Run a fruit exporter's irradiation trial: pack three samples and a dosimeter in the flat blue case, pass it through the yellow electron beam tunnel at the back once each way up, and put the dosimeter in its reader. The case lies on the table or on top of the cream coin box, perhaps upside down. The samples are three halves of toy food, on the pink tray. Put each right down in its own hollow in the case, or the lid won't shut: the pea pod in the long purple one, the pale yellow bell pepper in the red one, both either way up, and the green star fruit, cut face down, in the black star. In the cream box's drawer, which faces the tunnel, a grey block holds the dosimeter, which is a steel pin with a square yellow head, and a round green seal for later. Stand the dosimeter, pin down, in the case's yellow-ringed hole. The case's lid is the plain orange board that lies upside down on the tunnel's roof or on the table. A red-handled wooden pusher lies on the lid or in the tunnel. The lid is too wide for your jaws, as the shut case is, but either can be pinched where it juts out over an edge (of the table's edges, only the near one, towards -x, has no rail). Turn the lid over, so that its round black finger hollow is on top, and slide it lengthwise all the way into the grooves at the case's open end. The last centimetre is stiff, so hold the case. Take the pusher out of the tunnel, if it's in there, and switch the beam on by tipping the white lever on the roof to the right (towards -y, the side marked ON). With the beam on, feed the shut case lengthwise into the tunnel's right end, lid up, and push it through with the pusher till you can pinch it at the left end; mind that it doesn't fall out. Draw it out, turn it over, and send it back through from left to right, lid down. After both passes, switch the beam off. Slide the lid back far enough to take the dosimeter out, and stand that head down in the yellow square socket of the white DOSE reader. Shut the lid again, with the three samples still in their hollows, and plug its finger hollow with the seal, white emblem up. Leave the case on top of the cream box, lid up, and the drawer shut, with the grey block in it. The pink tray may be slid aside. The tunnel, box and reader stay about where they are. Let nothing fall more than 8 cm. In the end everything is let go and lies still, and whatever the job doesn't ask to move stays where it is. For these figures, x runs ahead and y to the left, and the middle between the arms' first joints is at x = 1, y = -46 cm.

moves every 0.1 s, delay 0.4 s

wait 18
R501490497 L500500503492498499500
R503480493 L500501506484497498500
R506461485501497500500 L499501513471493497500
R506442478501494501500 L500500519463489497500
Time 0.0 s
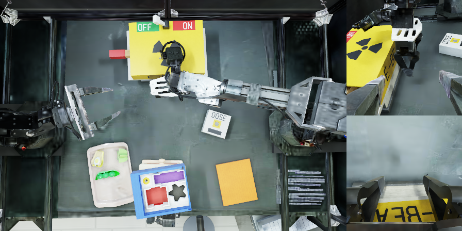C587 R499694282480597511403482485061 L461660267594516531529513405060

R511446473502482500500 L500500525463487501500
R515456472503472499500 L499500528466487506500
R519472473503467497500 L498501535473488514500
R522485474503465495500 L498502538478491520500
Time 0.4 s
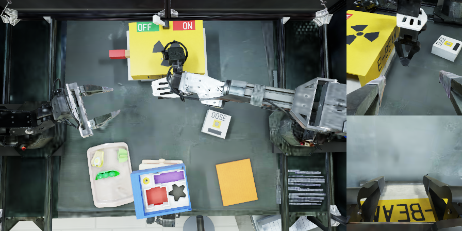C587 R502690280484598511402486485061 L461662269592522531535486407060

R523492475503464495500 L498503536473488518500
R523493476503464496500 L498501530468483513500
R523493476502464496500 L498500525466478509500
R523493476502464496500 L499499522466475507500
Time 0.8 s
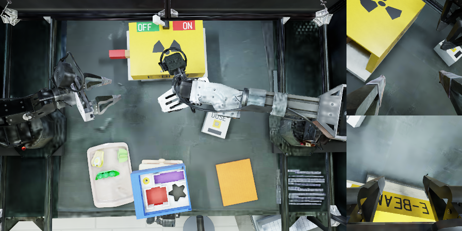C587 R508678271485599509412491453061 L460663279584544532552456427060

R523495476501464496500 L499499520468472506500
R523495476501464497500 L499499520469470506500
R523494477501464497500 L498500520470469508500
R522495476501464497500 L497499521472468509500
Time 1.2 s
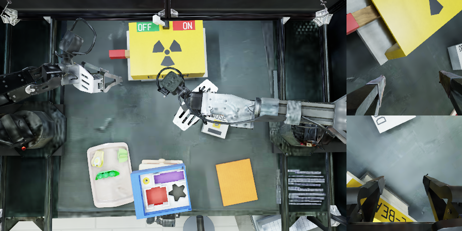C587 R517678264489599507442500418061 L459665288568569526573441464060

R523496476500464497500 L497499521474467510500
R523497477500464497500 L498498521476466510500
R522497477500464497500 L497499520478464512500
R522497477500464497500 L496497520480463513500
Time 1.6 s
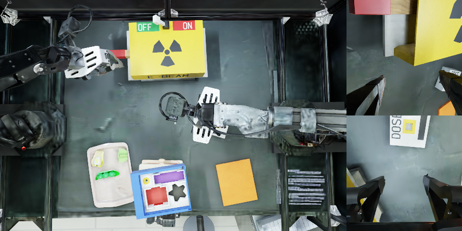C587 R525678257492600506485504401061 L458666294553583518580444521060

R522498477499464497500 L497498519482462514500
R522498477499464498500 L496498519484461514500
R522498478499464498500 L495498520487461515500
R522498478499464498500 L495498519489461516500
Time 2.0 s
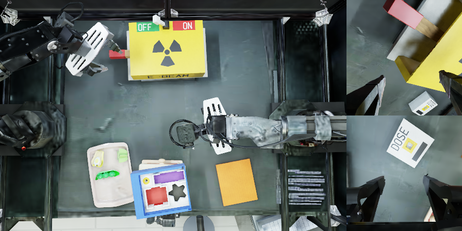C587 R533678251495600504531506405061 L457667300534594510565469570060

R522499478499464498500 L496510517493467514500
R522499478499464498500 L496520514496473512500
R522499478498464498500 L497526509498484507500
R523500478499464498500 L497526504499493503500
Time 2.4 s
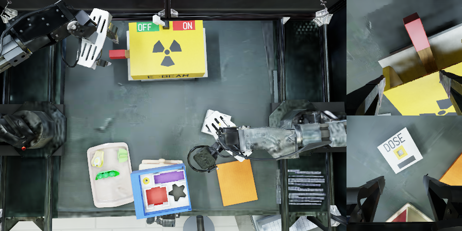C587 R541678244496600503570505429061 L456668306512599503524494597060

R522500479499464498500 L497515502
R522500479499463498500 L495507500
R519500482498468498500 L495502500
R517500484498473498500 L495500500
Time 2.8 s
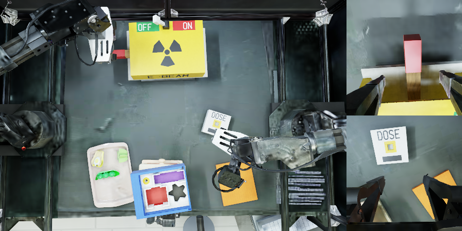C587 R548678239497600502593503462061 L455675310499600499496501600060

R511500490499484498500 L495500500
R507501493499493499500 L495499499
R504500496 L495499500
R503501496 L495499500
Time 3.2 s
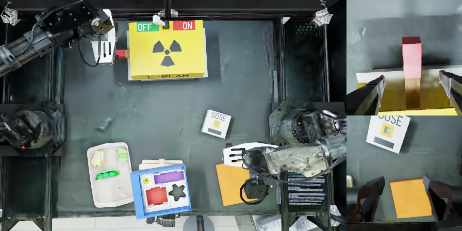C587 R556678232498600501599502510061 L456679310499600499495501600060

R503501496 L496499500
R502501497 L495499500
R502500496 L495499500
R502501496 L496499500
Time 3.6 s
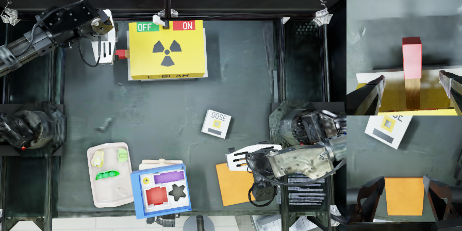C587 R557678231498600501598501519061 L456679310499600499495501600060

R502501497 L496498500
R502500496 L495499500
R502500496 L495499500
R502500497 L495498500
R502500496 L495498500
R502501496 L496498500
R502501496 L498510500500500501487
R502500496 L501518501500501500487
R502500496 L500517501499501500493
R503501496 L499516500
R502500496 L499515499
R502500497 L498516499
R502500496 L498512498
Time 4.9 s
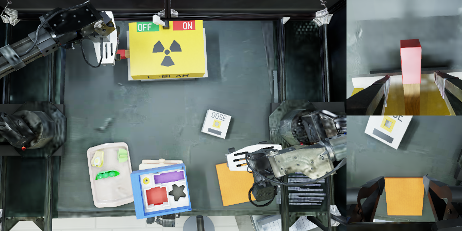C587 R557678231498600501598501519061 L456683311499600500495500600049

R502500496 L497509498
R502500496 L497508498
R502501497 L496507499
R502500496 L496508498
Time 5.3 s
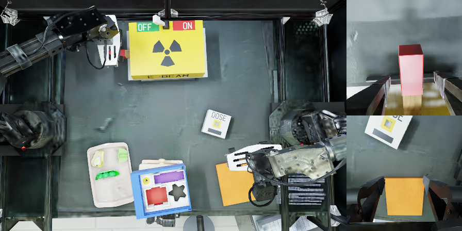C587 R557678231498600501598501519061 L457688311499600499495501600048

R502500496 L497507499
R502500496 L497507499
R502500496 L496504498
R502500496 L496500498
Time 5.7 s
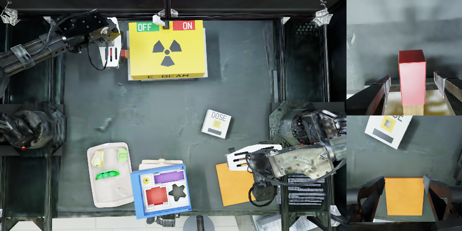C587 R557678231498600501598501519061 L457692311499600499495501600048

R502501496 L497499498
R502500496 L496499498
R502500496 L496499498
R502501497 L497498499
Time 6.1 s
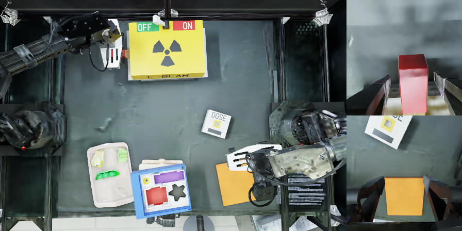C587 R557678231498600501598501519061 L457695311499600499495501600048

R502500496 L498497500
R502500496 L498497500
R502500496 L497498499
R502500497 L497498499
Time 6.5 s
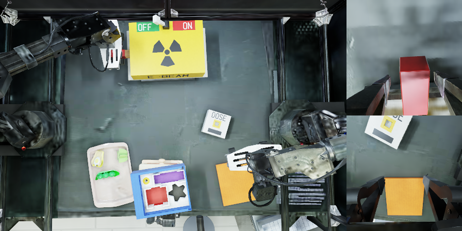C587 R557678231498600501598501519061 L457695311499600499495501600048

R501500496 L498498500
R502500496 L498498500
R502500497 L498497500
R502501496 L498498499
R502500496 L498498499
R502501496 L498498500
R502500496 L498498500
R502500496 L497498499500500501460
R502500497 L498498500500500500460
R502500496 L498498500500500500466
R502500496 L499498500500500500478
R502500497 L499498500500500500478
R502501497 L499497500500500500478
R502500496 L499498500
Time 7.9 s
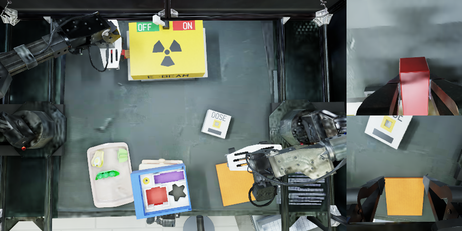C587 R557678231498600501598501519061 L457695311498600499496501600022

R502500496 L498498499
R501500496 L499498500
R502500496 L499498500
R502500496 L498498500
R502500496 L498497500
R502500496 L499497500
R502500497 L498498500
R501500498 L498497500
R500500498 L499498500
R500500498 L499498500
L499497500
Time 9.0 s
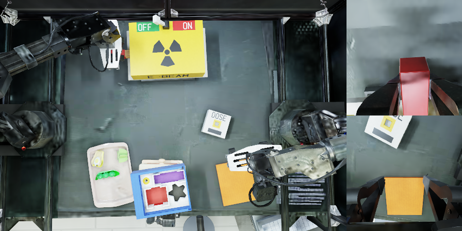C587 R558678231499600500598501519061 L457695311498600499496501600022

R500500498 L499498500
R500500498 L498498500
L498498500
L498498500
L499498500
L489496500
L479494499
L461493499
L447493501
L438492501
L434493500
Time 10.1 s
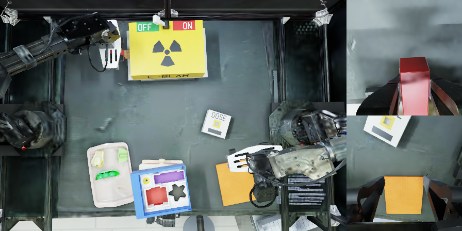C587 R558678230499600500598501520061 L456695311498600499496501600022

L434494499
L435495498
L457493485501512499490
L478491473501524499490
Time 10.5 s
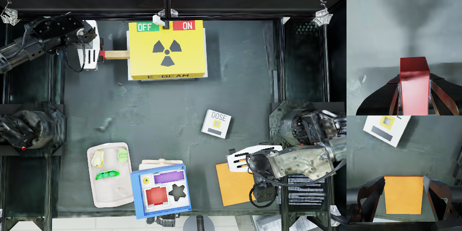C587 R558678230499600500598501520061 L437694310497600497497503600022

L498490463501535499490
L506489459500538500490
L512490458500540500490
L513491459500540500490
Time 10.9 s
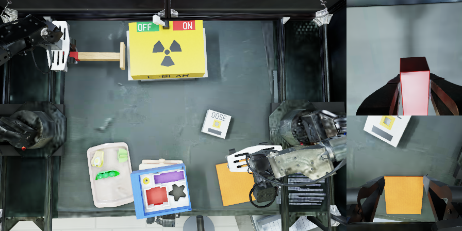C587 R558678230499600500598501520061 L418692307498600498505502600022

L518492464500540500490
L521493468500540500490
L528495471500541500490
L534495474500541500490
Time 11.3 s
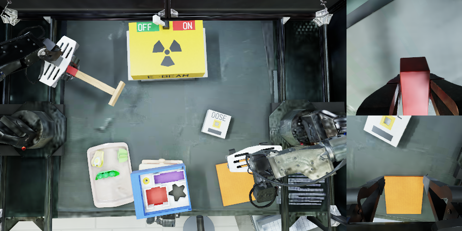C587 R558678230499600500598501520061 L421689293499600499551502586022

L543496478500540500490
L549497481500540500490
L553497484500540500490
L555497486500540499490
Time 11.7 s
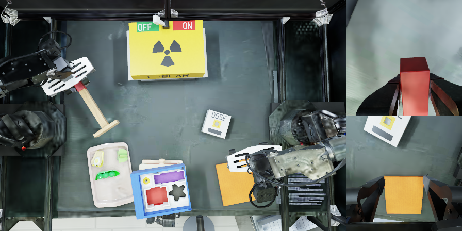C587 R558678230499600500598501520061 L429687282498600499587502550022

L556498487500540499490
L558498487500540499490
L560500488500539499490
L562502489500539498490
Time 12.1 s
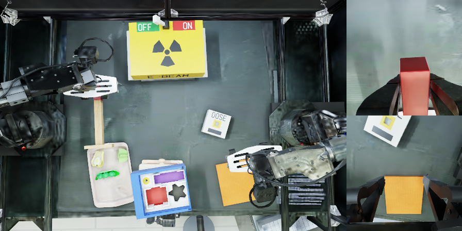C587 R558678230499600500598501520061 L445687275497600499600503500022

L565506489500539498490
L567509490500539498490
L569511492500539498490
L570510493500538498490
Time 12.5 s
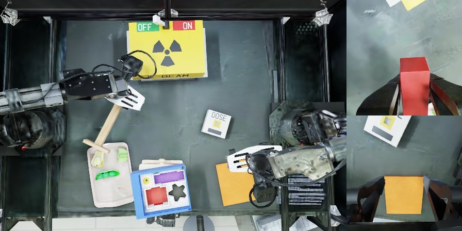C587 R558678230499600500598501520061 L464688272496600499587503451022

L570510494500537497490
L570509495500537497490
L558513495500530497490
L547517495500523497490
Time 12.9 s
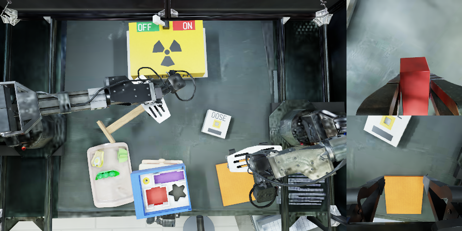C587 R558678230499600500598501520061 L487694269496600500552502415022

L529519496500513497490
L516520498500505497490
L509514499500501496490
L507509499500501496490
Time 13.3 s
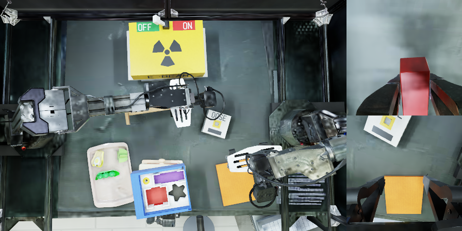C587 R558678230499600500598501520061 L506701268495600500516501401022

L505502498
L503498499
L502498499
L502497499
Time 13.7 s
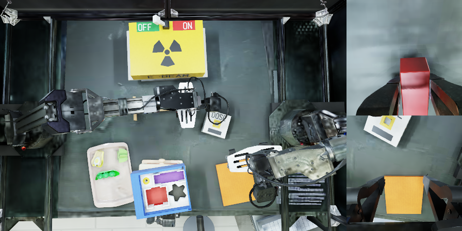C587 R558678230499600500598501520061 L512712268496600500505500400022

L502498499
L503497499
L502498498
L502498499
L502497499
L502497499
L502498498
L502498498
L501498498
L502498499
L502498498
L502497499
L502498498
L502498499
L502497499
L502497499
L502497499
L502497499
L502497498
L502497499
L502497499500500499522
L502497499500500499522
L502498499500500499518
L502498496
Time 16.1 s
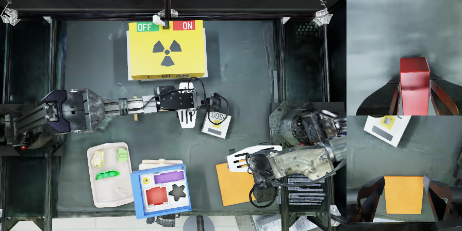C587 R558678230499600500598501520061 L513712268497600500505500400022

L502498495
L502498494
L502498494
L502487494
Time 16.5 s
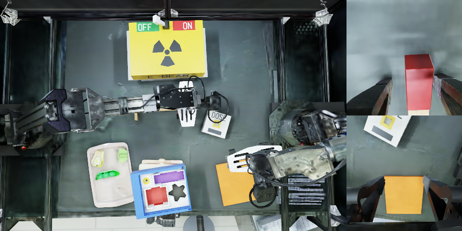C587 R558678230499600500598501520061 L513712269497600501505501400042

L502478494
L501463494
L502448495499501496500
L496437492497503490517
L489431488495505485517
L474437483494507479509
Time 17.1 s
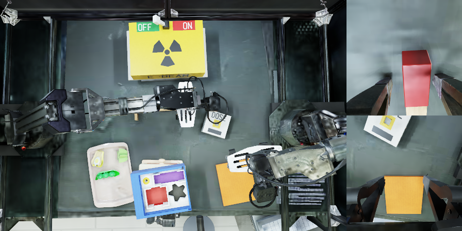C587 R558678230499600500598501520061 L511711268494600500505501400043

L463443479493507475500
L458447478494506470500
L455450478495505468500
L456452477499503465500
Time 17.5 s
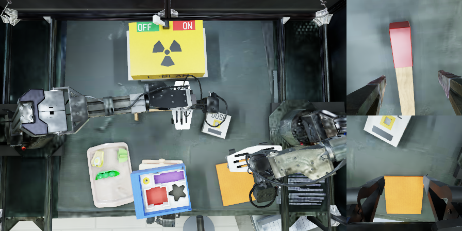C587 R558678230499600500598501520061 L507697265501600496500496400059

L457455476503502463500
L459463475506502461500
L461469473507503461500
L463477474506504461500
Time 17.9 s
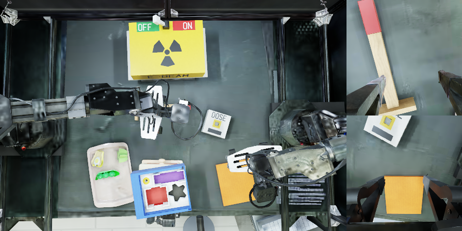C587 R558678230499600500598501520061 L492681256533594489489492401059

L463482475506504462500
L463486474503505463500
L464487474501507463500
L465489473496512466500
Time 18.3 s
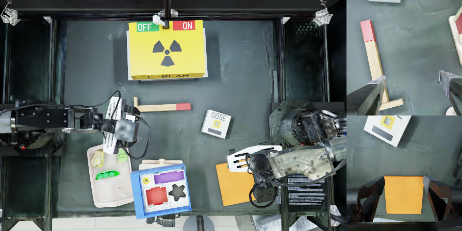C587 R558678230499600500598501520061 L478669247571570493485506401059

L465490472493517469500
L464492470489521475500
L464493470484523481500
L468495475482521489500
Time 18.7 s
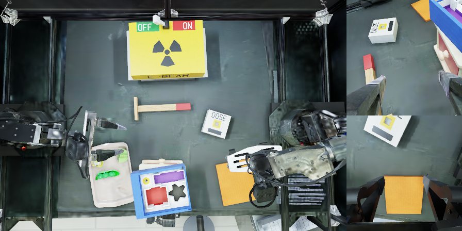C587 R558678230499600500598501520061 L465664238594532489483516403059

L473499479482519495500
L484500487489512499500
L493501495495506500500
L497503498
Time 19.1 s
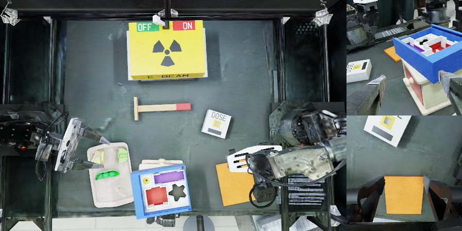C587 R558678230499600500598501520061 L454660228594500465465508407059

L499503501
L499504501
L500503502
L500503502
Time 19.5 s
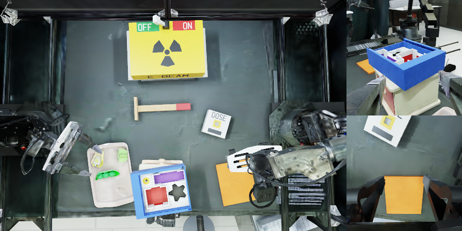C587 R558678230499600500598501520061 L448659223588491452452499412059

L501503502
L501503502
L501503502
L500503502
L500502502
L501502502
L497509499498499509500
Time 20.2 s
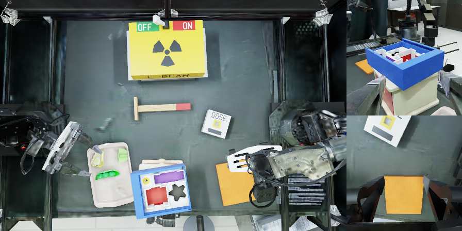C587 R558678230499600500598501520061 L448659223587491452452499413059

L494514495497499516500
L490520491497499522500
L488522489496499525500
L487523489495498527500
L489520490495497528500
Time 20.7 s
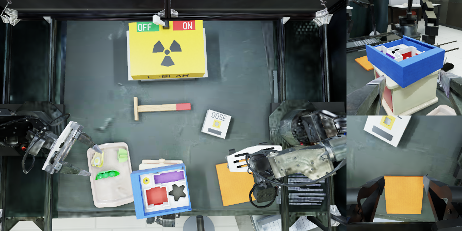C587 R558678230499600500598501520061 L448661223588495453453494412059

L491516490505498524500
L491515490516501520500
L490516489522502521500
L489516489524501522500
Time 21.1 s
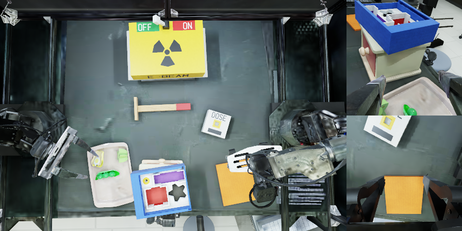C587 R558678230499600500598501520061 L443669219586520454459475412059

L490516490522494525500
L491514490520487526500
L493510492519486520500
L495507493519487515500
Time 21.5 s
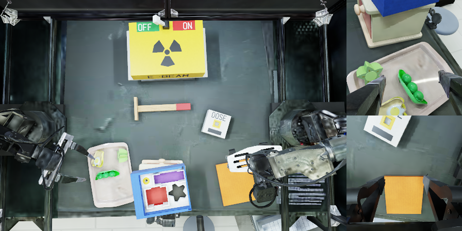C587 R558678230499600500598501520061 L438676216576551461466480408059

L498502495512492507500
L501499496505496503500
L502498496
L503498497
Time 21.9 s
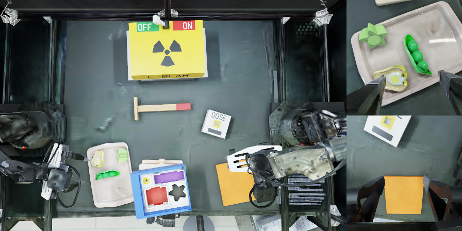C587 R558678230499600500598501520061 L434682214561578485483495402059

L503497497
L503496497
L503497498
L503497497
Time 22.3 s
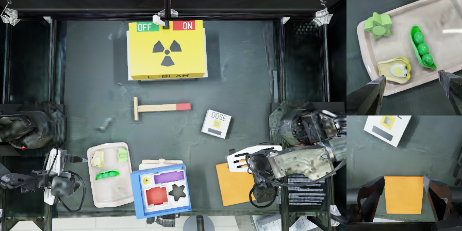C587 R558678230499600500598501520061 L434683213557582494488502401059

L503497497
L503497497
L503497497
L503497497
L503497497
L509506494500495505491
L514515491500491510491
L523528487500484518494
L528536484500479524500
L526538484499481522500
L522537486499484518500
L513534489498490511500
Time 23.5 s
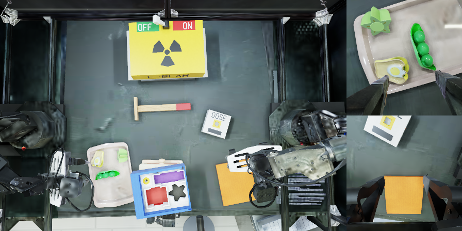C587 R558678230499600500598501520061 L436687212550587499495501400051

L508531493499495505500
L505525496
L504520498
L503516500
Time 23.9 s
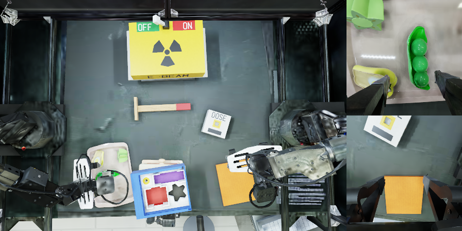C587 R558678230499600500598501520061 L443701208526596507516503401050

L501514502
L500508503
L499506503
L498506505
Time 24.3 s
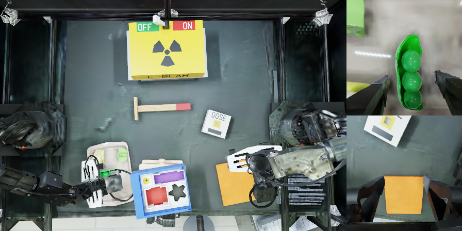C587 R558678230499600500598501520061 L444709206523597506518502402050

L498506505
L498505504
L498505504
L498505504
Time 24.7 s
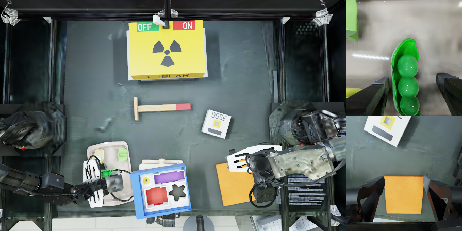C587 R558678230499600500598501520061 L445711205524597506518501402050

L498506505
L498505504
L498505504
L498505504
L498505505
L498505505
L498505504
L498507506501499502488
L497508509501500503488
L496508510501499503460
L496507510501499503460
L496507508502499502474
L496507507502499502475
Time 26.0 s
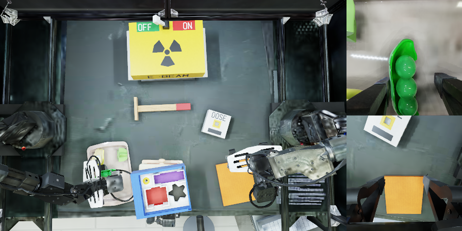C587 R558678230499600500598501520061 L445711205525597504517500402043

L496507507502499502476
L496507507502499502476
L496507507502499502490
L496507507502499502490
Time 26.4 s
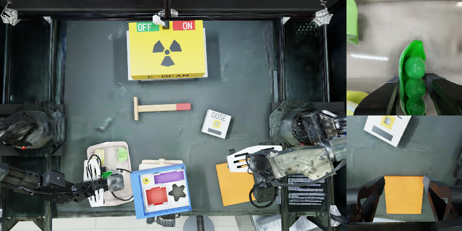C587 R558678230499600500598501520061 L445711205524597504517500401025

L496507507502499502490
L496507507
L496507508502499502490
L495507507502499502490
L495507507502499502490
L495507508502499502490
L495507507502499502490
L495508507502499503490
L496507507502499502490
L496507507502499502490
L496507507502499502490
L496495507502499502490
L496483506502499502490
L499460504
L504441499
L513431497500499499490
L521429497502500499490
L533435500505500499490
L543439503506500499490
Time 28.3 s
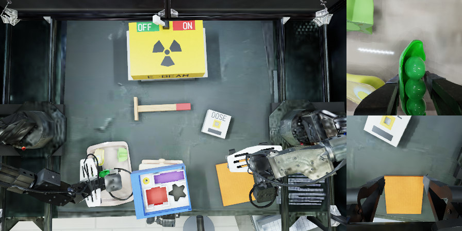C587 R558678230499600500598501520061 L443704207521598507517504402025

L551446504508499500490
L556452505509500500490
L553465504507500499490
L548476504505499499490
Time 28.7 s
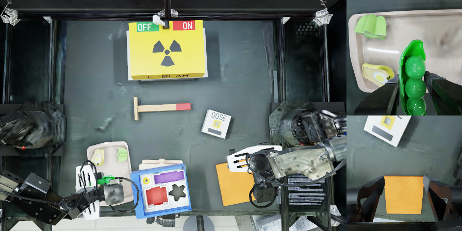C587 R558678230499600500598501520061 L451682207520597511516508402025

L545481504503499499490
L534485503
L534490504
L538494503
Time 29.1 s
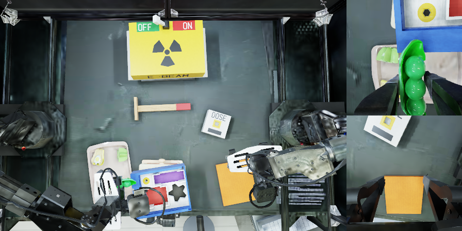C587 R558678230499600500598501520061 L468668208519596521515518403025

L545495504
L535495504
L532495503
L530496501
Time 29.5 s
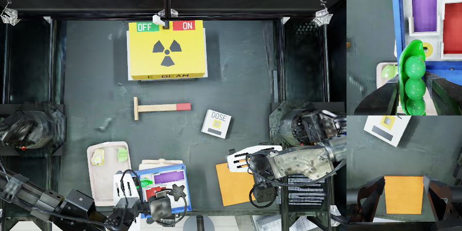C587 R558678230499600500598501520061 L478666209518596523515520403025

L529497502
L526495502
L522494503500499497490
L514493502
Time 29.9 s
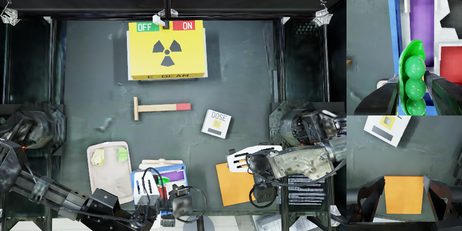C587 R558678230499600500598501520061 L490667210518596523515521403025

L509496502
L507497502499500497490
L507499502499500497490
L507501503
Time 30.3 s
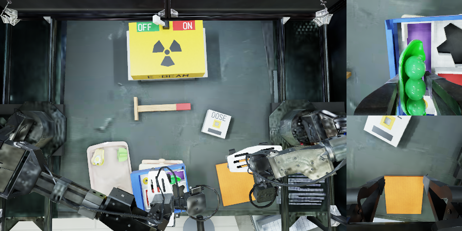C587 R558678230499600500598501520061 L499669210517596523515521403025

L505503502
L504503503
L503502503
L502499504
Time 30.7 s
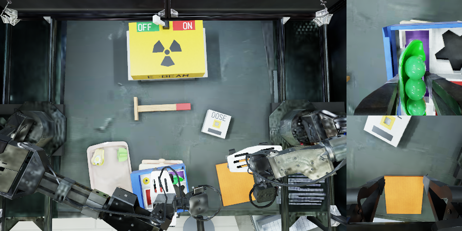C587 R558678230499600500598501520061 L501670210519596523515520403025

L502496504
L502496504
L501496503
L502496504
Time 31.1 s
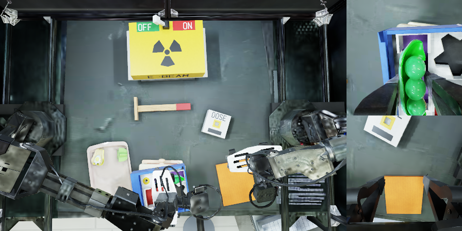C587 R558678230499600500598501520061 L501673210519596523514520403025

L502495502
L501494502
L501494502
L501495501
L501494502
L501495502
L501495501
L501494502
L499497500
L497500499
L498501498500500497490
L499499498500500496490
L500498497499500497490
L500497497499500497490
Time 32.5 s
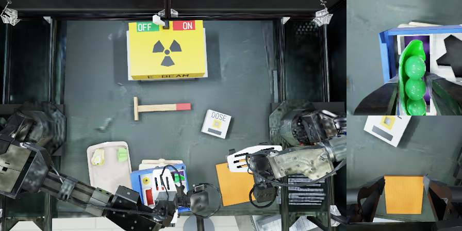C587 R558678230499600500598501520061 L501674211518596523515521403025

L500497497499500497490
L500496498
L499494497
L499495497
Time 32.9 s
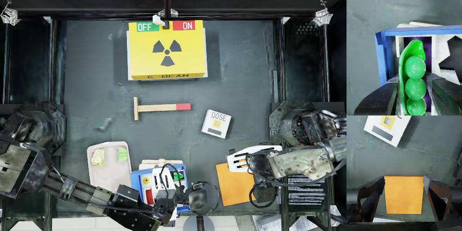C587 R558678230499600500598501520061 L501677211519595524515521403025

L499494497
L499494498
L499494497
L499494497
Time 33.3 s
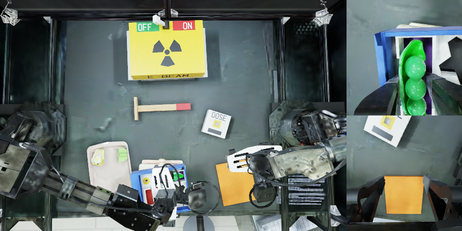C587 R558678230499600500598501520061 L501678211520595524516521403025

L499494497
L499494497
L500493497
L499495497
L499494498
L499494497
L499494498
L500494497
L500494497
L500496495
L500497494499500499490
L501497493
L500498493
L500497493499501499514
L500498494499501499507
L501497494499501499505
L501497493498501499505
L500497494499501499505
L500497494498500499505
L501497493498500499505
L500498494499501499505
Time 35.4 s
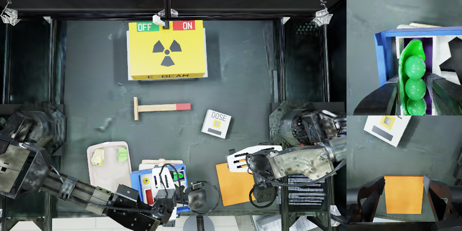C587 R558678230499600500598501520061 L501678211520595524516521404026

L499498494499501500505
L501497494499501499505
L501497493498500499505
L500498494
L500497494
L501497494
L500498494
L500497494
L501497494
L500498494
L500498492
L501496490
L501498490
L501497491
L500498490499501499508
L500498490499501499508
L501497491499501499508
L501498491499501499508
L501498491498501499507
L501498491498501499507
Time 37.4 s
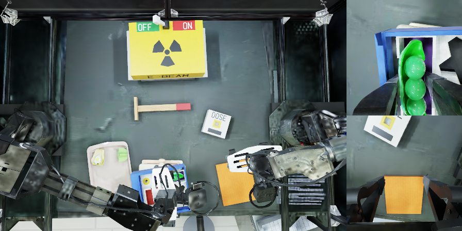C587 R558677230499600500598501520061 L501678211519595524516521404026

L501498491498501499507
L501498490499501499507
L501499491499501499507
L500498491498501499507
L500498490498502498507
L501498491499501498507
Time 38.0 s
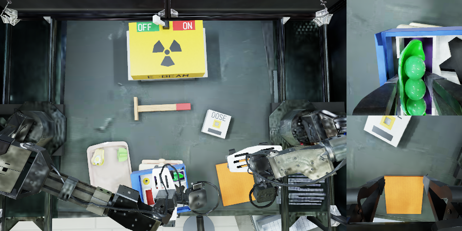C587 R558677230499600500598501520061 L501678211519595524516521404026

L501498491499501498507
L500498490498501499507
L500499491498501499507
L500499491499501499507
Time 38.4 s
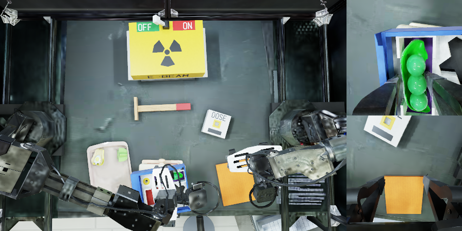C587 R558677230499600500598501520061 L501678211519595524516521404027

L500499491498501499507
L500499492498501499507
L500499492499501499507
L500499491499501499507
L500499492498501499507
L500498491498501499507
L500491493499501499496
L498484495
L493474493499501499513
L489465493499501498515
L472460494496495498525
L457458496493489498518
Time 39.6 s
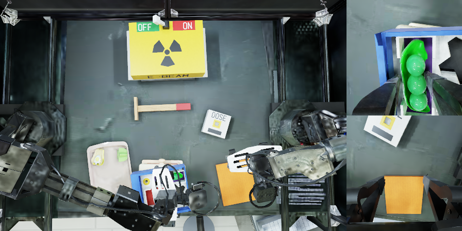C587 R558677230499600500598501520061 L501677211519595524516521404026

L445469503489482500509
L439482510487477501500
L437492514487473501500
L438498515488471501500
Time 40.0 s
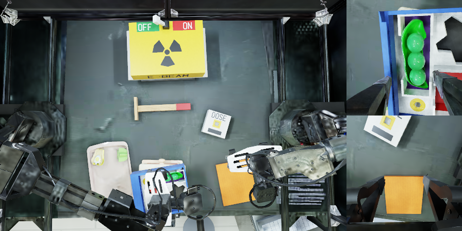C587 R558677230499600500598501520061 L495671209516596524520520404050

L440509514490470502500
L441517514491469502500
L444527513494469502500
L447533513496469502500
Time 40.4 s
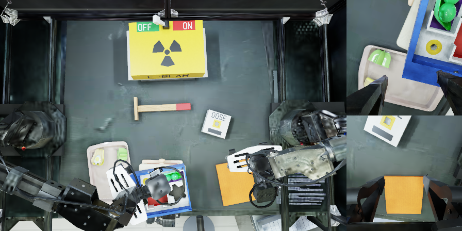C587 R558677230499600500598501520061 L473666212508599514547509412055

L450538510497471502500
L452540509498473502500
L465542506499481502500
L478541504499489501500
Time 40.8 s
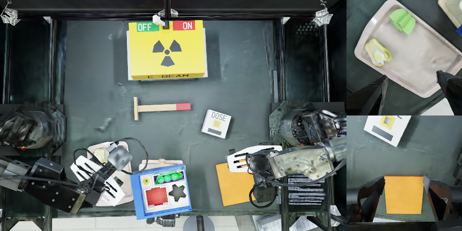C587 R558677230499600500598501520061 L455672216503600508575503434055

L488538502499495501500
L493536501
L495523500
L497511501
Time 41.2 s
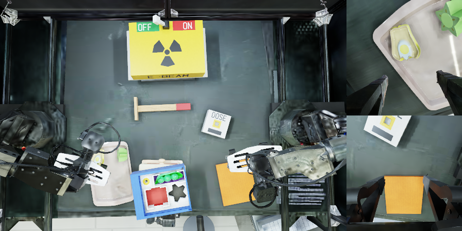C587 R558677230499600500598501520061 L438687220499600506593503465055

L498505501
L498503500
L497503501
L497503500
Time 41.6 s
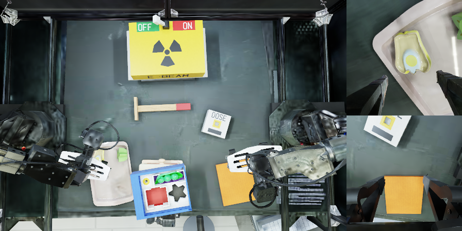C587 R558677230499600500598501520061 L436697220499600504594503467055

L497503501
L498503501
L498503500
L497503500
L498503500
L498503501
L498503500
L498510502501494501505
L499516503501488500505
L500520504501488500500
L500521504501491500500
L499520504501495501500
L498518503
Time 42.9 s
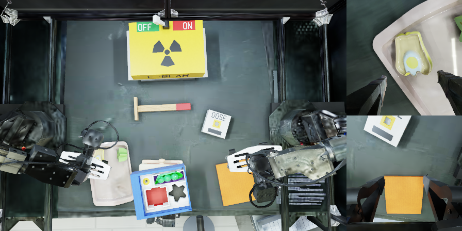C587 R558677230499600500598501520061 L436699220499600505596503471058

L498515503
L498510503
L498509502501499501492
L499510502501499501492
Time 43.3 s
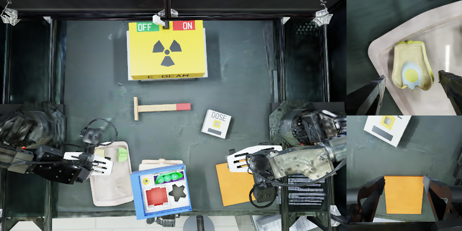C587 R558677230499600500598501520061 L437705220500600505598501480059

L498510502501499501495
L498510502
L499510502
L498508503
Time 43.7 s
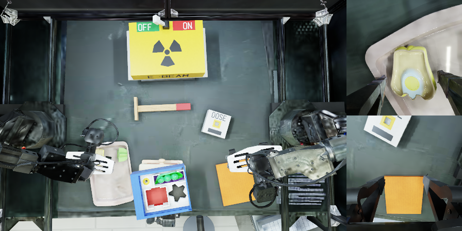C587 R558677230499600500598501520061 L437708220500600505598501481054

L497505503
L497503503
L497503503
L497502502
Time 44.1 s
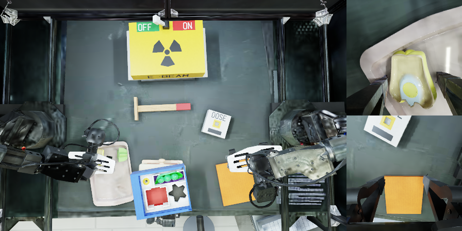C587 R558677230499600500598501520061 L438710220500600505598501481052

L497503503
L497503503
L497503502
L497502502
L497503502
L498502502
L497503502
L497502502
L498502502
L498502502
L497503502
L498502502
L497502502500499502460
L497502502500499502460
L497503502501499502460
L497503502501500502460
L497502502501500501460
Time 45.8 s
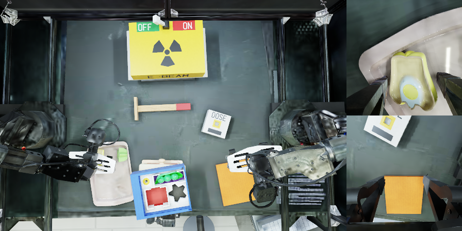C587 R558677230499600500598501520061 L438710220500600505598501481052

L498502502
L497502502
L497502502
L497502501
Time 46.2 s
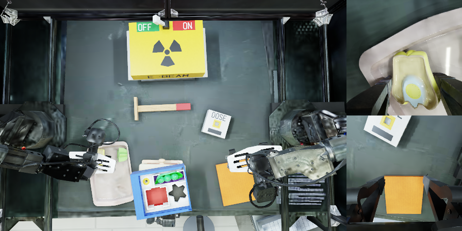C587 R558677230499600500598501520061 L438710220500600505598501481043

L497503501
L498502501
L497503502
L498502501
L497502501
L497502501
L496503502
L497502502
L497502502
L497496501
L497490501
L499482501
L500477500
L502476498
L502478498
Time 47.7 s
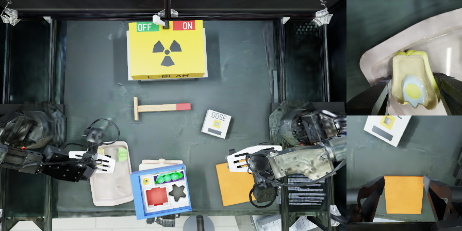C587 R558677230499600500598501520061 L437710221499600505598502481042

L502486498
L503492497
L503496497
L503497498
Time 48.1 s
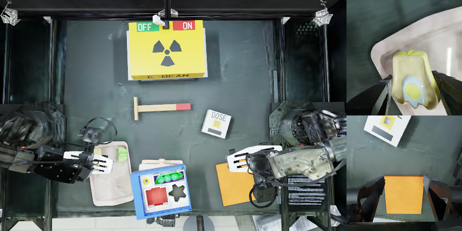C587 R558677230499600500598501520061 L436703221498600506598503482042

L503497498
L503497498
L502497497
L502497498
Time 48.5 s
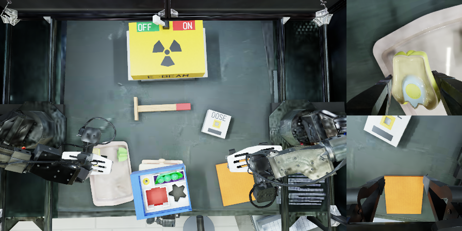C587 R558677230499600500598501520061 L436701221498600506598503482042

L503497498
L502498498
L502498498
L502497498
L503497498
L504487497
L506476495
L510458493499502500490
L514445492
L521441487499511499490
L527443483499519499490
L534453478499527499490
L537463476500532499490
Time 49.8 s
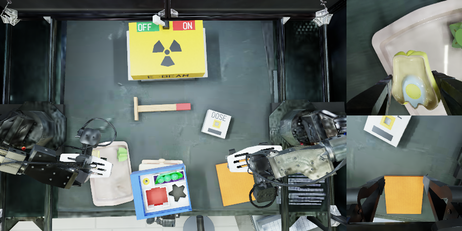C587 R558677230499600500598501520061 L439692220498600506598503481042

L539471475500535499490
L539475475501535499490
L543478474500535499490
L547479472500536499490
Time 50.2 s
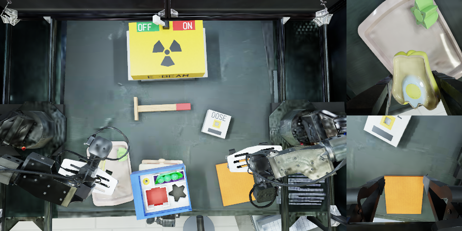C587 R558677230499600500598501520061 L449674215500600505590502457042

L552486472500534498490
L557491473500532498490
L558497475500527497490
L556500478499523497490
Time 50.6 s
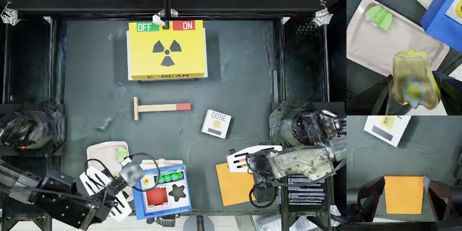C587 R558677230499600500598501520061 L463667207502600505562503421042

L539508486499514498490
L523514494499507498490
L510509496499503498490
L506500498498501498490
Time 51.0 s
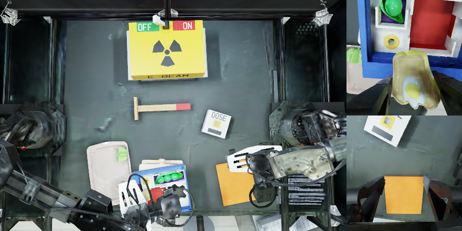C587 R558677230499600500598501520061 L482666198504600504526503403042

L503497500
L502496500
L502496500
L502495500
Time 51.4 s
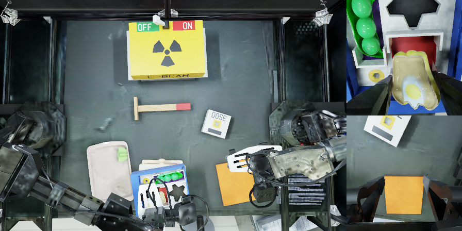C587 R558677230499600500598501520061 L489671195504600503517502401042

L502495500
L502495499
L502496500
L502496500
L501496500
L501496500
L501497499
L501496500
L500496499
L501497500
L501497499
L501497499
L500497499
L500497499
L501497499
L501497500
L500497499
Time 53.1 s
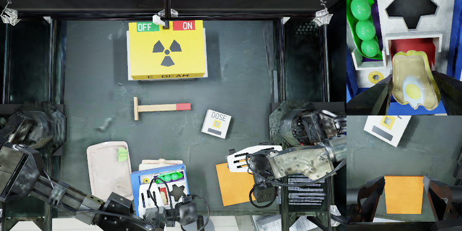C587 R558677230499600500598501520061 L490671195505600502516501401042

L500498500
L500497500
L500498500
L500497500
L500501498
L499506496
L499509495500501499490
L497512494
L497509496
L496510497
L495512498
L496512498
L497511498
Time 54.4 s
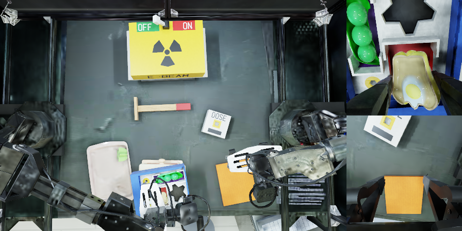C587 R558677230499600500598501520061 L491672195507600501516500401042

L496512498
L496513498
L496510498
L496508498
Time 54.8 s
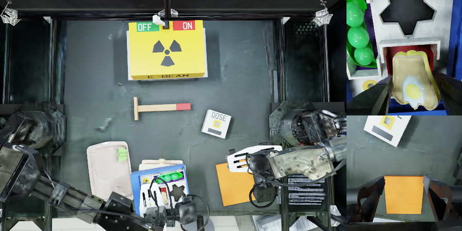C587 R558677230499600500598501520061 L491674195507600501516500401042

L495507498
L496506499
L496506499
L496506498
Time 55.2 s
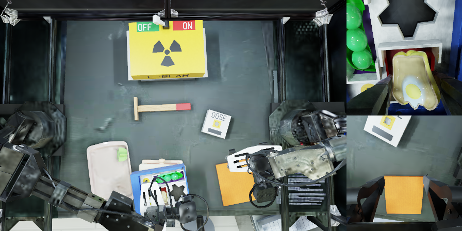C587 R558677230499600500598501520061 L491676194507600501516500401042

L496506498
L497505499
L496505498
L496506499
L497505499
L496505498
L496506498
L496505498
L497505499
L496505498
L497505499
L496505498
L497505499
L497505499
L496505498
L496507498
L495509498
L494511498
L493511498
L495509498
L494507497
L494508497
L494508498
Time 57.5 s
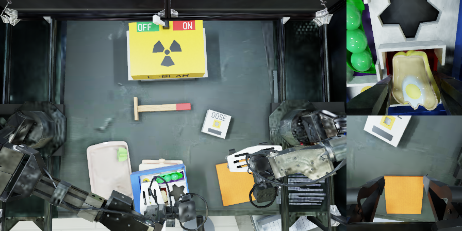C587 R558677230499600500598501520061 L490678195507600501516500401042

L495507498
L494508498
L495507498
L494508498
L494508497
L494508498
L494508497
L494508498
L495507498
L495508498
L494508498
L494508498
L494508498
L494508497
L494508498501500502514
L495508498502500502507
L494508498502500502505
L494508498502500502505
L494508498501500502505
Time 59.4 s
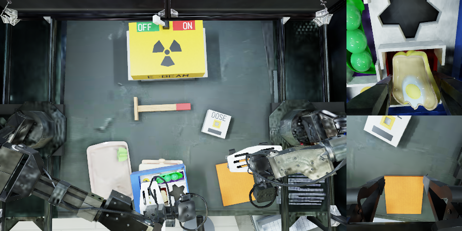C587 R558677230499600500598501520061 L490678195508600501516500401042

L494508498501500502505
L494508498
L494508498
L494508498
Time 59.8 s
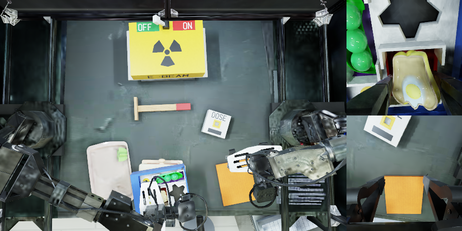C587 R558677230499600500598501520061 L490678195508600501516500401043

L494508497
L494508498
L494508497
L494507498
L495507498
L494508498
L494508497
L494507498
L494508498
L495507497
L494508497
L494508498
L495507498
L494508498
L495508498501500502511
L494508498501500502510
L494508498501500502510
L494508498501500502510
L494508498501500502510
L494508498501500502510
L494509498501500502510
L495508498501500502510
L494508498501500502510
L494508498501500502510
L494508498501500502510
L495508498501500502510
L494508498501500502510
L494508498501500502510
L494508498501500502510
L494508498501500502510
L495508498501500502510
L494508498501500502510
L495508498501500502510
L494508498501500502510
L494504498501500502506
L495500498501500502506
L496496498501500502506
L497492498501500502506
L497495497
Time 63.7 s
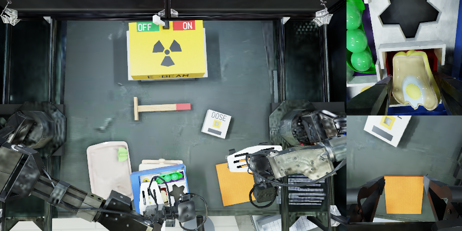C587 R558677230499600500598501520061 L490678195508600501516500401043

L498498497
L499501496
L499501496
L499501496
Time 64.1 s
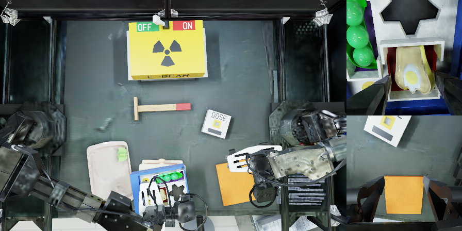C587 R558677230499600500598501520061 L490676195507600502516501401048

L500501497
L499501497
L499501496
L499501496
L499501497
L499502496
L499502497
L498502497
L499501496
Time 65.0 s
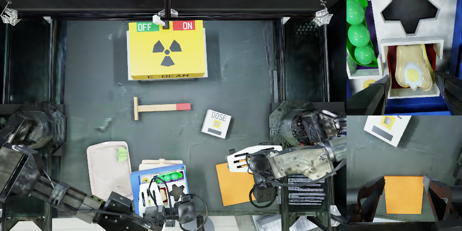C587 R558677230499600500598501520061 L490675195506600502516501401049

L498502497
L498502497
L498502496
L498502497
L498493498
L499485499
L497482509500500501477
L495481518500499501477
L491484529500499501486
L488489539
L489495531
L490498526
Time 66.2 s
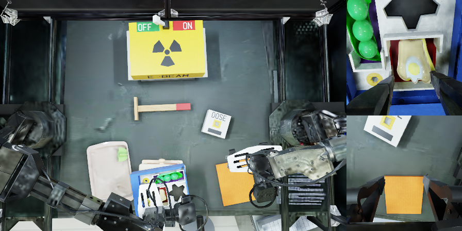C587 R558677230499600500598501520061 L489672196504600503516502401034

L489501523
L489501522
L492507516
L494510509
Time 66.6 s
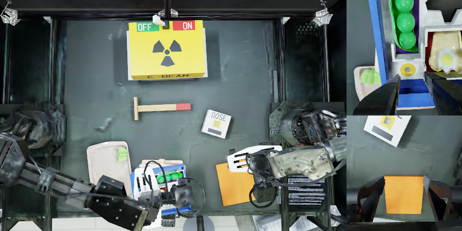C587 R558677230499600500598501520061 L487669207504600503517502401026

L496511504
L496507503
L497506502
L497506502
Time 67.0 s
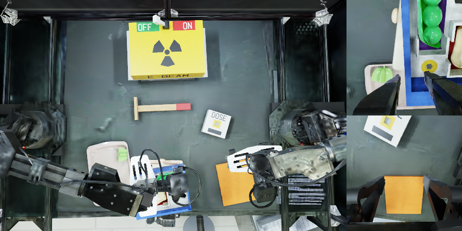C587 R558677230499600500598501520061 L484670213504600503517502401026

L497507501
L497508501
L497509501
L497507501
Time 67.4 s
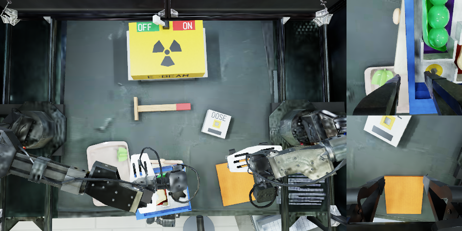C587 R558677230499600500598501520061 L484673214504600503517502401026

L497504501
L498503501
L497502501
L497502501
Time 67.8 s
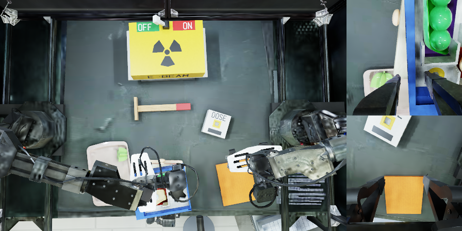C587 R558677230499600500598501520061 L483676214505600502516501401026

L498502501
L497502501
L497503501
L497503501
L497502501
L497503501
L498501501
L498501501
L498501501
hold
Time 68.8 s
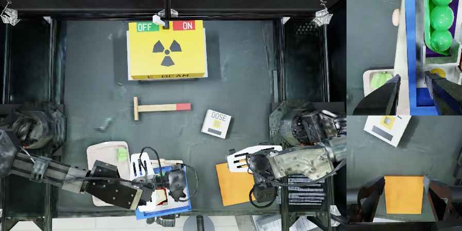C587 R558677230499600500598501520061 L483676214504600502516502401026

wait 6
L500499500500500499474
L500499500500500500474
L500501500500500500488
L500500500500500500495
L501500499500500500495
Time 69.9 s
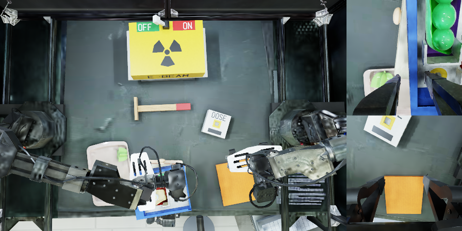C587 R558677230499600500598501520061 L483677214504600502516502401019

L501499500500500500495
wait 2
L501494499
L501488498
L506489490500499501495
L513489484
L511496485
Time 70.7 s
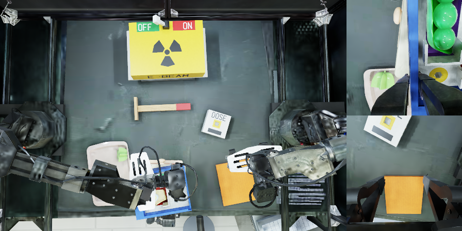C587 R558677230499600500598501520061 L483677214504600503516502401006

L510501483
L511503483500499500495
L512503483
L508503487
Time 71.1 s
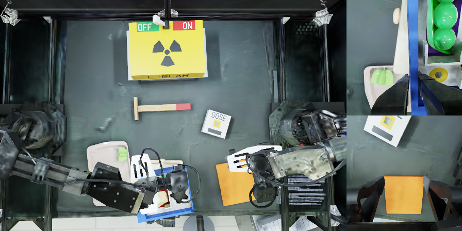C587 R558677230499600500598501520061 L484673213503600503518503402006

L506505491
L505508492
L504508492
L504508492
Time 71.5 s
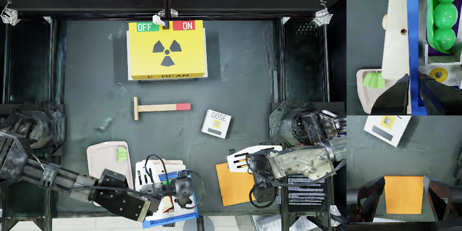C587 R558677230499600500598501520061 L487673209503600503519503402006

L504509494
L502510495
L501509495
L499508496
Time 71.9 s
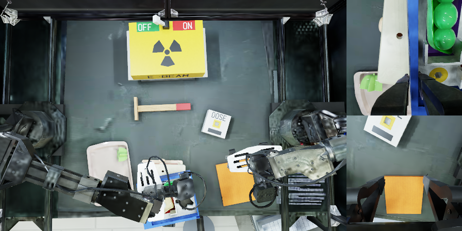C587 R558677230499600500598501520061 L488675208503600503519503402006

L499507496
L500507496
L500506496
L500506496
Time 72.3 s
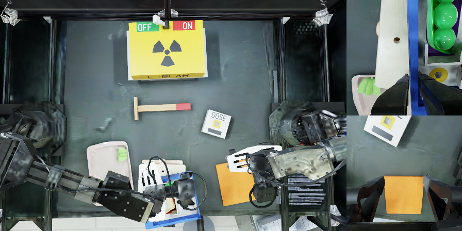C587 R558677230499600500598501520061 L489676208504600503519502402006

L499506496
L499506496
L499506497
L499506496
L500506496
L500505496
L500506496
L499506496
L500508494
L500508494
L499508495
L499508495
L499508495500500501521
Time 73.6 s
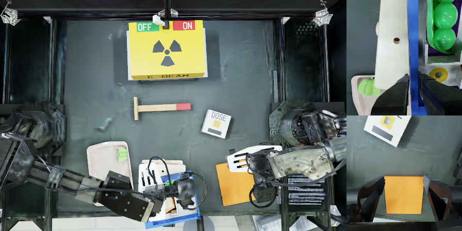C587 R558677230499600500598501520061 L489677208503600503519502402006

L499508495500500501521
L499507495500501501515
L498506497
L498505497
L498505497
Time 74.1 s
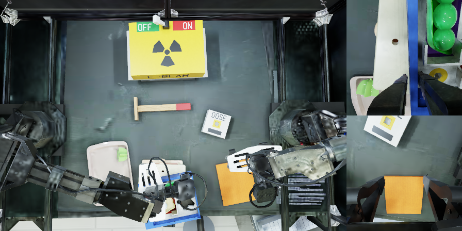C587 R558677230499600500598501520061 L489677207504600503519502402017

L498505497
R506508497501508499500 L499495497
R512516494502515499500 L499485498
R521526490504523499500 L492476503500501500534
R526532487504528499500 L485472507500502499534
R529535486504530499500 L467478516500503497521
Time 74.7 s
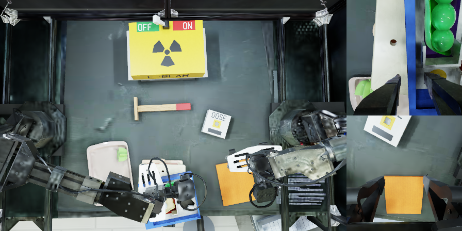C587 R558677230499600500598501520061 L489677207504600502519502402025

R529536487505530498500 L453488524500504497500
R529538487505530498500 L448503526500505497500
R528538487505529499500 L450513526499504497500
R519537491503519499500 L461527523499503498500
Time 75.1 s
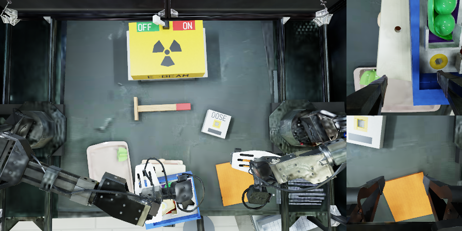C587 R564686227500600503599500486061 L485672208502600503518503402057

R511536495502510499500 L471536520
R505532499501504499500 L481544517
R504528499 L486547514
R503522500 L490540512
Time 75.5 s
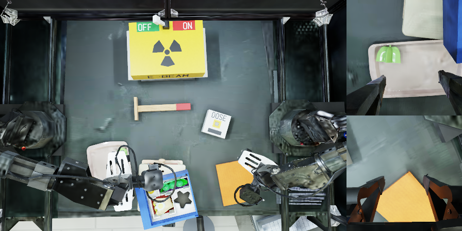C587 R573698221503600507586500450061 L467674216505600503513502401059

R503517500 L491535510
R503514501 L495523508
R503514502 L498513505
R504510502 L499506504
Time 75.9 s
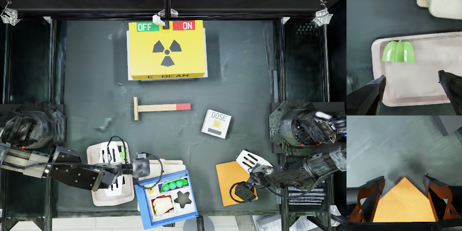C587 R574709220504600507583500445061 L459689221506600502512501401059

R500500500 L500500500500500500500
R500500500 L500500500
R502499501
R501499501
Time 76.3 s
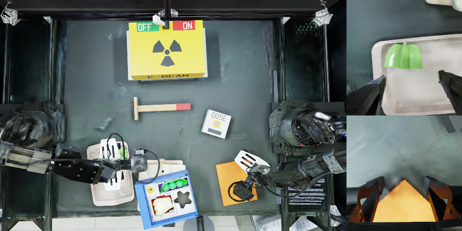C587 R574712220504600507583500445061 L458695222507600502512501401059

R500498500
L499500501
R499499499 L499500499
R499498499 L500500500
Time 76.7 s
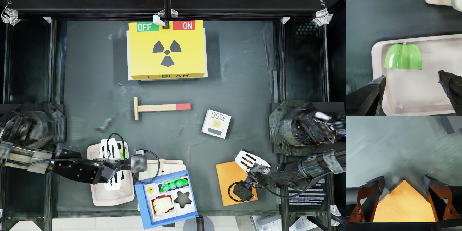C587 R575712220505600507583500445061 L458695222507600502512501401059

R498498498
R498498498
R498498499
R499498499
R499499499
R499499499
R498498498
R498498498
R498498498
R498498498
R498498498
R498498499
R498498498
R499499499
R499499498
R498498498
R499499499
R500500499
R500500500500500500500
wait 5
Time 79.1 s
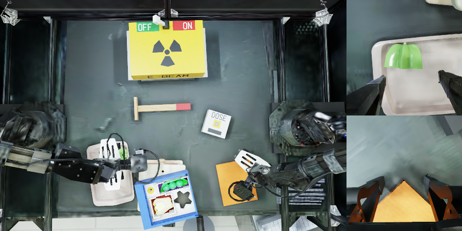C587 R575711220506600508583500445061 L458695222507600502512501401059

R496499495499500501500 L499507504501502500500
R493499490 L497516507501503500500
R491499484499501502500 L496521508501503501500
R492500481499502502500 L496523507
R492500476500503501500 L498523506
R492501473500505500500 L498522505
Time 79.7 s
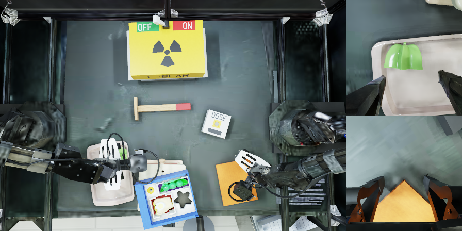C587 R574711220505600507583500445061 L458696222507600501511501401059

R494501471500505500500 L498522504
R494501472500505500500 L498521504
R496500480 L497517503
R496501483500503500500 L498510502
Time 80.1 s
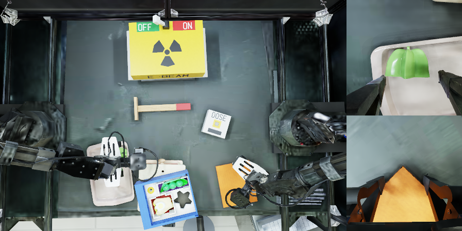C587 R572711213504600506581501442061 L457702223508600501509501400059

R496501483500503500500 L498507502
R497500482500503500500 L498505502
R498500487 L497505503
R498500489499502500500 L497505503
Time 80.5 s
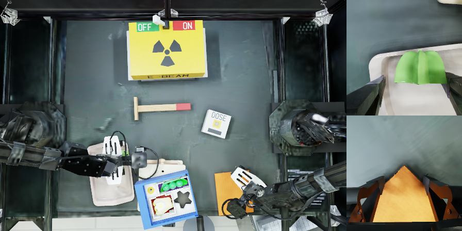C587 R570711204504600506578501438061 L457706224508600501509501400059

R498501490 L498505503
R497500489500502500500 L498504502
R497500489 L497505502
R498500489500502500500 L498504502
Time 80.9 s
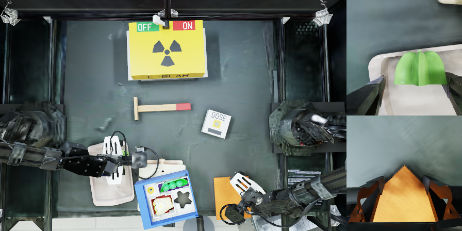C587 R569711200504600506576501435061 L457707224508600501509501400059

R498500491 L498505503
R498499494 L498504502
R499500496 L498504503
R500500497 L498505503
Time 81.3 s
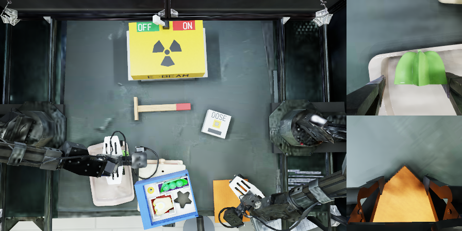C587 R569711197505600506575500434061 L457707224508600501509501400059

R499499497 L498505503
R499499497 L498504502
R500500497 L498504502
L498505503
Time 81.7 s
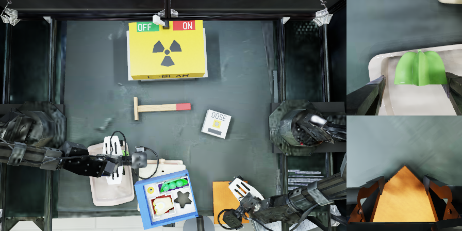C587 R568711195505600506574500433061 L457707224508600501509501400059

R500500498 L498504502
R500500498 L498504503
L498504502
L498504502
R499499497 L498504502
R499500498 L498504502
R498500495 L500504500
R497499493 L502504498
R498500492 L505503497501501502500
R498500494 L505502497
R499499496 L504501498
R499499498 L503501498
R499499498 L503501498
L503502499
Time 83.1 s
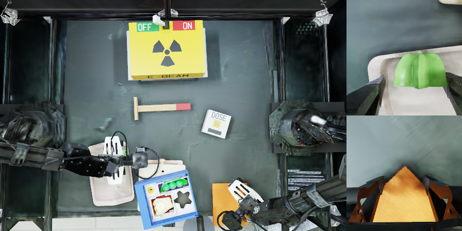C587 R568711194505600506574500433061 L457707223506600502509501400059

R499499498 L502501499
hold
L502501499
hold
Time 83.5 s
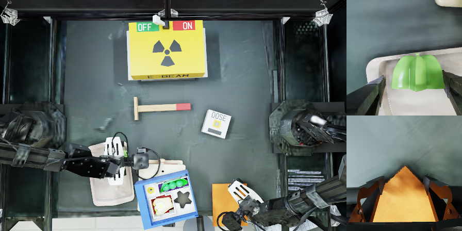C587 R568711193505600506574500433061 L458707223506600502508502400059

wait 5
L500500500500500500460
L500500500500500500460
L500500501500500500460
L500500501500500500460
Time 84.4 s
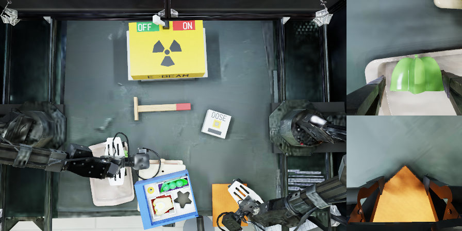C587 R568711193505600506574500433061 L458708223506600502508502400059

L500499500500500500460
L500499500500500500460
hold
hold
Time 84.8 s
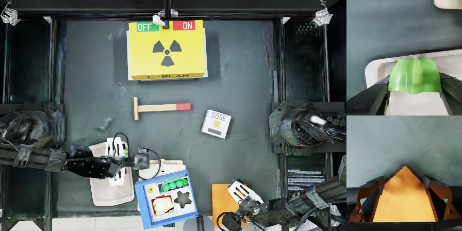C587 R568711193505600506574500433061 L458708223506600502508502400045

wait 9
R502489503 L499489501
R504478505 L500477501
R502464505503497504482 L502463504499500497490
R501457505506495508482 L506455506499501493490
R492463499511490515489 L521456517499501482490
R485472494515486520500 L533460528500501473490
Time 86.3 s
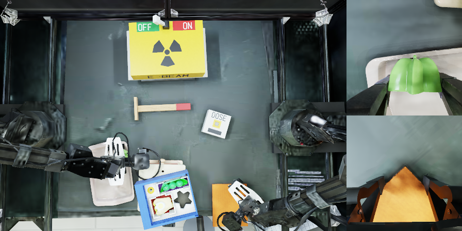C587 R568710194505600506574500433061 L458706223505600503508502400045

R480478491516485524500 L546469533499501466490
R479482491517485526500 L550480535498502464490
R478485491516487527500 L550492528496502465490
R478485491516487527500 L548498522494501466490
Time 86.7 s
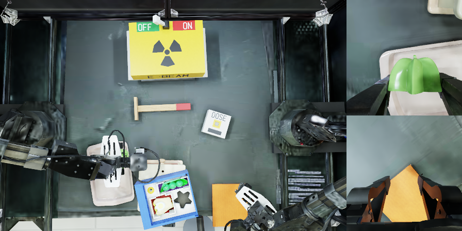C587 R567698195493598516577515439043 L462692226518598501507500400045

R478484490514488528500 L541506515493501469490
R479484490513488529500 L536512512492500471490
R479484489512487530500 L534516509495500472490
R479484490512488530500 L534517507498498472490
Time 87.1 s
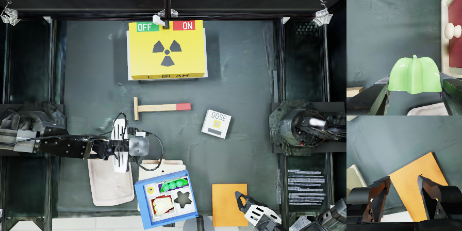C587 R561692191460587530576550457043 L481684236559581498504494400045

R481488485513493529500 L534519507504495472490
R483491478512499527500 L533519508509493472490
R488495470510507522500 L524523506509493478490
R492499467507514517500 L518526502508494483490
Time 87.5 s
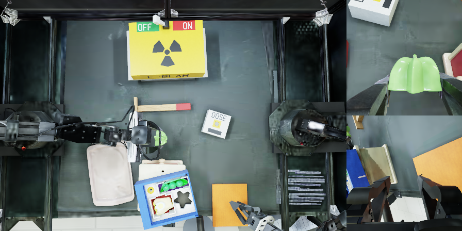C587 R554687186429563532557578474043 L496687240584553492498487401045

R496506463506518513500 L508529501505496491490
R498511460505521511500 L502531500502498496490
R499523457504517507500 L500525500
R499533455502512504500 L499519500
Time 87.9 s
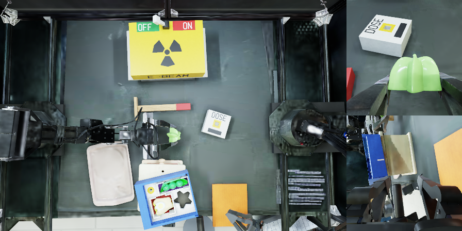C587 R549686178415535540532594485043 L507695243596527501502497400045

R499538467500507502500 L499510499
R499538477500503502500 L499504499
R499533488
R499528493
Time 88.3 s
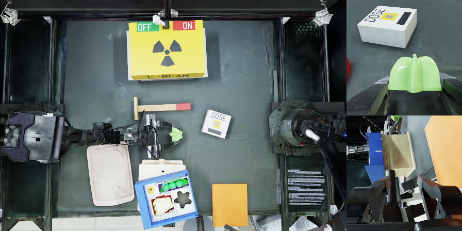C587 R548693163423523559518597486043 L508705243598521505505500400045

R500514496 L499499499
R499502498 L498500498
R499495497
R499494498
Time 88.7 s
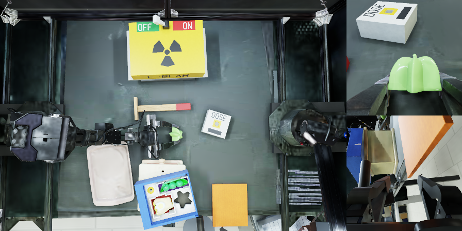C587 R548708156425522563517598486043 L508707243598521505505500400045

R500494498 L498501499
R500493498 L498501499
R499493499 L498501499
R500493498
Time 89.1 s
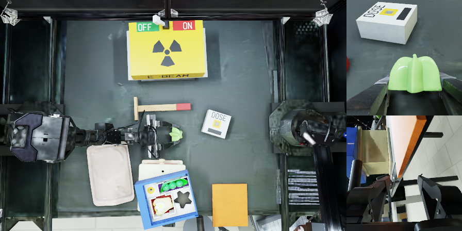C587 R548712156425522563517598486043 L508706243598521505505500400045

R500494498
R499494499 L498501500
R499494498
R499495499
R500494498
R500495499
R499494499
R500495498
R499494499
R499494499
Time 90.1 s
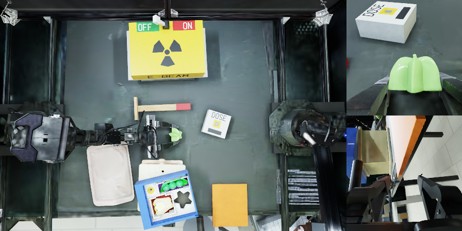C587 R548712156425522563517598486043 L508707243598521504505500400045

R499494499 L500500500500500499516
R500495499 L501498500500500499516
R499495499 L500500501500500500513
R499494499
R499494499
R499494499
R499495499
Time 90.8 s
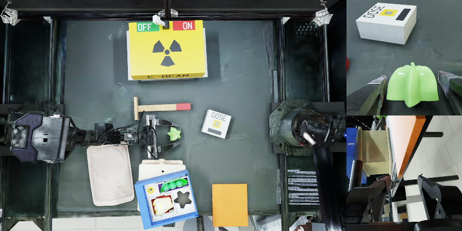C587 R548712156425522563517598486043 L508706243598520504505500400058

R499495499
R499495499
R500495499
R500495499
R500495499
R499494499
R500495499
R500495499
R500495499
R500495499
R500495499
R500495499
R500495499
R499495499 L500491500500500502500
R499496499 L498481500500500504500
R499496499 L499467501502501508493
R500496499 L498462502504501513493
R500496499 L498468502509505518495
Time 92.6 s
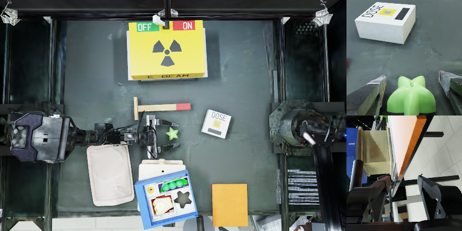C587 R548712156425521563516598486043 L508707242598521504504500400059

R499496499 L497478502512508522500
R499496500 L499485503511510523500
R500496499 L502486502508510523500
R500496499 L503486502503508524500
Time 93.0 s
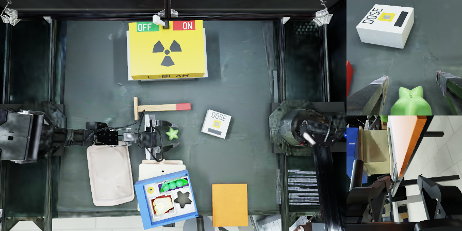C587 R548712156425521563516598486043 L507699242594535503502504400053

R500496499 L504485502499505525500
R500496499 L504483503500507525500
R500496499 L503483502502511525500
R500497500 L503483502504517524500
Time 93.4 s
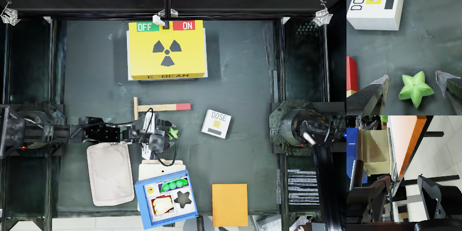C587 R548712156425521563516598486043 L504697243578563498487513402052

R500496499 L502489501506520525500
R500497499 L502495502505521523500
R500496499 L502501501504521522500
R500496499 L503509503502513513500
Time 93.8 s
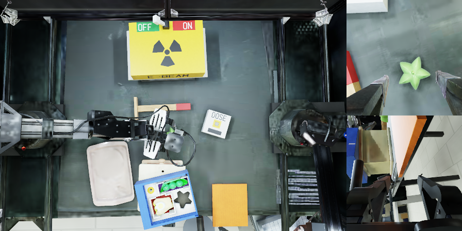C587 R548712156425521563516598486043 L503695243552585492472507404052

R499497500 L504515502500506505500
R499496499 L506509501
R500496499 L507501500
R500496499 L506496501
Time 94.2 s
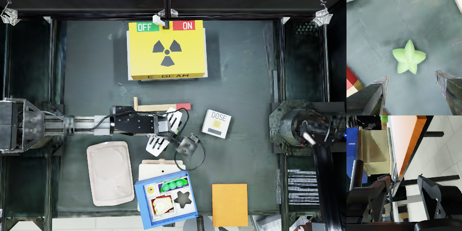C587 R548712156425521563516598486043 L502696243522597487448500415052

R499496500 L505496500
R500497499 L505495500
R500496499 L505495500
R500496499 L505495501
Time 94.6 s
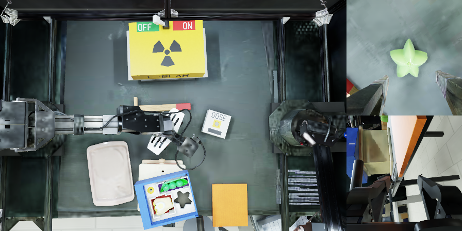C587 R548712156425521563516598486043 L502700244518597486445498416052

R500496499 L505495501
R500497499 L505495500
R500496499 L505495500
R500496499 L504495501
R500496499 L504495500
R499496500 L503496500
R499497500 L503497501
R500497500 L502497500
R500496499 L501498500
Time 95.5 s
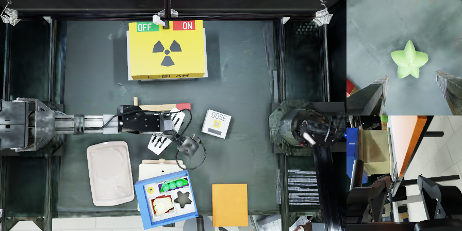C587 R548712156425521563516598486043 L502700244519597486445498416052

R500497500 L501498500
R500497500 L502497500
R499497500 L502497500
R500497500 L502497500
R500497500 L502497500
R500497499 L501498500
R500497499 L501498500
R500497500 L501498500
R499497500 L501498500
R499497500
R500497500 L501498500
R500497500 L501498500
R499497500 L501498500
R500497499 L501498500
R500497500 L501498500
R500498500
R499497500 L501498500
R499497500 L500505500500504500500
L499510500500508499500
R500497500 L499510500500506500500
R500498500 L498511499500504501500
R499497500 L496513499
R500497500 L497513499500502501500
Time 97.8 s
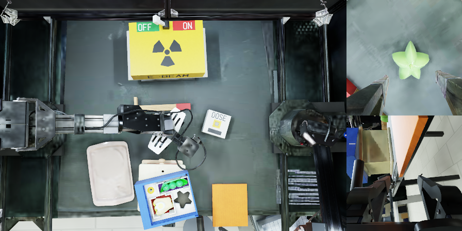C587 R548711155425521563516598486043 L503700244519597485442499418052

R500497499 L496510500
R500497500 L495510500
R500497500 L496510500
R499497500 L496512499
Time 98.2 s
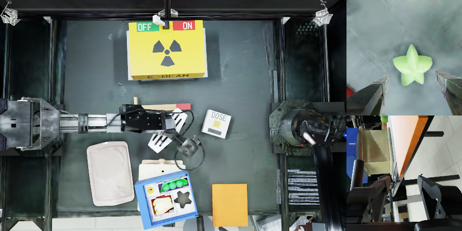C587 R548711155425521563516598486043 L504703244519597485438500421052

R500498501 L496512499
R499497500 L495509499
R499498500 L495506499
R500497500 L495505500
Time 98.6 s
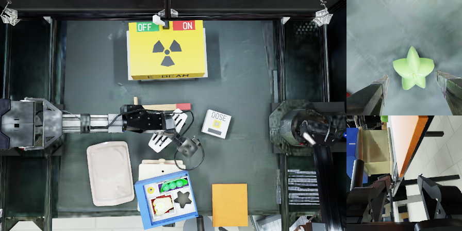C587 R548711155425521563516598486043 L504705244519597485437500422052

R500497500 L496504500
R499497500 L495505500
R500498500 L495504499
R500497499 L496503500
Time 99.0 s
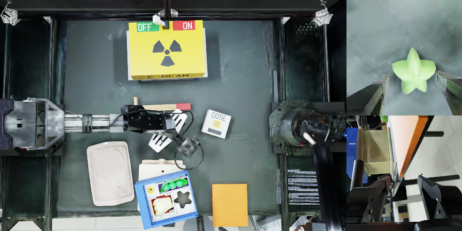C587 R548711155425521563516598486043 L504707244519597485438500422052

R500497500 L497502500
R500498500 L497502499
R500497500 L497502499
R500497500 L497502499
R500497500
R500497500
R499498500
hold
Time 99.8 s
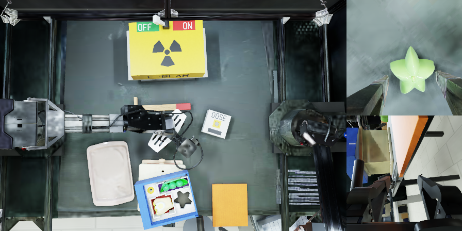C587 R548711155425521563516598486043 L503708244518597484438499422052

hold
hold
L500500501500500499495
L500500500500500500495
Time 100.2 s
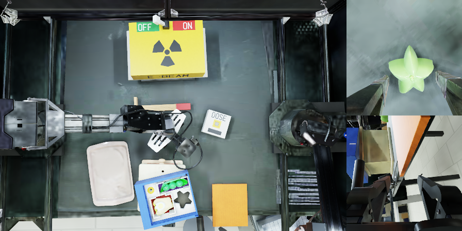C587 R548711155425521563516598485043 L502708244518597484438499422052

L500499500500500500490
L500498501500500500490
L501499500500500500490
L501499501500500500490
L501498501500500500490
L501499501500500500490
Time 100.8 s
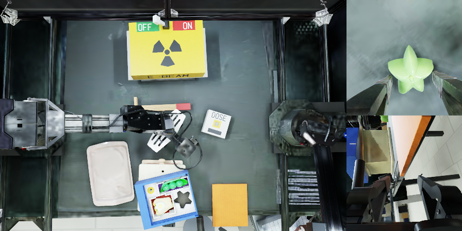C587 R548711155425522563516598485043 L502708244518597484437499422042

L501499500500500500490
L502498500500500499490
L502498501500500499490
L501498500500500499495
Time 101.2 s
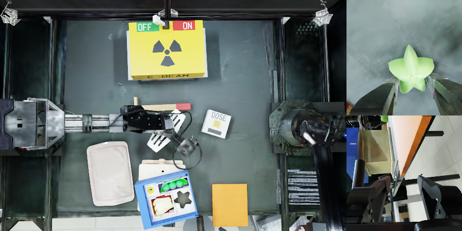C587 R548711155425522563516598485043 L502708244518597484437499422028

L501498500500500500495
L500499501500500500495
L501498501500500500505
L501498500
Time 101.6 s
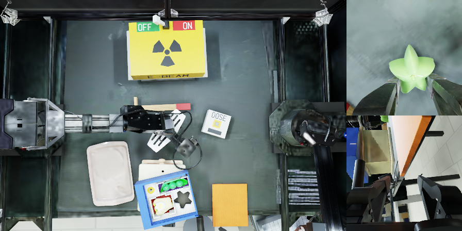C587 R548711155425522563516598485043 L502708244518597484437499422026

L502488499
L502478499
L502458498
L506438498500499497500
L507426496500499496500
L506424495500500496500
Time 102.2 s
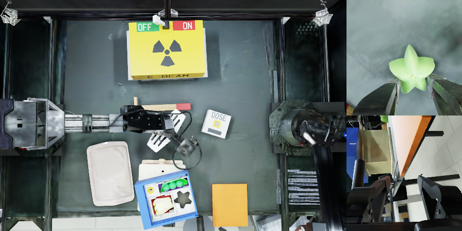C587 R548711155425522563516598485043 L501708243516597484437498422026

L506425489500500496500
L507426486500499497500
L507434472501497497500
L507442460501496497500
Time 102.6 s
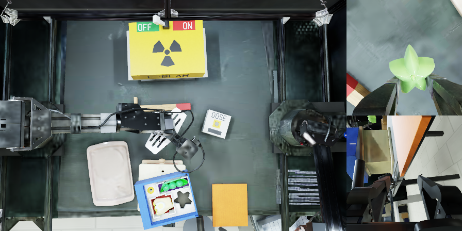C587 R548711155425522563516598485043 L501692243515598484438497422026

L507458453500496497500
L507472454500496496500
L507484458500495497500
L508491460501494498500
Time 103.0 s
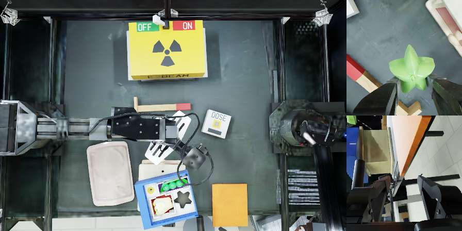C587 R548711155425522563516598485043 L503672237516598485441497420026

L508492457500495499500
L509493457500495499500
L508493457500495499500
L508492458500495498500
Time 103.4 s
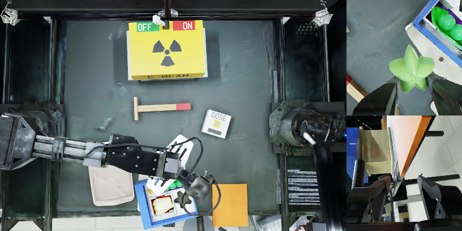C587 R548711155425522563516598485043 L505664222519597487446499416026

L508492460500495498500
L506493472500497498500
L505498479500498498500
L505502483500497498500
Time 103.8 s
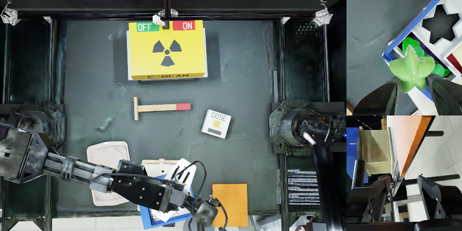C587 R548711155425522563516598485043 L508664207519598488452499413026

L505503485500497498500
L504503485
L504502489
L504501494500499497500
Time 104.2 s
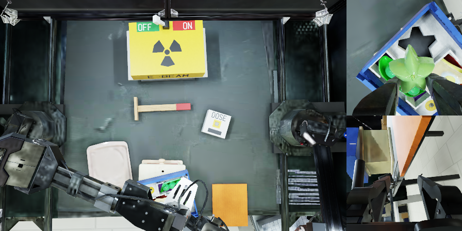C587 R548711155425522563516598485043 L509665198519598489455499411026

L503501498500499497500
L501505499
L500504498
L500503498
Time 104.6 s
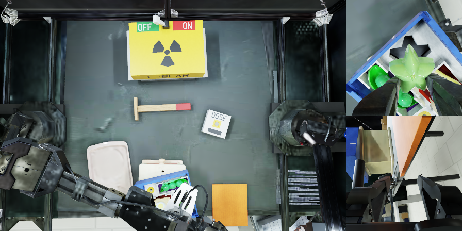C587 R548711155425522563516598485043 L510668194519598490456499410027

hold
L499497498
L500495499
L500493498
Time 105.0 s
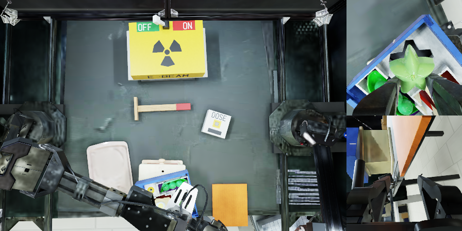C587 R548711155425522563516598485043 L510671194520597490456500410027

L500493499
L500493498
L501494499
L500493498
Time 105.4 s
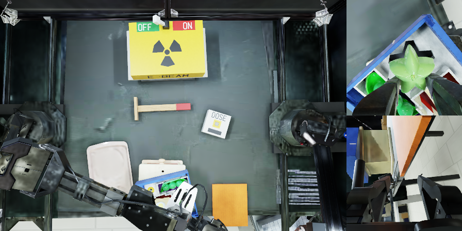C587 R548711155425522563516598485043 L510672194520597490456500410027

L501492498
L500493498
L501493499
L500493498
L500493498
L500493499
L500495498
L501496498499498498500
L500499499499498498500
L500499499499498497500
L500498499
L500496499
L500494498
L500495498
L499496499
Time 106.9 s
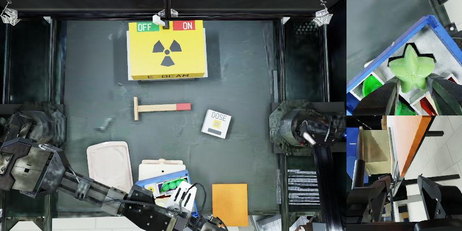C587 R548711155425522563516598485043 L510675194520597490458500409027

L500495499
L500492499
L500490499
L500490500
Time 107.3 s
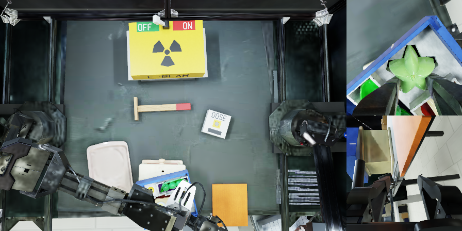C587 R548711155425522563516598485043 L510677193521597490458500409027

L500489500
L500489499
L501490499
L501492499
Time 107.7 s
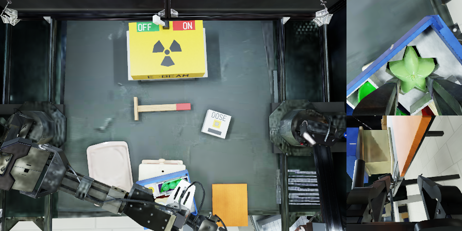C587 R548711155425522563516598485043 L510679193521597490458500409027

L500492499
L501492499
L500492500
L501492499
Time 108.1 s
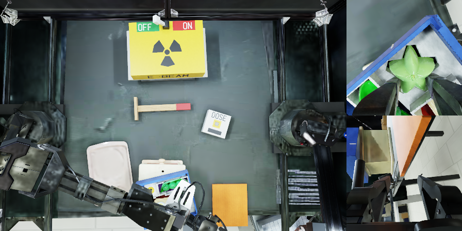C587 R548711155425522563516598485043 L510678193522597490458500409027

L501493499
L501492499
L501492499
L500493499
L501493500
L500493500
L500494499
L501494500
L501494500
L500495499
L500494499
L500494499
L500495500
L500496500
L501495500
L500494499
L500495500
L500495500
L500495500
L500494500
L500494499
L500495500
L501495500
L501494500
L500495500
L501495500
L500495499
L501494500
L500494499
L501494500500500499514
L501494500500500499513
L500495499500500499508
L501495499
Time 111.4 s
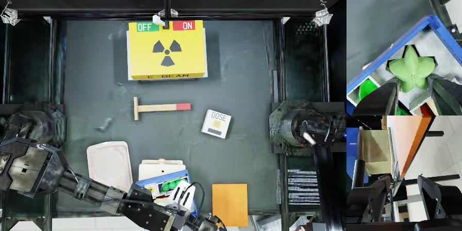C587 R548711155425522563516598485043 L510677193522597490459500409027

L501496499
L501495499
L501495499
L501494499
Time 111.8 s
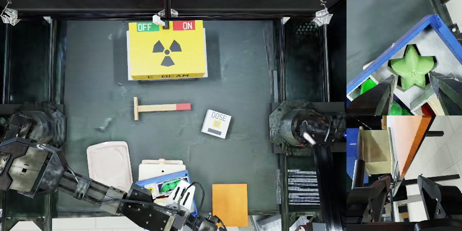C587 R548711155425522563516598485043 L510677194522597490459500409038

L501494499
L501495499
L501494499
L501495499
L501494499
L501495499
L501495499
L501494499
L501495499
L501494500
L501495499
L501484499
L501473499
L501462502499502499500
L500454502498504499500
L496463514495513495500
L493474524492522492500
L491486534490525490500
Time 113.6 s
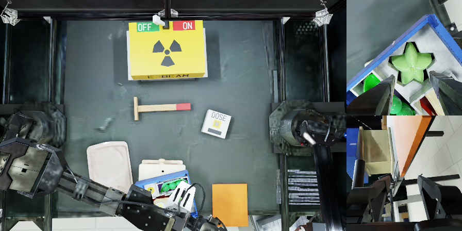C587 R548711155425522563516598485043 L510673194521597491458500409038

L491496537489525491500
L489501535489526492500
L487502533489527493500
L487504532487526494507
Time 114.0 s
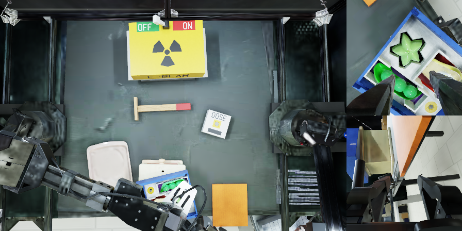C587 R548711155425522563516598485043 L507662197524595480439498420038

L486506533486524496507
L486506531486521497500
L487507529486518498500
L487510526485517498500
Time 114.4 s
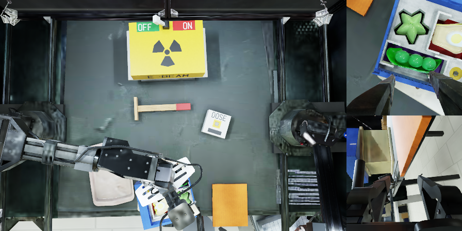C587 R548711155425522563516598485043 L504661208524590462417498444038

L486513527485517499500
L487530526485516501500
L488544524486514502500
L492560514490508504500
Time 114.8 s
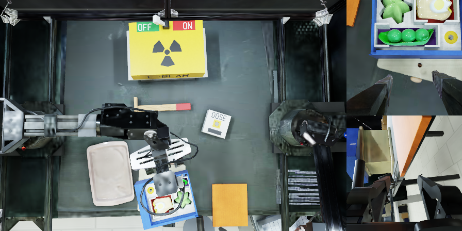C587 R548711155425522563516598485043 L499662220515580441403499474044

L495569506494503504500
L497561500497500504500
L497551498497500504500
L497532498497500503500
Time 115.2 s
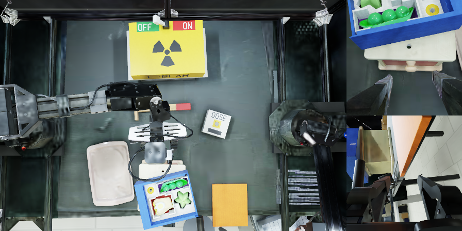C587 R548711155425522563516598485043 L494671229505570429400500494044

L497519499498499503500
L497510499498499503500
L498508498498500503500
L497507499498500503500
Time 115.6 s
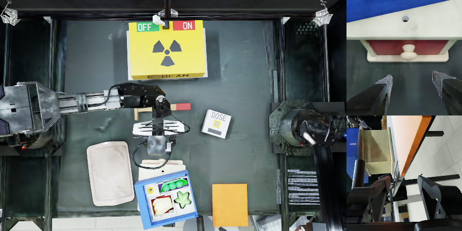C587 R548711155425522563516598485043 L494688230502568427400499496044

L498507499498499503500
L498507500498500502500
L498507499497500502500
L497508500498499503500
L497508499498499503500
L497508498498500503500
L497507499498500503500
L497507500498500503500
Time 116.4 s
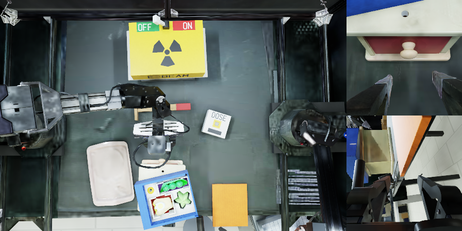C587 R548711155425522563516598485043 L494689230503568427400499496044

L497514492497500503500
L497521483497500503500
L497525477497500503500
L495524477497500503500
L496522480497500503500
L496519485498500503500
L496517487498500503500
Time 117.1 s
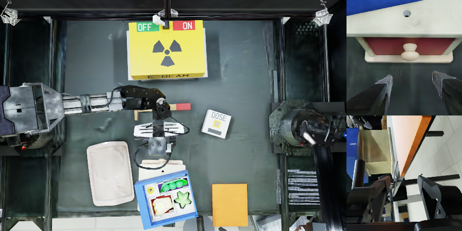C587 R548711155425522563516598485043 L494692227503568426400499495044

L496516489498500503500
L496515491498500503500
L495515491498500503500
L495514491498500503500
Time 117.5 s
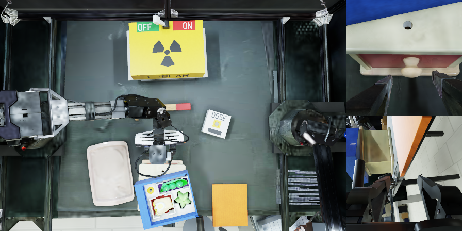C587 R548711155425522563516598485043 L494696222503567426400499495044

L495514490498500503500
L496513492498501503500
L496511495498501503460
L496510497498500503460
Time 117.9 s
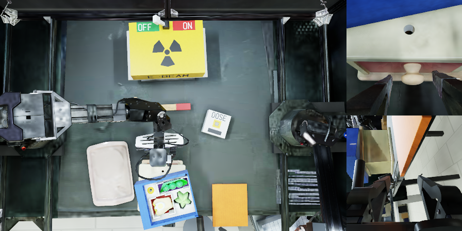C587 R548711155425522563516598485043 L494699219503567426400499495044

L497508497498500503470
L496508497498500503479
L496507497498500503479
L496507498498500503479
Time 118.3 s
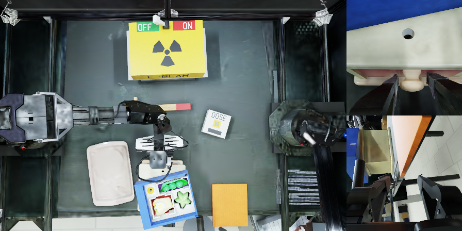C587 R548711155425522563516598485043 L494700218503567426400499495026

L497507498498500503490
L496508497498500503490
L496507498498500503490
L496507498498500503490
L496507498498500503490
L496508497498500503490
L496508498498500503490
L496508498498500503490
L496508498498500503490
L496507498498500503490
L497507498498500503490
L496507498498500503490
L496508498498500503490
L496508509498500503490
L497508519498500503490
L498507533498501502490
L498508540498501503490
L498507532498501503490
L498507527
L498507525
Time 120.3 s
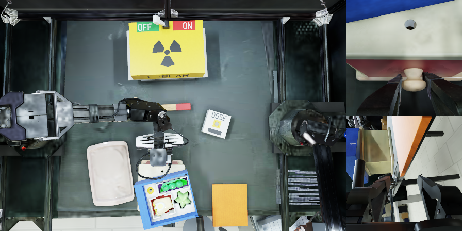C587 R548711155425522563516598485043 L494700221503567425400499495022

L499507524
L499507522
L499507514
L498507510
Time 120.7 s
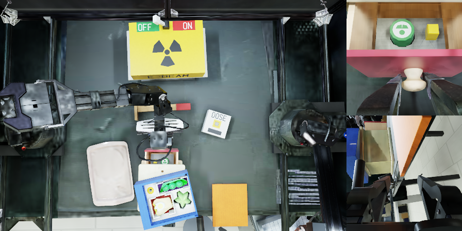C587 R548711155425522563516598485043 L494700232502566425400498496022

L498507510
L499507511
L499506511
L499507510
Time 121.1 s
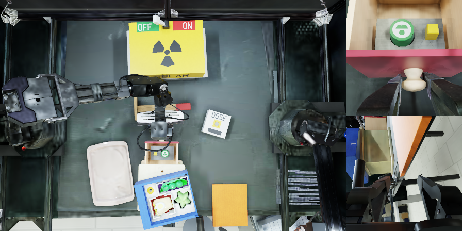C587 R548711155425522563516598485043 L494700239502566425400498496022

L498507510
L499506510
L499507507
L499507505
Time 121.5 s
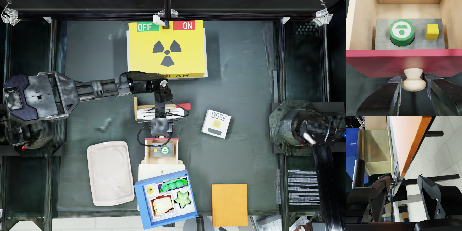C587 R548711155425522563516598485043 L494700241501566425400498496022

L498507503
L498507502
L498507502
L498507502
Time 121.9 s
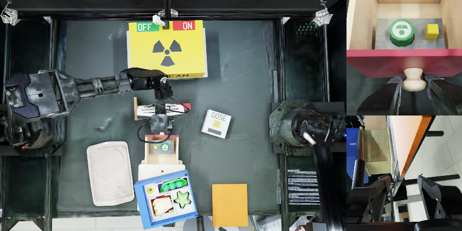C587 R548711155425522563516598485043 L494700244501566425400498496022

L499506502
L499507503
L499507503
L498507502
L498507503
L498506501
L498506502
L498505502
L498507501
L499505502
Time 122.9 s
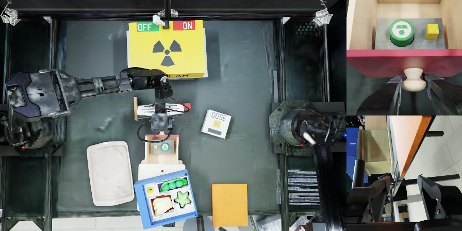C587 R548711155425522563516598485043 L494701244501566425400498496022

L499504501
L498504501
L498504501
L499504501
L499504501
L498504501
L499503501
L498504500
L498503500
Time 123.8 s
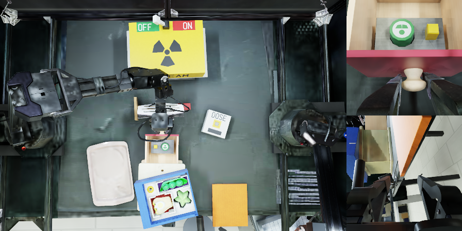C587 R548711155425522563516598485043 L494701244501565424400497496022

L499503500
L499503500500500500517
L498502501500499500517
L499503500500499501513
hold
L498500498
L498500498
L498501498
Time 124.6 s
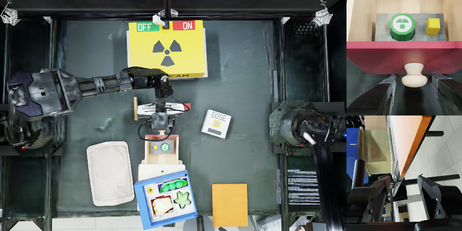C587 R548711155425522563516598485043 L494702245501566425400497496036

L498490505
L498479513
L499457510
L501437504
L500436493505491501485
L499445489509483504485
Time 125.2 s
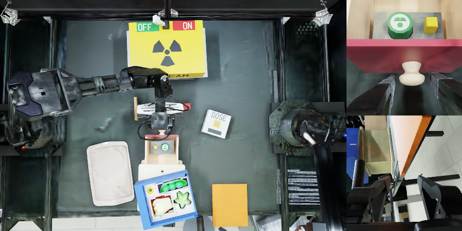C587 R548711155425522563516598485043 L493701246500566424400495496037

L496465484513476507491
L494482483514472510500
L495491483515470510500
L494494484515470510500
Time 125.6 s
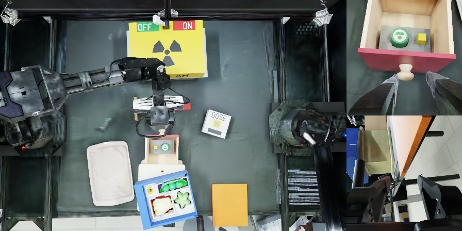C587 R548711155425522563516598485043 L493685248504568427401491487027

L494494486516471510500
L494494486516471510500
L495495487515472510500
L495495488515473509500
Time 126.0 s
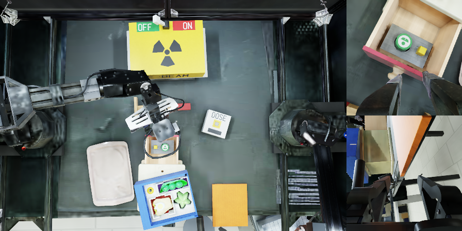C587 R548711155425522563516598485043 L492680244516581444415482450023

L494495489515474509500
L495494489515474509500
L498494488515473509500
L499495489516472509500
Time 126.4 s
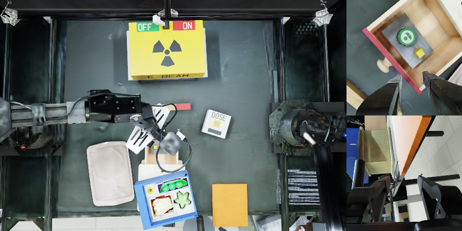C587 R548711155425522563516598485043 L490679240518593468445482418023

L502513489513477508500
L505527490510483506500
L507533494506492503500
L508531495503498500500
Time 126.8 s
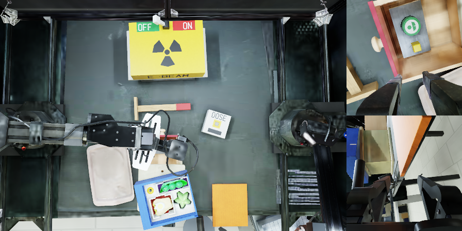C587 R548711155425522563516598485043 L487679236511599491482493402023

L507519496
L502511497
L500504498
L499503498
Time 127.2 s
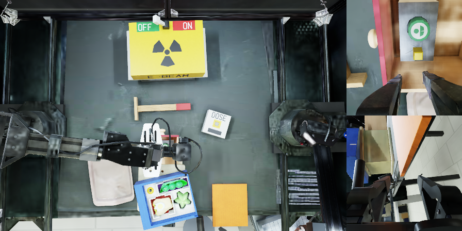C587 R548711155425522563516598485043 L488687234503600503502503400023

L499503498
L499503498
L499504498
L499502498
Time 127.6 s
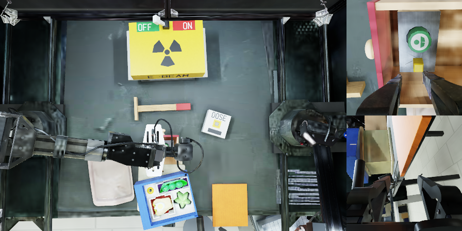C587 R548711155425522563516598485043 L489691234504600504502504400023

L500501498
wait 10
L498503497500499501500
L496507494500499503500
L497510495
L498510497
L499508499
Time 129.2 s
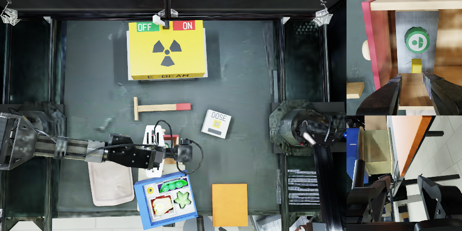C587 R548711155425522563516598485043 L489691233504600504502504400023

L499508500
L500508499
L500509500
L499509500
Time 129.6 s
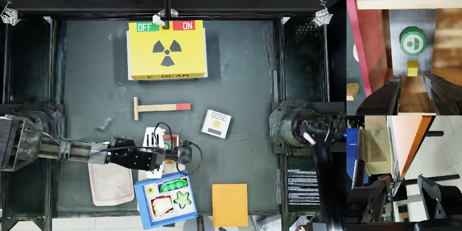C587 R548711155425522563516598485043 L488694232502600505502505400023

L500505501
L499502500
hold
hold
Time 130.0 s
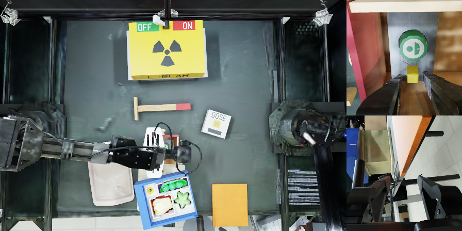C587 R548711155425522563516598485043 L488697232502600505502505400023

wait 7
L501500500500500500477
L501500501500500500477
L501500500500500500490
L500500501500500500490
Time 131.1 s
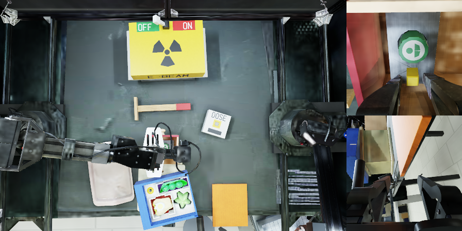C587 R548711155425522563516598485043 L488698232501600504502504400023

L501500501500500500490
hold
L501490501
L501480501
L501470501
L504460500
L504453500
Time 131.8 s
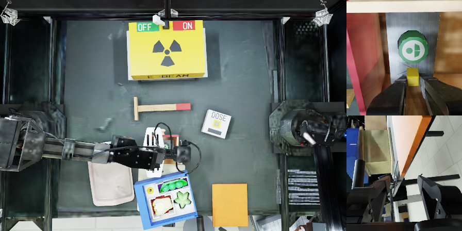C587 R548711155425522563516598485043 L488698232501600504502504400011

L504449499
L504454499500500497490
R500500504 L503453498500501497490
R500501509 L503451496499501497490
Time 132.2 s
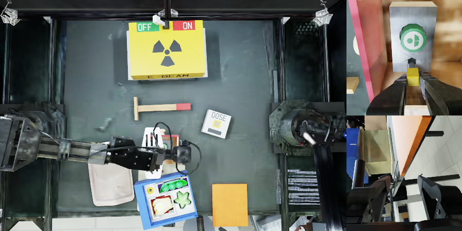C587 R548711155425522563516598485043 L487693232499600505503505400011

R499500512 L503447496499501497490
R499498509 L503461497499500497490
R499498510499501500500 L501465487500499496490
R500499512 L500464478499497497490
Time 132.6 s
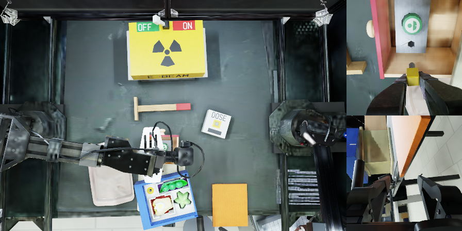C587 R548711156425521563516598486043 L487678232498600505503505400011

R500499513 L499460471499496497490
R499499513 L498469465499495497490
R500499513500501500500 L499480461499493497490
R501499513 L499488458499493498490
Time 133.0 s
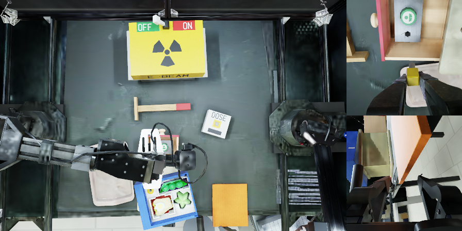C587 R547712159425521563516598486043 L487668229498600505505505400011

R500497509 L500493471500496499490
R500498504 L500497471499496499490
R500498502 L501500470499494499490
R500498501 L501501470499495499490
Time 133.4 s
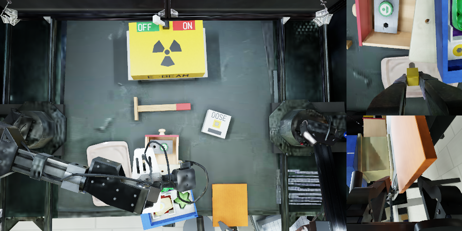C587 R547712164426521563516598486043 L486659217500600504514504401011

R500499502 L500507475
R501498502 L501510484500499499490
R501498502 L502511490
R500498501 L501510495
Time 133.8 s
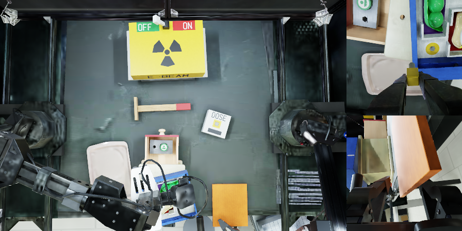C587 R547712165426521564516598486043 L486659207500600504521504402011

R499498501 L501510497
L501509498
R500498501 L500510498
R500498501 L500510498
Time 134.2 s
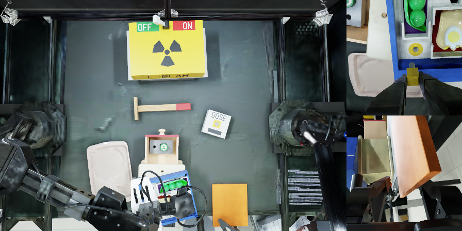C587 R547712165426521564516598486043 L486662201500600504523503403011

R500498501 L500509497
R500498501 L500508498
R500498501 L500506499
L500504499
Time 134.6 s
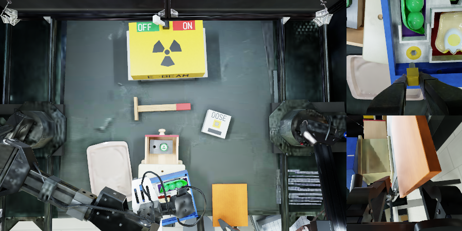C587 R547712165426521564516598486043 L486665200500600504523503403011

hold
hold
hold
hold
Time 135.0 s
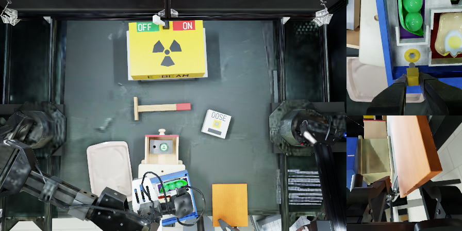C587 R547712165426521564516598486043 L486668200500600504523503403011

hold
hold
hold
hold
hold
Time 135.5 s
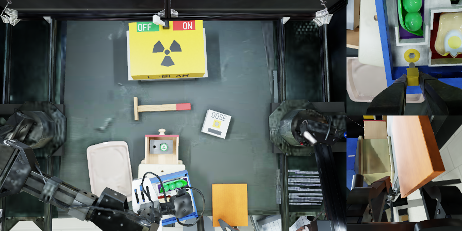C587 R547712165426521564516598486042 L486668200500600504523504403011

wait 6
R500500499 L499505498
R500500497 L497510497
R500500497 L497513497
R500501498 L498513497
L499509499
R499500498 L499508500
R499500498 L500508500
R500501498 L499508501
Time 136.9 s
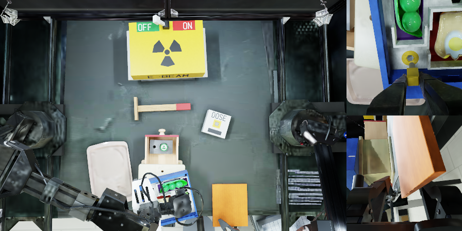C587 R547711165426521564516598486042 L485671199500600504523504403011

R500501498 L500508501
R500500497 L499512501
R500501498 L499514501
L500513501
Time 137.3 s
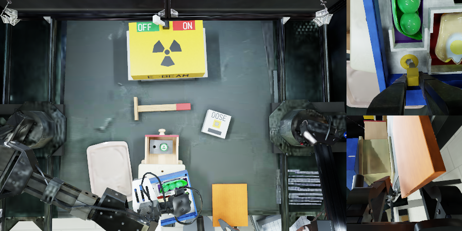C587 R547711165426521564516598486042 L485674198501600504523504403011

L499513500
R500500497 L500512500
R499500498 L500512501
L500512500
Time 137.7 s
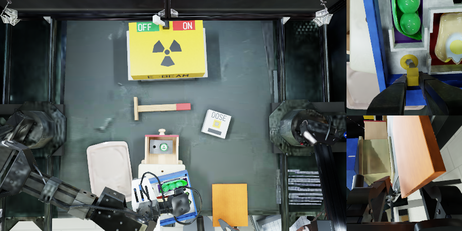C587 R547711165426521564516598486042 L485674198502600503523503403011

L500512501
L500512501
L499512501
L500512501
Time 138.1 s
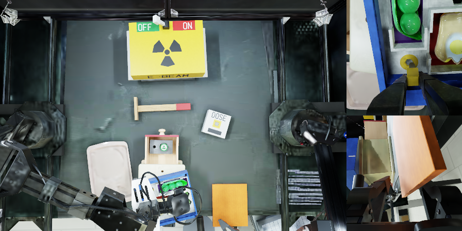C587 R547711165426521564515598485042 L485674198502600503523503403011

L500512500
L500512500
L500512501
L499512501
R500502500 L500512501
R501502500 L500505500
R500502501 L500498500500500501490
R500502501 L502495503
R500502501 L504491505
R501503501 L505491504
R500502501 L504492503
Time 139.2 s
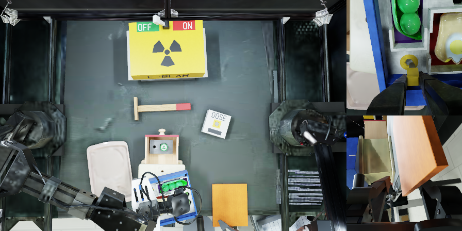C587 R547711165426522564516598485042 L485674198502600503523503403011

L504495503
R500502501 L504496502
R500502501 L504496502
R501502500 L504496502
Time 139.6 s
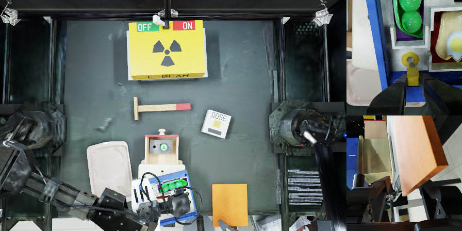C587 R547711165426522564516598485042 L484672199500600504523504403011

R501502500 L504496502
R500502501 L504496502
L504496501
R500502500 L503497501
R500502501 L502497501
R501502500 L503497501
R500503501 L503497501
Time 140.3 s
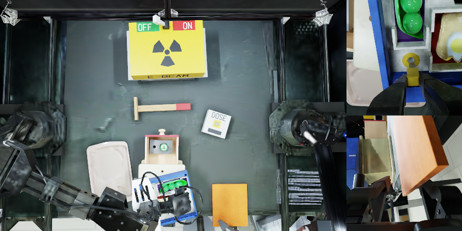C587 R547711165426522564516598485042 L485672199501600504523504403011

R500502501 L502498501
R500502501 L502498502
R500502501 L502498501
R500502501 L502498501
R500503501 L502497501
R500502501 L502498501
R500502501 L502498502
L502498501
R501502500 L502498502
R500502501 L502498501
L503501502
L504503502
L504505502
L503506501
L502508501
L500510502
L499511503
L499512503
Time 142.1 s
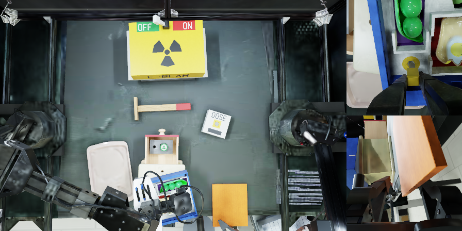C587 R547711165426521564516598485042 L486673199501600503523503403011

L499512502
L499512503
L499512502
L499511502
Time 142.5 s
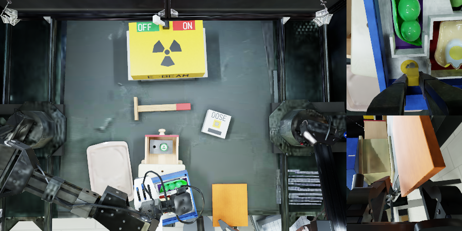C587 R547711165426521564516598486042 L486674199503600503523502403011

L499512502
L499512502
L499513502
L499512503
L499512503
L499512502
L499511502
L499511503
L499512502
L499507502
L498504502
L499500501
L498496500
L497494500
L496492499
L497495500
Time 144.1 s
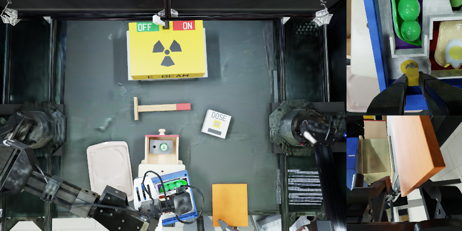C587 R547711165426521564516598485042 L486674199503600503523502403011

L497498501
L497498500
L498497500
L498495500
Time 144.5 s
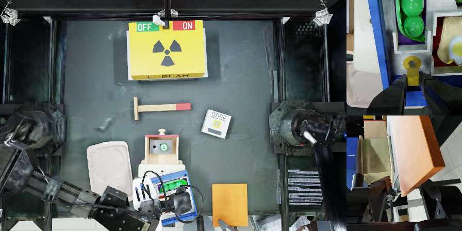C587 R547711165426521564516598485042 L485673200500600504523504403011

L497495500
L498495500
L497495500
L498495500
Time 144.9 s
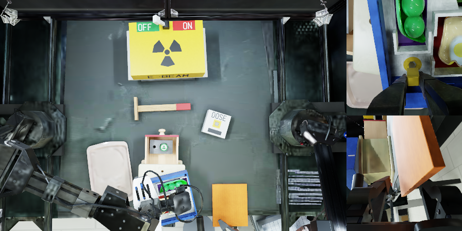C587 R547712165426521564516598485042 L485674200500600504523504403011

L498495500
L498495500
L497495500
L497495500
L498495500
L498494500
L498495500
L498495501
L497495500
L498495500
L498495500
L498497500
L498500500
L497502500
L497503501
L497503500
L497503500
L498502500
L498500501
L497499500
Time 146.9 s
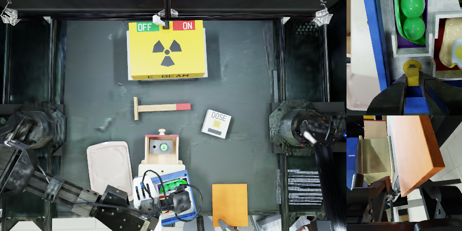C587 R547712165426521564516598486042 L485676199501600504523503403011

L498498501
L498497501
L498497500
L498497500
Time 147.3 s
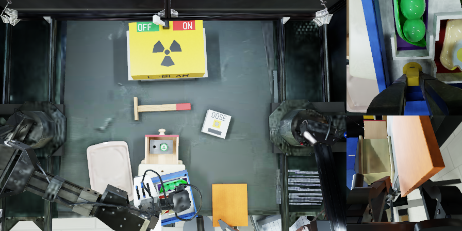C587 R547712165426521564516598486042 L485677199501600503523503403011

L498497500
L498497500
L498497500
L498497500
L499498500
L498497500
L498498500
R500500500500500500460 L499498500500500499514
R500500500500500500460 L499498499500500499508
R500500500500500500473 L499498499500500499505
R499499499499500500492 L499497500
R501502500499500499493 L499497499
R501502500499500499493 L500498499
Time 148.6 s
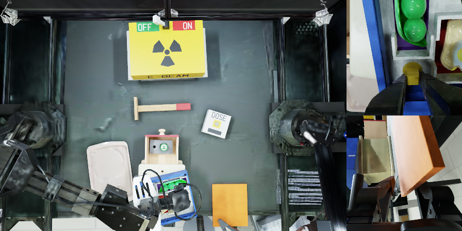C587 R547711165426521564516598486018 L485677200501600504523503403016

R501502500499500499494 L499498499
R501502500 L499498499
L499498499
R501502501 L499498500
L499497499
R501502500 L500498500
R500502500
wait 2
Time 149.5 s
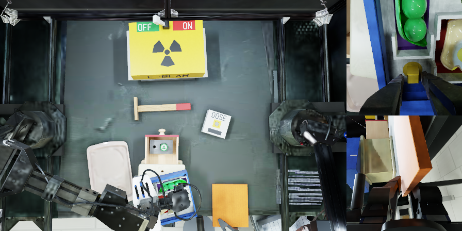C587 R547711165426520564515598486008 L485677200501600504523503403019

R501503500
R500502500
hold
R500502500
hold
R502491503501498500494 L500491500
R502480506503497502494 L500480500
R504467513505494503494 L500469499500500499540
R506457518507492503494 L500463498500500496540
R508448527512489499495 L494467495503500484527
R511445536516487496495 L488473493505500473508
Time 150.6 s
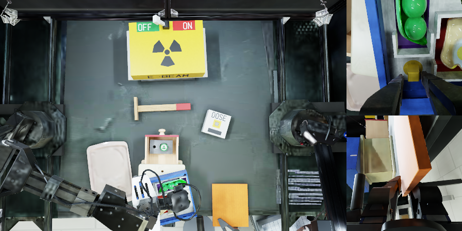C587 R547711165425520563515598487008 L484676200501600504523503403019

R512449539524488489495 L483482490507501466500
R512453538530489484495 L482489491508502465500
R511462534533492482495 L483497491509502465500
R511467529534494481495 L485503491509502465500
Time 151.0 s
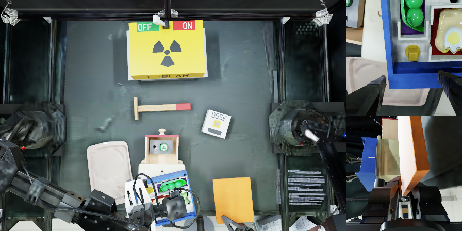C587 R548698174419515557517599499007 L483664199512599507525504403058

R510471526535495481495 L487511490509503467500
R510472526536495481495 L487516489510504469500
R511473526536495481495 L488519490511504470500
R510472525536495481495 L488519490512503469500
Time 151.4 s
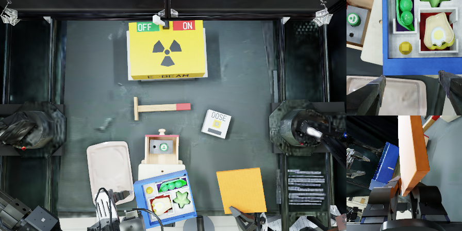C587 R551683187416513552535587535007 L476660195553584516527501404059

R509475523537496481495 L489522488513502468500
R508478522537496482495 L490525489514501467500
R507484521537497482495 L501528494513502471500
R506488520538497481495 L511528498512502476500
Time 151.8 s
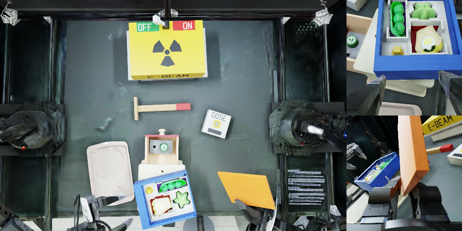C587 R553675195415512552548558566007 L472662192578559520526497404059

R504492518538498481495 L520526505510501483500
R503495517538498482495 L523525508508499488500
R502497517539498482495 L517520509506499494500
R502496517539498482495 L509513507505499497500
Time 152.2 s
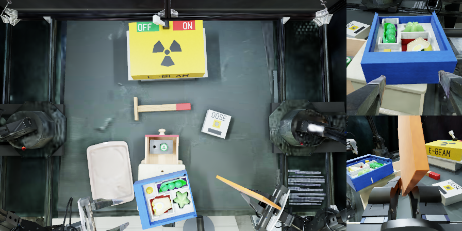C587 R556668204415509552552506585007 L469668186596518523524497403059

R501497517539498482495 L503508504504499499500
R500499517539498481495 L502508504503499500500
R499501518541499482495 L502508505503499501500
R498503518541499482495 L502508504503499501500
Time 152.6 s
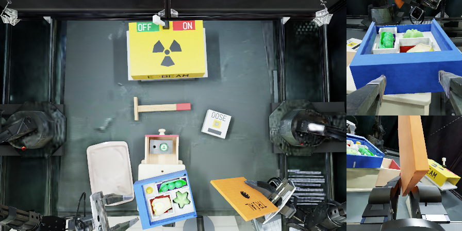C587 R556667209415506552545457578007 L474674187597504522522499403059

R498506518541498483495 L501508504503499501500
R497508517541498483495 L501507504503499500500
R497508515537499485495 L501508505503498500500
R498508513533499487495 L501508505503498500500
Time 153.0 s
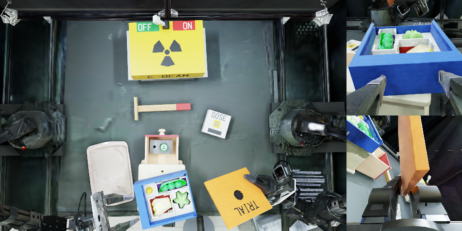C587 R556667214414502550528418551007 L475674187597503522522499402059

R499505509522499492495 L502508504503499501500
R500503505513500496495 L502507504
R501501504509500499495 L502508504503499501500
R501501504508500499495 L502507504
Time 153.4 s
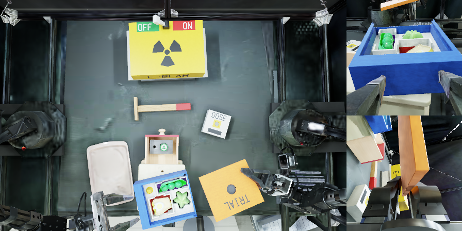C587 R554669219412498548510401513007 L474674187597503522522499403059

R501501503508500500495 L502507504
R501501503508500500495 L501507503
R501501503508501500495 L501507504
R501500503507501500495 L501507504
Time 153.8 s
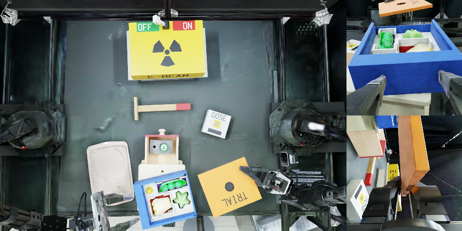C587 R554669220411497546506400505007 L475674187597503522522499402059

R501500503507501500495 L501507503
R501500503507501500495 L501507504
R501500503507501500495 L501506504
R501500503507501499495 L502507504503499500500
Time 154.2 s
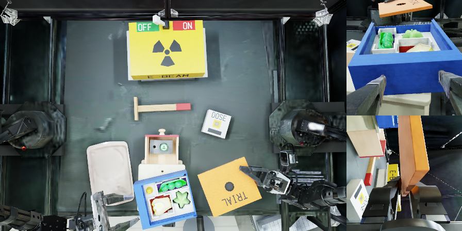C587 R554670220411497546506400504007 L475674187597503522522499402059

R501500503507501499495 L502506504
R501501503507500499495 L501507504503499501500
R496501502508501500495 L504509505503498501500
R491502501508501501495 L505510506502498500500
R490502501508501501495 L506511506502498500500
R493502500507501500495 L505510505503498501500
R494501498506500500495 L506509505503498501500
R493502498506500500495 L506509505
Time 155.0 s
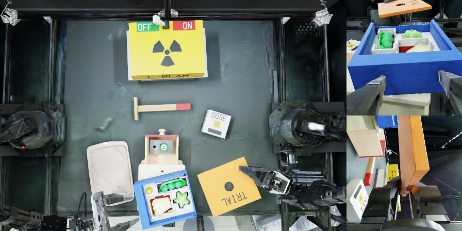C587 R553670220411496546506400503007 L475674187598503522522499402059

R492502497507501500495 L506510505
R491502498507501500495 L507510504
R493502499507501500495 L506509504
R496502498506500500495 L505508503
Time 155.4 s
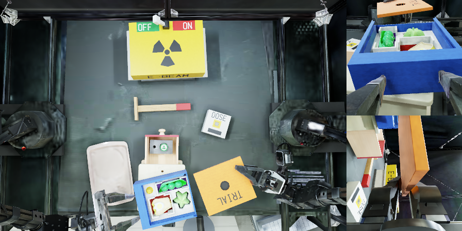C587 R551670220412495547507400501007 L476675188597503523523499403059

R499501499506500500495 L504507503
R500501499506500500495 L503507503
R500501499506501500495 L503507503
R500501499506501500495 L504507503
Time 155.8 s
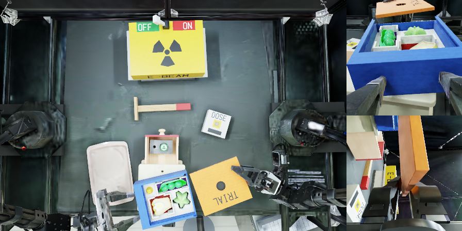C587 R548670220412494547507400500007 L477676189597504523523500403059

R500501500506501500495 L503506502
R500500500506500500495 L503506503
R500500500506500500495 L503507503
R500501500505500500495 L503507503
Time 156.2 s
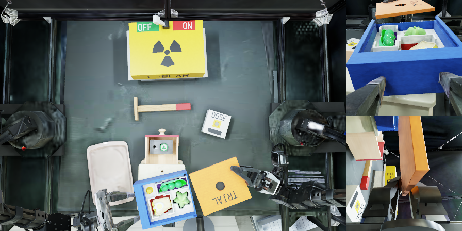C587 R548670220412493547507400500007 L477676189597504523523500403059

R501501500505501500495 L503507503
R501501500505501499495 L503507503
R501500500505501500495 L503507503
R500501500506500499495 L503507503
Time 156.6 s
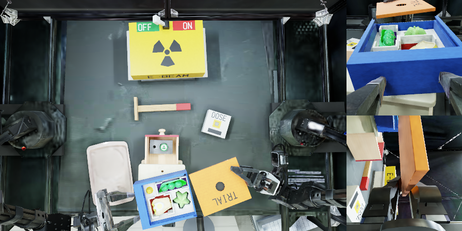C587 R548670220412493547508400499007 L477676189597504523523500403059

R500501500506500500495 L503507503
R495501500505500499495 L505507503
R491502500505500499495 L506507504
R491505501505501499495 L505504503
R494507502505501499495 L503504502
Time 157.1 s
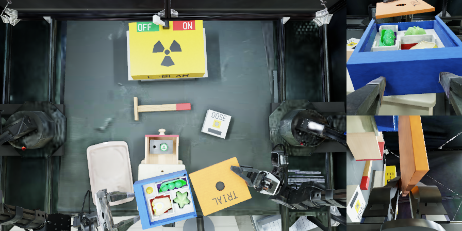C587 R548671220412493547507400499007 L477676189597504523523500403059

R495507502505500499495 L502504501
R494506503504500500495 L502503501
R495504500505503500495 L502504501
R496502497505505500495 L502504501
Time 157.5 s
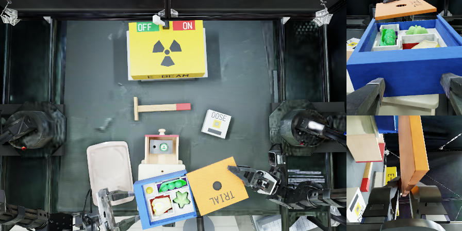C587 R545671220412494547507400500007 L478677189597504523523501403059

R498502495508506500495 L502504501
R500502495510506500495 L502503501
R501502494510506500495 L502503502
R500502493509507500495 L502505502
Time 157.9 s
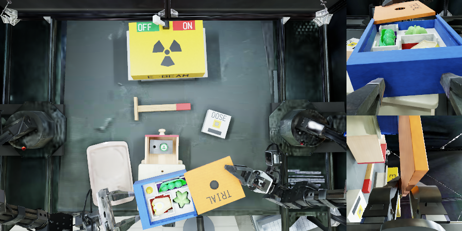C587 R544673220413494548507400501007 L478677189597503523523501403059

R498502493507507499495 L502504501
R497501493506506499495 L502503502
R498501496506504499495 L502504501
R496501498506502499495 L502504502
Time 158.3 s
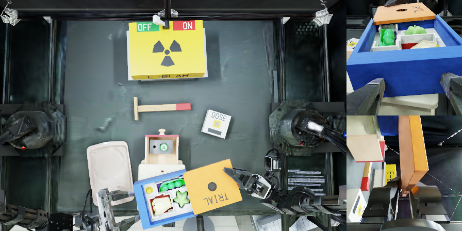C587 R543673218416491554508400497007 L478677189597503523523501403059

R494501498506501499495 L502504502
R492501497506500499495 L502503502
R494501499505500499495 L502504502
R497502499505500499495 L502504502
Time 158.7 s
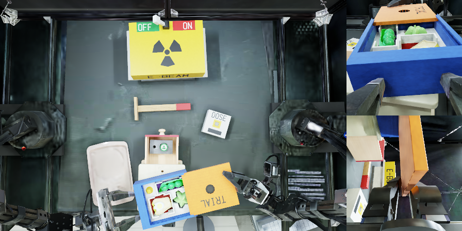C587 R542673216419491558508400495007 L478677189597503523523501403059

R499502499505501499495 L502504502
R500501499505501499495 L502504502
R500501500506501499495 L502504502
R500501500506501499495 L502503502
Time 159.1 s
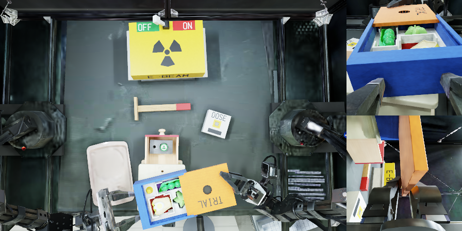C587 R540673215419491558508400495007 L478677189597503523523501403059

R500501500505501499495 L502503501
R500501500505501499495 L502503502
R500501500505501499495 L502504501
R500501499505500499495 L502504502
R500501500505500499495 L502504502
R500501500505501499495 L502504502
R501501500506501499495 L502504502
R501501500506500499495 L502503502
R491501498506500499495 L502502502
R481501497505501499495 L502499502
R472502495505501499495 L502500502
R470502494505500499495 L502500502
R479502496505500499495 L502499502
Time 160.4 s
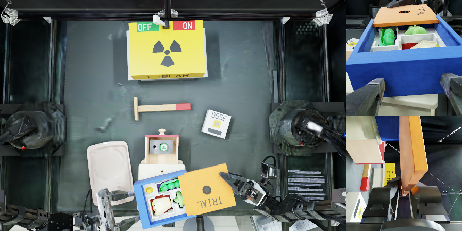C587 R540673215419491558508400495007 L478677189597503523523501403059

R482501496505500499495 L502500501
R482501496505500499495 L502500502
R481502496504500499495 L502499502
R486502498504501499495 L502499502
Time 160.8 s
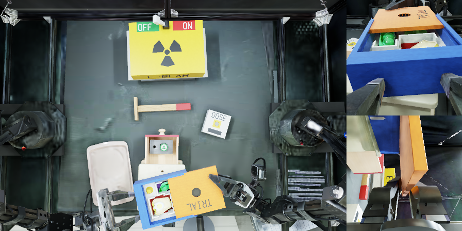C587 R531673213419491558508400495007 L478677189597504523523501403059

R489501497505501499495 L502500502
R490502497505501499495 L502500502
R490501497505500499495 L502500502
R490502498504500499495 L502499502
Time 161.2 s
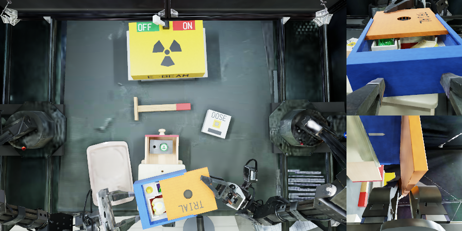C587 R525672212418491557508400495007 L478677189597504523523501403059

R491502498505500499495 L501500502
R491501498505501499495 L502499502
R493502498505501499495 L502499502
R496502499504501500495 L502500502
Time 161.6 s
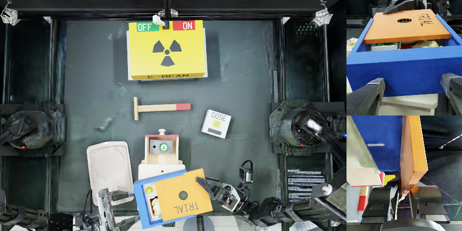C587 R522672211418491557507400495007 L478677189597504523523501403059

R498502499504500499495 L502500502
R499502500504500499495 L502499502
R500501500504500499495 L502500502
R500501500505501500495 L501499502
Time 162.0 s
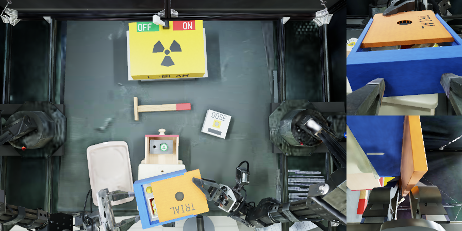C587 R519672211418491557507400495007 L478677189597504523523501403059

R500501500505501500495 L502499502
R500501500504501499495 L502499502
R500501500504501499495 L502500501
R500501500504501499495 L502499502
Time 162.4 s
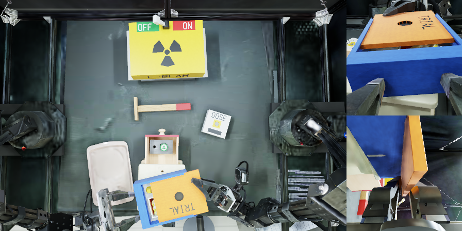C587 R519673210418491557507400495007 L478677189597504523523501403059

R500501499504500499495 L502499503
R500501500504501500495 L502500502
R500501500504501500495 L502500502
R500501500504501499495 L502499502
R500501500504501499495 L502500503
R500501500504501499495 L502500502
R500501500504501500514 L502500502
R500501500504501499510 L502500503
R500501500504501499506 L502500502
R500501500504501499500 L501499502
R500501500504500500500 L502500502
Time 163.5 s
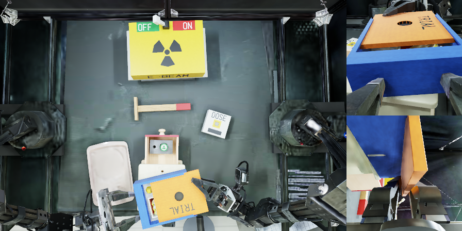C587 R519673210418491557507400495008 L478677189597504523523501403059

R500501500505501499500 L502500502
R509500502504501500500 L502500502
R519501504504501499500 L501500502
R529500505504498499500 L502500502
R534498504504495499500 L502499502
R525497498504489499500 L502499502
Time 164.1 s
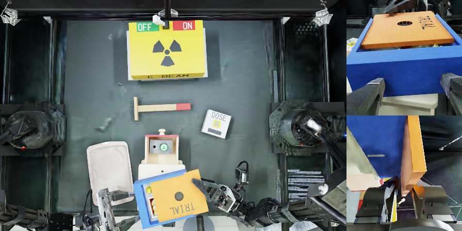C587 R519673211418491557507400495016 L478677189597504523523501403059

R515497495503484498500 L501500502
R507499492503480497500 L502500502
R505499490503478497500 L502499503
R505500490503478497500 L502500502
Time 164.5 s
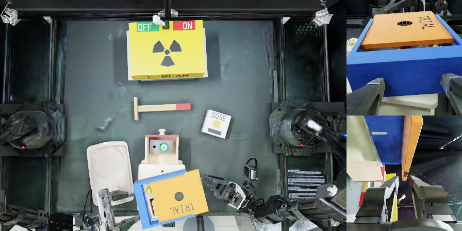C587 R527673212416492554507400495016 L478677189597504523523501403059

R505500489503477497500 L502500503
R505500490503477497500 L502500502
R504501491503478497500 L501500502
R504502493504480497500 L502499502
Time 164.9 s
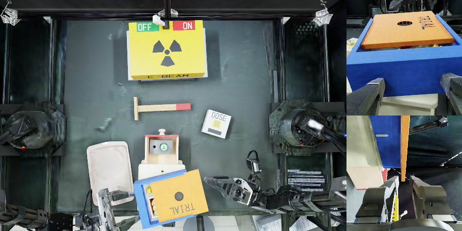C587 R529673210406495534505400498016 L478677189597504523523501403059

R504502493504481498500 L502500503
R504502496504487499485 L502499502
R502502499504494500485 L502500502
R502502500504498500500 L502499502
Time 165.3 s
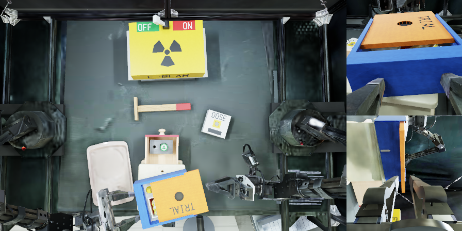C587 R530672205400499507502400501016 L478677189597504523523501403059

R502503502504500500500 L502499502
R502502502504500501500 L502500502
R502502502504500501500 L502499501
R492502500504500501500 L503500503
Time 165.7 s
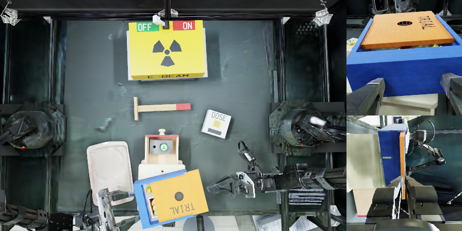C587 R531672203400500493500400501000 L478677189597504523523501403059

R483502497504500501500 L505500503
R474504496504500500500 L507499503
R471504494504500501500 L508499503
R475505494505500500500 L508499504
R481505495505500500500 L508499504
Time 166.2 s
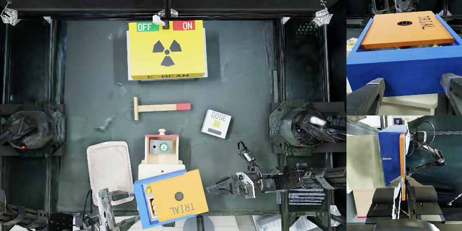C587 R530672203400500493500400501000 L478677189597504523523501403059

R485504495505500501500 L507500503
R486504496504500501500 L505499503
R490504498504500501500 L505500504
R492503500504500501500 L505501506
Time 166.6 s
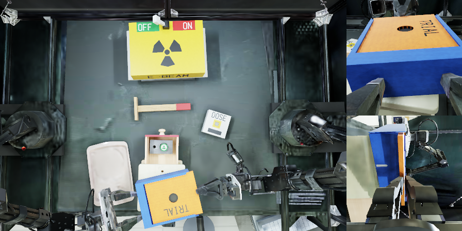C587 R521672202400501493499400502000 L479677189597504523523501403059

R494503502504501501500 L506500507
R494504503504502501500 L506501507
R500503504504502501500 L507500508501497499500
R505504505504502500500 L507500508
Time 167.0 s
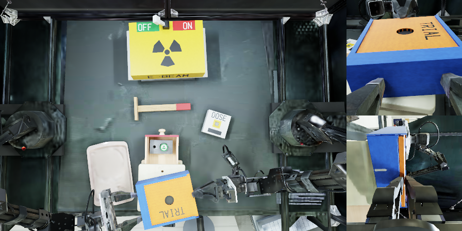C587 R519672200400500492500400501000 L479677188598504522522501402059

R508503505504501501500 L506501507
R507503504504501501500 L506501507
R508502503504500501500 L505501506
R510501501504500501500 L503502503
R511501501504499501500 L503502504
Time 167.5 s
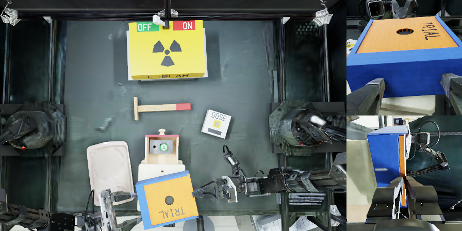C587 R519672200400501493499400501000 L480677188597504522522501402059

R512500501503499501500 L503502503
R511501502503499501500 L503502503
R508500501503500501500 L503502504
R505501499504499501500 L503502503
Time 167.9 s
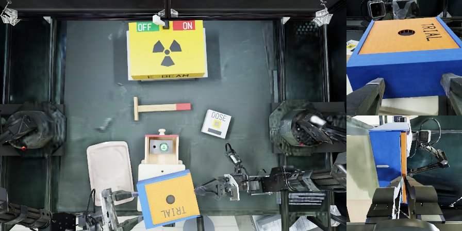C587 R521673202400501494499400501000 L480676189597503523523501403059

R503502499504499501500 L502502503
R503501499504499501500 L502502503
R503502500504500501500 L502503503
R503501500504500501500 L501503502
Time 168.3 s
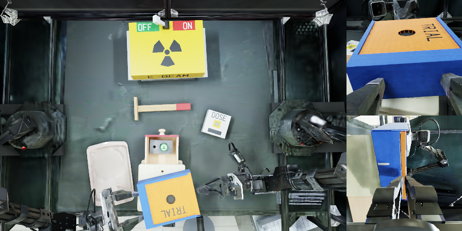C587 R523672202400501494499400501000 L480676189597503523523501403059

R503502499504499501500 L501502502
R503502499504499501500 L501502502
R503502499504499501500 L501502502
R503502500504499501500 L502502503
R503502500504499501500 L501502502
R503502500504500501500 L502503503
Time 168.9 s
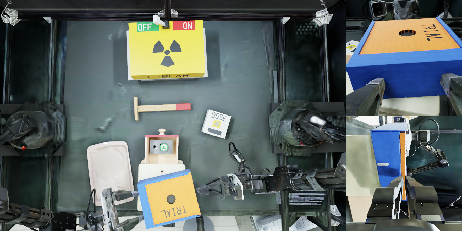C587 R523672202400501494499400501000 L481676190597503523523501403059

R503502500504500501500 L502502503
R502501500504500501500 L501502502
R502502499504499501500 L501503502
R503503499504499501500 L502502503
R511494500504499501500 L501502502
R520486501504500501500 L502502503
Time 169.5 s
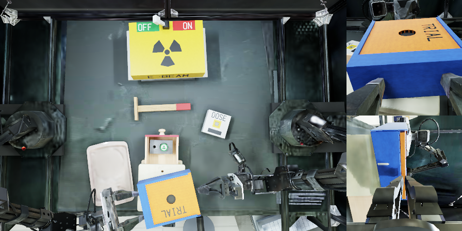C587 R523672203400501494499400501000 L481676190597503523523501403059

R530478500500501498540 L501502502
R535475501497502495540 L501502502
R526485501485505487540 L502502503
R514498503474509479529 L502502503
R505506503467512475516 L503502503
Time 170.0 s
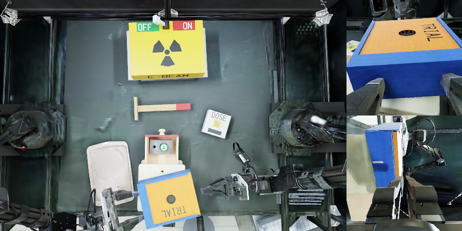C587 R526670203400500494500400502000 L481676190597503523523501403059

R502507499464512475506 L505503504
R501506498462512476500 L506503504
R499505500461513477500 L506503503
R499505499461513479500 L505503502
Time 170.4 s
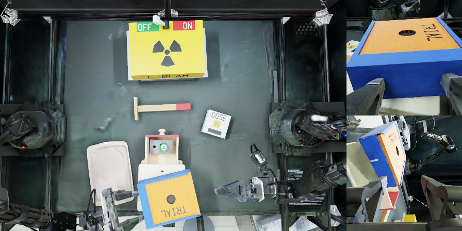C587 R535664204402519500482406528056 L481676190597503523523501403059

R498505498460514480500 L503503502
R498504498459514481500 L502503501
R498503498458514482500 L502503501
R498503498457515485500 L502503501
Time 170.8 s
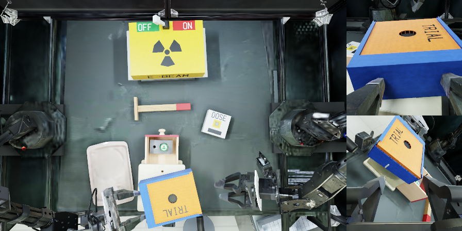C587 R536666204413548496464440571060 L482676190597503524524501403059

R497503498457515486500 L502503501
R498507500462506493500 L502503501
R499510501467499500500 L501503502
R500510501468498503500 L501503502
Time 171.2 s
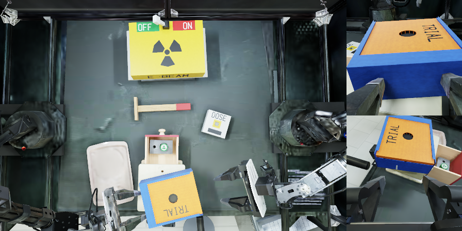C587 R537667204424562482468487594060 L482676190597503524524501403059

R501510501467500501500 L501503502
R501510500463508496500 L501504502
R500512502459514491500 L501503502
R499514503458518490500 L501503502
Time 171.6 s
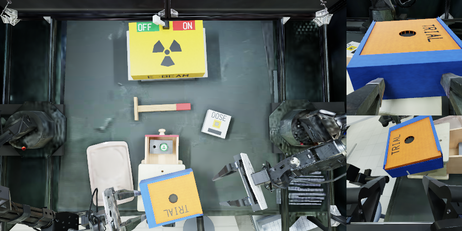C587 R536666204427551455476542588060 L482676190597503524524500403059

R498514504458521490500 L501503501
R499513504461522493500 L501503502
R500514504465523495500 L501504502
R498516505473525500500 L501503502
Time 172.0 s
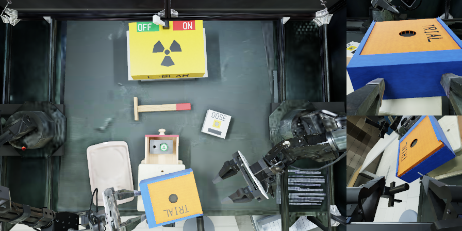C587 R536666204423528443485579559060 L482676190597503524524500403059

R497518505480526503500 L501503502
R488523499489520503500 L501503502
R478525494495513502500 L501503502
R473527492499506500500 L501503501
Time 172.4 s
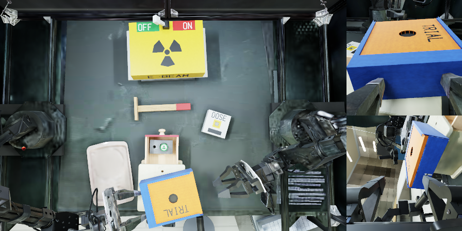C587 R535666204411506456500599515060 L482676190597503524524500403059

R474525491 L501502501
R483519494 L501502501
R492512497 L501503502
R497509498 L501501501
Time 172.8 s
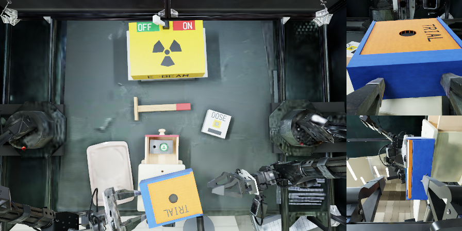C587 R532671204403497474498600499060 L482676190597503524524501403059

R499508499 L501502501
R499508499
R499508499
R499508498
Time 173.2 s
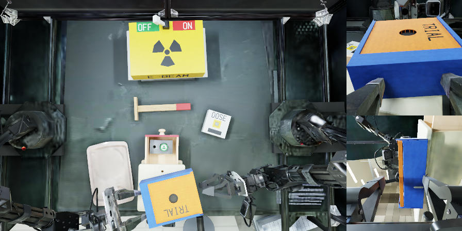C587 R526675202403497476497600498060 L482677190597503524524501403059

R499508499
R499508499
R499509499
R499508499
R499508499
R499508499
R499508499
R497510499 L489497498
R495511499 L478494495
R496510499 L473483502500500506500
R498506499 L472472508500500511500
R499506500 L477471514499499512500
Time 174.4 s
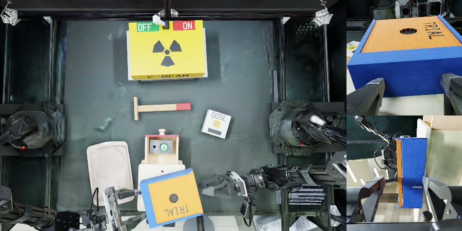C587 R526676202403497476497600498060 L482677191597503525525502403059

R499505500 L482473520497500513500
R500505499 L484473523495501514500
R499504499 L485471524494502515500
R500505500 L490481517496502510500
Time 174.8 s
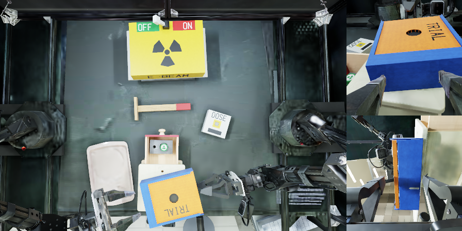C587 R525677201403497476498600498060 L475671192596510527526505404059

R500505500 L493485521495504506460
R500505500 L493486526496507506460
R500506500 L494482534495508506460
R500505500 L495487525496506504473
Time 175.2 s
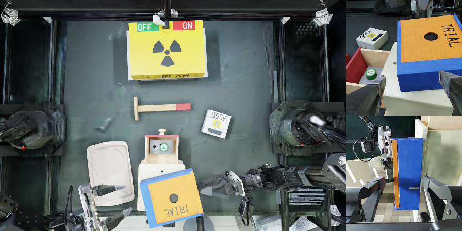C587 R525677201403497476498600498060 L471661199593526526525506403059

R499505500 L497494526497505501488
R500505500 L498499530498506499500
R500505499 L500499539499506497500
R500505500 L500501529500505498500
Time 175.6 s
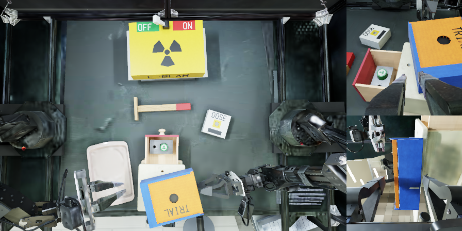C587 R525677201403497476497600498060 L469655208592533519519503402013

R499505500 L500502528501504498500
R499505500 L501502530503504498500
R500505500 L502503538503502498500
R500505500 L501504528
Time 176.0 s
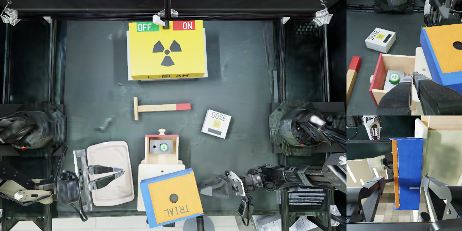C587 R525677201403497476497600498060 L469652221594532513514498401000

R500505500 L501504527503501500500
R500505500 L501504529504501501500
R499505500 L502505538505499501500
R499505500 L502506528503499502500
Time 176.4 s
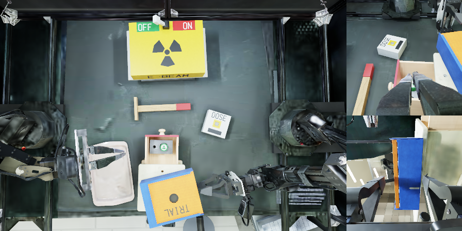C587 R525677201403497476497600498060 L470651233595529512512499401000

R499505500 L501506527501498503500
R500505499 L502505529499498504500
R500505500 L503504538498496504500
R499505500 L503502529498497503500
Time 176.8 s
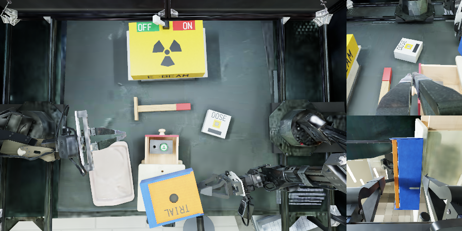C587 R525677201403497476497600498060 L470650245595527515514504401000

R499505500 L504498527496496502500
R500505499 L506499528494496503500
R500505499 L506499537492495503500
R500505499 L505500528493496503500
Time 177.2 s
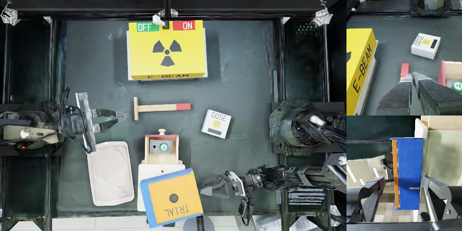C587 R525677201403497476497600498060 L470651258593531519519504402000

R499505500 L506500528493497502500
R499504500 L507499529492498502500
R500504500 L507499537491497503500
R500505500 L506498529493497502500
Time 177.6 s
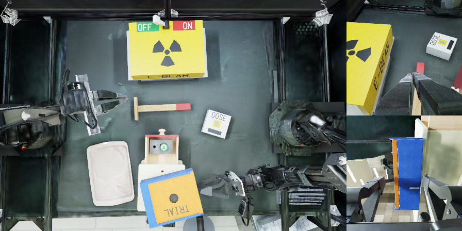C587 R525677201403497476497600498060 L471650270591534524525499403000

R500505500 L506499527496500504500
R500505500 L507499530498503505500
R500505500 L507498538499504506500
R500505500 L505499529499503504500
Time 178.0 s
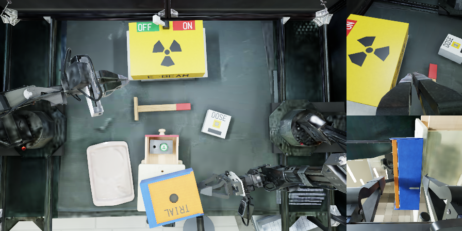C587 R525677201403497476497600498060 L471650282589539525530492405000

R499505500 L506498527500504505500
R500505499 L507498530500507506500
R499504500 L507498537500507507500
R500505499 L504498529500505505500
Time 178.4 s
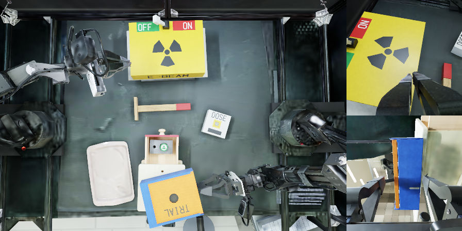C587 R525677201403497476497600498060 L472650294586544524530493405000

R499505500 L506499527501506505500
R500505499 L508500531501508506500
R499505500 L508501537501509508500
R499504500 L505500528500506505500
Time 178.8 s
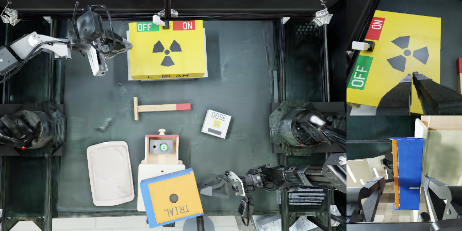C587 R525677201403497476497600498060 L473650306584551519524496403000

R500505500 L508506522500504502500
R500504500 L511510519500503500500
R500504500 L512512519
R499505500 L510510516498501499500
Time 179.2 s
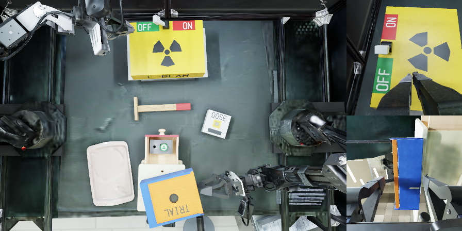C587 R525677201403497476497600498060 L474651317580558513516500401000

R500505500 L509506514
R499505500 L511504507
R500505500 L512502502
R499505500 L512502500
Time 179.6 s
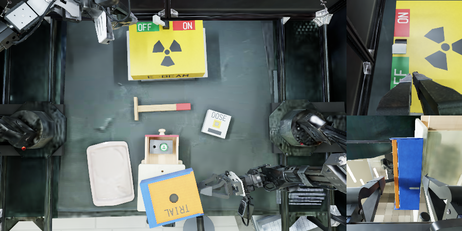C587 R525677201403497476497600498060 L476656325579560512514501401000

R500505499 L512500499
R500505500 L513500497
R499505500 L514499496
R499505500 L514498496
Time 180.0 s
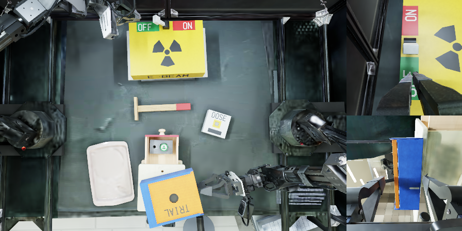C587 R525677201403497476497600498060 L478659329579561511514500401000

R499505500 L511497496
R500505499 L508495495
R500505500 L507495495
R499505500 L507494495
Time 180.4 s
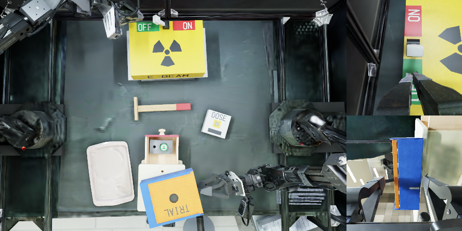C587 R525677201403497476497600498060 L480661330579561512514500401000

R499505500 L507494495
R500505500 L507495494
R500504499 L507494495
R500505500 L507494494
R500505500 L507494495
R500504500 L506495495
R500505500 L507494494
R500505499 L507495494
R500505499 L507495494
R500505499502499498500 L507495494
R501505499502499498500 L507494494
R500504500 L506495495
R500503500 L507494495
R500503501 L507495494
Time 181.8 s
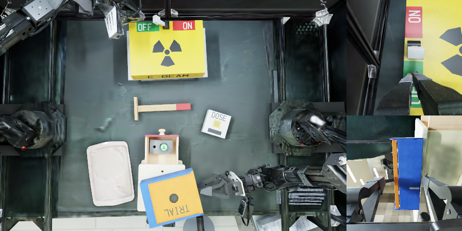C587 R525677201403497476498600498060 L480662331579561512514500401000

R501503500 L507495494
R500503501 L506495494
R500503501 L507495494
R500503501 L507496494
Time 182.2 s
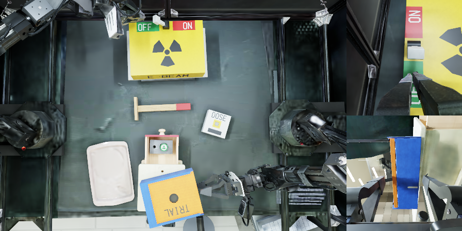C587 R525678201403499475499600499060 L480662331579561512514500401000

R501503500 L507495494
R500503501 L507495494
R500503500 L506495494
R500503500 L507495494
R501502500 L507495494
R501503500 L507495494
L507495494
R500502501 L506495494
R500502500 L506494494
L505496495
R500502501 L505496496
L504496497
L505496496
R501502500 L504496497
R501502500 L504496496
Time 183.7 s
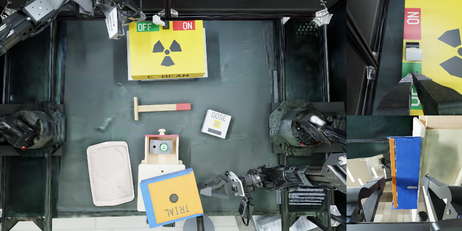C587 R525678201403499475499600499060 L481661330579560511514500401000

L504497497
L504496497
L505496496
R500502500 L504496496
L504496495
L504497496
R494501499 L504497496
R489501498 L505496496
R485500498 L504497496
R489501498 L504497496
R491501498 L505496496
R491501496 L504497495
R490501497 L504497495
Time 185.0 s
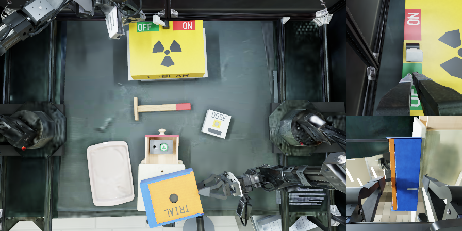C587 R523678201403499475499600500060 L481661330579560511514500401000

R490501497 L504498496
R490500498 L504497496
R492501497 L504497496
R495501498 L504496496
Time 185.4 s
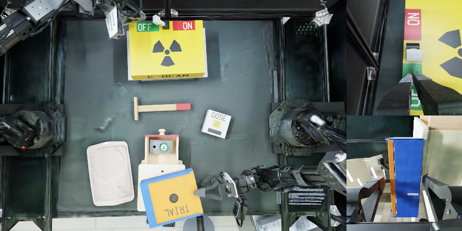C587 R520678200403499475499600500060 L481661330579560511514500401000

R497501498 L504497496
R497500499 L504497496
R498500499 L504497496
R498500499 L503497498
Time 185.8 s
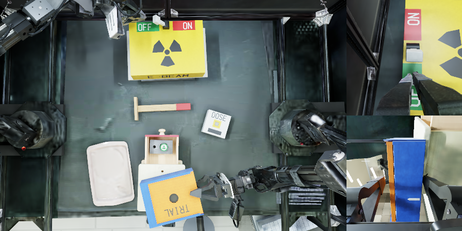C587 R517678200403499475499600500060 L481661330579560511514500401000

R498500499 L502497498
R498501499 L502498497
R498500499 L502498498
R498500499 L502498498
R498500498 L502498498
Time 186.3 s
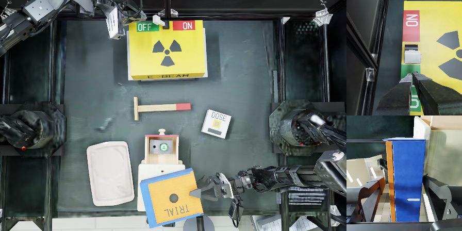C587 R517678200403499475499600500060 L482661330579560511514500401000

R498500499 L502498498
R498500499 L501498499
R498500499 L501498499
R499501499
R498500498
hold
R498500498
hold
R499500498
R498500499
R498500499
R498500499500500501460
R498500499499500501460
R498499499499500501460
R498499498499500500460
R498499499499500500460
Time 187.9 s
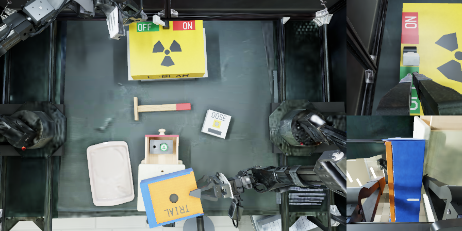C587 R517678200403500475499600500053 L482660329580559510513500401000

R498499499
R499499499
R498498498
R499500499
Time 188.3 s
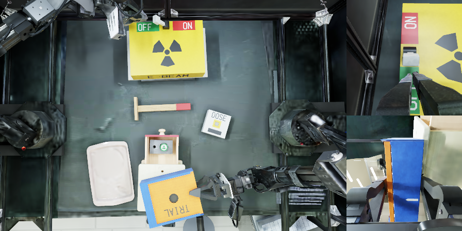C587 R517678200403499475499600500046 L482660329580559510513500401000

hold
hold
R498499499
R499499499
hold
R499499499
hold
R498499499
R498499499
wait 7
R500488500 L503508499
R500477499 L507516499
R502464506 L511525499500501501500
R504456511 L512531498
R504471511 L507523497
R508481520 L508515497
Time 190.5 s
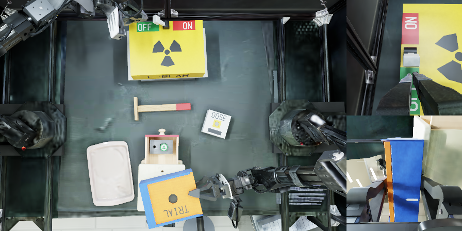C587 R517677199403500475500600500046 L483661330580559511513500401000

R512483528 L509508498
R515480536 L512506497
R511486528 L509502499
R511488527 L509498501
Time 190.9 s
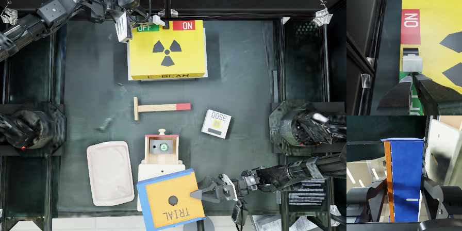C587 R517666202403499475500600499046 L486668330580559510512501401000

R513490531 L511496501
R513488538500499501490 L514493501
R511491530 L511494500
R512495529 L513495499
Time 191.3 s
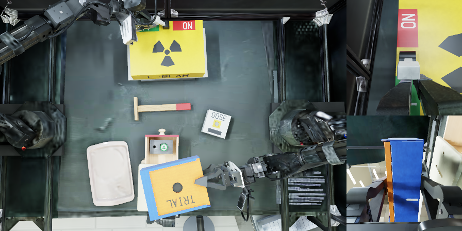C587 R519661212403499476499600499046 L489670329579560510512500401000

R514496530 L515495499
R515498539 L518496499
R510500528 L514497497
R510501526502501499490 L514499497
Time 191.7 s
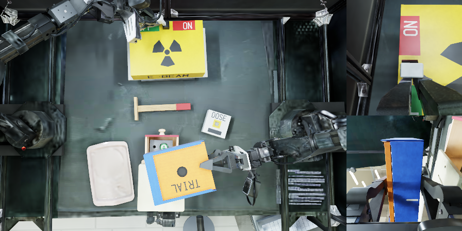C587 R522656224403498475498600498046 L492668330579560510513500401000

R512502528 L516501496
R512503532 L517500497
R512502535 L516501497
R512500533502499500490 L515501497
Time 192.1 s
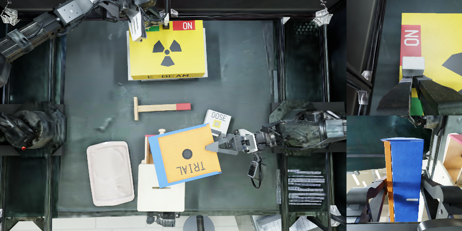C587 R525654235403498475498600499046 L496668330579560510513500401000

R513501538 L515502497
R515501538501501501490 L511502497
R517502537 L508499497
R518502536500501500490 L506500496
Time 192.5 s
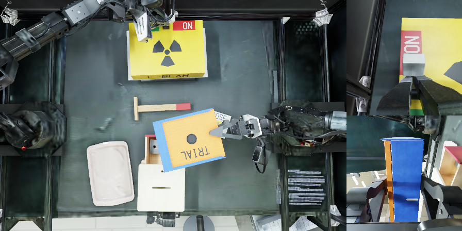C587 R528654246403499475499600500046 L500669331579560510513500401000

R513502527 L507500495
R517503524500502500490 L507500495
R522505524499501500490 L507500495
R527505531498503500490 L507499495
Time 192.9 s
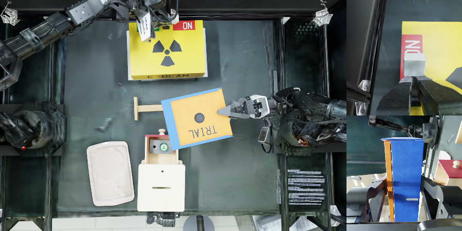C587 R533655259403499476498600502046 L501669331579560510513500401000

R520505524498503499490 L507500495
R520504523499503500490 L503497495
R523505523498502500490 L498492495
R528505530498504501490 L495489494
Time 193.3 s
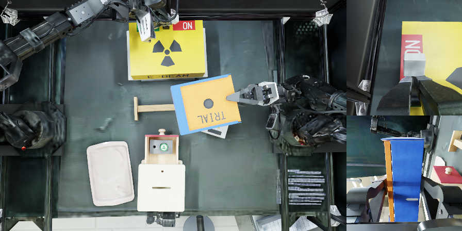C587 R541656270402500478499600503046 L501669331579560510513500401000

R521504524499503501490 L494488495
R521504522500503501490 L488482493500501498540
R523505524500503500490 L482477491500501497540
R528505531500504501490 L477471492501500495540
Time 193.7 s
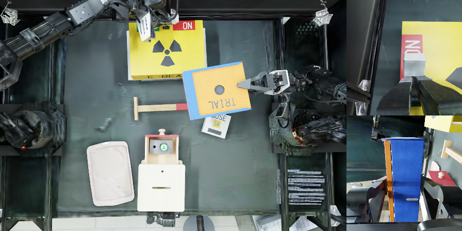C587 R549658279402501482500600502046 L501669331579560510513500401000

R521504523499503501490 L480476496501499496529
R521504522499503501490 L482478492501499493516
R524505524500503501490 L483476485501499490506
R529506530500504501490 L483472482501499488500
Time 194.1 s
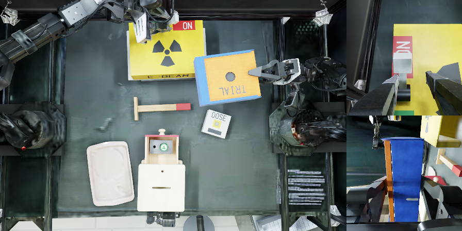C587 R557659288401501485501600502046 L499664328581559508511499401037

R522504522500503501490 L486478487501498491500
R518508522500503501490 L484478486501498490500
R518512525 L482475483501499488500
R518513526500503501490 L481474484500498488500
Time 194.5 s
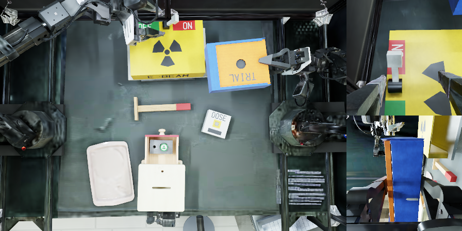C587 R565661297401501489501600501046 L494657324585551508510500401059

R513518524500503501490 L484478486500498490500
R506524520 L485483487500499491500
R502518513 L490489491500499494500
R499517509 L493496497499499497500
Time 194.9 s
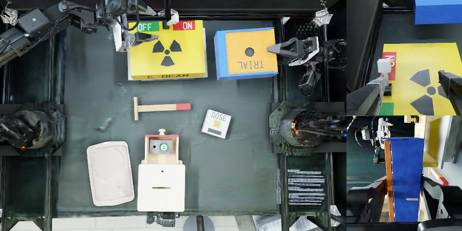C587 R572664306400502492502600501046 L489648318591540510511500401059

R496518507 L495500500
R495519507 L496502500
R494514505 L496502500
R495511504 L496502500
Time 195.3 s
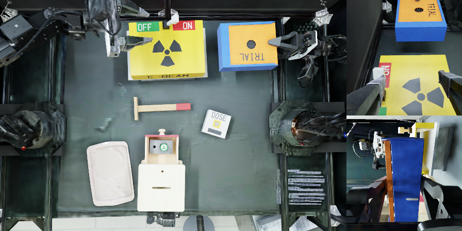C587 R574670312400501494501600501046 L486642314594531511511500401059

R496510504 L496502501
R496509504 L496501500
R496508503 L496502500
R496508502 L496501501
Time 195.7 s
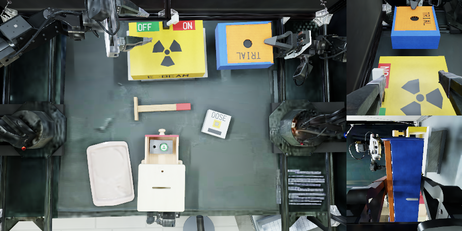C587 R574676315400501494501600501046 L486642314595530511511500401059

R496508502 L496501500
R496506501 L496502501
R496503500 L496502501
R497501499 L496503500
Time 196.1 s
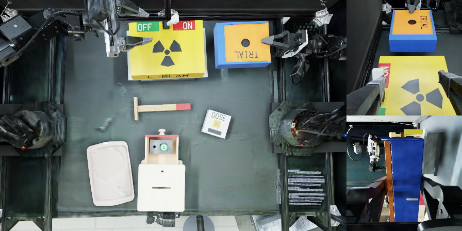C587 R573679317400501494501600501046 L486642313595530511511499401059

R497501499 L496502501
R498500499 L496502500
R497500498 L496501500
R498500498 L496501500
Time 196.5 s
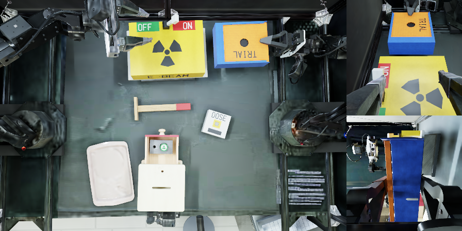C587 R573681318400501494501600501046 L486642313595530511511499401059

R498500498 L497501501
R498500499 L496502501
R497500498 L496502500
R497500498 L497501501
R498500498 L496501501
R497500498 L497501500
R498500499 L496502500
R497500498 L496502501
R491503498 L496501501
R485506498 L496501501
R480509497 L497501501
R479511496498499500490 L497501501
R485513497 L496502501
R490513496 L496502501
R490511497 L497501500
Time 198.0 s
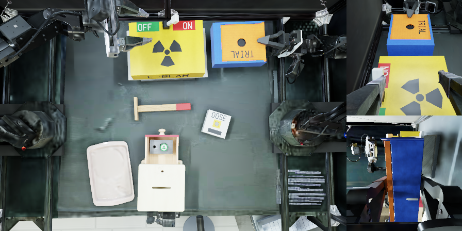C587 R570682318400501495501600502046 L486642313595530511511499401059

R486507497 L496502501
R481504497 L497502500
R478502497 L496502501
R474502496 L496502501
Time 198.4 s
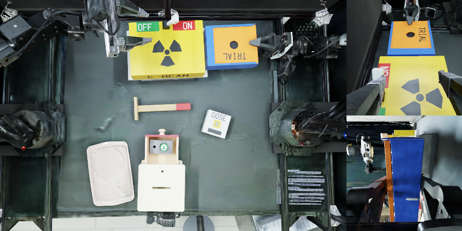C587 R566686318400501494501600500046 L486642313595530511511499401059

R470501497 L496502501
R465502497500501501490 L496502501
R464502497 L497502500
R474501497 L496502501
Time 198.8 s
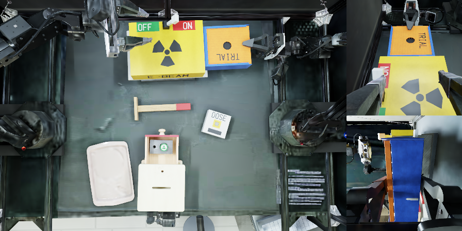C587 R560687318400501494501600500046 L486642313595530511511499401059

R478500498 L496502501
R479501498500500501490 L496502501
R478501498 L496502501
R482501499 L497502500
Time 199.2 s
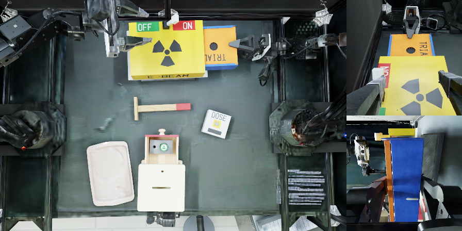C587 R548687317400500494500600500046 L486642313595530511511499401059

R485501498 L497500500
R488500498
R489500498
R490501498
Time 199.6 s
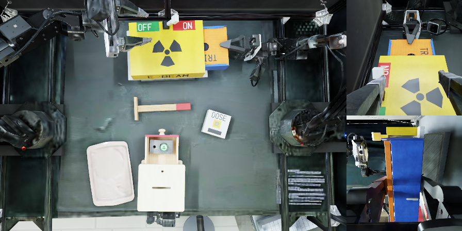C587 R541687316400500494500600501046 L486642314595530511512499401059

R490500498
R490500498
R492500499
R495500499
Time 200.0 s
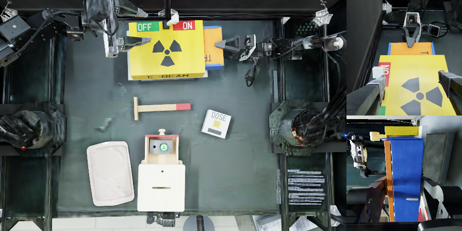C587 R538687316400500494499600501046 L485642313595530511512499401059

R498500498
hold
R498500499
R498501499
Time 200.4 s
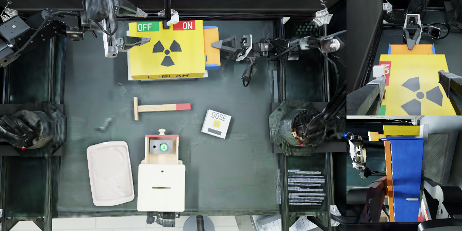C587 R535687316400500494499600501046 L485642314595530511512499401059

hold
hold
R499500498
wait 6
R501501499499500501515
R500501498499500501515
R501500499500501500512
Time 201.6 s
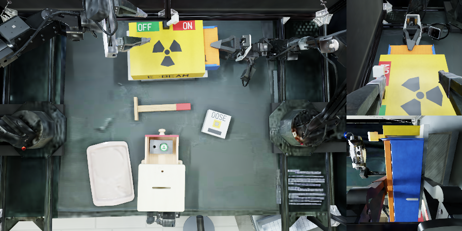C587 R534687316400499494499600501046 L485642314595530511512499401059

hold
R500501497
R500501497
R500501497
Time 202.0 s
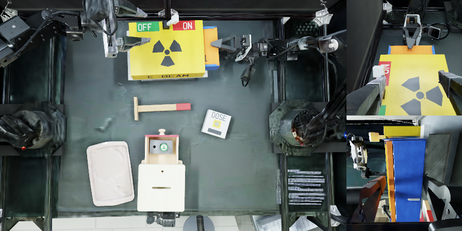C587 R534687316400498494498600500059 L485642314595530511512499401059

R500501497
R501501497
R500501496
R500501497
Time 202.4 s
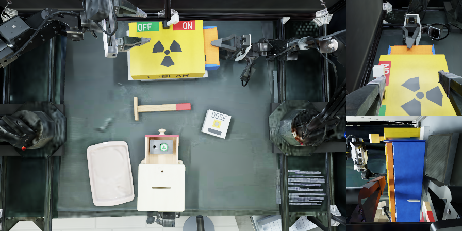C587 R534687317400498495498600500059 L485642314595530511512499401059

R500501497
R500501497
R501501497
R500501497
R511501497 L491506500
R523501498 L482512499
R537493494 L464519499
R545486488 L452525499
R530468475 L446528498
R513456464 L444530498
R497458457494498497493 L447532497503502500500
R490467455488499493493 L449533497507504500500
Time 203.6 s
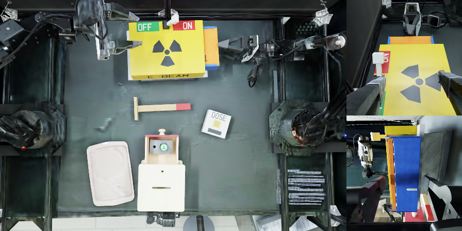C587 R542687316400499494499600499059 L477647313595531511511500401059

R485488460478500487500 L462532496516508499500
R483505465472502483500 L472531495522511499500
R482517470469504481500 L483529496526512498500
R481522472468506481500 L489526496527513497500
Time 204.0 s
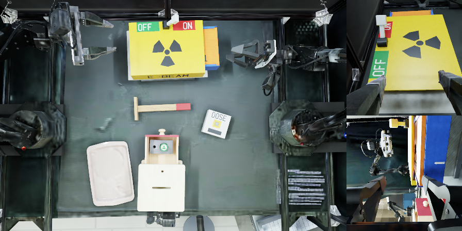C587 R547673305400501495501600495055 L458658312595530511510504401059

R481523473468508482500 L492525497527512496500
R481523474468509482500 L492524497528510495500
R481523474469510481500 L493524497528509494500
R481523474470512481500 L493524497527508493500
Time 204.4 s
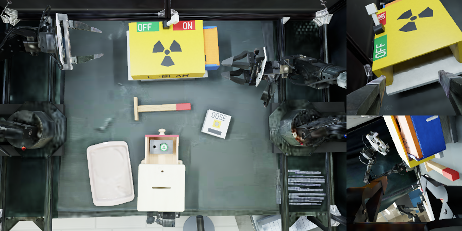C587 R541674293402519494520589460053 L448667311596527507496537407059

R479521476472514482500 L493524497526507492500
R478520477473516483500 L493523497527506492500
R477519478475518484500 L492523497527503492500
R476520478476520484500 L493523496527502491500
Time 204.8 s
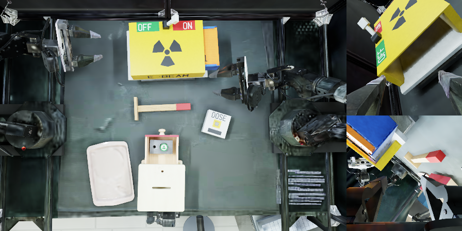C587 R534682282409540493531557424053 L446674311598520503487572432059

R475526483481518486500 L495523496526501491500
R474530488486514489500 L497522496526500491500
R476530497493508494500 L508516496516499494500
R479527502498504497500 L519509497506499496500
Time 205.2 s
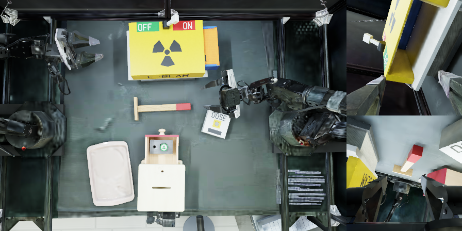C587 R527690273418557493521518404053 L443681311599511501490594468059

R486516504 L517505495
R491505502 L510503495
R494500501 L503502497
R495499501 L501502498
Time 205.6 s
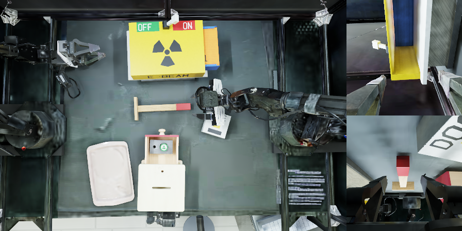C587 R520700268425566495506500400053 L444687311600502504498600499059

R496499501 L500502498
R496499501502498501500 L500502497
R496499501502498501500 L500502498
R496499501 L501502497
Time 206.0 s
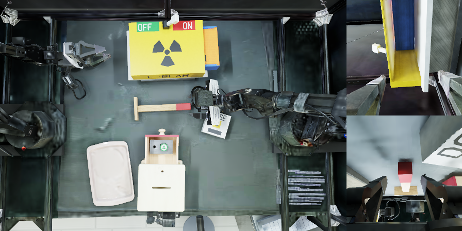C587 R518703269426567496504499400053 L447687310600501504499600500059

R496499501 L501502497
R496499500 L501502498
R497500501 L500502498
R497499501 L500502498
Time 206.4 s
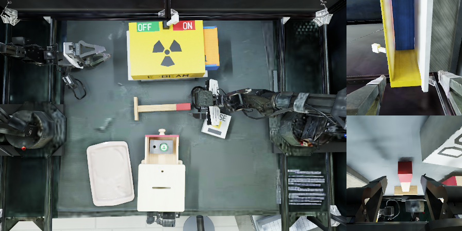C587 R518703269425567496504499400053 L447687310600501504499600500059

R497499501 L501502497
R497499501 L500502497
R492502501502497501500 L500502497
R488506500502497501500 L500502497
R486507500502498501500 L501502497
R487506499 L501501496
R489505499 L500502497
R491503499 L500502497
R492503499 L500502497
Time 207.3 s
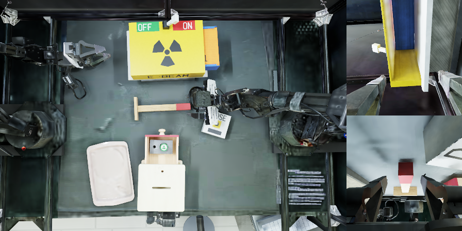C587 R516705269425566496505500400053 L447687310600501504499600500059

R492504499 L501502497
R491504499 L501502497
R491503499 L500502497
R493501500 L500502497
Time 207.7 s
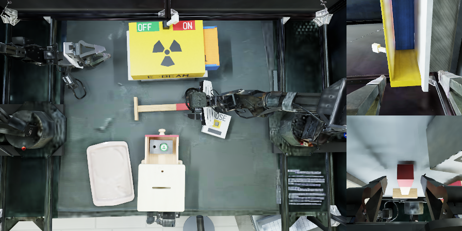C587 R513707268425566496505500400053 L447687310600501504499600500059

R495499500 L500502497
R496498500 L501502496
R497498500 L501502497
R497499499 L500502497
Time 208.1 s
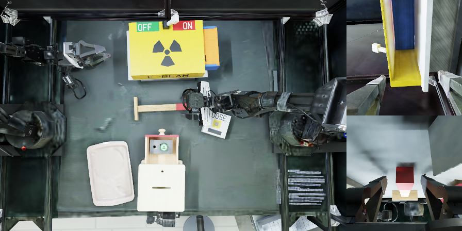C587 R512708268425566496505500400053 L447687310600501504499600500059

R497499499 L501501497
R497499499 L500502497
R497499500 L500502497
R497498500 L500502497
R497499499 L501502497
R497498499 L501502497
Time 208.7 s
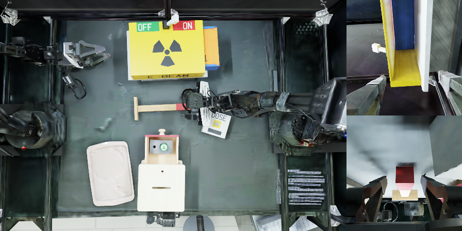C587 R511708268425566496505500400053 L447687310600501504499600500059

R497498500 L500502497
R497499499 L500502496
R497498500 L501502497
R497499500 L501502496
R497499500 L500502497
R497499500502498501460 L500502497
R497499500502498501460 L500502497
R498499500501499501462 L501502496
R498498500501499500478 L501502497
R497498499501498500478 L500502497
R498498500501498500478 L500501497
R498498500 L500502497
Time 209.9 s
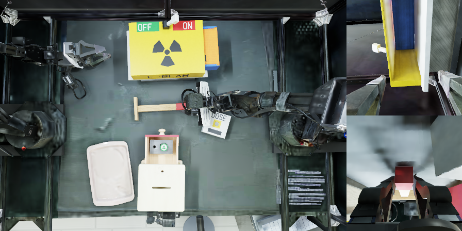C587 R511708268425566496506501400024 L447687310600501504499600500059

R498499500 L501502497
R498499501 L501502497
R499499501 L500502497
R499499502 L500502497
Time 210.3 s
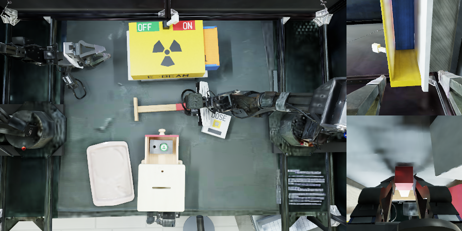C587 R511709268425566495507501400024 L447687310600501504499600500059

R498498501 L500502497
R498498501 L500502497
R499499501 L501502496
R498498501 L501502497
L500502497
R498498501 L500502497
R498498501 L500502497
R499499501 L501502496
R498487501 L501502497
R498476500 L500502497
R499462501 L500502497
R498453501502499502490 L501502496
R505452504503499503490 L500502497
R512454507504498503490 L501502497
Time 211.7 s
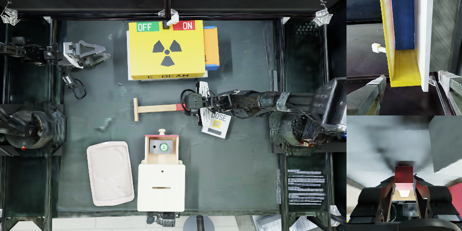C587 R511708268426567495507500400024 L447687310600501504499600500059

R525465510503499502490 L500501497
R536477512503499500490 L500502497
R541484511 L500502497
R529490506 L501502496
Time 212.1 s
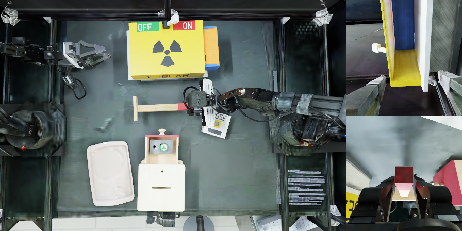C587 R513694267426567494506498400024 L447687310600501504499600500059

R529491506 L501502497
R533490506 L501502496
R540489510 L500502497
R530492508 L500501498
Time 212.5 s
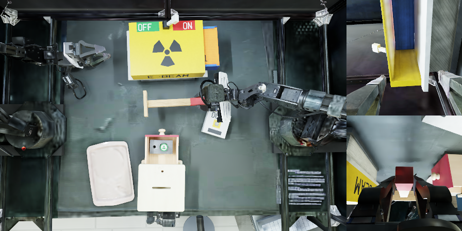C587 R523685271425566495507500400024 L447687310600501504499600500059

R530493507 L501502497
R534492506 L500502497
R540490509 L500501497
R531494507 L500501497
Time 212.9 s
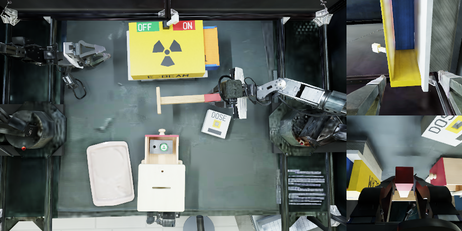C587 R534681273425566495508501400024 L447687310600501504499600500059

R530494505 L501502496
R533493504 L501502496
R540491508 L500502497
R530495506 L500502497
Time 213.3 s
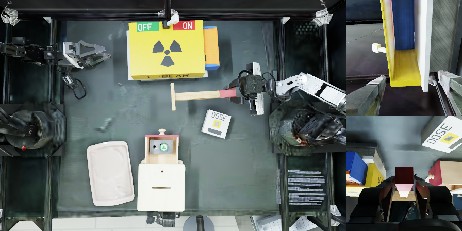C587 R546678276425566496508502400024 L447687310600501504499600500059

R529495506 L501502497
R532494505 L501501497
R538491509499502500490 L500502497
R527492508 L500502497
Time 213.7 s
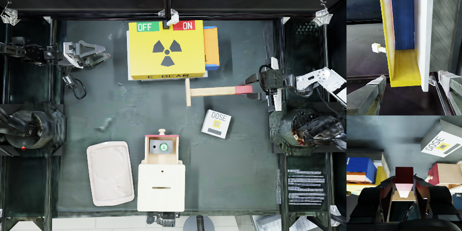C587 R557674279426567496507502400024 L447687310600501504499600500059

R524491514 L500502497
R526491520 L501502497
R532491527 L501502496
R523493521 L500502497
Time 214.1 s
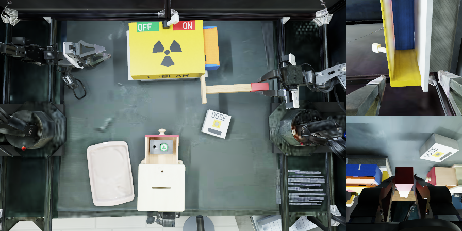C587 R569672281427568496506501400024 L447687310600501504499600500059

R518497524 L500502497
R517500532 L500502497
R519501539 L500501497
R514500530 L500501497
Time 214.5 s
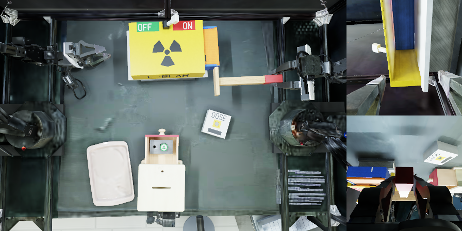C587 R579670287427568497506502400024 L447688310600501504499600500059

R513503529 L501501497
R514504534 L501501497
R516506540 L500501497
R512504531 L500501497
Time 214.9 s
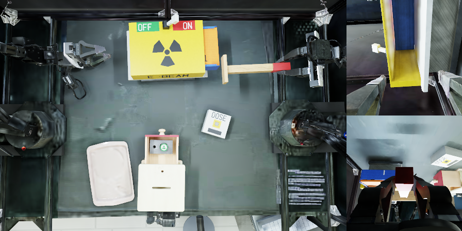C587 R584670297427568496506501400024 L447688310600501504499600500059

R508516524 L500502497
R505526522 L501501497
R505534523 L500501497
R503523518 L500502497
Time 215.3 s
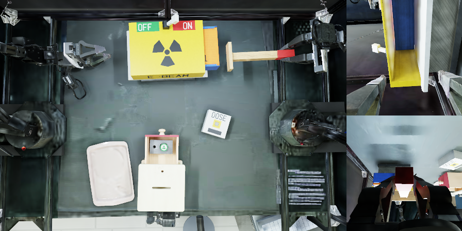C587 R588671307427568496507501400024 L447688310600501504499600500059

R496521514 L500501498
R488523512 L500501498
R478518508 L501501497
R471510502 L501501497
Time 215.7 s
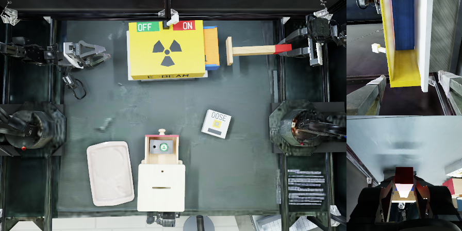C587 R590680314427568495507501400024 L447688310600501504499600500059

R468504498 L500501498
R468503497 L500501498
R464502497 L500501498
R460501497498501501490 L500501498
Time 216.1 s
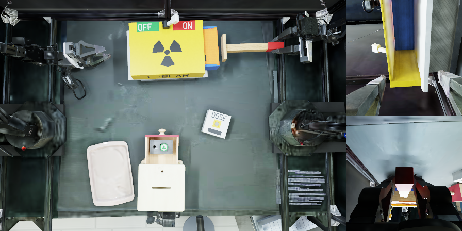C587 R586686318427568497506503400024 L447688310600501504499600500059

R457500497 L501501497
R456500497 L500501498
R468500497 L500501498
R468500499 L500501497
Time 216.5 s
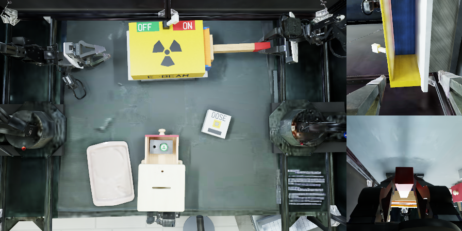C587 R574687318427568497506502400024 L447688310600501504499600500059

R465500501 L500501498
R469499502
R471499502 L500501497
R474499503 L500501498
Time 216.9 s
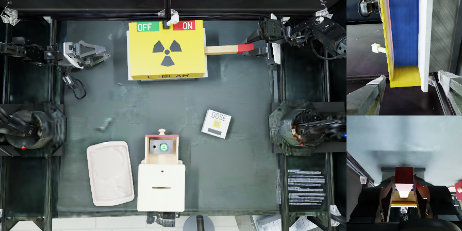C587 R561687316426568496507501400024 L447688310600501504499600500059

R474498503 L501501497
R477499501 L500501498
R485498503 L500501498
R487499502 L500501497
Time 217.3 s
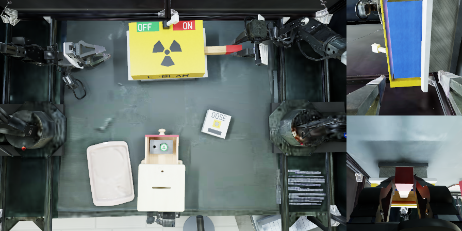C587 R551687315426568496506501400024 L447688310600501504499600500059

R488498503 L500501498
R488498502 L500501497
R488499502 L500501498
R488499503 L501501497
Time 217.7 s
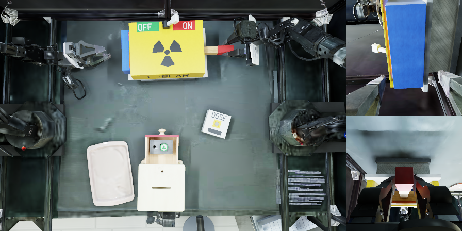C587 R545687315426568496506501400024 L447688310600501504499600500059

R488498502 L501501497
R489498502 L500501498
R492497502 L500501497
R495498503 L500501498
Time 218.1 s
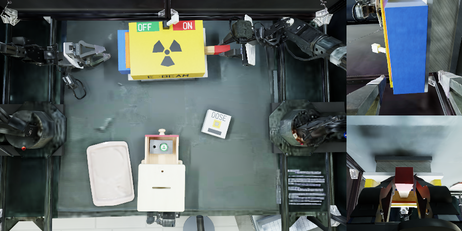C587 R542687315426568496506501400024 L447688310600501504499600500059

R496498503 L501501497
R496498502 L500501498
R497498502 L500501498
R497498502 L500501497
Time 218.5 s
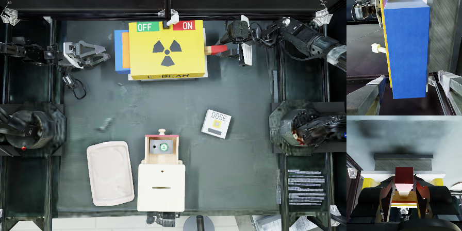C587 R540688315426568496506501400024 L447688310600501504499600500059

R496498502 L500501497
R497497503 L501501497
R497498502 L500501498
R497498502 L500501497
R497499502 L500501498
R497497503 L500501498
R497499502 L501501497
R497498502 L501501497
R497498502 L500501498
R497498502 L501501497
R497498502 L500501498
R497498502 L500501498
R497498502 L500501498
R497498502 L501501497
R507498502 L508500500
R517498502 L516500502498499500500
R530498503 L521500502
R541498503 L521500501
R541496502 L518500502
R542496501 L516500501
R542497499 L515501500
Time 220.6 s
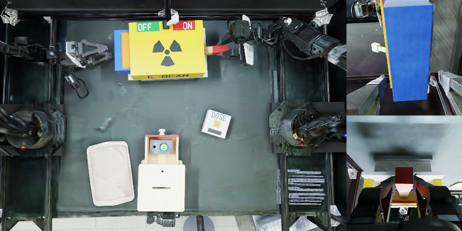C587 R542688315426567495507500400024 L450687311600501505499600499059

R542497499 L515501499
R540498499 L513502499
R535498499 L512503499
R529498498 L510502500
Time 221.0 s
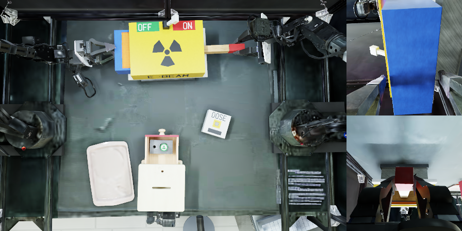C587 R557687316426567495506500400024 L456687312600501506499600499059

R523498498 L508501499
R519499498 L507502499
R512498499 L505502499
R510499498 L503502499
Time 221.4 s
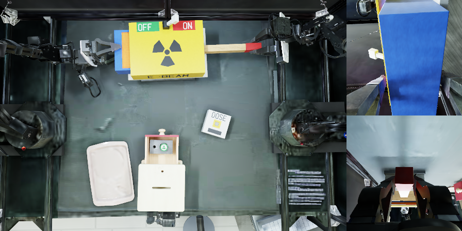C587 R570687317426568496506500400024 L460687312600501506499600500059

R509498499 L502501499
R509499498 L502501498
R509499499 L502501498
R509499500 L501501498
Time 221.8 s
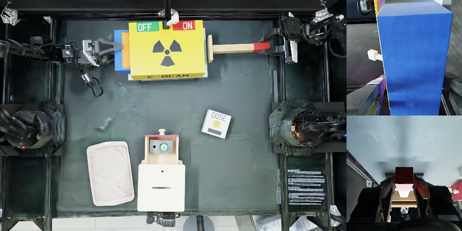C587 R576687317426568496506500400024 L462687313600501506499600500059

R509499500 L502502499
R508499500 L501501498
R505499500 L501501498
R502499500 L501501498
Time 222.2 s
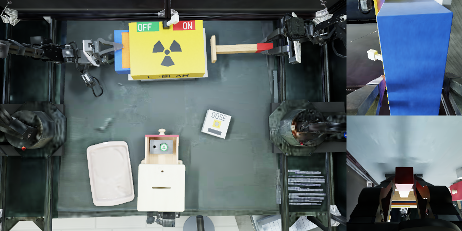C587 R578687317426568496506500400024 L462687313600501506499600499059

L501501498
L501501498
L501501498
L501501498
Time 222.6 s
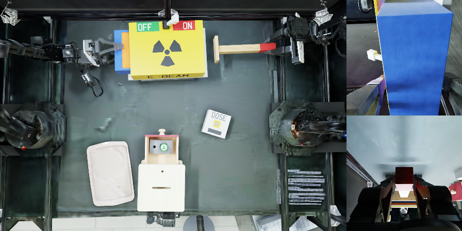C587 R581687317426568496506500400024 L462687313600501506499600499059

hold
L501501498
hold
hold
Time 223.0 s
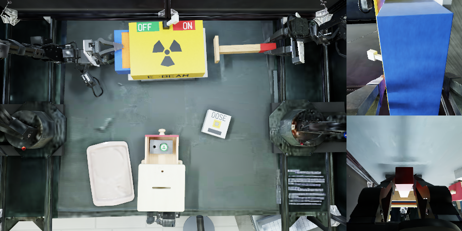C587 R581687317426567496506500400024 L462687313600501506499600499059

hold
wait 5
L500499500499500500460
L500499500500500500460
L500502499500500501460
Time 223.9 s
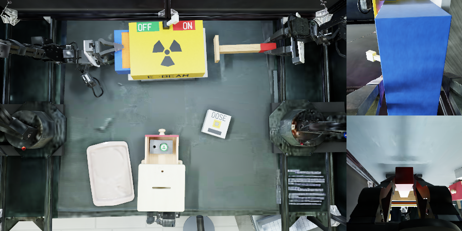C587 R581687317426567496506501400024 L462688312600501505499600498059

L500502499500500501460
L500502499500500501460
L500502500
hold
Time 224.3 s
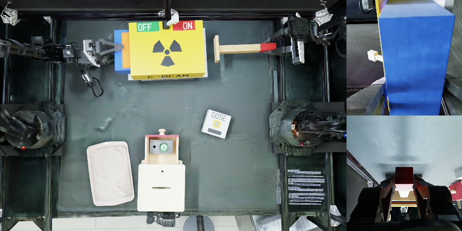C587 R581687317426567496506500400024 L462687312600500505500600498050

hold
L500502499
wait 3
R509492500 L488501499
R519484500 L478500499
R510465495 L461500500499501500490
R495451491 L449499499
R473454479 L443498499
R461465470 L442497498499501500490
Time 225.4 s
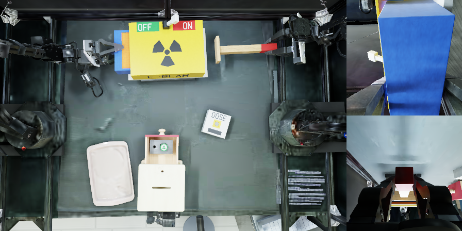C587 R582687317426567496506500400024 L462687312600501505500600498050

R453482460 L443497497
R452494456 L445495496498502499490
R451499455 L458485497485501499490
R451500455 L471476496473501499490
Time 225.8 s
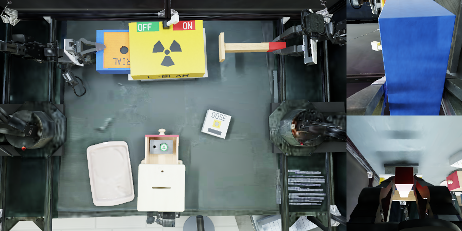C587 R580672311426567497504500400024 L445687313600501503499600498050

R451502456 L482472497467501499490
R450504458 L486473498465500499490
R447510463 L491480498465499499490
R444513469 L494486499464499498490
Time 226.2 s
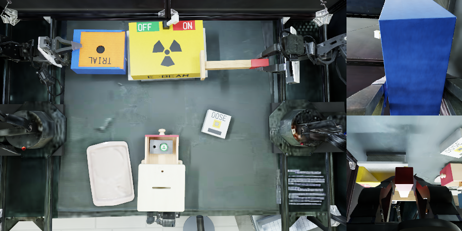C587 R564669296426568497505501400024 L428685312600501503499599484050

R442522477 L497490499464499498490
R442529484 L497492499464499498490
R441531489 L497493500464499498490
R439528493 L498493500464499498490
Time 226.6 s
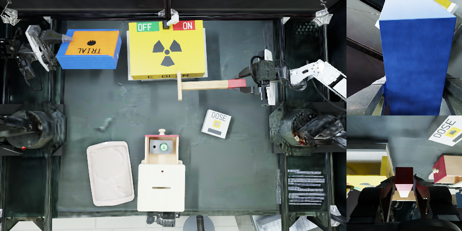C587 R547670281426567496506501400024 L424678312600501502500580440050

R438528493500500501490 L497492500464499498490
R438529492 L497491500464499499490
R438529491 L497493501465498499490
R438529490 L498494502465498499490
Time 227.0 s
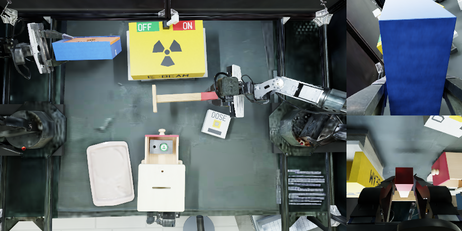C587 R528680273426567495507501400024 L424677311600501502501542409050

R450528491 L498497502465498499490
R462528493 L498498503465498499490
R476527497 L499499502466498499490
R485526498 L499499503465498499490
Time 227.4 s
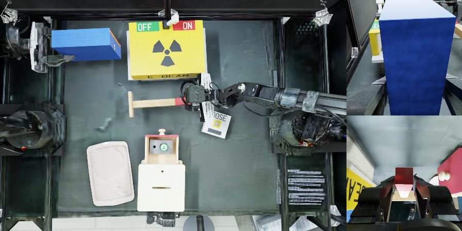C587 R507691270426567495508501400024 L423676311600501502502492400050

R491524498 L499499503465498498490
R493523497 L499500503465499498490
R492512497 L499502503465499499490
R494505496 L499503503465499499490
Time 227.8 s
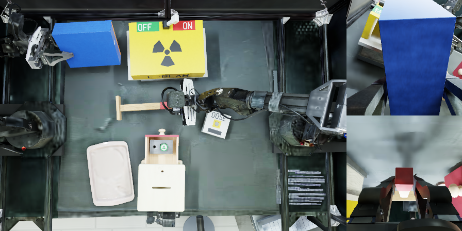C587 R497702268426567496507501400024 L423676311600501504504446416050

R494500496 L500507503465499499490
R494499496 L501511503465499499490
R494498497 L502512503470499499490
R495499496 L502510502475499499490
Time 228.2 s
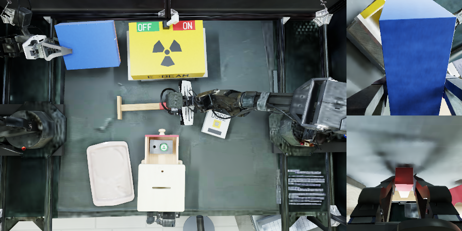C587 R496709269426567496506500400024 L423677311600502504504412452050

R495499496 L502505503487499499490
R495499496 L501501503497500499490
R495500496 L500499502
R495499496 L500499501
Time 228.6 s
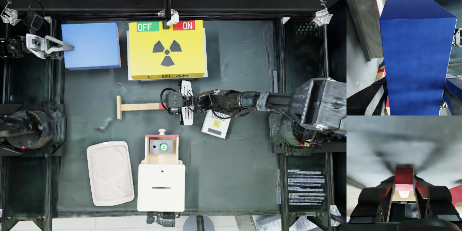C587 R496709269425566496505500400024 L424681312600503505503400496050

R495499497 L500498501
R497499497 L500498501
R497499497 L500498501
R496499497 L500498501
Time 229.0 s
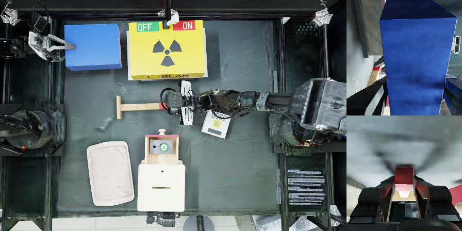C587 R496709268425566496505500400024 L424682312600503505503400504050

R497500497 L500498501
R496498497 L500498501
R497499497 L500498501
R496499497 L500498501
R497500496 L500497501
R496499497 L499498501
R496499497500498500528
R496498497500498500528
R496498497500499501522
R497499499
R497499499
R497500497
R498500498
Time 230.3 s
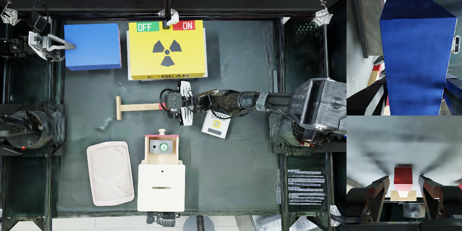C587 R496709268426567495507500400046 L424682312600503504502400504050

R498500498
R498500498
R498500498
R497500497
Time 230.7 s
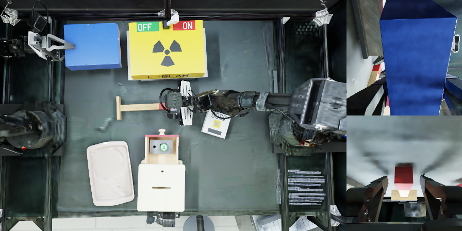C587 R495709268425566496506500400050 L424682312600502504502400503050

R497499498
R497499497
R498500498
R497500497
R497499498
R503490498 L507503496
R508480498 L513506492
R519464499 L518507487498501500490
R529453502 L520509484497502500490
R539453509 L513506487
R547457514503499500500 L507504491
R553461516503498499500 L502502495
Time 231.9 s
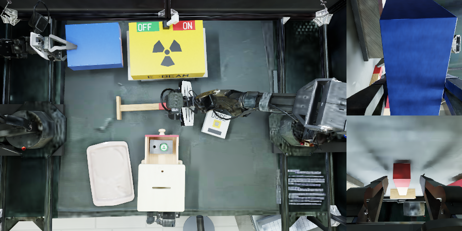C587 R497705267425566494507499400050 L426683312600501505501400501050

R554464515503498499500 L501502496
R554466516501499500500 L500502496
R554468517498501500500 L500502496
R550477521486507500510 L501502496
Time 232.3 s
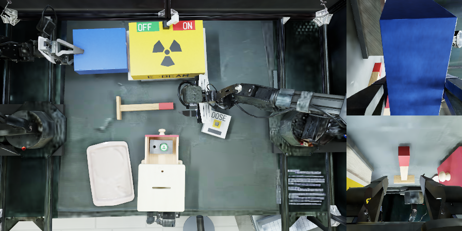C587 R510689270425566494506498400050 L430684309600501503501400502050

R545486522476512500510 L501501496
R536495523469517503506 L500502496
R527499523465519506500 L500502496
R521503521463519508500 L500502496
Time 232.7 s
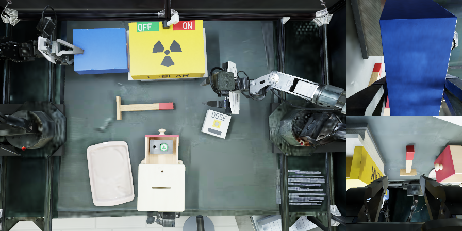C587 R528677277424565493505495400052 L430684309600501504501400502050

R518505521461518510500 L501502495
R517504520462518512500 L500502496
R517504520462518514500 L501502496
R517503520462517516500 L501501497
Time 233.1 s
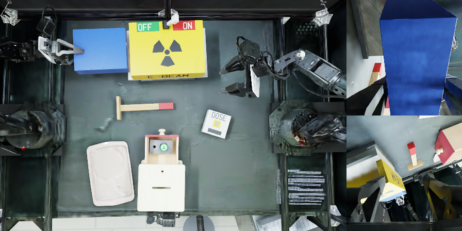C587 R540673286420558486487459410060 L430684309600501504501400502050

R516503520463517517500 L501501496
R516504521463516519500 L500501497
R516505522464515520500 L500501497
R513515529471513518500 L501501497
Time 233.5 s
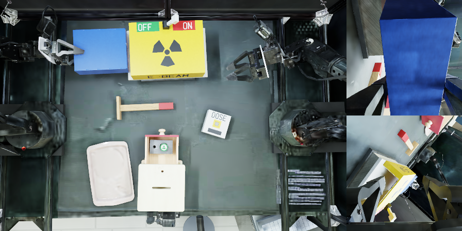C587 R546673293409538482479422441060 L430684309600501504501400503050

R510525536477510515500 L501501497
R502531539488506509500 L501501497
R496534538496503504500 L500501497
R486523523 L500501497
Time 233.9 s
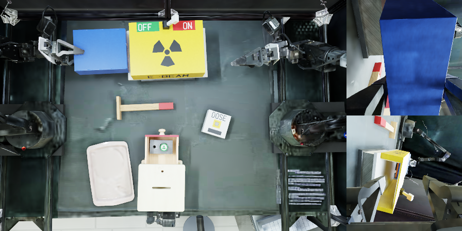C587 R551674302401511489491402484060 L430684309600501504501400503050

R478512509 L500500497
R481504501 L501501497
R490503499 L501500497
R498502500 L501501497
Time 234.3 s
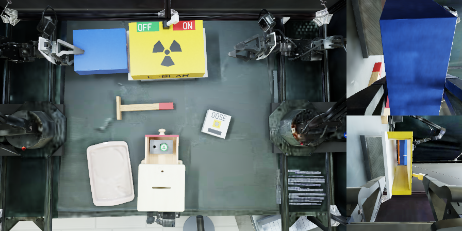C587 R552684315400499496501400501060 L430684309600501504501400503050

R499502500 L500501497
R499502500 L500501497
R499502500 L500501497
R499502499 L501501497
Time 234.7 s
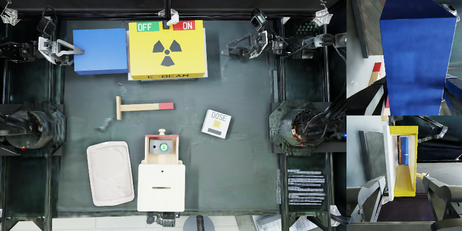C587 R547685316400499496501400501060 L430684309600501504501400503050

R499502499 L501501497
R499503499 L501501497
R499502499 L500501497
R499502499 L500501497
R499502499 L501500497
R499502499 L501500497
R499502499 L503505497500500502490
L505509497500500503490
R499502499 L512508496
L517506496
L521506495
L522505495
L527505495
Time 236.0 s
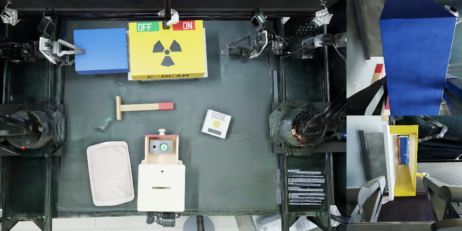C587 R547686316400499496501400501060 L431685309600502504502400503050

L530505496
L534505496
L535505497499501500490
L525504498
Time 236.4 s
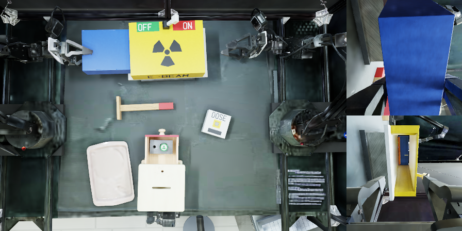C587 R547686316400499496501400500060 L436686309600502504502400502050

L522503499
L520503500
L521503499
L518503498
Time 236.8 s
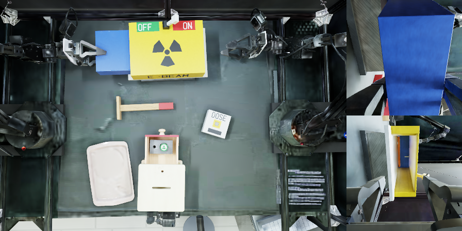C587 R546686316400499495501400500060 L448687309600502504502400502050

L515503499
L513503498
L512503498
L511503498
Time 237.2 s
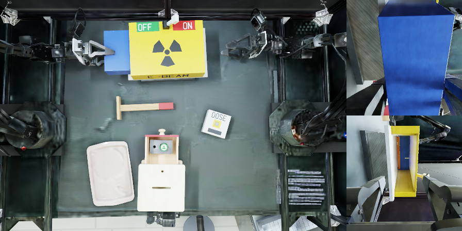C587 R546686316400499495501400500060 L455687310600502505501400502050

L511503498
L511504497
L508503497
L505503497
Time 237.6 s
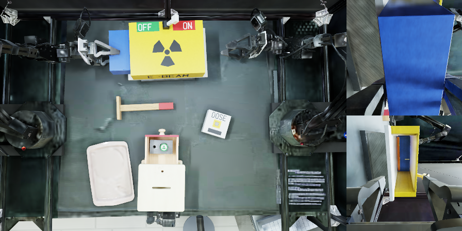C587 R546686316400499495501400500060 L458687310600501505501400502050

L504503497
L503503497
L503503497
L503503498
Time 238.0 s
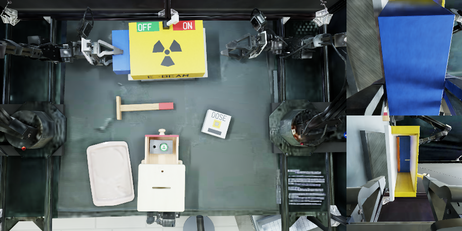C587 R546686316400499495501400500060 L461687310600501505501400502050

L503503497
L503504497
L503503497
L503503497
L503503497
L503503497
L503504497
L503503497
L503503497
L503503497
L503503497499501501514
L503504497499501501511
L502503498499501501509
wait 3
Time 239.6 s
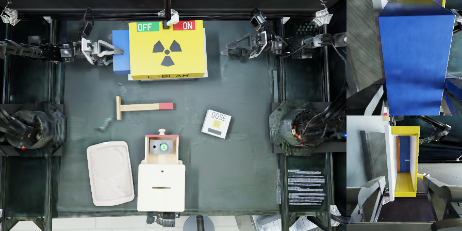C587 R546686316400499495501400500060 L461687310600502505502400503054

hold
hold
hold
hold
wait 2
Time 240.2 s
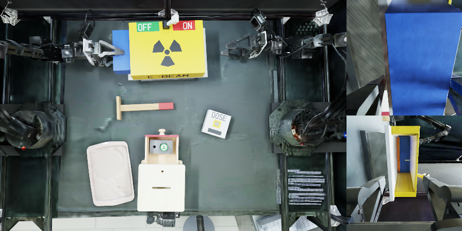C587 R546686316400499495501400500060 L461688310600502504502400504059

hold
L492498499
L485496499
L469489496
L455483492
L469467479
L488454466
L511458458497496506491
L522469459494492512491
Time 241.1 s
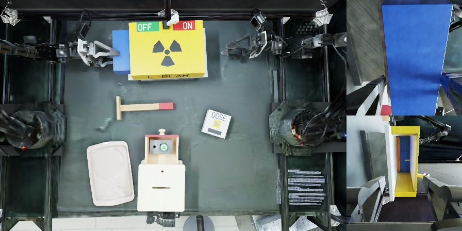C587 R546686316400499495501400500060 L456686308600503503503400503059

L527487465489487516494
L527500474485483518500
L527509479478481518500
L527513482474481517500
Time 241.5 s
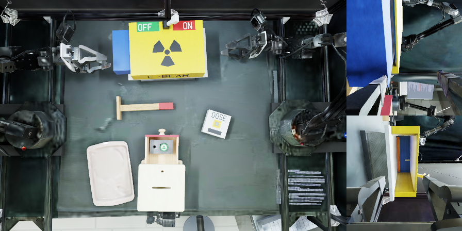C587 R546686316400499495501400500060 L453672299600507507507400506054

L529513484475481518500
L531511487478482520500
L532510485490488525500
L532511485501494530500
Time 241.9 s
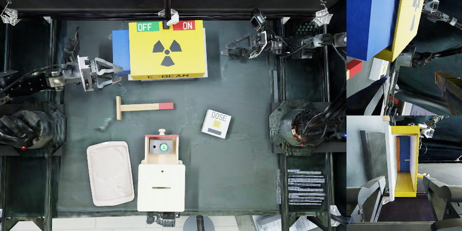C587 R546686316400499495501400500060 L464671289593531521524407529050

L531511485497490530500
L530511485490482527500
L528511486481472523500
L527510485476467521500
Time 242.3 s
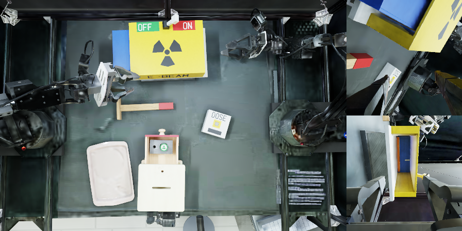C587 R546686316400499495501400500060 L474675283576558528539424552050

L526510485474464521500
L525509486474463521500
L525511484473465522500
L525513483473466522500
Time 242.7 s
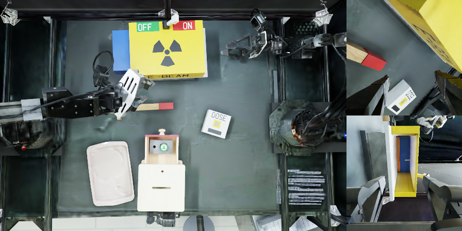C587 R546686316400499495501400500060 L485678278547583532544447573050

L518525488479474517500
L512535495486483511500
L505537500493491505500
L502534502497495502500
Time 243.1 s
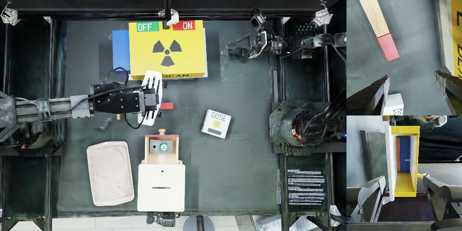C587 R546686316400499495501400500060 L493681273517597518518479596050

L501521503499497501500
L497512504
L496505503
L496504503
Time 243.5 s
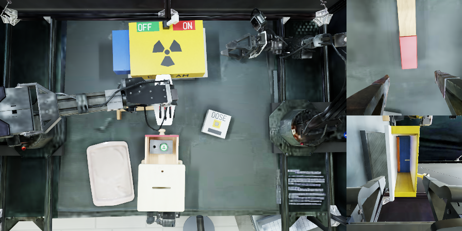C587 R546686316400499495501400500060 L498693269499600501496499600050

L496503503
L496503503
L496503503
L496503503
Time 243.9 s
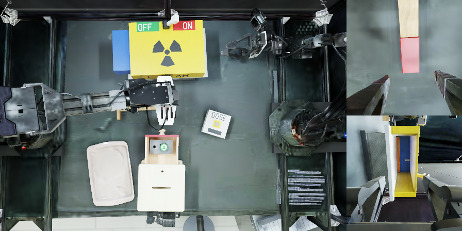C587 R546686316400499495501400500060 L499697269499600500495500600050

L496502503
L496503503
L496503503
L496503503
L497503502
L498501502
hold
L498501501
hold
L500511499499501500500
L502520499
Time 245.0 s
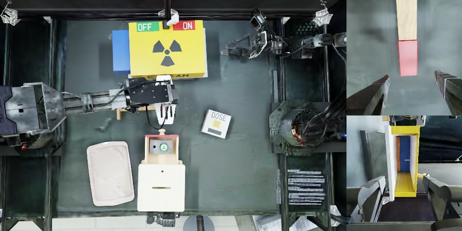C587 R546686316400499495501400500060 L498697269498600500494500600050

L502517500
L501516500
L501516500500502500500
L501516499
L500511499
L500509500
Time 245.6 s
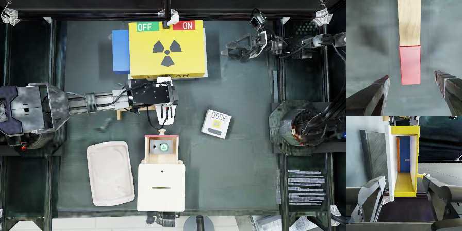C587 R546686316400499495501400500060 L498702269498600499494501600050

L500508500
L499509500
L500509499
L500509499
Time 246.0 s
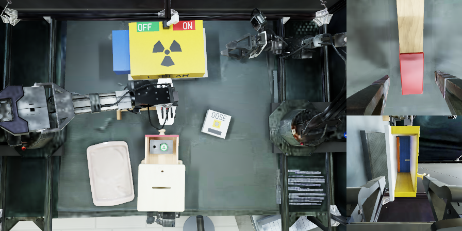C587 R546686316400499495501400500060 L499707269498600499495501600050

L500506500
L499504500
hold
hold
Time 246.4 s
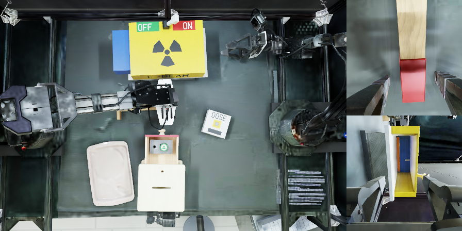C587 R546686316400499495501400500060 L499710269498600499495501600050

hold
L499501500500501500460
L500501500500501500460
L500500500500500500464
L500499500500500500477
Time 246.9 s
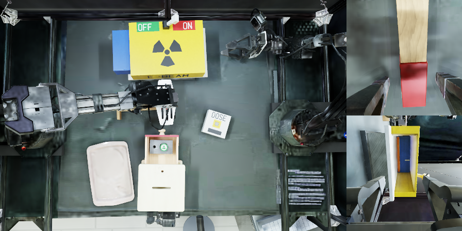C587 R546686316400499495501400500060 L499711269498600499495501600050

L500500499500500500477
L500500500500500500477
hold
hold
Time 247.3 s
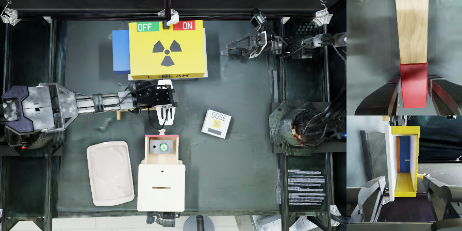C587 R546686316400499495501400500060 L498711269498600499495501600024

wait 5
L500489500
L500478499
L500463500
L504448501
L499439503501506496490
L492438503500511496490
L479438507500521497490
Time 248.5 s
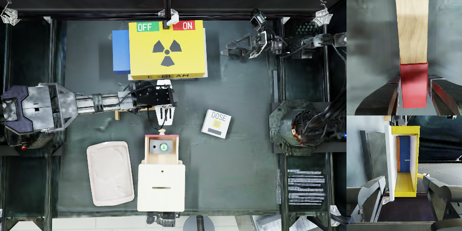C587 R546686316400499495501400500060 L497710269495600499495501600024

L468439512500527497490
L459443514500532498490
L455448515500534498490
L457460515500536498490
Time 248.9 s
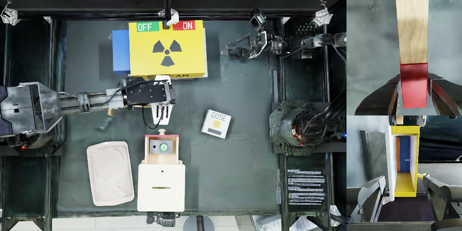C587 R546686316400499495501400500060 L494694269496600499507502600024

L460468515501536498490
L464479515501537499490
L467486517501537499490
L469492518501537499490
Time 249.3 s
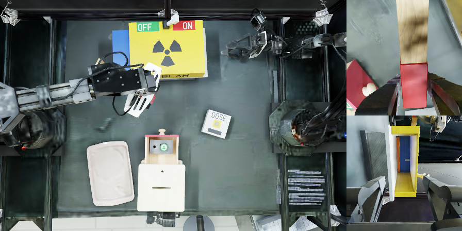C587 R546686316400499495501400500060 L481676273497600499548503588024

L470495518501537499490
L471496519501537499490
L472496519501537499490
L470497519501537499490
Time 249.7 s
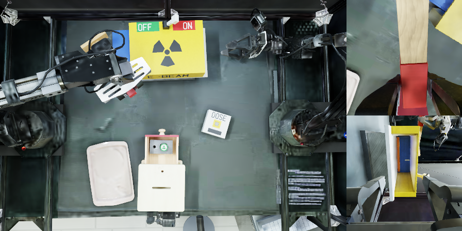C587 R546686316400499495501400500060 L470670277498600498581503559024

L468498520501537499490
L464499522501537499490
L460500522501536499490
L456502522502535499490
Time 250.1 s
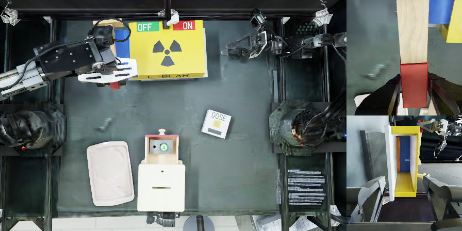C587 R546686316400499495501400500060 L460670283497600498599503512024

L454503521502533499490
L453504522501532499490
L452505521501531499490
L452505521501530499490
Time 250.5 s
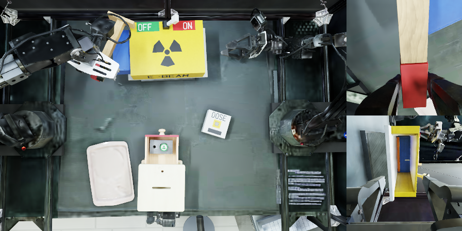C587 R546686316400499495501400500060 L447670289497600497593502463024

L454505521501530499490
L455506520501529499490
L456506520501528499490
L456508519501528500490
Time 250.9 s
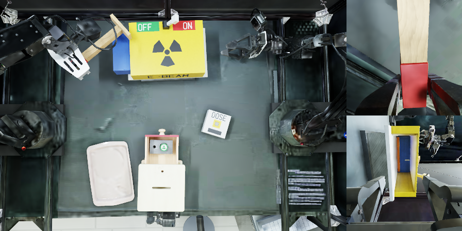C587 R546686316400499495501400500060 L428672297498600498564500423024

L456510520501528500490
L471528514501519500490
L486543509501510500490
L508538504500505500490
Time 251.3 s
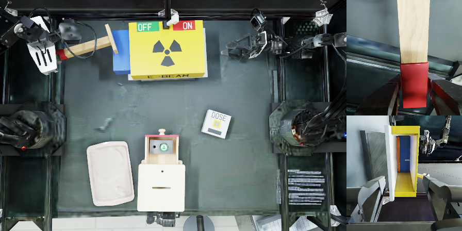C587 R546686316400499495501400500060 L411674303498600498528499404024

L519526502
L528513502
L531507501
L533502503
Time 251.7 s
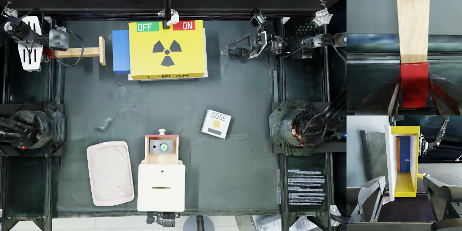C587 R546686316400499495501400500060 L401682307498600500506500400024

L534499505
L539498505
L542498505
L547498505
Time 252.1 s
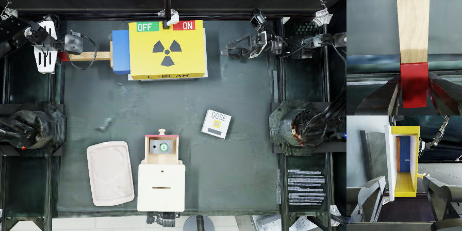C587 R546686316400499495501400500060 L409689307498600498505499400024

L550498505
L552498504
L552498504
L553497504
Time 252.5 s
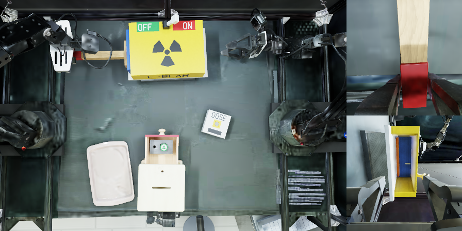C587 R546686316400499495501400500060 L421689308497600499505499400024

L552498503
L547497503
L542497502
L527497502
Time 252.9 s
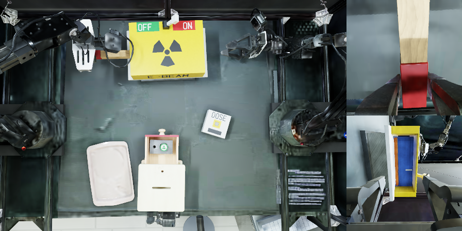C587 R546686316400499495501400500060 L437690309497600499505499400024

L516496501
L508496502
L507496501
L508496502
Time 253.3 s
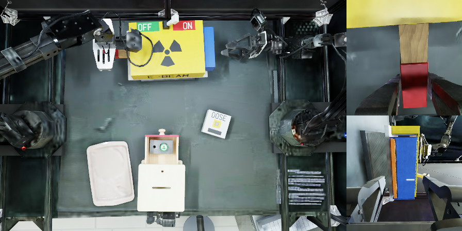C587 R546686316400499495501400500060 L450690310496600499504499400024

L508496502
L507497501
L507496501
L507497501
L507496502
L507497501
L507496502
L507497501
R497500500 L509497502
R494499501 L511496501
R495499500 L511497501
R494499501 L509496501
R493499503 L508496501
R494499502 L507496500
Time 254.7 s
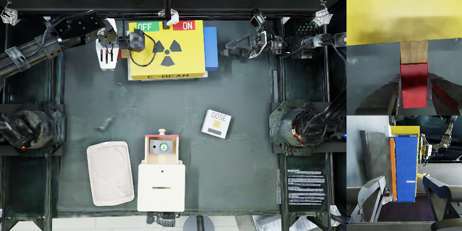C587 R546686316400499495501400500060 L452690310496600499504499400024

R496499503 L507496501
R499499503 L507496501
R499499504 L507497501
R499499503 L507496501
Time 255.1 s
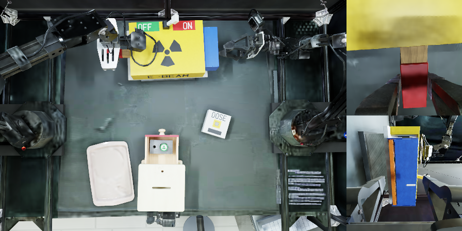C587 R544686316400499495501400501060 L453690310496600499504499400024

R499499503 L508496501
R499499503 L508496500
R499499502 L508496500
R499499503 L508497501
R499499503 L507497501
R499499502 L506497501
R499499502 L505497501
R499499503 L505497501
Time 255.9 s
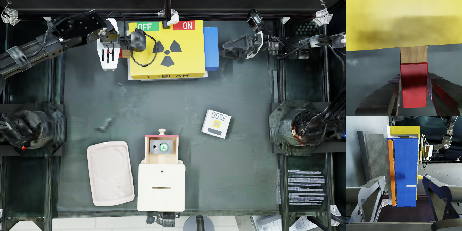C587 R544686316400499495501400501060 L453690310496600499504499400024

R499499502 L505496501
R499499502 L505497501
R500499502 L505497501
R500499502 L504498501
R500499502 L502499500
R500499502 L502499500
R499499503
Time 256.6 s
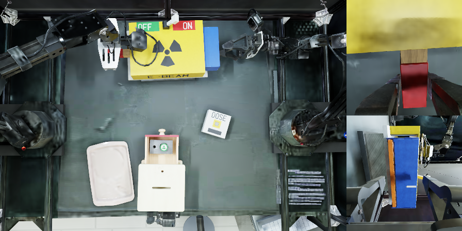C587 R544686316400499495501400501060 L454690311497600499504500400024

hold
R500499502
R500499503
R500499502
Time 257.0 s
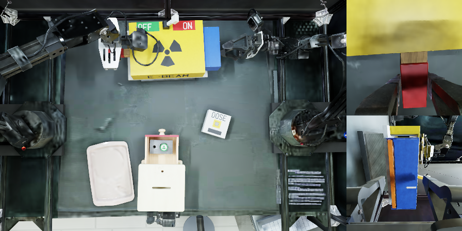C587 R544686316400499495501400501060 L454689311497600500504500400024

R494499502 L489500500
R488499502 L478500499
R485500501 L464499499
R486500501 L455498500
R487500502 L451497500
R492500503 L465499498
R493501503 L466499498
R492501502 L461500496
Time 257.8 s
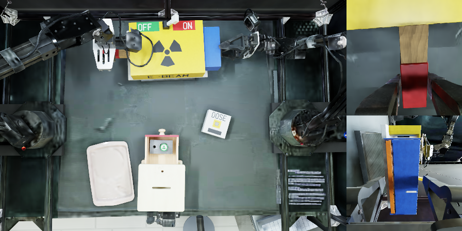C587 R540686315400499495501400500060 L448689310498600500504500400024

R490501502 L454499497
R492501502 L464501498
R496502502 L464502496
R499501503 L460502495
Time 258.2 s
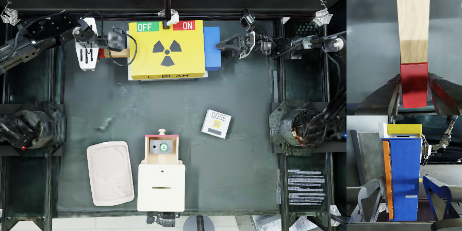C587 R537685315400499495501400500060 L437689310498600500504500400024

R499502502 L453502496
R500502503 L464502497
R500502503 L472515496
R500502502 L476529495
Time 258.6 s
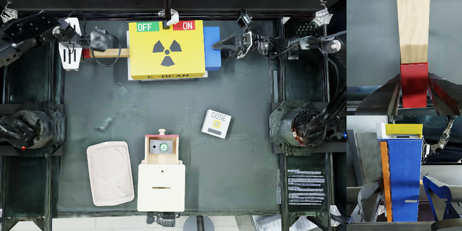C587 R535685315400499495501400500060 L427688310499600500504500400024

R500502502 L477531495
R499502502 L483533495
R500503502 L490534494497500502490
R500502502 L494533494497500501490
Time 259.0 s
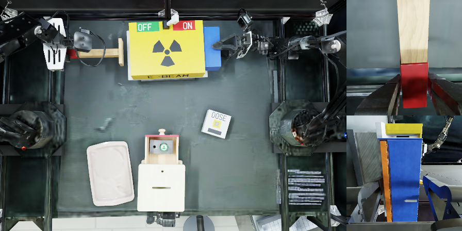C587 R535685315400499495501400500060 L415690309499600501504501400024

R500502502 L494522494
R500502502 L493519493497499502490
R500502502 L493519493497500502490
R499502502 L493519493
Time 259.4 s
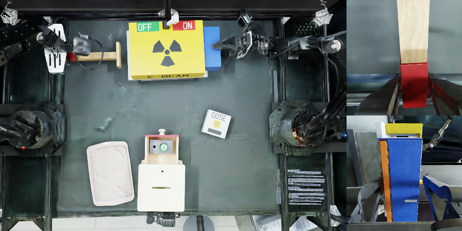C587 R535685315400499495501400500060 L411698310500600501504501400024

R500502502 L494515493
R500502502 L493514492497500502490
R500502502 L493514492497500502490
R500502502 L493515492497500502490
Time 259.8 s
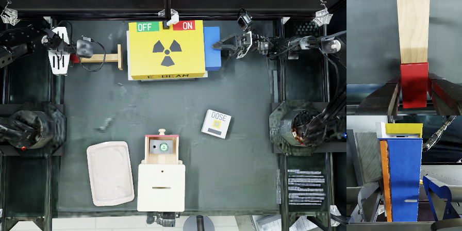C587 R535685315400499495501400500060 L412704310500600501504501400024

R500502502 L493515493
R500502502 L492514492497499502490
R500502502 L492511493
R500503501 L492509492
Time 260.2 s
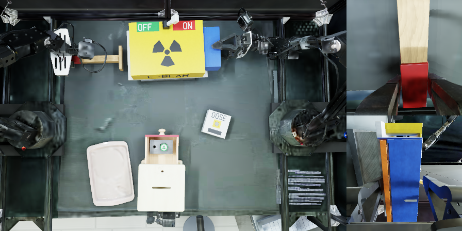C587 R535685316400499495501400500060 L412707310500600501504501400024

R500502501 L492507492
L492506492
L493506492
R500501502 L493506492
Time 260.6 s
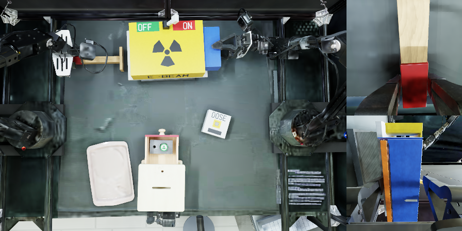C587 R535685316400499495501400500060 L412709310500600501504501400024

L493506493
L493506492
L492506492
L492506492
L493506493
L493506493
L493506492
L493506492
R500500500500500500460 L493506492498500502523
R500500500500499500460 L493506492498500502523
R500500500500500500460 L493505492498500501518
R500500499500500500460 L493506492497500501500
R501501500500500500460 L493506492497499502500
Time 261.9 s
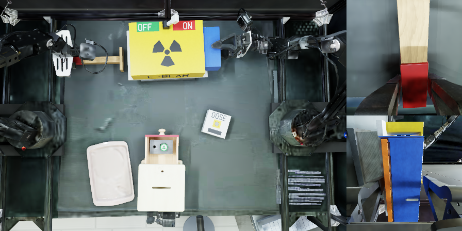C587 R534686316400499495501400500060 L412710310500600501504501400024

R501500500500500500460 L492505492497499502500
L493505492497500502500
L492505493497500502500
L493505493
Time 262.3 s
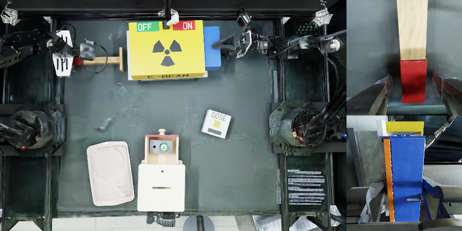C587 R534686316400499495501400500046 L412710310500600502504502400045

L494505493
L493505493
L493505493
L493505493
L493505493
L494505493
R511500500 L493494493
R523500499 L493483493
R540499501 L495468495
R551498502 L496460498
R556498501 L499455500501499499500
R557497500 L501455499502499499500
R554493498503500500490 L510454501506494495460
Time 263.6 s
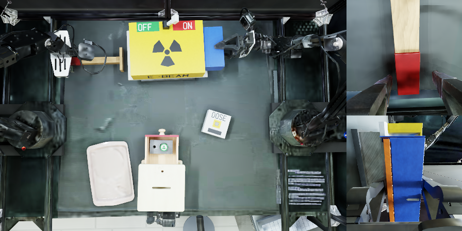C587 R539686316400499494501400500046 L411706308499600500504500400045

R551488496507500500490 L519453501510490492460
R532472488521499501490 L533454503513485486469
R515459480534499501490 L542455506515482481489
R503451476540498501490 L547456507514480477500
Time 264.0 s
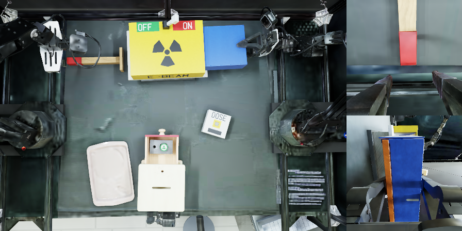C587 R556686318400500495500400501046 L411693309500600501505501400045

R502450476541499502490 L549456508512479475500
R502452477541500502490 L549456509508478474500
R502452476541501502490 L550457510506479474500
R496458474540501502490 L550464510505480477500
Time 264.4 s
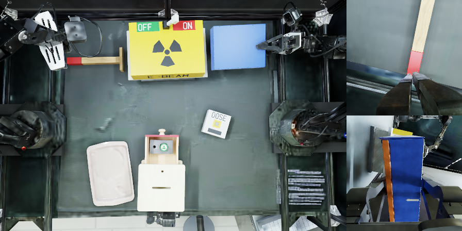C587 R569678315400501495501404473046 L424674311516597521529515405000

R490463471540500502490 L550470510505480480500
R479473466540500502490 L549483508505483486500
R470480461540499502490 L548491507505485491500
R461489456539499502490 L547497506507487495500
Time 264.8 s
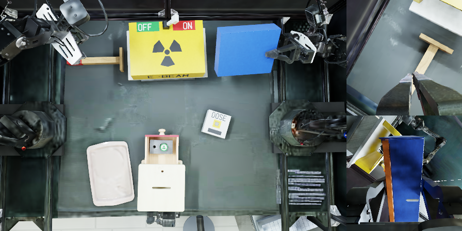C587 R570662306400501494503430429046 L442659315536585538559511420000

R456494454539500502490 L547500507508487497500
R454496454538500502490 L551503507509485499500
R454497454538500502490 L554504509510483500500
R457496459535501503490 L558504509510481500500
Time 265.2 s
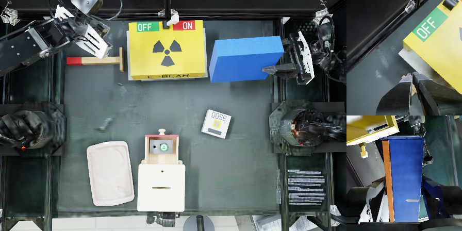C587 R563653294400501494505476403046 L459652318540575552579501438000

R459495463532502504490 L559503509511480499500
R466495467528503504490 L560502510511479499500
R471496468524502504490 L560502509511479499500
R477500469520502502490 L555502508510479499500
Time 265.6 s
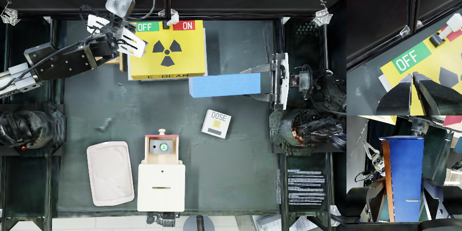C587 R548651277400501493506528404046 L478653320531569566590501457000

R481503469518502501490 L550500507509481499500
R485507468516501499490 L538498507507484499500
R488511468515501497490 L529497506506486499500
R491514468515501496490 L514494505505492499500
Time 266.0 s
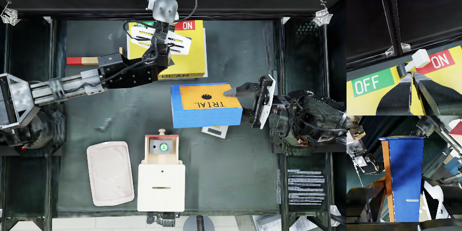C587 R536649263400496494502565424046 L501655322514560578598501482000

R492515467515500496490 L503493503504496500500
R492514465517501497490 L498492504503498501500
R491511463520501499490 L497491503
R487510453523501500490 L496493503
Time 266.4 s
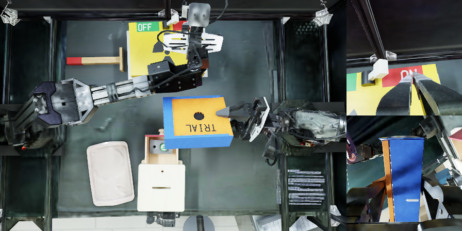C587 R531650252400496494499583445046 L515657324500555583600500500000

R482507447526501502490 L496492504
R479510441522501502490 L496492504
R478514439517502501490 L496493503
R476517439509503501490 L496493503
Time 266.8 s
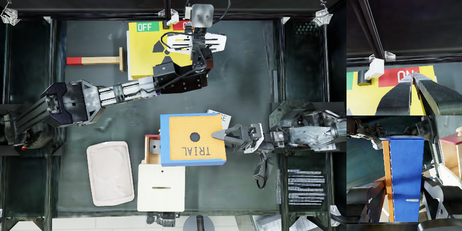C587 R530655241400500494502594467046 L516657324498555584600499502000

R475520439502503501490 L496492504
R478521447499503502490 L496493503
R481522455499502502490 L495493504
R488523471 L496493503
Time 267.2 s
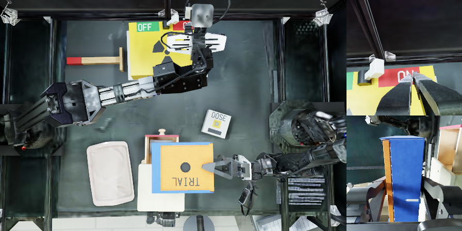C587 R523661219400500496500600498046 L516657324498555584600499502000

R494522483 L496493503
R497512492497500502490 L496493503
R499503493 L496492503
R499497494497499502490 L496492503
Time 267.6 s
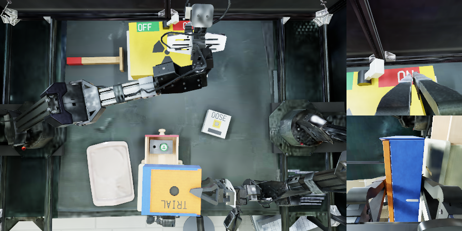C587 R517669204400500500500600501046 L516657324498555584600499502000

R499495494497499502490 L497493502
R499495494498499502490 L497496502
R500496494 L498495501
R500495494 L498495501
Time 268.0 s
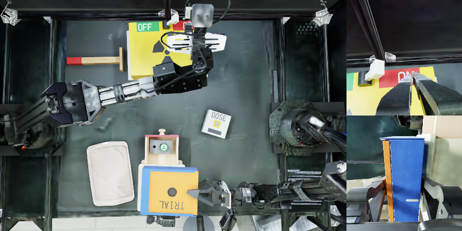C587 R515676201400500501500600501046 L516657324498554584600500502000

R500495494 L498497501
R499496494 L498495502
R500496493498499501490 L499496501
R500495493498499501490 L498497501
R500496493 L499497501
R500495494498498502490 L498496501
R500494494498498502490 L499497501
R499495494498499502490 L499497501
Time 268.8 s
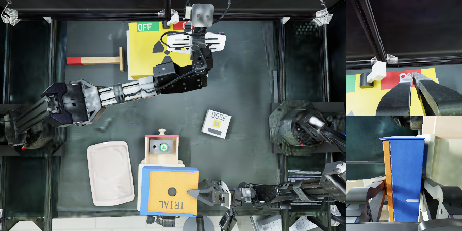C587 R515676201400501501501600501046 L516656324498553585600501502000

R499495495498499502490 L499495501
R500495496498499502490 L498496501
R500499496498499502490 L501504509501501499500
R500503495497498502490 L504514517
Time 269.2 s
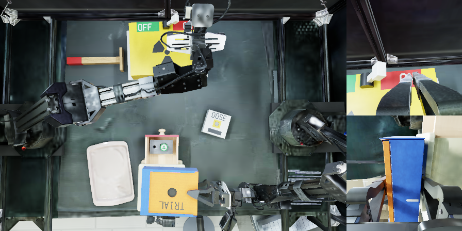C587 R515676200400501501501600501046 L516656324498553585600501502000

R499505495498498501490 L504523525501502499500
R500506495498497501490 L503531531
R500504496498498501490 L502527526
R500501498 L499527520500499502500
L499525515499498501500
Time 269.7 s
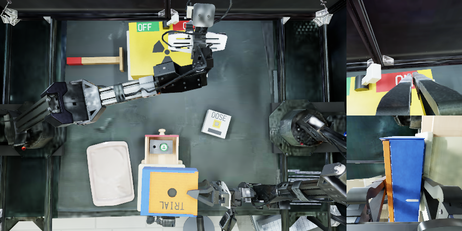C587 R515677200400500500500600501046 L518658326500553585600500500000

L492521512
L485515508
L477506507
L473490506
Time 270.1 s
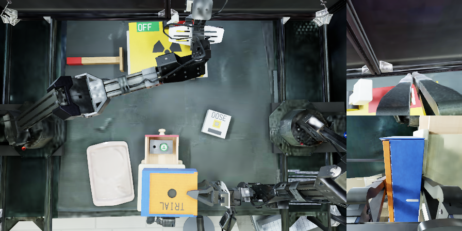C587 R515678199400500499500600500046 L518668334500553585600501500000

L471486504
L469486504
L467489505
L466490507500497500500
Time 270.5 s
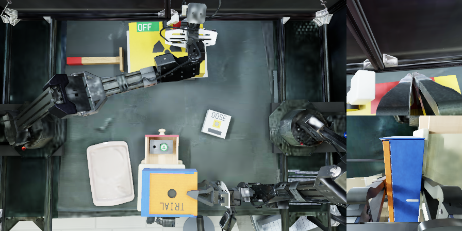C587 R515678199400500498500600500046 L515676336498554584600503500000

L466492508500497500500
L466493509501496499500
L467494510501497499500
L467494511501497499500
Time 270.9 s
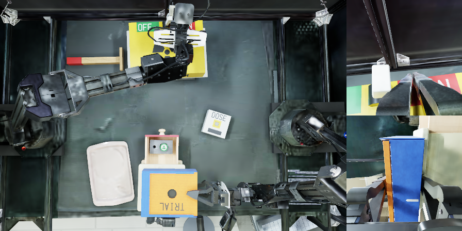C587 R515678199400499498499600499046 L506673334501554584600502498000

L475495511500497499500
L481495512500496500500
L484498512500495501500
L485500512500495501500
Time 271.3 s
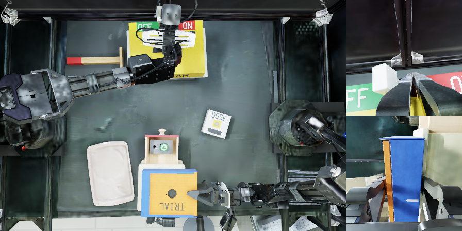C587 R515678199400499498499600499046 L499672333500553585600502498000

L492497507500496500500
L499492502500496500500
L506488495500496500500
L515487487
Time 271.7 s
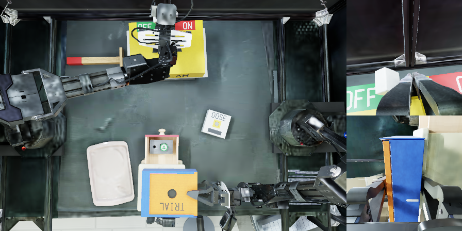C587 R515678199400499498499600499046 L497671332502553585600501497000

L515486478
L512485474
L507488477
L504488483
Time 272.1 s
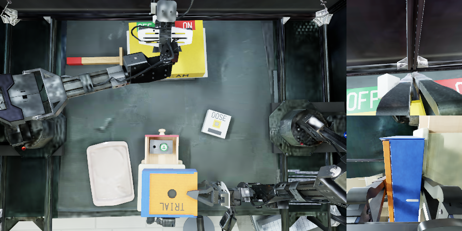C587 R515678199400499498499600499046 L497667333498553585600501501000

L502489488
L501488491
L501488492
L501489492
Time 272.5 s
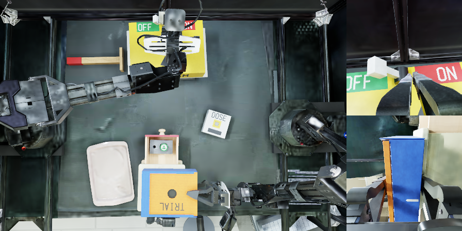C587 R515678199400499498499600499046 L501663325498553585600502501000

L502488492
L501487492
L501487491
L501488493
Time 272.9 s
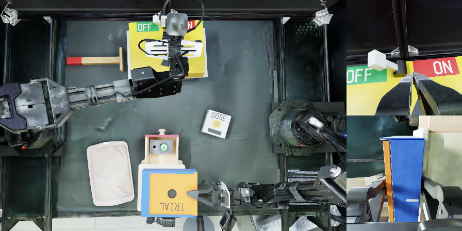C587 R515678199400499498499600499046 L502661321497553585600502502000

L500489497
L500491499
L499490499
L499491499
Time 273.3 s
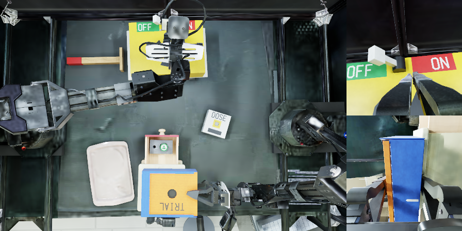C587 R515678199400499498499600499046 L502660319497553585600503502000

L499491500
L499492500
L499492499
L499492499
L498492500
L499492499
L499492499
L499492500
L499492500
L499492499
L499492499
L499492499
L499492499
L499491500
L500494499
L500496500
L500497500
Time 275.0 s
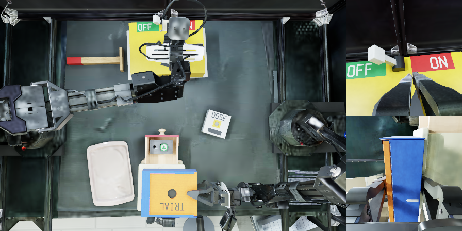C587 R515678199400499498499600499046 L502659318497553585600503501000

L500498500
L500497500
L500498500
L500497500
L500498500
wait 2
R500500500500500500515 L499498495495505503500
R500501500500500500515 L498497490490511507500
R508501500500500500512 L496495485486517509500
R516500502 L494497483484521510500
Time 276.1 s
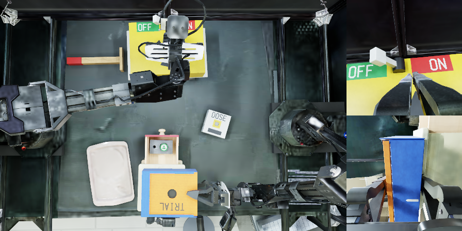C587 R515678199400499498499600499046 L502658318498553585600501502000

R525499503 L493500482483524510500
R530496503500501501500 L492500484484524509500
R525495501500501508460 L492501483485525508500
R519496501500502513460 L491502482486526507500
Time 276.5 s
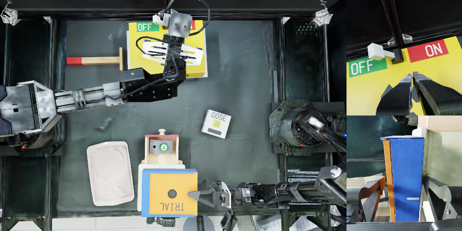C587 R516678199400500498500600499059 L502656315504561579599508489000

R511501502501502517460 L492502481487527504500
R506502502502502518474 L492502481488527502500
R502501502502502512488 L493501480490528500500
R499499500501502506500 L493501479491528499500
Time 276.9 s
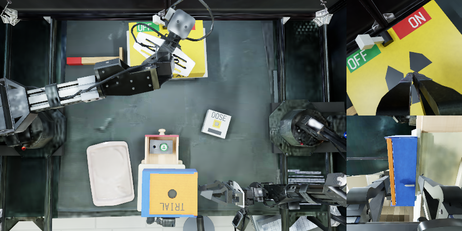C587 R526679199400496498496600499037 L501653306521578559586514451000

R498499500 L493501478493529497500
R497498500 L493503477493528496500
R492497499 L494502472494528494500
R487498500 L495502468495528493500
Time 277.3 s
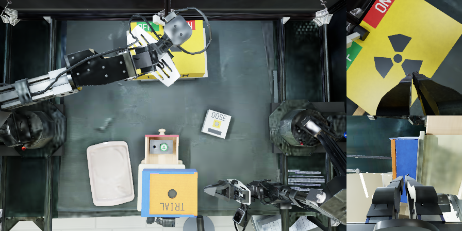C587 R529680200402480499480598501000 L498651298537585538562508422000

R483498502 L496503458494526494500
R482499504 L498504451493523496500
R486499503 L500508442492518503500
R491499502 L502512434491514509500
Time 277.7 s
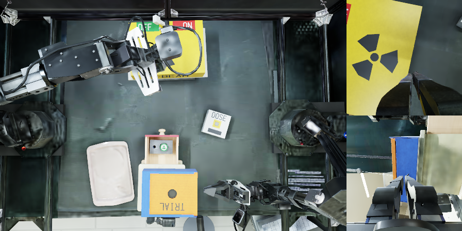C587 R529680199402479499479598500000 L496648289552584516527502404000

R495499501 L504515430492510514500
R496499501 L507514432494507516500
R496499501 L509517434496505518500
R496498502 L509517435498504519500
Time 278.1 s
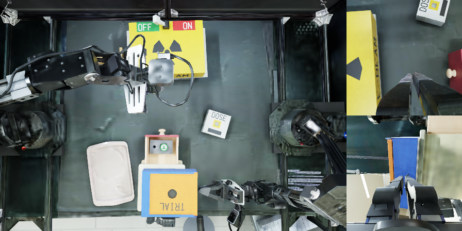C587 R524680199402479499479598500000 L495647272556583496500496400000

R496498501 L509518435501503518500
R496499502 L508518436503502517500
R496498502 L508517435504500515500
R496499502 L508517435505499514500
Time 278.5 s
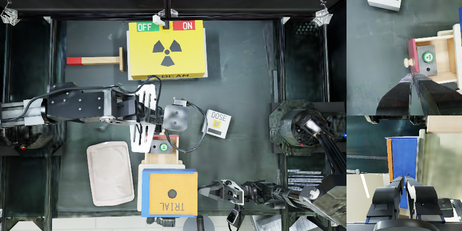C587 R524680199402479499479598500000 L496648251543589487493489401000

R496498501 L508517435507498512500
R496498501 L508516435507497510500
R497498502 L507523444507496507500
R497498502 L506530453505496505500
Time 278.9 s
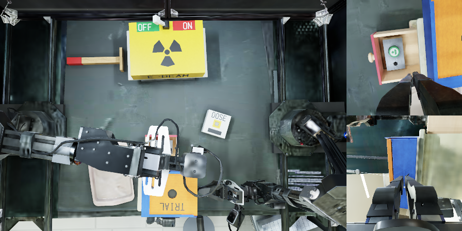C587 R524680199402479499479598500000 L499651225523597490494491401000

R496498503 L506535474503497503500
R496498501 L504538489502498502500
R497498502 L504529499
R497498502 L502521501
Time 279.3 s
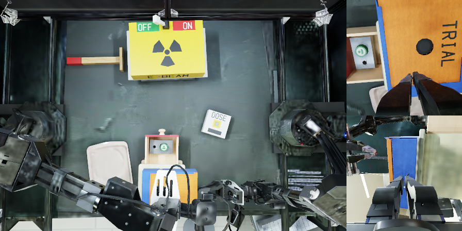C587 R524680199402479499479598500000 L501654204515599498498499400000

R496498502 L501515501500499503500
R496498502 L500513501500499503500
R497498502 L501512501
R497498502 L500513501500499503500
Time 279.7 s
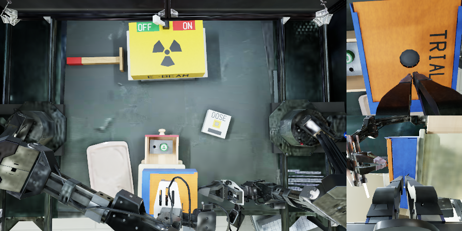C587 R524680199402479499479598500000 L502661199515599501499501400000

R496498503 L501513501
R497498502 L501513501
R496497502 L500513501501499503500
R497498502 L500513501501499503500
R497498502 L500511501
R497498502 L500511501
R497498502 L500510501
R496497502 L500509501
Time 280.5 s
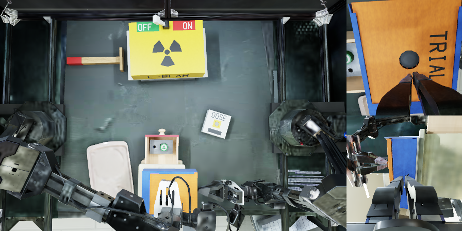C587 R524680199402479499479598500000 L502662199514599501499501400000

R497499502 L501510501
R498499502 L500510501
R498499502 L500510501
R498499501 L500509501
L500509501
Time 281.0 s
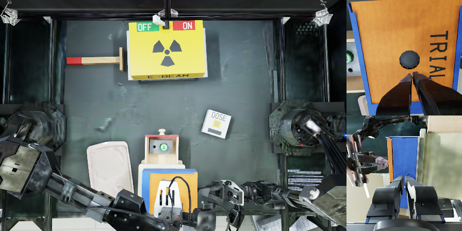C587 R524680199402479499479598500000 L502662199514599501499501400000

L501507501
R498499502 L501507500
L501506501
L501505501
L500505500
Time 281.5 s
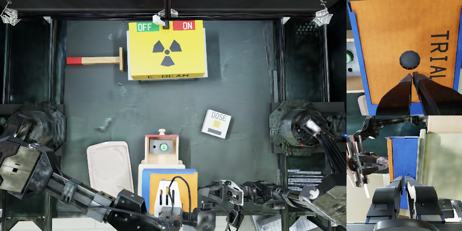C587 R524680199402479499479598500000 L502663199514599501499501400000

L501505501
L500505500
L500505500
L501505501
L501504501
L500506501
L501505501
L501505501
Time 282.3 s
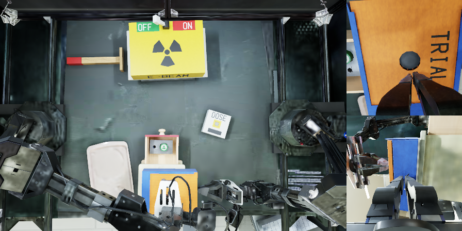C587 R523680200402478500478598501000 L502664199513599501499501400000

L500505500
L501505501
L500505500
L501505501
L500505501
L500505500
L501505501
L501505501
R499499499 L501511500
R497500500 L501518500
R496500499 L501521499
R496500500 L501520499
R496500500 L500516500
R498499500 L500515500
L500514500
L501511501
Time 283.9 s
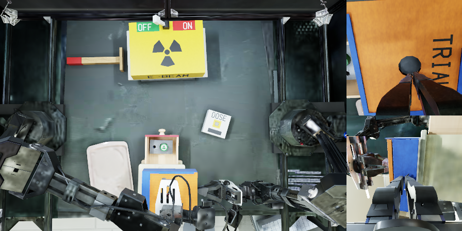C587 R523679199402478500478598501000 L502668198513599501499501400000

L500512500
L500513500
L500513501
L500510501
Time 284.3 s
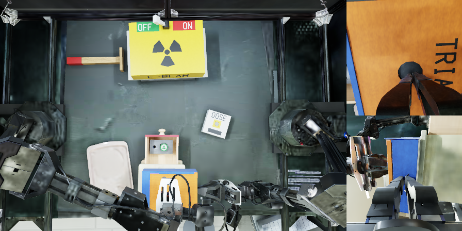C587 R522680199402478500478598501000 L502671198513599501499501400000

L500507501
L499506500
L500506501
L500506501
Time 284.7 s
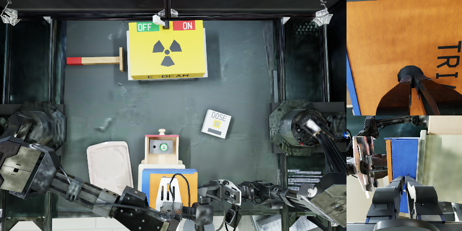C587 R522680199402479500479598501000 L502673198513599501499501400000

L499506500
L499506501
L500506501
L499506500
L499506500
L499506500
L500506501
L500505501
L500506501
L499505500
L499506500
L499506500
L499506501
L500504501
L499505500
L499504500
L499505501
L503505500
L507505500
L511504498
L514504500
L515504500
L517503501500501499500
L519502502500501496500
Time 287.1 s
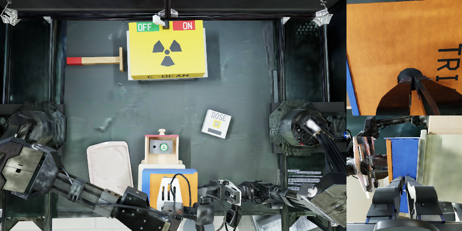C587 R522680199402479500479598501000 L503674198513599501500501400000

L520501502500500495500
L520502502500500494500
L515502502500500496500
L513502502500500496500
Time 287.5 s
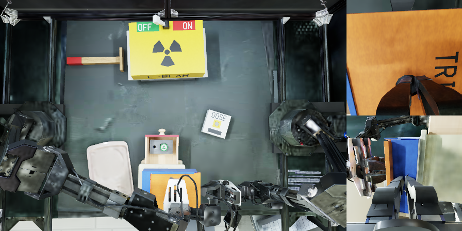C587 R522679199402478500478598501000 L508674197514599501500501400000

L512502502500500495500
L513501503500500494500
L512501502500500495500
L511502503500500495500
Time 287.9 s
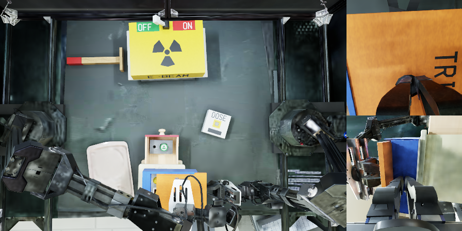C587 R522679199402478500478598501000 L512674197519598501500501400000

L508501503500500496500
L505502503
L502502504
L502502504
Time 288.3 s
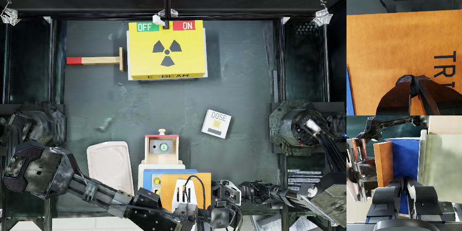C587 R522679199402478500478598501000 L516673197525597501499501400000

L501502503
L501501504
L501502504
L501501503
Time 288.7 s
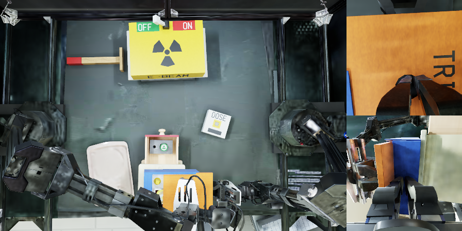C587 R522680199402479500479598501000 L517674197528596501499501400000

L501501503
L501502504
L501502504
L501501503
L501500503
L501501503
L501502504
L501501504
L501501504
L501502504
L500497504
L500492505
L498485505
L498478505
R508501500 L491472507499499501524
R516501500 L483468509499500502524
R522501498 L472470512499500503517
R525501496 L465475516499500505500
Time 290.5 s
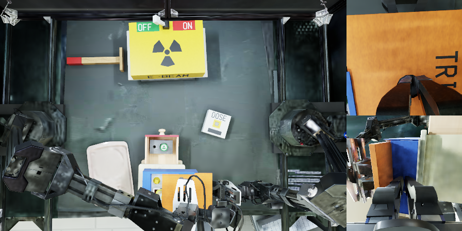C587 R522680199402479500479598501000 L516673198525597502499502400000

R524500497 L463481517499500506500
R517500498 L475486513499501504500
R516501498 L478490512499501503500
R517500499 L478491510499500503500
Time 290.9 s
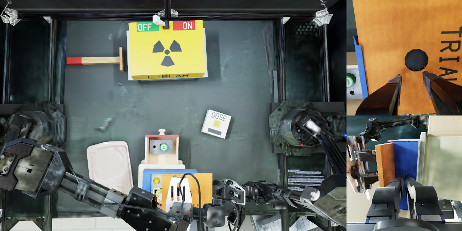C587 R526680200402478501478598500000 L509668200519598502500502400023

R518501499 L478491509499500503500
R516500498 L482492509499500502500
R512500499 L486492508499500502500
R511500499 L490494505
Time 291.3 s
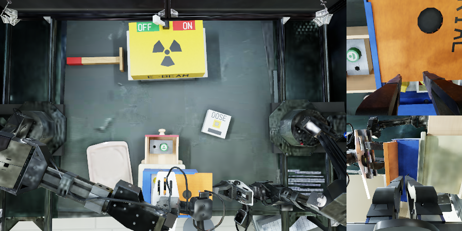C587 R532680200402478501478598500000 L499666204512599502500502400023

R511500500 L493497503
R512501499 L496499503
R511500499 L496500501
R511501499 L496499502
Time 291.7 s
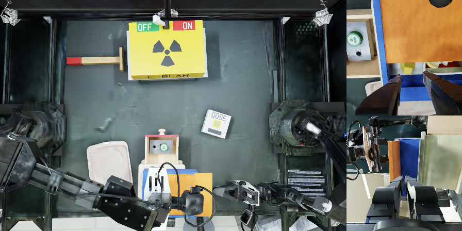C587 R536680199402478501478598500000 L493667206507600502500502400023

R511500499 L496499502
R508501499 L498496501
R505500499 L498494500
R504501500 L500492500
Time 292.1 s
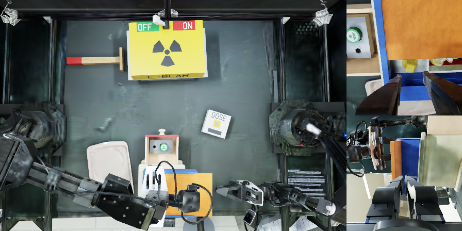C587 R539680199402478501478598500000 L492669207507600502500502400023

R504501500 L500491500
R503500500 L500492500
R503500499 L500491500
R503500498 L500491500
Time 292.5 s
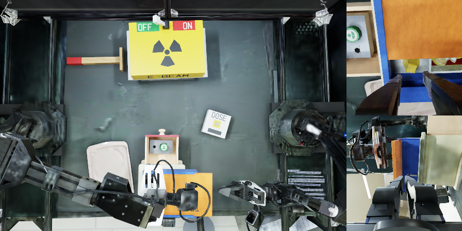C587 R540680199402478501478598500000 L491670207507600502500502400023

R503501499 L499492500
R503500499 L500494500
R503500499 L500496501
R503501499 L500497500
R503501500 L500497500
R503501499
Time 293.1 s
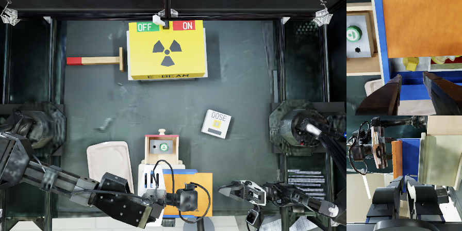C587 R540680199402478501478598500000 L491669207508600501500501400023

R503500499
R503501499 L500503500500501500500
R503501499 L501509500
R503500499 L501514500500502501500
R503500499 L501517501501502502500
R503501499 L500515501
R503501499 L501516502
R503501500 L501517501500501502500
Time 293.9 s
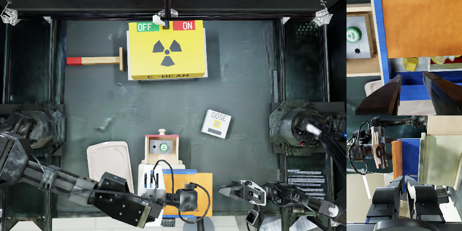C587 R540680199402478501478598500000 L491670207508600501499501400023

R503501500 L501518502
R503500499 L501518501501502503500
R503501499 L501518501501501503500
R503501499 L500519502501501503500
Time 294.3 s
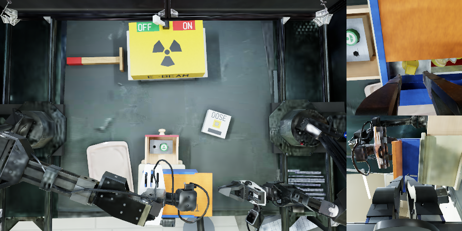C587 R540680199402478501478598500000 L491672207509600500497501400023

R503500499 L501516502
R503500499 L500513501
R503501499 L501511502
R503500499 L500510501
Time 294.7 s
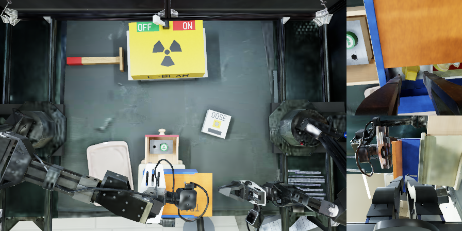C587 R540680199402478501478598500000 L491675207508600500496500400023

R503500499 L500510501
R502500500 L500510501
R502501500 L500510501
L500511501
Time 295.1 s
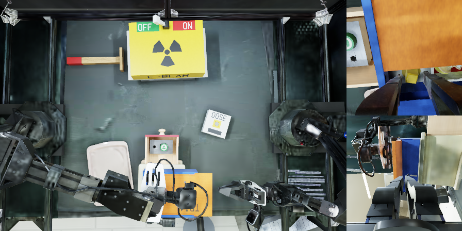C587 R541680199402478501478598500000 L491676207508600500495500400023

L501510502
L500511501
L501507502
L500506502
L500506501
L500505502
L500505501
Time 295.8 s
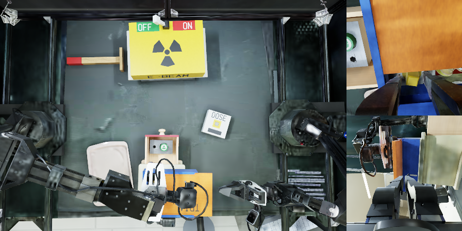C587 R541680199402478501478598500000 L491677207507600500495501400023

L500505501
L500506502
L500505501
L501505501
L501505501
L500505501
L501505501
L500505501501500501476
L501505501501500501476
L501505501500500501488
L500505501500500501488
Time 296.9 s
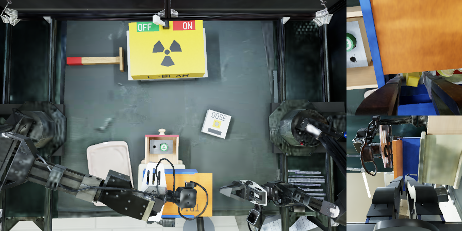C587 R541680199402478500478598500000 L491677207507600500495501400023

L500505501501500501489
L500505501
L500505501
L500505501
L500505501
L500505501
L501505501
L500505501
L500505500
L501505501
L501505501
L500505501
L500505501
L500505501
L500505500
L500505501
L500505500
L500505501
L500505501
L501505501
L500505501
L501505501
L500505501
L500505501
L500505501
L500505501
L500505501
L500497501
L500488500
L502478500
L503470499
L501466506
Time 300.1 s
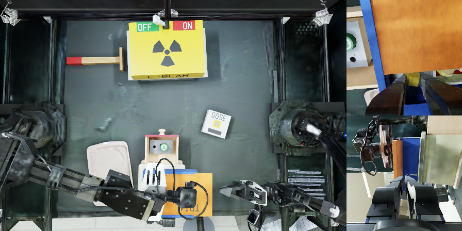C587 R541680199402478500478598500000 L491677207507600500495501400012

L498464512
L497459526500499495490
L497455537499497491490
R502498505499499493500 L504468539501495480490
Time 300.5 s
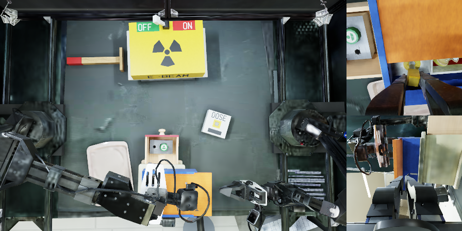C587 R541680199402478500478598500000 L490671208504600501495502400012

R504495510499499486500 L510484538503493472490
R506487520499499483500 L516498532503495466490
R506485526498498482500 L519502528502497464490
R501482541498499488500 L522506528500499465490
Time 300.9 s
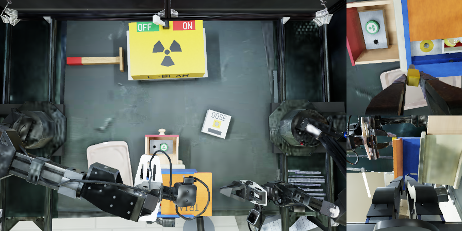C587 R541680199402480500480598500000 L489658216511599502496502400012

R495479553498500494500 L524507530498500467490
R487480561500501500526 L522511529496501470490
R483481560500500504526 L520511526495503472490
R480488554500500506518 L515512523493505474490
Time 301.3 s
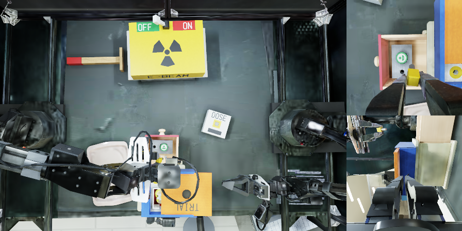C587 R543677207400500498500600500000 L494657227549587506503505400012

R479493550500500507500 L512513520491505475490
R476498546501499508500 L507513519491505476490
R473501546501499509500 L504513519491505476490
R469502543500499509500 L504518519496501477490
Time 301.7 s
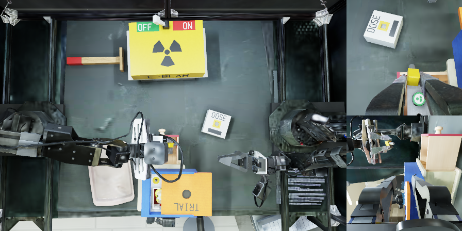C587 R538671227400500499500600499024 L502661237577564501502499400012

R464498540500499510500 L504520521501497476490
R465496525500498507500 L504520519505493479490
R466495514500499504500 L503518518507490482490
R477495503 L502515512505493491490
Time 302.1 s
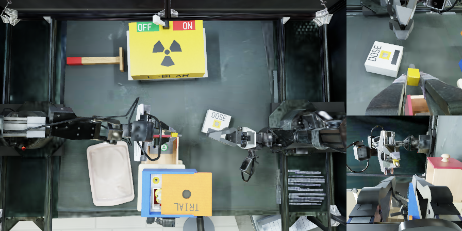C587 R529670245400491500491600500026 L504663244593536491494490401012

R488496502 L501511506501496497490
R494497502 L500510499
R496497502 L500509498
R496496502 L500509497
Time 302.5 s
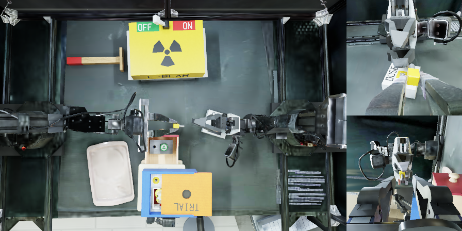C587 R518670253401485498485599500026 L506667251599511499499499400012

R496497503 L499509497
R496497503 L500509497
R496497503 L499509497
R497497502 L500509497
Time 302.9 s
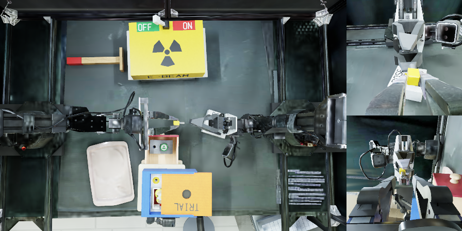C587 R517670253401485498485599500026 L506667252600509502502499400012

R496497502 L500508497
R496497503 L500509497
R496497503 L500509497
R496497503 L500509497
R497497502 L500509497
R496496503 L500509497
R492494501506502502500 L499509497
R489492500513504502500 L500508498
R485490498513504502500 L500508498
R485490497508502502500 L500509497
R486489499505502503500 L500508497
R489488500503501504500 L500509497
R490489500502501503500 L500508497
R489490500501501503500 L500507498
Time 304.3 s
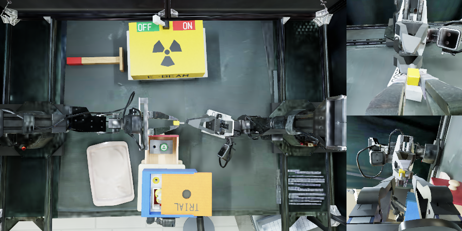C587 R514670252401486499486598512026 L506667252600509502502499400012

R488490500501500503500 L500505499
R487490500501500503500 L499502499
R490491501501500503500
R493493501
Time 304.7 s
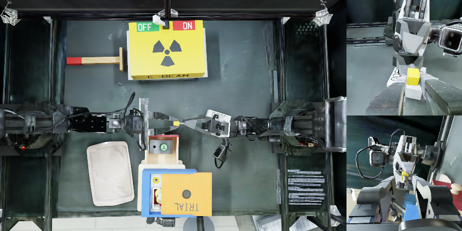C587 R511669252401485500485598514026 L506669252599510501501499400012

R495494501
R495493502
R496494501
R496494502
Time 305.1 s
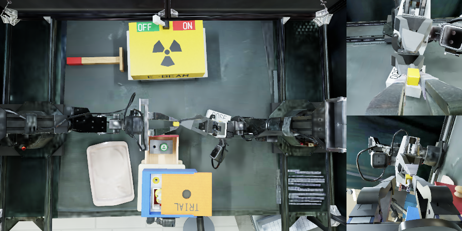C587 R509668252401484500485598514026 L506669251599511501501499400012

R496494501
R496495501
R496494502
R496494501
R496493502
R496494502
R496494502
R496494502
R496493502
R496495501
R496494502
R496494502
R496495501
R496493501
R496494502
R496494501
R496494502
R496494501
R496496501
R496500500
R496501500
R496501499501501502500
R496502499
R496502498
R496499499
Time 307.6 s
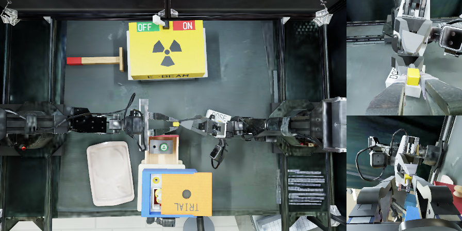C587 R509669252401484500484598514026 L505670251599511501501499400012

R496496499
R496496499
R496496500
R496496499
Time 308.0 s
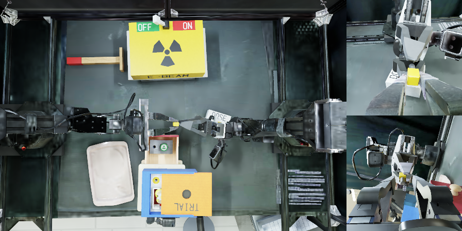C587 R509671251401485501485598514026 L505670251599511501501499400012

R496495500
R496495500
R496496500
R496495500
R496495500
R496494500
R496495500
R496495500
R494493500
R493492500
R493491500
R494490500
R495489500
R496489500
R496489500501500503500
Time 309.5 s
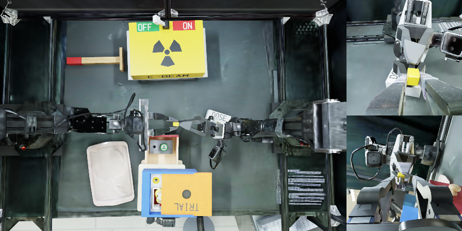C587 R508672251401485501486598514026 L505670251599511501501499400012

R496489500501500503500
R496489500501500503500
R497489500501500503500
R497490500501500503500
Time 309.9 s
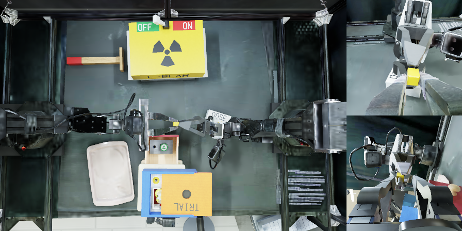C587 R508672251401486501486598514026 L505670251599511501501499400012

R496489501501501503500
R497489501501501503500
R496489500501500504500
R497490500501500504500
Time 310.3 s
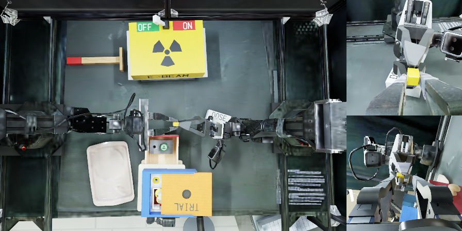C587 R508672251401486501487598514026 L505670251599511501501499400012

R496490500501500504500
R497491500501500503500
R496491500501500503500
R496491500501500503500
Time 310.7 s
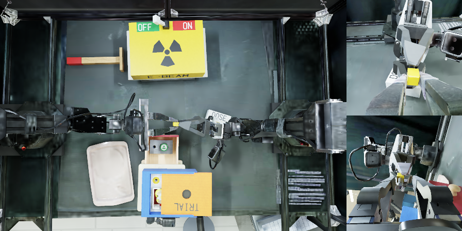C587 R508672251401486501487598514026 L505670251599511501501499400012

R497492500
R497492501
R496491501
R496491500501501503500
R497492501
R497491501501500503500
R496492500
R496491501
R497492502
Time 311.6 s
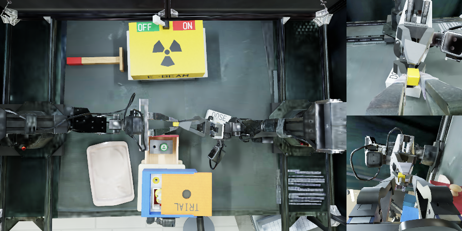C587 R508671251401486501486598515026 L505670251599511501501499400012

R496491502501501503500
R497492502
R497490504501501503500
R496488504501501503500
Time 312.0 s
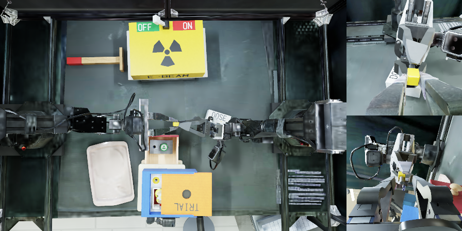C587 R508671251401486500486598515026 L505670251599511501501499400012

R496488503501501503474
R497488504501501503474
R497489503501501503488
R497491503501501503495
R497490503501501503495
R497491503501501503495
R497491503501501503495
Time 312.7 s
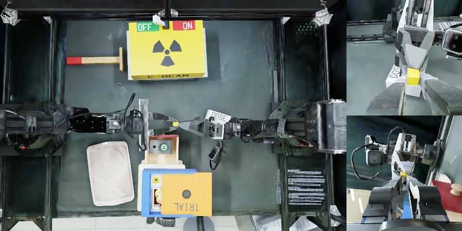C587 R508671251401486500486598515006 L505670251599511501501499400012

R497491503
R497490504501501503495
R497491504501501503495
R497491503501501503495
R497491503
R497491504501501503495
R497491503
R497491503
R497492503
R497492503
R497492503
R497491503501501503495
R497492503
R497492503
R497492503 L500501500500500500519
R497492503 L500501501501500500519
R497492504 L501500500501500500514
R497492503
R497491504 L500502501
R497492504
R497492503 L500502501
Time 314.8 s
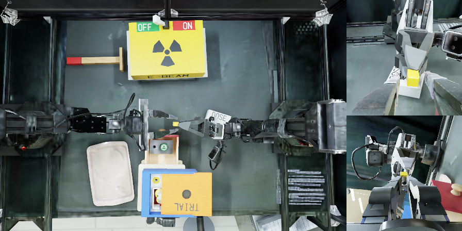C587 R508670251401485500486598515006 L505669251599510501501499400028

R497491503
R497491504
R497491503 L500502500
R497491504 L500502501
R497491503
R497491503
R497492503 L500502500
R497491503 L500502500
R497492503 L500502500
R497491503
R497492503
R497491503
R497492503
R497491503
R509494503501501502495
R521496502500501501495
R528499503496500491495
R530501502492500482495
R525504503490501477495
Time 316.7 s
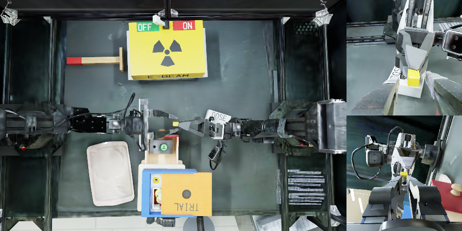C587 R508670251401485500486598515006 L505669251599510501501500400029

R520506503489501476495
R517507503488502476495 L497500502499502500531
R517507504489503476495 L493500503499503500531
R516506504490504475495 L509509510500507503518
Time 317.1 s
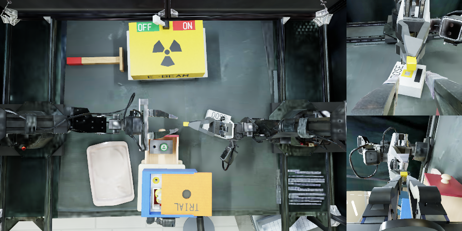C587 R517672251400500500500600509006 L505669251599510501501500400029

R514504503491505475495 L525518517500510506500
R512501503494504474495 L536527519501513508500
R511501503497502472495 L539530518502514509500
R511499503497502469495 L532526513502512508500
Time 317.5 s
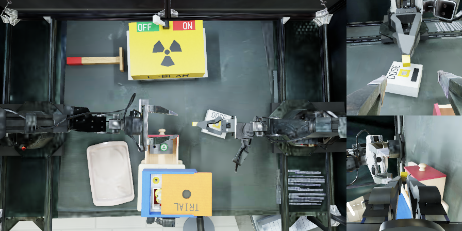C587 R524676251405532499532595496006 L505670251599511497497500400058

R512499503496503467495 L525519511503509505500
R512499503495506466495 L513510507502505503500
R511499503495508465495 L505503505
R510499503496508465495 L502499504
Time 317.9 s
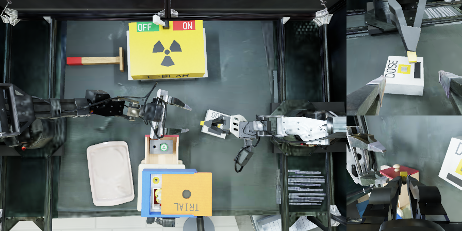C587 R530680251420560500560580489006 L515678255597519484484498401059

R510500502496508464495 L502497505
R509505502497507468495 L501498505
R510512502498506472495 L500498505
R507517502499504483495 L500498505
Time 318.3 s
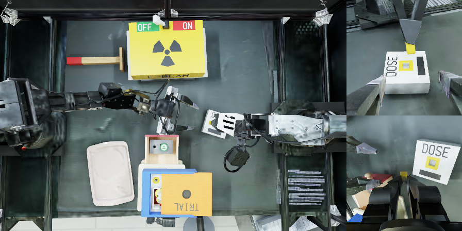C587 R538682252458591500589541480006 L521683257594525476475500403059

R504518502500502493495 L500498505
R499511502 L500498504
R499505502 L500498504
R498501502 L500498502
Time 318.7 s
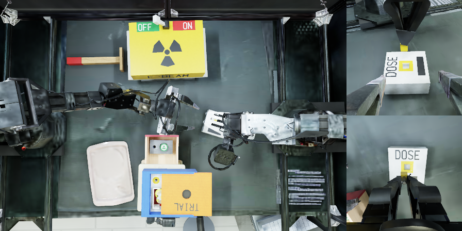C587 R543687252496600500596504472006 L521683257594525476475500403059

R498500501 L501498503
R498499502 L501497501
R498500502 L501498502
R498499502 L500498502
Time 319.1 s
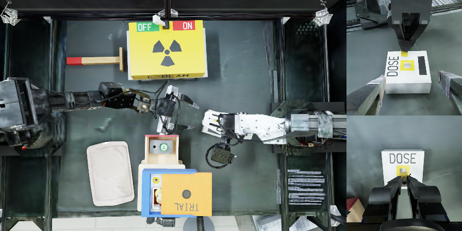C587 R544691252500600501596500471006 L521683257594525476476499403059

R498499501
R498499502 L500498501
R498499502 L501497502
R498499502
R497499502
R498499502 L500499502
R498499502 L501498501
R498499501
R498499501
R498499502
R496501500501500506495
R496503500502500510495 L500498501
R495503498503499513495
R494501496503498515495
R494502496503498514495
R496502498503499513495
R497501499503499509495
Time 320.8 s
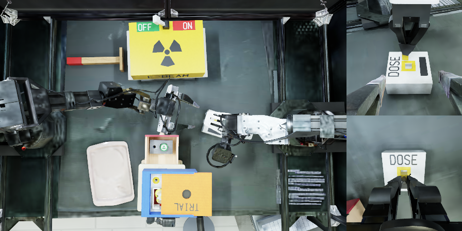C587 R544693253494600502595506470006 L522683258594524477476499403059

R497499499502499505495
R496497499501499503495
R496496500
R497495500
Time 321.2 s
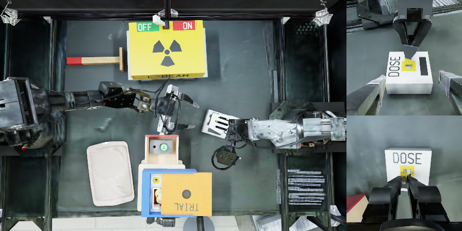C587 R543695252480598505593521471006 L522683258594524477476499403059

R497496500
R497496500
R497496500
R497496499
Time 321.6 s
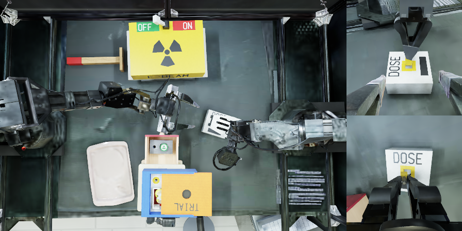C587 R543695252477597507593524472006 L522683258594524477476499403059

R496496499
R497496500
R496496500
R496496499
R497496499
R496496499
R496496500
R497496500
R497496499
R497499500
R497502499
R497504500
R498507499
R499506499
R500504499
R502503498
R503502498
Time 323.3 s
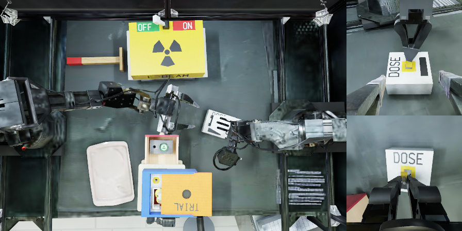C587 R543696252476597506593525472006 L522683258594524477476499403059

R500501499498499495495
R497499500497499492495
R496499501496500489495
R495500501495500488495
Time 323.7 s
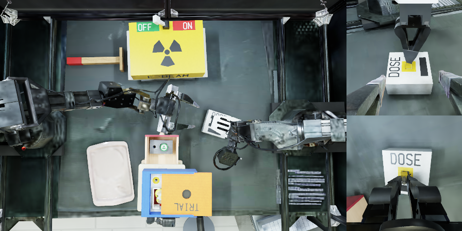C587 R544698251476597506593524472006 L522683258594524476476499403059

R496501501495500488495
R495501501496500489495
R496502500498500493495
R496504500499500497495
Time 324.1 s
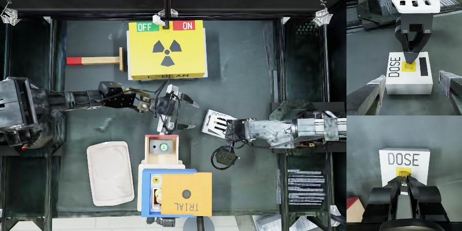C587 R544699251485599504595515472006 L522683258594524476476499403059

R496502500
R497501500
R497501500
R498502500
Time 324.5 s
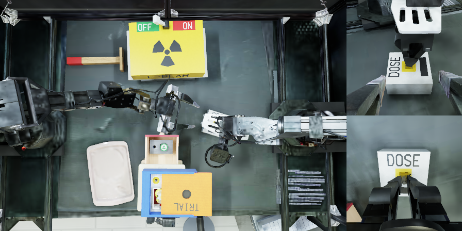C587 R544700251496600501596504472006 L522683258594524476476499403059

R498502500
R497501500
R498502500
R498502500
R497501500
R498502500
R497502500
R497501500
R497501500
R497500500
R497499500
R497498500499500500517
R497499500499500500517
R497499501499500500512
R496498501
R496498501
R496498501
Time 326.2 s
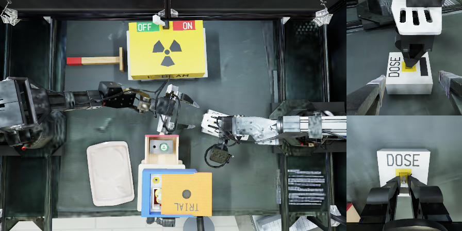C587 R544700251497600501596503472015 L522683258594524476476499403059

R496498501
R496488501
R496478501
R494469502
R492465501
R492474501
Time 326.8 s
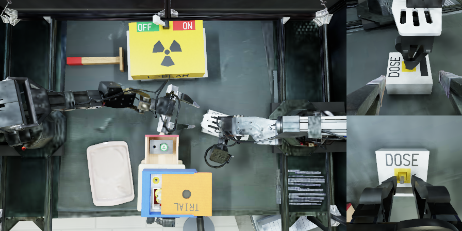C587 R544700251498600500596502471021 L522683258594524476476499403059

R492484502500499503500
R492490501500499503500
R492491501500499503500
R492491502500499503500
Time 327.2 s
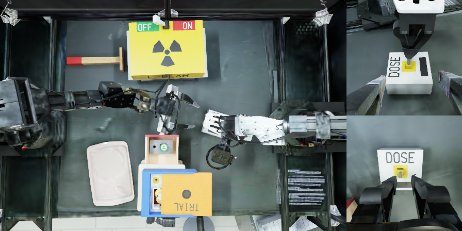C587 R545694251500600500596500471021 L522683258594524477476499403059

R492492501499500503500
R492491501499500503500
R492492501500499503500
R492491501500499503500
R492491501500499503500
R492491501500499503500
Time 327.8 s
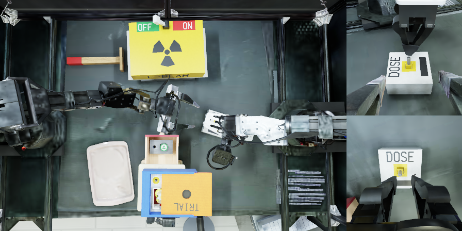C587 R545692251500600500596500471021 L522683258594524477476499403059

R491491501500499503500
R492492501500499503500
R492492502500499503500
R492492501500499503500
R493492502500499503500
R493492501500499503500
R493480501499499503500 L492492502
R493468501499499503500 L483485504
R492461496495501513479 L467472505
R493461491491503523479 L455465505
R494471486488505534491 L445467497
R496482482486507539500 L440475488
R496487479487508543500 L439481479500501503500
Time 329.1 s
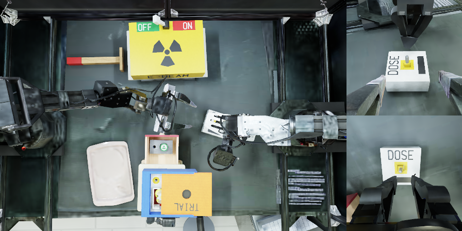C587 R545687251498600499596501471015 L517680258594525476476499403059

R497489479488509543500 L440484474499502506500
R498490476492505541500 L449494467498501513500
R499490474497502539500 L456502460498500518500
R500490473501498536500 L467507460504497518500
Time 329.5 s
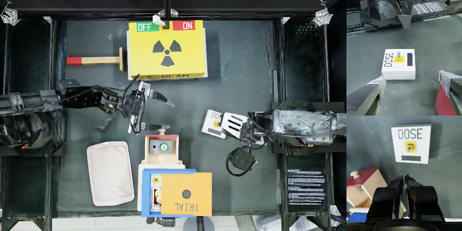C587 R544678245461591486587532464000 L498668257594524477477499403059

R500490473505495533500 L474505464510493515500
R501490474505496528500 L481506464518493511500
R501491475503498524500 L485506465524495507500
R501493475506500519500 L489505466519493502500
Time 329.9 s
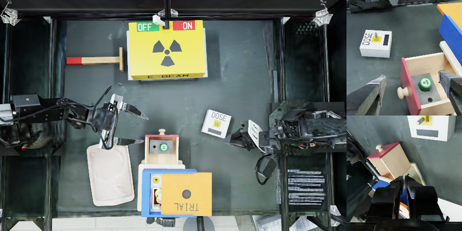C587 R544676237422559481561566456000 L481663245590536477479491403059

R501493476511502518500 L493502468512490497500
R502493475519505518500 L497499470507490489500
R502494476525509519500 L498499471504491485500
R496492470527512520500 L497501471502495480500
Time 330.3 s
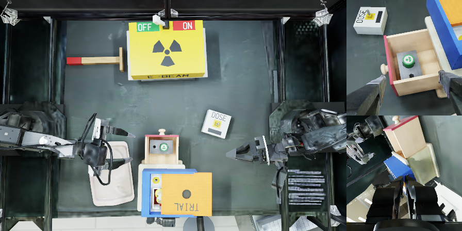C587 R546673227408533478540583460000 L473665234586550490486505401059

R490493466527513520500 L495503472501497477500
R484499463518510514500 L496506468498502475500
R479504463509506508500 L497508465495506474500
R478505467502503504500 L504522459498507480500
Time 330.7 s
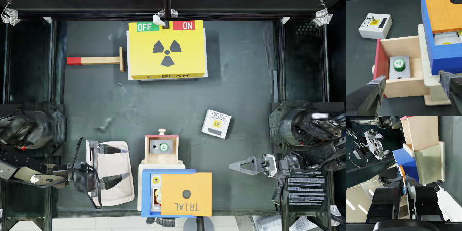C587 R547672219402517486519595477000 L471664223591542505501510401059

R478505470 L509534454500507487500
R485502482 L516529463502505494500
R491499490 L520520473502503497500
R495497495 L516509486
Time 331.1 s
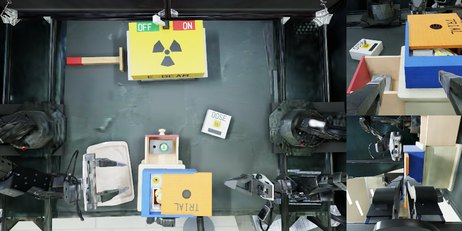C587 R543672206400500500500600500000 L469666211599512505505500400059

R497497496 L510504494
R497498497 L504502496
R497497497 L503501496
R496497497 L502502496
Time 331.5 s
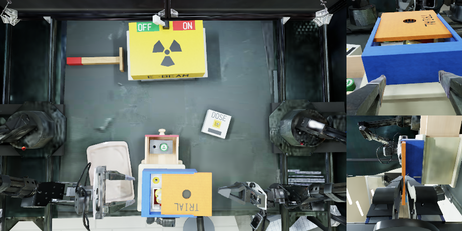C587 R539674200400499501499600500000 L474675201600505499499500400059

R496497498 L502501496
R497497497 L502501496
R497497498 L503501497
R497498497 L502501497
R497497498 L503500497
R496498498 L503501497
R496497498 L502501496
R497497497 L502501497
R497498497 L502501497
R497497497 L502501497
R497497497 L502501497
R497497497 L502501497
R496497497 L502501498
R496497498 L502500497
R496497498 L501500497
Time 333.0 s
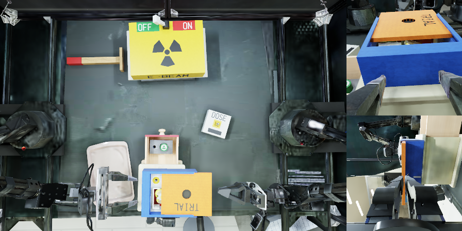C587 R539674200400499501499600500000 L475676200600505500500500400059

R497497497
R497497497 L501500498
R497497497 L502500498
R497497498 L501500498
R497498497 L501500498
R496496497 L501500498
R497497498 L501500498
R496497498 L501501498
R497497498 L501500497
R496497498 L501500498
R497497497 L501500498
R490497497 L502500498
R483497498 L501500498
R477497500 L502500498
R475497498 L502500498
R471497498 L501501498
R468497498 L501501498
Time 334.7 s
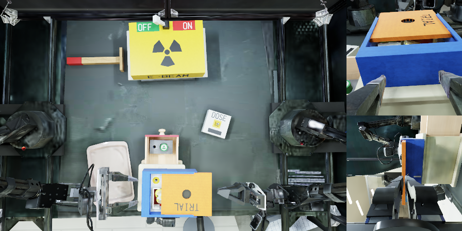C587 R538674200400499500499600500000 L475676200600504500500501400059

R470497498 L502500498
R475497498 L501500498
R479496497 L501500498
R482496497 L501500498
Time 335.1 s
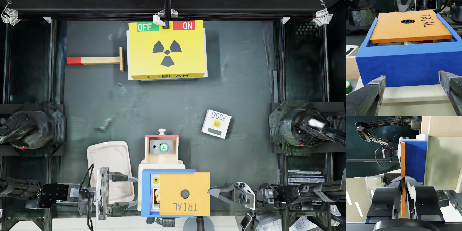C587 R530674200400499501499600500000 L475676200600504500500501400059

R483495497 L502500498
R483496499 L501501498
R482495499 L501500498
R482495499 L501500498
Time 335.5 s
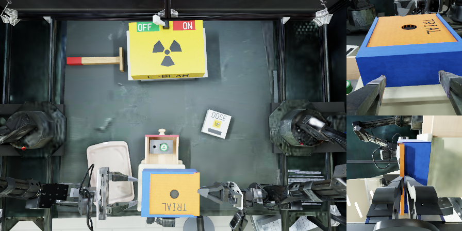C587 R523674200400500501500600500000 L475676200600504500500501400059

R482495499 L502500498
R482495499 L501501498
R487495500 L501501498
R490494500 L502500499
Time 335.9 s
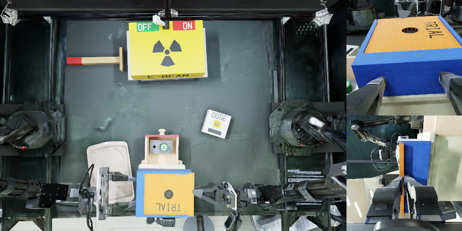C587 R518674200400500501500600500000 L475676200600504500500501400059

R491495502 L503500500
R491494503 L503500501
R498494503 L503500501
R505494501 L503500501
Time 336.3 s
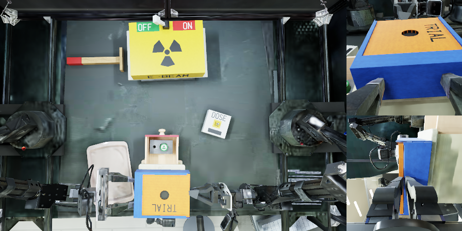C587 R516675199400500500500600501000 L475676199600504499499501400059

R511494501 L503501500
R514494500 L503500501
R514493498 L502501500
R509491498 L502501499
R508491499 L502500500
R508492499 L502500500
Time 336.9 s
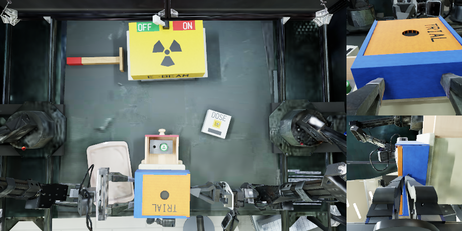C587 R517675200400500502500600501000 L475676199600504499499501400059

R508491498 L502501500
R508491497 L502501500
R507490498 L502501500
R504491498 L502501499
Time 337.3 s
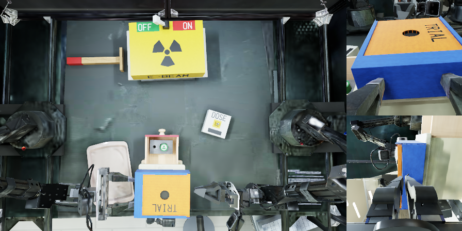C587 R521676200400500501500600502000 L475676199600504499499501400059

R501492499 L502500499
R500492499 L502501499
R500492499 L502501500
R500492499 L502500500
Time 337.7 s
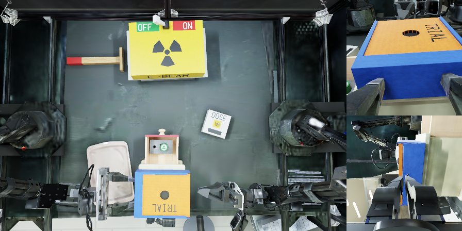C587 R524675200400500501500600502000 L475676199600504499499501400059

R500492499
R500492499 L502501499
R499492498 L502500498
R500493499 L502500500
R500492498
R499492498 L502500500
R500492498 L502500499
R499492498 L502500499
R499492498
R510490500498499501540 L492497500
R522488503498499501540 L483493501
R533487505498499502540 L480479504496495504500
R538487506498499502530 L483466509492489509500
R536488507498499502516 L494458516486481515500
R532489507498500501506 L504455519481477519500
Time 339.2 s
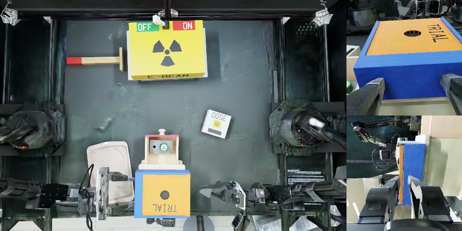C587 R526675201400500502500600502021 L474675200600504500500500400059

R518492505 L513466522477474521474
R508494503 L519478525475473522474
R501495502 L524491528475472523485
R500495501 L528496529475472522500
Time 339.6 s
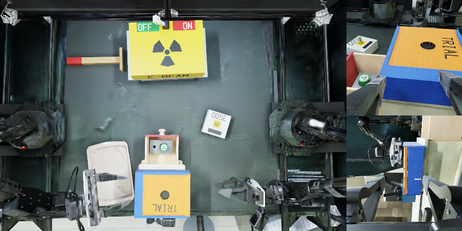C587 R539672203400500500500600501059 L471664204597517517518493402059

R500495499 L530502529477472522500
R500496499 L530504529478472522500
R500496499 L529510524478472522500
R500496499 L527515521478472521500
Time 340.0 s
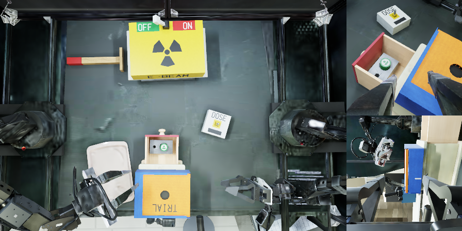C587 R542672205400500501500600500060 L477657215578549539555477420034

R500496500 L525524515478472522500
R500495498 L524529511477473522500
R500496499 L521536508479475520500
R500496499 L519540505481477518500
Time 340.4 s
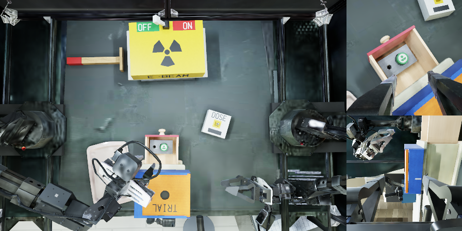C587 R542672205400500501500600500060 L486661226544578544585478452034

R500495499 L513539502488485511500
R500495498 L508537500493493505500
R500496499 L506531498497498500500
R500496499 L502530497
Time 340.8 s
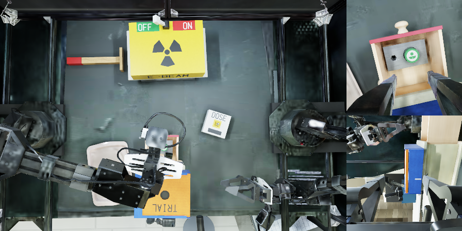C587 R542672205400500501500600500060 L493673231508595529599495489034

R500496499 L500520499
R500496498 L500509499
R500496499 L500502499
R500496499
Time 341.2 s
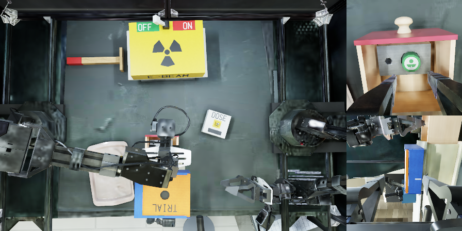C587 R542672205400500501500600500060 L496685232498598521600502499034

R500496499
R500496498
R500496499
R500496499
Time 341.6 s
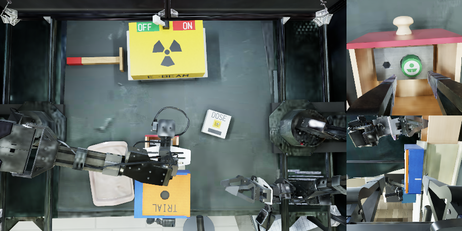C587 R542672205400500501500600500060 L496689232498598521600502499034

R500496499
R500496498
R500496498
R500496499
R500496499
R500496499 L500506499497500500500
R500496499 L501512497495500500500
R500496498 L501509497496500500500
R500496499 L500511500
R500496499 L500512502498500501500
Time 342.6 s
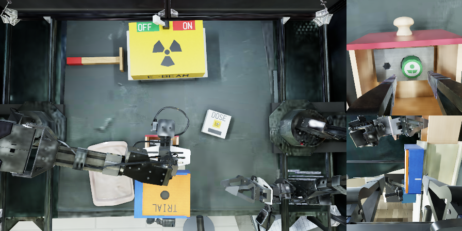C587 R542672205400500501500600500060 L496690232498598521600502499034

R500496498 L500512501
R500495498 L500509501
R500496499 L500508502
R500496498 L500508502
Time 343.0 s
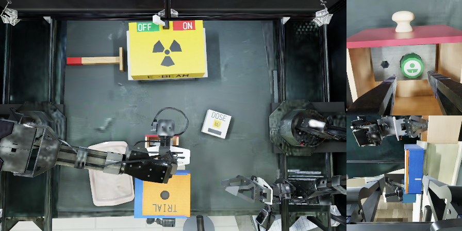C587 R542672205400500501500600500060 L496693231499598517600501499034

R500496499 L500510503
R500496499 L499510503
R500496499 L499507503
R499496498 L500505502
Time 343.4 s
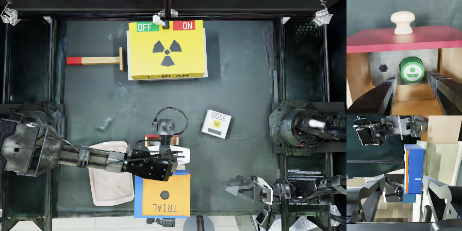C587 R542672205400500501500600500060 L496695231499599516600502499034

R500496499 L500503503
R500496498 L500502503
R500496499 L500502502
R500496499 L500501501
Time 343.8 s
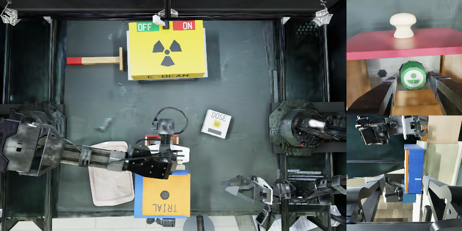C587 R542672205400500501500600500060 L496698231499599516600502499034

R500496499 L500501502
R500496498
R500496499
R500496499 L500501502
R499496498
R499496498
R500497499
R500496499
R500496498
R500497499
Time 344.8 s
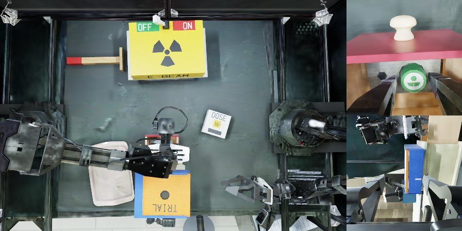C587 R542671205400500501500600500060 L496698232498599516600502499034

R500498499
R500497499
R500497499
R500498499
R500497499
R500497498
R500497499
R500497499
R500497499
R500497499
R500497499 L500501499500500500466
R500497499 L501500500500500499466
R500497499 L501500500500500499476
R500497499 L500501500500500500476
R499497500 L499500500500500500476
R500498499
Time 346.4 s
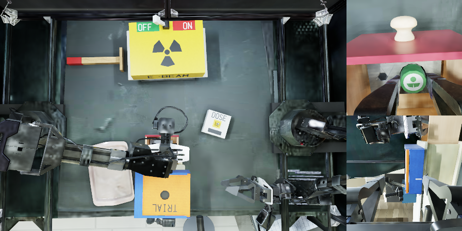C587 R542671205400500501500600500060 L496699232498599516600502499025

R500497499
R500497499
R500497500
R500498500
R500497499
R500497499
R500497498
R500497499
R500497499
R500497499
R500497499
R500497498
R500497499
R500497499
R500497499 L500491500
R500497499 L500480498
R500498499 L501470498500501500490
R500497499 L504461495500502498490
R500498499 L506450494499512497490
R500498499 L506441492499521497490
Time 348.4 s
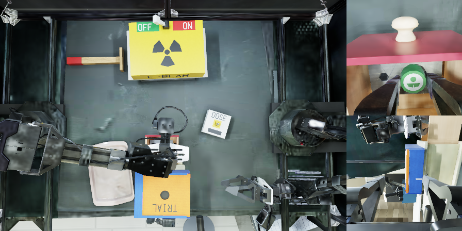C587 R542671205400500501500600500060 L495698232497599516600503499025

L507433489498530497490
R500498499 L506429487498535497490
R500498499 L505437482498539496490
R500498499 L504448476499541496490
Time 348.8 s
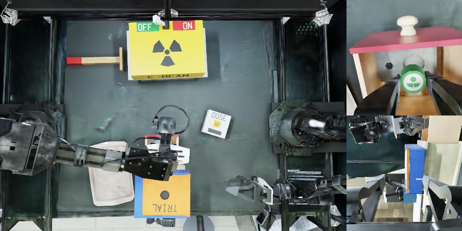C587 R542671205400500501500600500060 L495688232496599517599506491025

L504464468499542497490
L504474464498542497490
L503482463498542497490
L504486461498542497490
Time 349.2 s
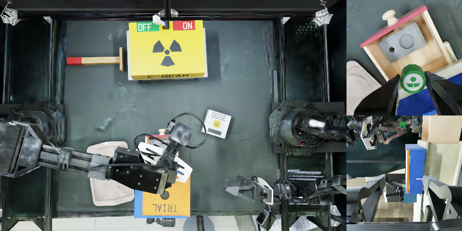C587 R542671205400500501500600500060 L496669228502599514585505448025

L505488461498542497490
L505491459497542497490
L505498461498539498490
L505503461498536498490
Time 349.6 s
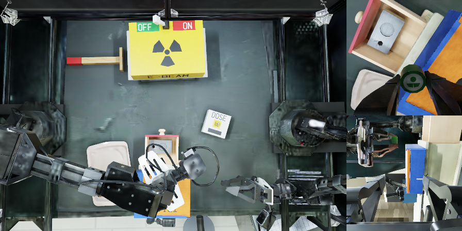C587 R542671205400500501500600500060 L496663219507599510552505415025

L504511467498523498490
L503517473498512498490
L503514484499504499490
L502508491
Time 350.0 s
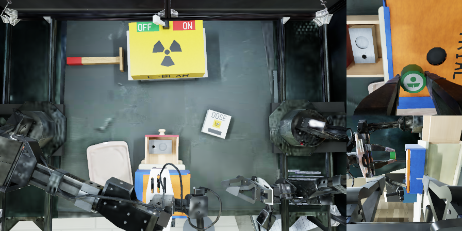C587 R542671205400499501499600500060 L497661207511599503502502400025

L502503496
L502502496
L502500496
L502501495
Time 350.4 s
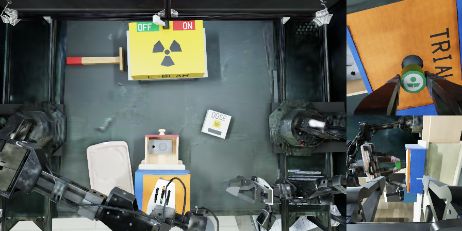C587 R542671205400499501499600500060 L497665198512599499482501402025

L502501496
L501501495
L502502496
L502500496
L501501495
L502501496
L502500496
L501500495
L501501496
L502500496
L502501495
L503502495497501495490
L503502495496501492490
L503497495494500488490
L503492496493500486490
L502492496493500487490
L501494496494500487490
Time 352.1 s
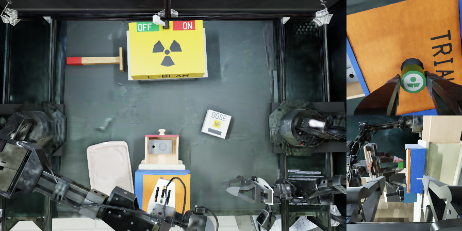C587 R542671205400499501499600500060 L498668198513599498481501402025

L501494496496500491490
L502493495497500495490
L501492495499501497490
L501492495499501497490
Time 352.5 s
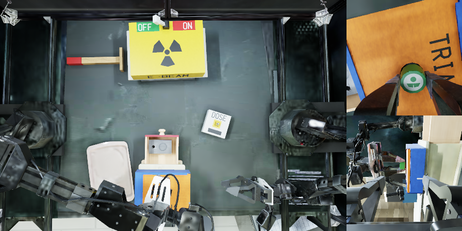C587 R542671205400499501499600500060 L498669198526596493481498402025

L501492496498500497490
L501492495498500498490
L502491495
L502491496
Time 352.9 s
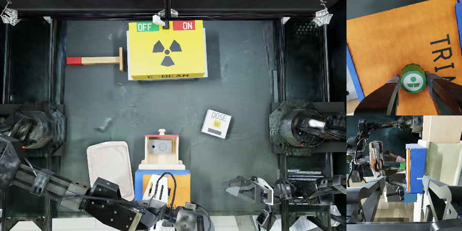C587 R542671205400499501499600500060 L498670198530595491481497402025

L502491495498500497490
L503491495498501497490
L503491495499501497490
L502491496
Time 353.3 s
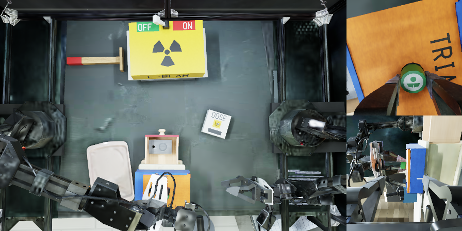C587 R542671205400499501499600500060 L498670198529595491481497402025

L502492496
L501491495
L502491496498500498490
L502494495498500498490
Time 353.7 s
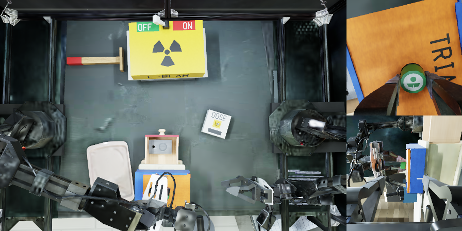C587 R542671205400499501499600500060 L498670198530595491481497402025

L501497495
L501498496
L498499497
L498497498
L496495498
L498497498501500503490
L500497496503500506490
L502499495504500509490
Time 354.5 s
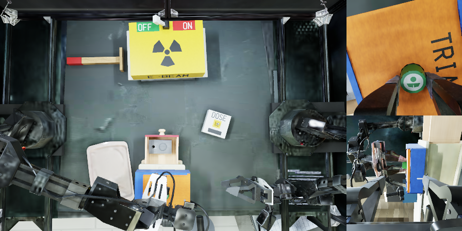C587 R542671205400499501499600500060 L497671198530595491481497402025

L505499494504500509490
L506499494503501508490
L507499493502501506490
L506498493
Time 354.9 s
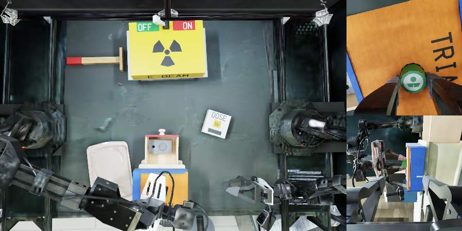C587 R542671205400499501499600500060 L496671199525597493482498402025

L505498494
L505498494
L505497494
L504499497
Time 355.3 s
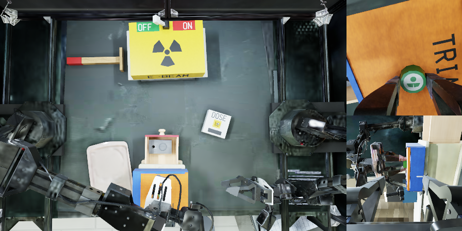C587 R542671205400499501499600500060 L496672199514599498482501402025

L503498496
L503498497
L503499497
L503498497
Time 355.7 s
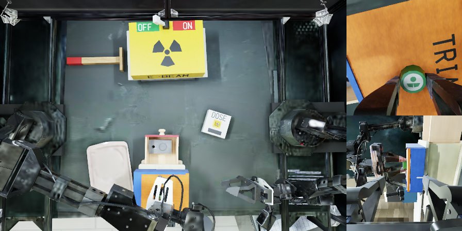C587 R542671205400499501499600500060 L497672198514599498482501402025

L503498497
L503498497
L502498497
L503498497
L503498497
L503498497
L503497497
L503495497
L503496497500500498514
L503497496500500498512
L503497497500500499509
L503496496
L502498497
L502497495
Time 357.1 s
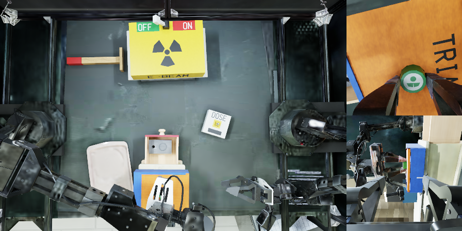C587 R542671205400499501499600500060 L497671198514599498482501402031

L502497496
L502497497
L502497496
L502498496
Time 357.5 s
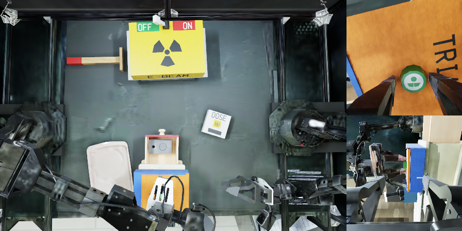C587 R542671205400499501499600500060 L497671198513599498482501402035

L503497496
L501498496
L501498497
L501498497
L501498497
L501498497
L501498497
L502498498
L501499498
L501499498
hold
L501499498
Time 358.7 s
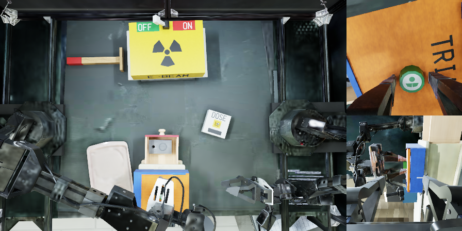C587 R542671205400499501499600500060 L497671198514599498481501402035

L501499498
L501500498
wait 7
L500490500
L500482501
L499475503
L499471504500501500500
L499474519497508497500
L499480535494513496500
L499484556491517493500
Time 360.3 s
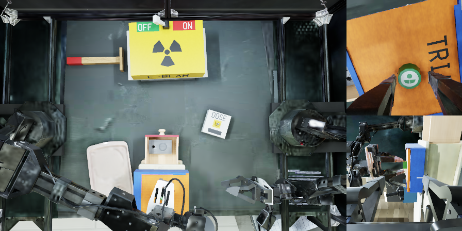C587 R542671205400499501499600500060 L498667197514599498482501402035

L498488568490519492500
L497491570489519491500
L495494567489520492500
L494498562488521493500
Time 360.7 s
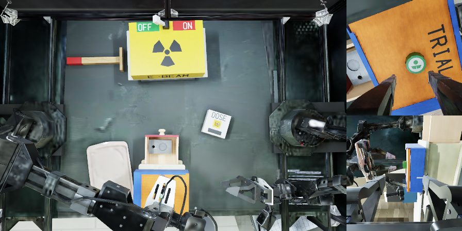C587 R542671205400499501499600500060 L497660203516598492468497405035

L494501559488521494500
L493509552487523493520
L494515544486524493520
L494527536485525493511
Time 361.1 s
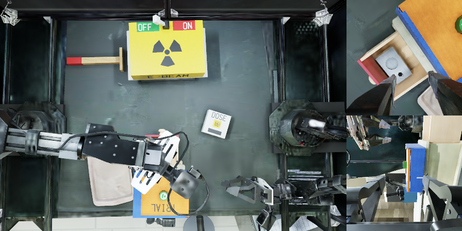C587 R542671205400499501499600500060 L497658226521594474443491419035

L494536529484526492500
L494544524483527492500
L495547521483528492500
L495553517483526493500
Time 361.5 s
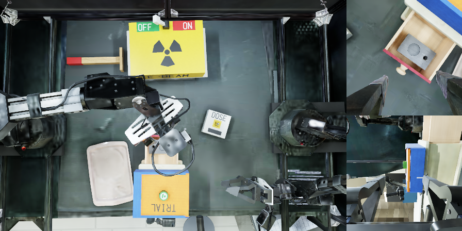C587 R542671205400499501499600500060 L496660245521587455419489442054

L496555514485525492500
L497547505489515495500
L497538500493506499500
L498521498496501500500
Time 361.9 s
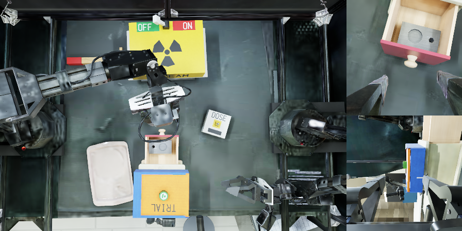C587 R542671205400499501499600500060 L495675254510575435403493477055

L497510497
L496503497
L496502497
L495502497
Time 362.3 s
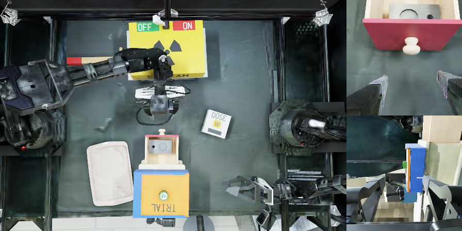C587 R542671205400499501499600500060 L495691257503568427400498494055

L495502497
L495501497
L495501497
L496501497
L496501497
L496501497
L496501497
L495501497
L496509490
L496515483497500499500
L496516474
L496514469
L495508467
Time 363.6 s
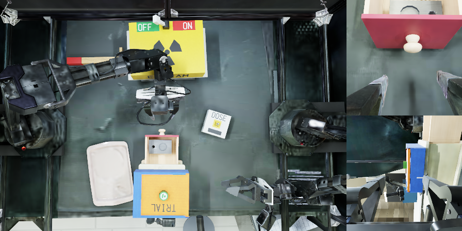C587 R542671205400499501499600500060 L495693257503568427400498494055

L494504468
L495498464
L495495461
L495493457
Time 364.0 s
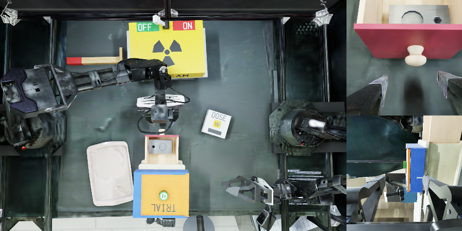C587 R542671205400499501499600500060 L495698250504568426400499494055

L495493453
L495493464
L494493465
L494494463
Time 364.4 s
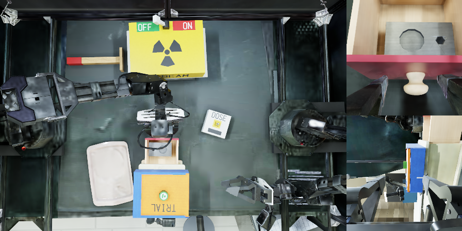C587 R542671205400499501499600500060 L495700239503567426400499494055

L495493472
L494494475
L495494481
L495493482
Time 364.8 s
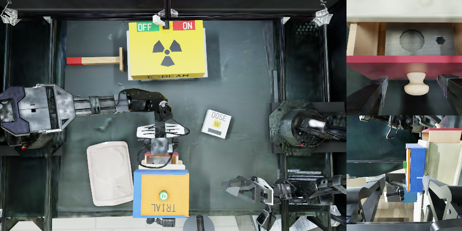C587 R542671205400499501499600500060 L495700226503567426400499495055

L495494480
L495494485
L494494490
L494494491
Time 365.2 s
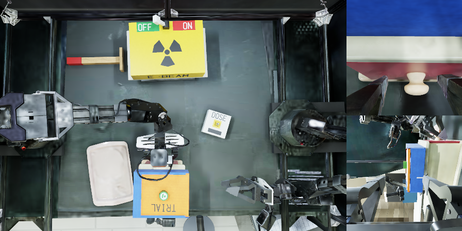C587 R542671205400499501499600500060 L495700219503567426400499495055

L494494491
L494493500
L495492510
L495489523
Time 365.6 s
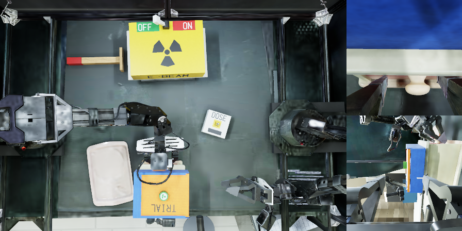C587 R542671205400499501499600500060 L495700217504568426400499494055

L498487534
L501476544
L501466547
L500465539
L500468530
L498478515
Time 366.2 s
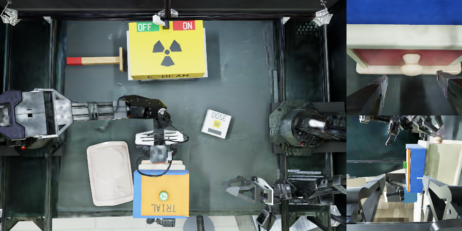C587 R542671205400499501499600500060 L494698224502567426400497495055

L499486506
L499490501
L499491501
L499491500
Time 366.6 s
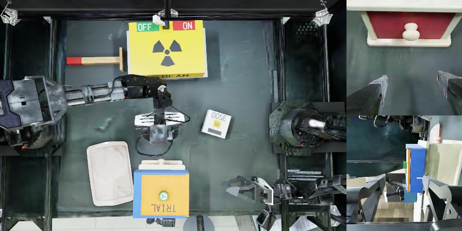C587 R542671205400499501499600500060 L494690237502567426400497495055

L499491500
L499491500
L499491500
L498492500
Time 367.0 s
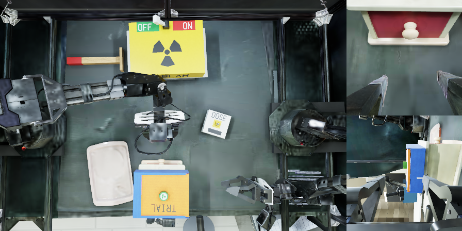C587 R542671205400499501499600500060 L494689238502567426400498495055

L499491499
L499491500
L499491499
L499492500
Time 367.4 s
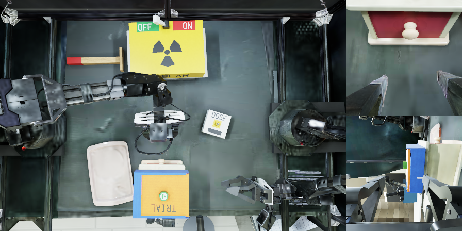C587 R542671205400499501499600500060 L494689238502567426400498495055

L499492500
L499491501
L499491500
L499492500
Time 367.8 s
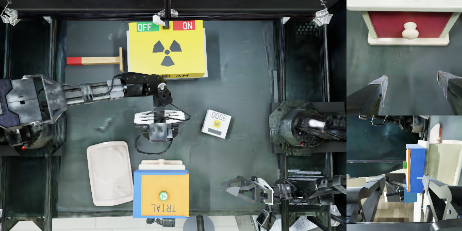C587 R542671205400499501499600500060 L494689238502567426400498495055

L499491500
L499491500
L499492500
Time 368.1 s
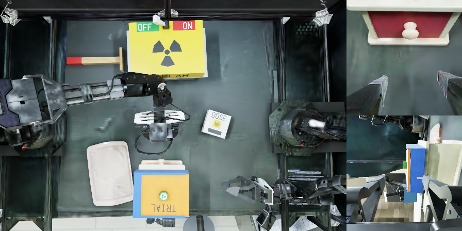C587 R542671205400499501499600500060 L494689238502567426400498495055

L498492500
L499492500
L499491500
L499491500
L499491500
done
